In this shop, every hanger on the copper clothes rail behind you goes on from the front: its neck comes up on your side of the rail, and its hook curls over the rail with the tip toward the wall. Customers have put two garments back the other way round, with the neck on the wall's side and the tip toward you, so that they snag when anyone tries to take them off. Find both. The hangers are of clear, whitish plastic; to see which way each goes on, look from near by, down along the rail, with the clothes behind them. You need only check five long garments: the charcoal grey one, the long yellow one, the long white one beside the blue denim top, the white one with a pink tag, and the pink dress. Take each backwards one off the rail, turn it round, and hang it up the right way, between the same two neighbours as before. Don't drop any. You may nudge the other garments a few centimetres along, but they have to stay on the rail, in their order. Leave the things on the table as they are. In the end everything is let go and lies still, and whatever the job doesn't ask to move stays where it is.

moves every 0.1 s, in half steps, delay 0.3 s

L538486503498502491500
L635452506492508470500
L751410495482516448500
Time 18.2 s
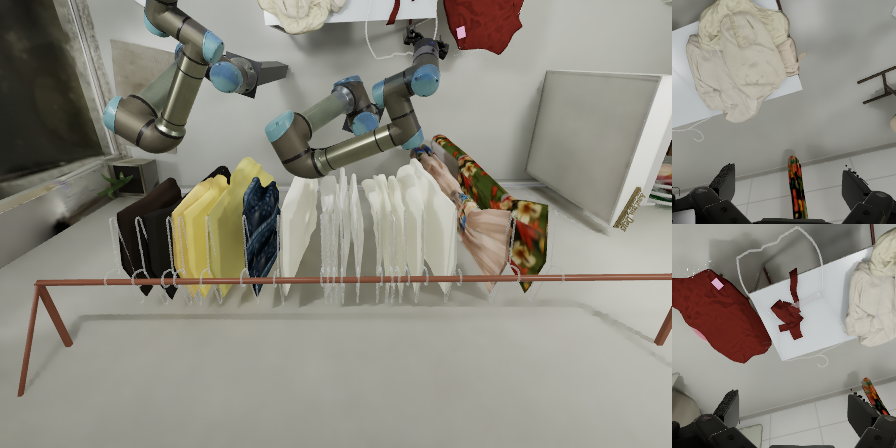C616 R565822272514588545406498534087 L393822331514589544405499531088

L695430492485514461500
L712422469479516459500
L713416449473518458500
L719414440471520460500
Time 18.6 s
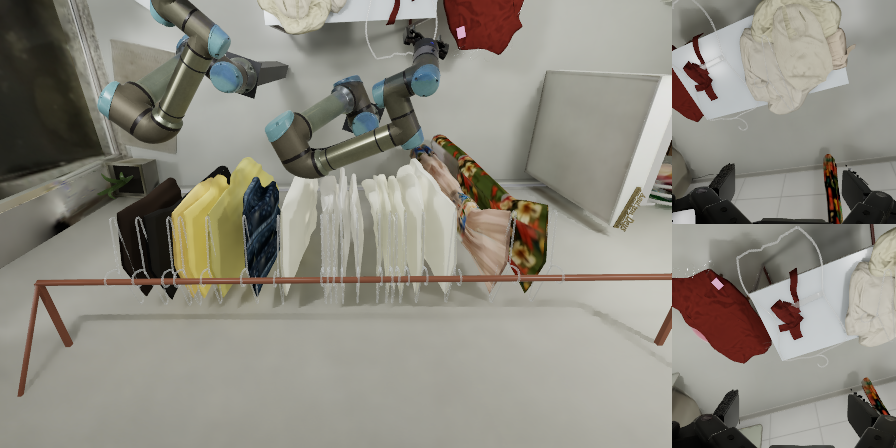C616 R565822272514588545406498534087 L426810330538586535411524537088

L598462466485510483500
L524492492
hold
hold
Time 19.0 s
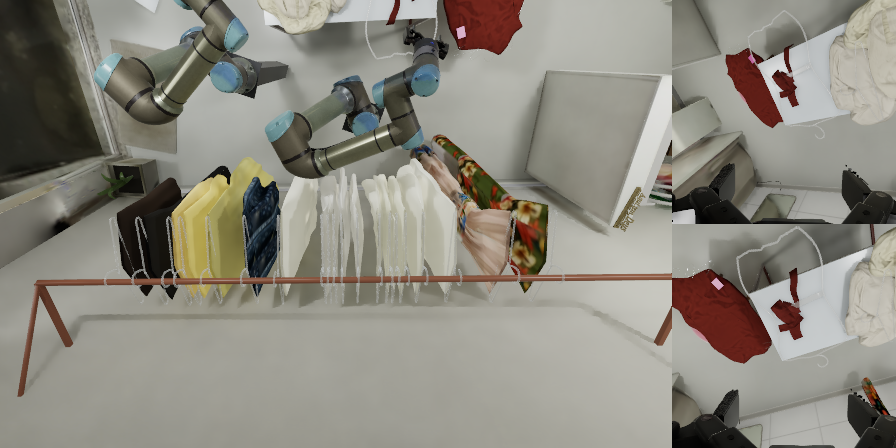C616 R565822272514588545406498534087 L457798322558580518422547540088

hold
R511494494499500496500
R541476475493498484500
R582450444485498471500
R617424412475498459500
R633404381466498453500
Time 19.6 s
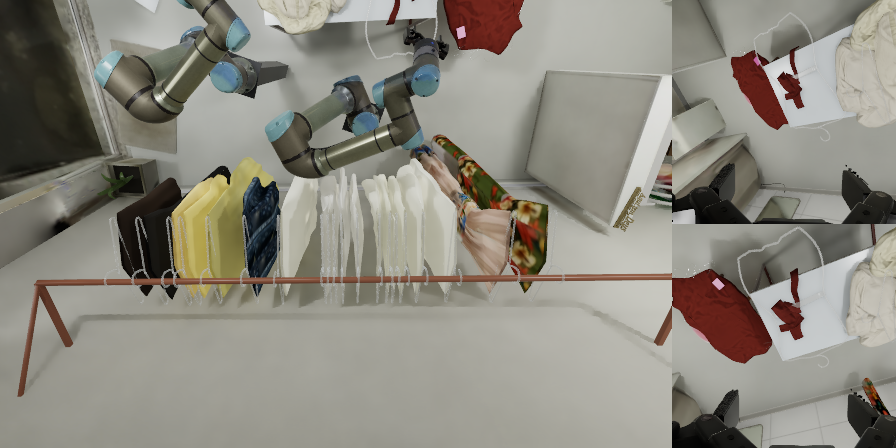C616 R567821270517588544406501534087 L457798322557580518422547540088

R635386357457500449500
R625374337448502451500
R604370327445504459500
R577374330445506467500
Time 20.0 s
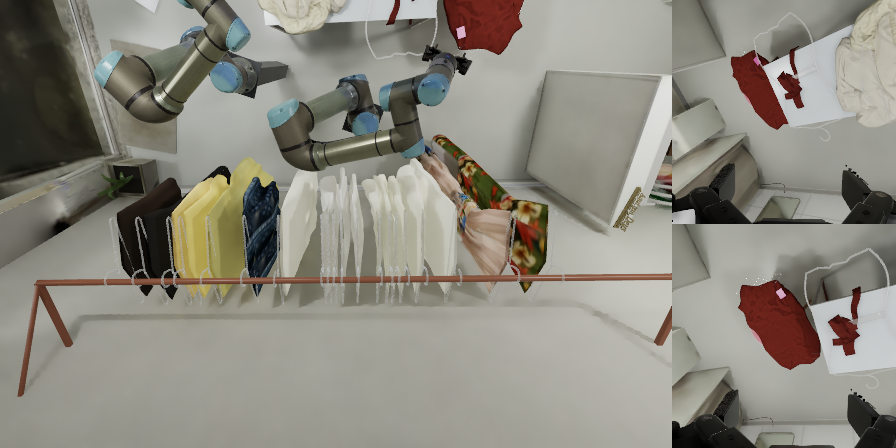C616 R590804250542587526411535529087 L457798322557580518422547540088

R552388347450506476500
R531410380458506484500
R515442423473504491500
R506474467489502496500
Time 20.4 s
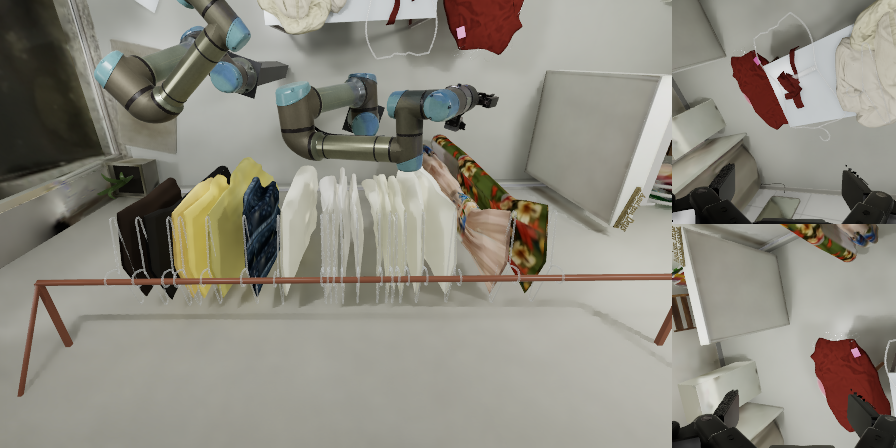C616 R606781219562578496423562514087 L457798322557580518422547540088

R502494492
hold
hold
hold
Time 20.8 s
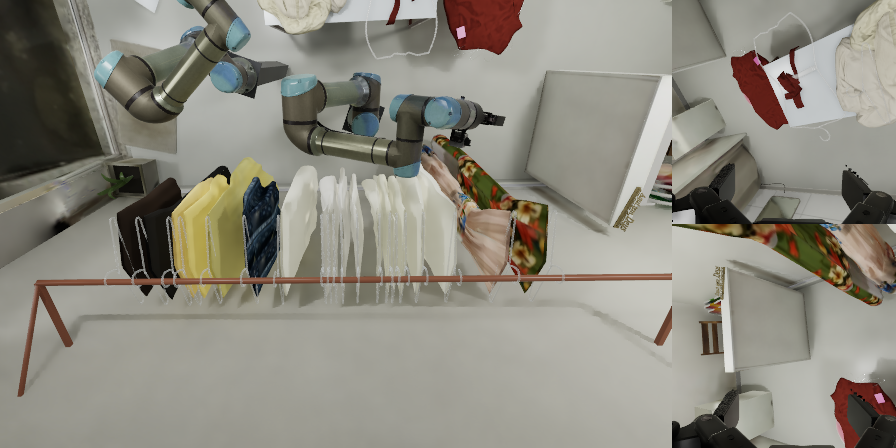C616 R608774209565575485425566508087 L457798322557580518422547540088

R504496491498502502500
R513486466489504504500
R524474427478506508500
R534464388467508514500
R534454354459510523500
R529446326452514529500
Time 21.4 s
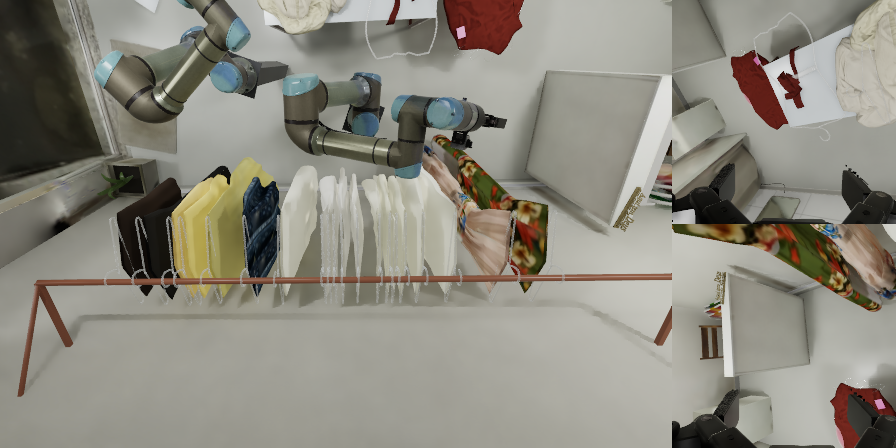C616 R609772206563575481425565506087 L457798322557580518422547540088

R517438306450514537500
R501436292451514546500
R484434287455514553500
R466434292460516558500
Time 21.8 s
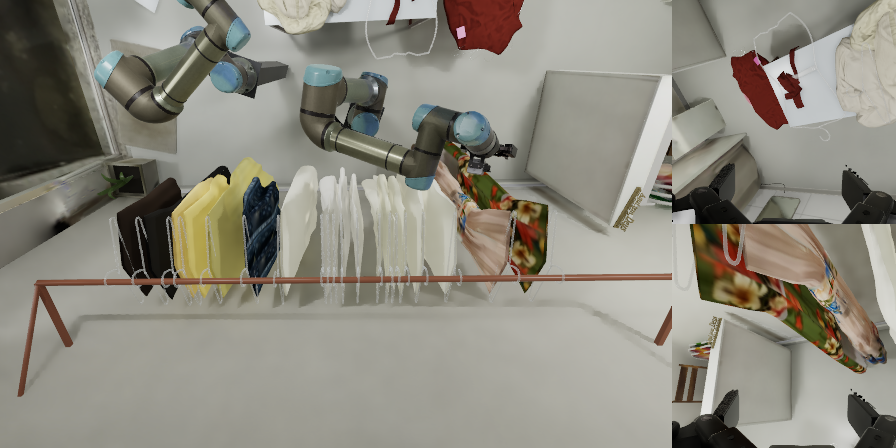C616 R615762173547575453414551495087 L457798322557580518422547540088

R452436303466516559500
R442440322475514558500
R438448346482512553500
R441458375489510545500
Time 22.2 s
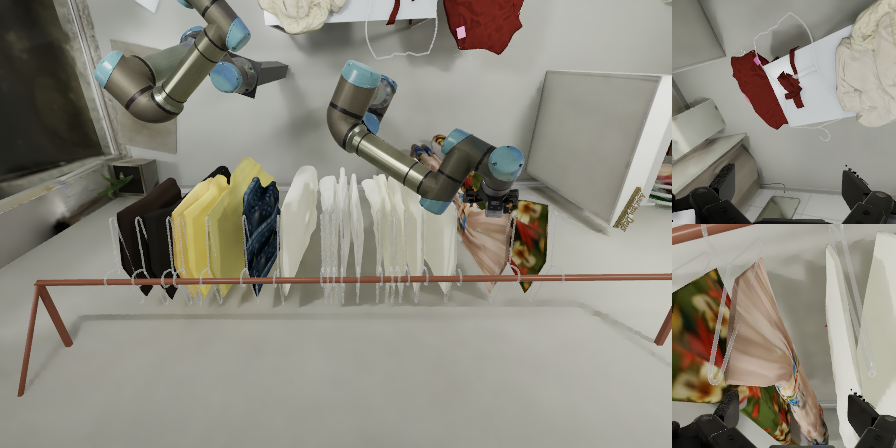C616 R609749135515570430401516494087 L457798322557580518422547540088

R450470409493508535500
R470482445496506522500
R488492477498504510500
R497498493
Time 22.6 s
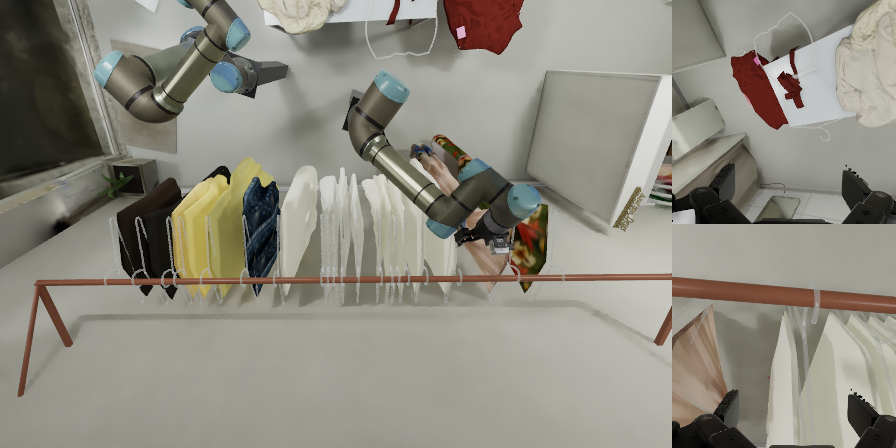C616 R598741110490564424401486501087 L457798322557580518422547540088

hold
hold
hold
hold
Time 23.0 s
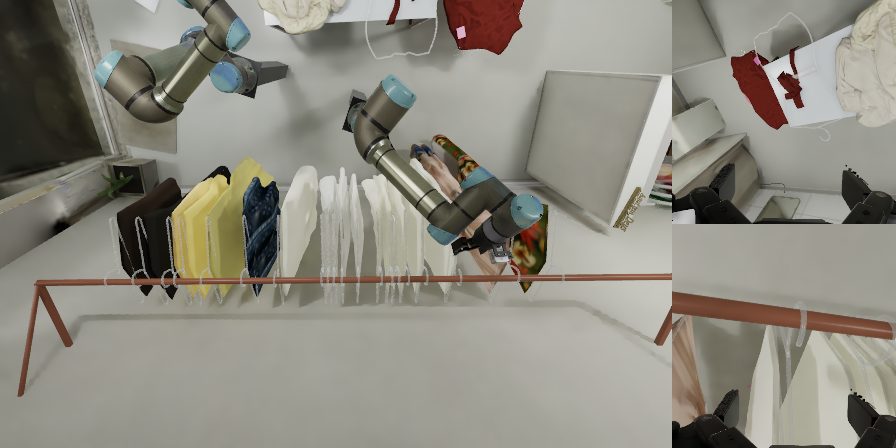C616 R597740107486563424402481503087 L457798322557580518422547540088

R499510494500498500460
R497518485500498500460
R491526482500498500460
R491524482500498500471
R491526484500498500486
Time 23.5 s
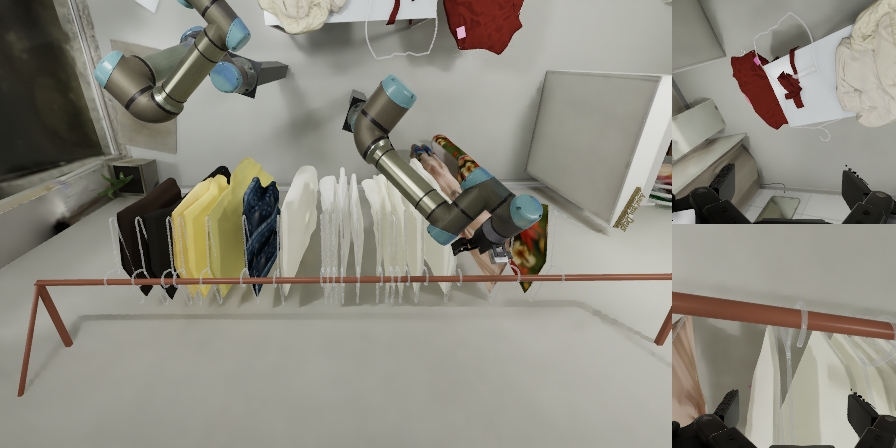C616 R597741106486563424402481502073 L457798322557580518422547540088

R491526482
R491524484500498500500
R493522482
R495520483
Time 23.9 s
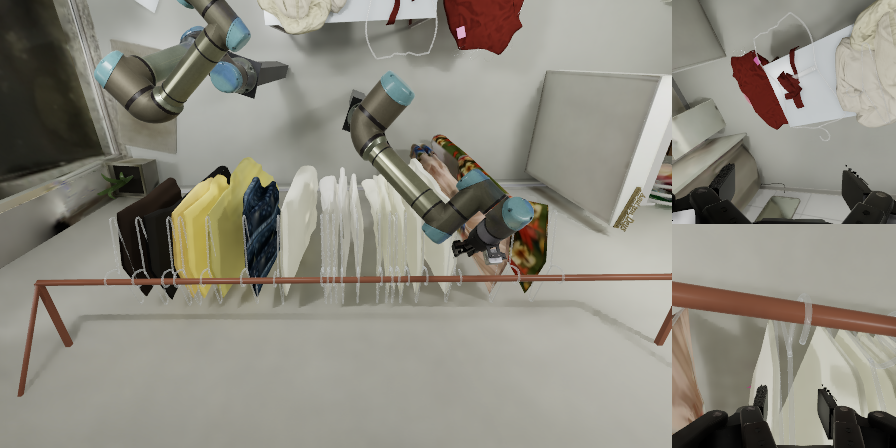C616 R595746103487563423402481501044 L457798322557580518422547540088

R496522481
R495520483
R495520483
R497516485
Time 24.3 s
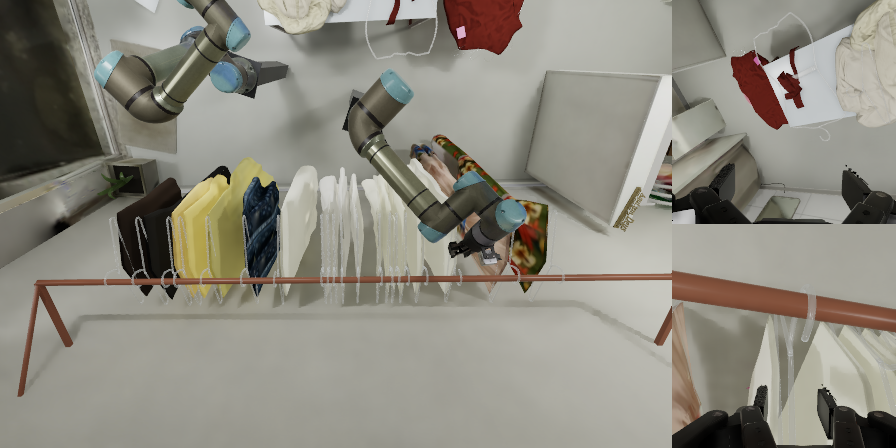C616 R594750099488563423402481500044 L457798322557580518422547540088

R496516487
R496514489
R496514489
R498510491
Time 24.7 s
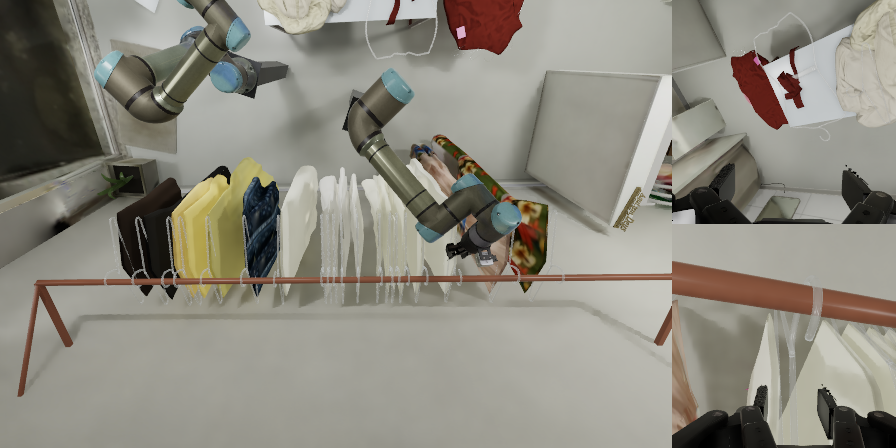C616 R594753096488563423402481500044 L457798322557580518422547540088

R498510491
R499506496
R498504498
hold
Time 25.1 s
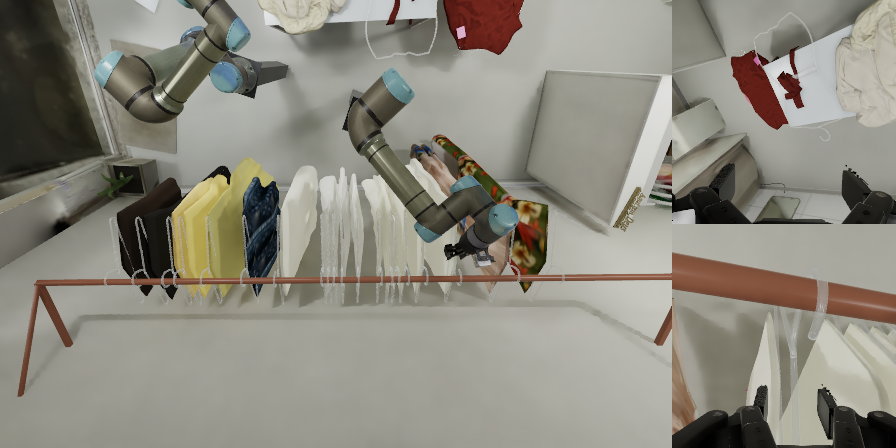C616 R594756094488563423402481500044 L457798322557580518422547540088

R498500502500500500460
R498500502500500500460
R498500502500500500460
R500500502500500500470
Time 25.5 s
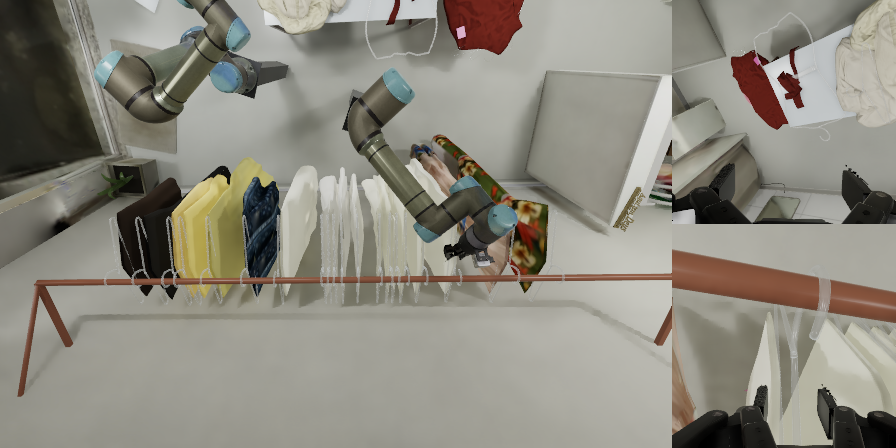C616 R594756094488563423402481500043 L457798322557580518422547540088

R500500500500500500485
R500500500500500500492
R500500500500500500492
R500500500500500500492
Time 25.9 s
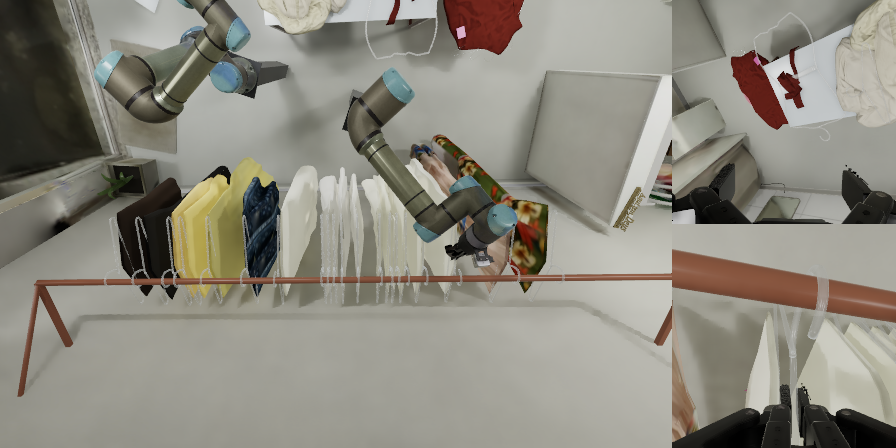C616 R593756094488563423402481500007 L457798322557580518422547540088

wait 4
R500478500
R500458500
R502462500
R502486498
hold
hold
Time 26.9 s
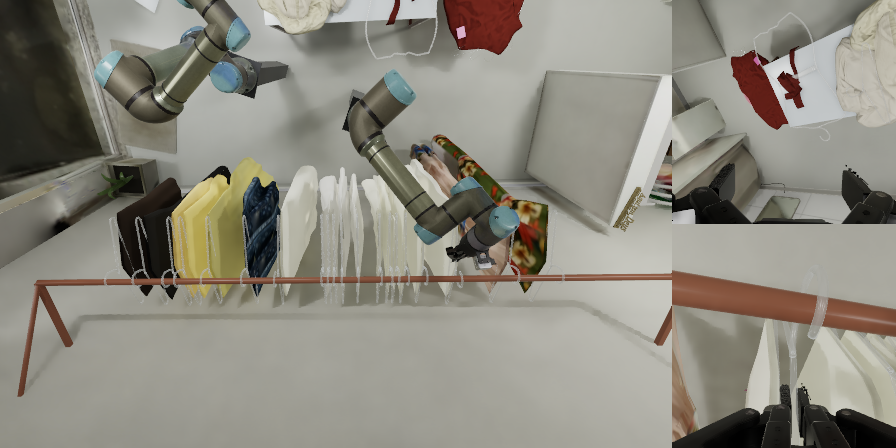C616 R593751094488563423402481500007 L457798322557580518422547540088

hold
R502488492 L500500500500500500460
R501478486 L500500500500500500460
R499472484 L500500500500500500460
R500480480500502500492 L500500500500500500474
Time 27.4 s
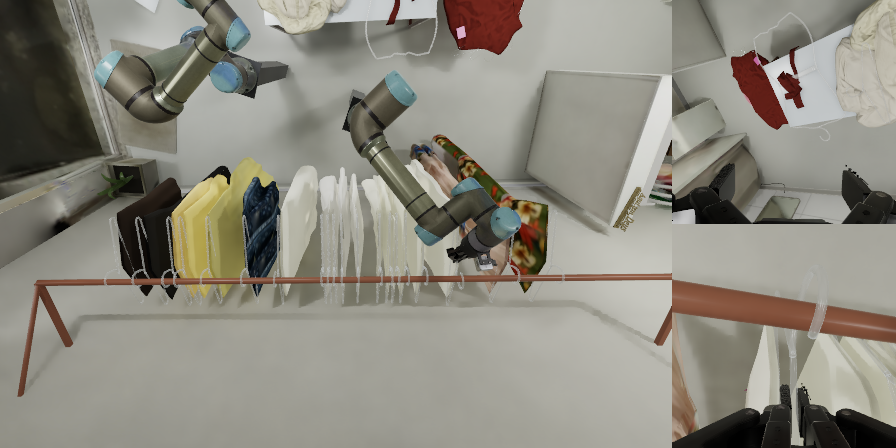C616 R594751094488563423402481500007 L457798322557580518422547540087

R501484474 L500500500500500500489
R502488470
R502492480
R502500480500502500492
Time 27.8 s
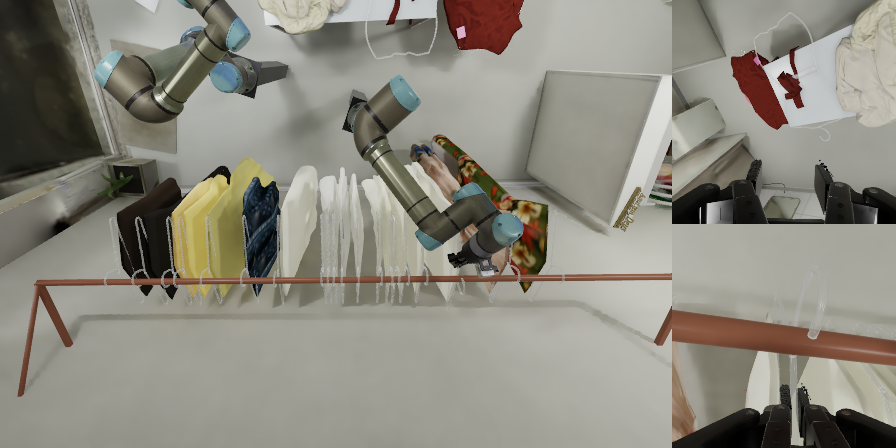C616 R593747091487563423402481501007 L457798322557580518422547540046

R503508476
R500510469
R500508480
R501516486
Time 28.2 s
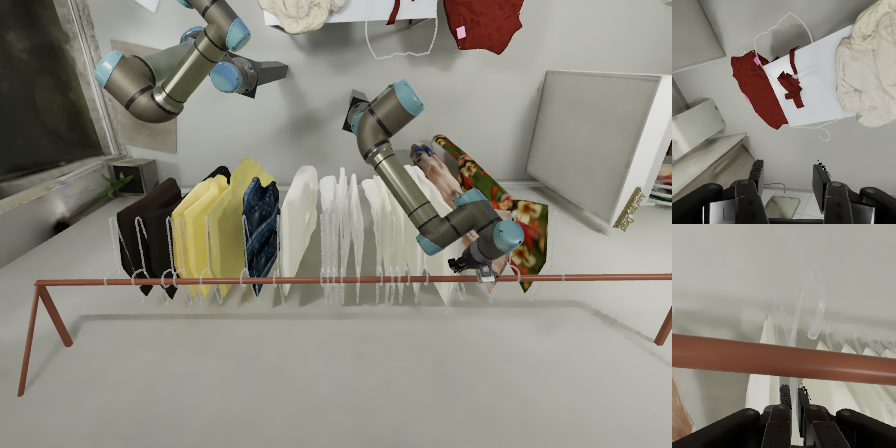C616 R594746086486563424402481502007 L457798322557580518422547540044

R502524490
R500530488
R499518494
R498518500
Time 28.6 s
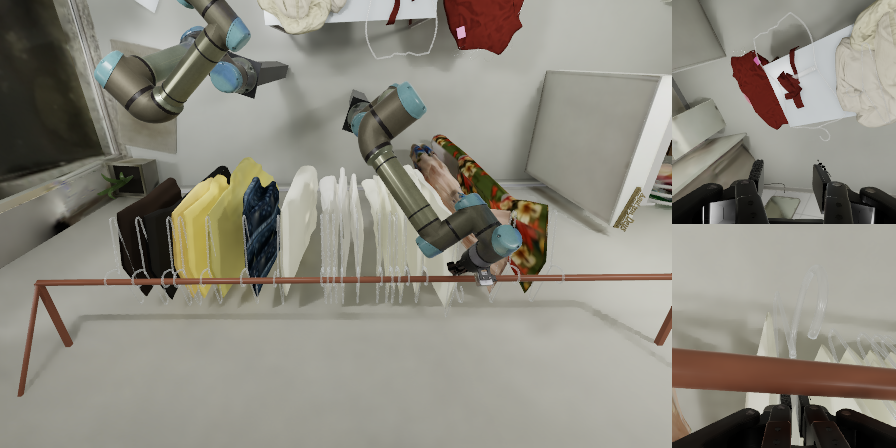C616 R594749082486563424402481502007 L457798322557580518422547540044

R499522504
R499530506
R499530504
R499524504
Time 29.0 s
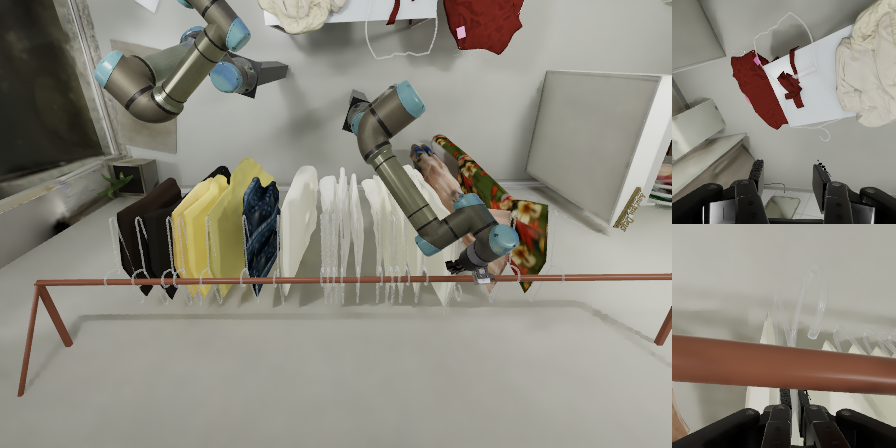C616 R594753081486563424402481502007 L457798322557580518422547540044

R498522510
R499522518
R498524522
R500524522
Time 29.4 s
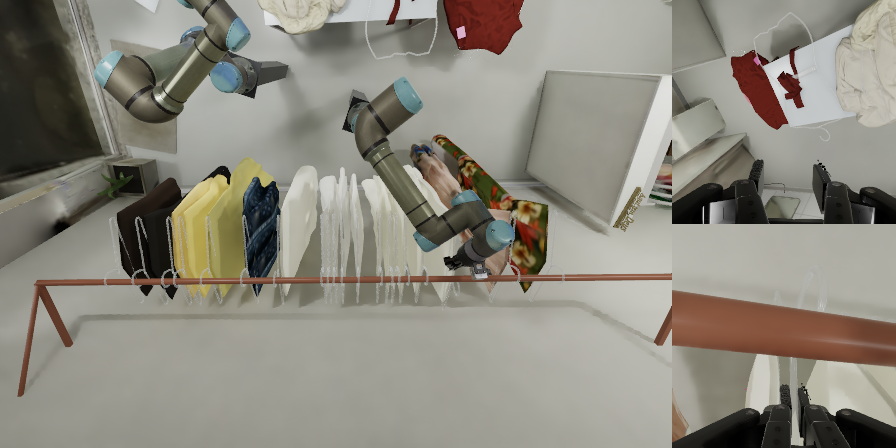C616 R594759082486563424402481502007 L457798322557580518422547540044

R499516514
R499510518
R497508524
R498510532
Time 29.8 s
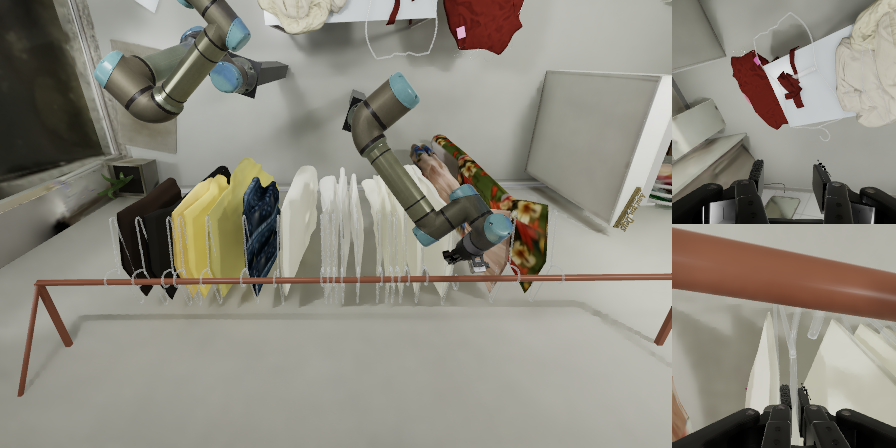C616 R594763086486563424402481502007 L457798322557580518422547540044

R500510533
R500510533
R498510530
R496506530 L509496494498500498500
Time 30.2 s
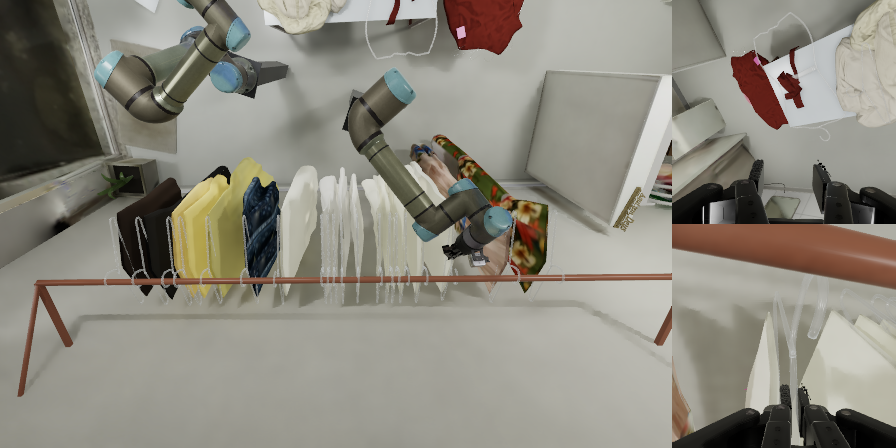C616 R594765090486563424402481502007 L457798322557580518422547540044

R498500530 L520492490497502495500
R500498533 L529488487497502493500
R500498535 L529488487497502495500
R498498534 L527488487497500495500
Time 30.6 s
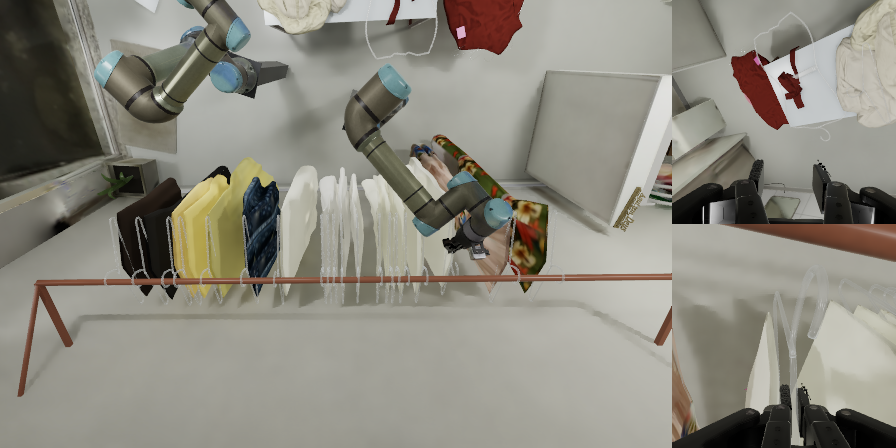C616 R594766095486563424402481502007 L457798322558579518422548540044

R498500534 L527488487495502495500
R498500532 L527490487495502493500
R498500532 L529490487495502493500
R498498532 L529490485495500495500
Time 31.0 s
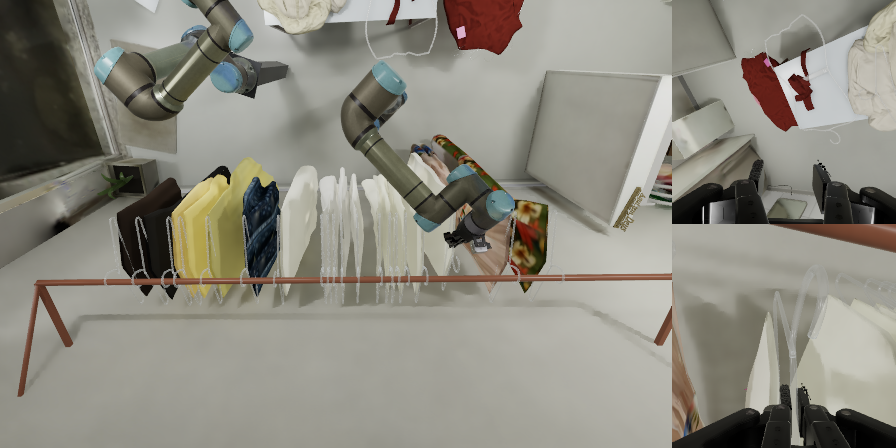C616 R594766102486563424402481502007 L463795319561578516424552539044

R498498534 L529490485495500495500
R500498535 L527488485493500495500
R500498535 L527488485493500495500
R498498534500498500492 L527488485493500495500
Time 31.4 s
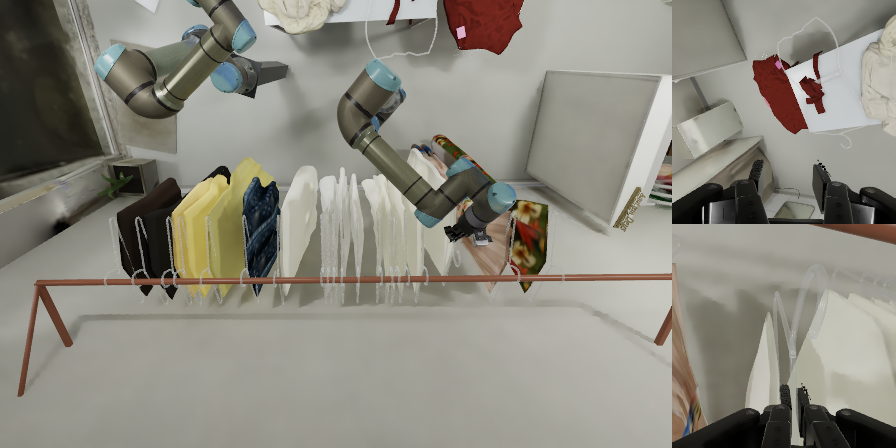C616 R593766107486563424402481502007 L468794317564576513426556538044

R498496534 L529488485493500495500
R498498534 L529488485493500495500
R500500533 L529488485493500495500
R496496532 L527488485493500495500
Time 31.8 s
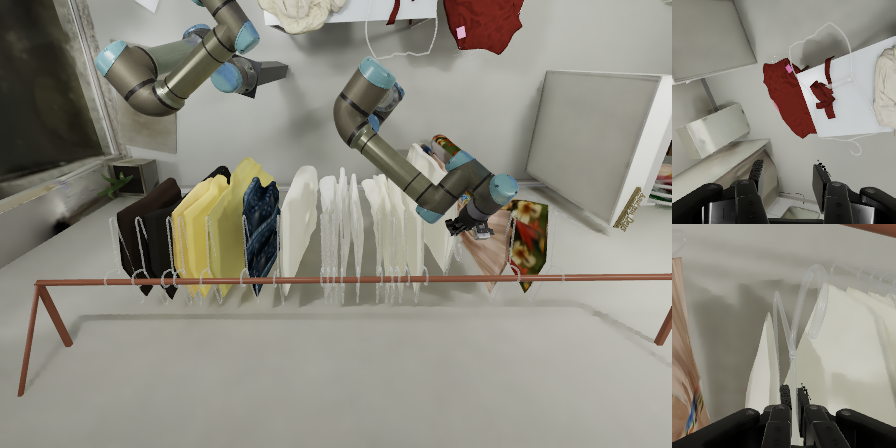C616 R593766114487563424402481501007 L473792314566574509428560535044

R496496532500498498492 L527490485491500496500
R496494534 L527490485491498496500
R498496534 L527490485491498496500
R498498534498498500492 L527488485491498494500
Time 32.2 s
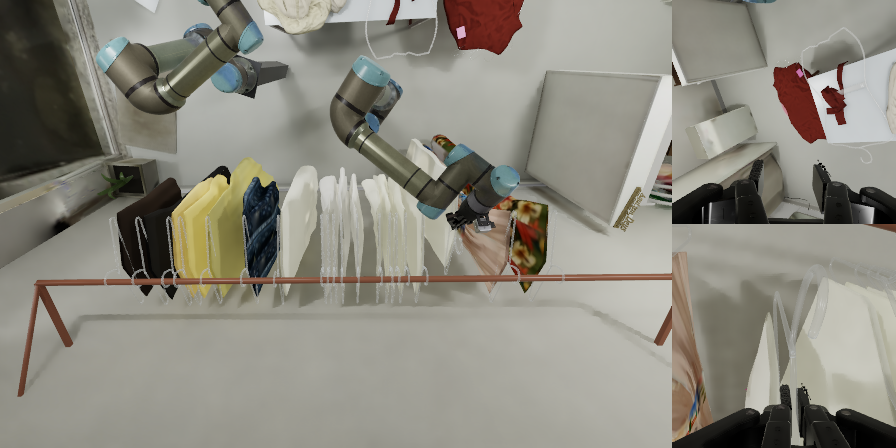C616 R593766119487563424402481501007 L478790312569572506430564532044

R498496532 L527488485491500494500
R496496534 L527488485491500496500
R498498532 L527488485491500496500
R496496532500498500492 L527488485491500496500
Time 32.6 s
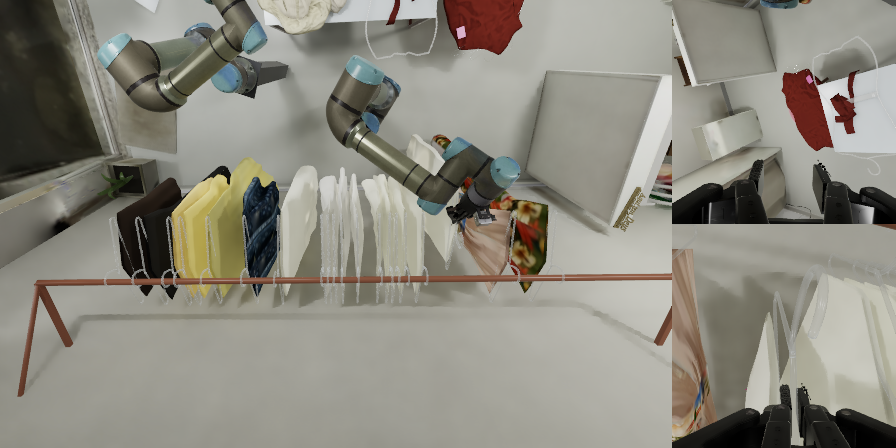C616 R593766126489563423402482500007 L483788309571571502431568527044

R496496532 L527490485491498496500
R494496533500496500492 L527488485491498496500
R496496534 L528488483491498496500
R494496533 L528488483491500496500
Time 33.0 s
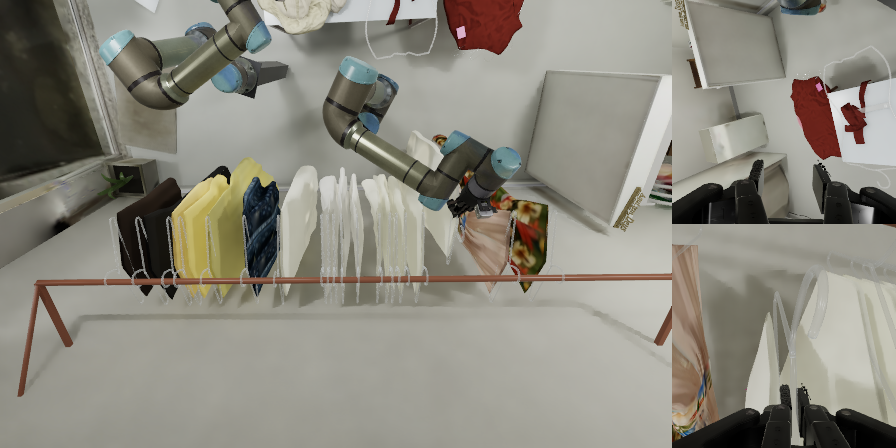C616 R592766131489563423402481499007 L488786306572569499433571523044

R496496532 L528490483490500498500
R496496532500498500492 L527490485488500498500
R496494532 L525490484488498498500
R494496531500496500492 L525490484491498496500
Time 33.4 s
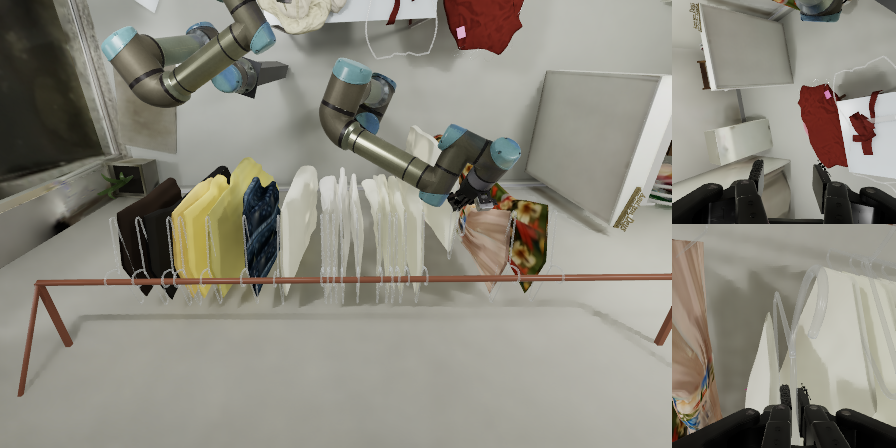C616 R592765137490563423402481497007 L493784304574568495434573518044

R492496531 L525488484491500496500
R492496533 L525488484490500498500
R492496533498498500492 L525488484490500498500
R492496531498496500492 L526490483490500498500
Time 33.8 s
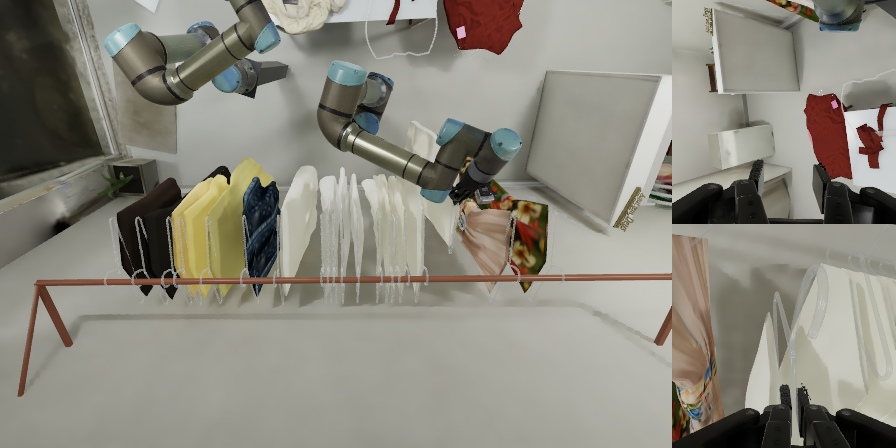C616 R591765143491563423402481495007 L497782301575566491435575512044

R492498531 L525490484490500498500
R492498531500496500492 L525490484490500498500
R492496531 L525490484490498498500
R492496529 L525490484490500498500
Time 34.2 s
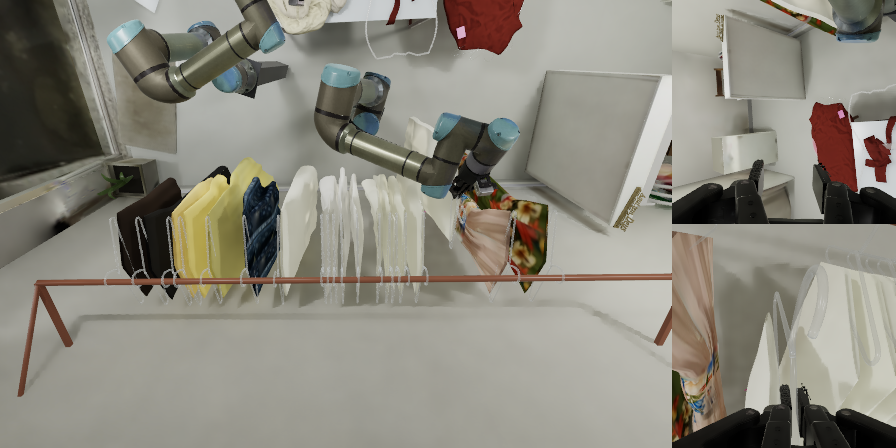C616 R590765149493563423402481494007 L502780298576564487436577507044

R490494531500498498492 L525490484490500500500
R492496531500496500492 L523490484492500500500
R490496531 L524492482492500500500
R488496532500496500492 L524490482492500498500
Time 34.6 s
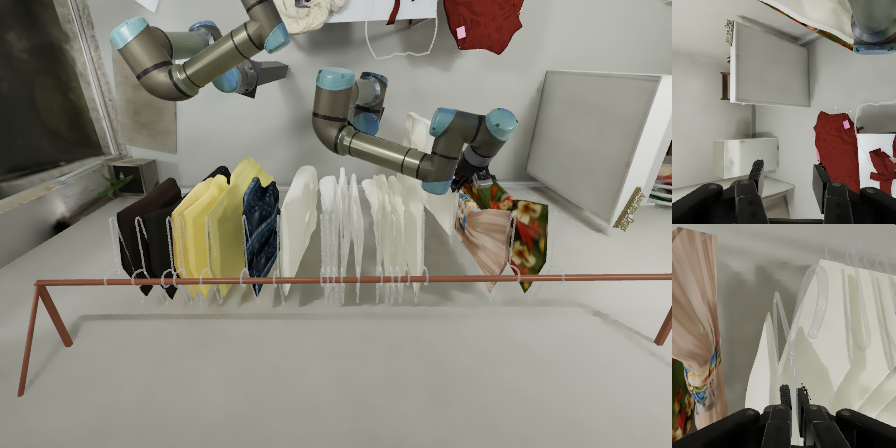C616 R588764155494563423402481492007 L506778296576563484437577502044

R490496531 L525490484490500498500
R492498531500496500492 L523490484490500498500
R490496531 L523490484490500500500
R492496531500494500492 L523490484492500500500
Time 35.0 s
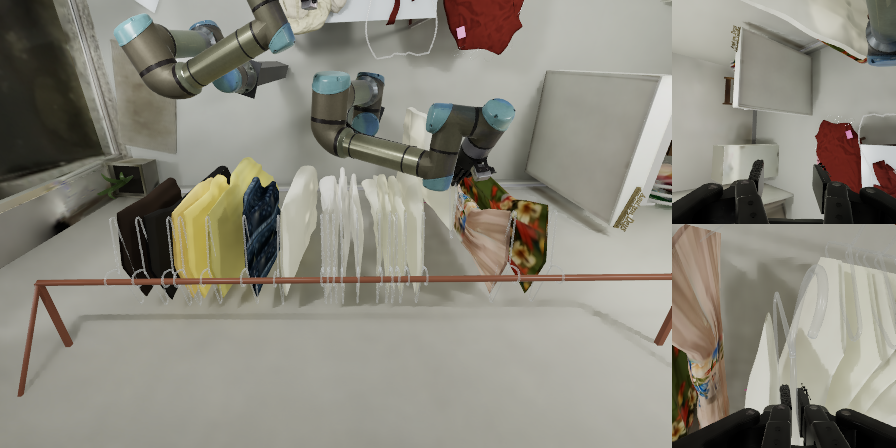C616 R586764161496563423402481490007 L510777293576562481437578498044

R492494529 L523490484492500500500
R492496529500494500492 L524492482492500500500
R490496531500494500492 L524490482492500500500
R490496533500494500492 L526490483492500500500
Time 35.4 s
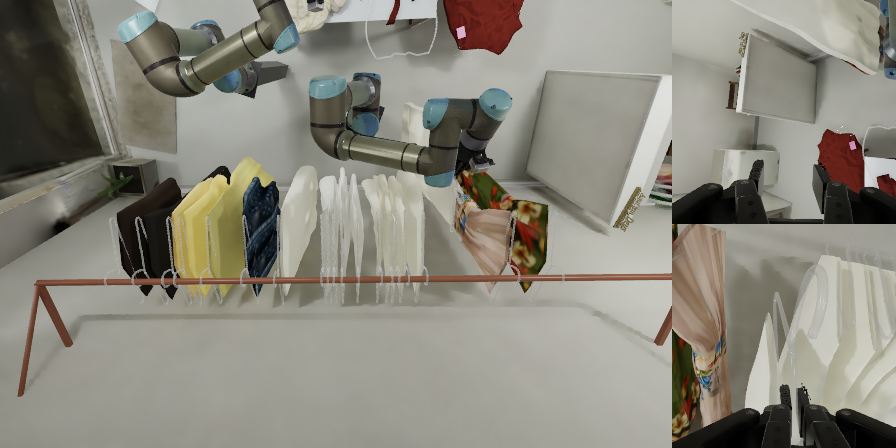C616 R585763166498563422403481487007 L515775290576560477437577493044

R490496531500494500492 L523490484492502498500
R490496531 L524492482492502498500
R492496531500494500492 L523490484492500500500
R494496531500492498492 L524490482492500500500
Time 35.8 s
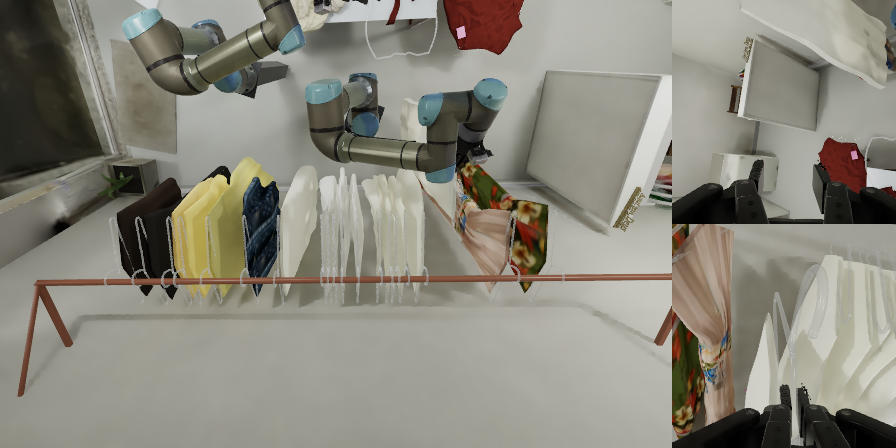C616 R583762171500563422403481484007 L518774288576559475437577490044

R494496531500490500492 L524490482491500502500
R494494531500492500492 L524492480492502500500
R494492531500492500492 L526490481491500502500
R496494532500490500492 L526490483490500500500
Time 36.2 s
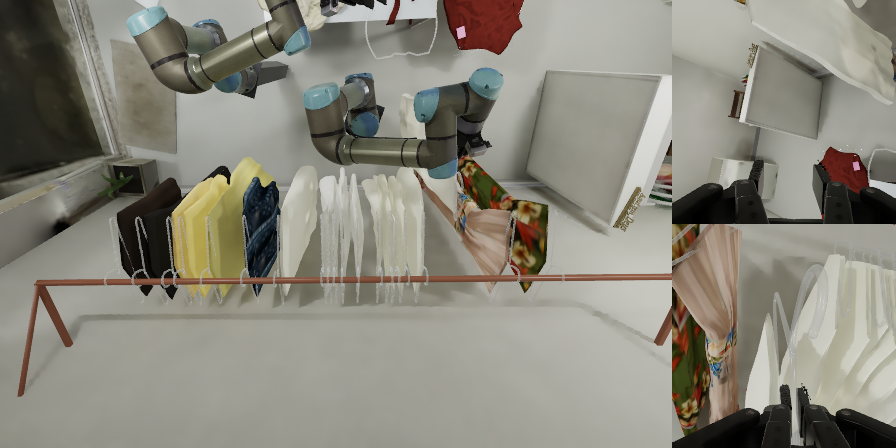C616 R582762177504563422404481480007 L523772285576558471437576486044

R494494531500490500492 L526488483490500500500
R496494532500490500492 L524490482492502500500
R496496530500492500492 L522490482494502501500
R500494531500488500492 L524492482491502502500
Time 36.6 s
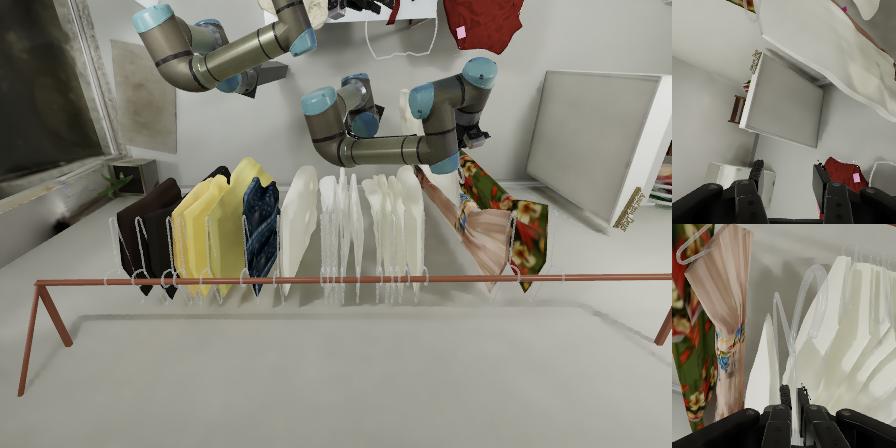C616 R581761183508563423405481474007 L527770282576557468436575481044

R502492531500486500492 L524490480489500502500
R506492532500484500492 L526490481489500502500
R507492530500484500492 L524490480491500502500
R507492530500484500492 L526488481491502502500
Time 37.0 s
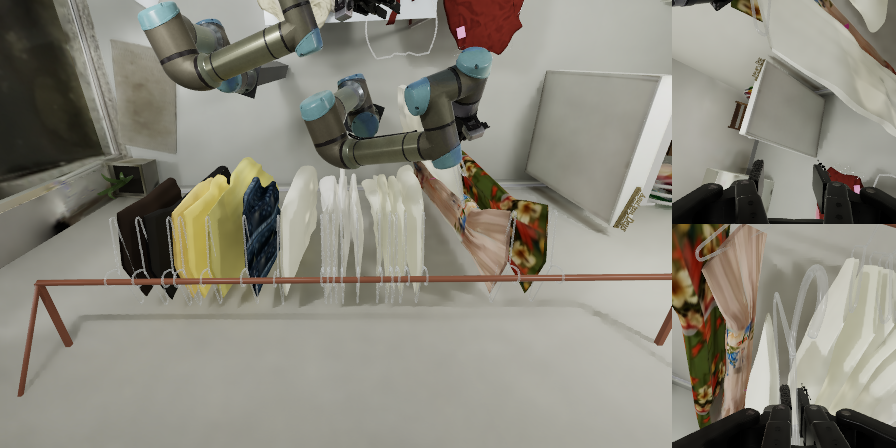C616 R580759189515563424408481467007 L532768278575556464435573477044

R505492525500486500492 L522490482491502502500
R512490525500484500492 L521490484491500502500
R516490523500482500492 L521492484491500502500
R519488526500480500492 L524490482491500504500
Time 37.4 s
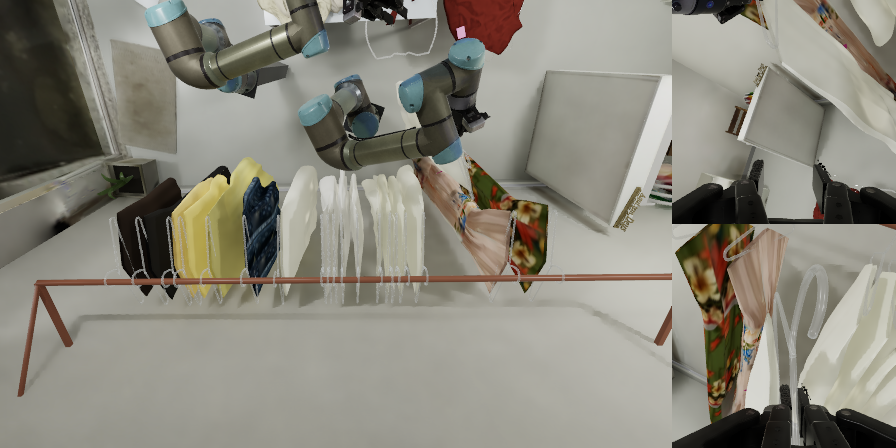C616 R581758194522563426411481458007 L536766275574554461434571474044

R517490526500480500492 L524490482489502504500
R513492519500484500492 L517492487491500502500
R517492518500484500492 L517492487491500502500
R519490516500480500492 L517492487493500503500
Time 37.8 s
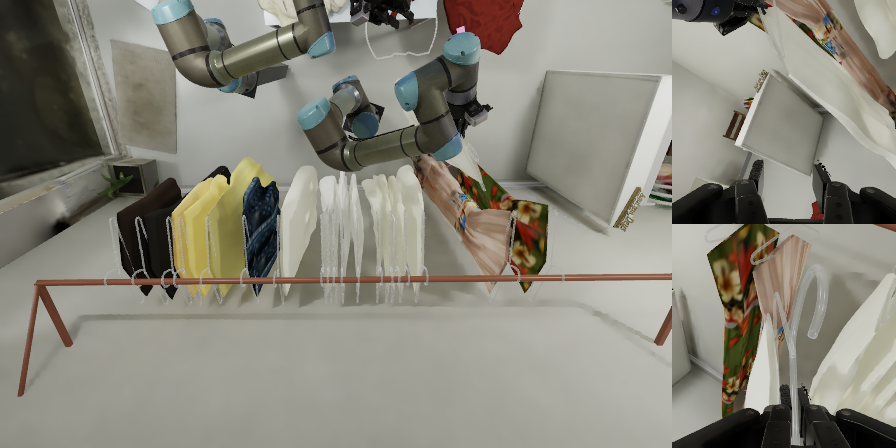C616 R584757198529563428416481449007 L540764273573554458433568470044

R525490519498476500492 L521490484491502504500
R521490516498478500492 L517492485491502502500
R523490517500478500492 L517490485491500502500
R524490515500476500492 L517492487491500502500
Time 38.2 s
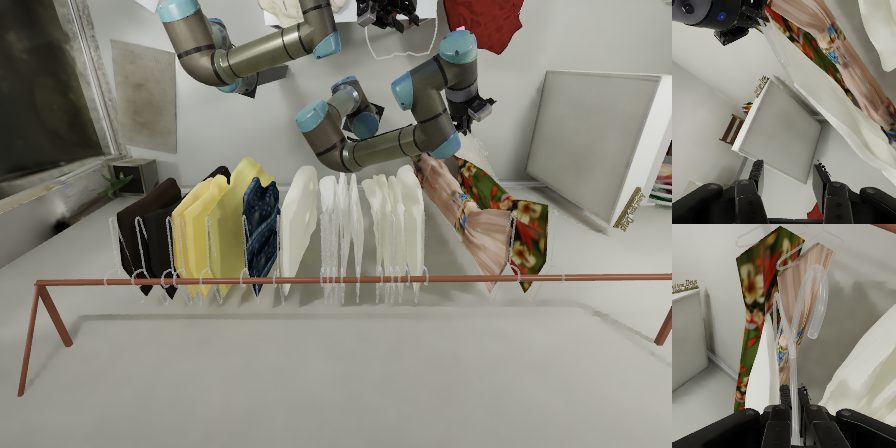C616 R588755202538563433423481439007 L543763270572553455432565467044

R526492515500474500492 L519490485491500504500
R520494512500480500492 L514494489491500504500
R522494510500478500492 L514492489491500502500
R524492511500476500492 L514494489491500502500
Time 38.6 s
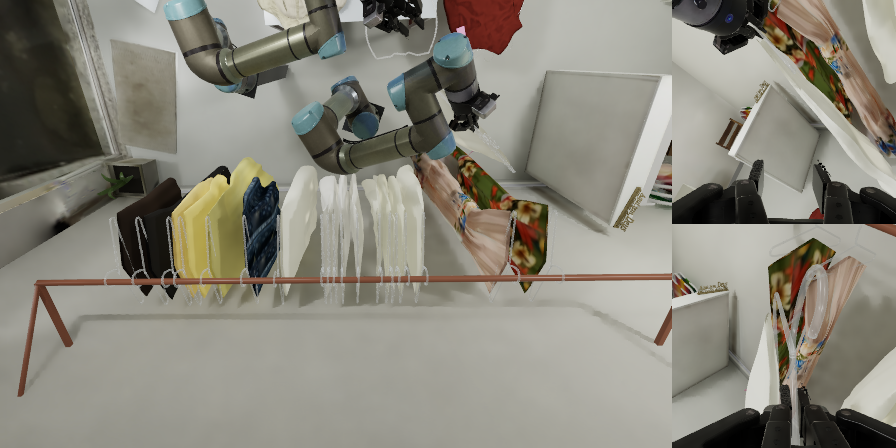C616 R592753205548563439433481428007 L546761268571552452431562463044

R528492512500470500492 L519492487491502504500
R528492512500470500492 L517492487491500504500
R529494510500468500492 L517492487489500504500
R525494509500472500492 L515494487491500504500
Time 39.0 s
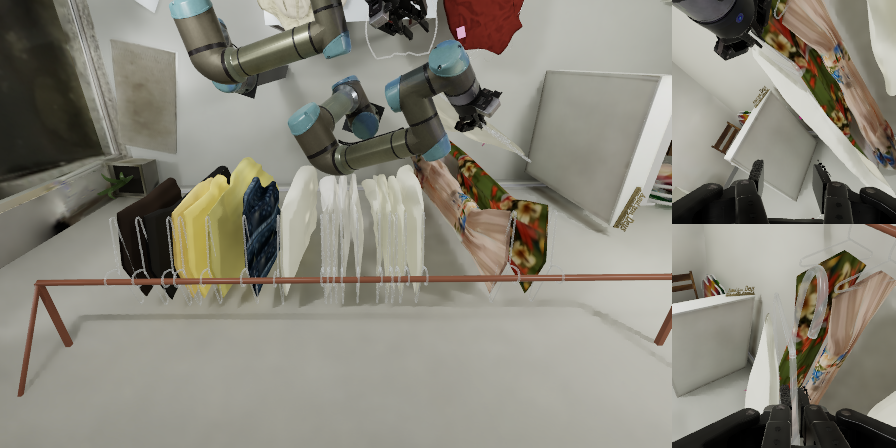C616 R598752208558563448446481418007 L549759266570550449429558460044

R527494509500468500492 L516494489489502504500
R529494510500464500492 L516494489489500504500
R521496506500472500492 L512494490491500502500
R519496506500470500492 L512494490491500502500
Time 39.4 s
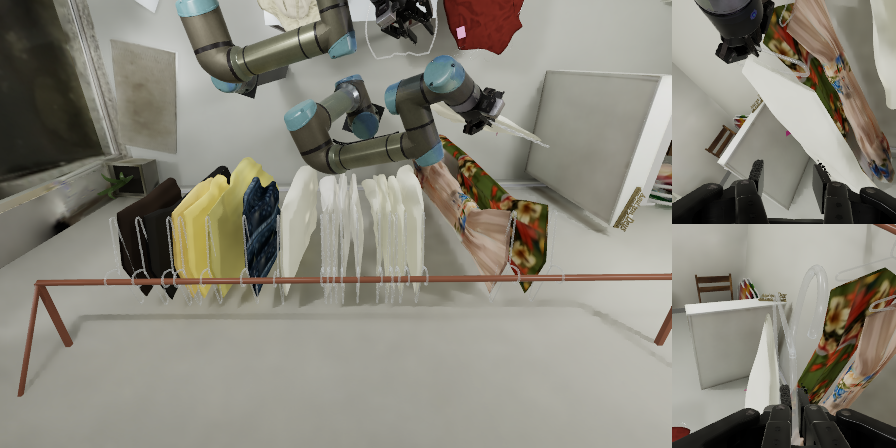C616 R603751210567563460463481409007 L552758264568549446427553456044

R523496506500466500492 L514494489489500504500
R528496505500456500492 L516496489487500506500
R525498507500456500492 L514494489487500506500
R519500506500456498492 L514496489489500506500
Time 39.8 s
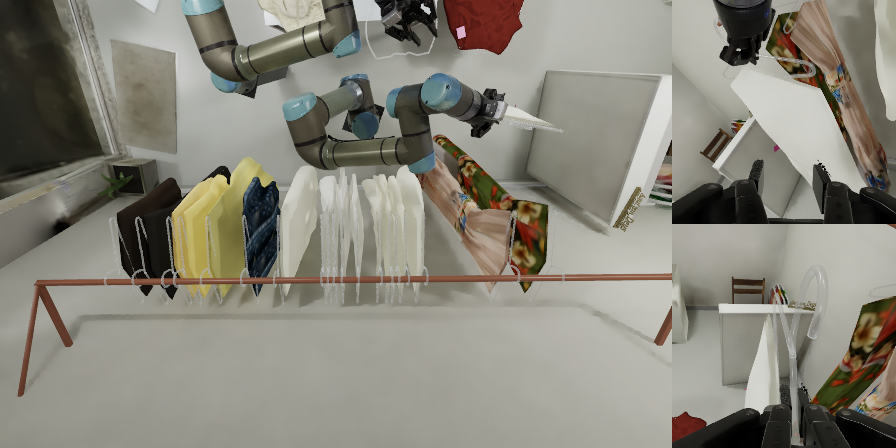C616 R608750211573563476484481403007 L555757262568547443426549453044

R517500505500456498492 L514496489487500504500
R513504505500456500492 L514498490489500504500
R513504505500456500492 L512500490487500504500
R509504506500456498492 L512500492489500506500
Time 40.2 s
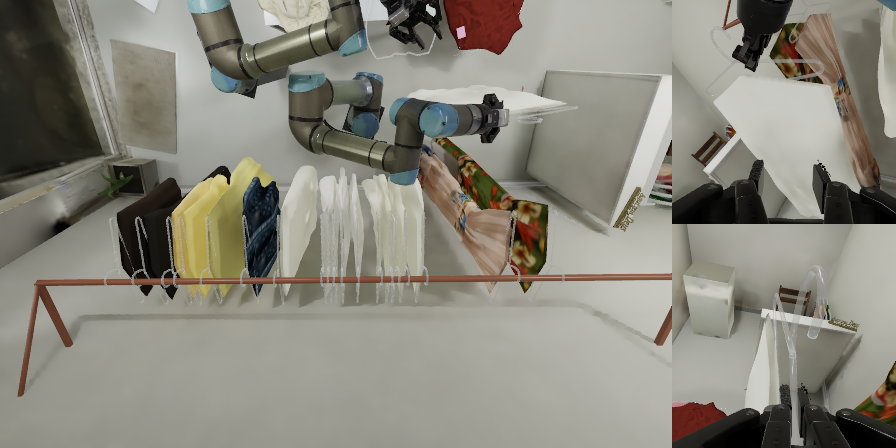C616 R612750212577563495508482402007 L557756261566545440425543449044

R507502505500456498492 L512500492487500504500
R503504505498456498492 L512500492489500504500
R503506505498456500492 L512500492487500502500
R504510503500456500492 L512502492489500504500
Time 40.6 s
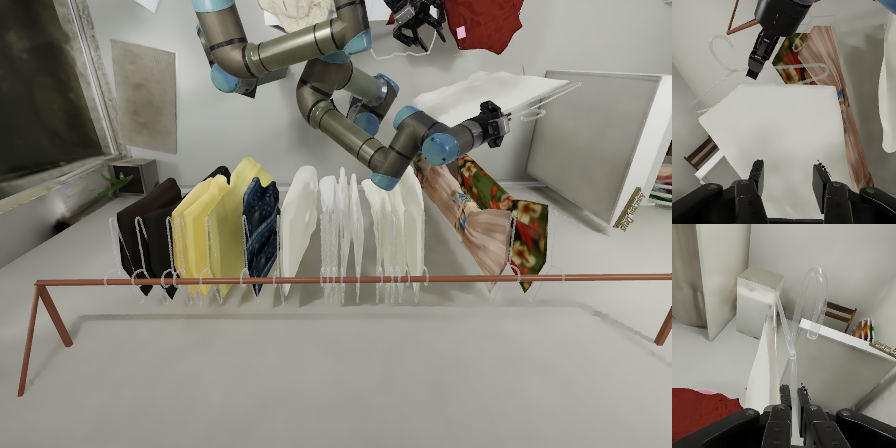C616 R614752213575563520539482410007 L559756259565541436424536446044

R503510505500456500492 L512502492489500504500
R499510504500456498492 L513502494489500504500
R497510506500456498492 L514500492489500502500
R497510504500456500492 L514502492490500500500
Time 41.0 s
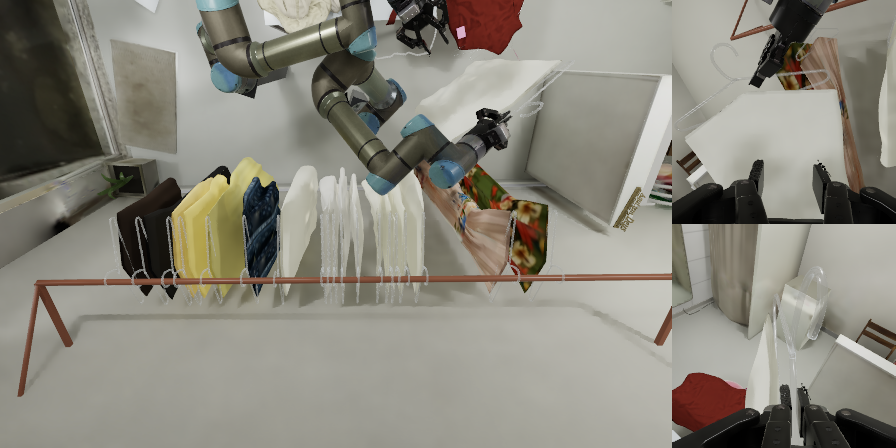C616 R614753214566563540563482424007 L561756258564538434424531443044

R497512506500456500492 L514502492490500500500
R495514505500456500492 L516504493490502500500
R493516507500456500492 L516506493490502500500
R490516508500454500492 L516504491492500500500
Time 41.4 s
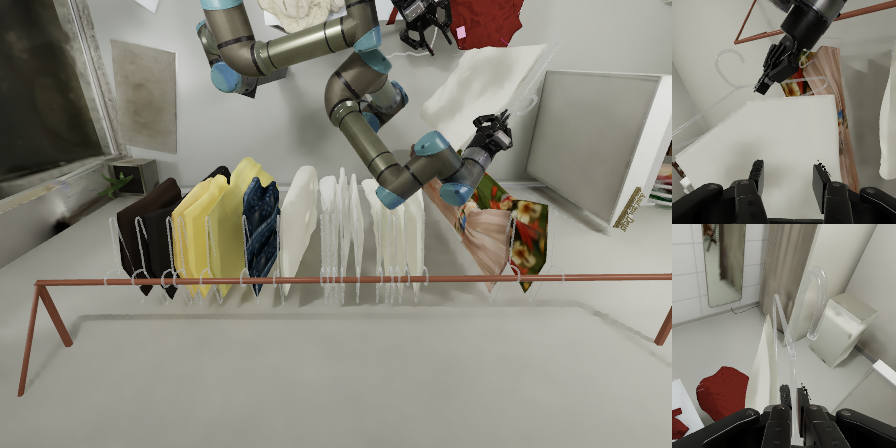C616 R614755215553563557582482445007 L564756257564534431424527441044

R488516508500454500492 L516506491492500500500
R488516508502456500492 L520508490492500498500
R488516508500456500492 L520506492491500496500
R486518511500456500492 L520506490491500496500
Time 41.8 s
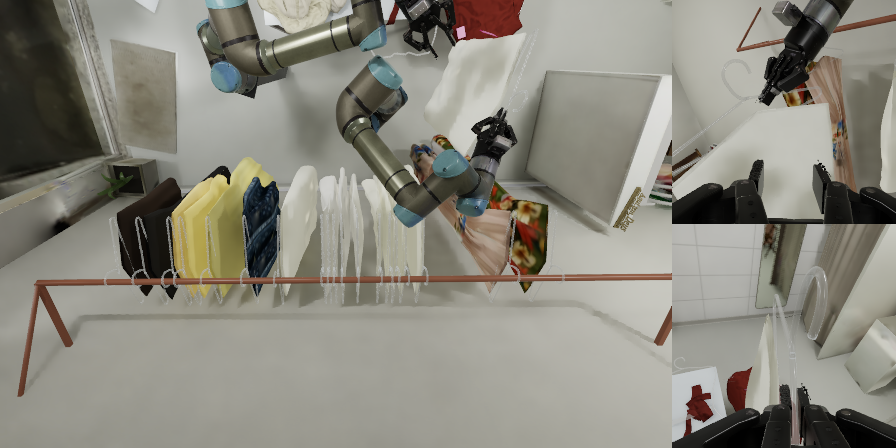C616 R612758216537563568593482467007 L566756256564530430423523440044

R484518511500456500492 L521508488492500498500
R484518511502458500492 L521508486493500497500
R484516509500460500492 L521506488495500495500
R488512508500472500492 L516506493495500495500
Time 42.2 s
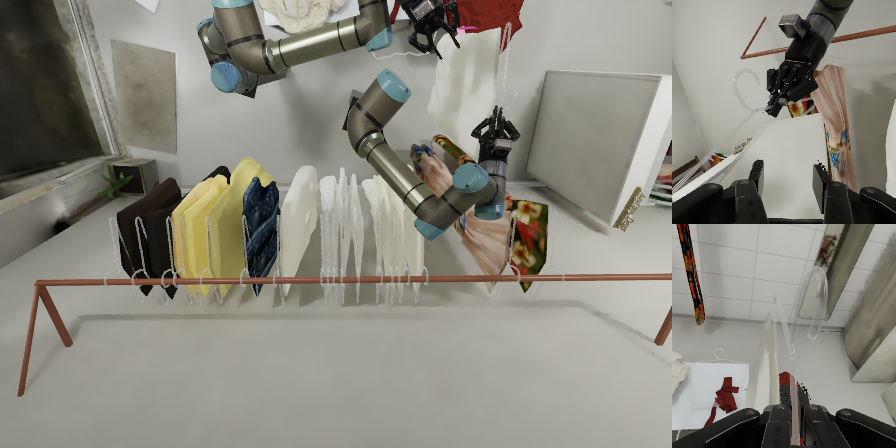C616 R609762218513563576598482498007 L570758254565525428424521439044

R488512508500476500492 L514508492
R488512508500476500492 L514506490496500497500
R488512508500474500492 L516508489497500495500
R491508504500480500492 L512504492
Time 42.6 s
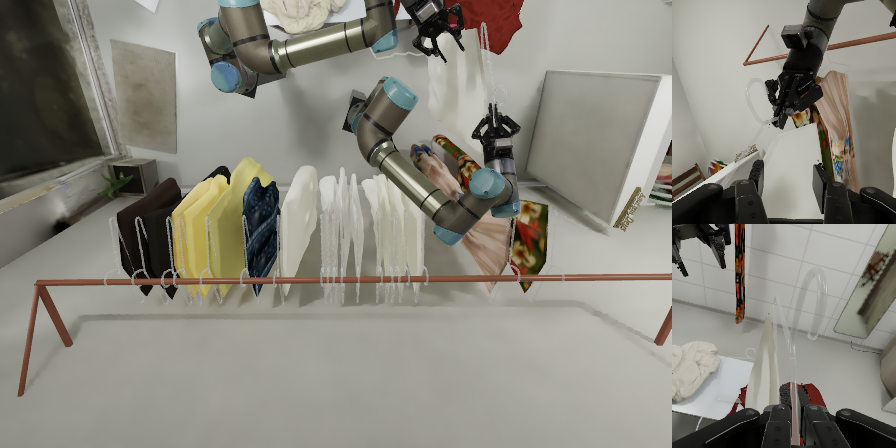C616 R607764220497563577597482518007 L573758252566521427425521438044

R493506505502484500492 L510504492497500495500
R491506504500484500492 L512506492
R491508506500484500492 L512506492496500497500
R491508504500484500492 L509506494498500498500
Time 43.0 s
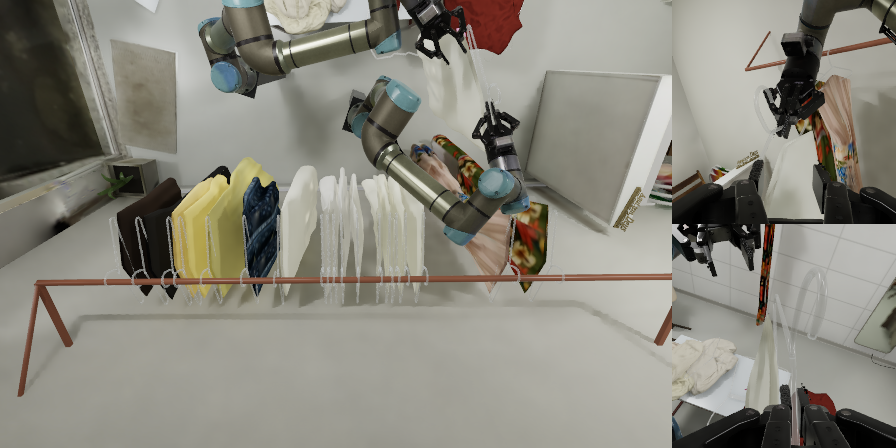C616 R605766221486563576593482532007 L575759251566518427425522437044

R493506505502486500492 L507504493499500496500
R495504503500488500492 L509506494
R497502504500492500492 L507504495
R495504503500492500492 L507504495498500500500
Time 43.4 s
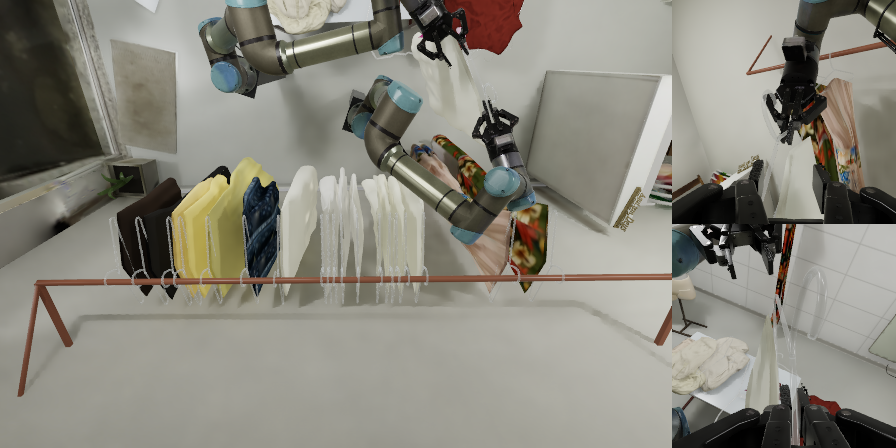C616 R603768222479563575589482541007 L577759250567515427426523437044

R495504503500492500492 L505502495496500497500
R495504503500492500492 L505502495
R497504504500494500492 L505502495
R495502503502494500492 L505504495500500498500
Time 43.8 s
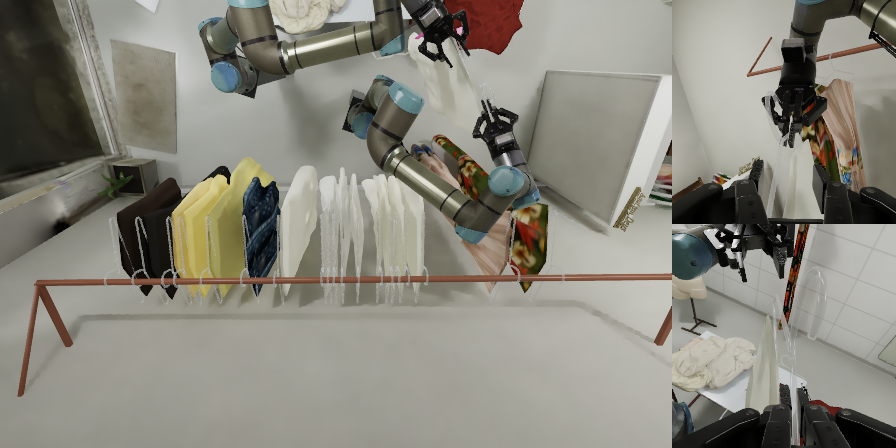C616 R602768222475563574587482545007 L578760249567514427426523437044

R495502503500494500492 L505504495
R496502501500492500492 L505504495
R496504501500492500492 L507504495498500500500
R496504501502492500492 L507504495
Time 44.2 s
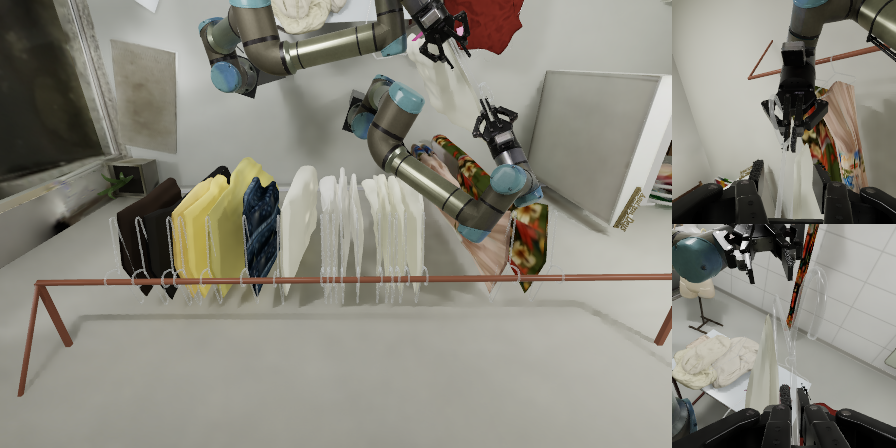C616 R602769223472563573585481549007 L579760249567512427427524437044

R495504503500494500492 L505502497498500498500
R495504503500494500492 L505502495
R495504503500494500492 L505504495498500498500
R497502504502494502492 L505504495
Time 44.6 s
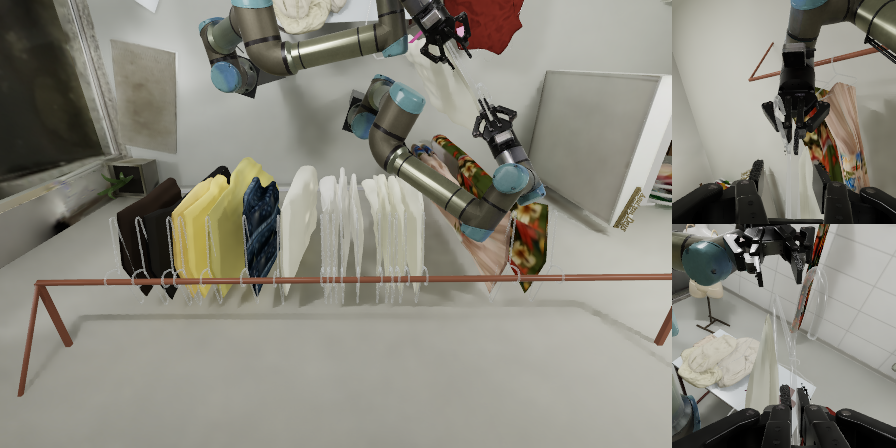C616 R601769223469563571583481553007 L580761248567511427427524436044

R500502502 L502502498
L502502498
hold
hold
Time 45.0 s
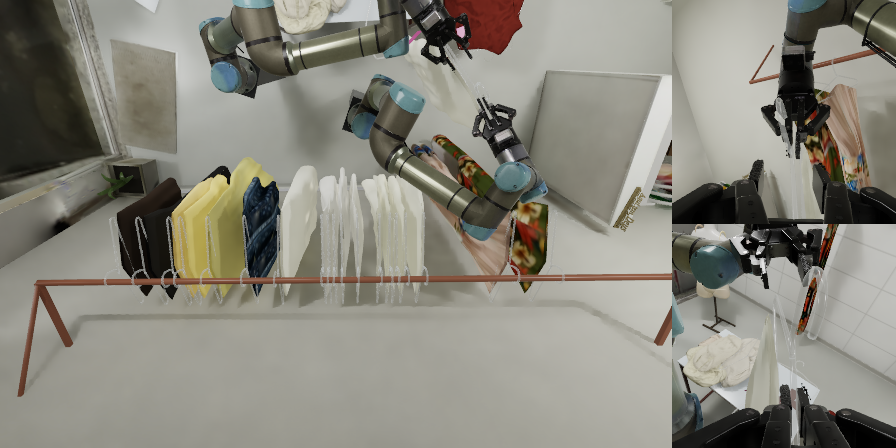C616 R600770223466563570581482556007 L580761248568510427427525436044

hold
L505510493498500498500
L510518488
L513524486
L512522488
L512520488498500500500
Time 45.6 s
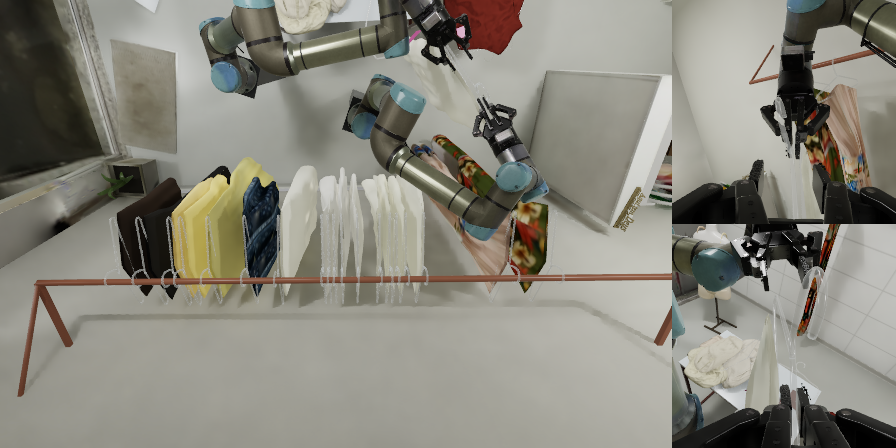C616 R600770223466563570581482556007 L581762246568509427427525436044

L510518488
L508514491
L507512493498498500500
L507512493
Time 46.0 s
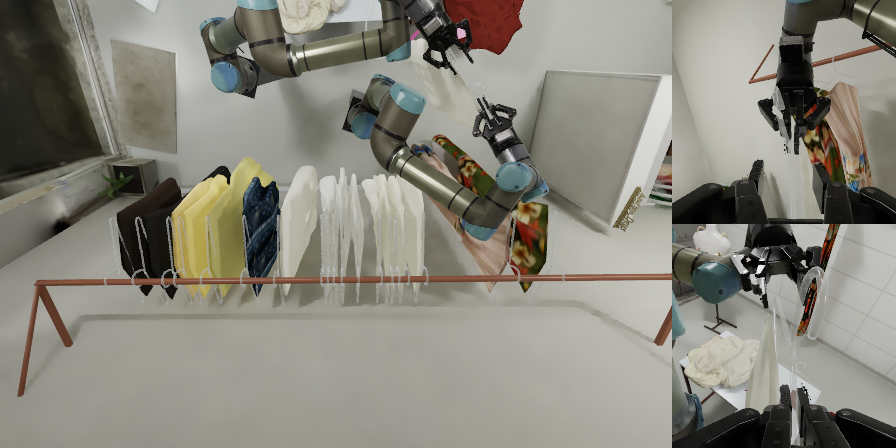C616 R600770223466563570581482556007 L583766244568508427428525436044

L507512493
L505510493
L505510495
L505510495
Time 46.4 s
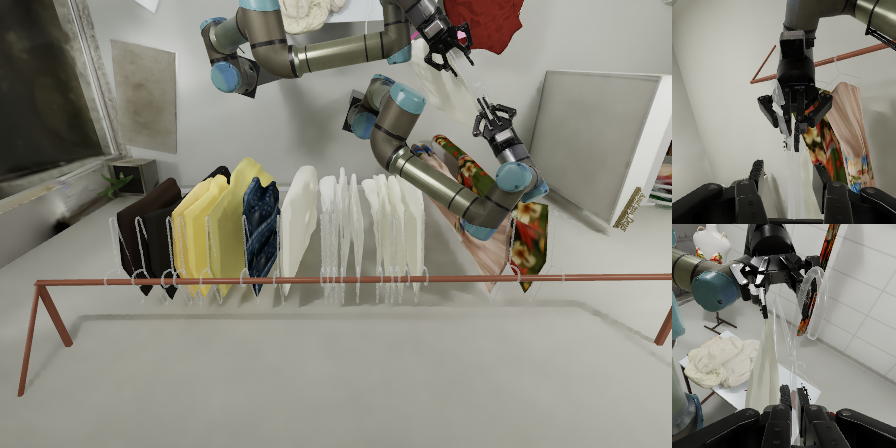C616 R600770223466563570581482556007 L584768243568507427428525435044

L505510495
L505508495500500498500
L503506496
L503506496
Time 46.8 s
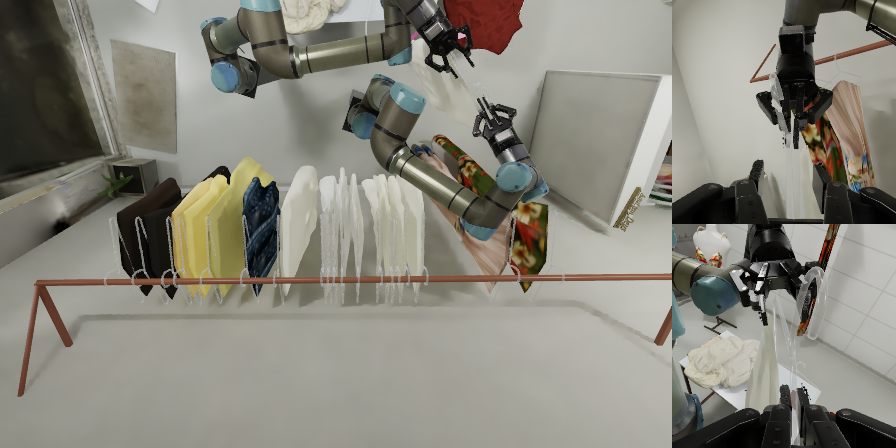C616 R600770223466563570581482556007 L585769242568507427428525435044

L503506496
L503506496
L502506498
L503506496
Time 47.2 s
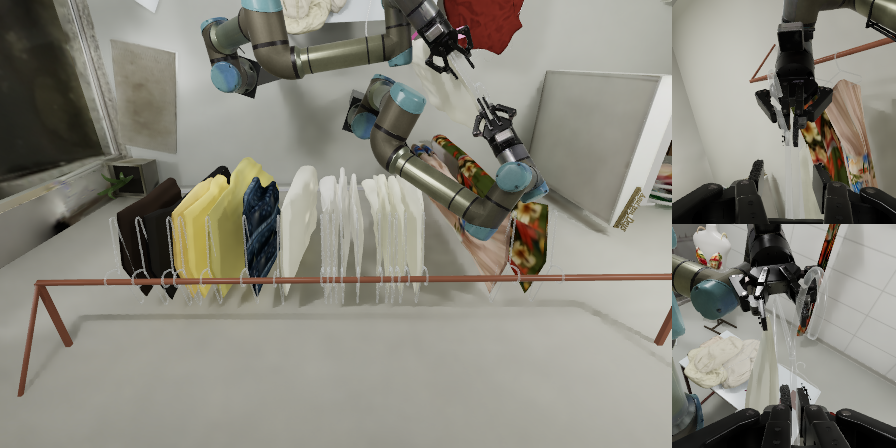C616 R600770223466563570581482556007 L586770241568507427428525435044

L503506496
L505506497498500500500
L502504498
L502504498
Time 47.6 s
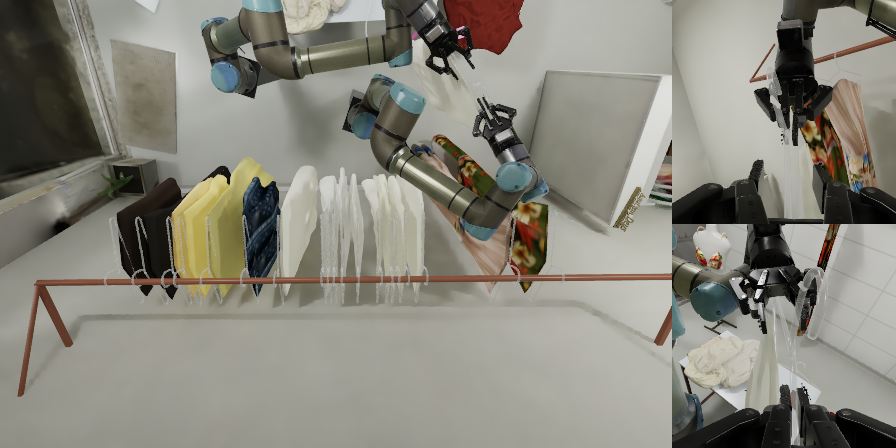C616 R600770223466563570581482556007 L586771241568507427428525435044

L501502496
L503504496
L503504496
L502504498500500500460
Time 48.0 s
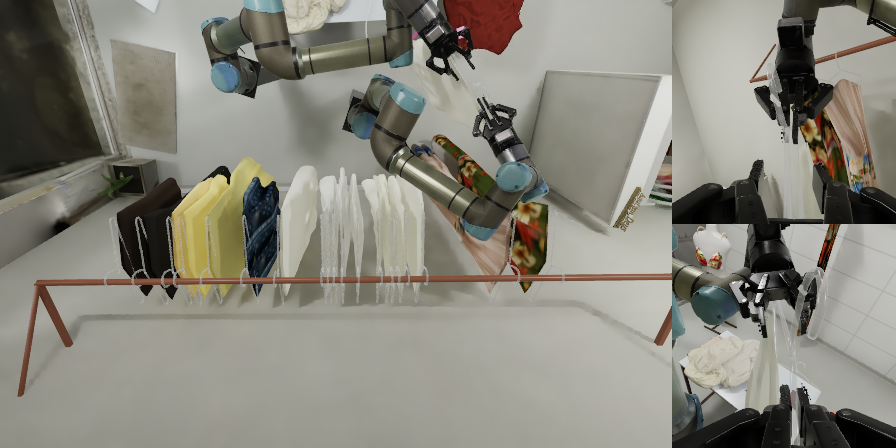C616 R600770223466563570581482556007 L587772240568506427428525435044

L500500500500500500460
L500500500500500500460
L500500500500500500473
L500500500500500500489
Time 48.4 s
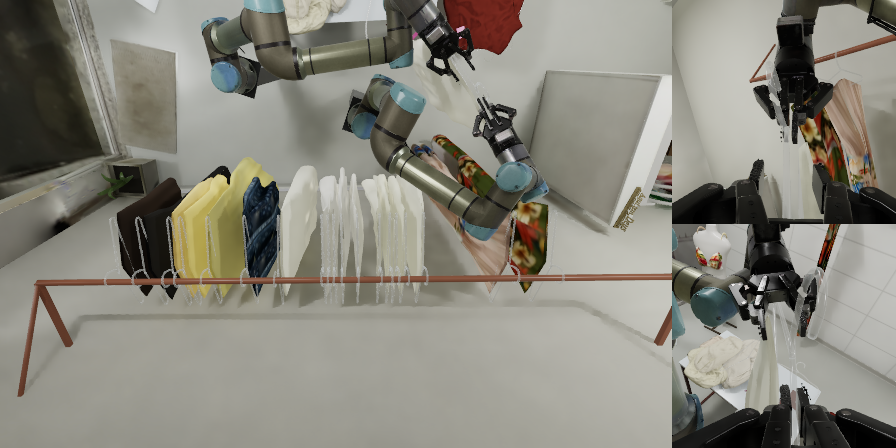C616 R600770223466563570581482556007 L587772240568506427429525435027

L500500500500500500493
L500500500500500500493
L500500500500500500493
hold
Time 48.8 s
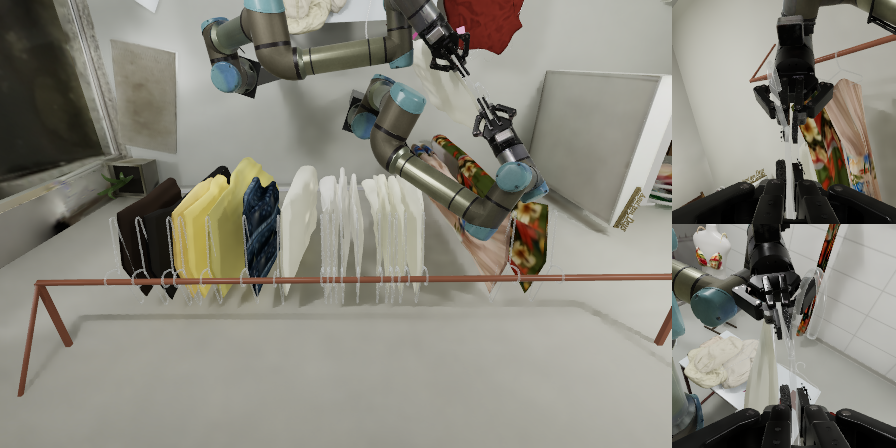C616 R600770223466563570581482556007 L587772240568506427429525435007

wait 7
R500500500500500500536
R500500500500500500536
R500500500500500500536
R500500500500500500526
R500500500500500500514
hold
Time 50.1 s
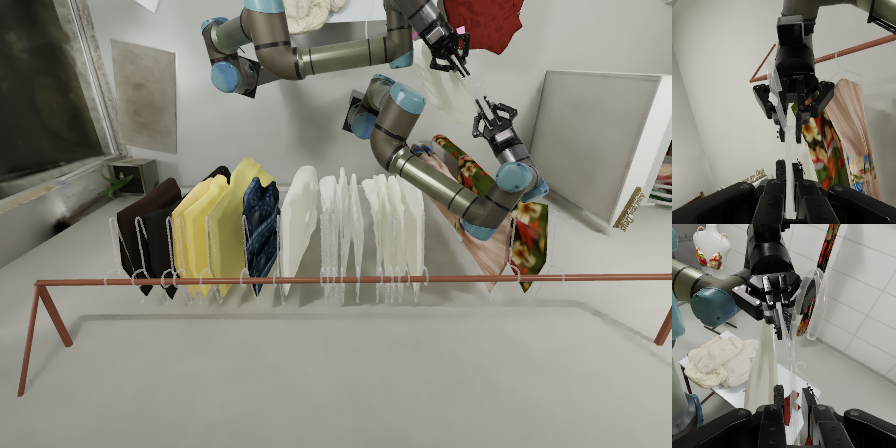C616 R600770223466563570581482556029 L587772240568506427429525435007

hold
hold
hold
hold
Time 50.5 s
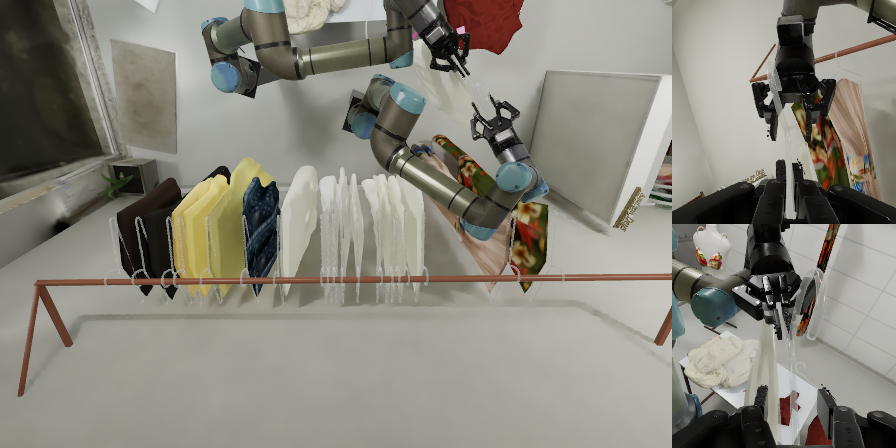C616 R600770223466563570581482556043 L587772240568506427429525435007

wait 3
R501488496
R503478493
R505470487
R507470487
R505470487
R506470489
R504474489
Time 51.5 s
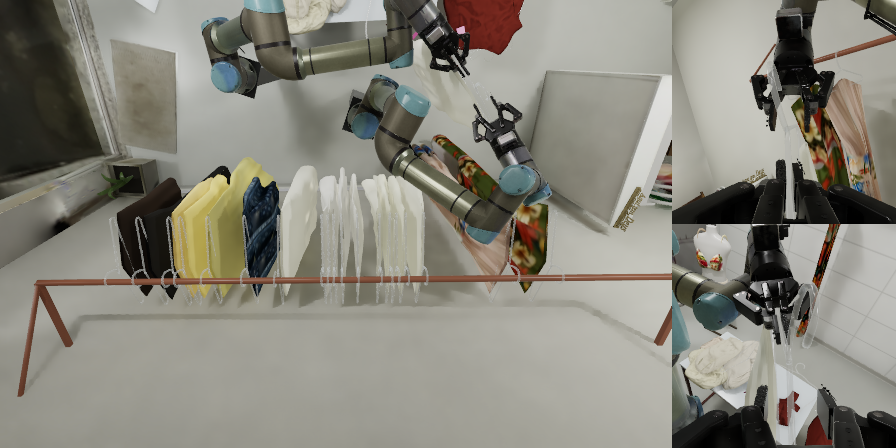C616 R601765222466562570581482556043 L587772240568506427429525435007

R516482493493512497500
R525492495485524495500
R527496499483524495500
R524494501484524497500
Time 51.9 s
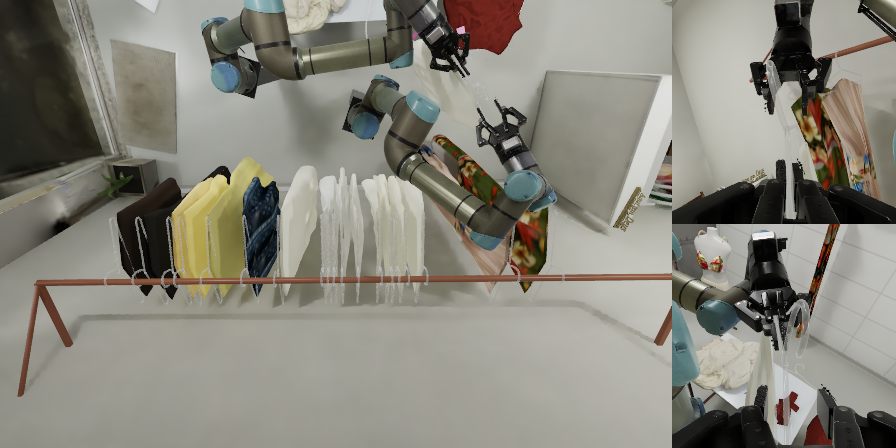C616 R602761220466563570581482555043 L587772240568506427429525435007

R528492503482526497500 L500498500
R526492503484526497500
R523492506484524497500 L498496500
R525492507484526499500 L498496500
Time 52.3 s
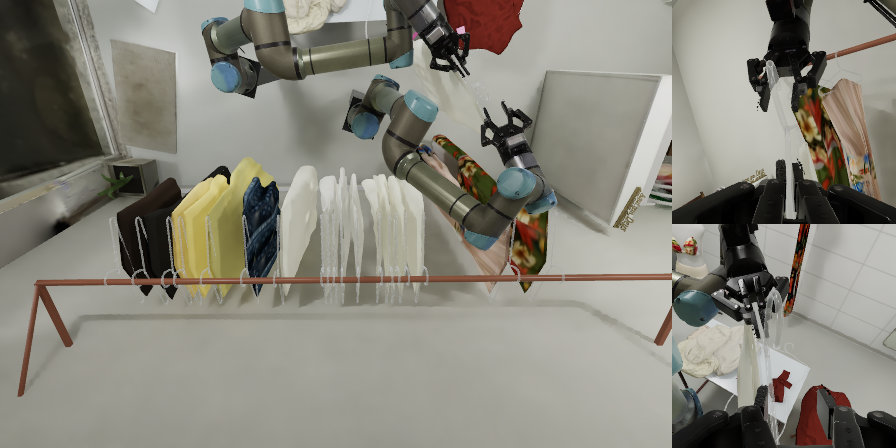C616 R607760220478571567589485544043 L587772240568506427429525435007

R523492508484526499500 L498496500
R523492508486526499500 L498494500502500500493
R522490510484528499500 L498492500
R520490510485526501500 L498490500
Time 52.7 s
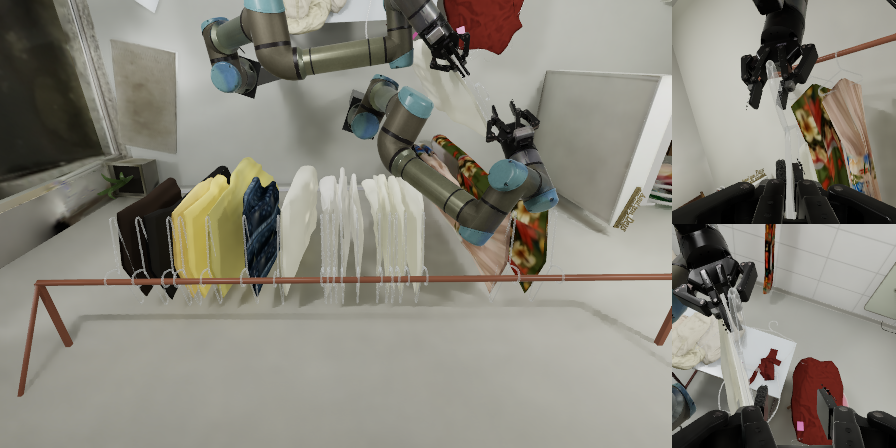C616 R613759221492579561595488528043 L587772240568506427428525435007

R518490512485528501500 L498490500502500500493
R519490516485532501500 L498492500
R514492513487526502500 L498492500
R509492516487528504500 L498492500
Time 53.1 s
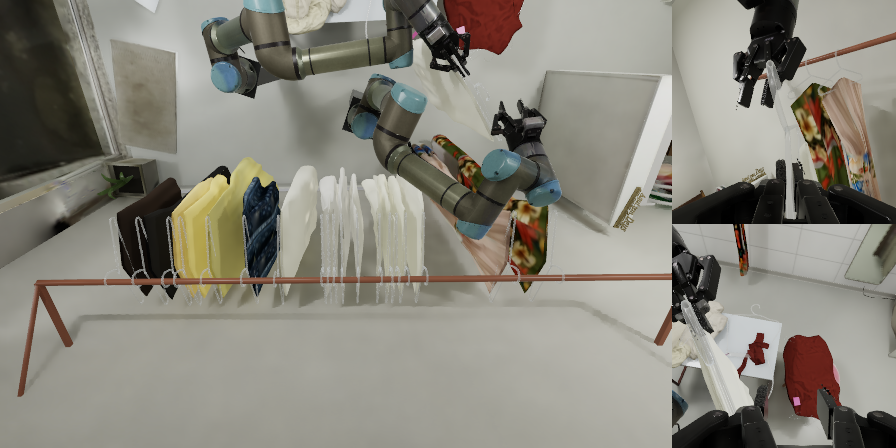C616 R617757222501584555599491513043 L587772240568507427428525435007

R509492518487532504500 L500492500502500502493
R507490528485542503500 L500492500
R503492527485542503500 L500492500
R496492530487544506500 L500494498
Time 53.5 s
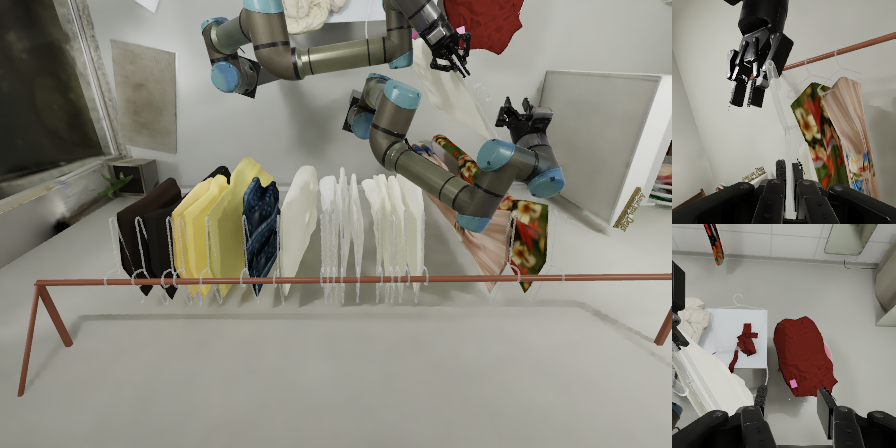C616 R620756225509588546600493493043 L587771240568508427428525435007

R494494529489544506500 L502494498
R494496519493528503500
R492496519493526503500
R490496520493530503500 L504506501
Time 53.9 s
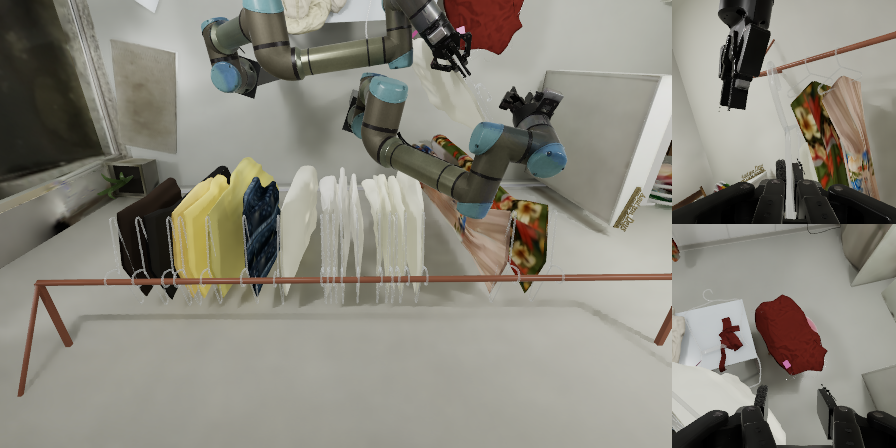C616 R621755231517592534594495467043 L587770240568509427428525435007

R490496520495528503500 L504506501
R488498518496526501500 L504504499
R486498522495530503500 L504500499
R486498522495530503500 L504502499
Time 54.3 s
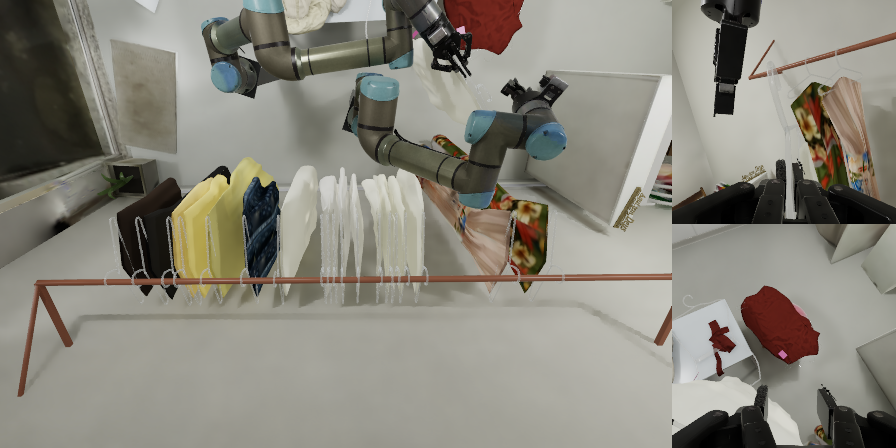C616 R620755234520594528588495453043 L588770240568509427428525435007

R486498520498528502500 L504502501
R488500520498530502500 L504502499
R486500520498528502500 L504502499
R484500519498530502500 L504502499
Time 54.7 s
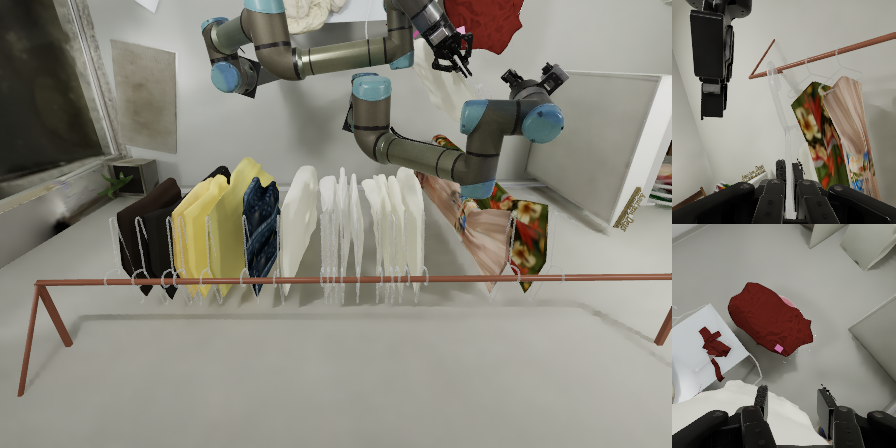C616 R617755238523595521577495437043 L588770240568509427428525435007

R484500521500532500500 L504502501
R484500521500530500500 L504502501
R482500519500530500500 L504504499502498500493
R482502521498532500500 L502504498
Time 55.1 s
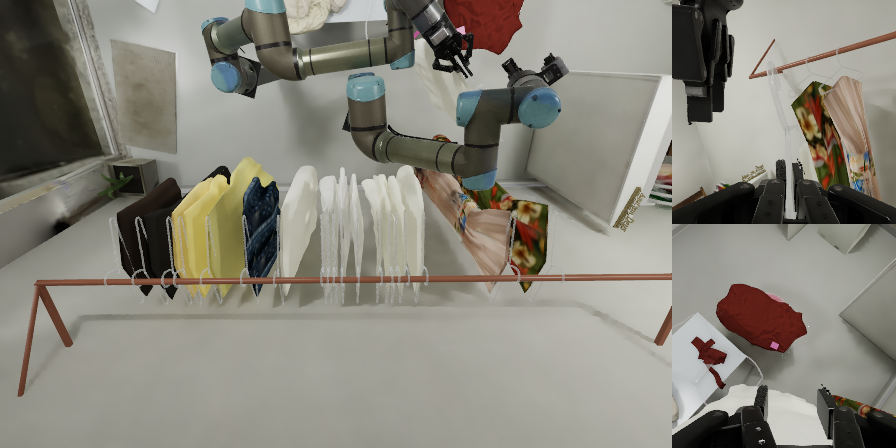C616 R615755242526595515563495422043 L589770240568509427428525435007

R484504519498530500500 L502502498
R482502517498530498500 L498494500
R482502517500532498500 L500496500
R482502517500528498500 L502498500
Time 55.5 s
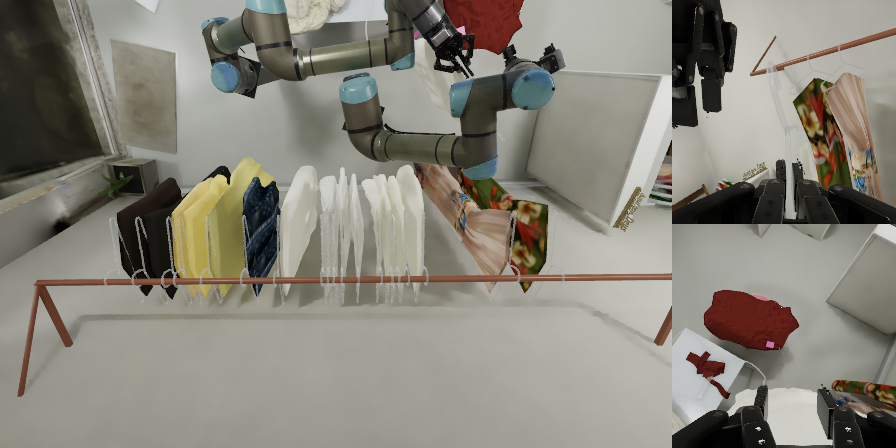C616 R612756246528596509546495412043 L590772239569510428428525435007

R483502515501530496500 L502500498
R481504517499536496500 L504502499
R483502513499530496500 L502502498
R482502511499530496500 L504502501
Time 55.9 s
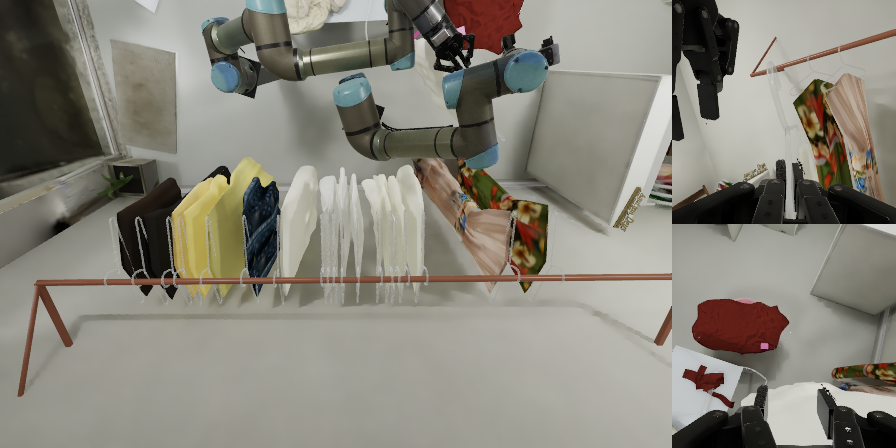C616 R609757249530595504530494405043 L590771239569510428429525435007

R482506511499534496500 L504502501
R475506512499544494500 L504502499
R478506510499544494500 L502502498
R479504504497544493500 L502502498
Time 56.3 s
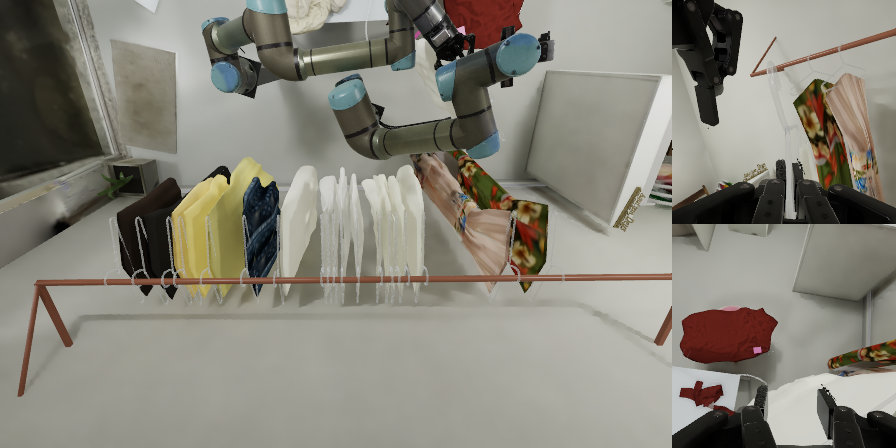C616 R605757251533594496508493401043 L590771239569510428429525435007

R479506502497546493500 L502502500500498500493
R478504496496546491500 L502502500
R479504494496544491500 L502502500
R480502488494542491500 L498494500
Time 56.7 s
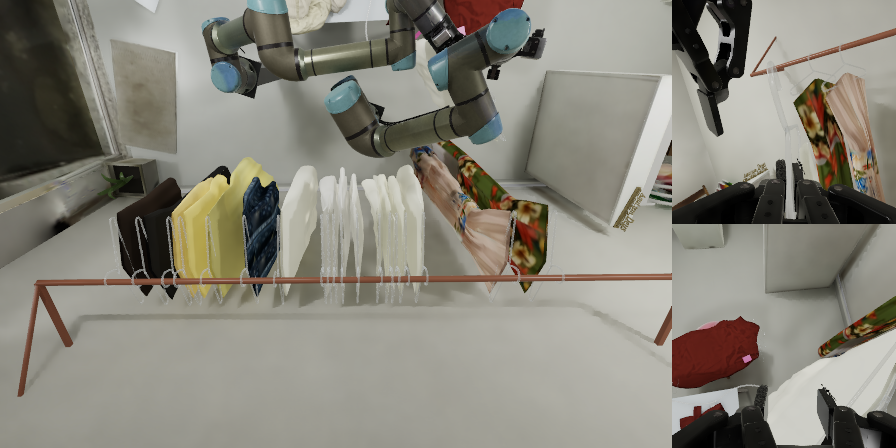C616 R601759252534593485479492403043 L591771239569510428429525435007

R483502484494544491500 L498496500
R483502481492540490500
R488502479492534490500
R490502480492526490500
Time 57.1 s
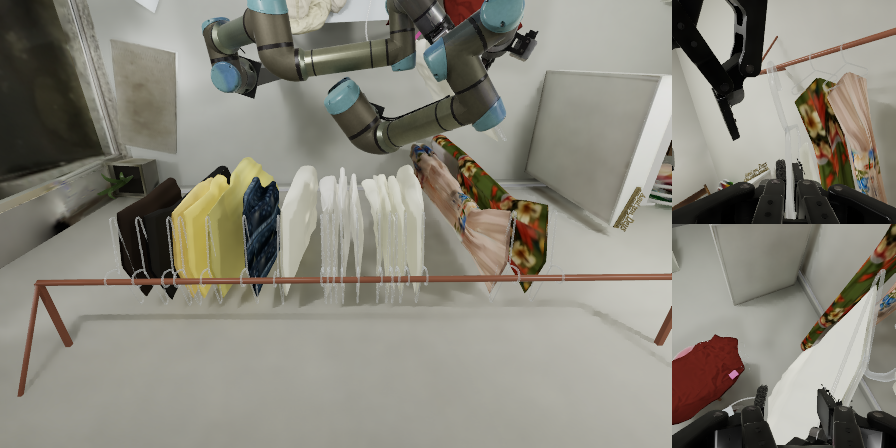C616 R597760251533590472452490413043 L591772239569510429429525434007

R493502482491522492500
R493502482491516494500
R495500485491514494500
R495500485493512495500
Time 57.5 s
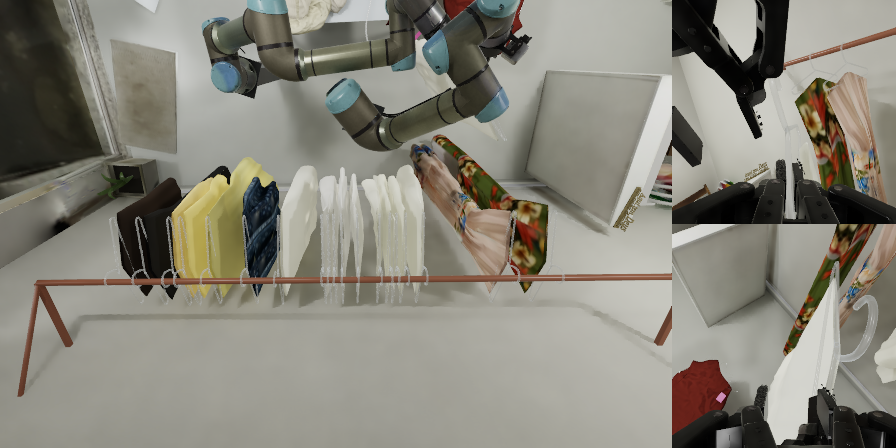C616 R595760247532586461436489424043 L591772239569510429429525434007

R494500487493512495500
R496500487494510497500
R498500489494508497500
R500500490494506497500
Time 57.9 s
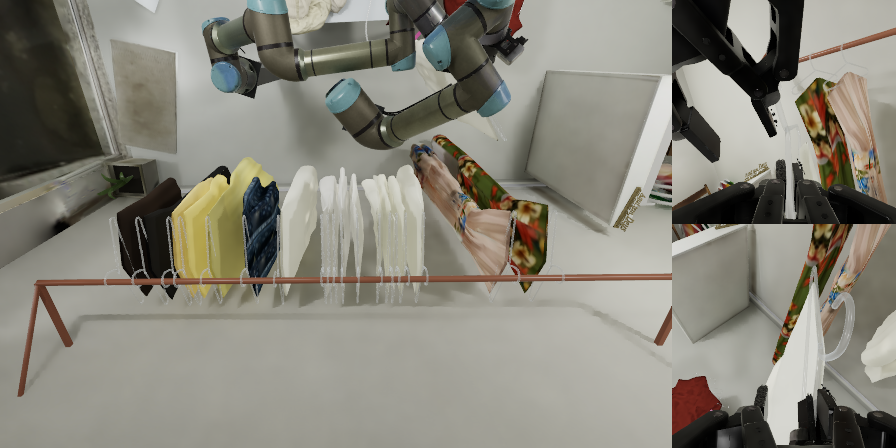C616 R594760244531583454429487430043 L591772239570510429429525434007

R500498492494506497500
R498500491494506499500
R499500494496504499500
R499500494496504497500
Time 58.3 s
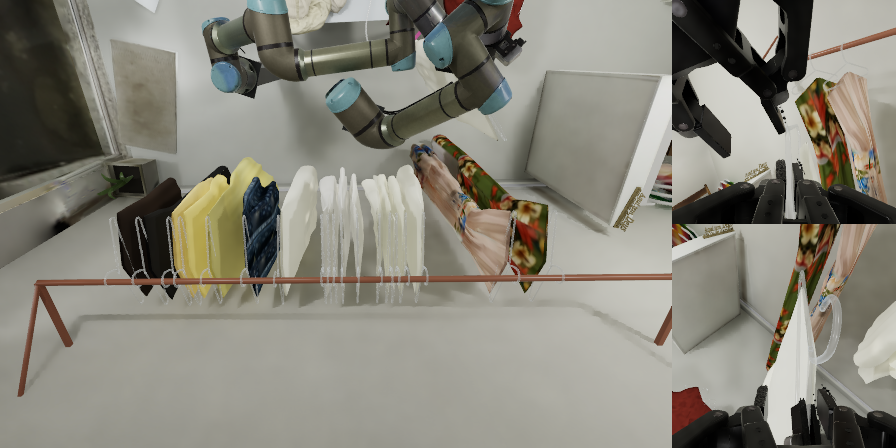C616 R594761242530581449426486434043 L591772239570510429429525434007

R499500494496504497500
R498498491496504497500
R499500494496504499500
R499500494496504499500
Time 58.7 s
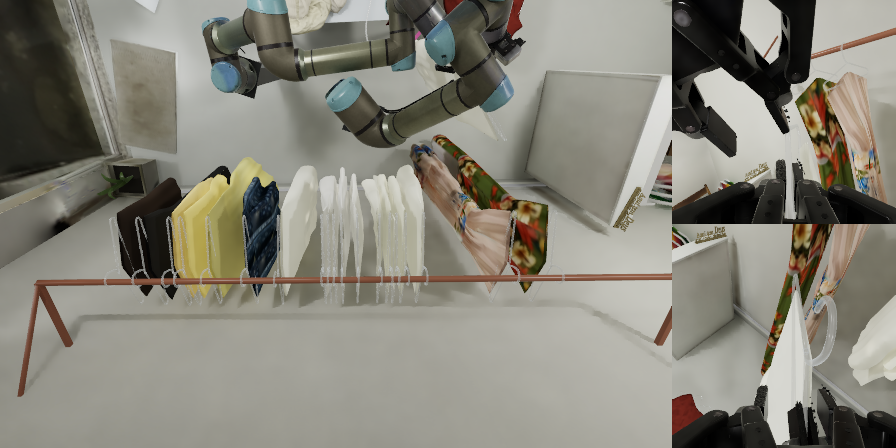C616 R594761241529579447424485437043 L591772239570510429429525434007

R499500494496504497500
R499498494
R499498494496502497500
R497498493496504499500
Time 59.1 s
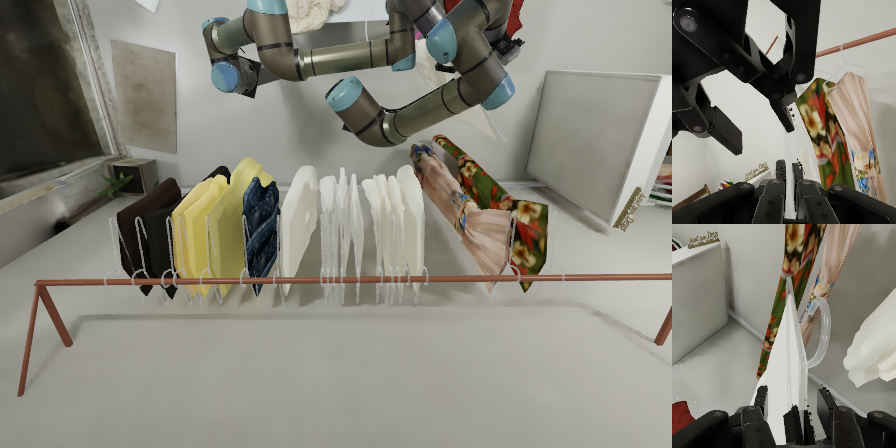C616 R593761240528578444422484439043 L591772239570510429429525434007

R497498493496504499500
R499500496
R501498496
hold
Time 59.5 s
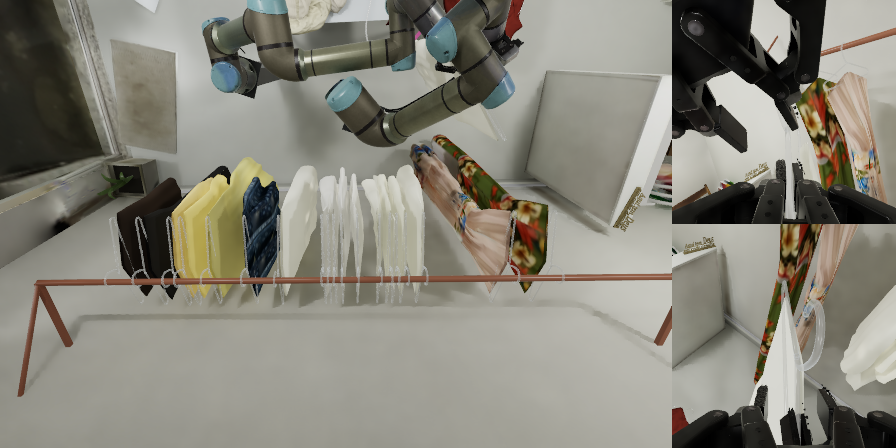C616 R593761239527576441421483441043 L591772239570510429429525434007

R498496498
hold
hold
hold
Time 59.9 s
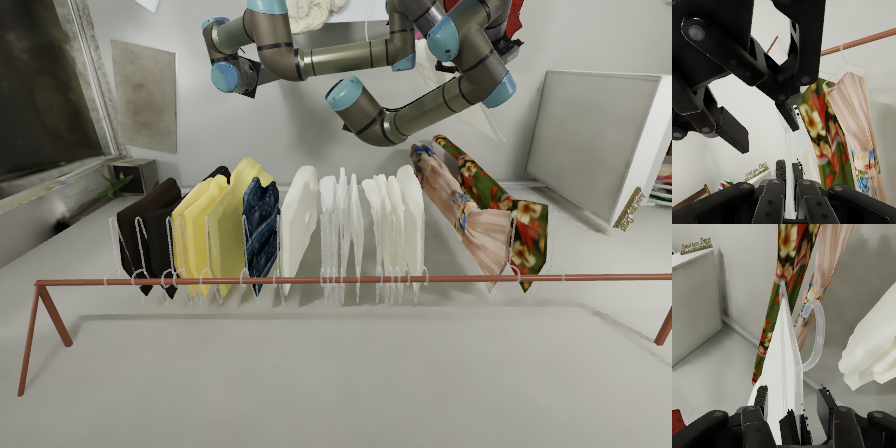C616 R593761239527576441421483441043 L591772239570510429429525434007

hold
R502506492
R505514485
R506520481498500500500
R505518483
R505516485
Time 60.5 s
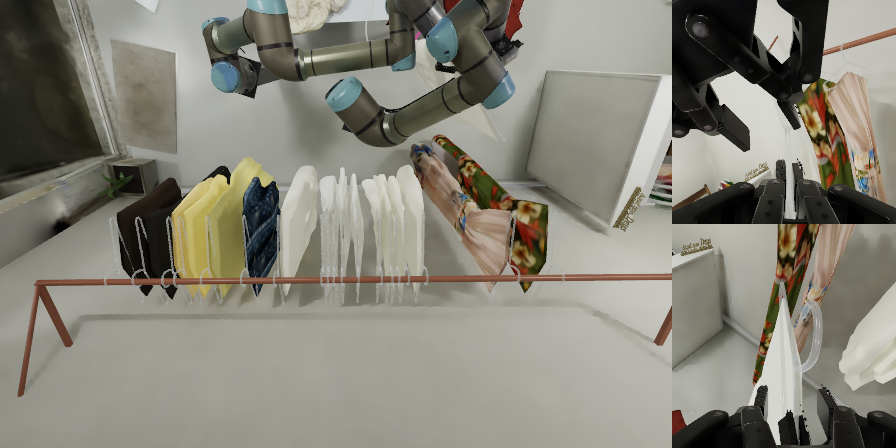C616 R593761238528576441421483441043 L591772239570510429429525434007

R505514487500498502500
R504510489
R502510490
R502510490
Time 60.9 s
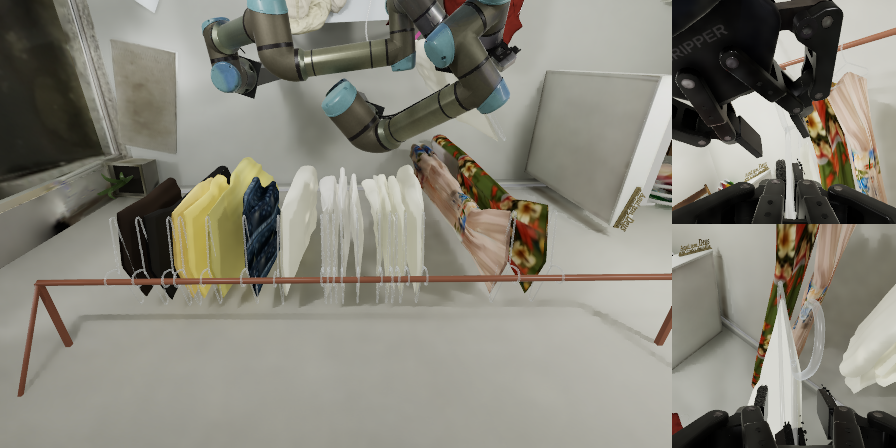C616 R594765235528576441421483441043 L591772239570510429429525434007

R502510490
R503508493
R503508493498500502500
R503508493
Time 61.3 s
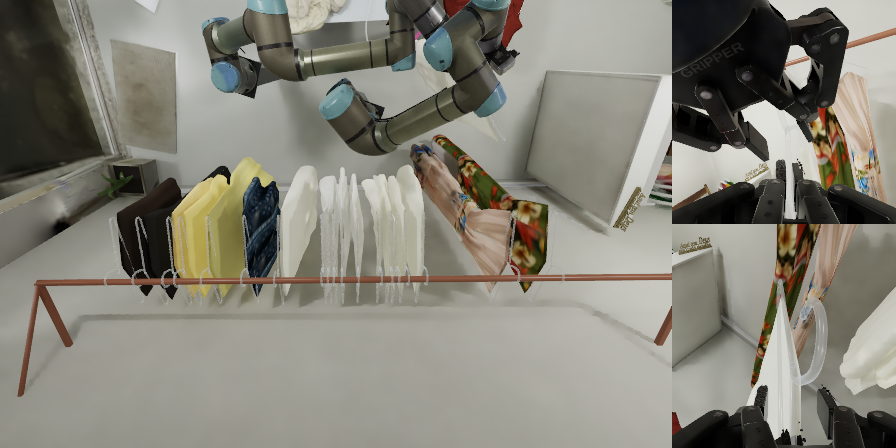C616 R595766233528576441421483441043 L591772239570510429429525434007

R502508492
R501506494
R501506496
R503504496
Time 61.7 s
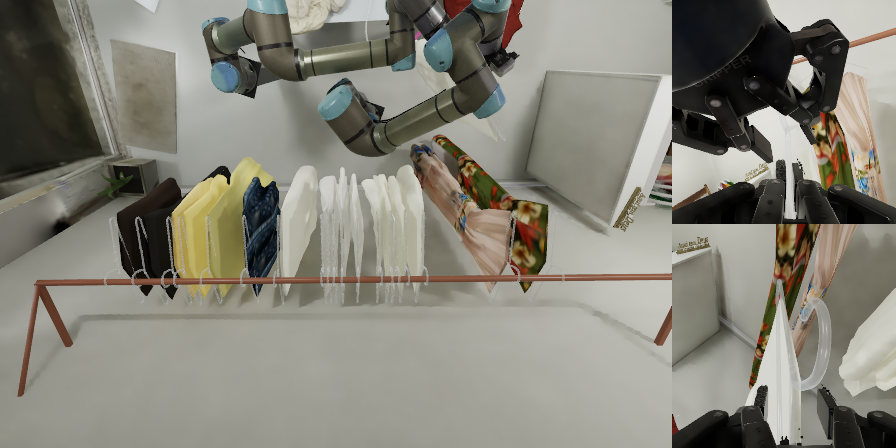C616 R595768232528575440421482441043 L591772239570510429429525434007

R503506496
R503504496
R501506496
R501504496
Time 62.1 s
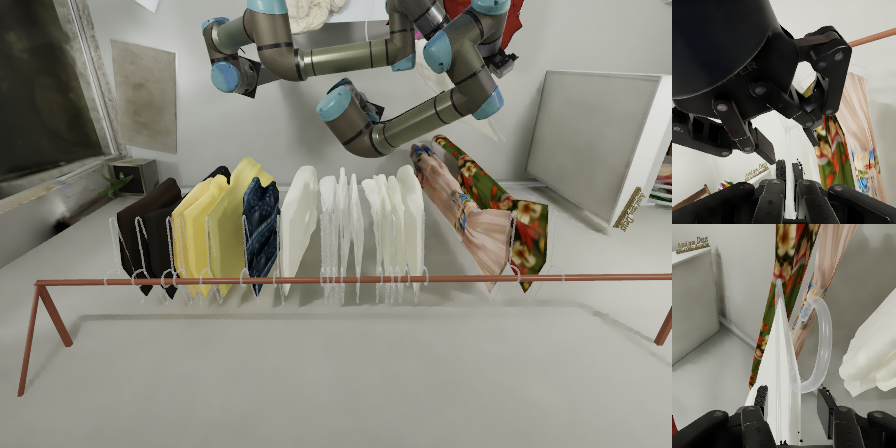C616 R595768231528575440421482441043 L591772239570510429429525434007

R501506494
R501504494
R501506496500498502500
R503504496
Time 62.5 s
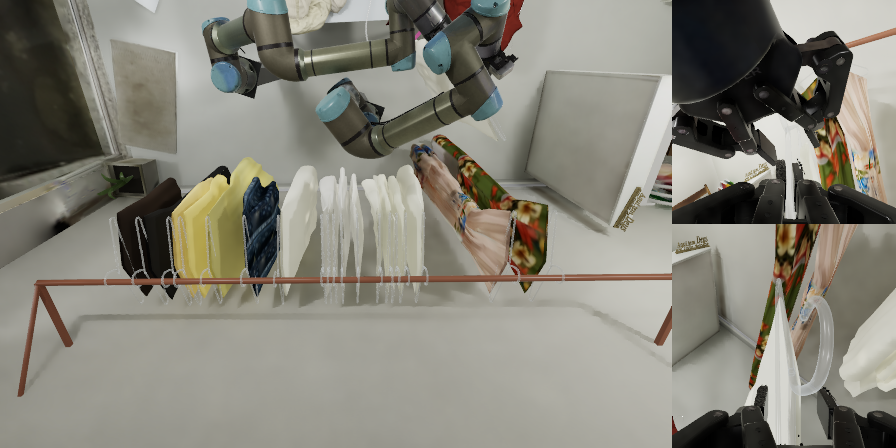C616 R596769230528575440421482441043 L591772239570510429429525434007

R503506496
R501504496
R500504498500500500460
R500502500500500500460
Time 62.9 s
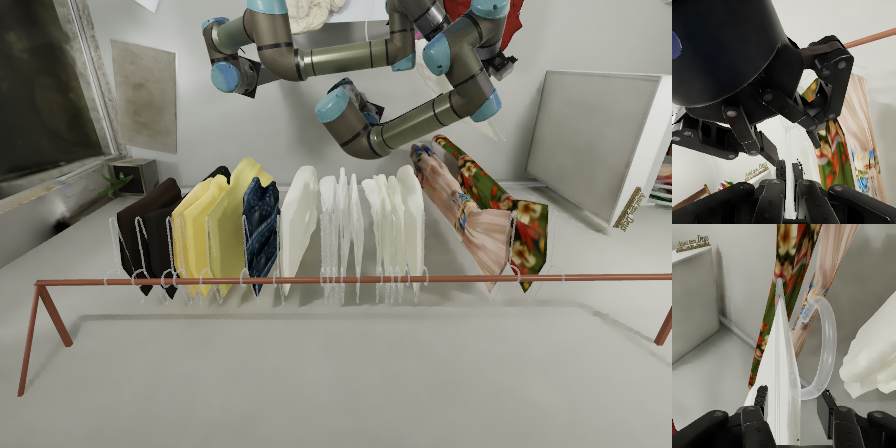C616 R596770230528575440422481440043 L591772239570510429429525434007

R500502500500500500460
R500500500500500502471
R500500500500500502486
R500500500500500502492
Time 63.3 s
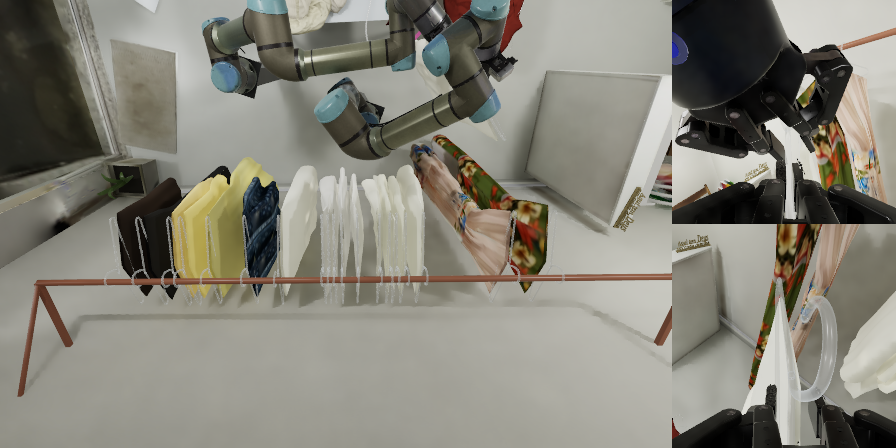C616 R596770229528575441422481440014 L591772239570510429429525434007

R500502500500500500492
R500502500500500500492
hold
hold
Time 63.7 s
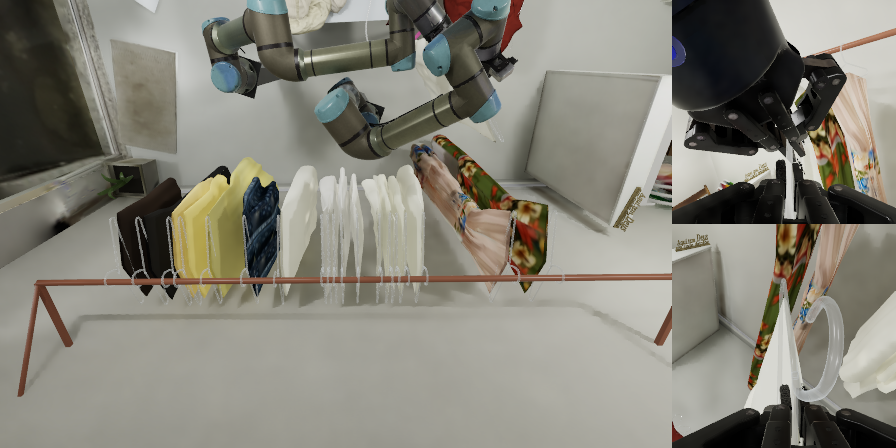C616 R596770229527576440422481440007 L591771239569510429429526434007

hold
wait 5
L502502500500500500537
L502502500500500500537
L502502500500500500537
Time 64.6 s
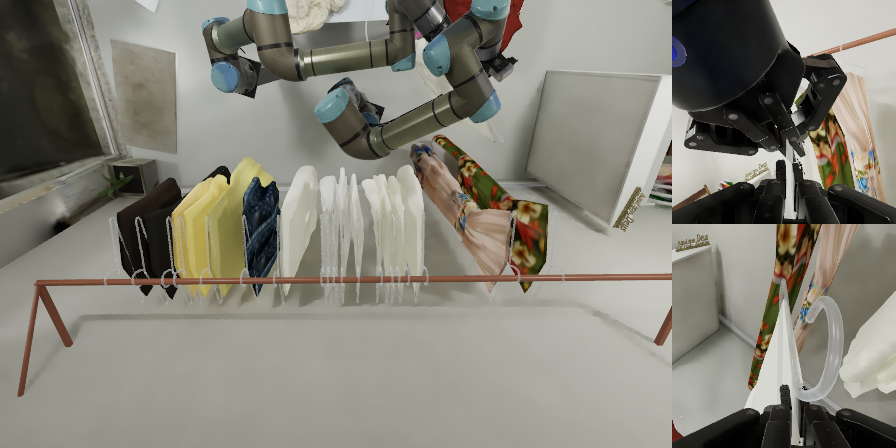C616 R596770229527576441422481440007 L591771239569510429429526434007

L502504500500500502525
L502502500500500502512
hold
hold
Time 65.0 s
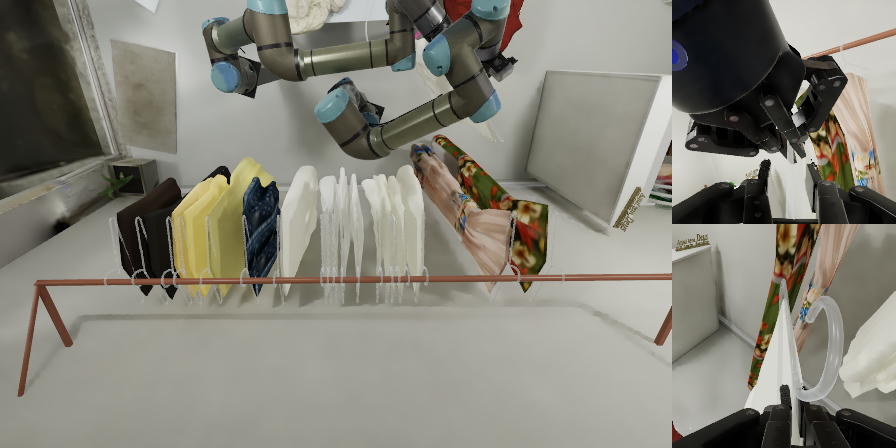C616 R596770229527576440422481440007 L591771239570510429429526434044

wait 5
L492498509
L482494517
L475490522
L474482521
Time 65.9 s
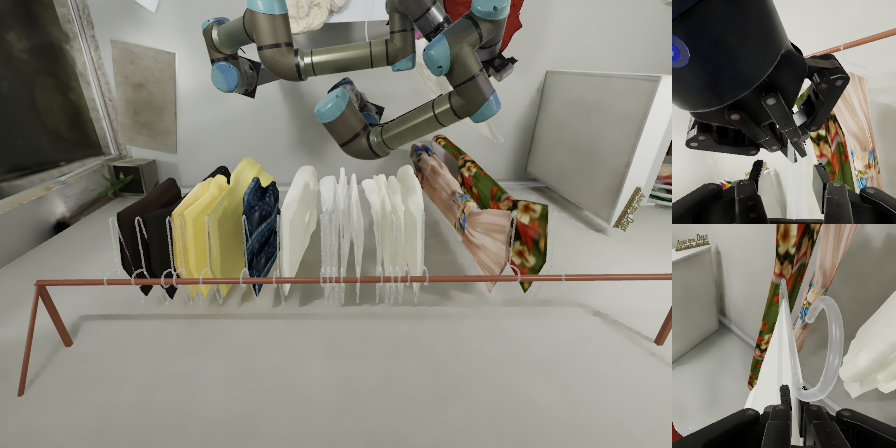C616 R596770229527576440422481440007 L591771239569510429429525434044

L475484522
L475484522
L475486522
L476486520
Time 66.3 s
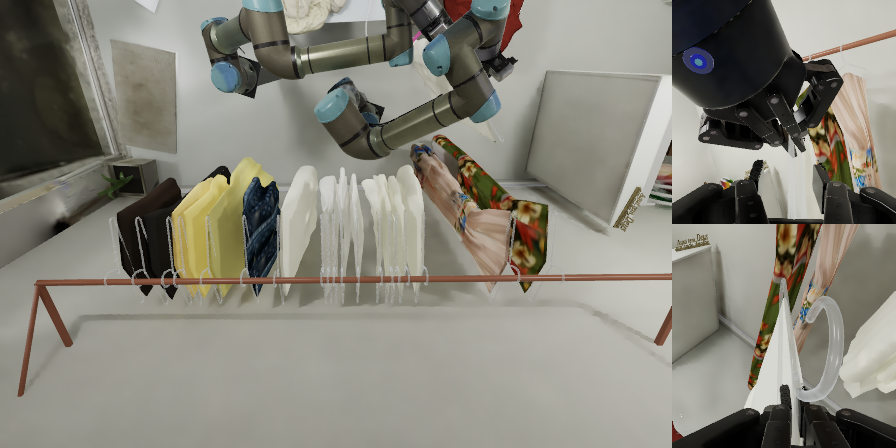C616 R596770229527576440422481440007 L587770244569510429429525434044

R500498488500506500492 L482486511
R500496478498514500492 L485486503
R498494467498518500492 L488486500498502500500
R500496469500518500492 L488488500
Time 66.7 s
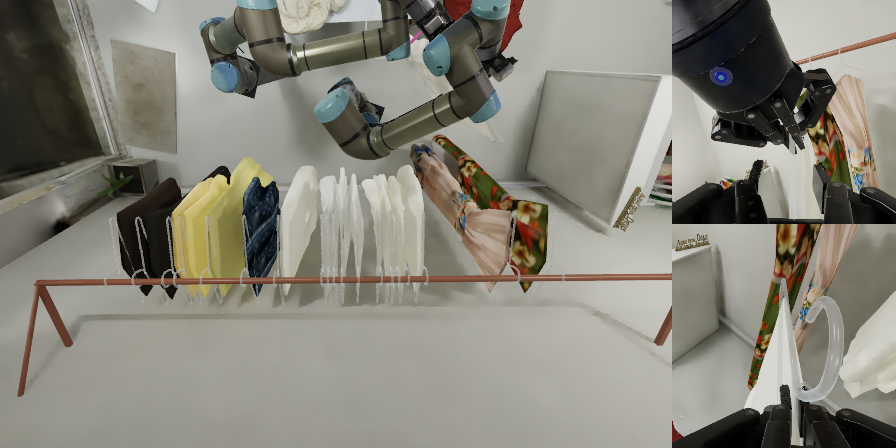C616 R596770229527576440422481441007 L584769247569510429429525434044

R500496469500518500492 L488488500
R500496469500518498492 L492492500
R500496469500518500492 L490488500
R500496467500518500492 L490488500
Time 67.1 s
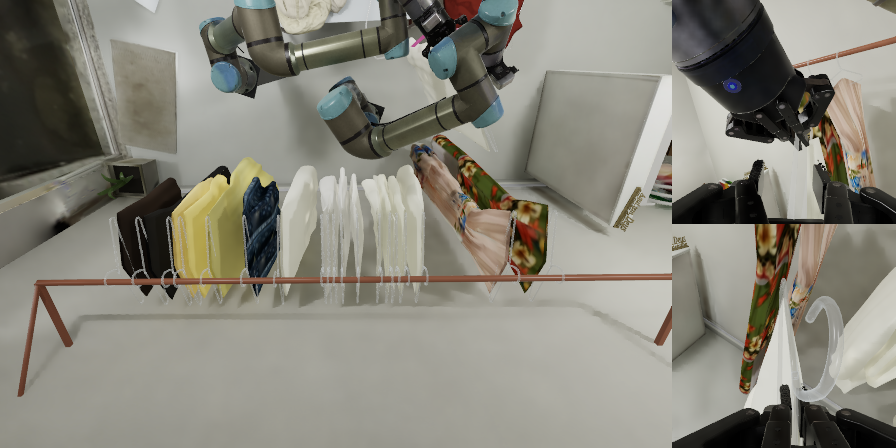C616 R595769223520575437415481450007 L582768247569510428428524434044

R498494469500518500492 L488488500498502500500
R498496469500518500492 L490490500
R498496469500516500492 L492490500
R498496469500516500492 L494494501
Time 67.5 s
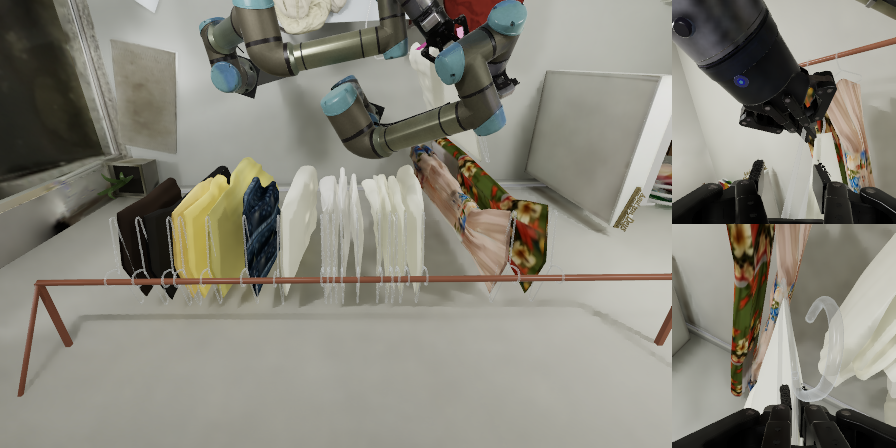C616 R595768217513575435410481460007 L581766247569510428428524435044

R498496469500516498492 L493492503
R498494469500518498492 L491490502
R498494469500516500492 L492490500
R499494475500514500492 L492490500
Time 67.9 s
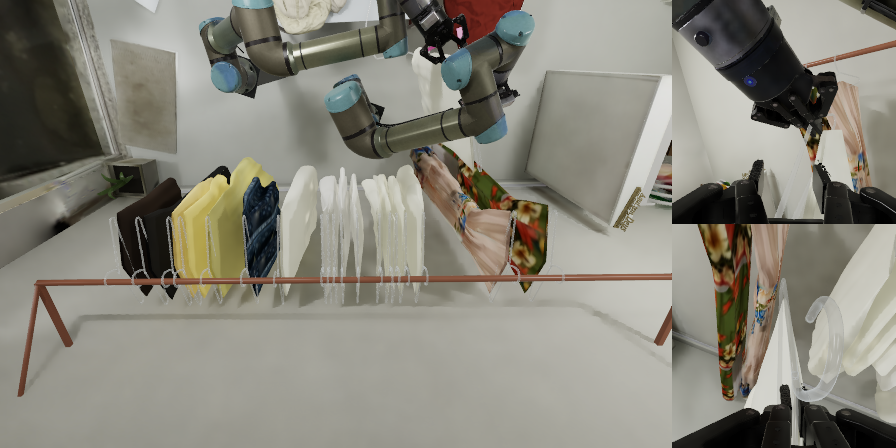C616 R595767212507575434407481469007 L580766248568509428428523435044

R499496475500512500492 L494492501
R499496473500512500492 L494492501
R498496469500512500492 L492492500
R498494469500512498492 L492490500
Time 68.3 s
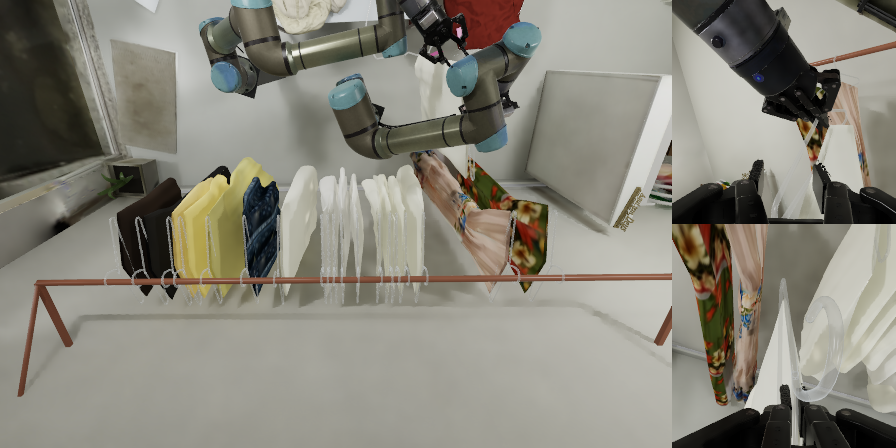C616 R594766206501575434404482479007 L580765248568509428428523435044

R498494469500512498492 L493492503500502498500
R498494467500512500492 L494492501
R496492467500512500492 L493492503
R496494479500508500492
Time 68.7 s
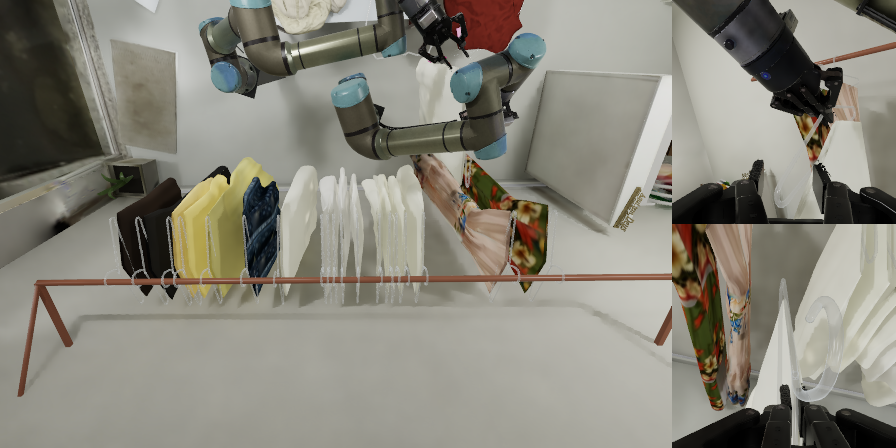C616 R594765200496575434402483486007 L579765248568509427428523435044

R498494479500506498492 L496496501
R499494475500506500492 L496496501
R500494467500508500492 L496496501
R500494469500508500492 L494494501
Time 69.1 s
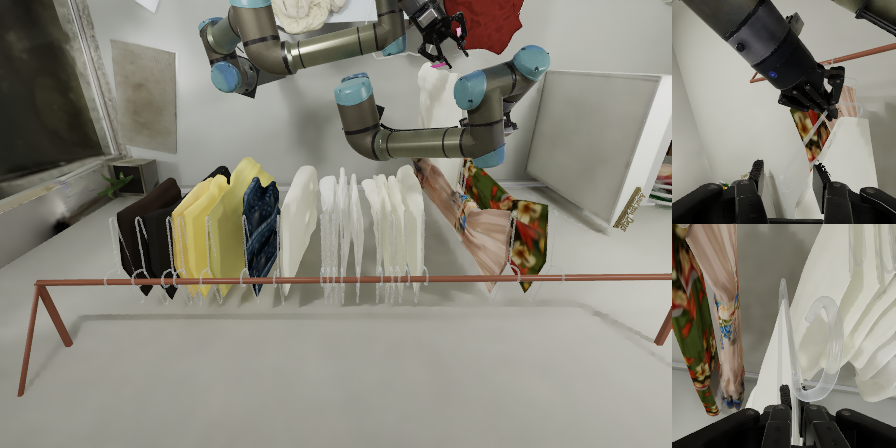C616 R593764196492575434402483492007 L578764249568509427427523435044

R500492469500506498492 L494494501
R500492467500506500492 L494494501
R500494467500506500492 L495496503
R500494467500508500492 L498496502
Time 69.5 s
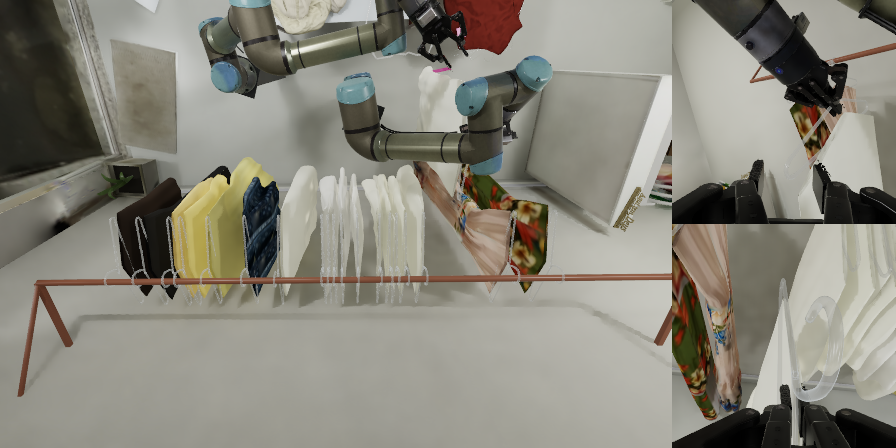C616 R593763190489575435401483497007 L578764249568509427427523435044

R500494469 L498498502
R500492467 L498498502500502498500
R500492467500502500492
R500492467 L499498504
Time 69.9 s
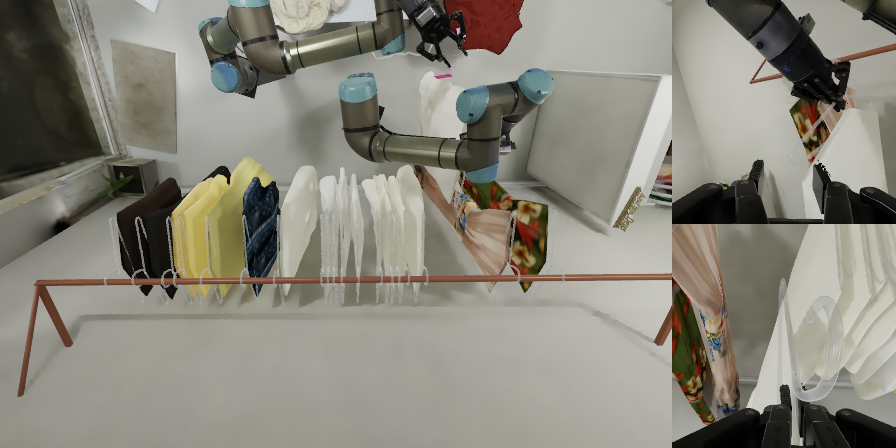C616 R593762184487575436401483501007 L577763249568509427427523435044

R500494469 L502504502
R500494467500502500492 L502502502
R500494467 L500502502
R500492467500504500492
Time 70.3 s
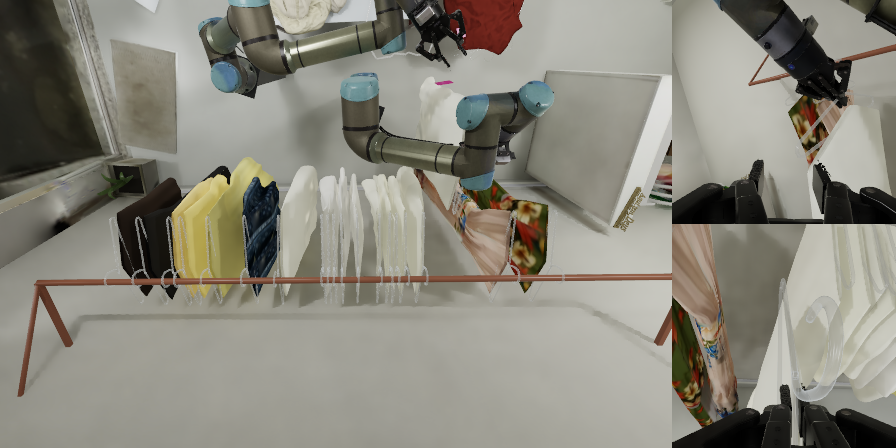C616 R593761178486576436401484502007 L577763250567508426427524436044

R500492469 L499500504
R502492468
R502492468 L499500504
R500494467
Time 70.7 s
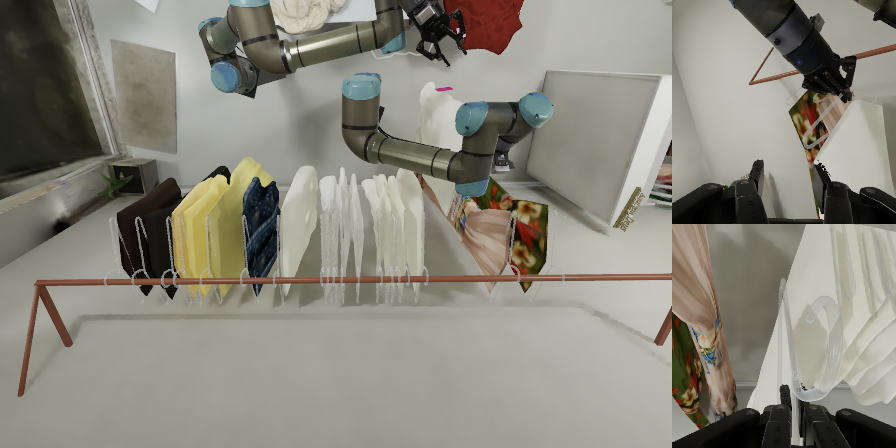C616 R593760173485576436401484503007 L577763250567508426427524436044

R500494469 L500502502
R500494469 L500502502
R500492467 L499500504
R500492467
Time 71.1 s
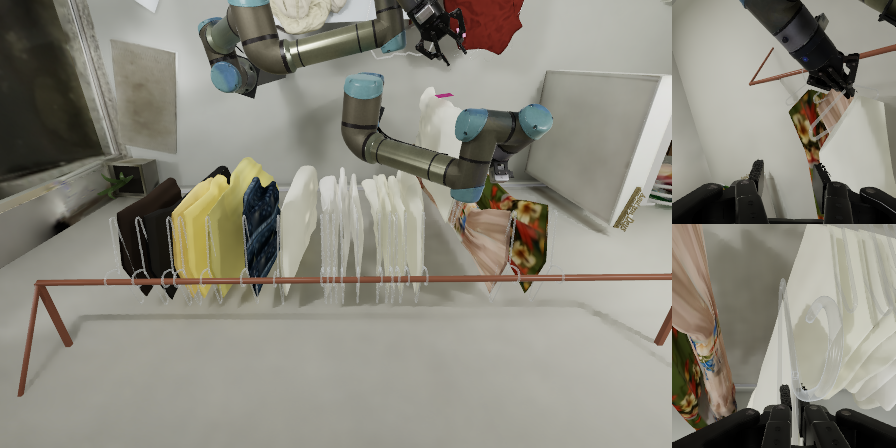C616 R593758167485576436401484504007 L576763250567508426427524436044

R500492467 L500500502
R502494470 L500502502
R500494467
R500494467 L500500502500500498500
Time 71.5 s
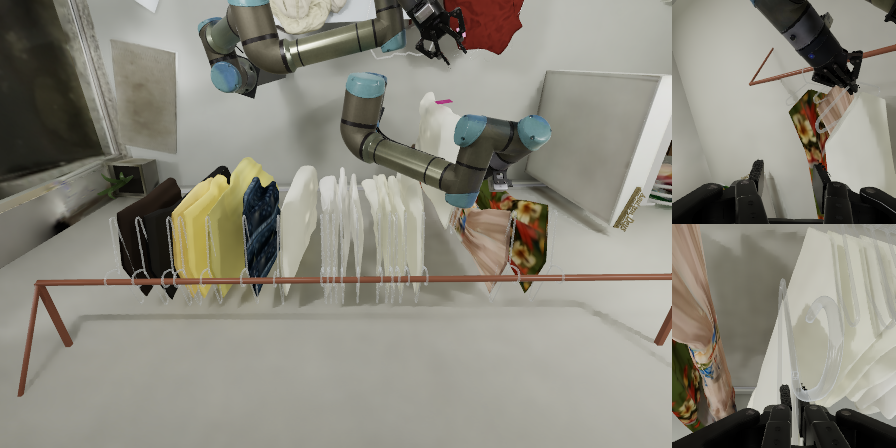C616 R593757162485576436401484504007 L576762251567508426427524436044

R500492467 L500500502
R500492469
R500494467 L497500504
R500494469
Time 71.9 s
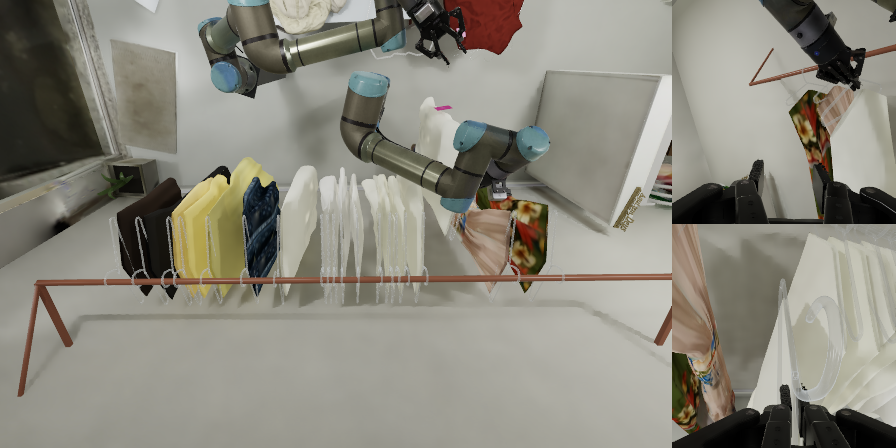C616 R593756156485576436401484504007 L576762251567508426427525436044

R500494469
R500492469
R500492467
R502494468 L498498502
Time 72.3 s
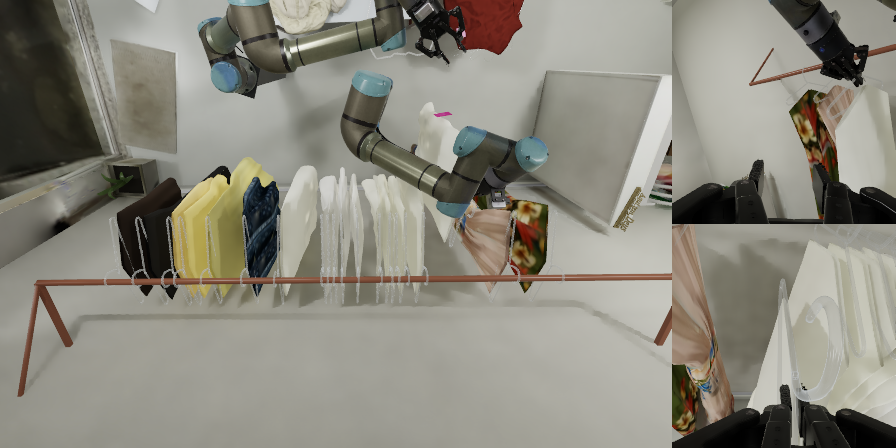C616 R593754149485575436401484504007 L576763252567508426427525436044

R502494468 L498498502
R500494467 L498498502
R500494469500498500492 L498498502
R500494469
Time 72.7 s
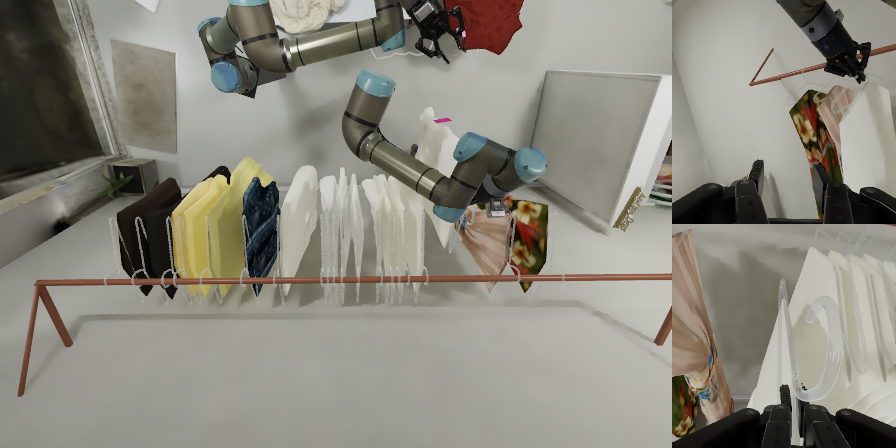C616 R593753143485575436401484504007 L576763252567508426427525436044

R500494469 L500498502
R500494467
R502494468 L500498502
R502496468
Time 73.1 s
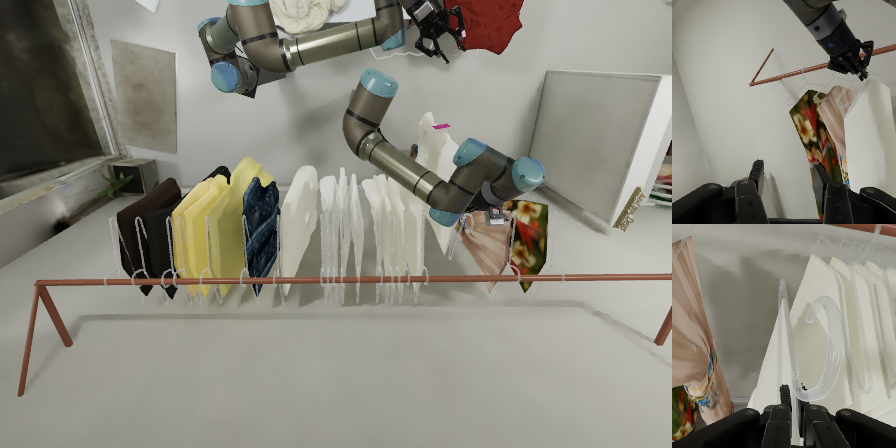C616 R593752138486575436401484503007 L576763252567508426427525436044

R502494468
R502494468 L500500502
R502494468
R502494468
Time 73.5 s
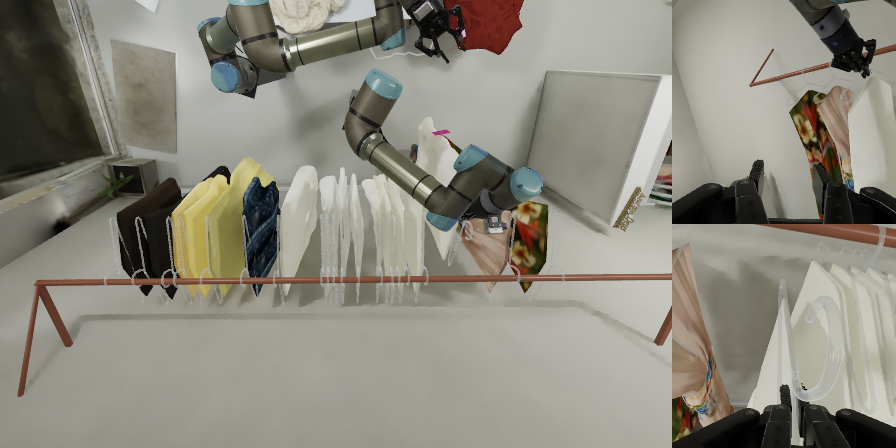C616 R593750132486575436401484503007 L576762252567508426427525436044

R502494468500498500492
R502494468
R502494468 L500502502
R502494466
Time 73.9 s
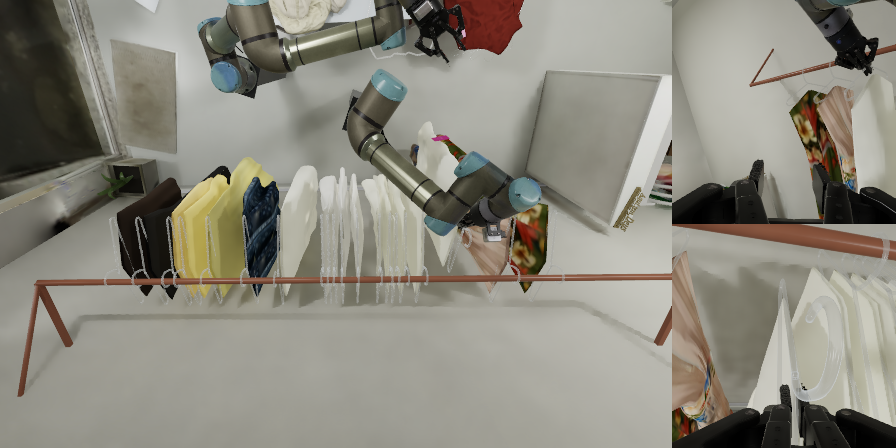C616 R593749126486575436401484503007 L576762252567508426427525436044

R502492466
R502492466 L502500500
R502494468 L502500502
R502494468
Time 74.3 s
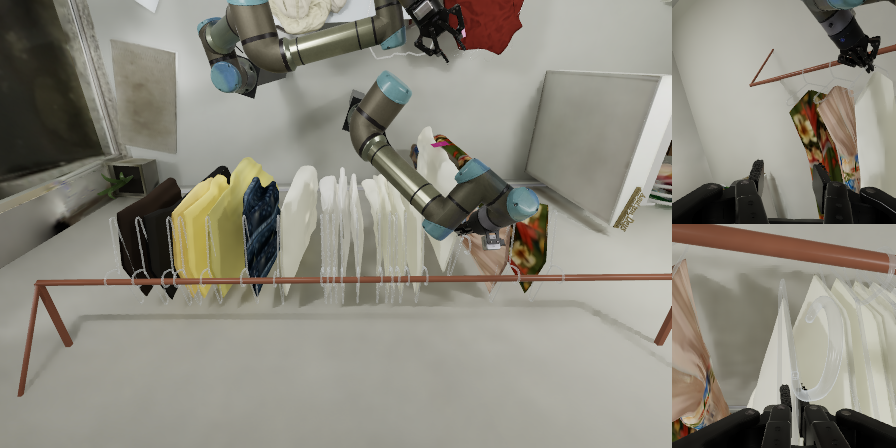C616 R593748120486575436401484502007 L575762253567508426427525436044

R502496480
R501496482
R502496480
R503496476
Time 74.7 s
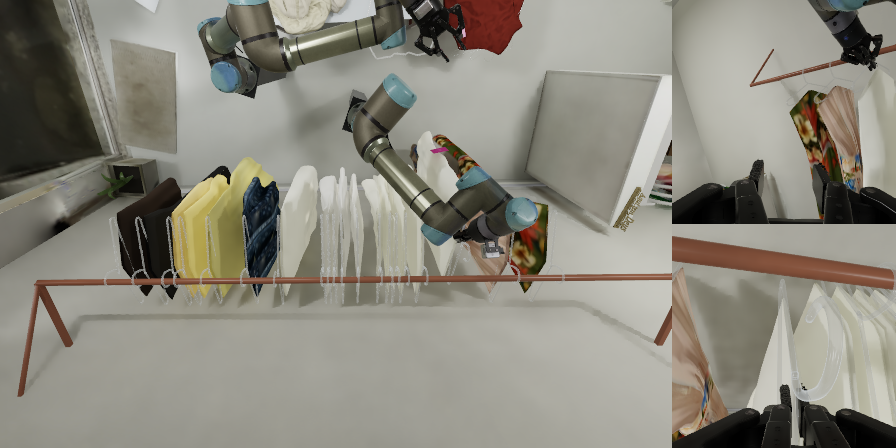C616 R593747115486575436401484502007 L576762253567508426427525436044

R502496478
R502496480
R502496480
R503498484 L500500500500498498500
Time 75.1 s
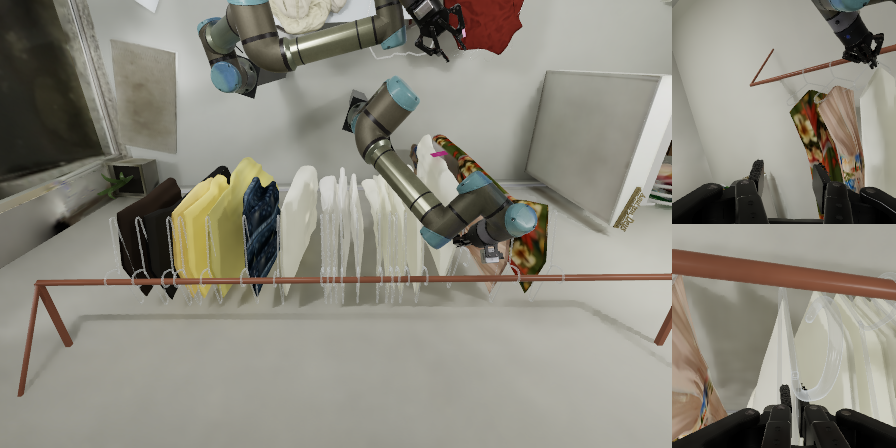C616 R593746112486575436401484502007 L576762253567508426427525436044

R503498486
R503498486
R503498486 L496494499
R502498488 L496496499
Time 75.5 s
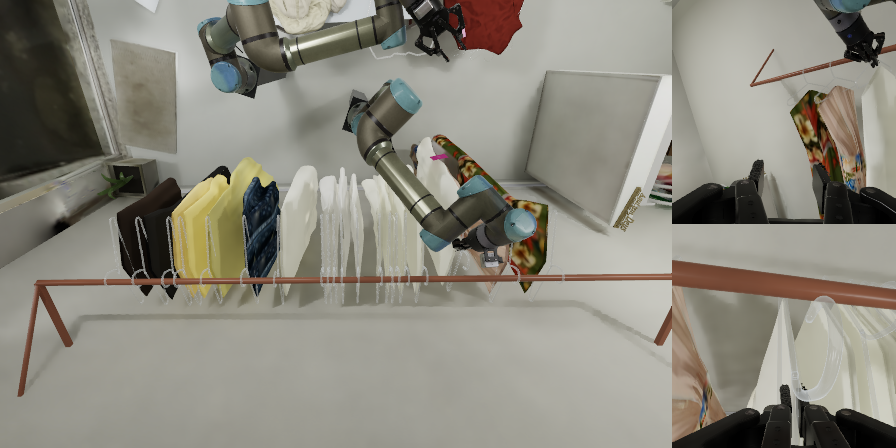C616 R593745109486575436401484502007 L576763253568508427428525436044

R502498490 L498496500
R502498490
R502498490
R502498492
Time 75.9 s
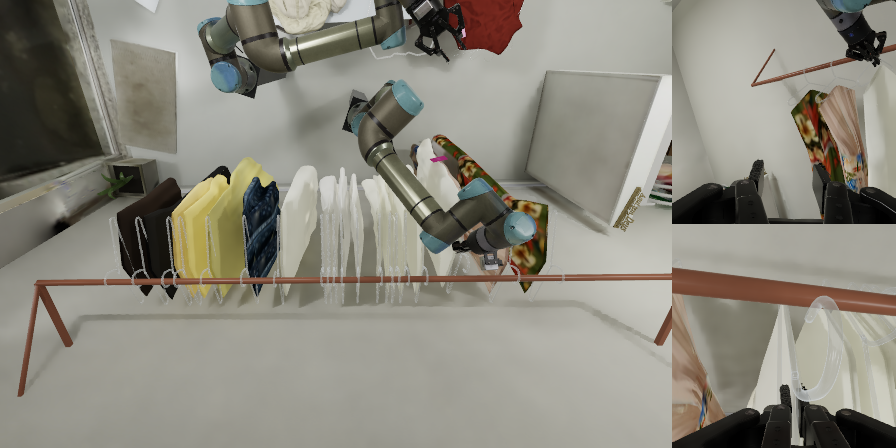C616 R593745107486575436401484502007 L576762253568507427428526436044

R502500492
R502500492
R502500492
R503500493
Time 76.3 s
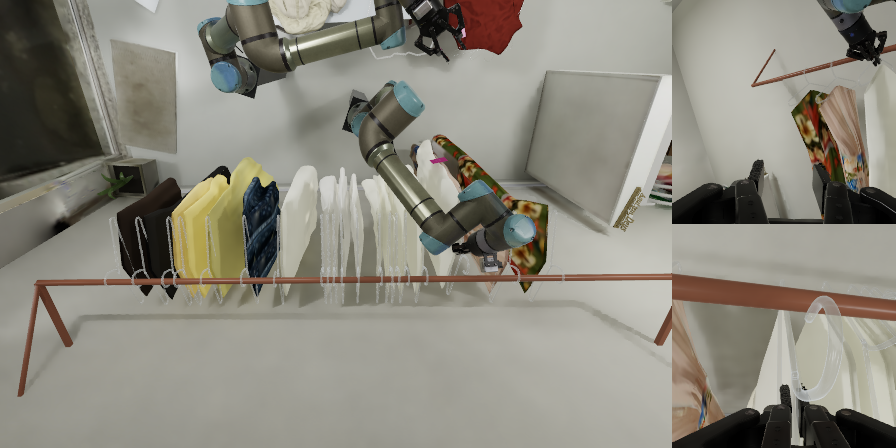C616 R593745106486575436401484502007 L576762253568507427428526436044

R503498494
R502498492
R501500494
R502500492
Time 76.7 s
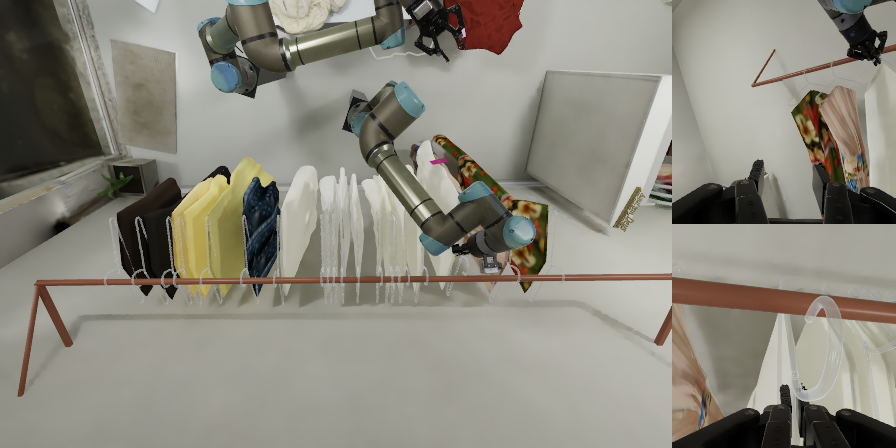C616 R593744105486575436401484502007 L576762253568507427428526436044

R503500493
R502500492
R501500496
hold
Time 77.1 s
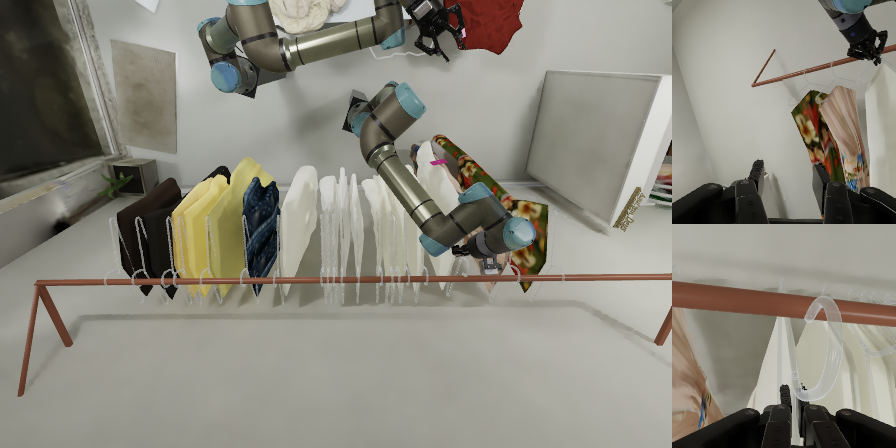C616 R593744104486575436401484502007 L576762253568507427428526436044

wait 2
R503500486
R503502474
R501502474
R501500476
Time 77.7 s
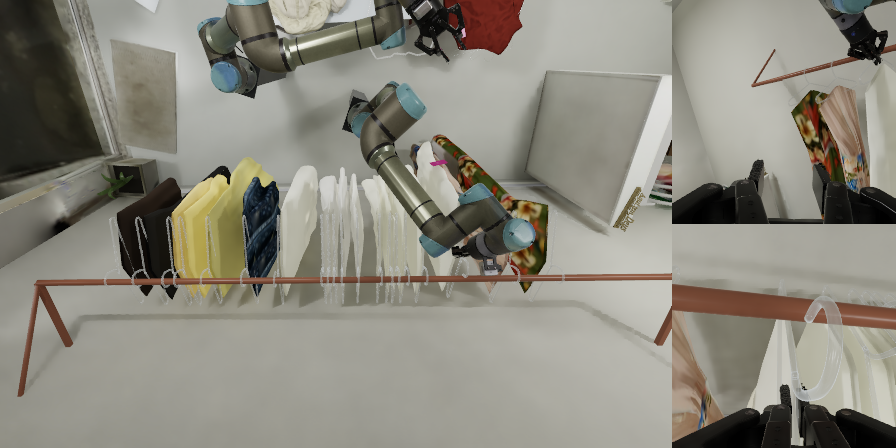C616 R593744103486575436401484502007 L576762253568507427428526436044

R501500472
R502500466
R500500467
R502500470
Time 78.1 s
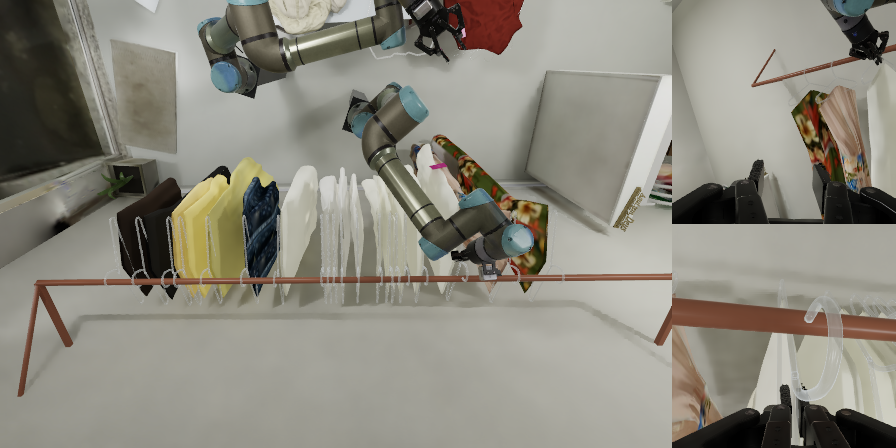C616 R594744098486575436401484502007 L576762253568507427428526436044

R501500472
R502508478
R499514484
R500518488
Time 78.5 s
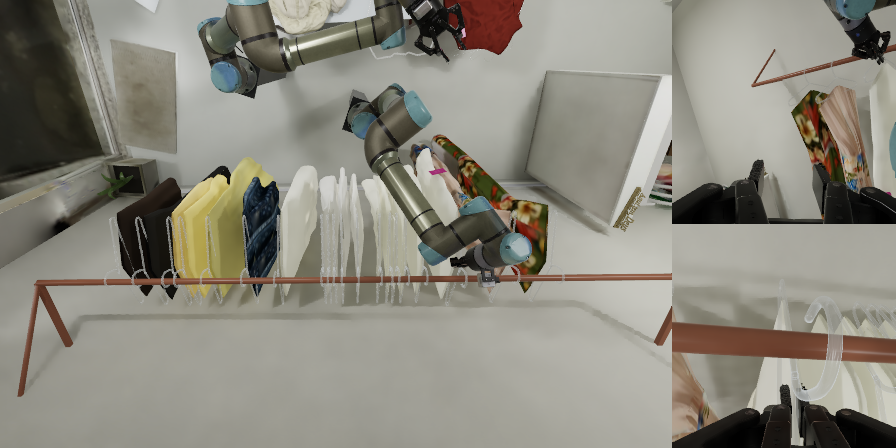C616 R594744092486575436401484502007 L576762253568507427428526436044

R498514489
R500510492
R499510496
R500510500
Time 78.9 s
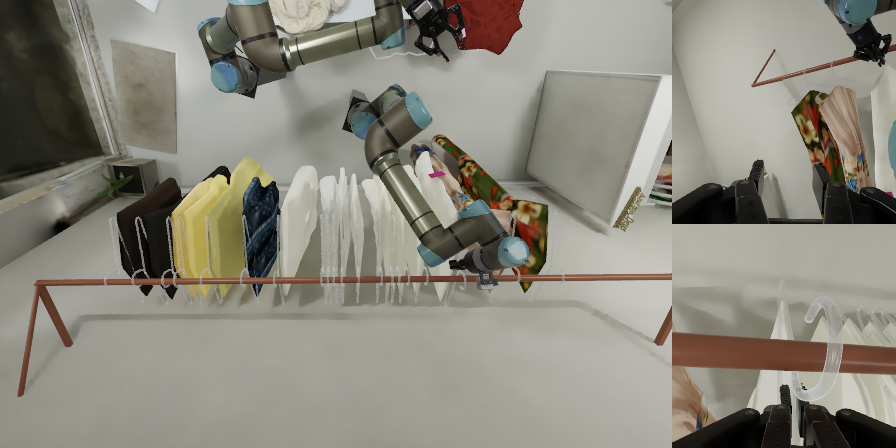C616 R594747089486575436401484502007 L576762253568507427428526436044

R498512500
R498510502
R498510500
R500510502
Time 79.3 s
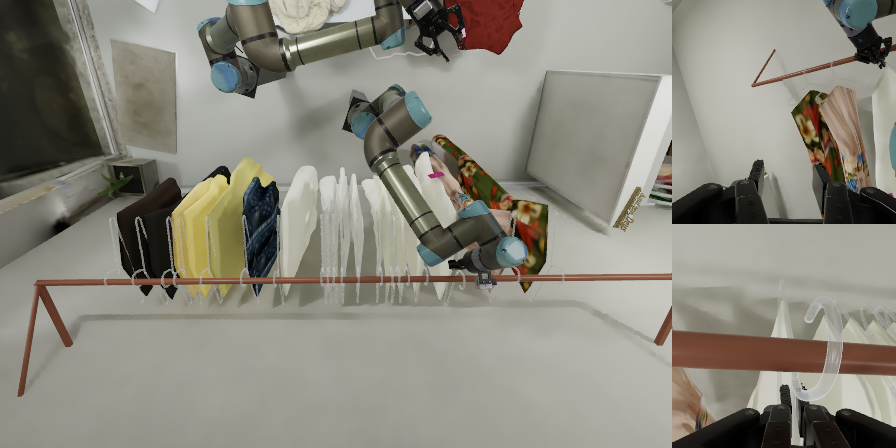C616 R594749088486576436401484502007 L576762253568507427428526436044

R500508500
R500506502
R500506500
R500506502
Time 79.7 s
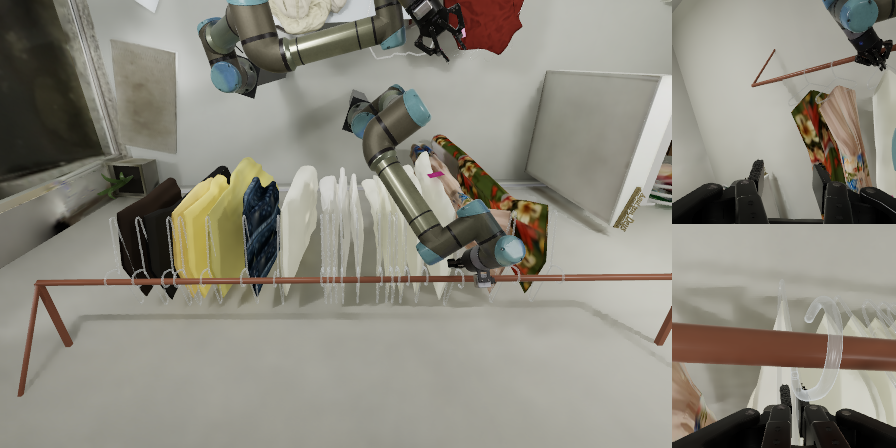C616 R594751088486576436401484502007 L576762253568507427428526436044

R500506500
R498504502
R500504500
R498504502
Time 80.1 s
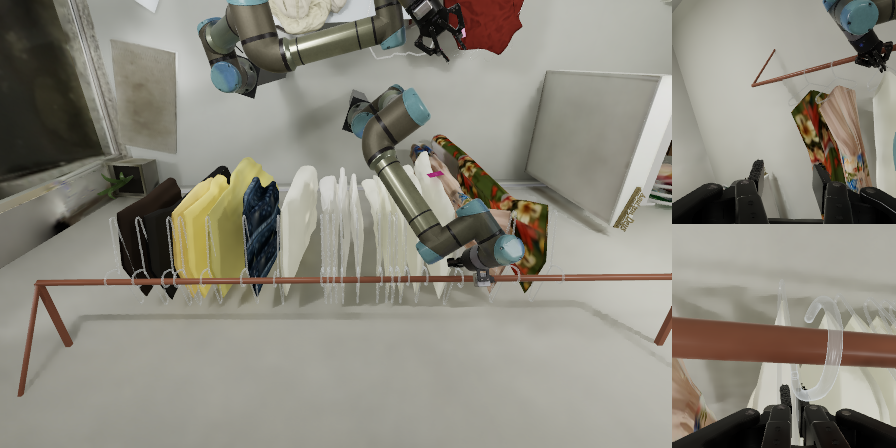C616 R594752088486576436401484502007 L576762253568507427428526436044

R500506500
R500506502
R500504500
R498504502
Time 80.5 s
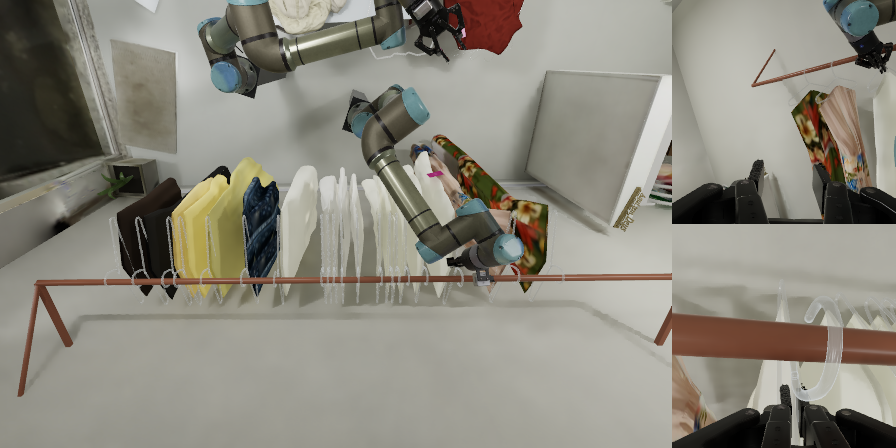C616 R594753088486576436401484502007 L576762253568507427428526436044

R498504500
R498504502
hold
hold
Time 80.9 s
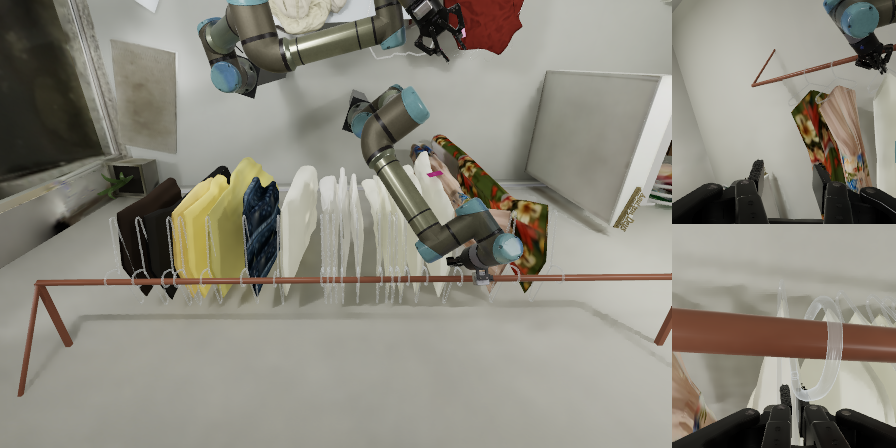C616 R594754088486576436401484502007 L576762253568507427428526436044

hold
hold
R500500500500500500536
R500500500500500500536
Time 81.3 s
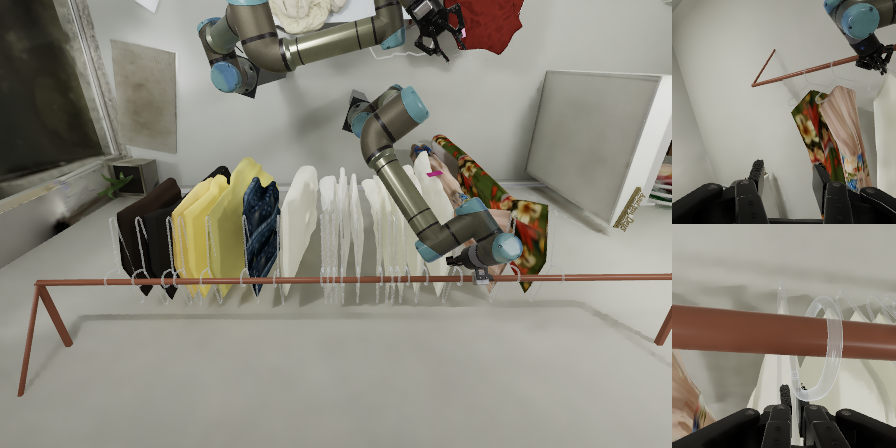C616 R594754088486575436401484502007 L576762253568507427428526436044

R500500500500500500536
R500500500500500500526
R500500500500500500514
hold
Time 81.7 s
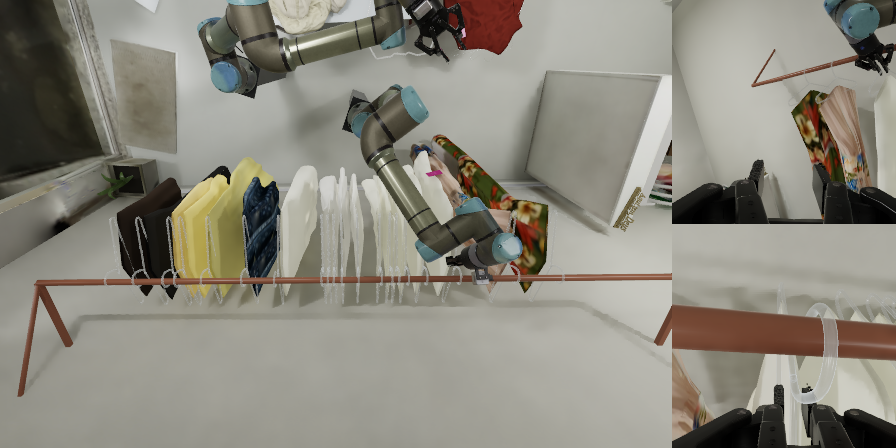C616 R594754088486575436401484502023 L576762253568507427428526436044

hold
hold
hold
hold
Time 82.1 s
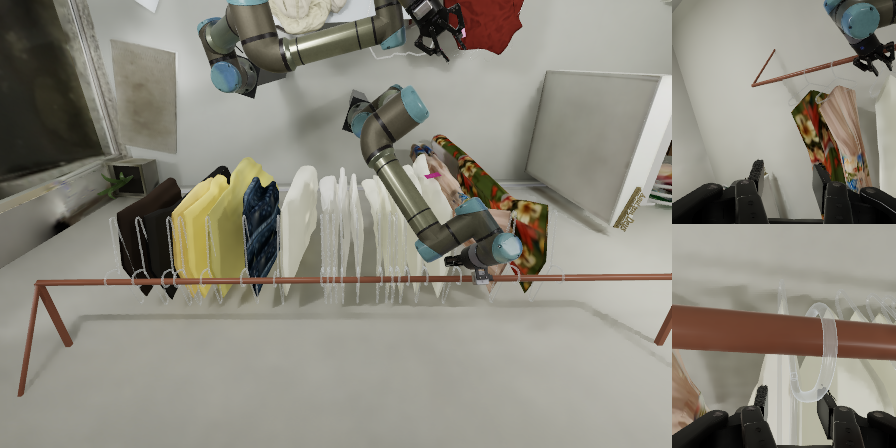C616 R594754088486575436401484502043 L576762253568507427428526436044

hold
hold
hold
R506474532
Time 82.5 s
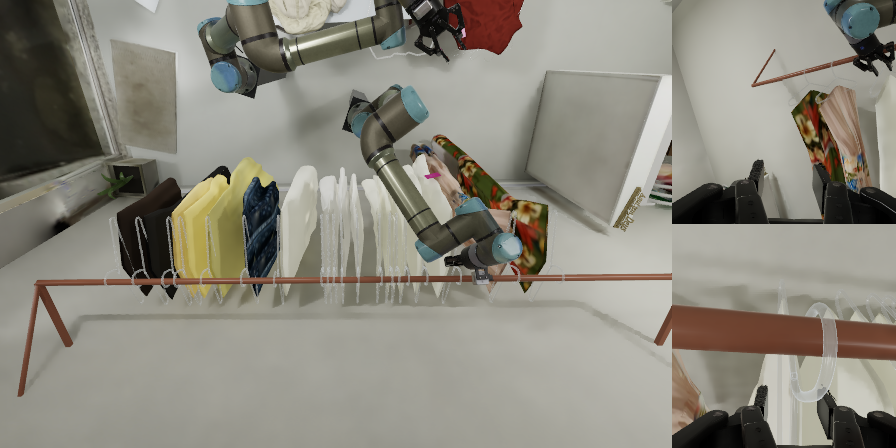C616 R594754088486575436401484502043 L576762253568507427428526436044

R510446563
R512434574
R509446561
R508454554
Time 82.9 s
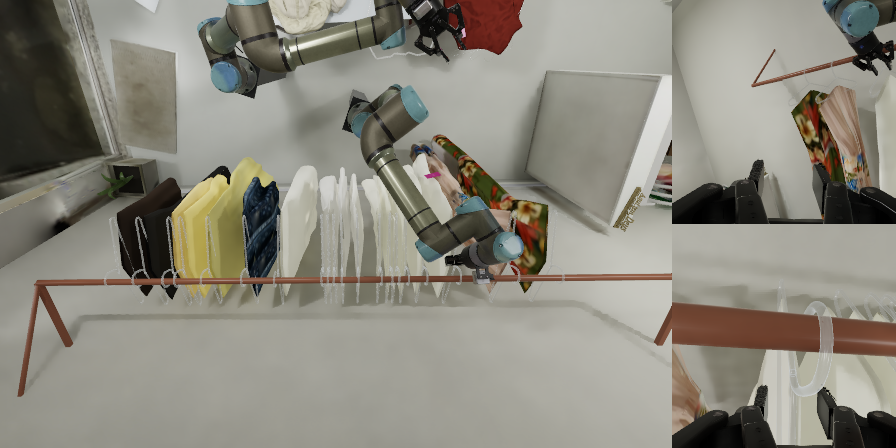C616 R594750094486575436401484502043 L576762253568507427428526436044

R510454555
R508472534
R504488513
R500502498
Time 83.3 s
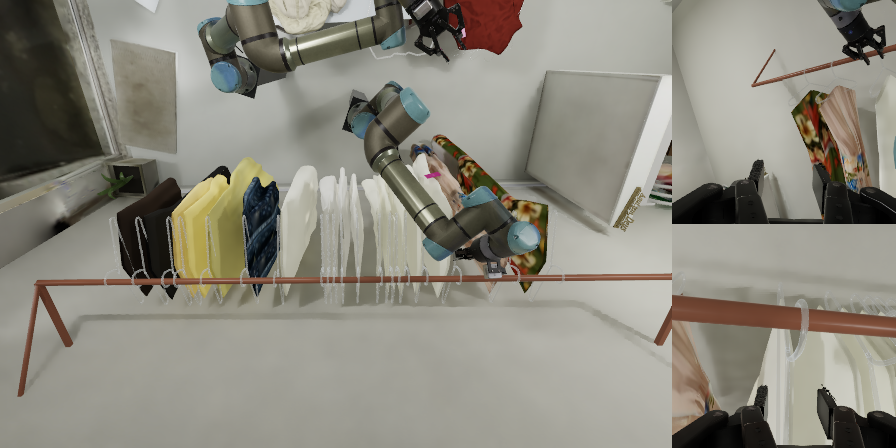C616 R596740105486575436401484502043 L576762253568507427428526436044

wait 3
L495480483
L479428437500504500500
L450356376500508500500
L413296329500512498500
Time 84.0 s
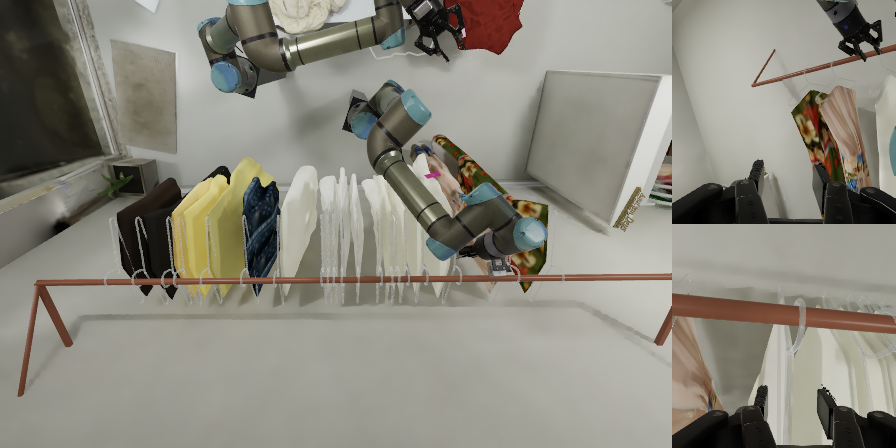C616 R596738107486575436401484502043 L576762253568507427428526436044

L376270307500512498500
L410350377500508498500
L393358388500508500500
L376360393498508500500
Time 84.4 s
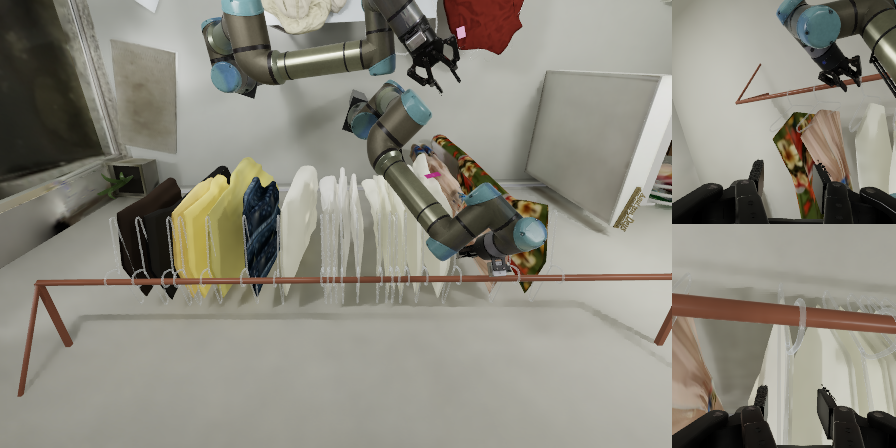C616 R596738107486575436401484502043 L562730225563507423424526440044

L344338377498510498500
L391398430
L450456472
L487488495
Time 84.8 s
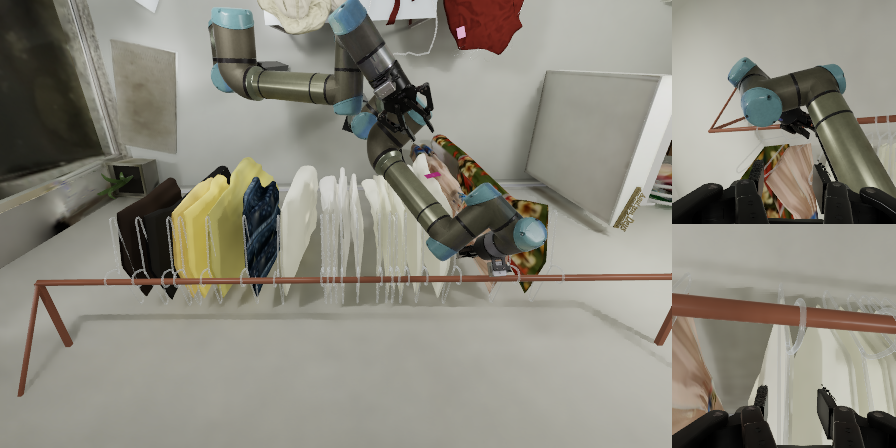C616 R596738107486575436401484502043 L540703204559507419421526444044

hold
hold
hold
L496500487500502502500
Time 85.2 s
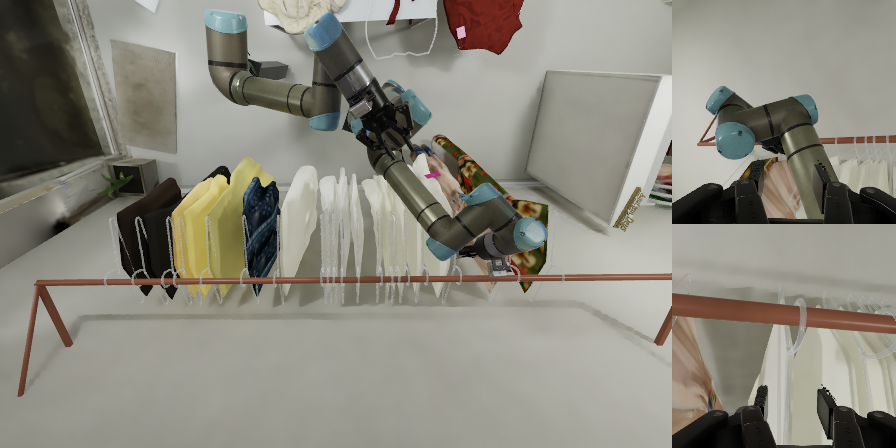C616 R596738107486575436401484502043 L534698200558507419421526445044

L489506451500506508500
L475518397501514516500
L454532347503520525500
L429546309506524532500
L399556285512528535500
L368566273518532536500
L337576275521536537500
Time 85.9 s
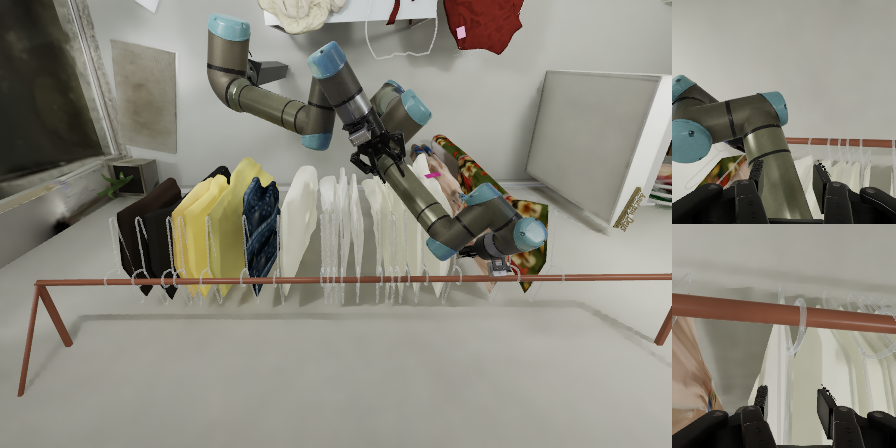C616 R596738107486575436401484502043 L528702180549514414413517453044

L310582291526536535500
L291586317530536532500
L283586348534534527500
L286582382533532521500
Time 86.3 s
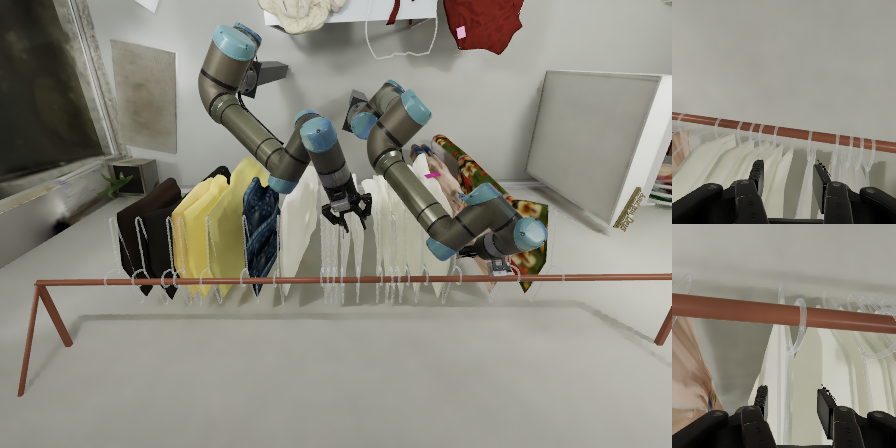C616 R596738107486575436401484502043 L498716134522535409403497476044

L303574413532528514500
L334564444527524509500
L374550466521518506500
L422530483513512505500
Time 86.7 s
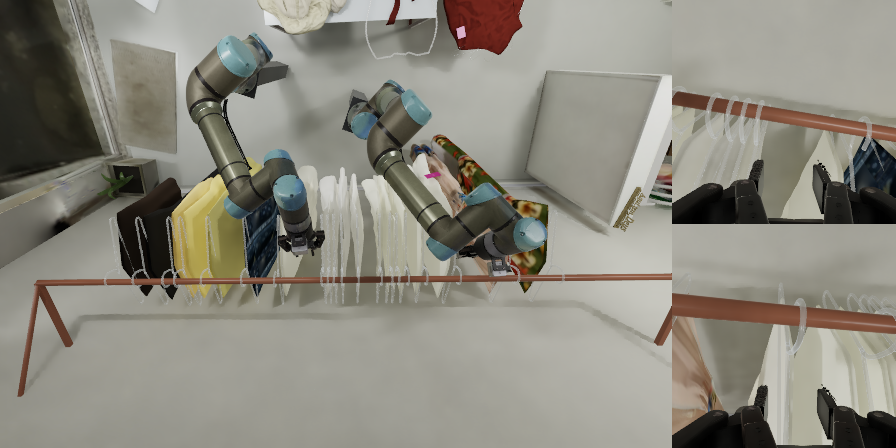C616 R596738107486575436401484502043 L463730112499553415401487493044

L467514494506506501500
L492504498
hold
hold
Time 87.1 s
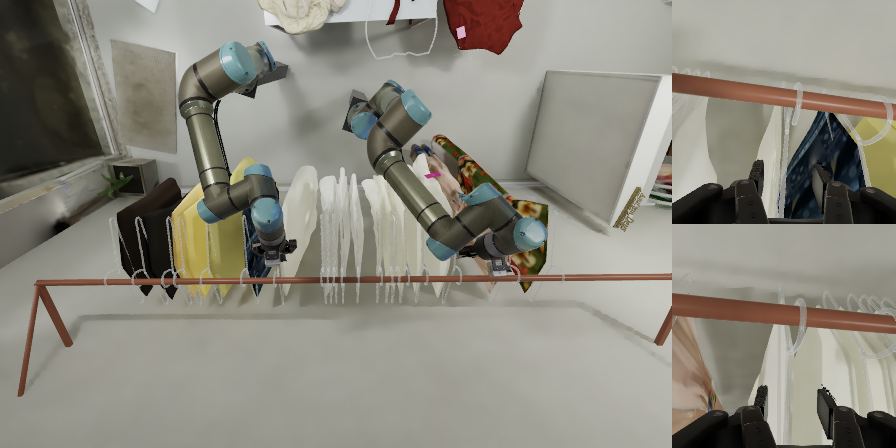C616 R596738107486575436401484502043 L441737105488563423401483502044

hold
L500510492
L499520484500504500500
L498526479502506500500
L498526479500506500500
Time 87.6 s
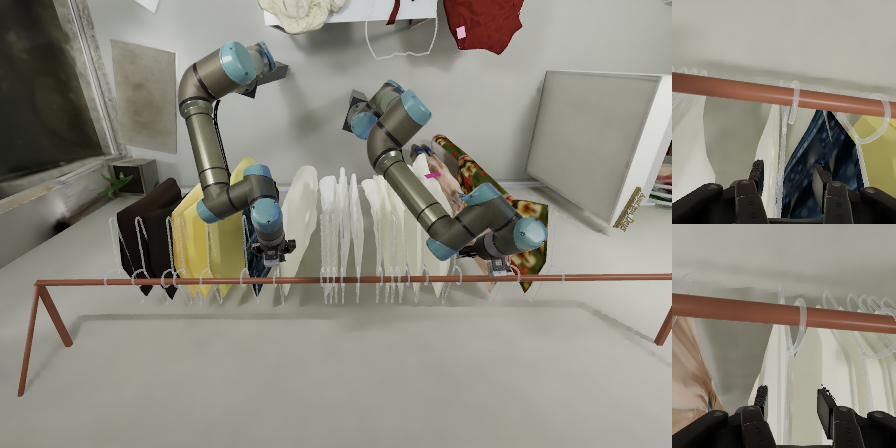C616 R596738107486575436401484502043 L441738105488563423401484502044

L499522484
L499522484500504500500
L497520485500506500500
L498528479500506502500
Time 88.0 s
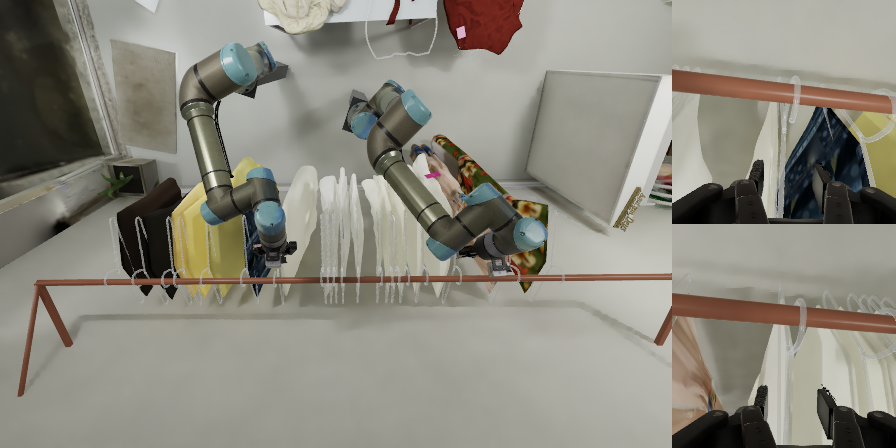C616 R596738107486575436401484502043 L441743101486563424401484505044

L500530478502506502500
L501520484
L499520484
L497520483
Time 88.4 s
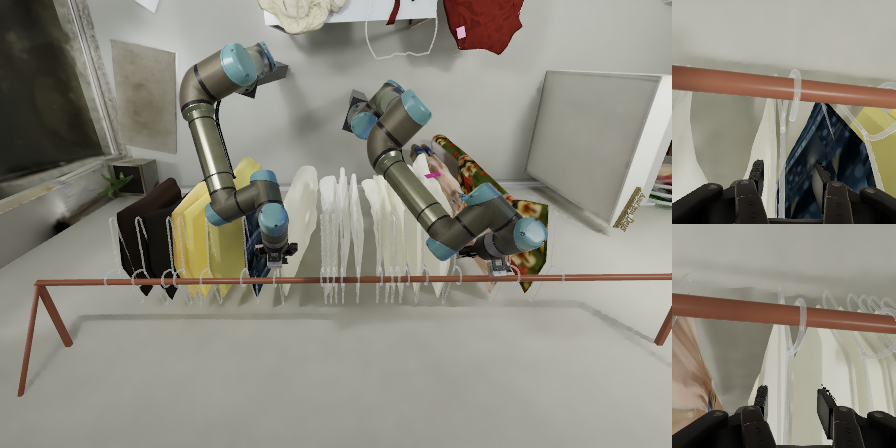C616 R596738107486575436401484502043 L440746099483563424402483508044

L496526477
L496524479
L496522481
L497522483
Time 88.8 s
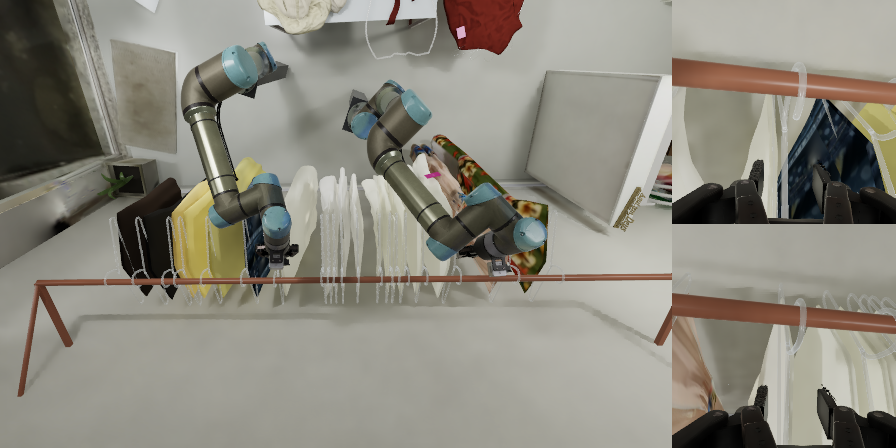C616 R596738107486575436401484502043 L440750096482563425402483509044

L497518485
L497518485
L497516485
L498514487
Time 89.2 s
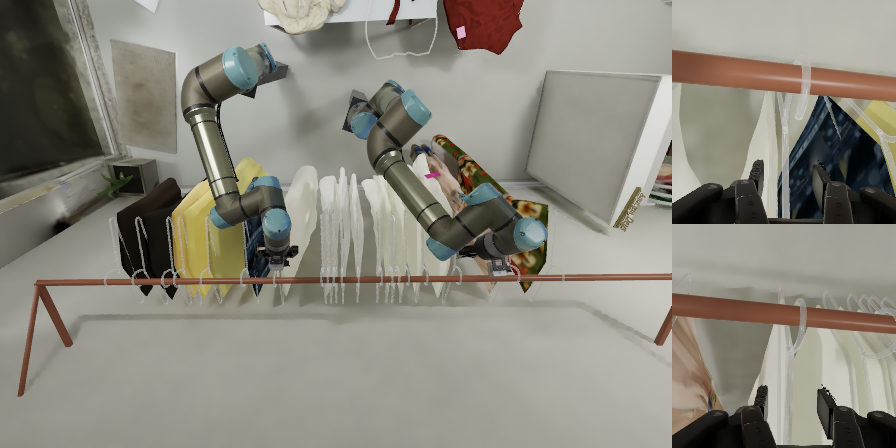C616 R596738107486575436401484502043 L439753093482563425402483509044

L498514487
L500512492
L501508494
L502506498
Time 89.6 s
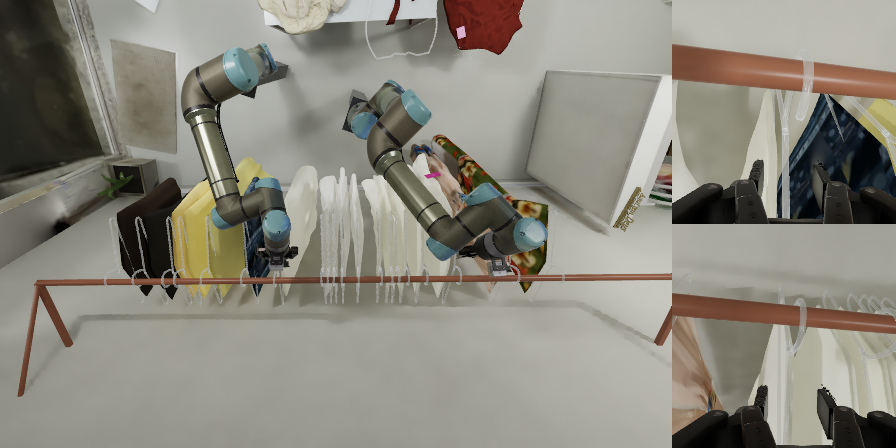C616 R596738107486575436401484502043 L439755091482563425402483509044

L502504498500500500460
L500504498500500500460
L500502498500500500460
L500502500500500500473
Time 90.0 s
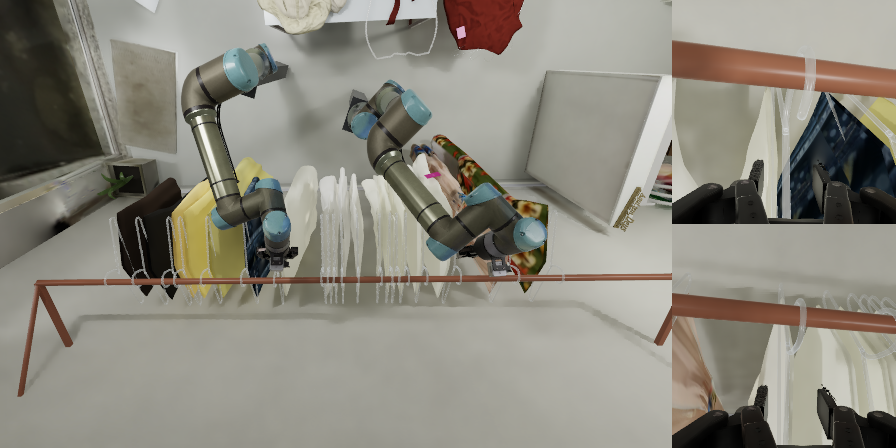C616 R596738107486575436401484502043 L439756090482563425402483509044

L500502500500500500489
L500500500500500500493
L500500500500500500493
L500500500500500500493
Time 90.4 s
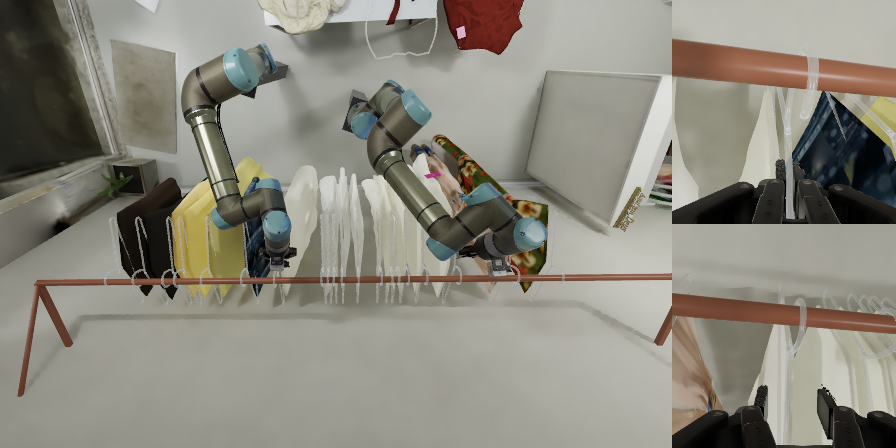C616 R596738107486575436401484502043 L439756090482563424402483509008

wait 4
L500480500
L500458500
L500462500
L500484500
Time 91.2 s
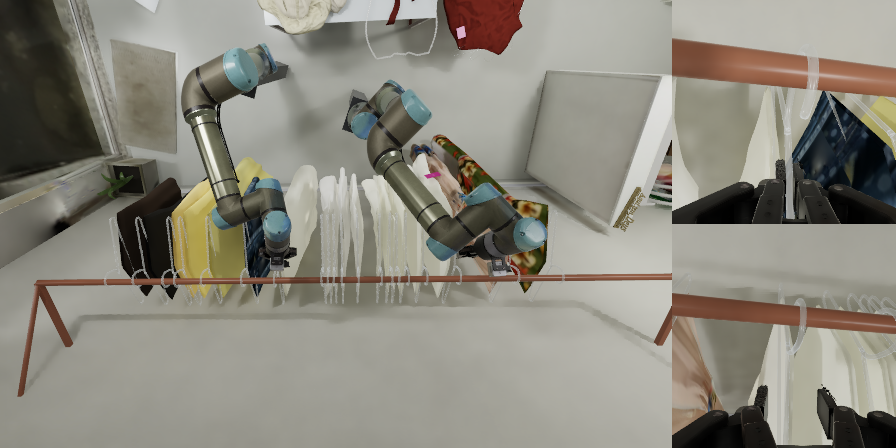C616 R596738107486575436401484502043 L439755090482563425402483509008

hold
hold
hold
R489502504503504496500 L499490494
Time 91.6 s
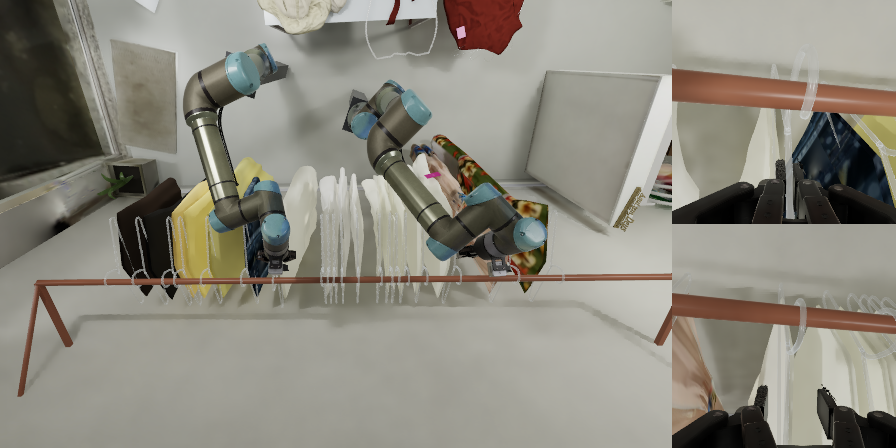C616 R596738107486575436401484502043 L439751090482563425402483509008

R478504508504510491500 L500482488500496500493
R469504512505514487500 L499476484
R475502512502510488500 L500484488
R476502510502510492500 L499488485500496500493
R473502511502510492500 L499492482
R467502514504514491500 L498490477500494500493
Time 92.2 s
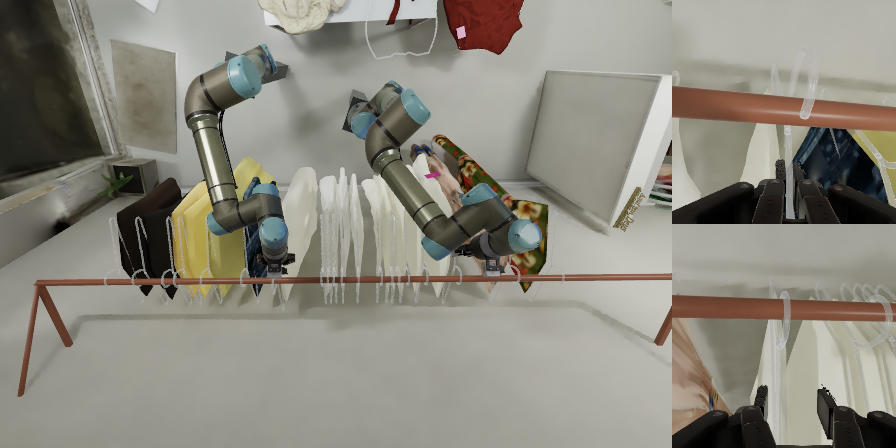C616 R592739108487578439401490508043 L439747088483563424402483508008

R467502514504514491500 L498490477500494500493
R478500510502510492500 L497494483
R478500510501508494500 L499500484
R476502510501508494500 L501506484
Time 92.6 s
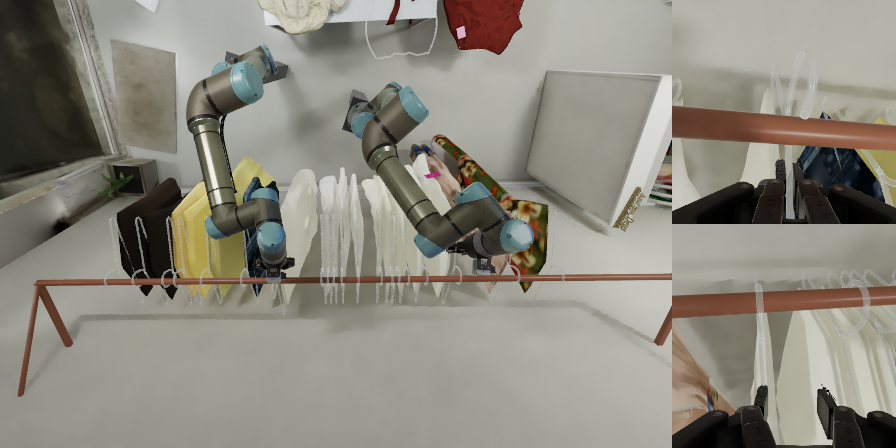C616 R588740109486579441401494515043 L439746085485563424402483505008

R469504512503512493500 L500508480
R469502514502512492500 L500508480500498500493
R473502513503512494500 L499506482
R473502513501512494500 L501510486
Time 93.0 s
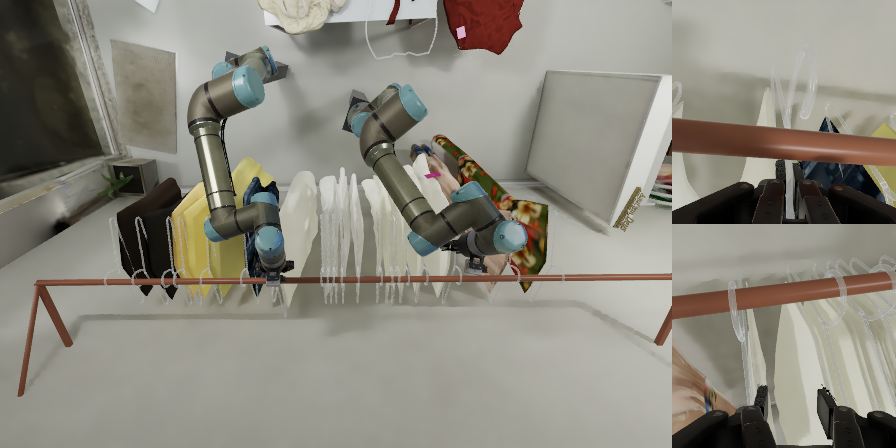C616 R583741111486581443402498521043 L439746082487563424402483503008

R471502513503512494500 L500516490
R469504514501512494500 L500518492
R469502514503512494500 L499516494
R468502516501514494500 L499514494
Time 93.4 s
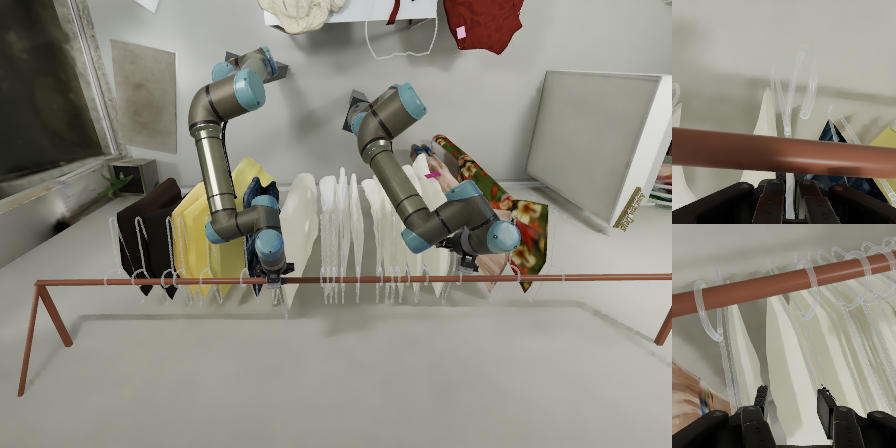C616 R578741113485582445404502529043 L439748079487563424401483502008

R480502510501508496500 L499510496
R479502512501508496500 L498512500
R475502512501510496500 L499516504
R468502516501514494500 L499524506
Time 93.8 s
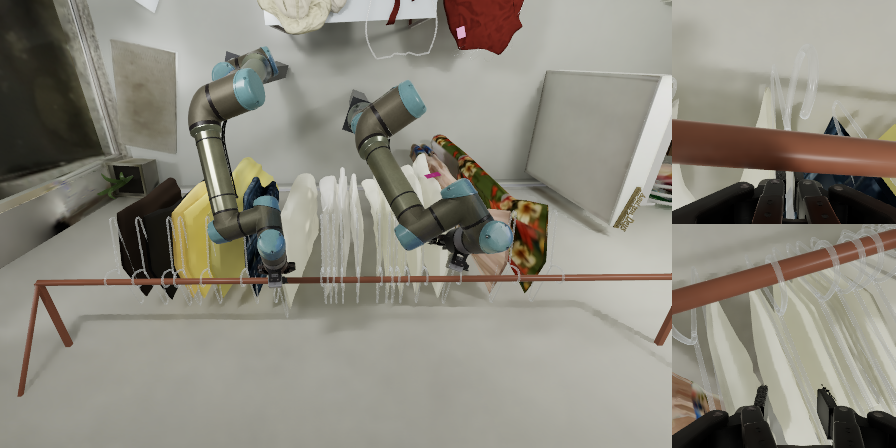C616 R572742116483584448407504536043 L439752077487563424402483502008

R468502516501514496500 L499524506
R471504515503512496500 L499524506
R477502512503510496500 L499516504
R477502512501510496500 L500514508
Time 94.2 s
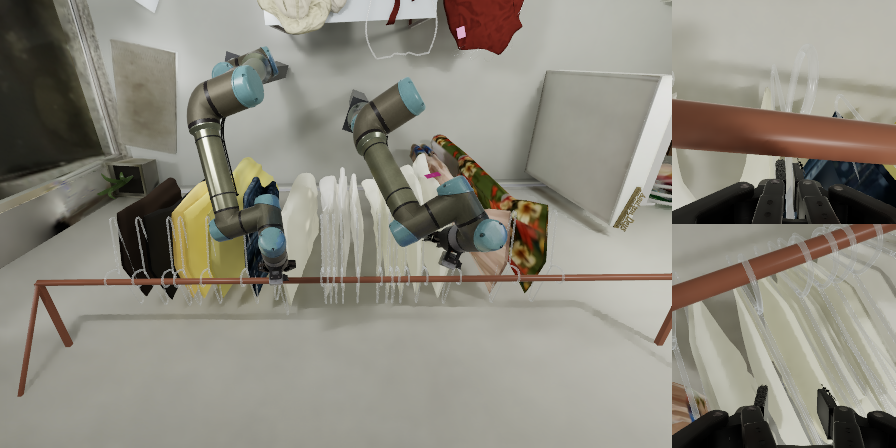C616 R568743118482584450410506543043 L438756078487563424401483502008

R475504514501512496500 L499514514
R470504517501514496500 L499516518
R470504517501514496500 L499516518
R470504517501512496500 L499516516
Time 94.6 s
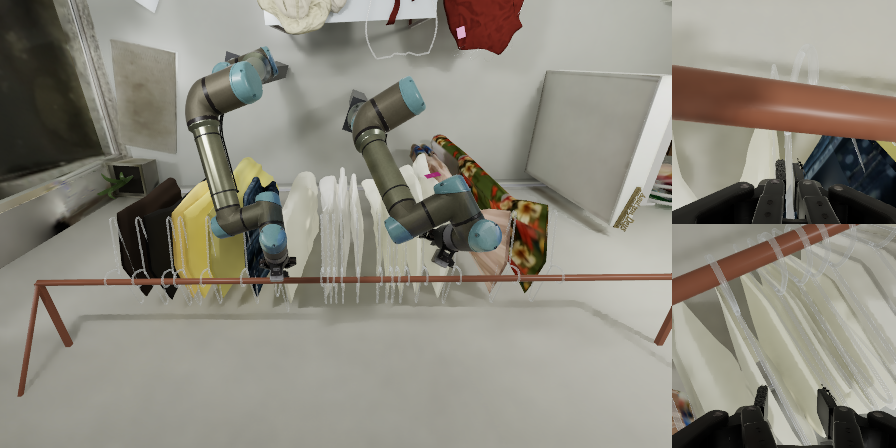C616 R563744120480585452413507549043 L439760079487563424401483502008

R477504514500510498500 L499512514
R477502514500510498500 L499508518
R477504514500512498500 L499506526
R472504517502512498500 L500508533
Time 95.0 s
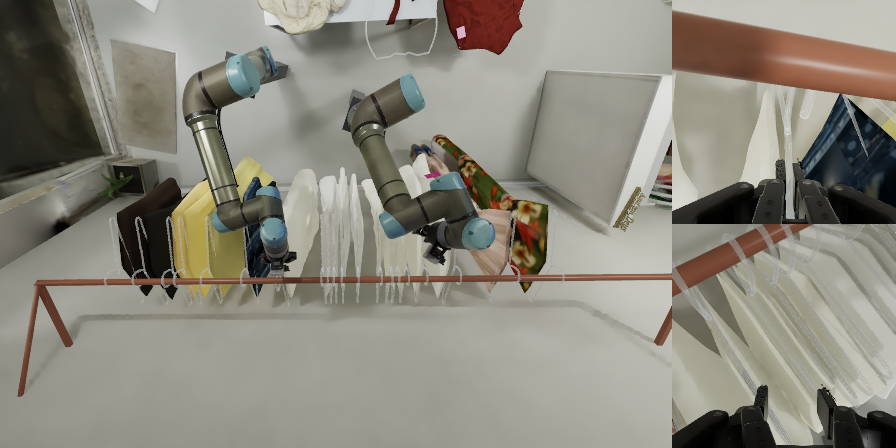C616 R559744122478586454417509555043 L438763081487563424401483502008

R473504515502512498500 L500508533
R473504515500514498500 L500508533
R475502516501512496500 L499506528
R475504516500512498500 L499502526
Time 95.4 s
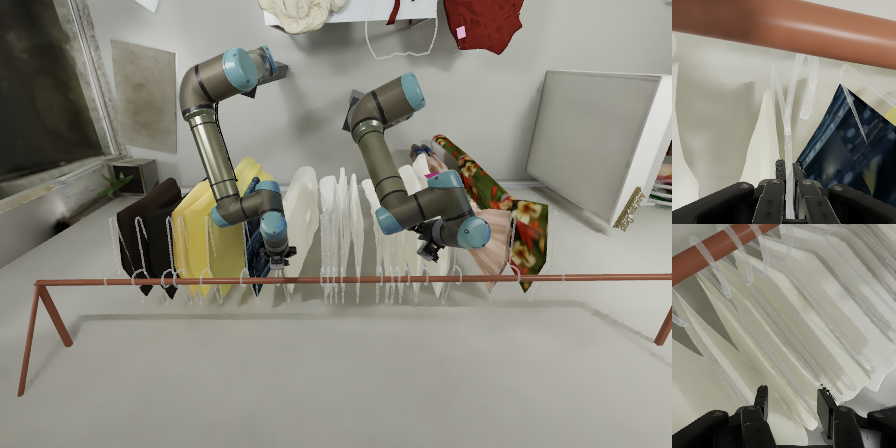C616 R554745125475587457422508562043 L438765086487563424401483502008

R473504515500514498500 L499500524
R472506519500516500500 L499498526
R470506519500516498500 L499498526
R470506517500514498500 L499498528
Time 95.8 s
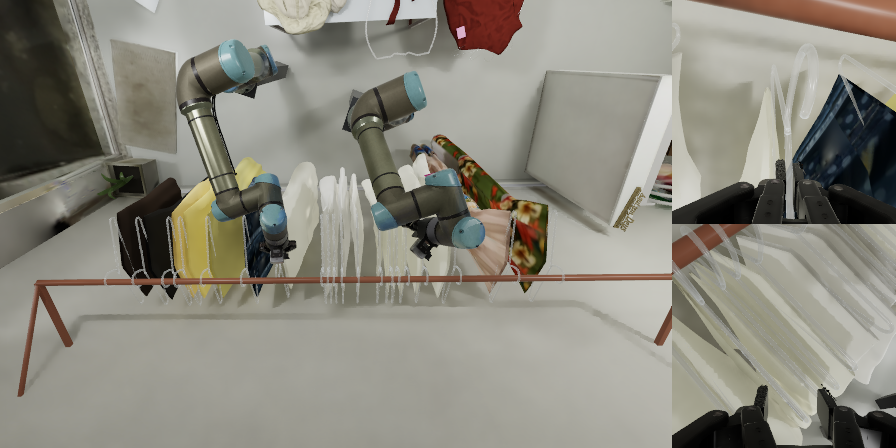C616 R549746127473587460428509568043 L438766091487563424401483502008

R470504517500514498500 L499498528
R472504517500516500500 L499498528
R472506519500516500500 L499500526
R470506517500516500500 L499500528
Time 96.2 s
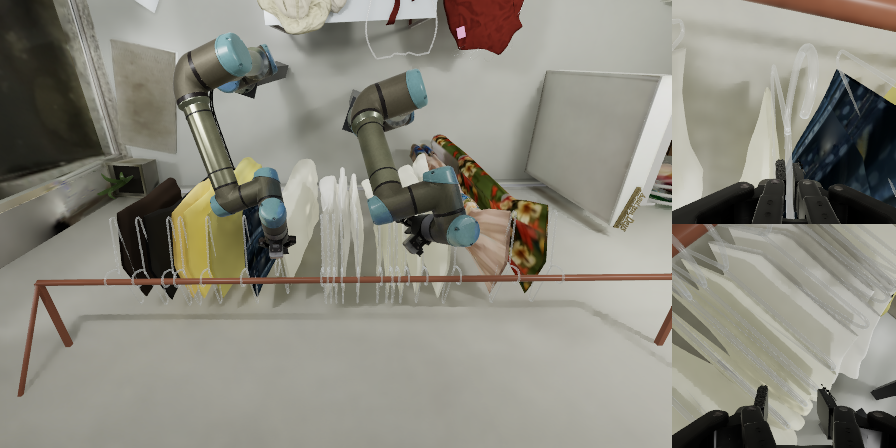C616 R544747130470588463435510575043 L438766096487563424401483502008

R470506517500516500500 L499500528
R470506517500516500500 L499500528
R475504516500514500500 L499500524
R475504516500514500500 L499500524
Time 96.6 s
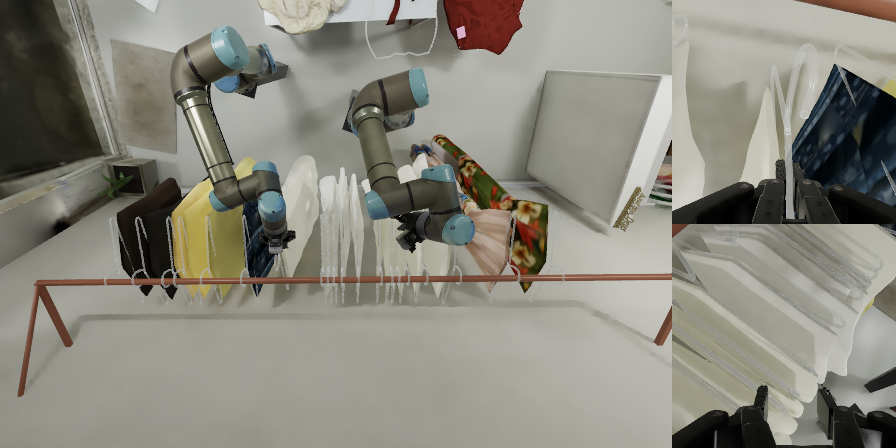C616 R538748133467588467443509581043 L438767101487563424401483502008

R475504516500516500500 L499500526
R470506517500518500500 L499502528
R470506517500518500500 L498502530
R470506517500518502500 L498502530500498500493
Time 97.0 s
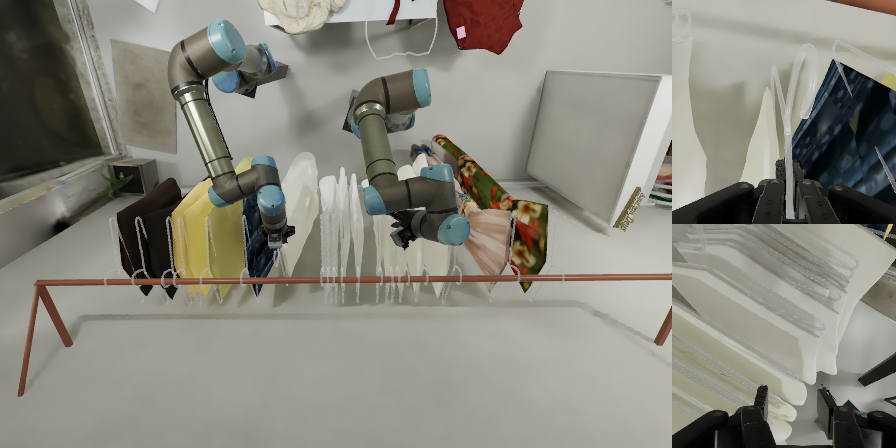C616 R534749135464588470450509586043 L438767104487563424401483502008

R477504514500512502500 L498500522
R477504512500512502500 L498500522
R475506514500514502500 L499502524
R473506515500518502500 L500504531
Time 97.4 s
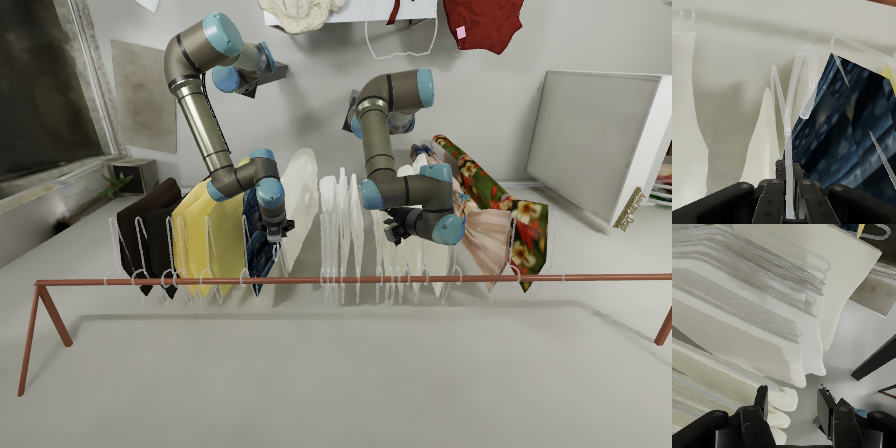C616 R529751138460588474461509592043 L438768110488563423401483502008

R470506517500518502500 L498502530
R470506517500518502500 L498502530
R470506517500520502500 L498502532
R471506515500520502500 L498504530
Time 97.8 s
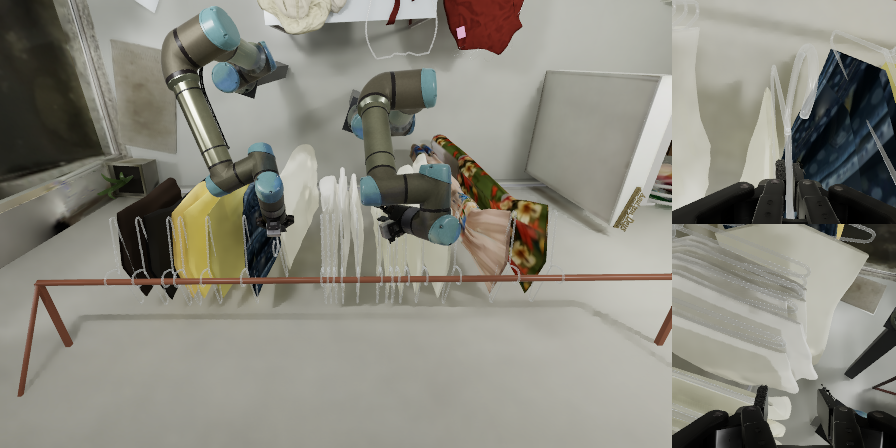C616 R525752140457587478468508594043 L438768114488563423401483501008

R471506515500520502500 L498502532
R471506515499518504500 L498504532
R475506514499516504500 L498502530
R473506515501516504500 L499504528
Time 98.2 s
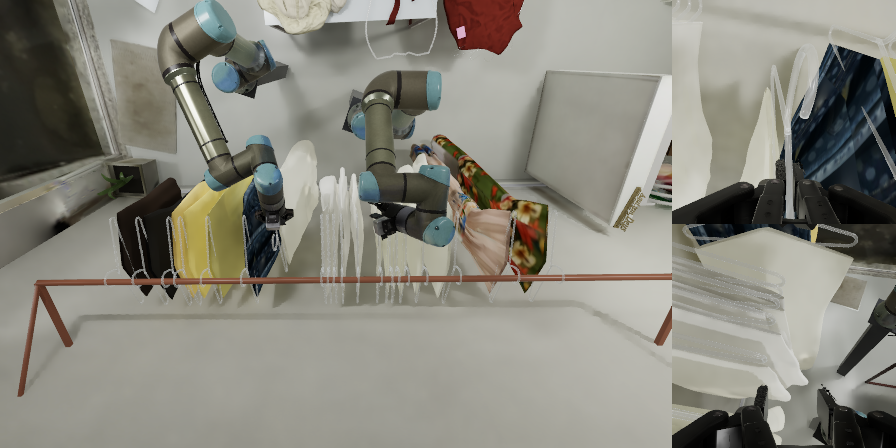C616 R518753143453587484482508598043 L437769120488563423401483502008

R473506515502518502500 L499502528
R471506515499520504500 L498504532
R471506515499520504500 L496502532500498500493
R475506514499516504500 L497502528
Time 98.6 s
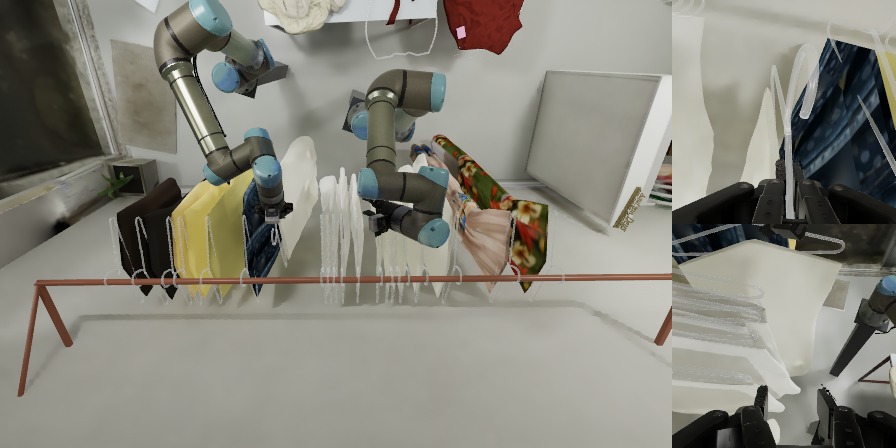C616 R513754145450586490492507599043 L437770125488563423401483501008

R475506514500518502500 L499502528
R475506514499518504500 L498504530
R471506515499520504500 L498504534
R471506515501520504500 L496504532
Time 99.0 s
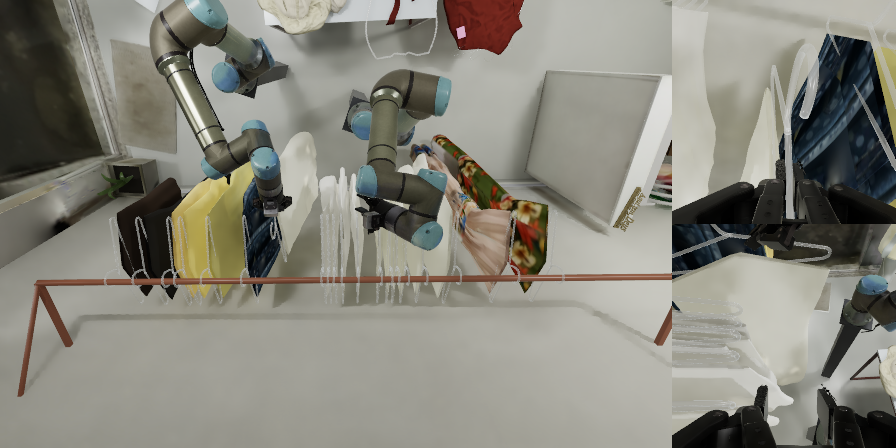C616 R508756147447585496503507600043 L437770130489563423401483501008

R477506512500516502500 L497502526
R478506510500516502500 L497502526
R475508512499516504500 L497504528
R473508515501520504500 L498504532500498500493
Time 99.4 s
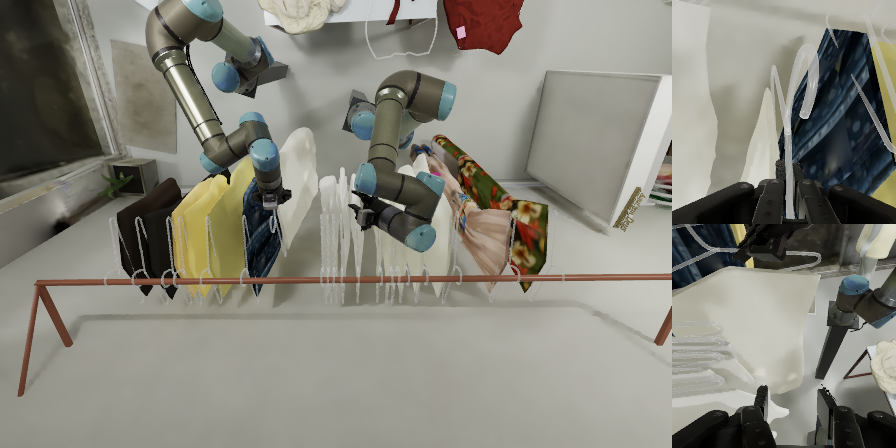C616 R503757150445584503516507598043 L436771136489563423401483501008

R473508515501520504500 L496504532
R477506512500516502500 L497502526
R478508510500516502500 L497504526
R477508512499518504500 L497502528
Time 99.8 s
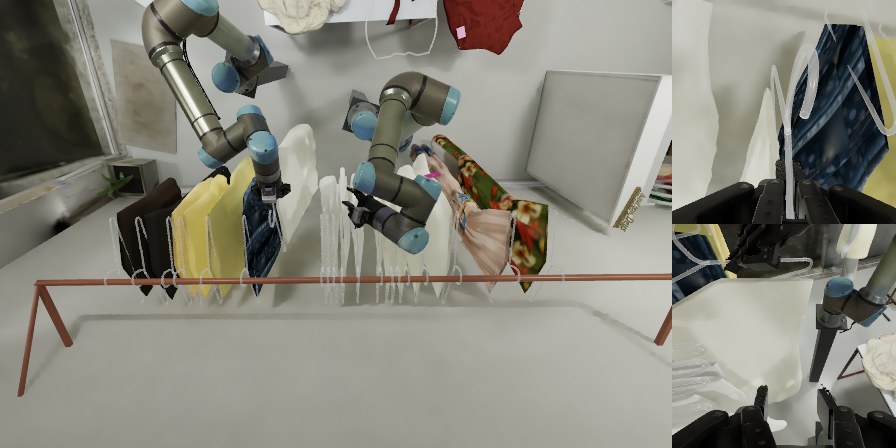C616 R499758152444582510527507596043 L436772141489563423401483500008

R473510513501520504500 L498504534
R471510515499520504500 L496504534500498500493
R477508512500516502500 L497504526
R479508512500516502500 L497502526
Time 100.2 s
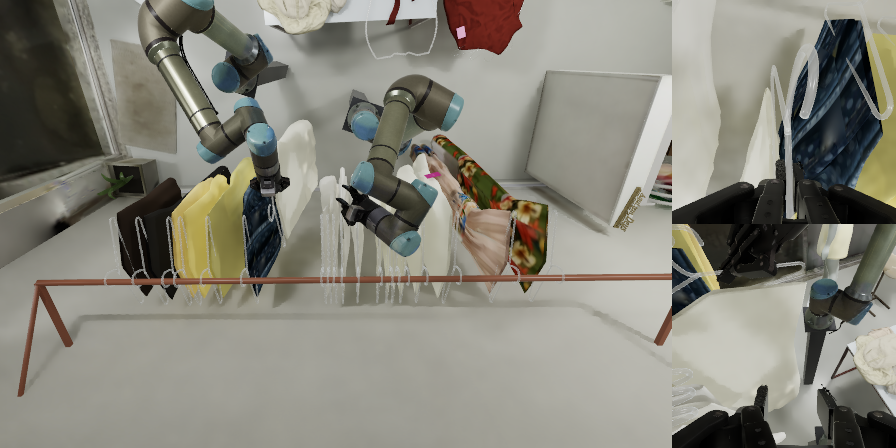C616 R494760154444581516537507592043 L436772146489563423401483500008

R477508512502518502500 L499504526
R473512513502520502500 L496504532
R473512513499520504500 L496504532500498500493
R478510510500516502500 L497502528
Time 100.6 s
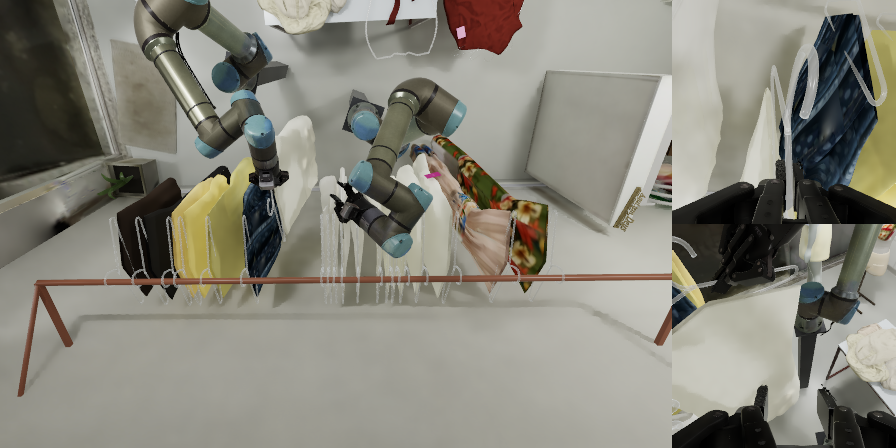C616 R490762156445581523547507588043 L435773151490563423401483499008

R477508512500516502500 L497504526
R477510512500516502500 L495504528
R473512513500520502500 L496506532500498500493
R475512516500520502500 L496504532
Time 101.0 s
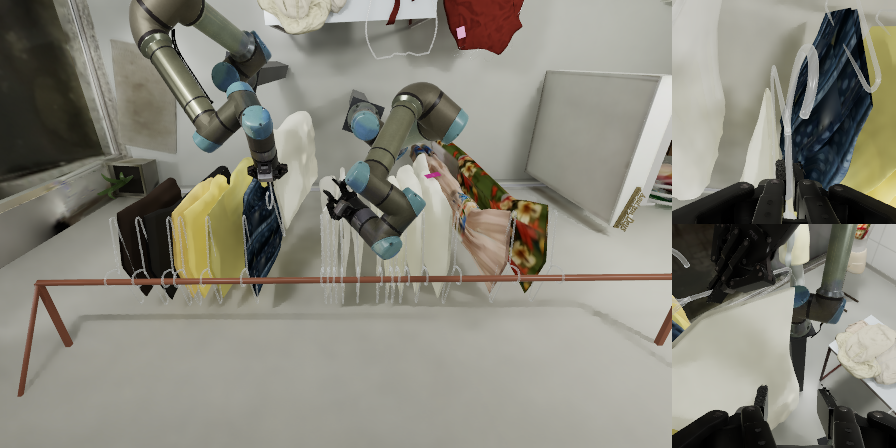C616 R485763158447580529557508582043 L435774156491563423401483498008

R475510514502518502500 L497504528
R475512512502516502500 L497504528
R475512512500516502500 L497506528
R473514513500518500500 L496506530500498500493
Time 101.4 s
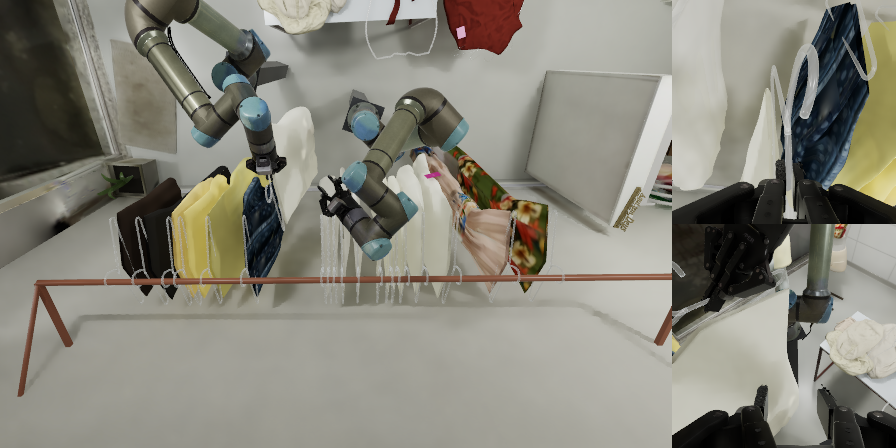C616 R480766161450579535566509574043 L434775162492563423401483497008

R475514514500518500500 L496506530
R475514514500518500500 L496506530
R475514514500518500500 L496506530
R473514513500518500500 L494506529
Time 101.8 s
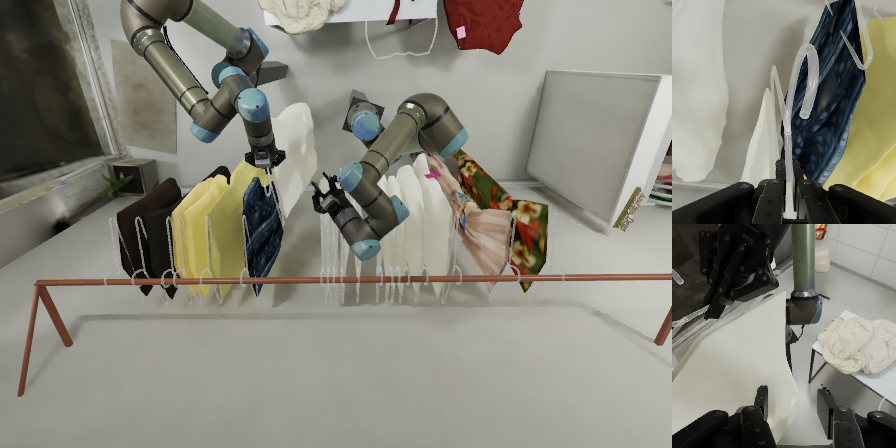C616 R476768163454579541574509567043 L434776167492564423401483496008

R473514513500518500500 L494506529
R473514513500518500500 L497508528
R473514513500518500500 L497508528
R482508509500512500500 L496506520
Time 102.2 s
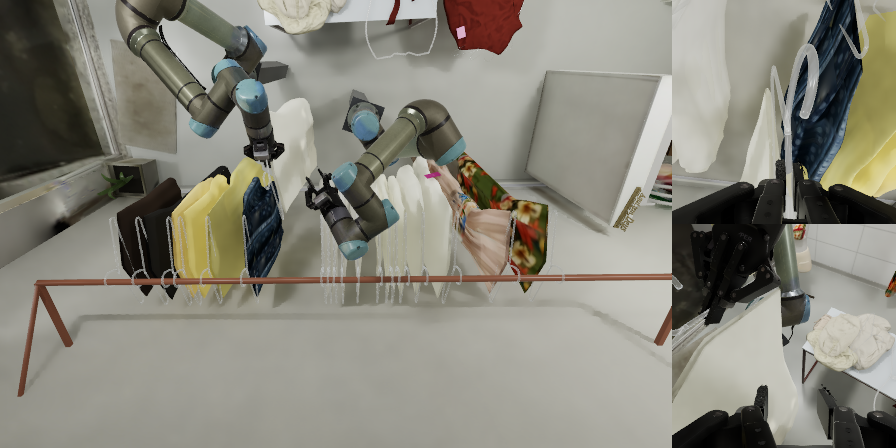C616 R471771165459579546581509558043 L433777172492564423401483496008

R482510509500512498500 L496506522
R480510508500514498500 L495508524
R475514512498518498500 L496510530
R475514512498516498500 L495510528
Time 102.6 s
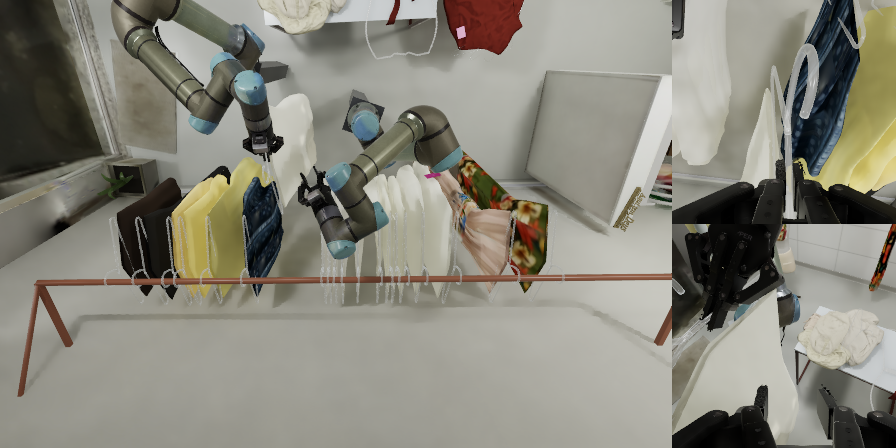C616 R467773167464579550586508550043 L433779176492564423401483496008

R475514514498516498500 L495510528498502500493
R480512508500512498500 L496508522
R480510508500514498500 L496510522500504500493
R478512508500514498500 L495512524
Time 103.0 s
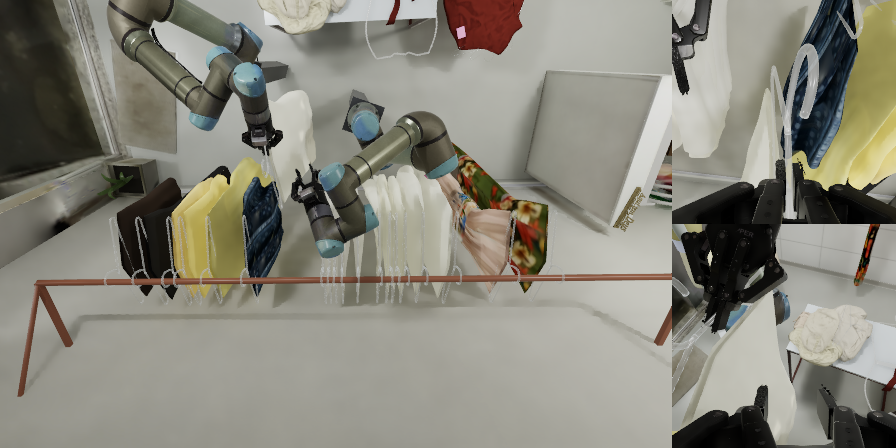C616 R463775170471580553591507541043 L432781182492563423401483496008

R473514511498516498500 L495514528500506500493
R475514512498516498500 L495514528
R475516512499516496500 L493514527500506500493
R480512508500514498500 L496512520
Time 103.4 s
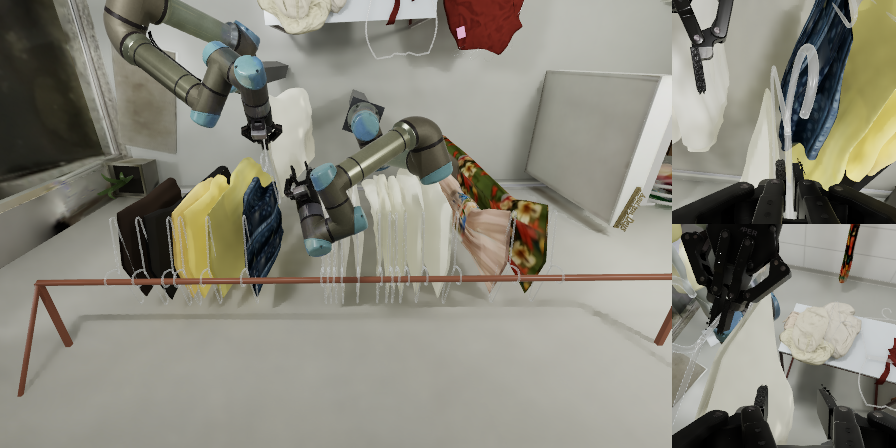C616 R459778171476580555595506532043 L431783186491563423401483498008

R480510508498512498500 L496510520500506500493
R478510508498514498500 L496514520498506500493
R475512512499516496500 L495518526500508500493
R475514512501516496500 L495518524500508500493
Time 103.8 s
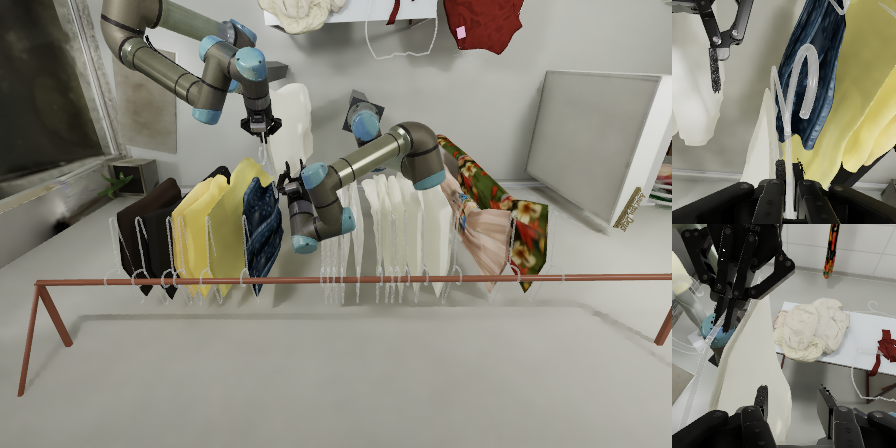C616 R455780173483581557597504523043 L430785190488564424401484502008

R475514512500516498500 L497518526500508502493
R478512508498514498500 L498514520498506502493
R480510508498514498500 L498514520500506500493
R478510510501514496500 L499516518500508500493
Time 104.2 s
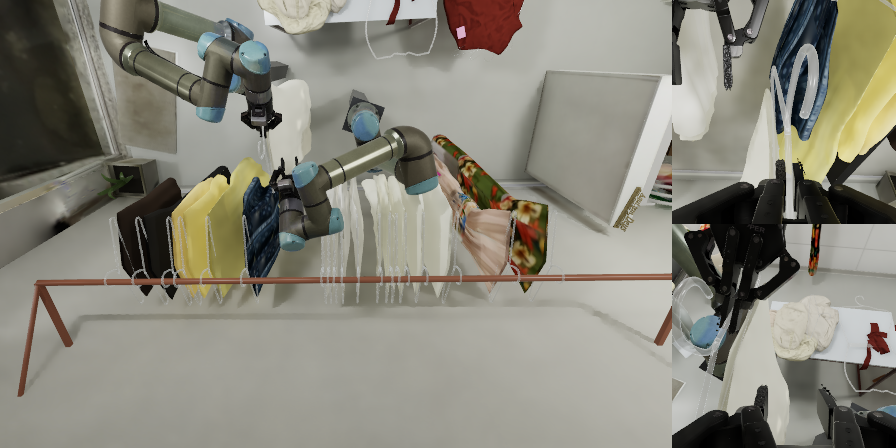C616 R450783175491581558599501513043 L430789195484563424402483507008

R475512512501516496500 L500520520500510500493
R475514514500516498500 L500520520500510500493
R475514514500516498500 L500520520500510500493
R478512510500514498500 L501518518500508500493
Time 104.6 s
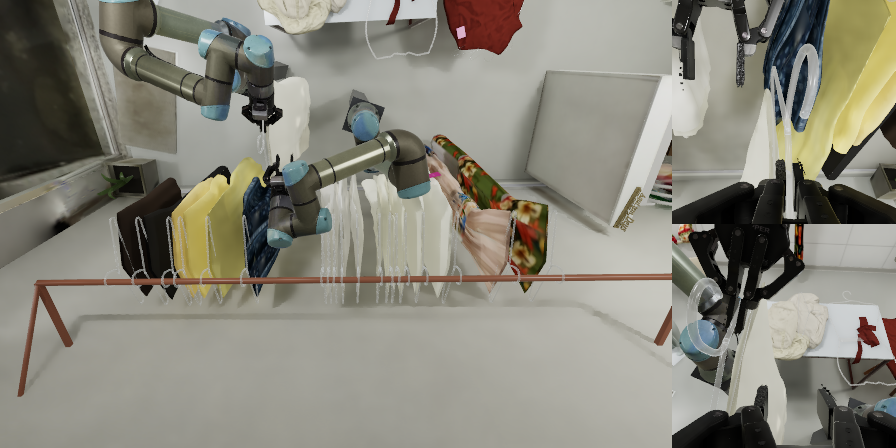C616 R446785177497581558600500505043 L429792198481563425402483511008

R478512510501514496500 L503518517500508500493
R479512512500514498500 L505518515500508500493
R477512514502514498500 L507520516500510500493
R477512514502514498500 L507520516500510500493
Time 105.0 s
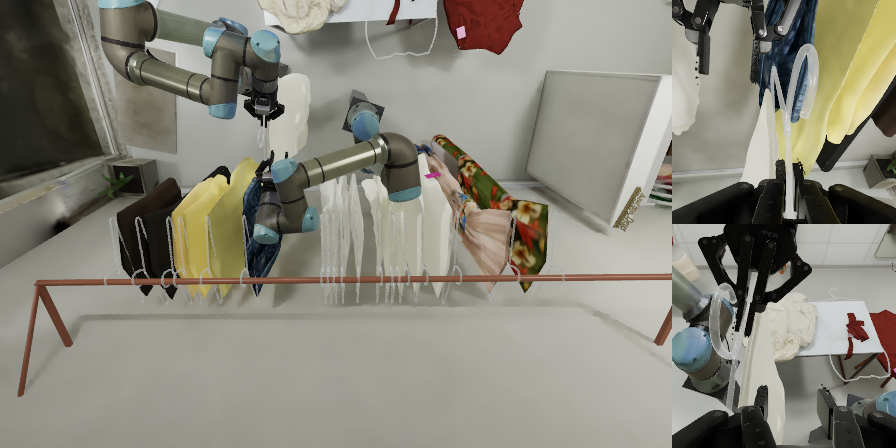C616 R442788179505581558600498495043 L429796202476563426403483517008

R479510512503512496500 L507518516500510500493
R482510511502512498500 L506516513500508500493
R484508509502510498500 L506512509500506500493
R486508510502510500500 L507512507500506500493
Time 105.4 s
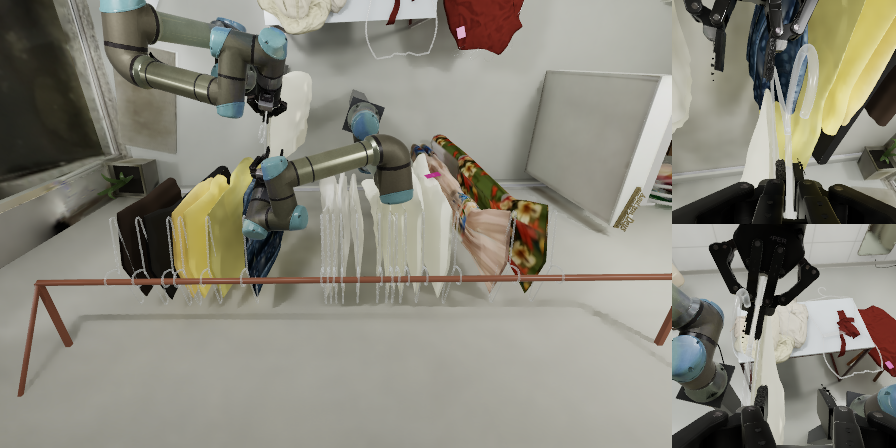C616 R437790182512580559599496486043 L430799205471563428404483523008

R488506510502508498500 L509510506
R488504508502508498500 L509510506500504500493
R488504508502506498500 L509508506500504500493
R491504506502506500500 L507510505
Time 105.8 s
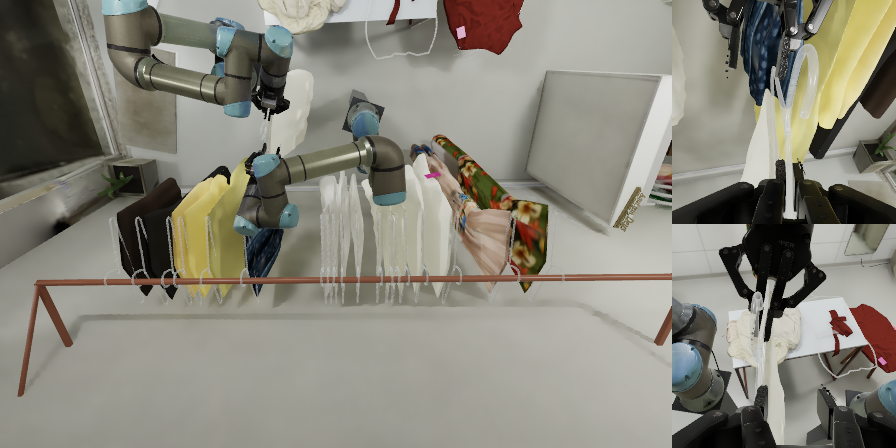C616 R435792183516579559598495480043 L432801206469563429405483527008

R493504507502504500500 L507508503500504500493
R491506506502504500500 L506508503
R493504507502504500500 L507506503500504500493
R493504505502506500500 L506504503
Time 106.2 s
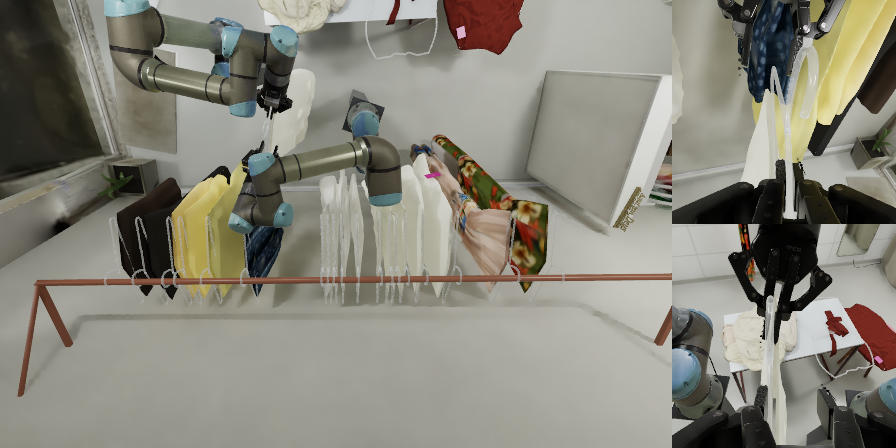C616 R433793185519578559597495476043 L433803207467563430406484529008

R495502503 L506504503
R493502503502504498500 L504504503500502502493
R495502503 L504506503
R495502505 L504504503
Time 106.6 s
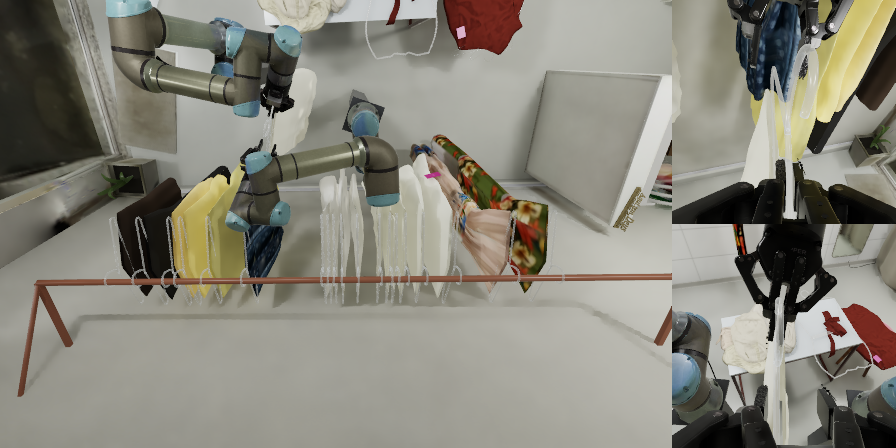C616 R432793186521578560596495473043 L434804208466563430406484531008

R497500504502502500500 L504504503500502500493
R495500503 L504504501
R495502503502504500500 L504504501
R495502503
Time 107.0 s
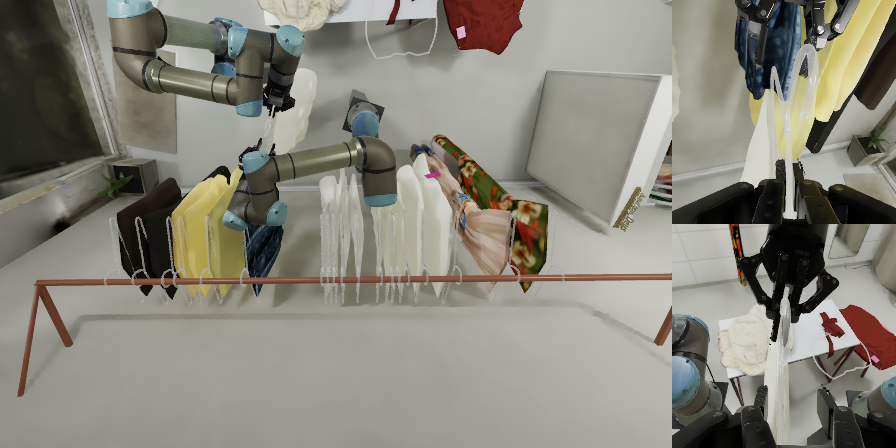C616 R431794186522577560596495472043 L435805208465563431407483532008

R495502503 L504504503500502500493
R496500501500502500500 L504504503
R495502503 L504504503
R495502503500504500500 L502502500500502500493
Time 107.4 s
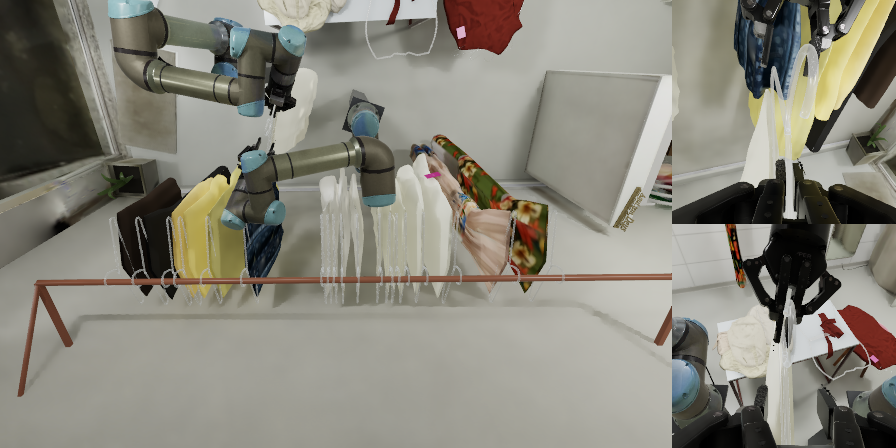C616 R430794187523577560595495470043 L435806209464563431407483533008

R497502504 L504502501
L502502500
hold
hold
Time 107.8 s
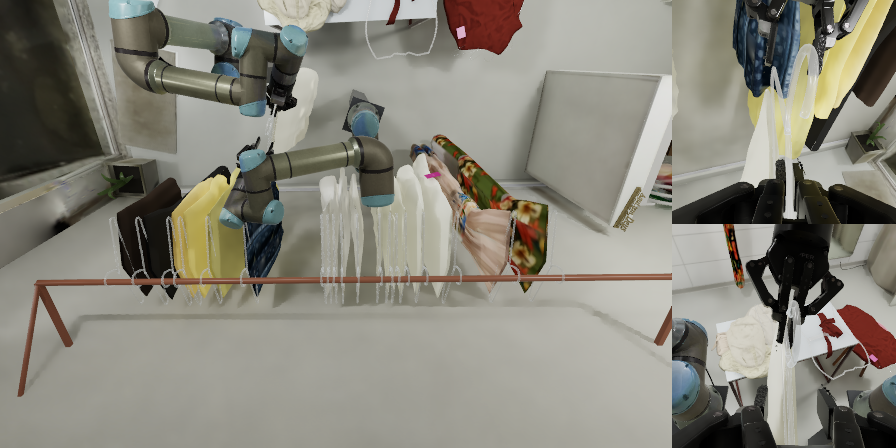C616 R429795187524576560595495469043 L436807209464563431407483534008

hold
R503508505
R504518511
R508522514500498500500
R506520513
R506518511
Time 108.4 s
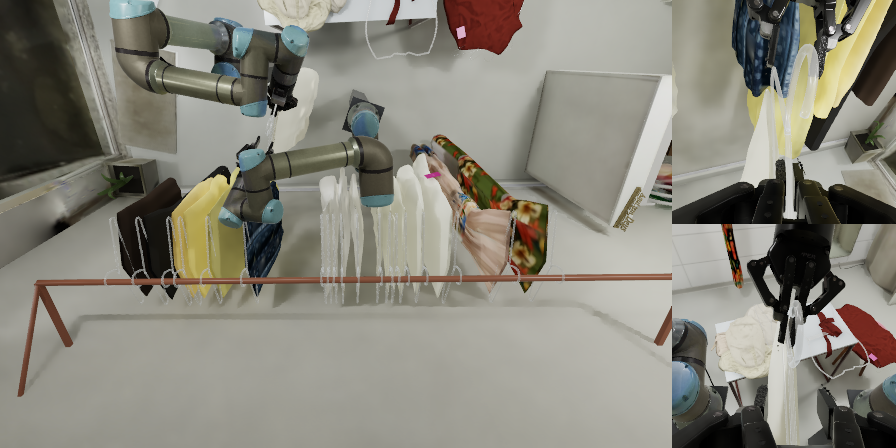C616 R429796188524576560595495468043 L436807209463563432408483534008

R506516511500498500500
R504512509
R505510507
R503512507
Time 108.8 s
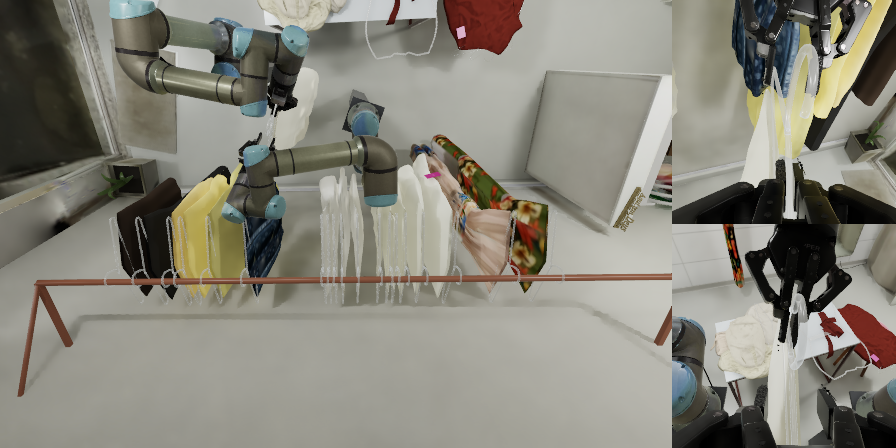C616 R430800190523577560595495469043 L436807209463563432408483534008

R505512507
R503510507
R505508507500498500500
R503508507
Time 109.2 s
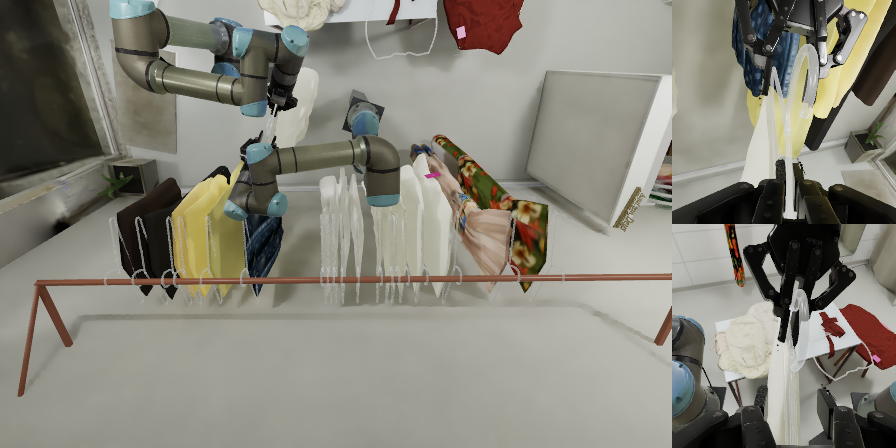C616 R431802191523577560595495470043 L436807209463563432408483534008

R503506505
R501506504
R503506505
R503506505
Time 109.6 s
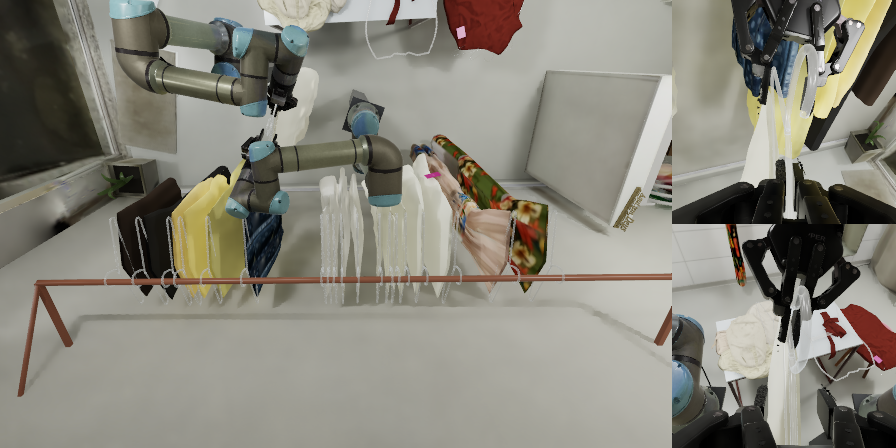C616 R431804192523577560595495471043 L436807209463563432408483534008

R504504503
R502504502
R501504504500498500500
R501504504
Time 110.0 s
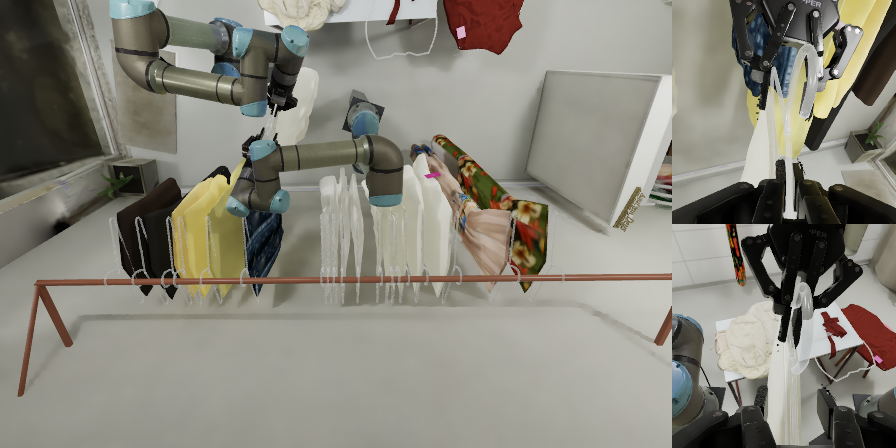C616 R432805193523577560595495471043 L436807209463563432408483534008

R503504505
R504504503
R504504503
R502504502
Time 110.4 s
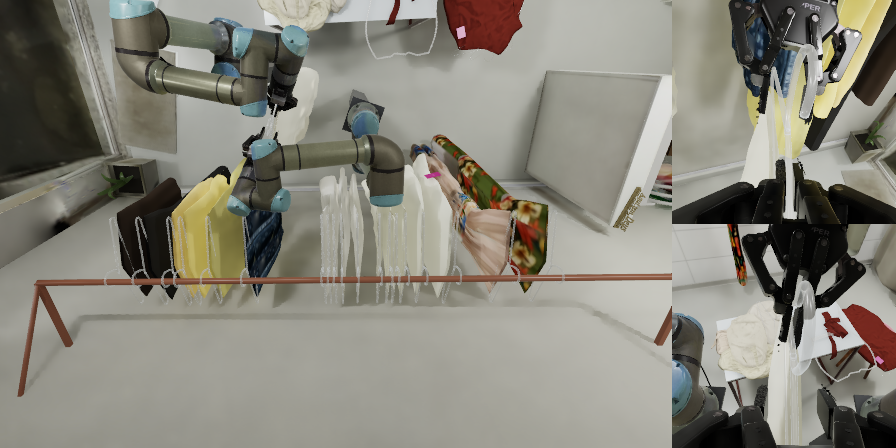C616 R432806194522577560596495471043 L436807209463563432408483534008

R501504504
R501504504
R502502502
R502500500500498500460
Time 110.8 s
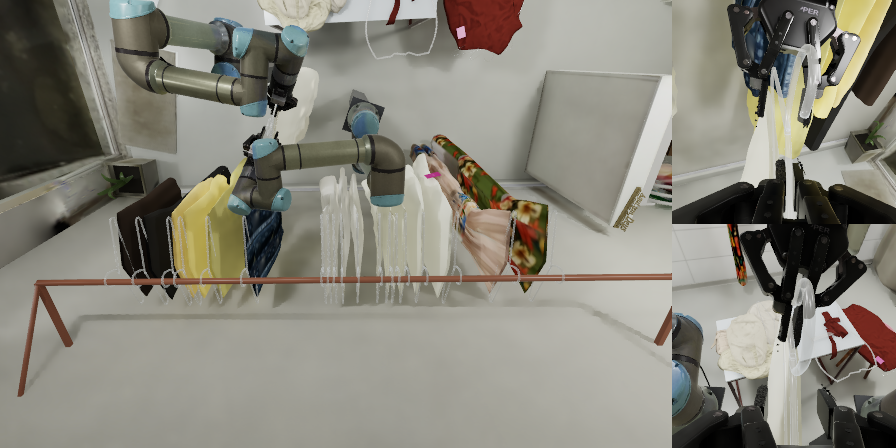C616 R432806194522577560596495471043 L436807209463563432408483534008

R502500500500498500460
R502500500500498500460
R500500500500500500471
R500500500500500500486
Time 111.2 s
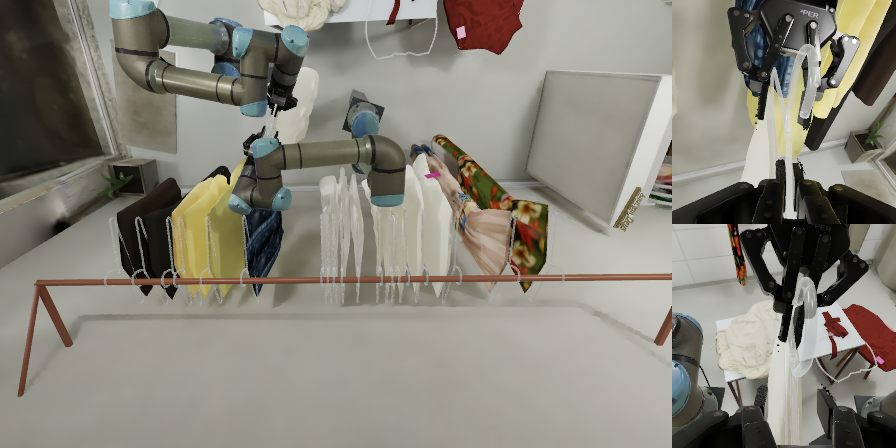C616 R432807194522577560596495472029 L436807209463563432408483534008

R500500500500500500492
R500500500500500500492
R500500500500500500492
hold
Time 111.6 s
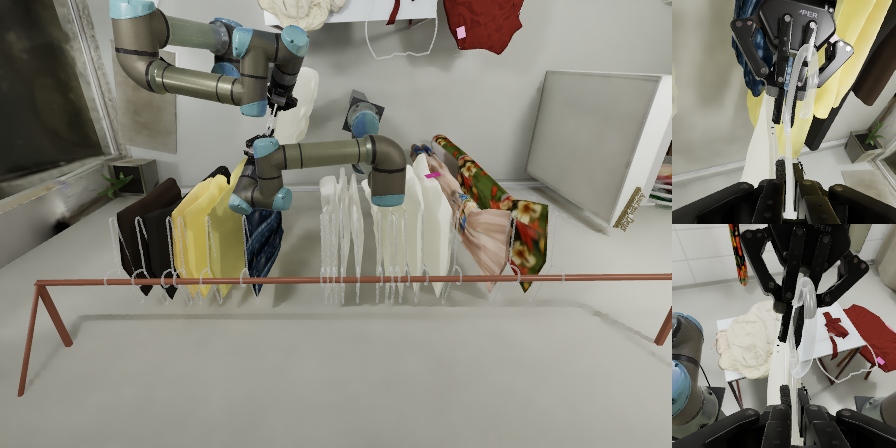C616 R432807194522577560596495472007 L436807209463563432408483534008

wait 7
L500500500500500500537
L500500500500500500537
L500500500500500500537
L500500500500500500525
L500500500500500500512
hold
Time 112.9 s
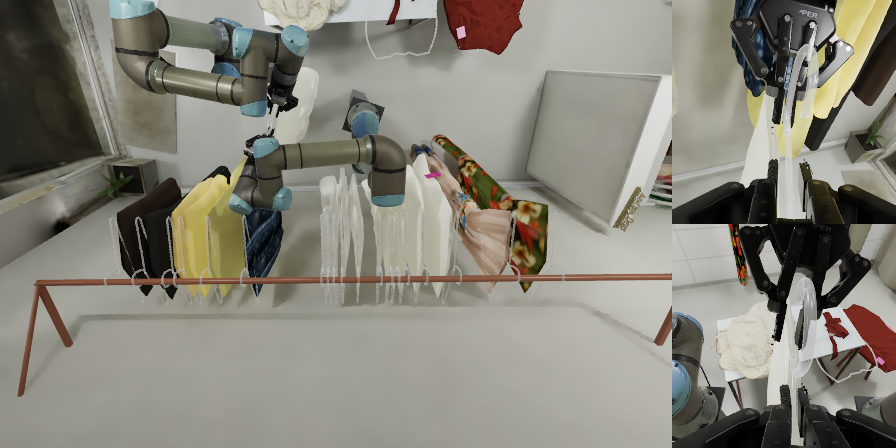C616 R432807194522577560596495472007 L436807209463563432408483534026

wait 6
L503486505
L504474511
L509456516
L511450518
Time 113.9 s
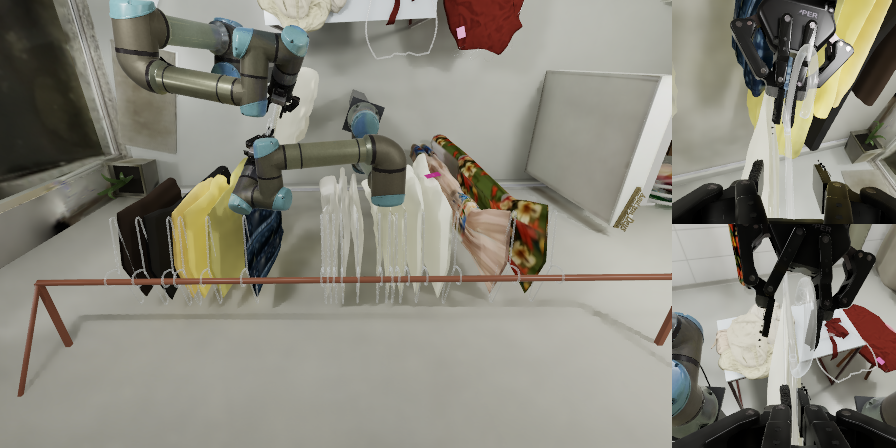C616 R432807194522577560596495472007 L436806209463563432408483534044

L511460516503500505500
L509476516507500507500
L507486516513502515500
L507486518519504520500
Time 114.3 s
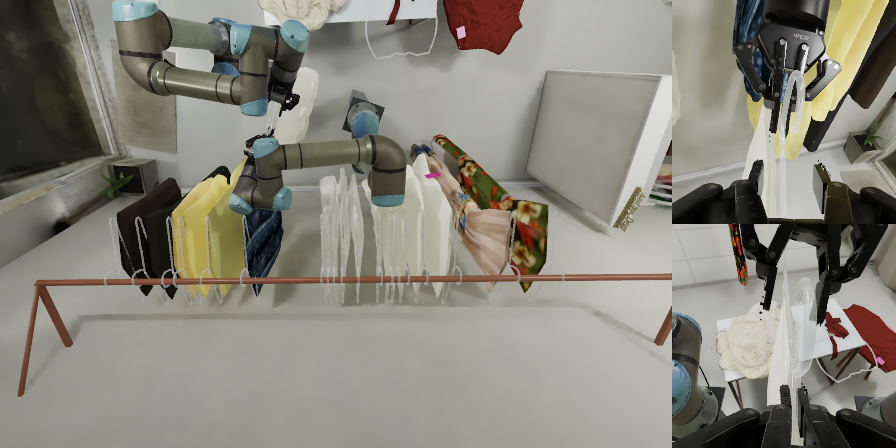C616 R432807194522577560596495472007 L437798212463563432408483534044

L506486522521516520500
L506486523519526516500
L507476536513520505500
L509468547509506496500
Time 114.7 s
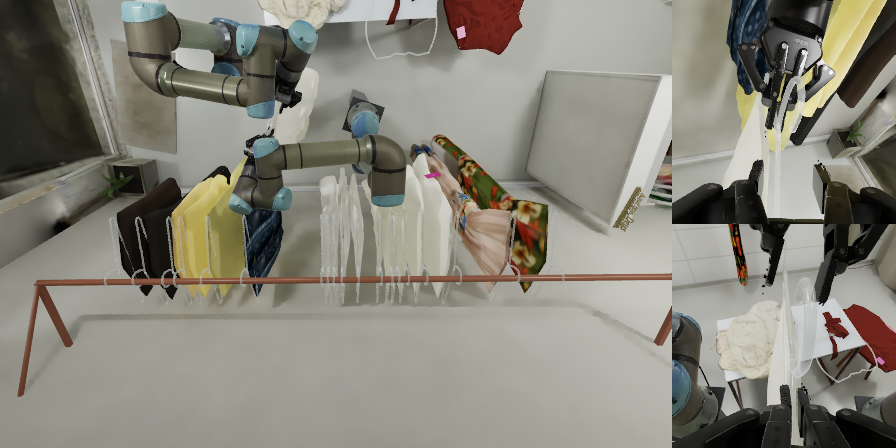C616 R432807194522577560596495472007 L438795215454565440411469534044

L512456563502484490500
L513448572498472489500
L514446576496462491500
L515448572495460493500
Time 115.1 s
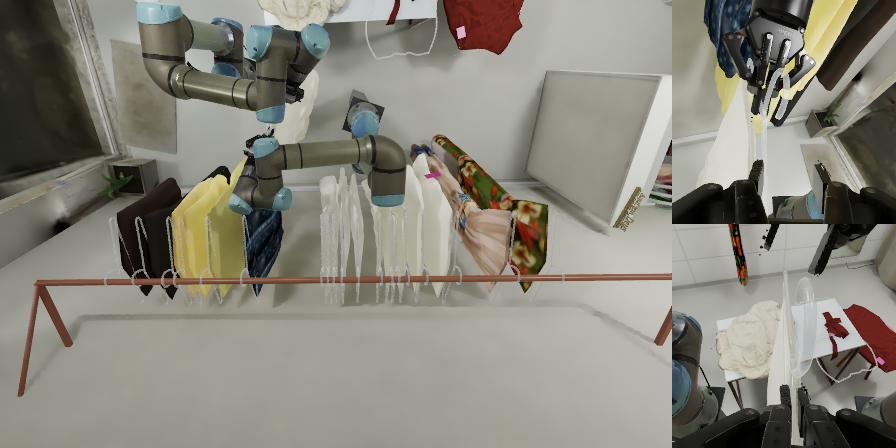C616 R432807194522577560596495472007 L440789223450569447414467538044

L518452567496458497500
L519454563496456501500
L518458556493456505500
L517462552491458506500
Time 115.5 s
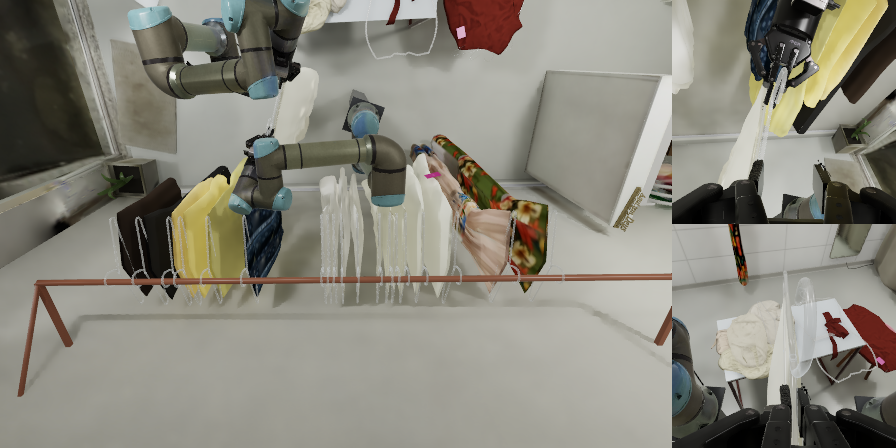C616 R432807194522577560596495472007 L442780237469569435405472516044

L514466545488460510500
L514466543486460511500
L513470541484462511500
L513470539482462511500
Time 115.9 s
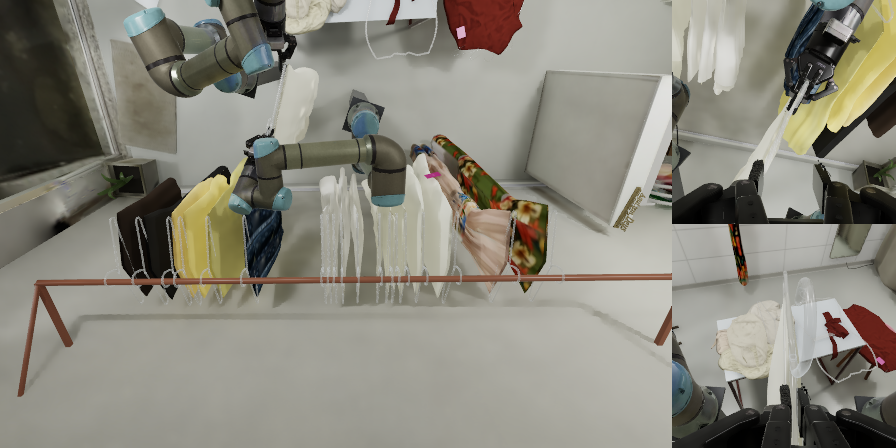C616 R432807194522577560596495472007 L445772247485565425406468491044

L510476532482468511500
L511478527482472511500
L510484520486478508500
L509486518489482506500
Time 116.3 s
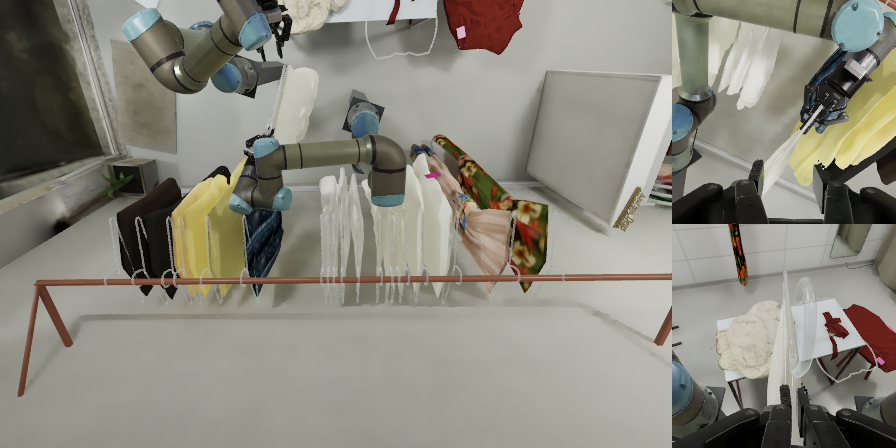C616 R432807194522577560596495472007 L447767254500555417413460473044

L504494511493490503500
L503498507
hold
hold
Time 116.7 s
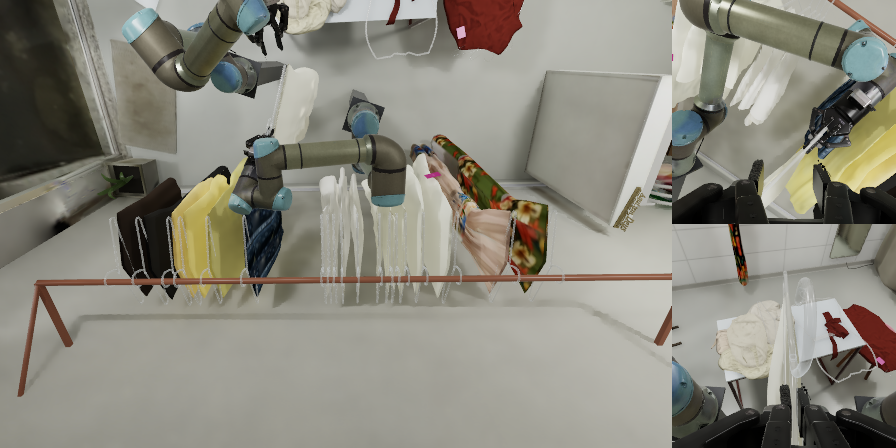C616 R432807194522577560596495472007 L448764257508549413418454467044

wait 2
R493504495500514500492
R486510487500528500492
R479514484500540500492
R479514482500542500492
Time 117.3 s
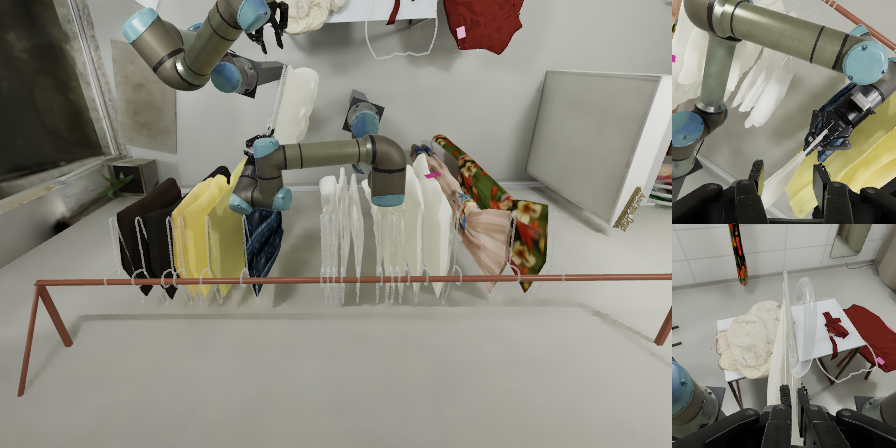C616 R432807194523577560595495470007 L448764257508549413418454467044

R484508489500530500492
R484508487500528500492
R482508486500530498492
R482508486500528498492
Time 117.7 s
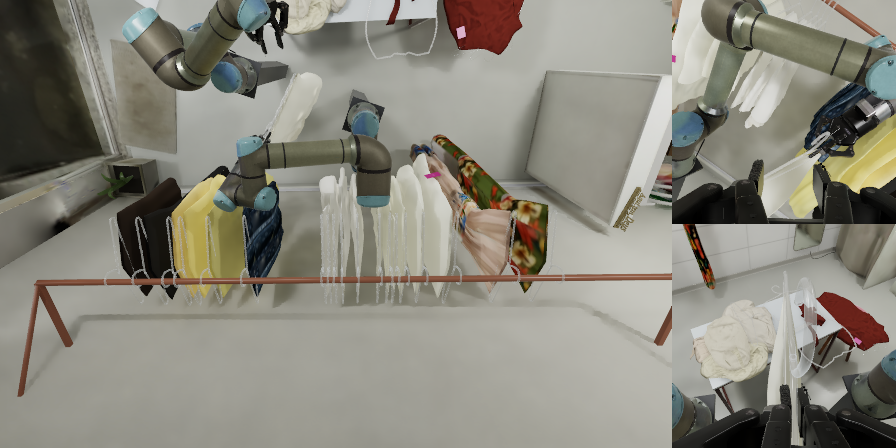C616 R429809191535577554587495450007 L448764257508549413418454467044

R482506486500528500492
R481506484500530500492
R480506486500530500492
R480506486500528498492
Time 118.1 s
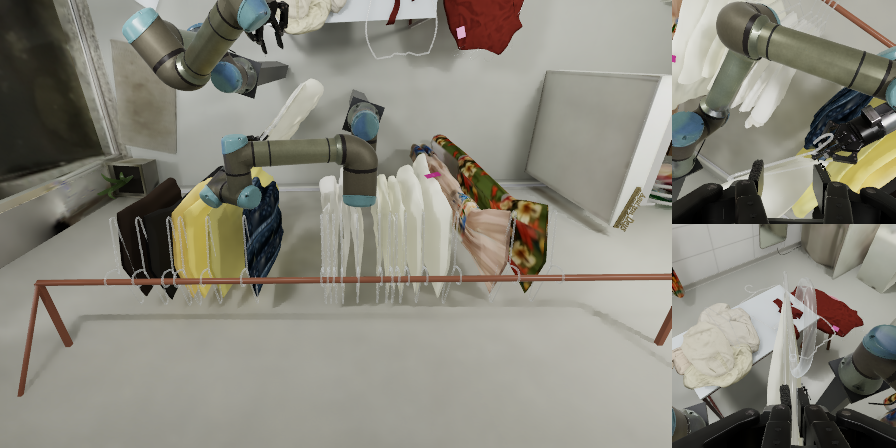C616 R426810189545576546576495435007 L448764257508549413418454467044

R479506484500530500492
R479506484500530500492
R479504484500530500492
R479502484500530498492
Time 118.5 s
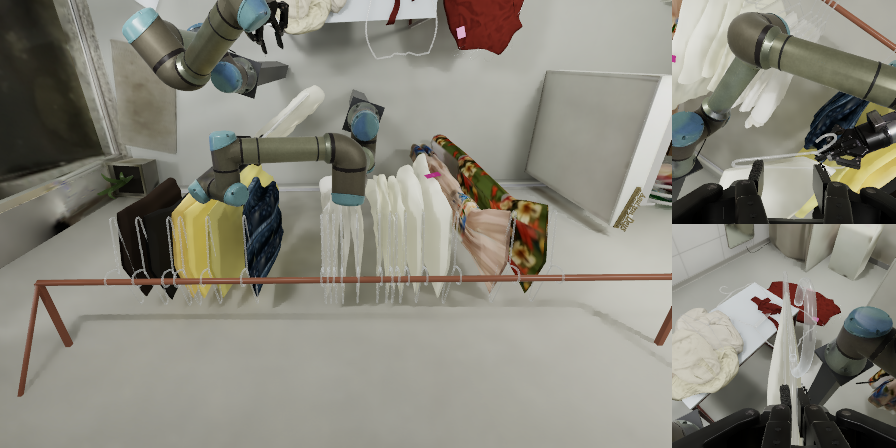C616 R422811186554576536561495421007 L448764257508549413418454467044

R477504483500530500492
R479504484500530500492
R477502481500530500492
R477500481500528498492
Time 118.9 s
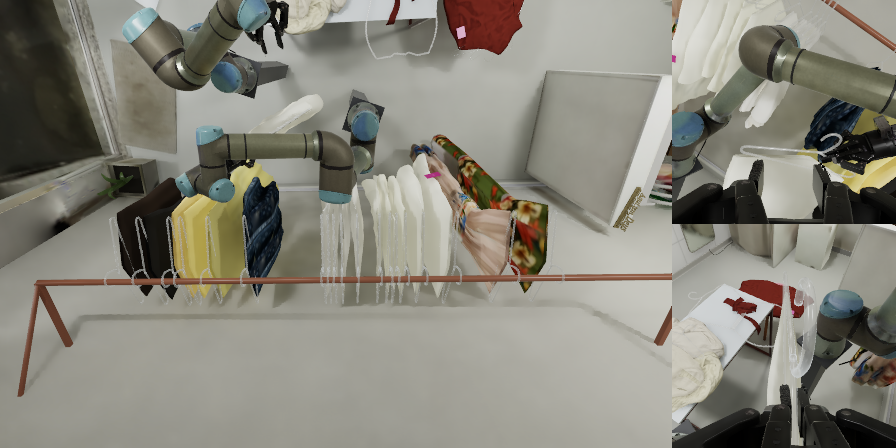C616 R418812183560576525545495411007 L448764257508549413418454467044

R477500481500530500492
R477500481500532500492
R477500483500530500492
R477500481500530498492
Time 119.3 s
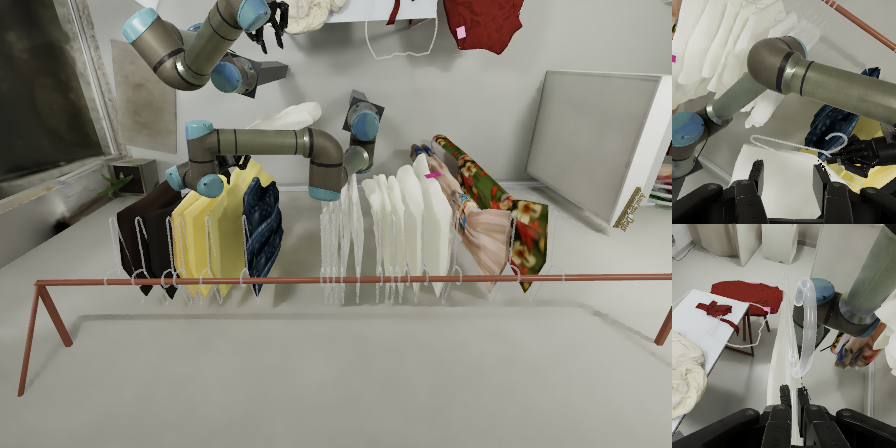C616 R414812179563576514528495404007 L448764257508549413418454467044

R477498481500532498492
R479498482500530500492
R479496482500530500492
R479494480500532500492
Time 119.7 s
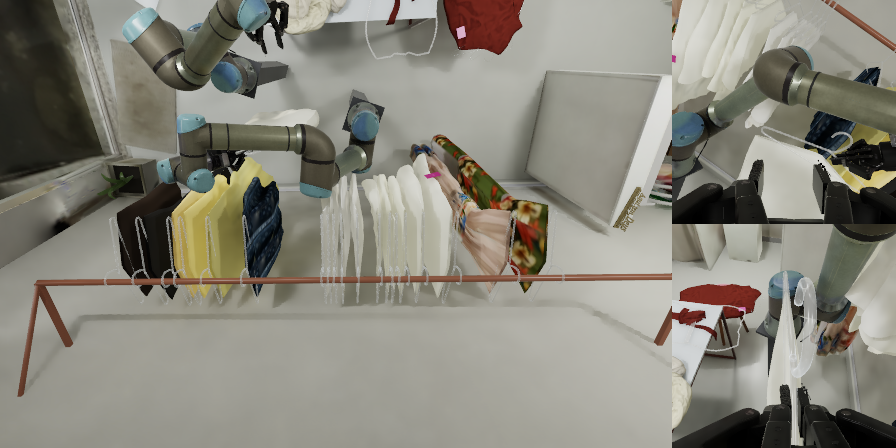C616 R410812176565576501508495400007 L448764257508549413418454467044

R481496482498530498492
R481494480498532500492
R481492480500536500492
R487492485500528500492
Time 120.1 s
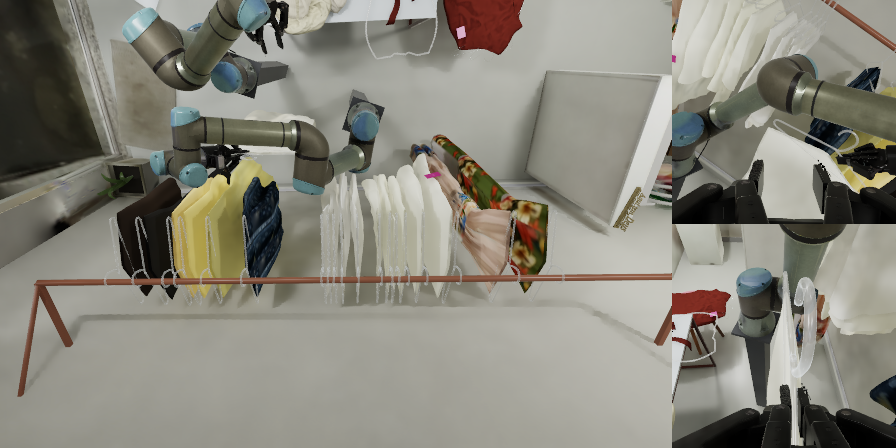C616 R406810172564576488488495401007 L448764257508549413418454467044

R490492486500528498492
R491488484500534498492
R495482483500546500492
R503478484500546500492
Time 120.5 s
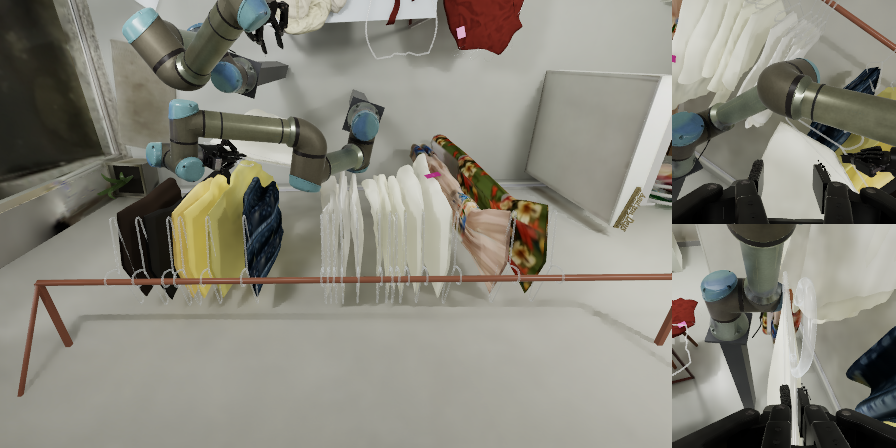C616 R403809169561576477470495405007 L448764257508549413418454467044

R512476488500544500492
R518474489500544500492
R530468492500544500492
R536466493500544500492
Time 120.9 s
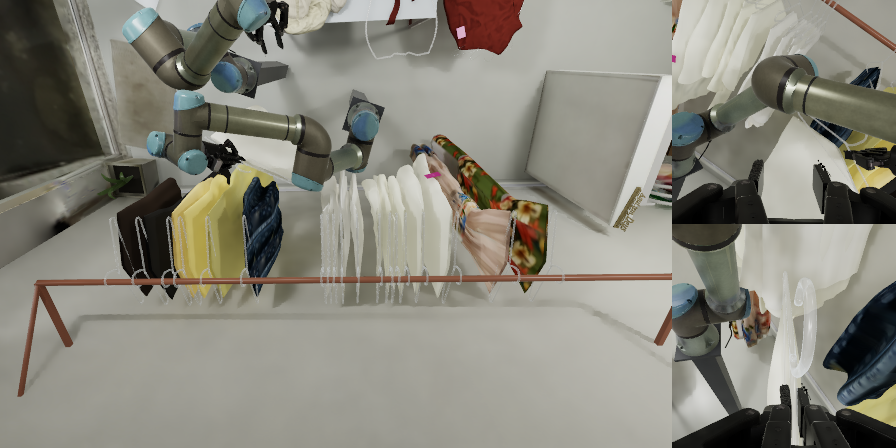C616 R403806166552576461444495417007 L448764257508549413418454467044

R543460490500542500492
R549458489500542500492
R554450482500540500492
R559446477500538500492
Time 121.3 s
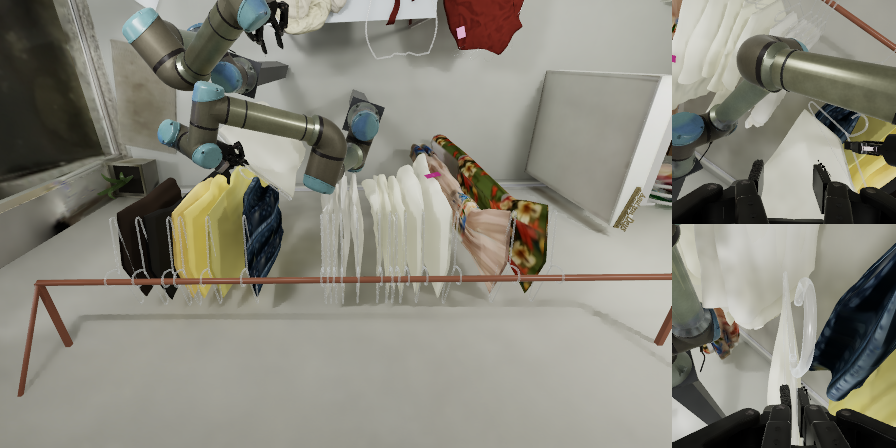C616 R409800165539576448424495436007 L448764257508549413418454467044

R558438462500534500492
R558436452500532500492
R550432438500528500492
R545432433500524500492
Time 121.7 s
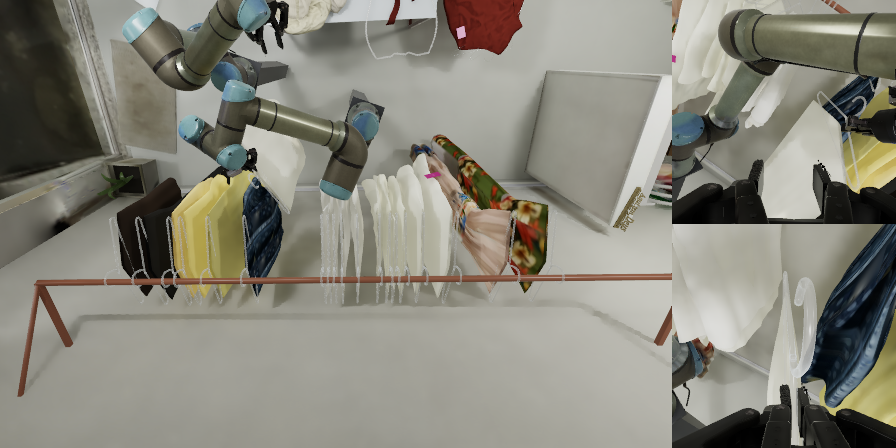C616 R419790160525576440410495456007 L448764257508549413418454467044

R537432426500520500492
R533434423500518500492
R530434418500516500492
R528436416500516500492
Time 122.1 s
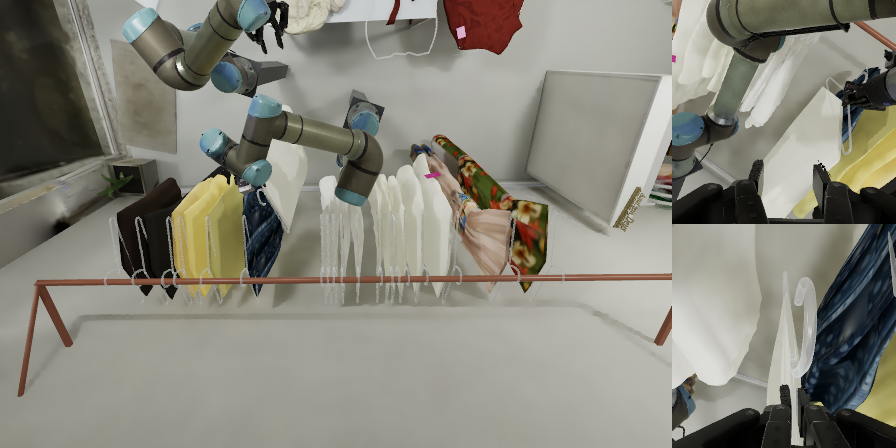C616 R427779150516576437405496470007 L448764257508549413418454467044

R524436415500514500492
R520438414500514500492
R518440416500512502492
R516444417500512500492
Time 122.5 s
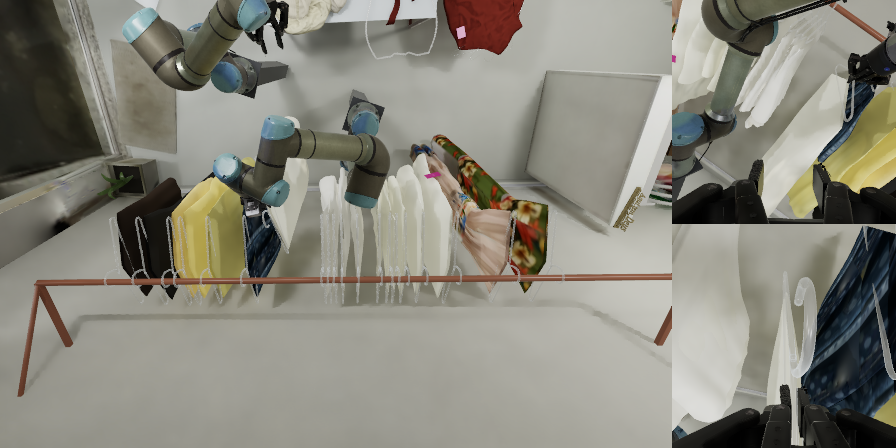C616 R432766133509576436402496481007 L448764257508549413418454467044

R514448425498512500492
R514452429498512500492
R510460439498512500492
R509462443500510500492
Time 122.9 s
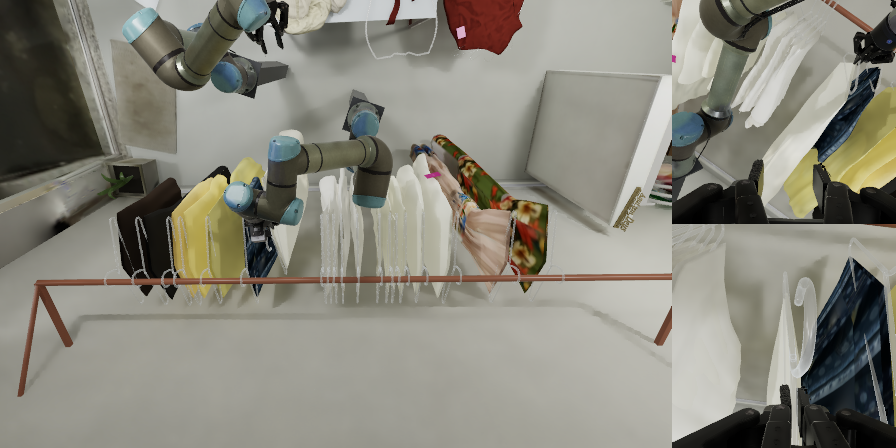C616 R436755118504576436401495489007 L448764257508549413418454467044

R505470452500510500492
R504474456500508500492
R502480466
R503480472
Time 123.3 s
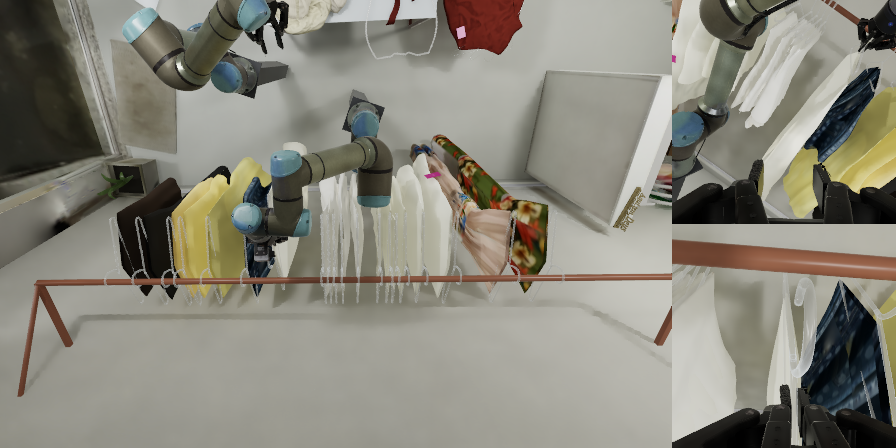C616 R437748108499576435400495496007 L448764257508549413418454467044

R501490484
R499496494
hold
hold
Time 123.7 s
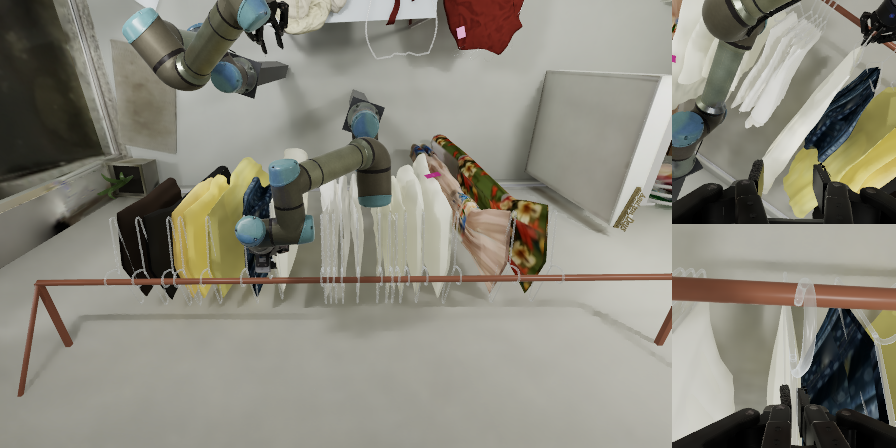C616 R438745102498576435400495498007 L448764257508549413418454467044

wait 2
R500498490
R500498480
R502498470
R502500468
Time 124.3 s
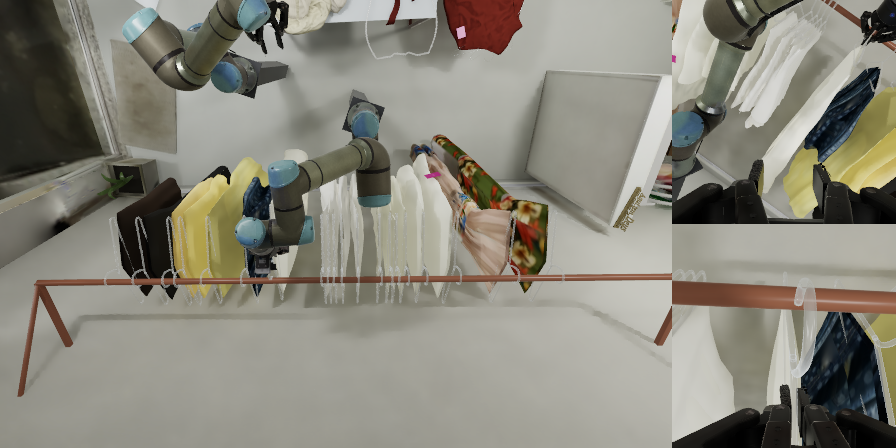C616 R438745102498576435400495498007 L448764257508549413418454467044

R500500467
R500500467
R500500469
R501500472
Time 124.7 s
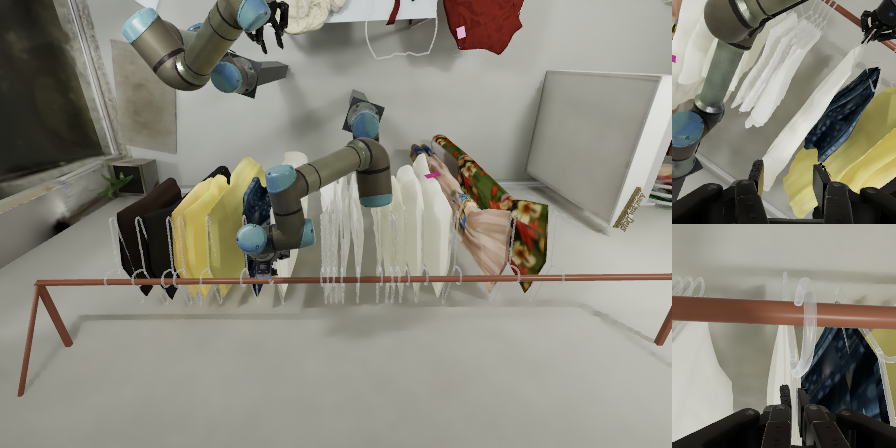C616 R438745096498576435400495498007 L448764257508549413418454467044

R500510480
R499516484
R500518488
R504514489
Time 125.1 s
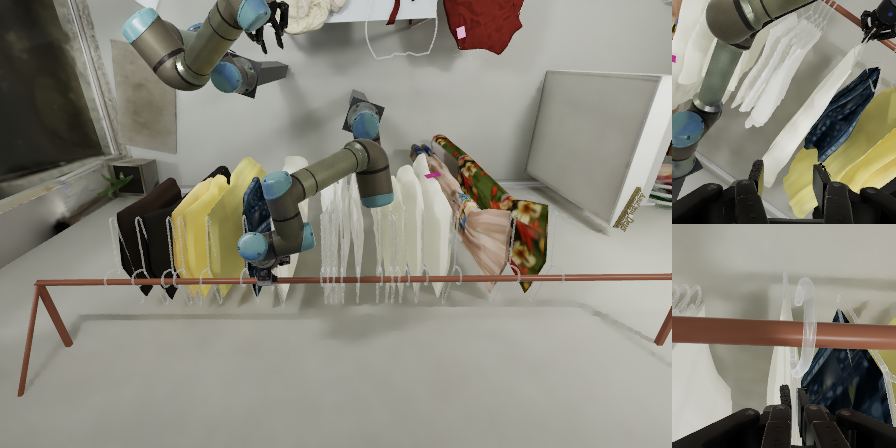C616 R438745091498576435400495498007 L448764257508549413418454467044

R504510491
R503510494
R502510498
R502514500
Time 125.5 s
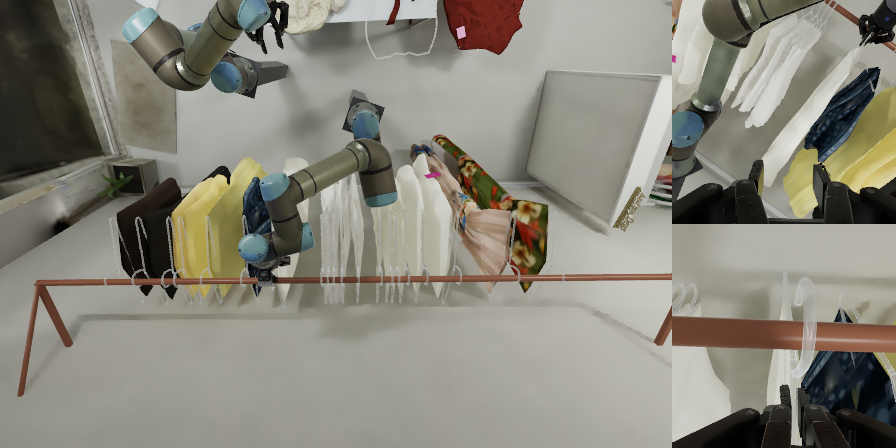C616 R438748090498576435400496498007 L448764257508549413418454467044

R502510498
R502510498
R502508498
R502508500
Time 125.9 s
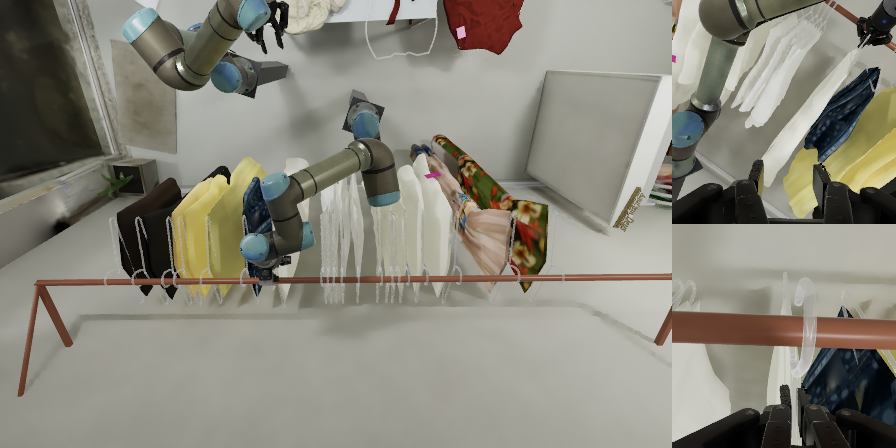C616 R438750089498576435400496498007 L448764257508549413418454467044

R502506500
R502506500
R502506498
R502506498
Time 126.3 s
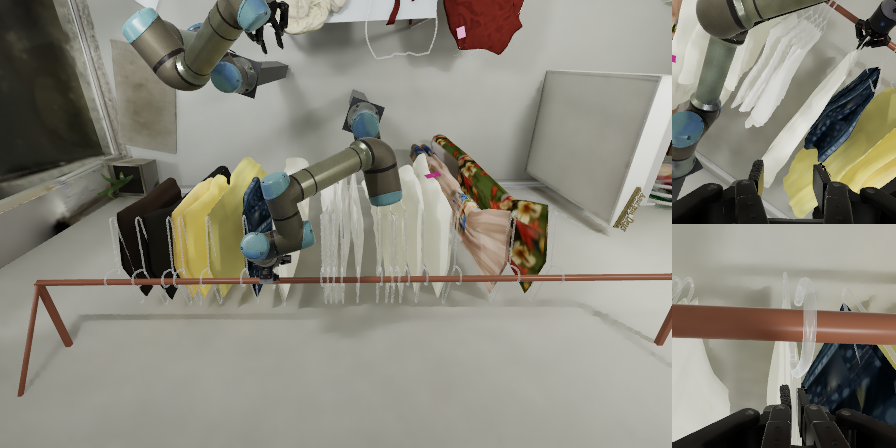C616 R438752089498576435400496498007 L448764257508549413418454467044

R502504498
R502504500
R502504500
R504506501
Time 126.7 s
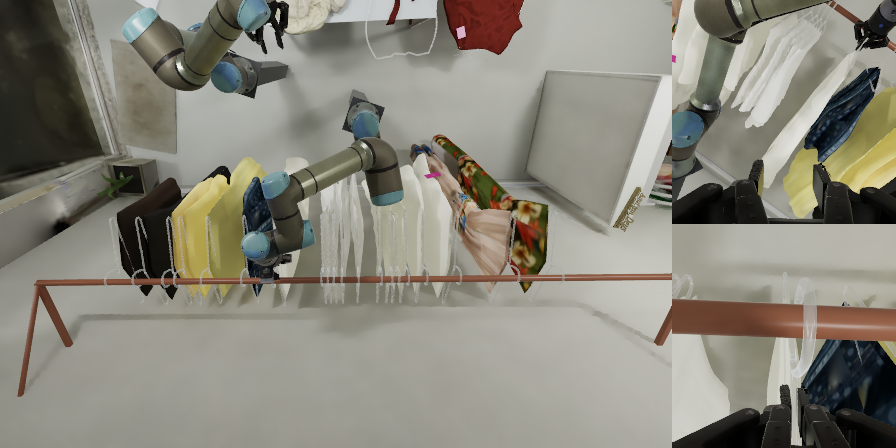C616 R438753089498576435400496498007 L448764257508549413418454467044

R502504500
R502504500
R502504500
R502506500
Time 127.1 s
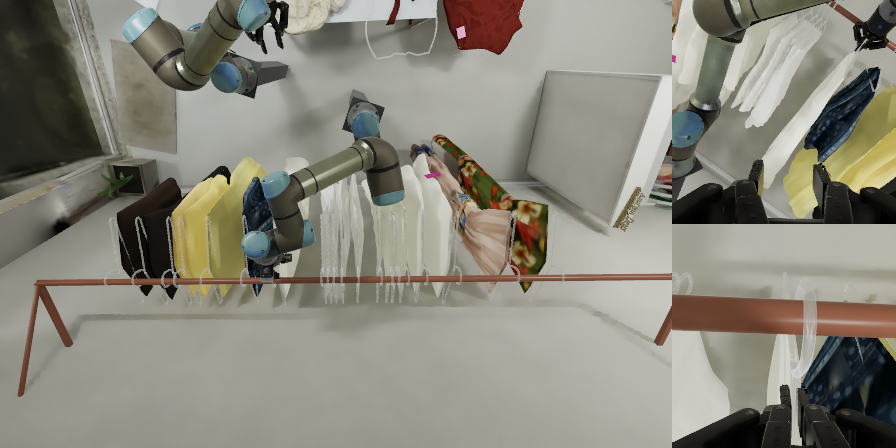C616 R438754089498576435400496498007 L448764257508549413418454467044

R502504498
hold
hold
hold
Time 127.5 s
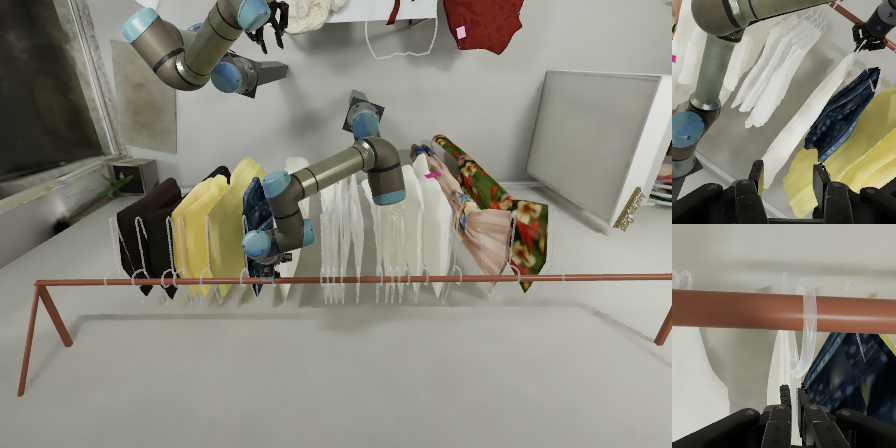C616 R438755089498576435400496498007 L448764257508549413418454467044

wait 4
R500500500500502500536
R500500500500502500536
R500500500500502500536
R500502502500500500526
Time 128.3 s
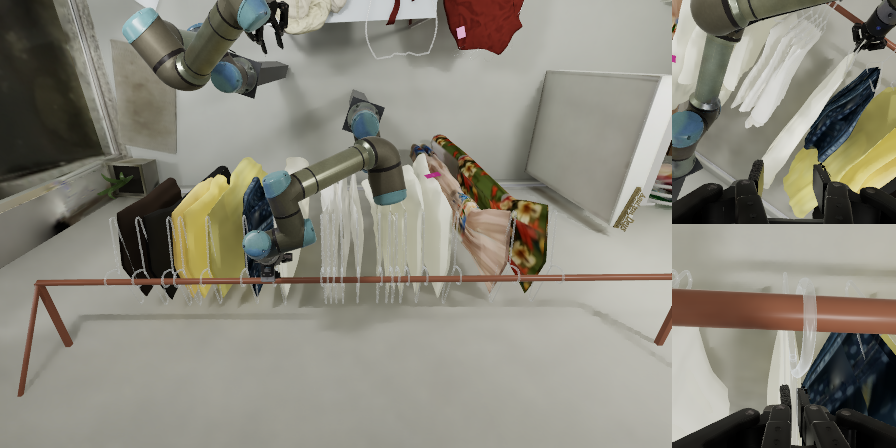C616 R438755088498576435400495498007 L448764257508549413418454467044

R500502502500500500514
hold
hold
hold
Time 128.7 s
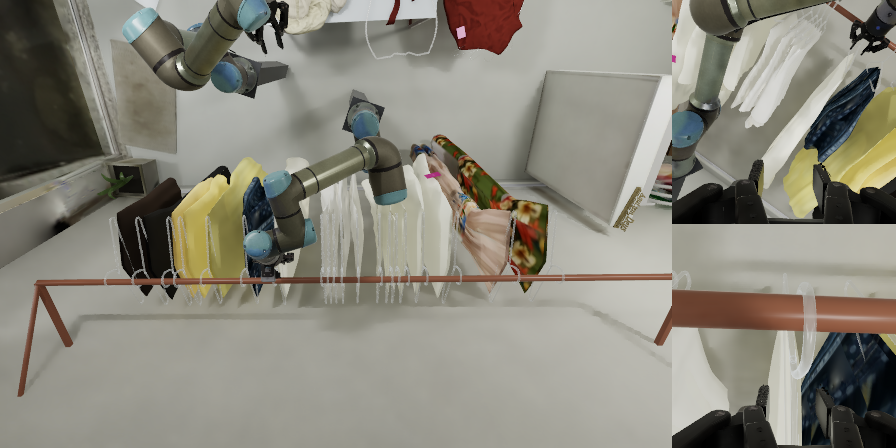C616 R438755089497576435400495499042 L448764257508549413418454467044

hold
hold
hold
hold
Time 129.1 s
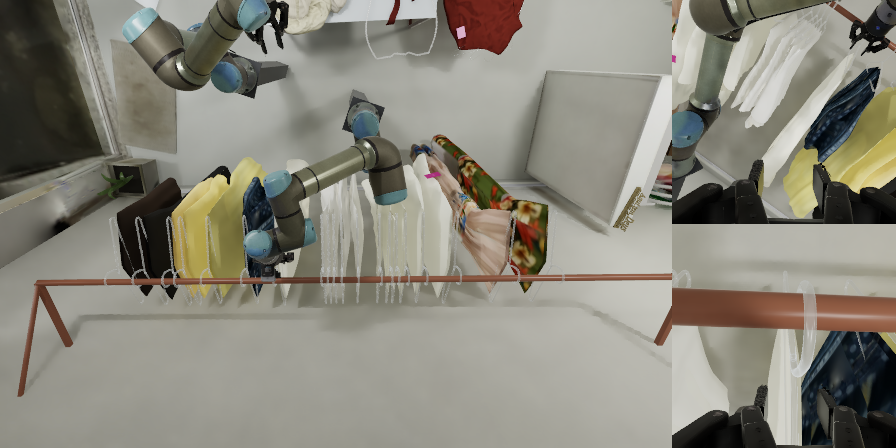C616 R438755089497576435400495499043 L448764257508549413418454467044

hold
R500472531
R500444563
R500434575500500500540
R498446563500500500540
R500452555500500500540
R498452555500500500532
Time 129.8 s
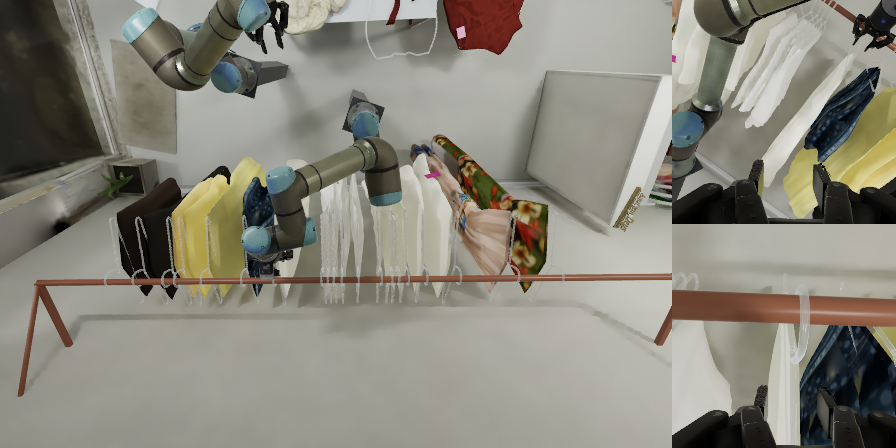C616 R439747098497576435400495499043 L448764257508549413418454467044

R498472534500500500520
R497490514500500500508
hold
hold
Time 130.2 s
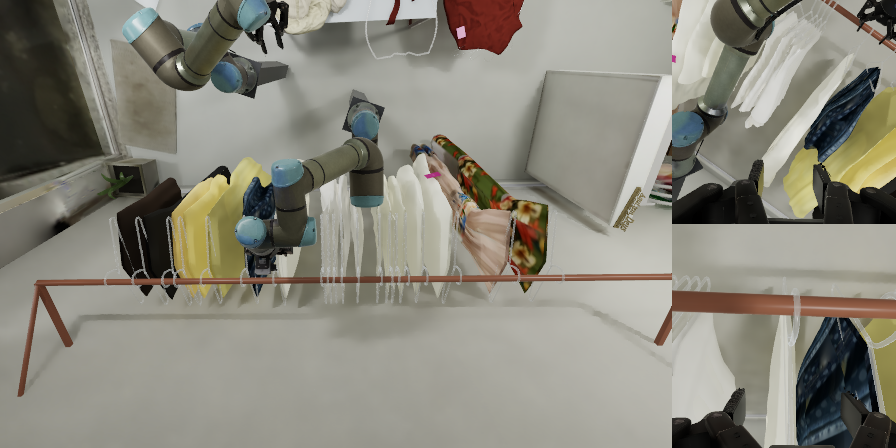C616 R439739106497576435400495499082 L448764257508549413418454467044

hold
hold
hold
hold
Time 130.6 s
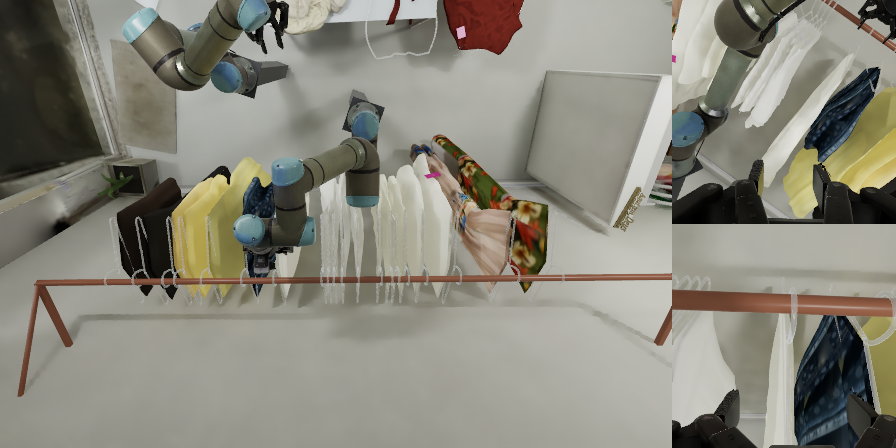C616 R439739107497576435400495499087 L448764257508549413418454467044

hold
hold
hold
hold
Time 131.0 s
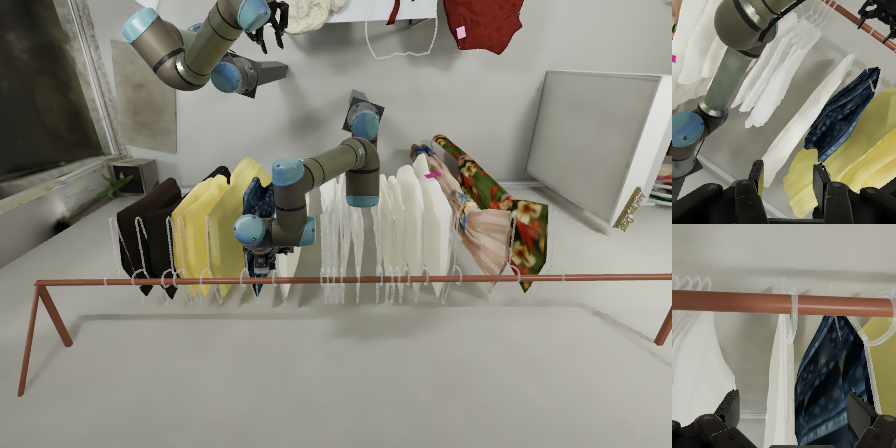C616 R439739107497576435400495499087 L448764257508549413418454467044

hold
hold
hold
hold
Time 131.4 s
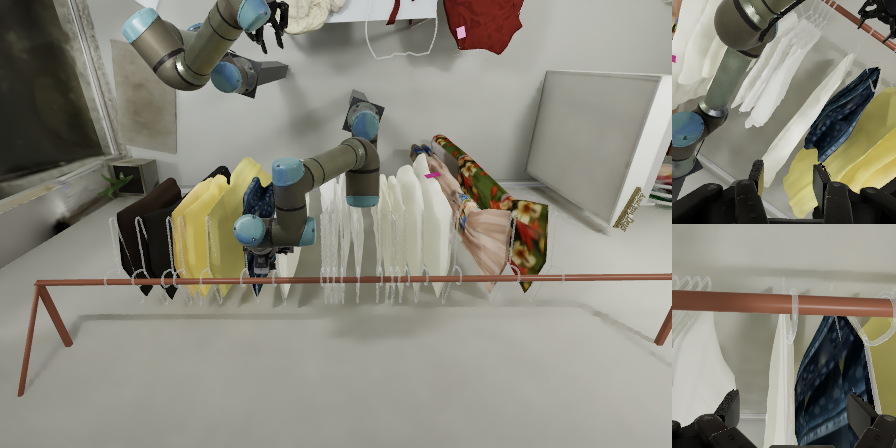C616 R439739107497576435400495499087 L448764257508549413418454467044

done
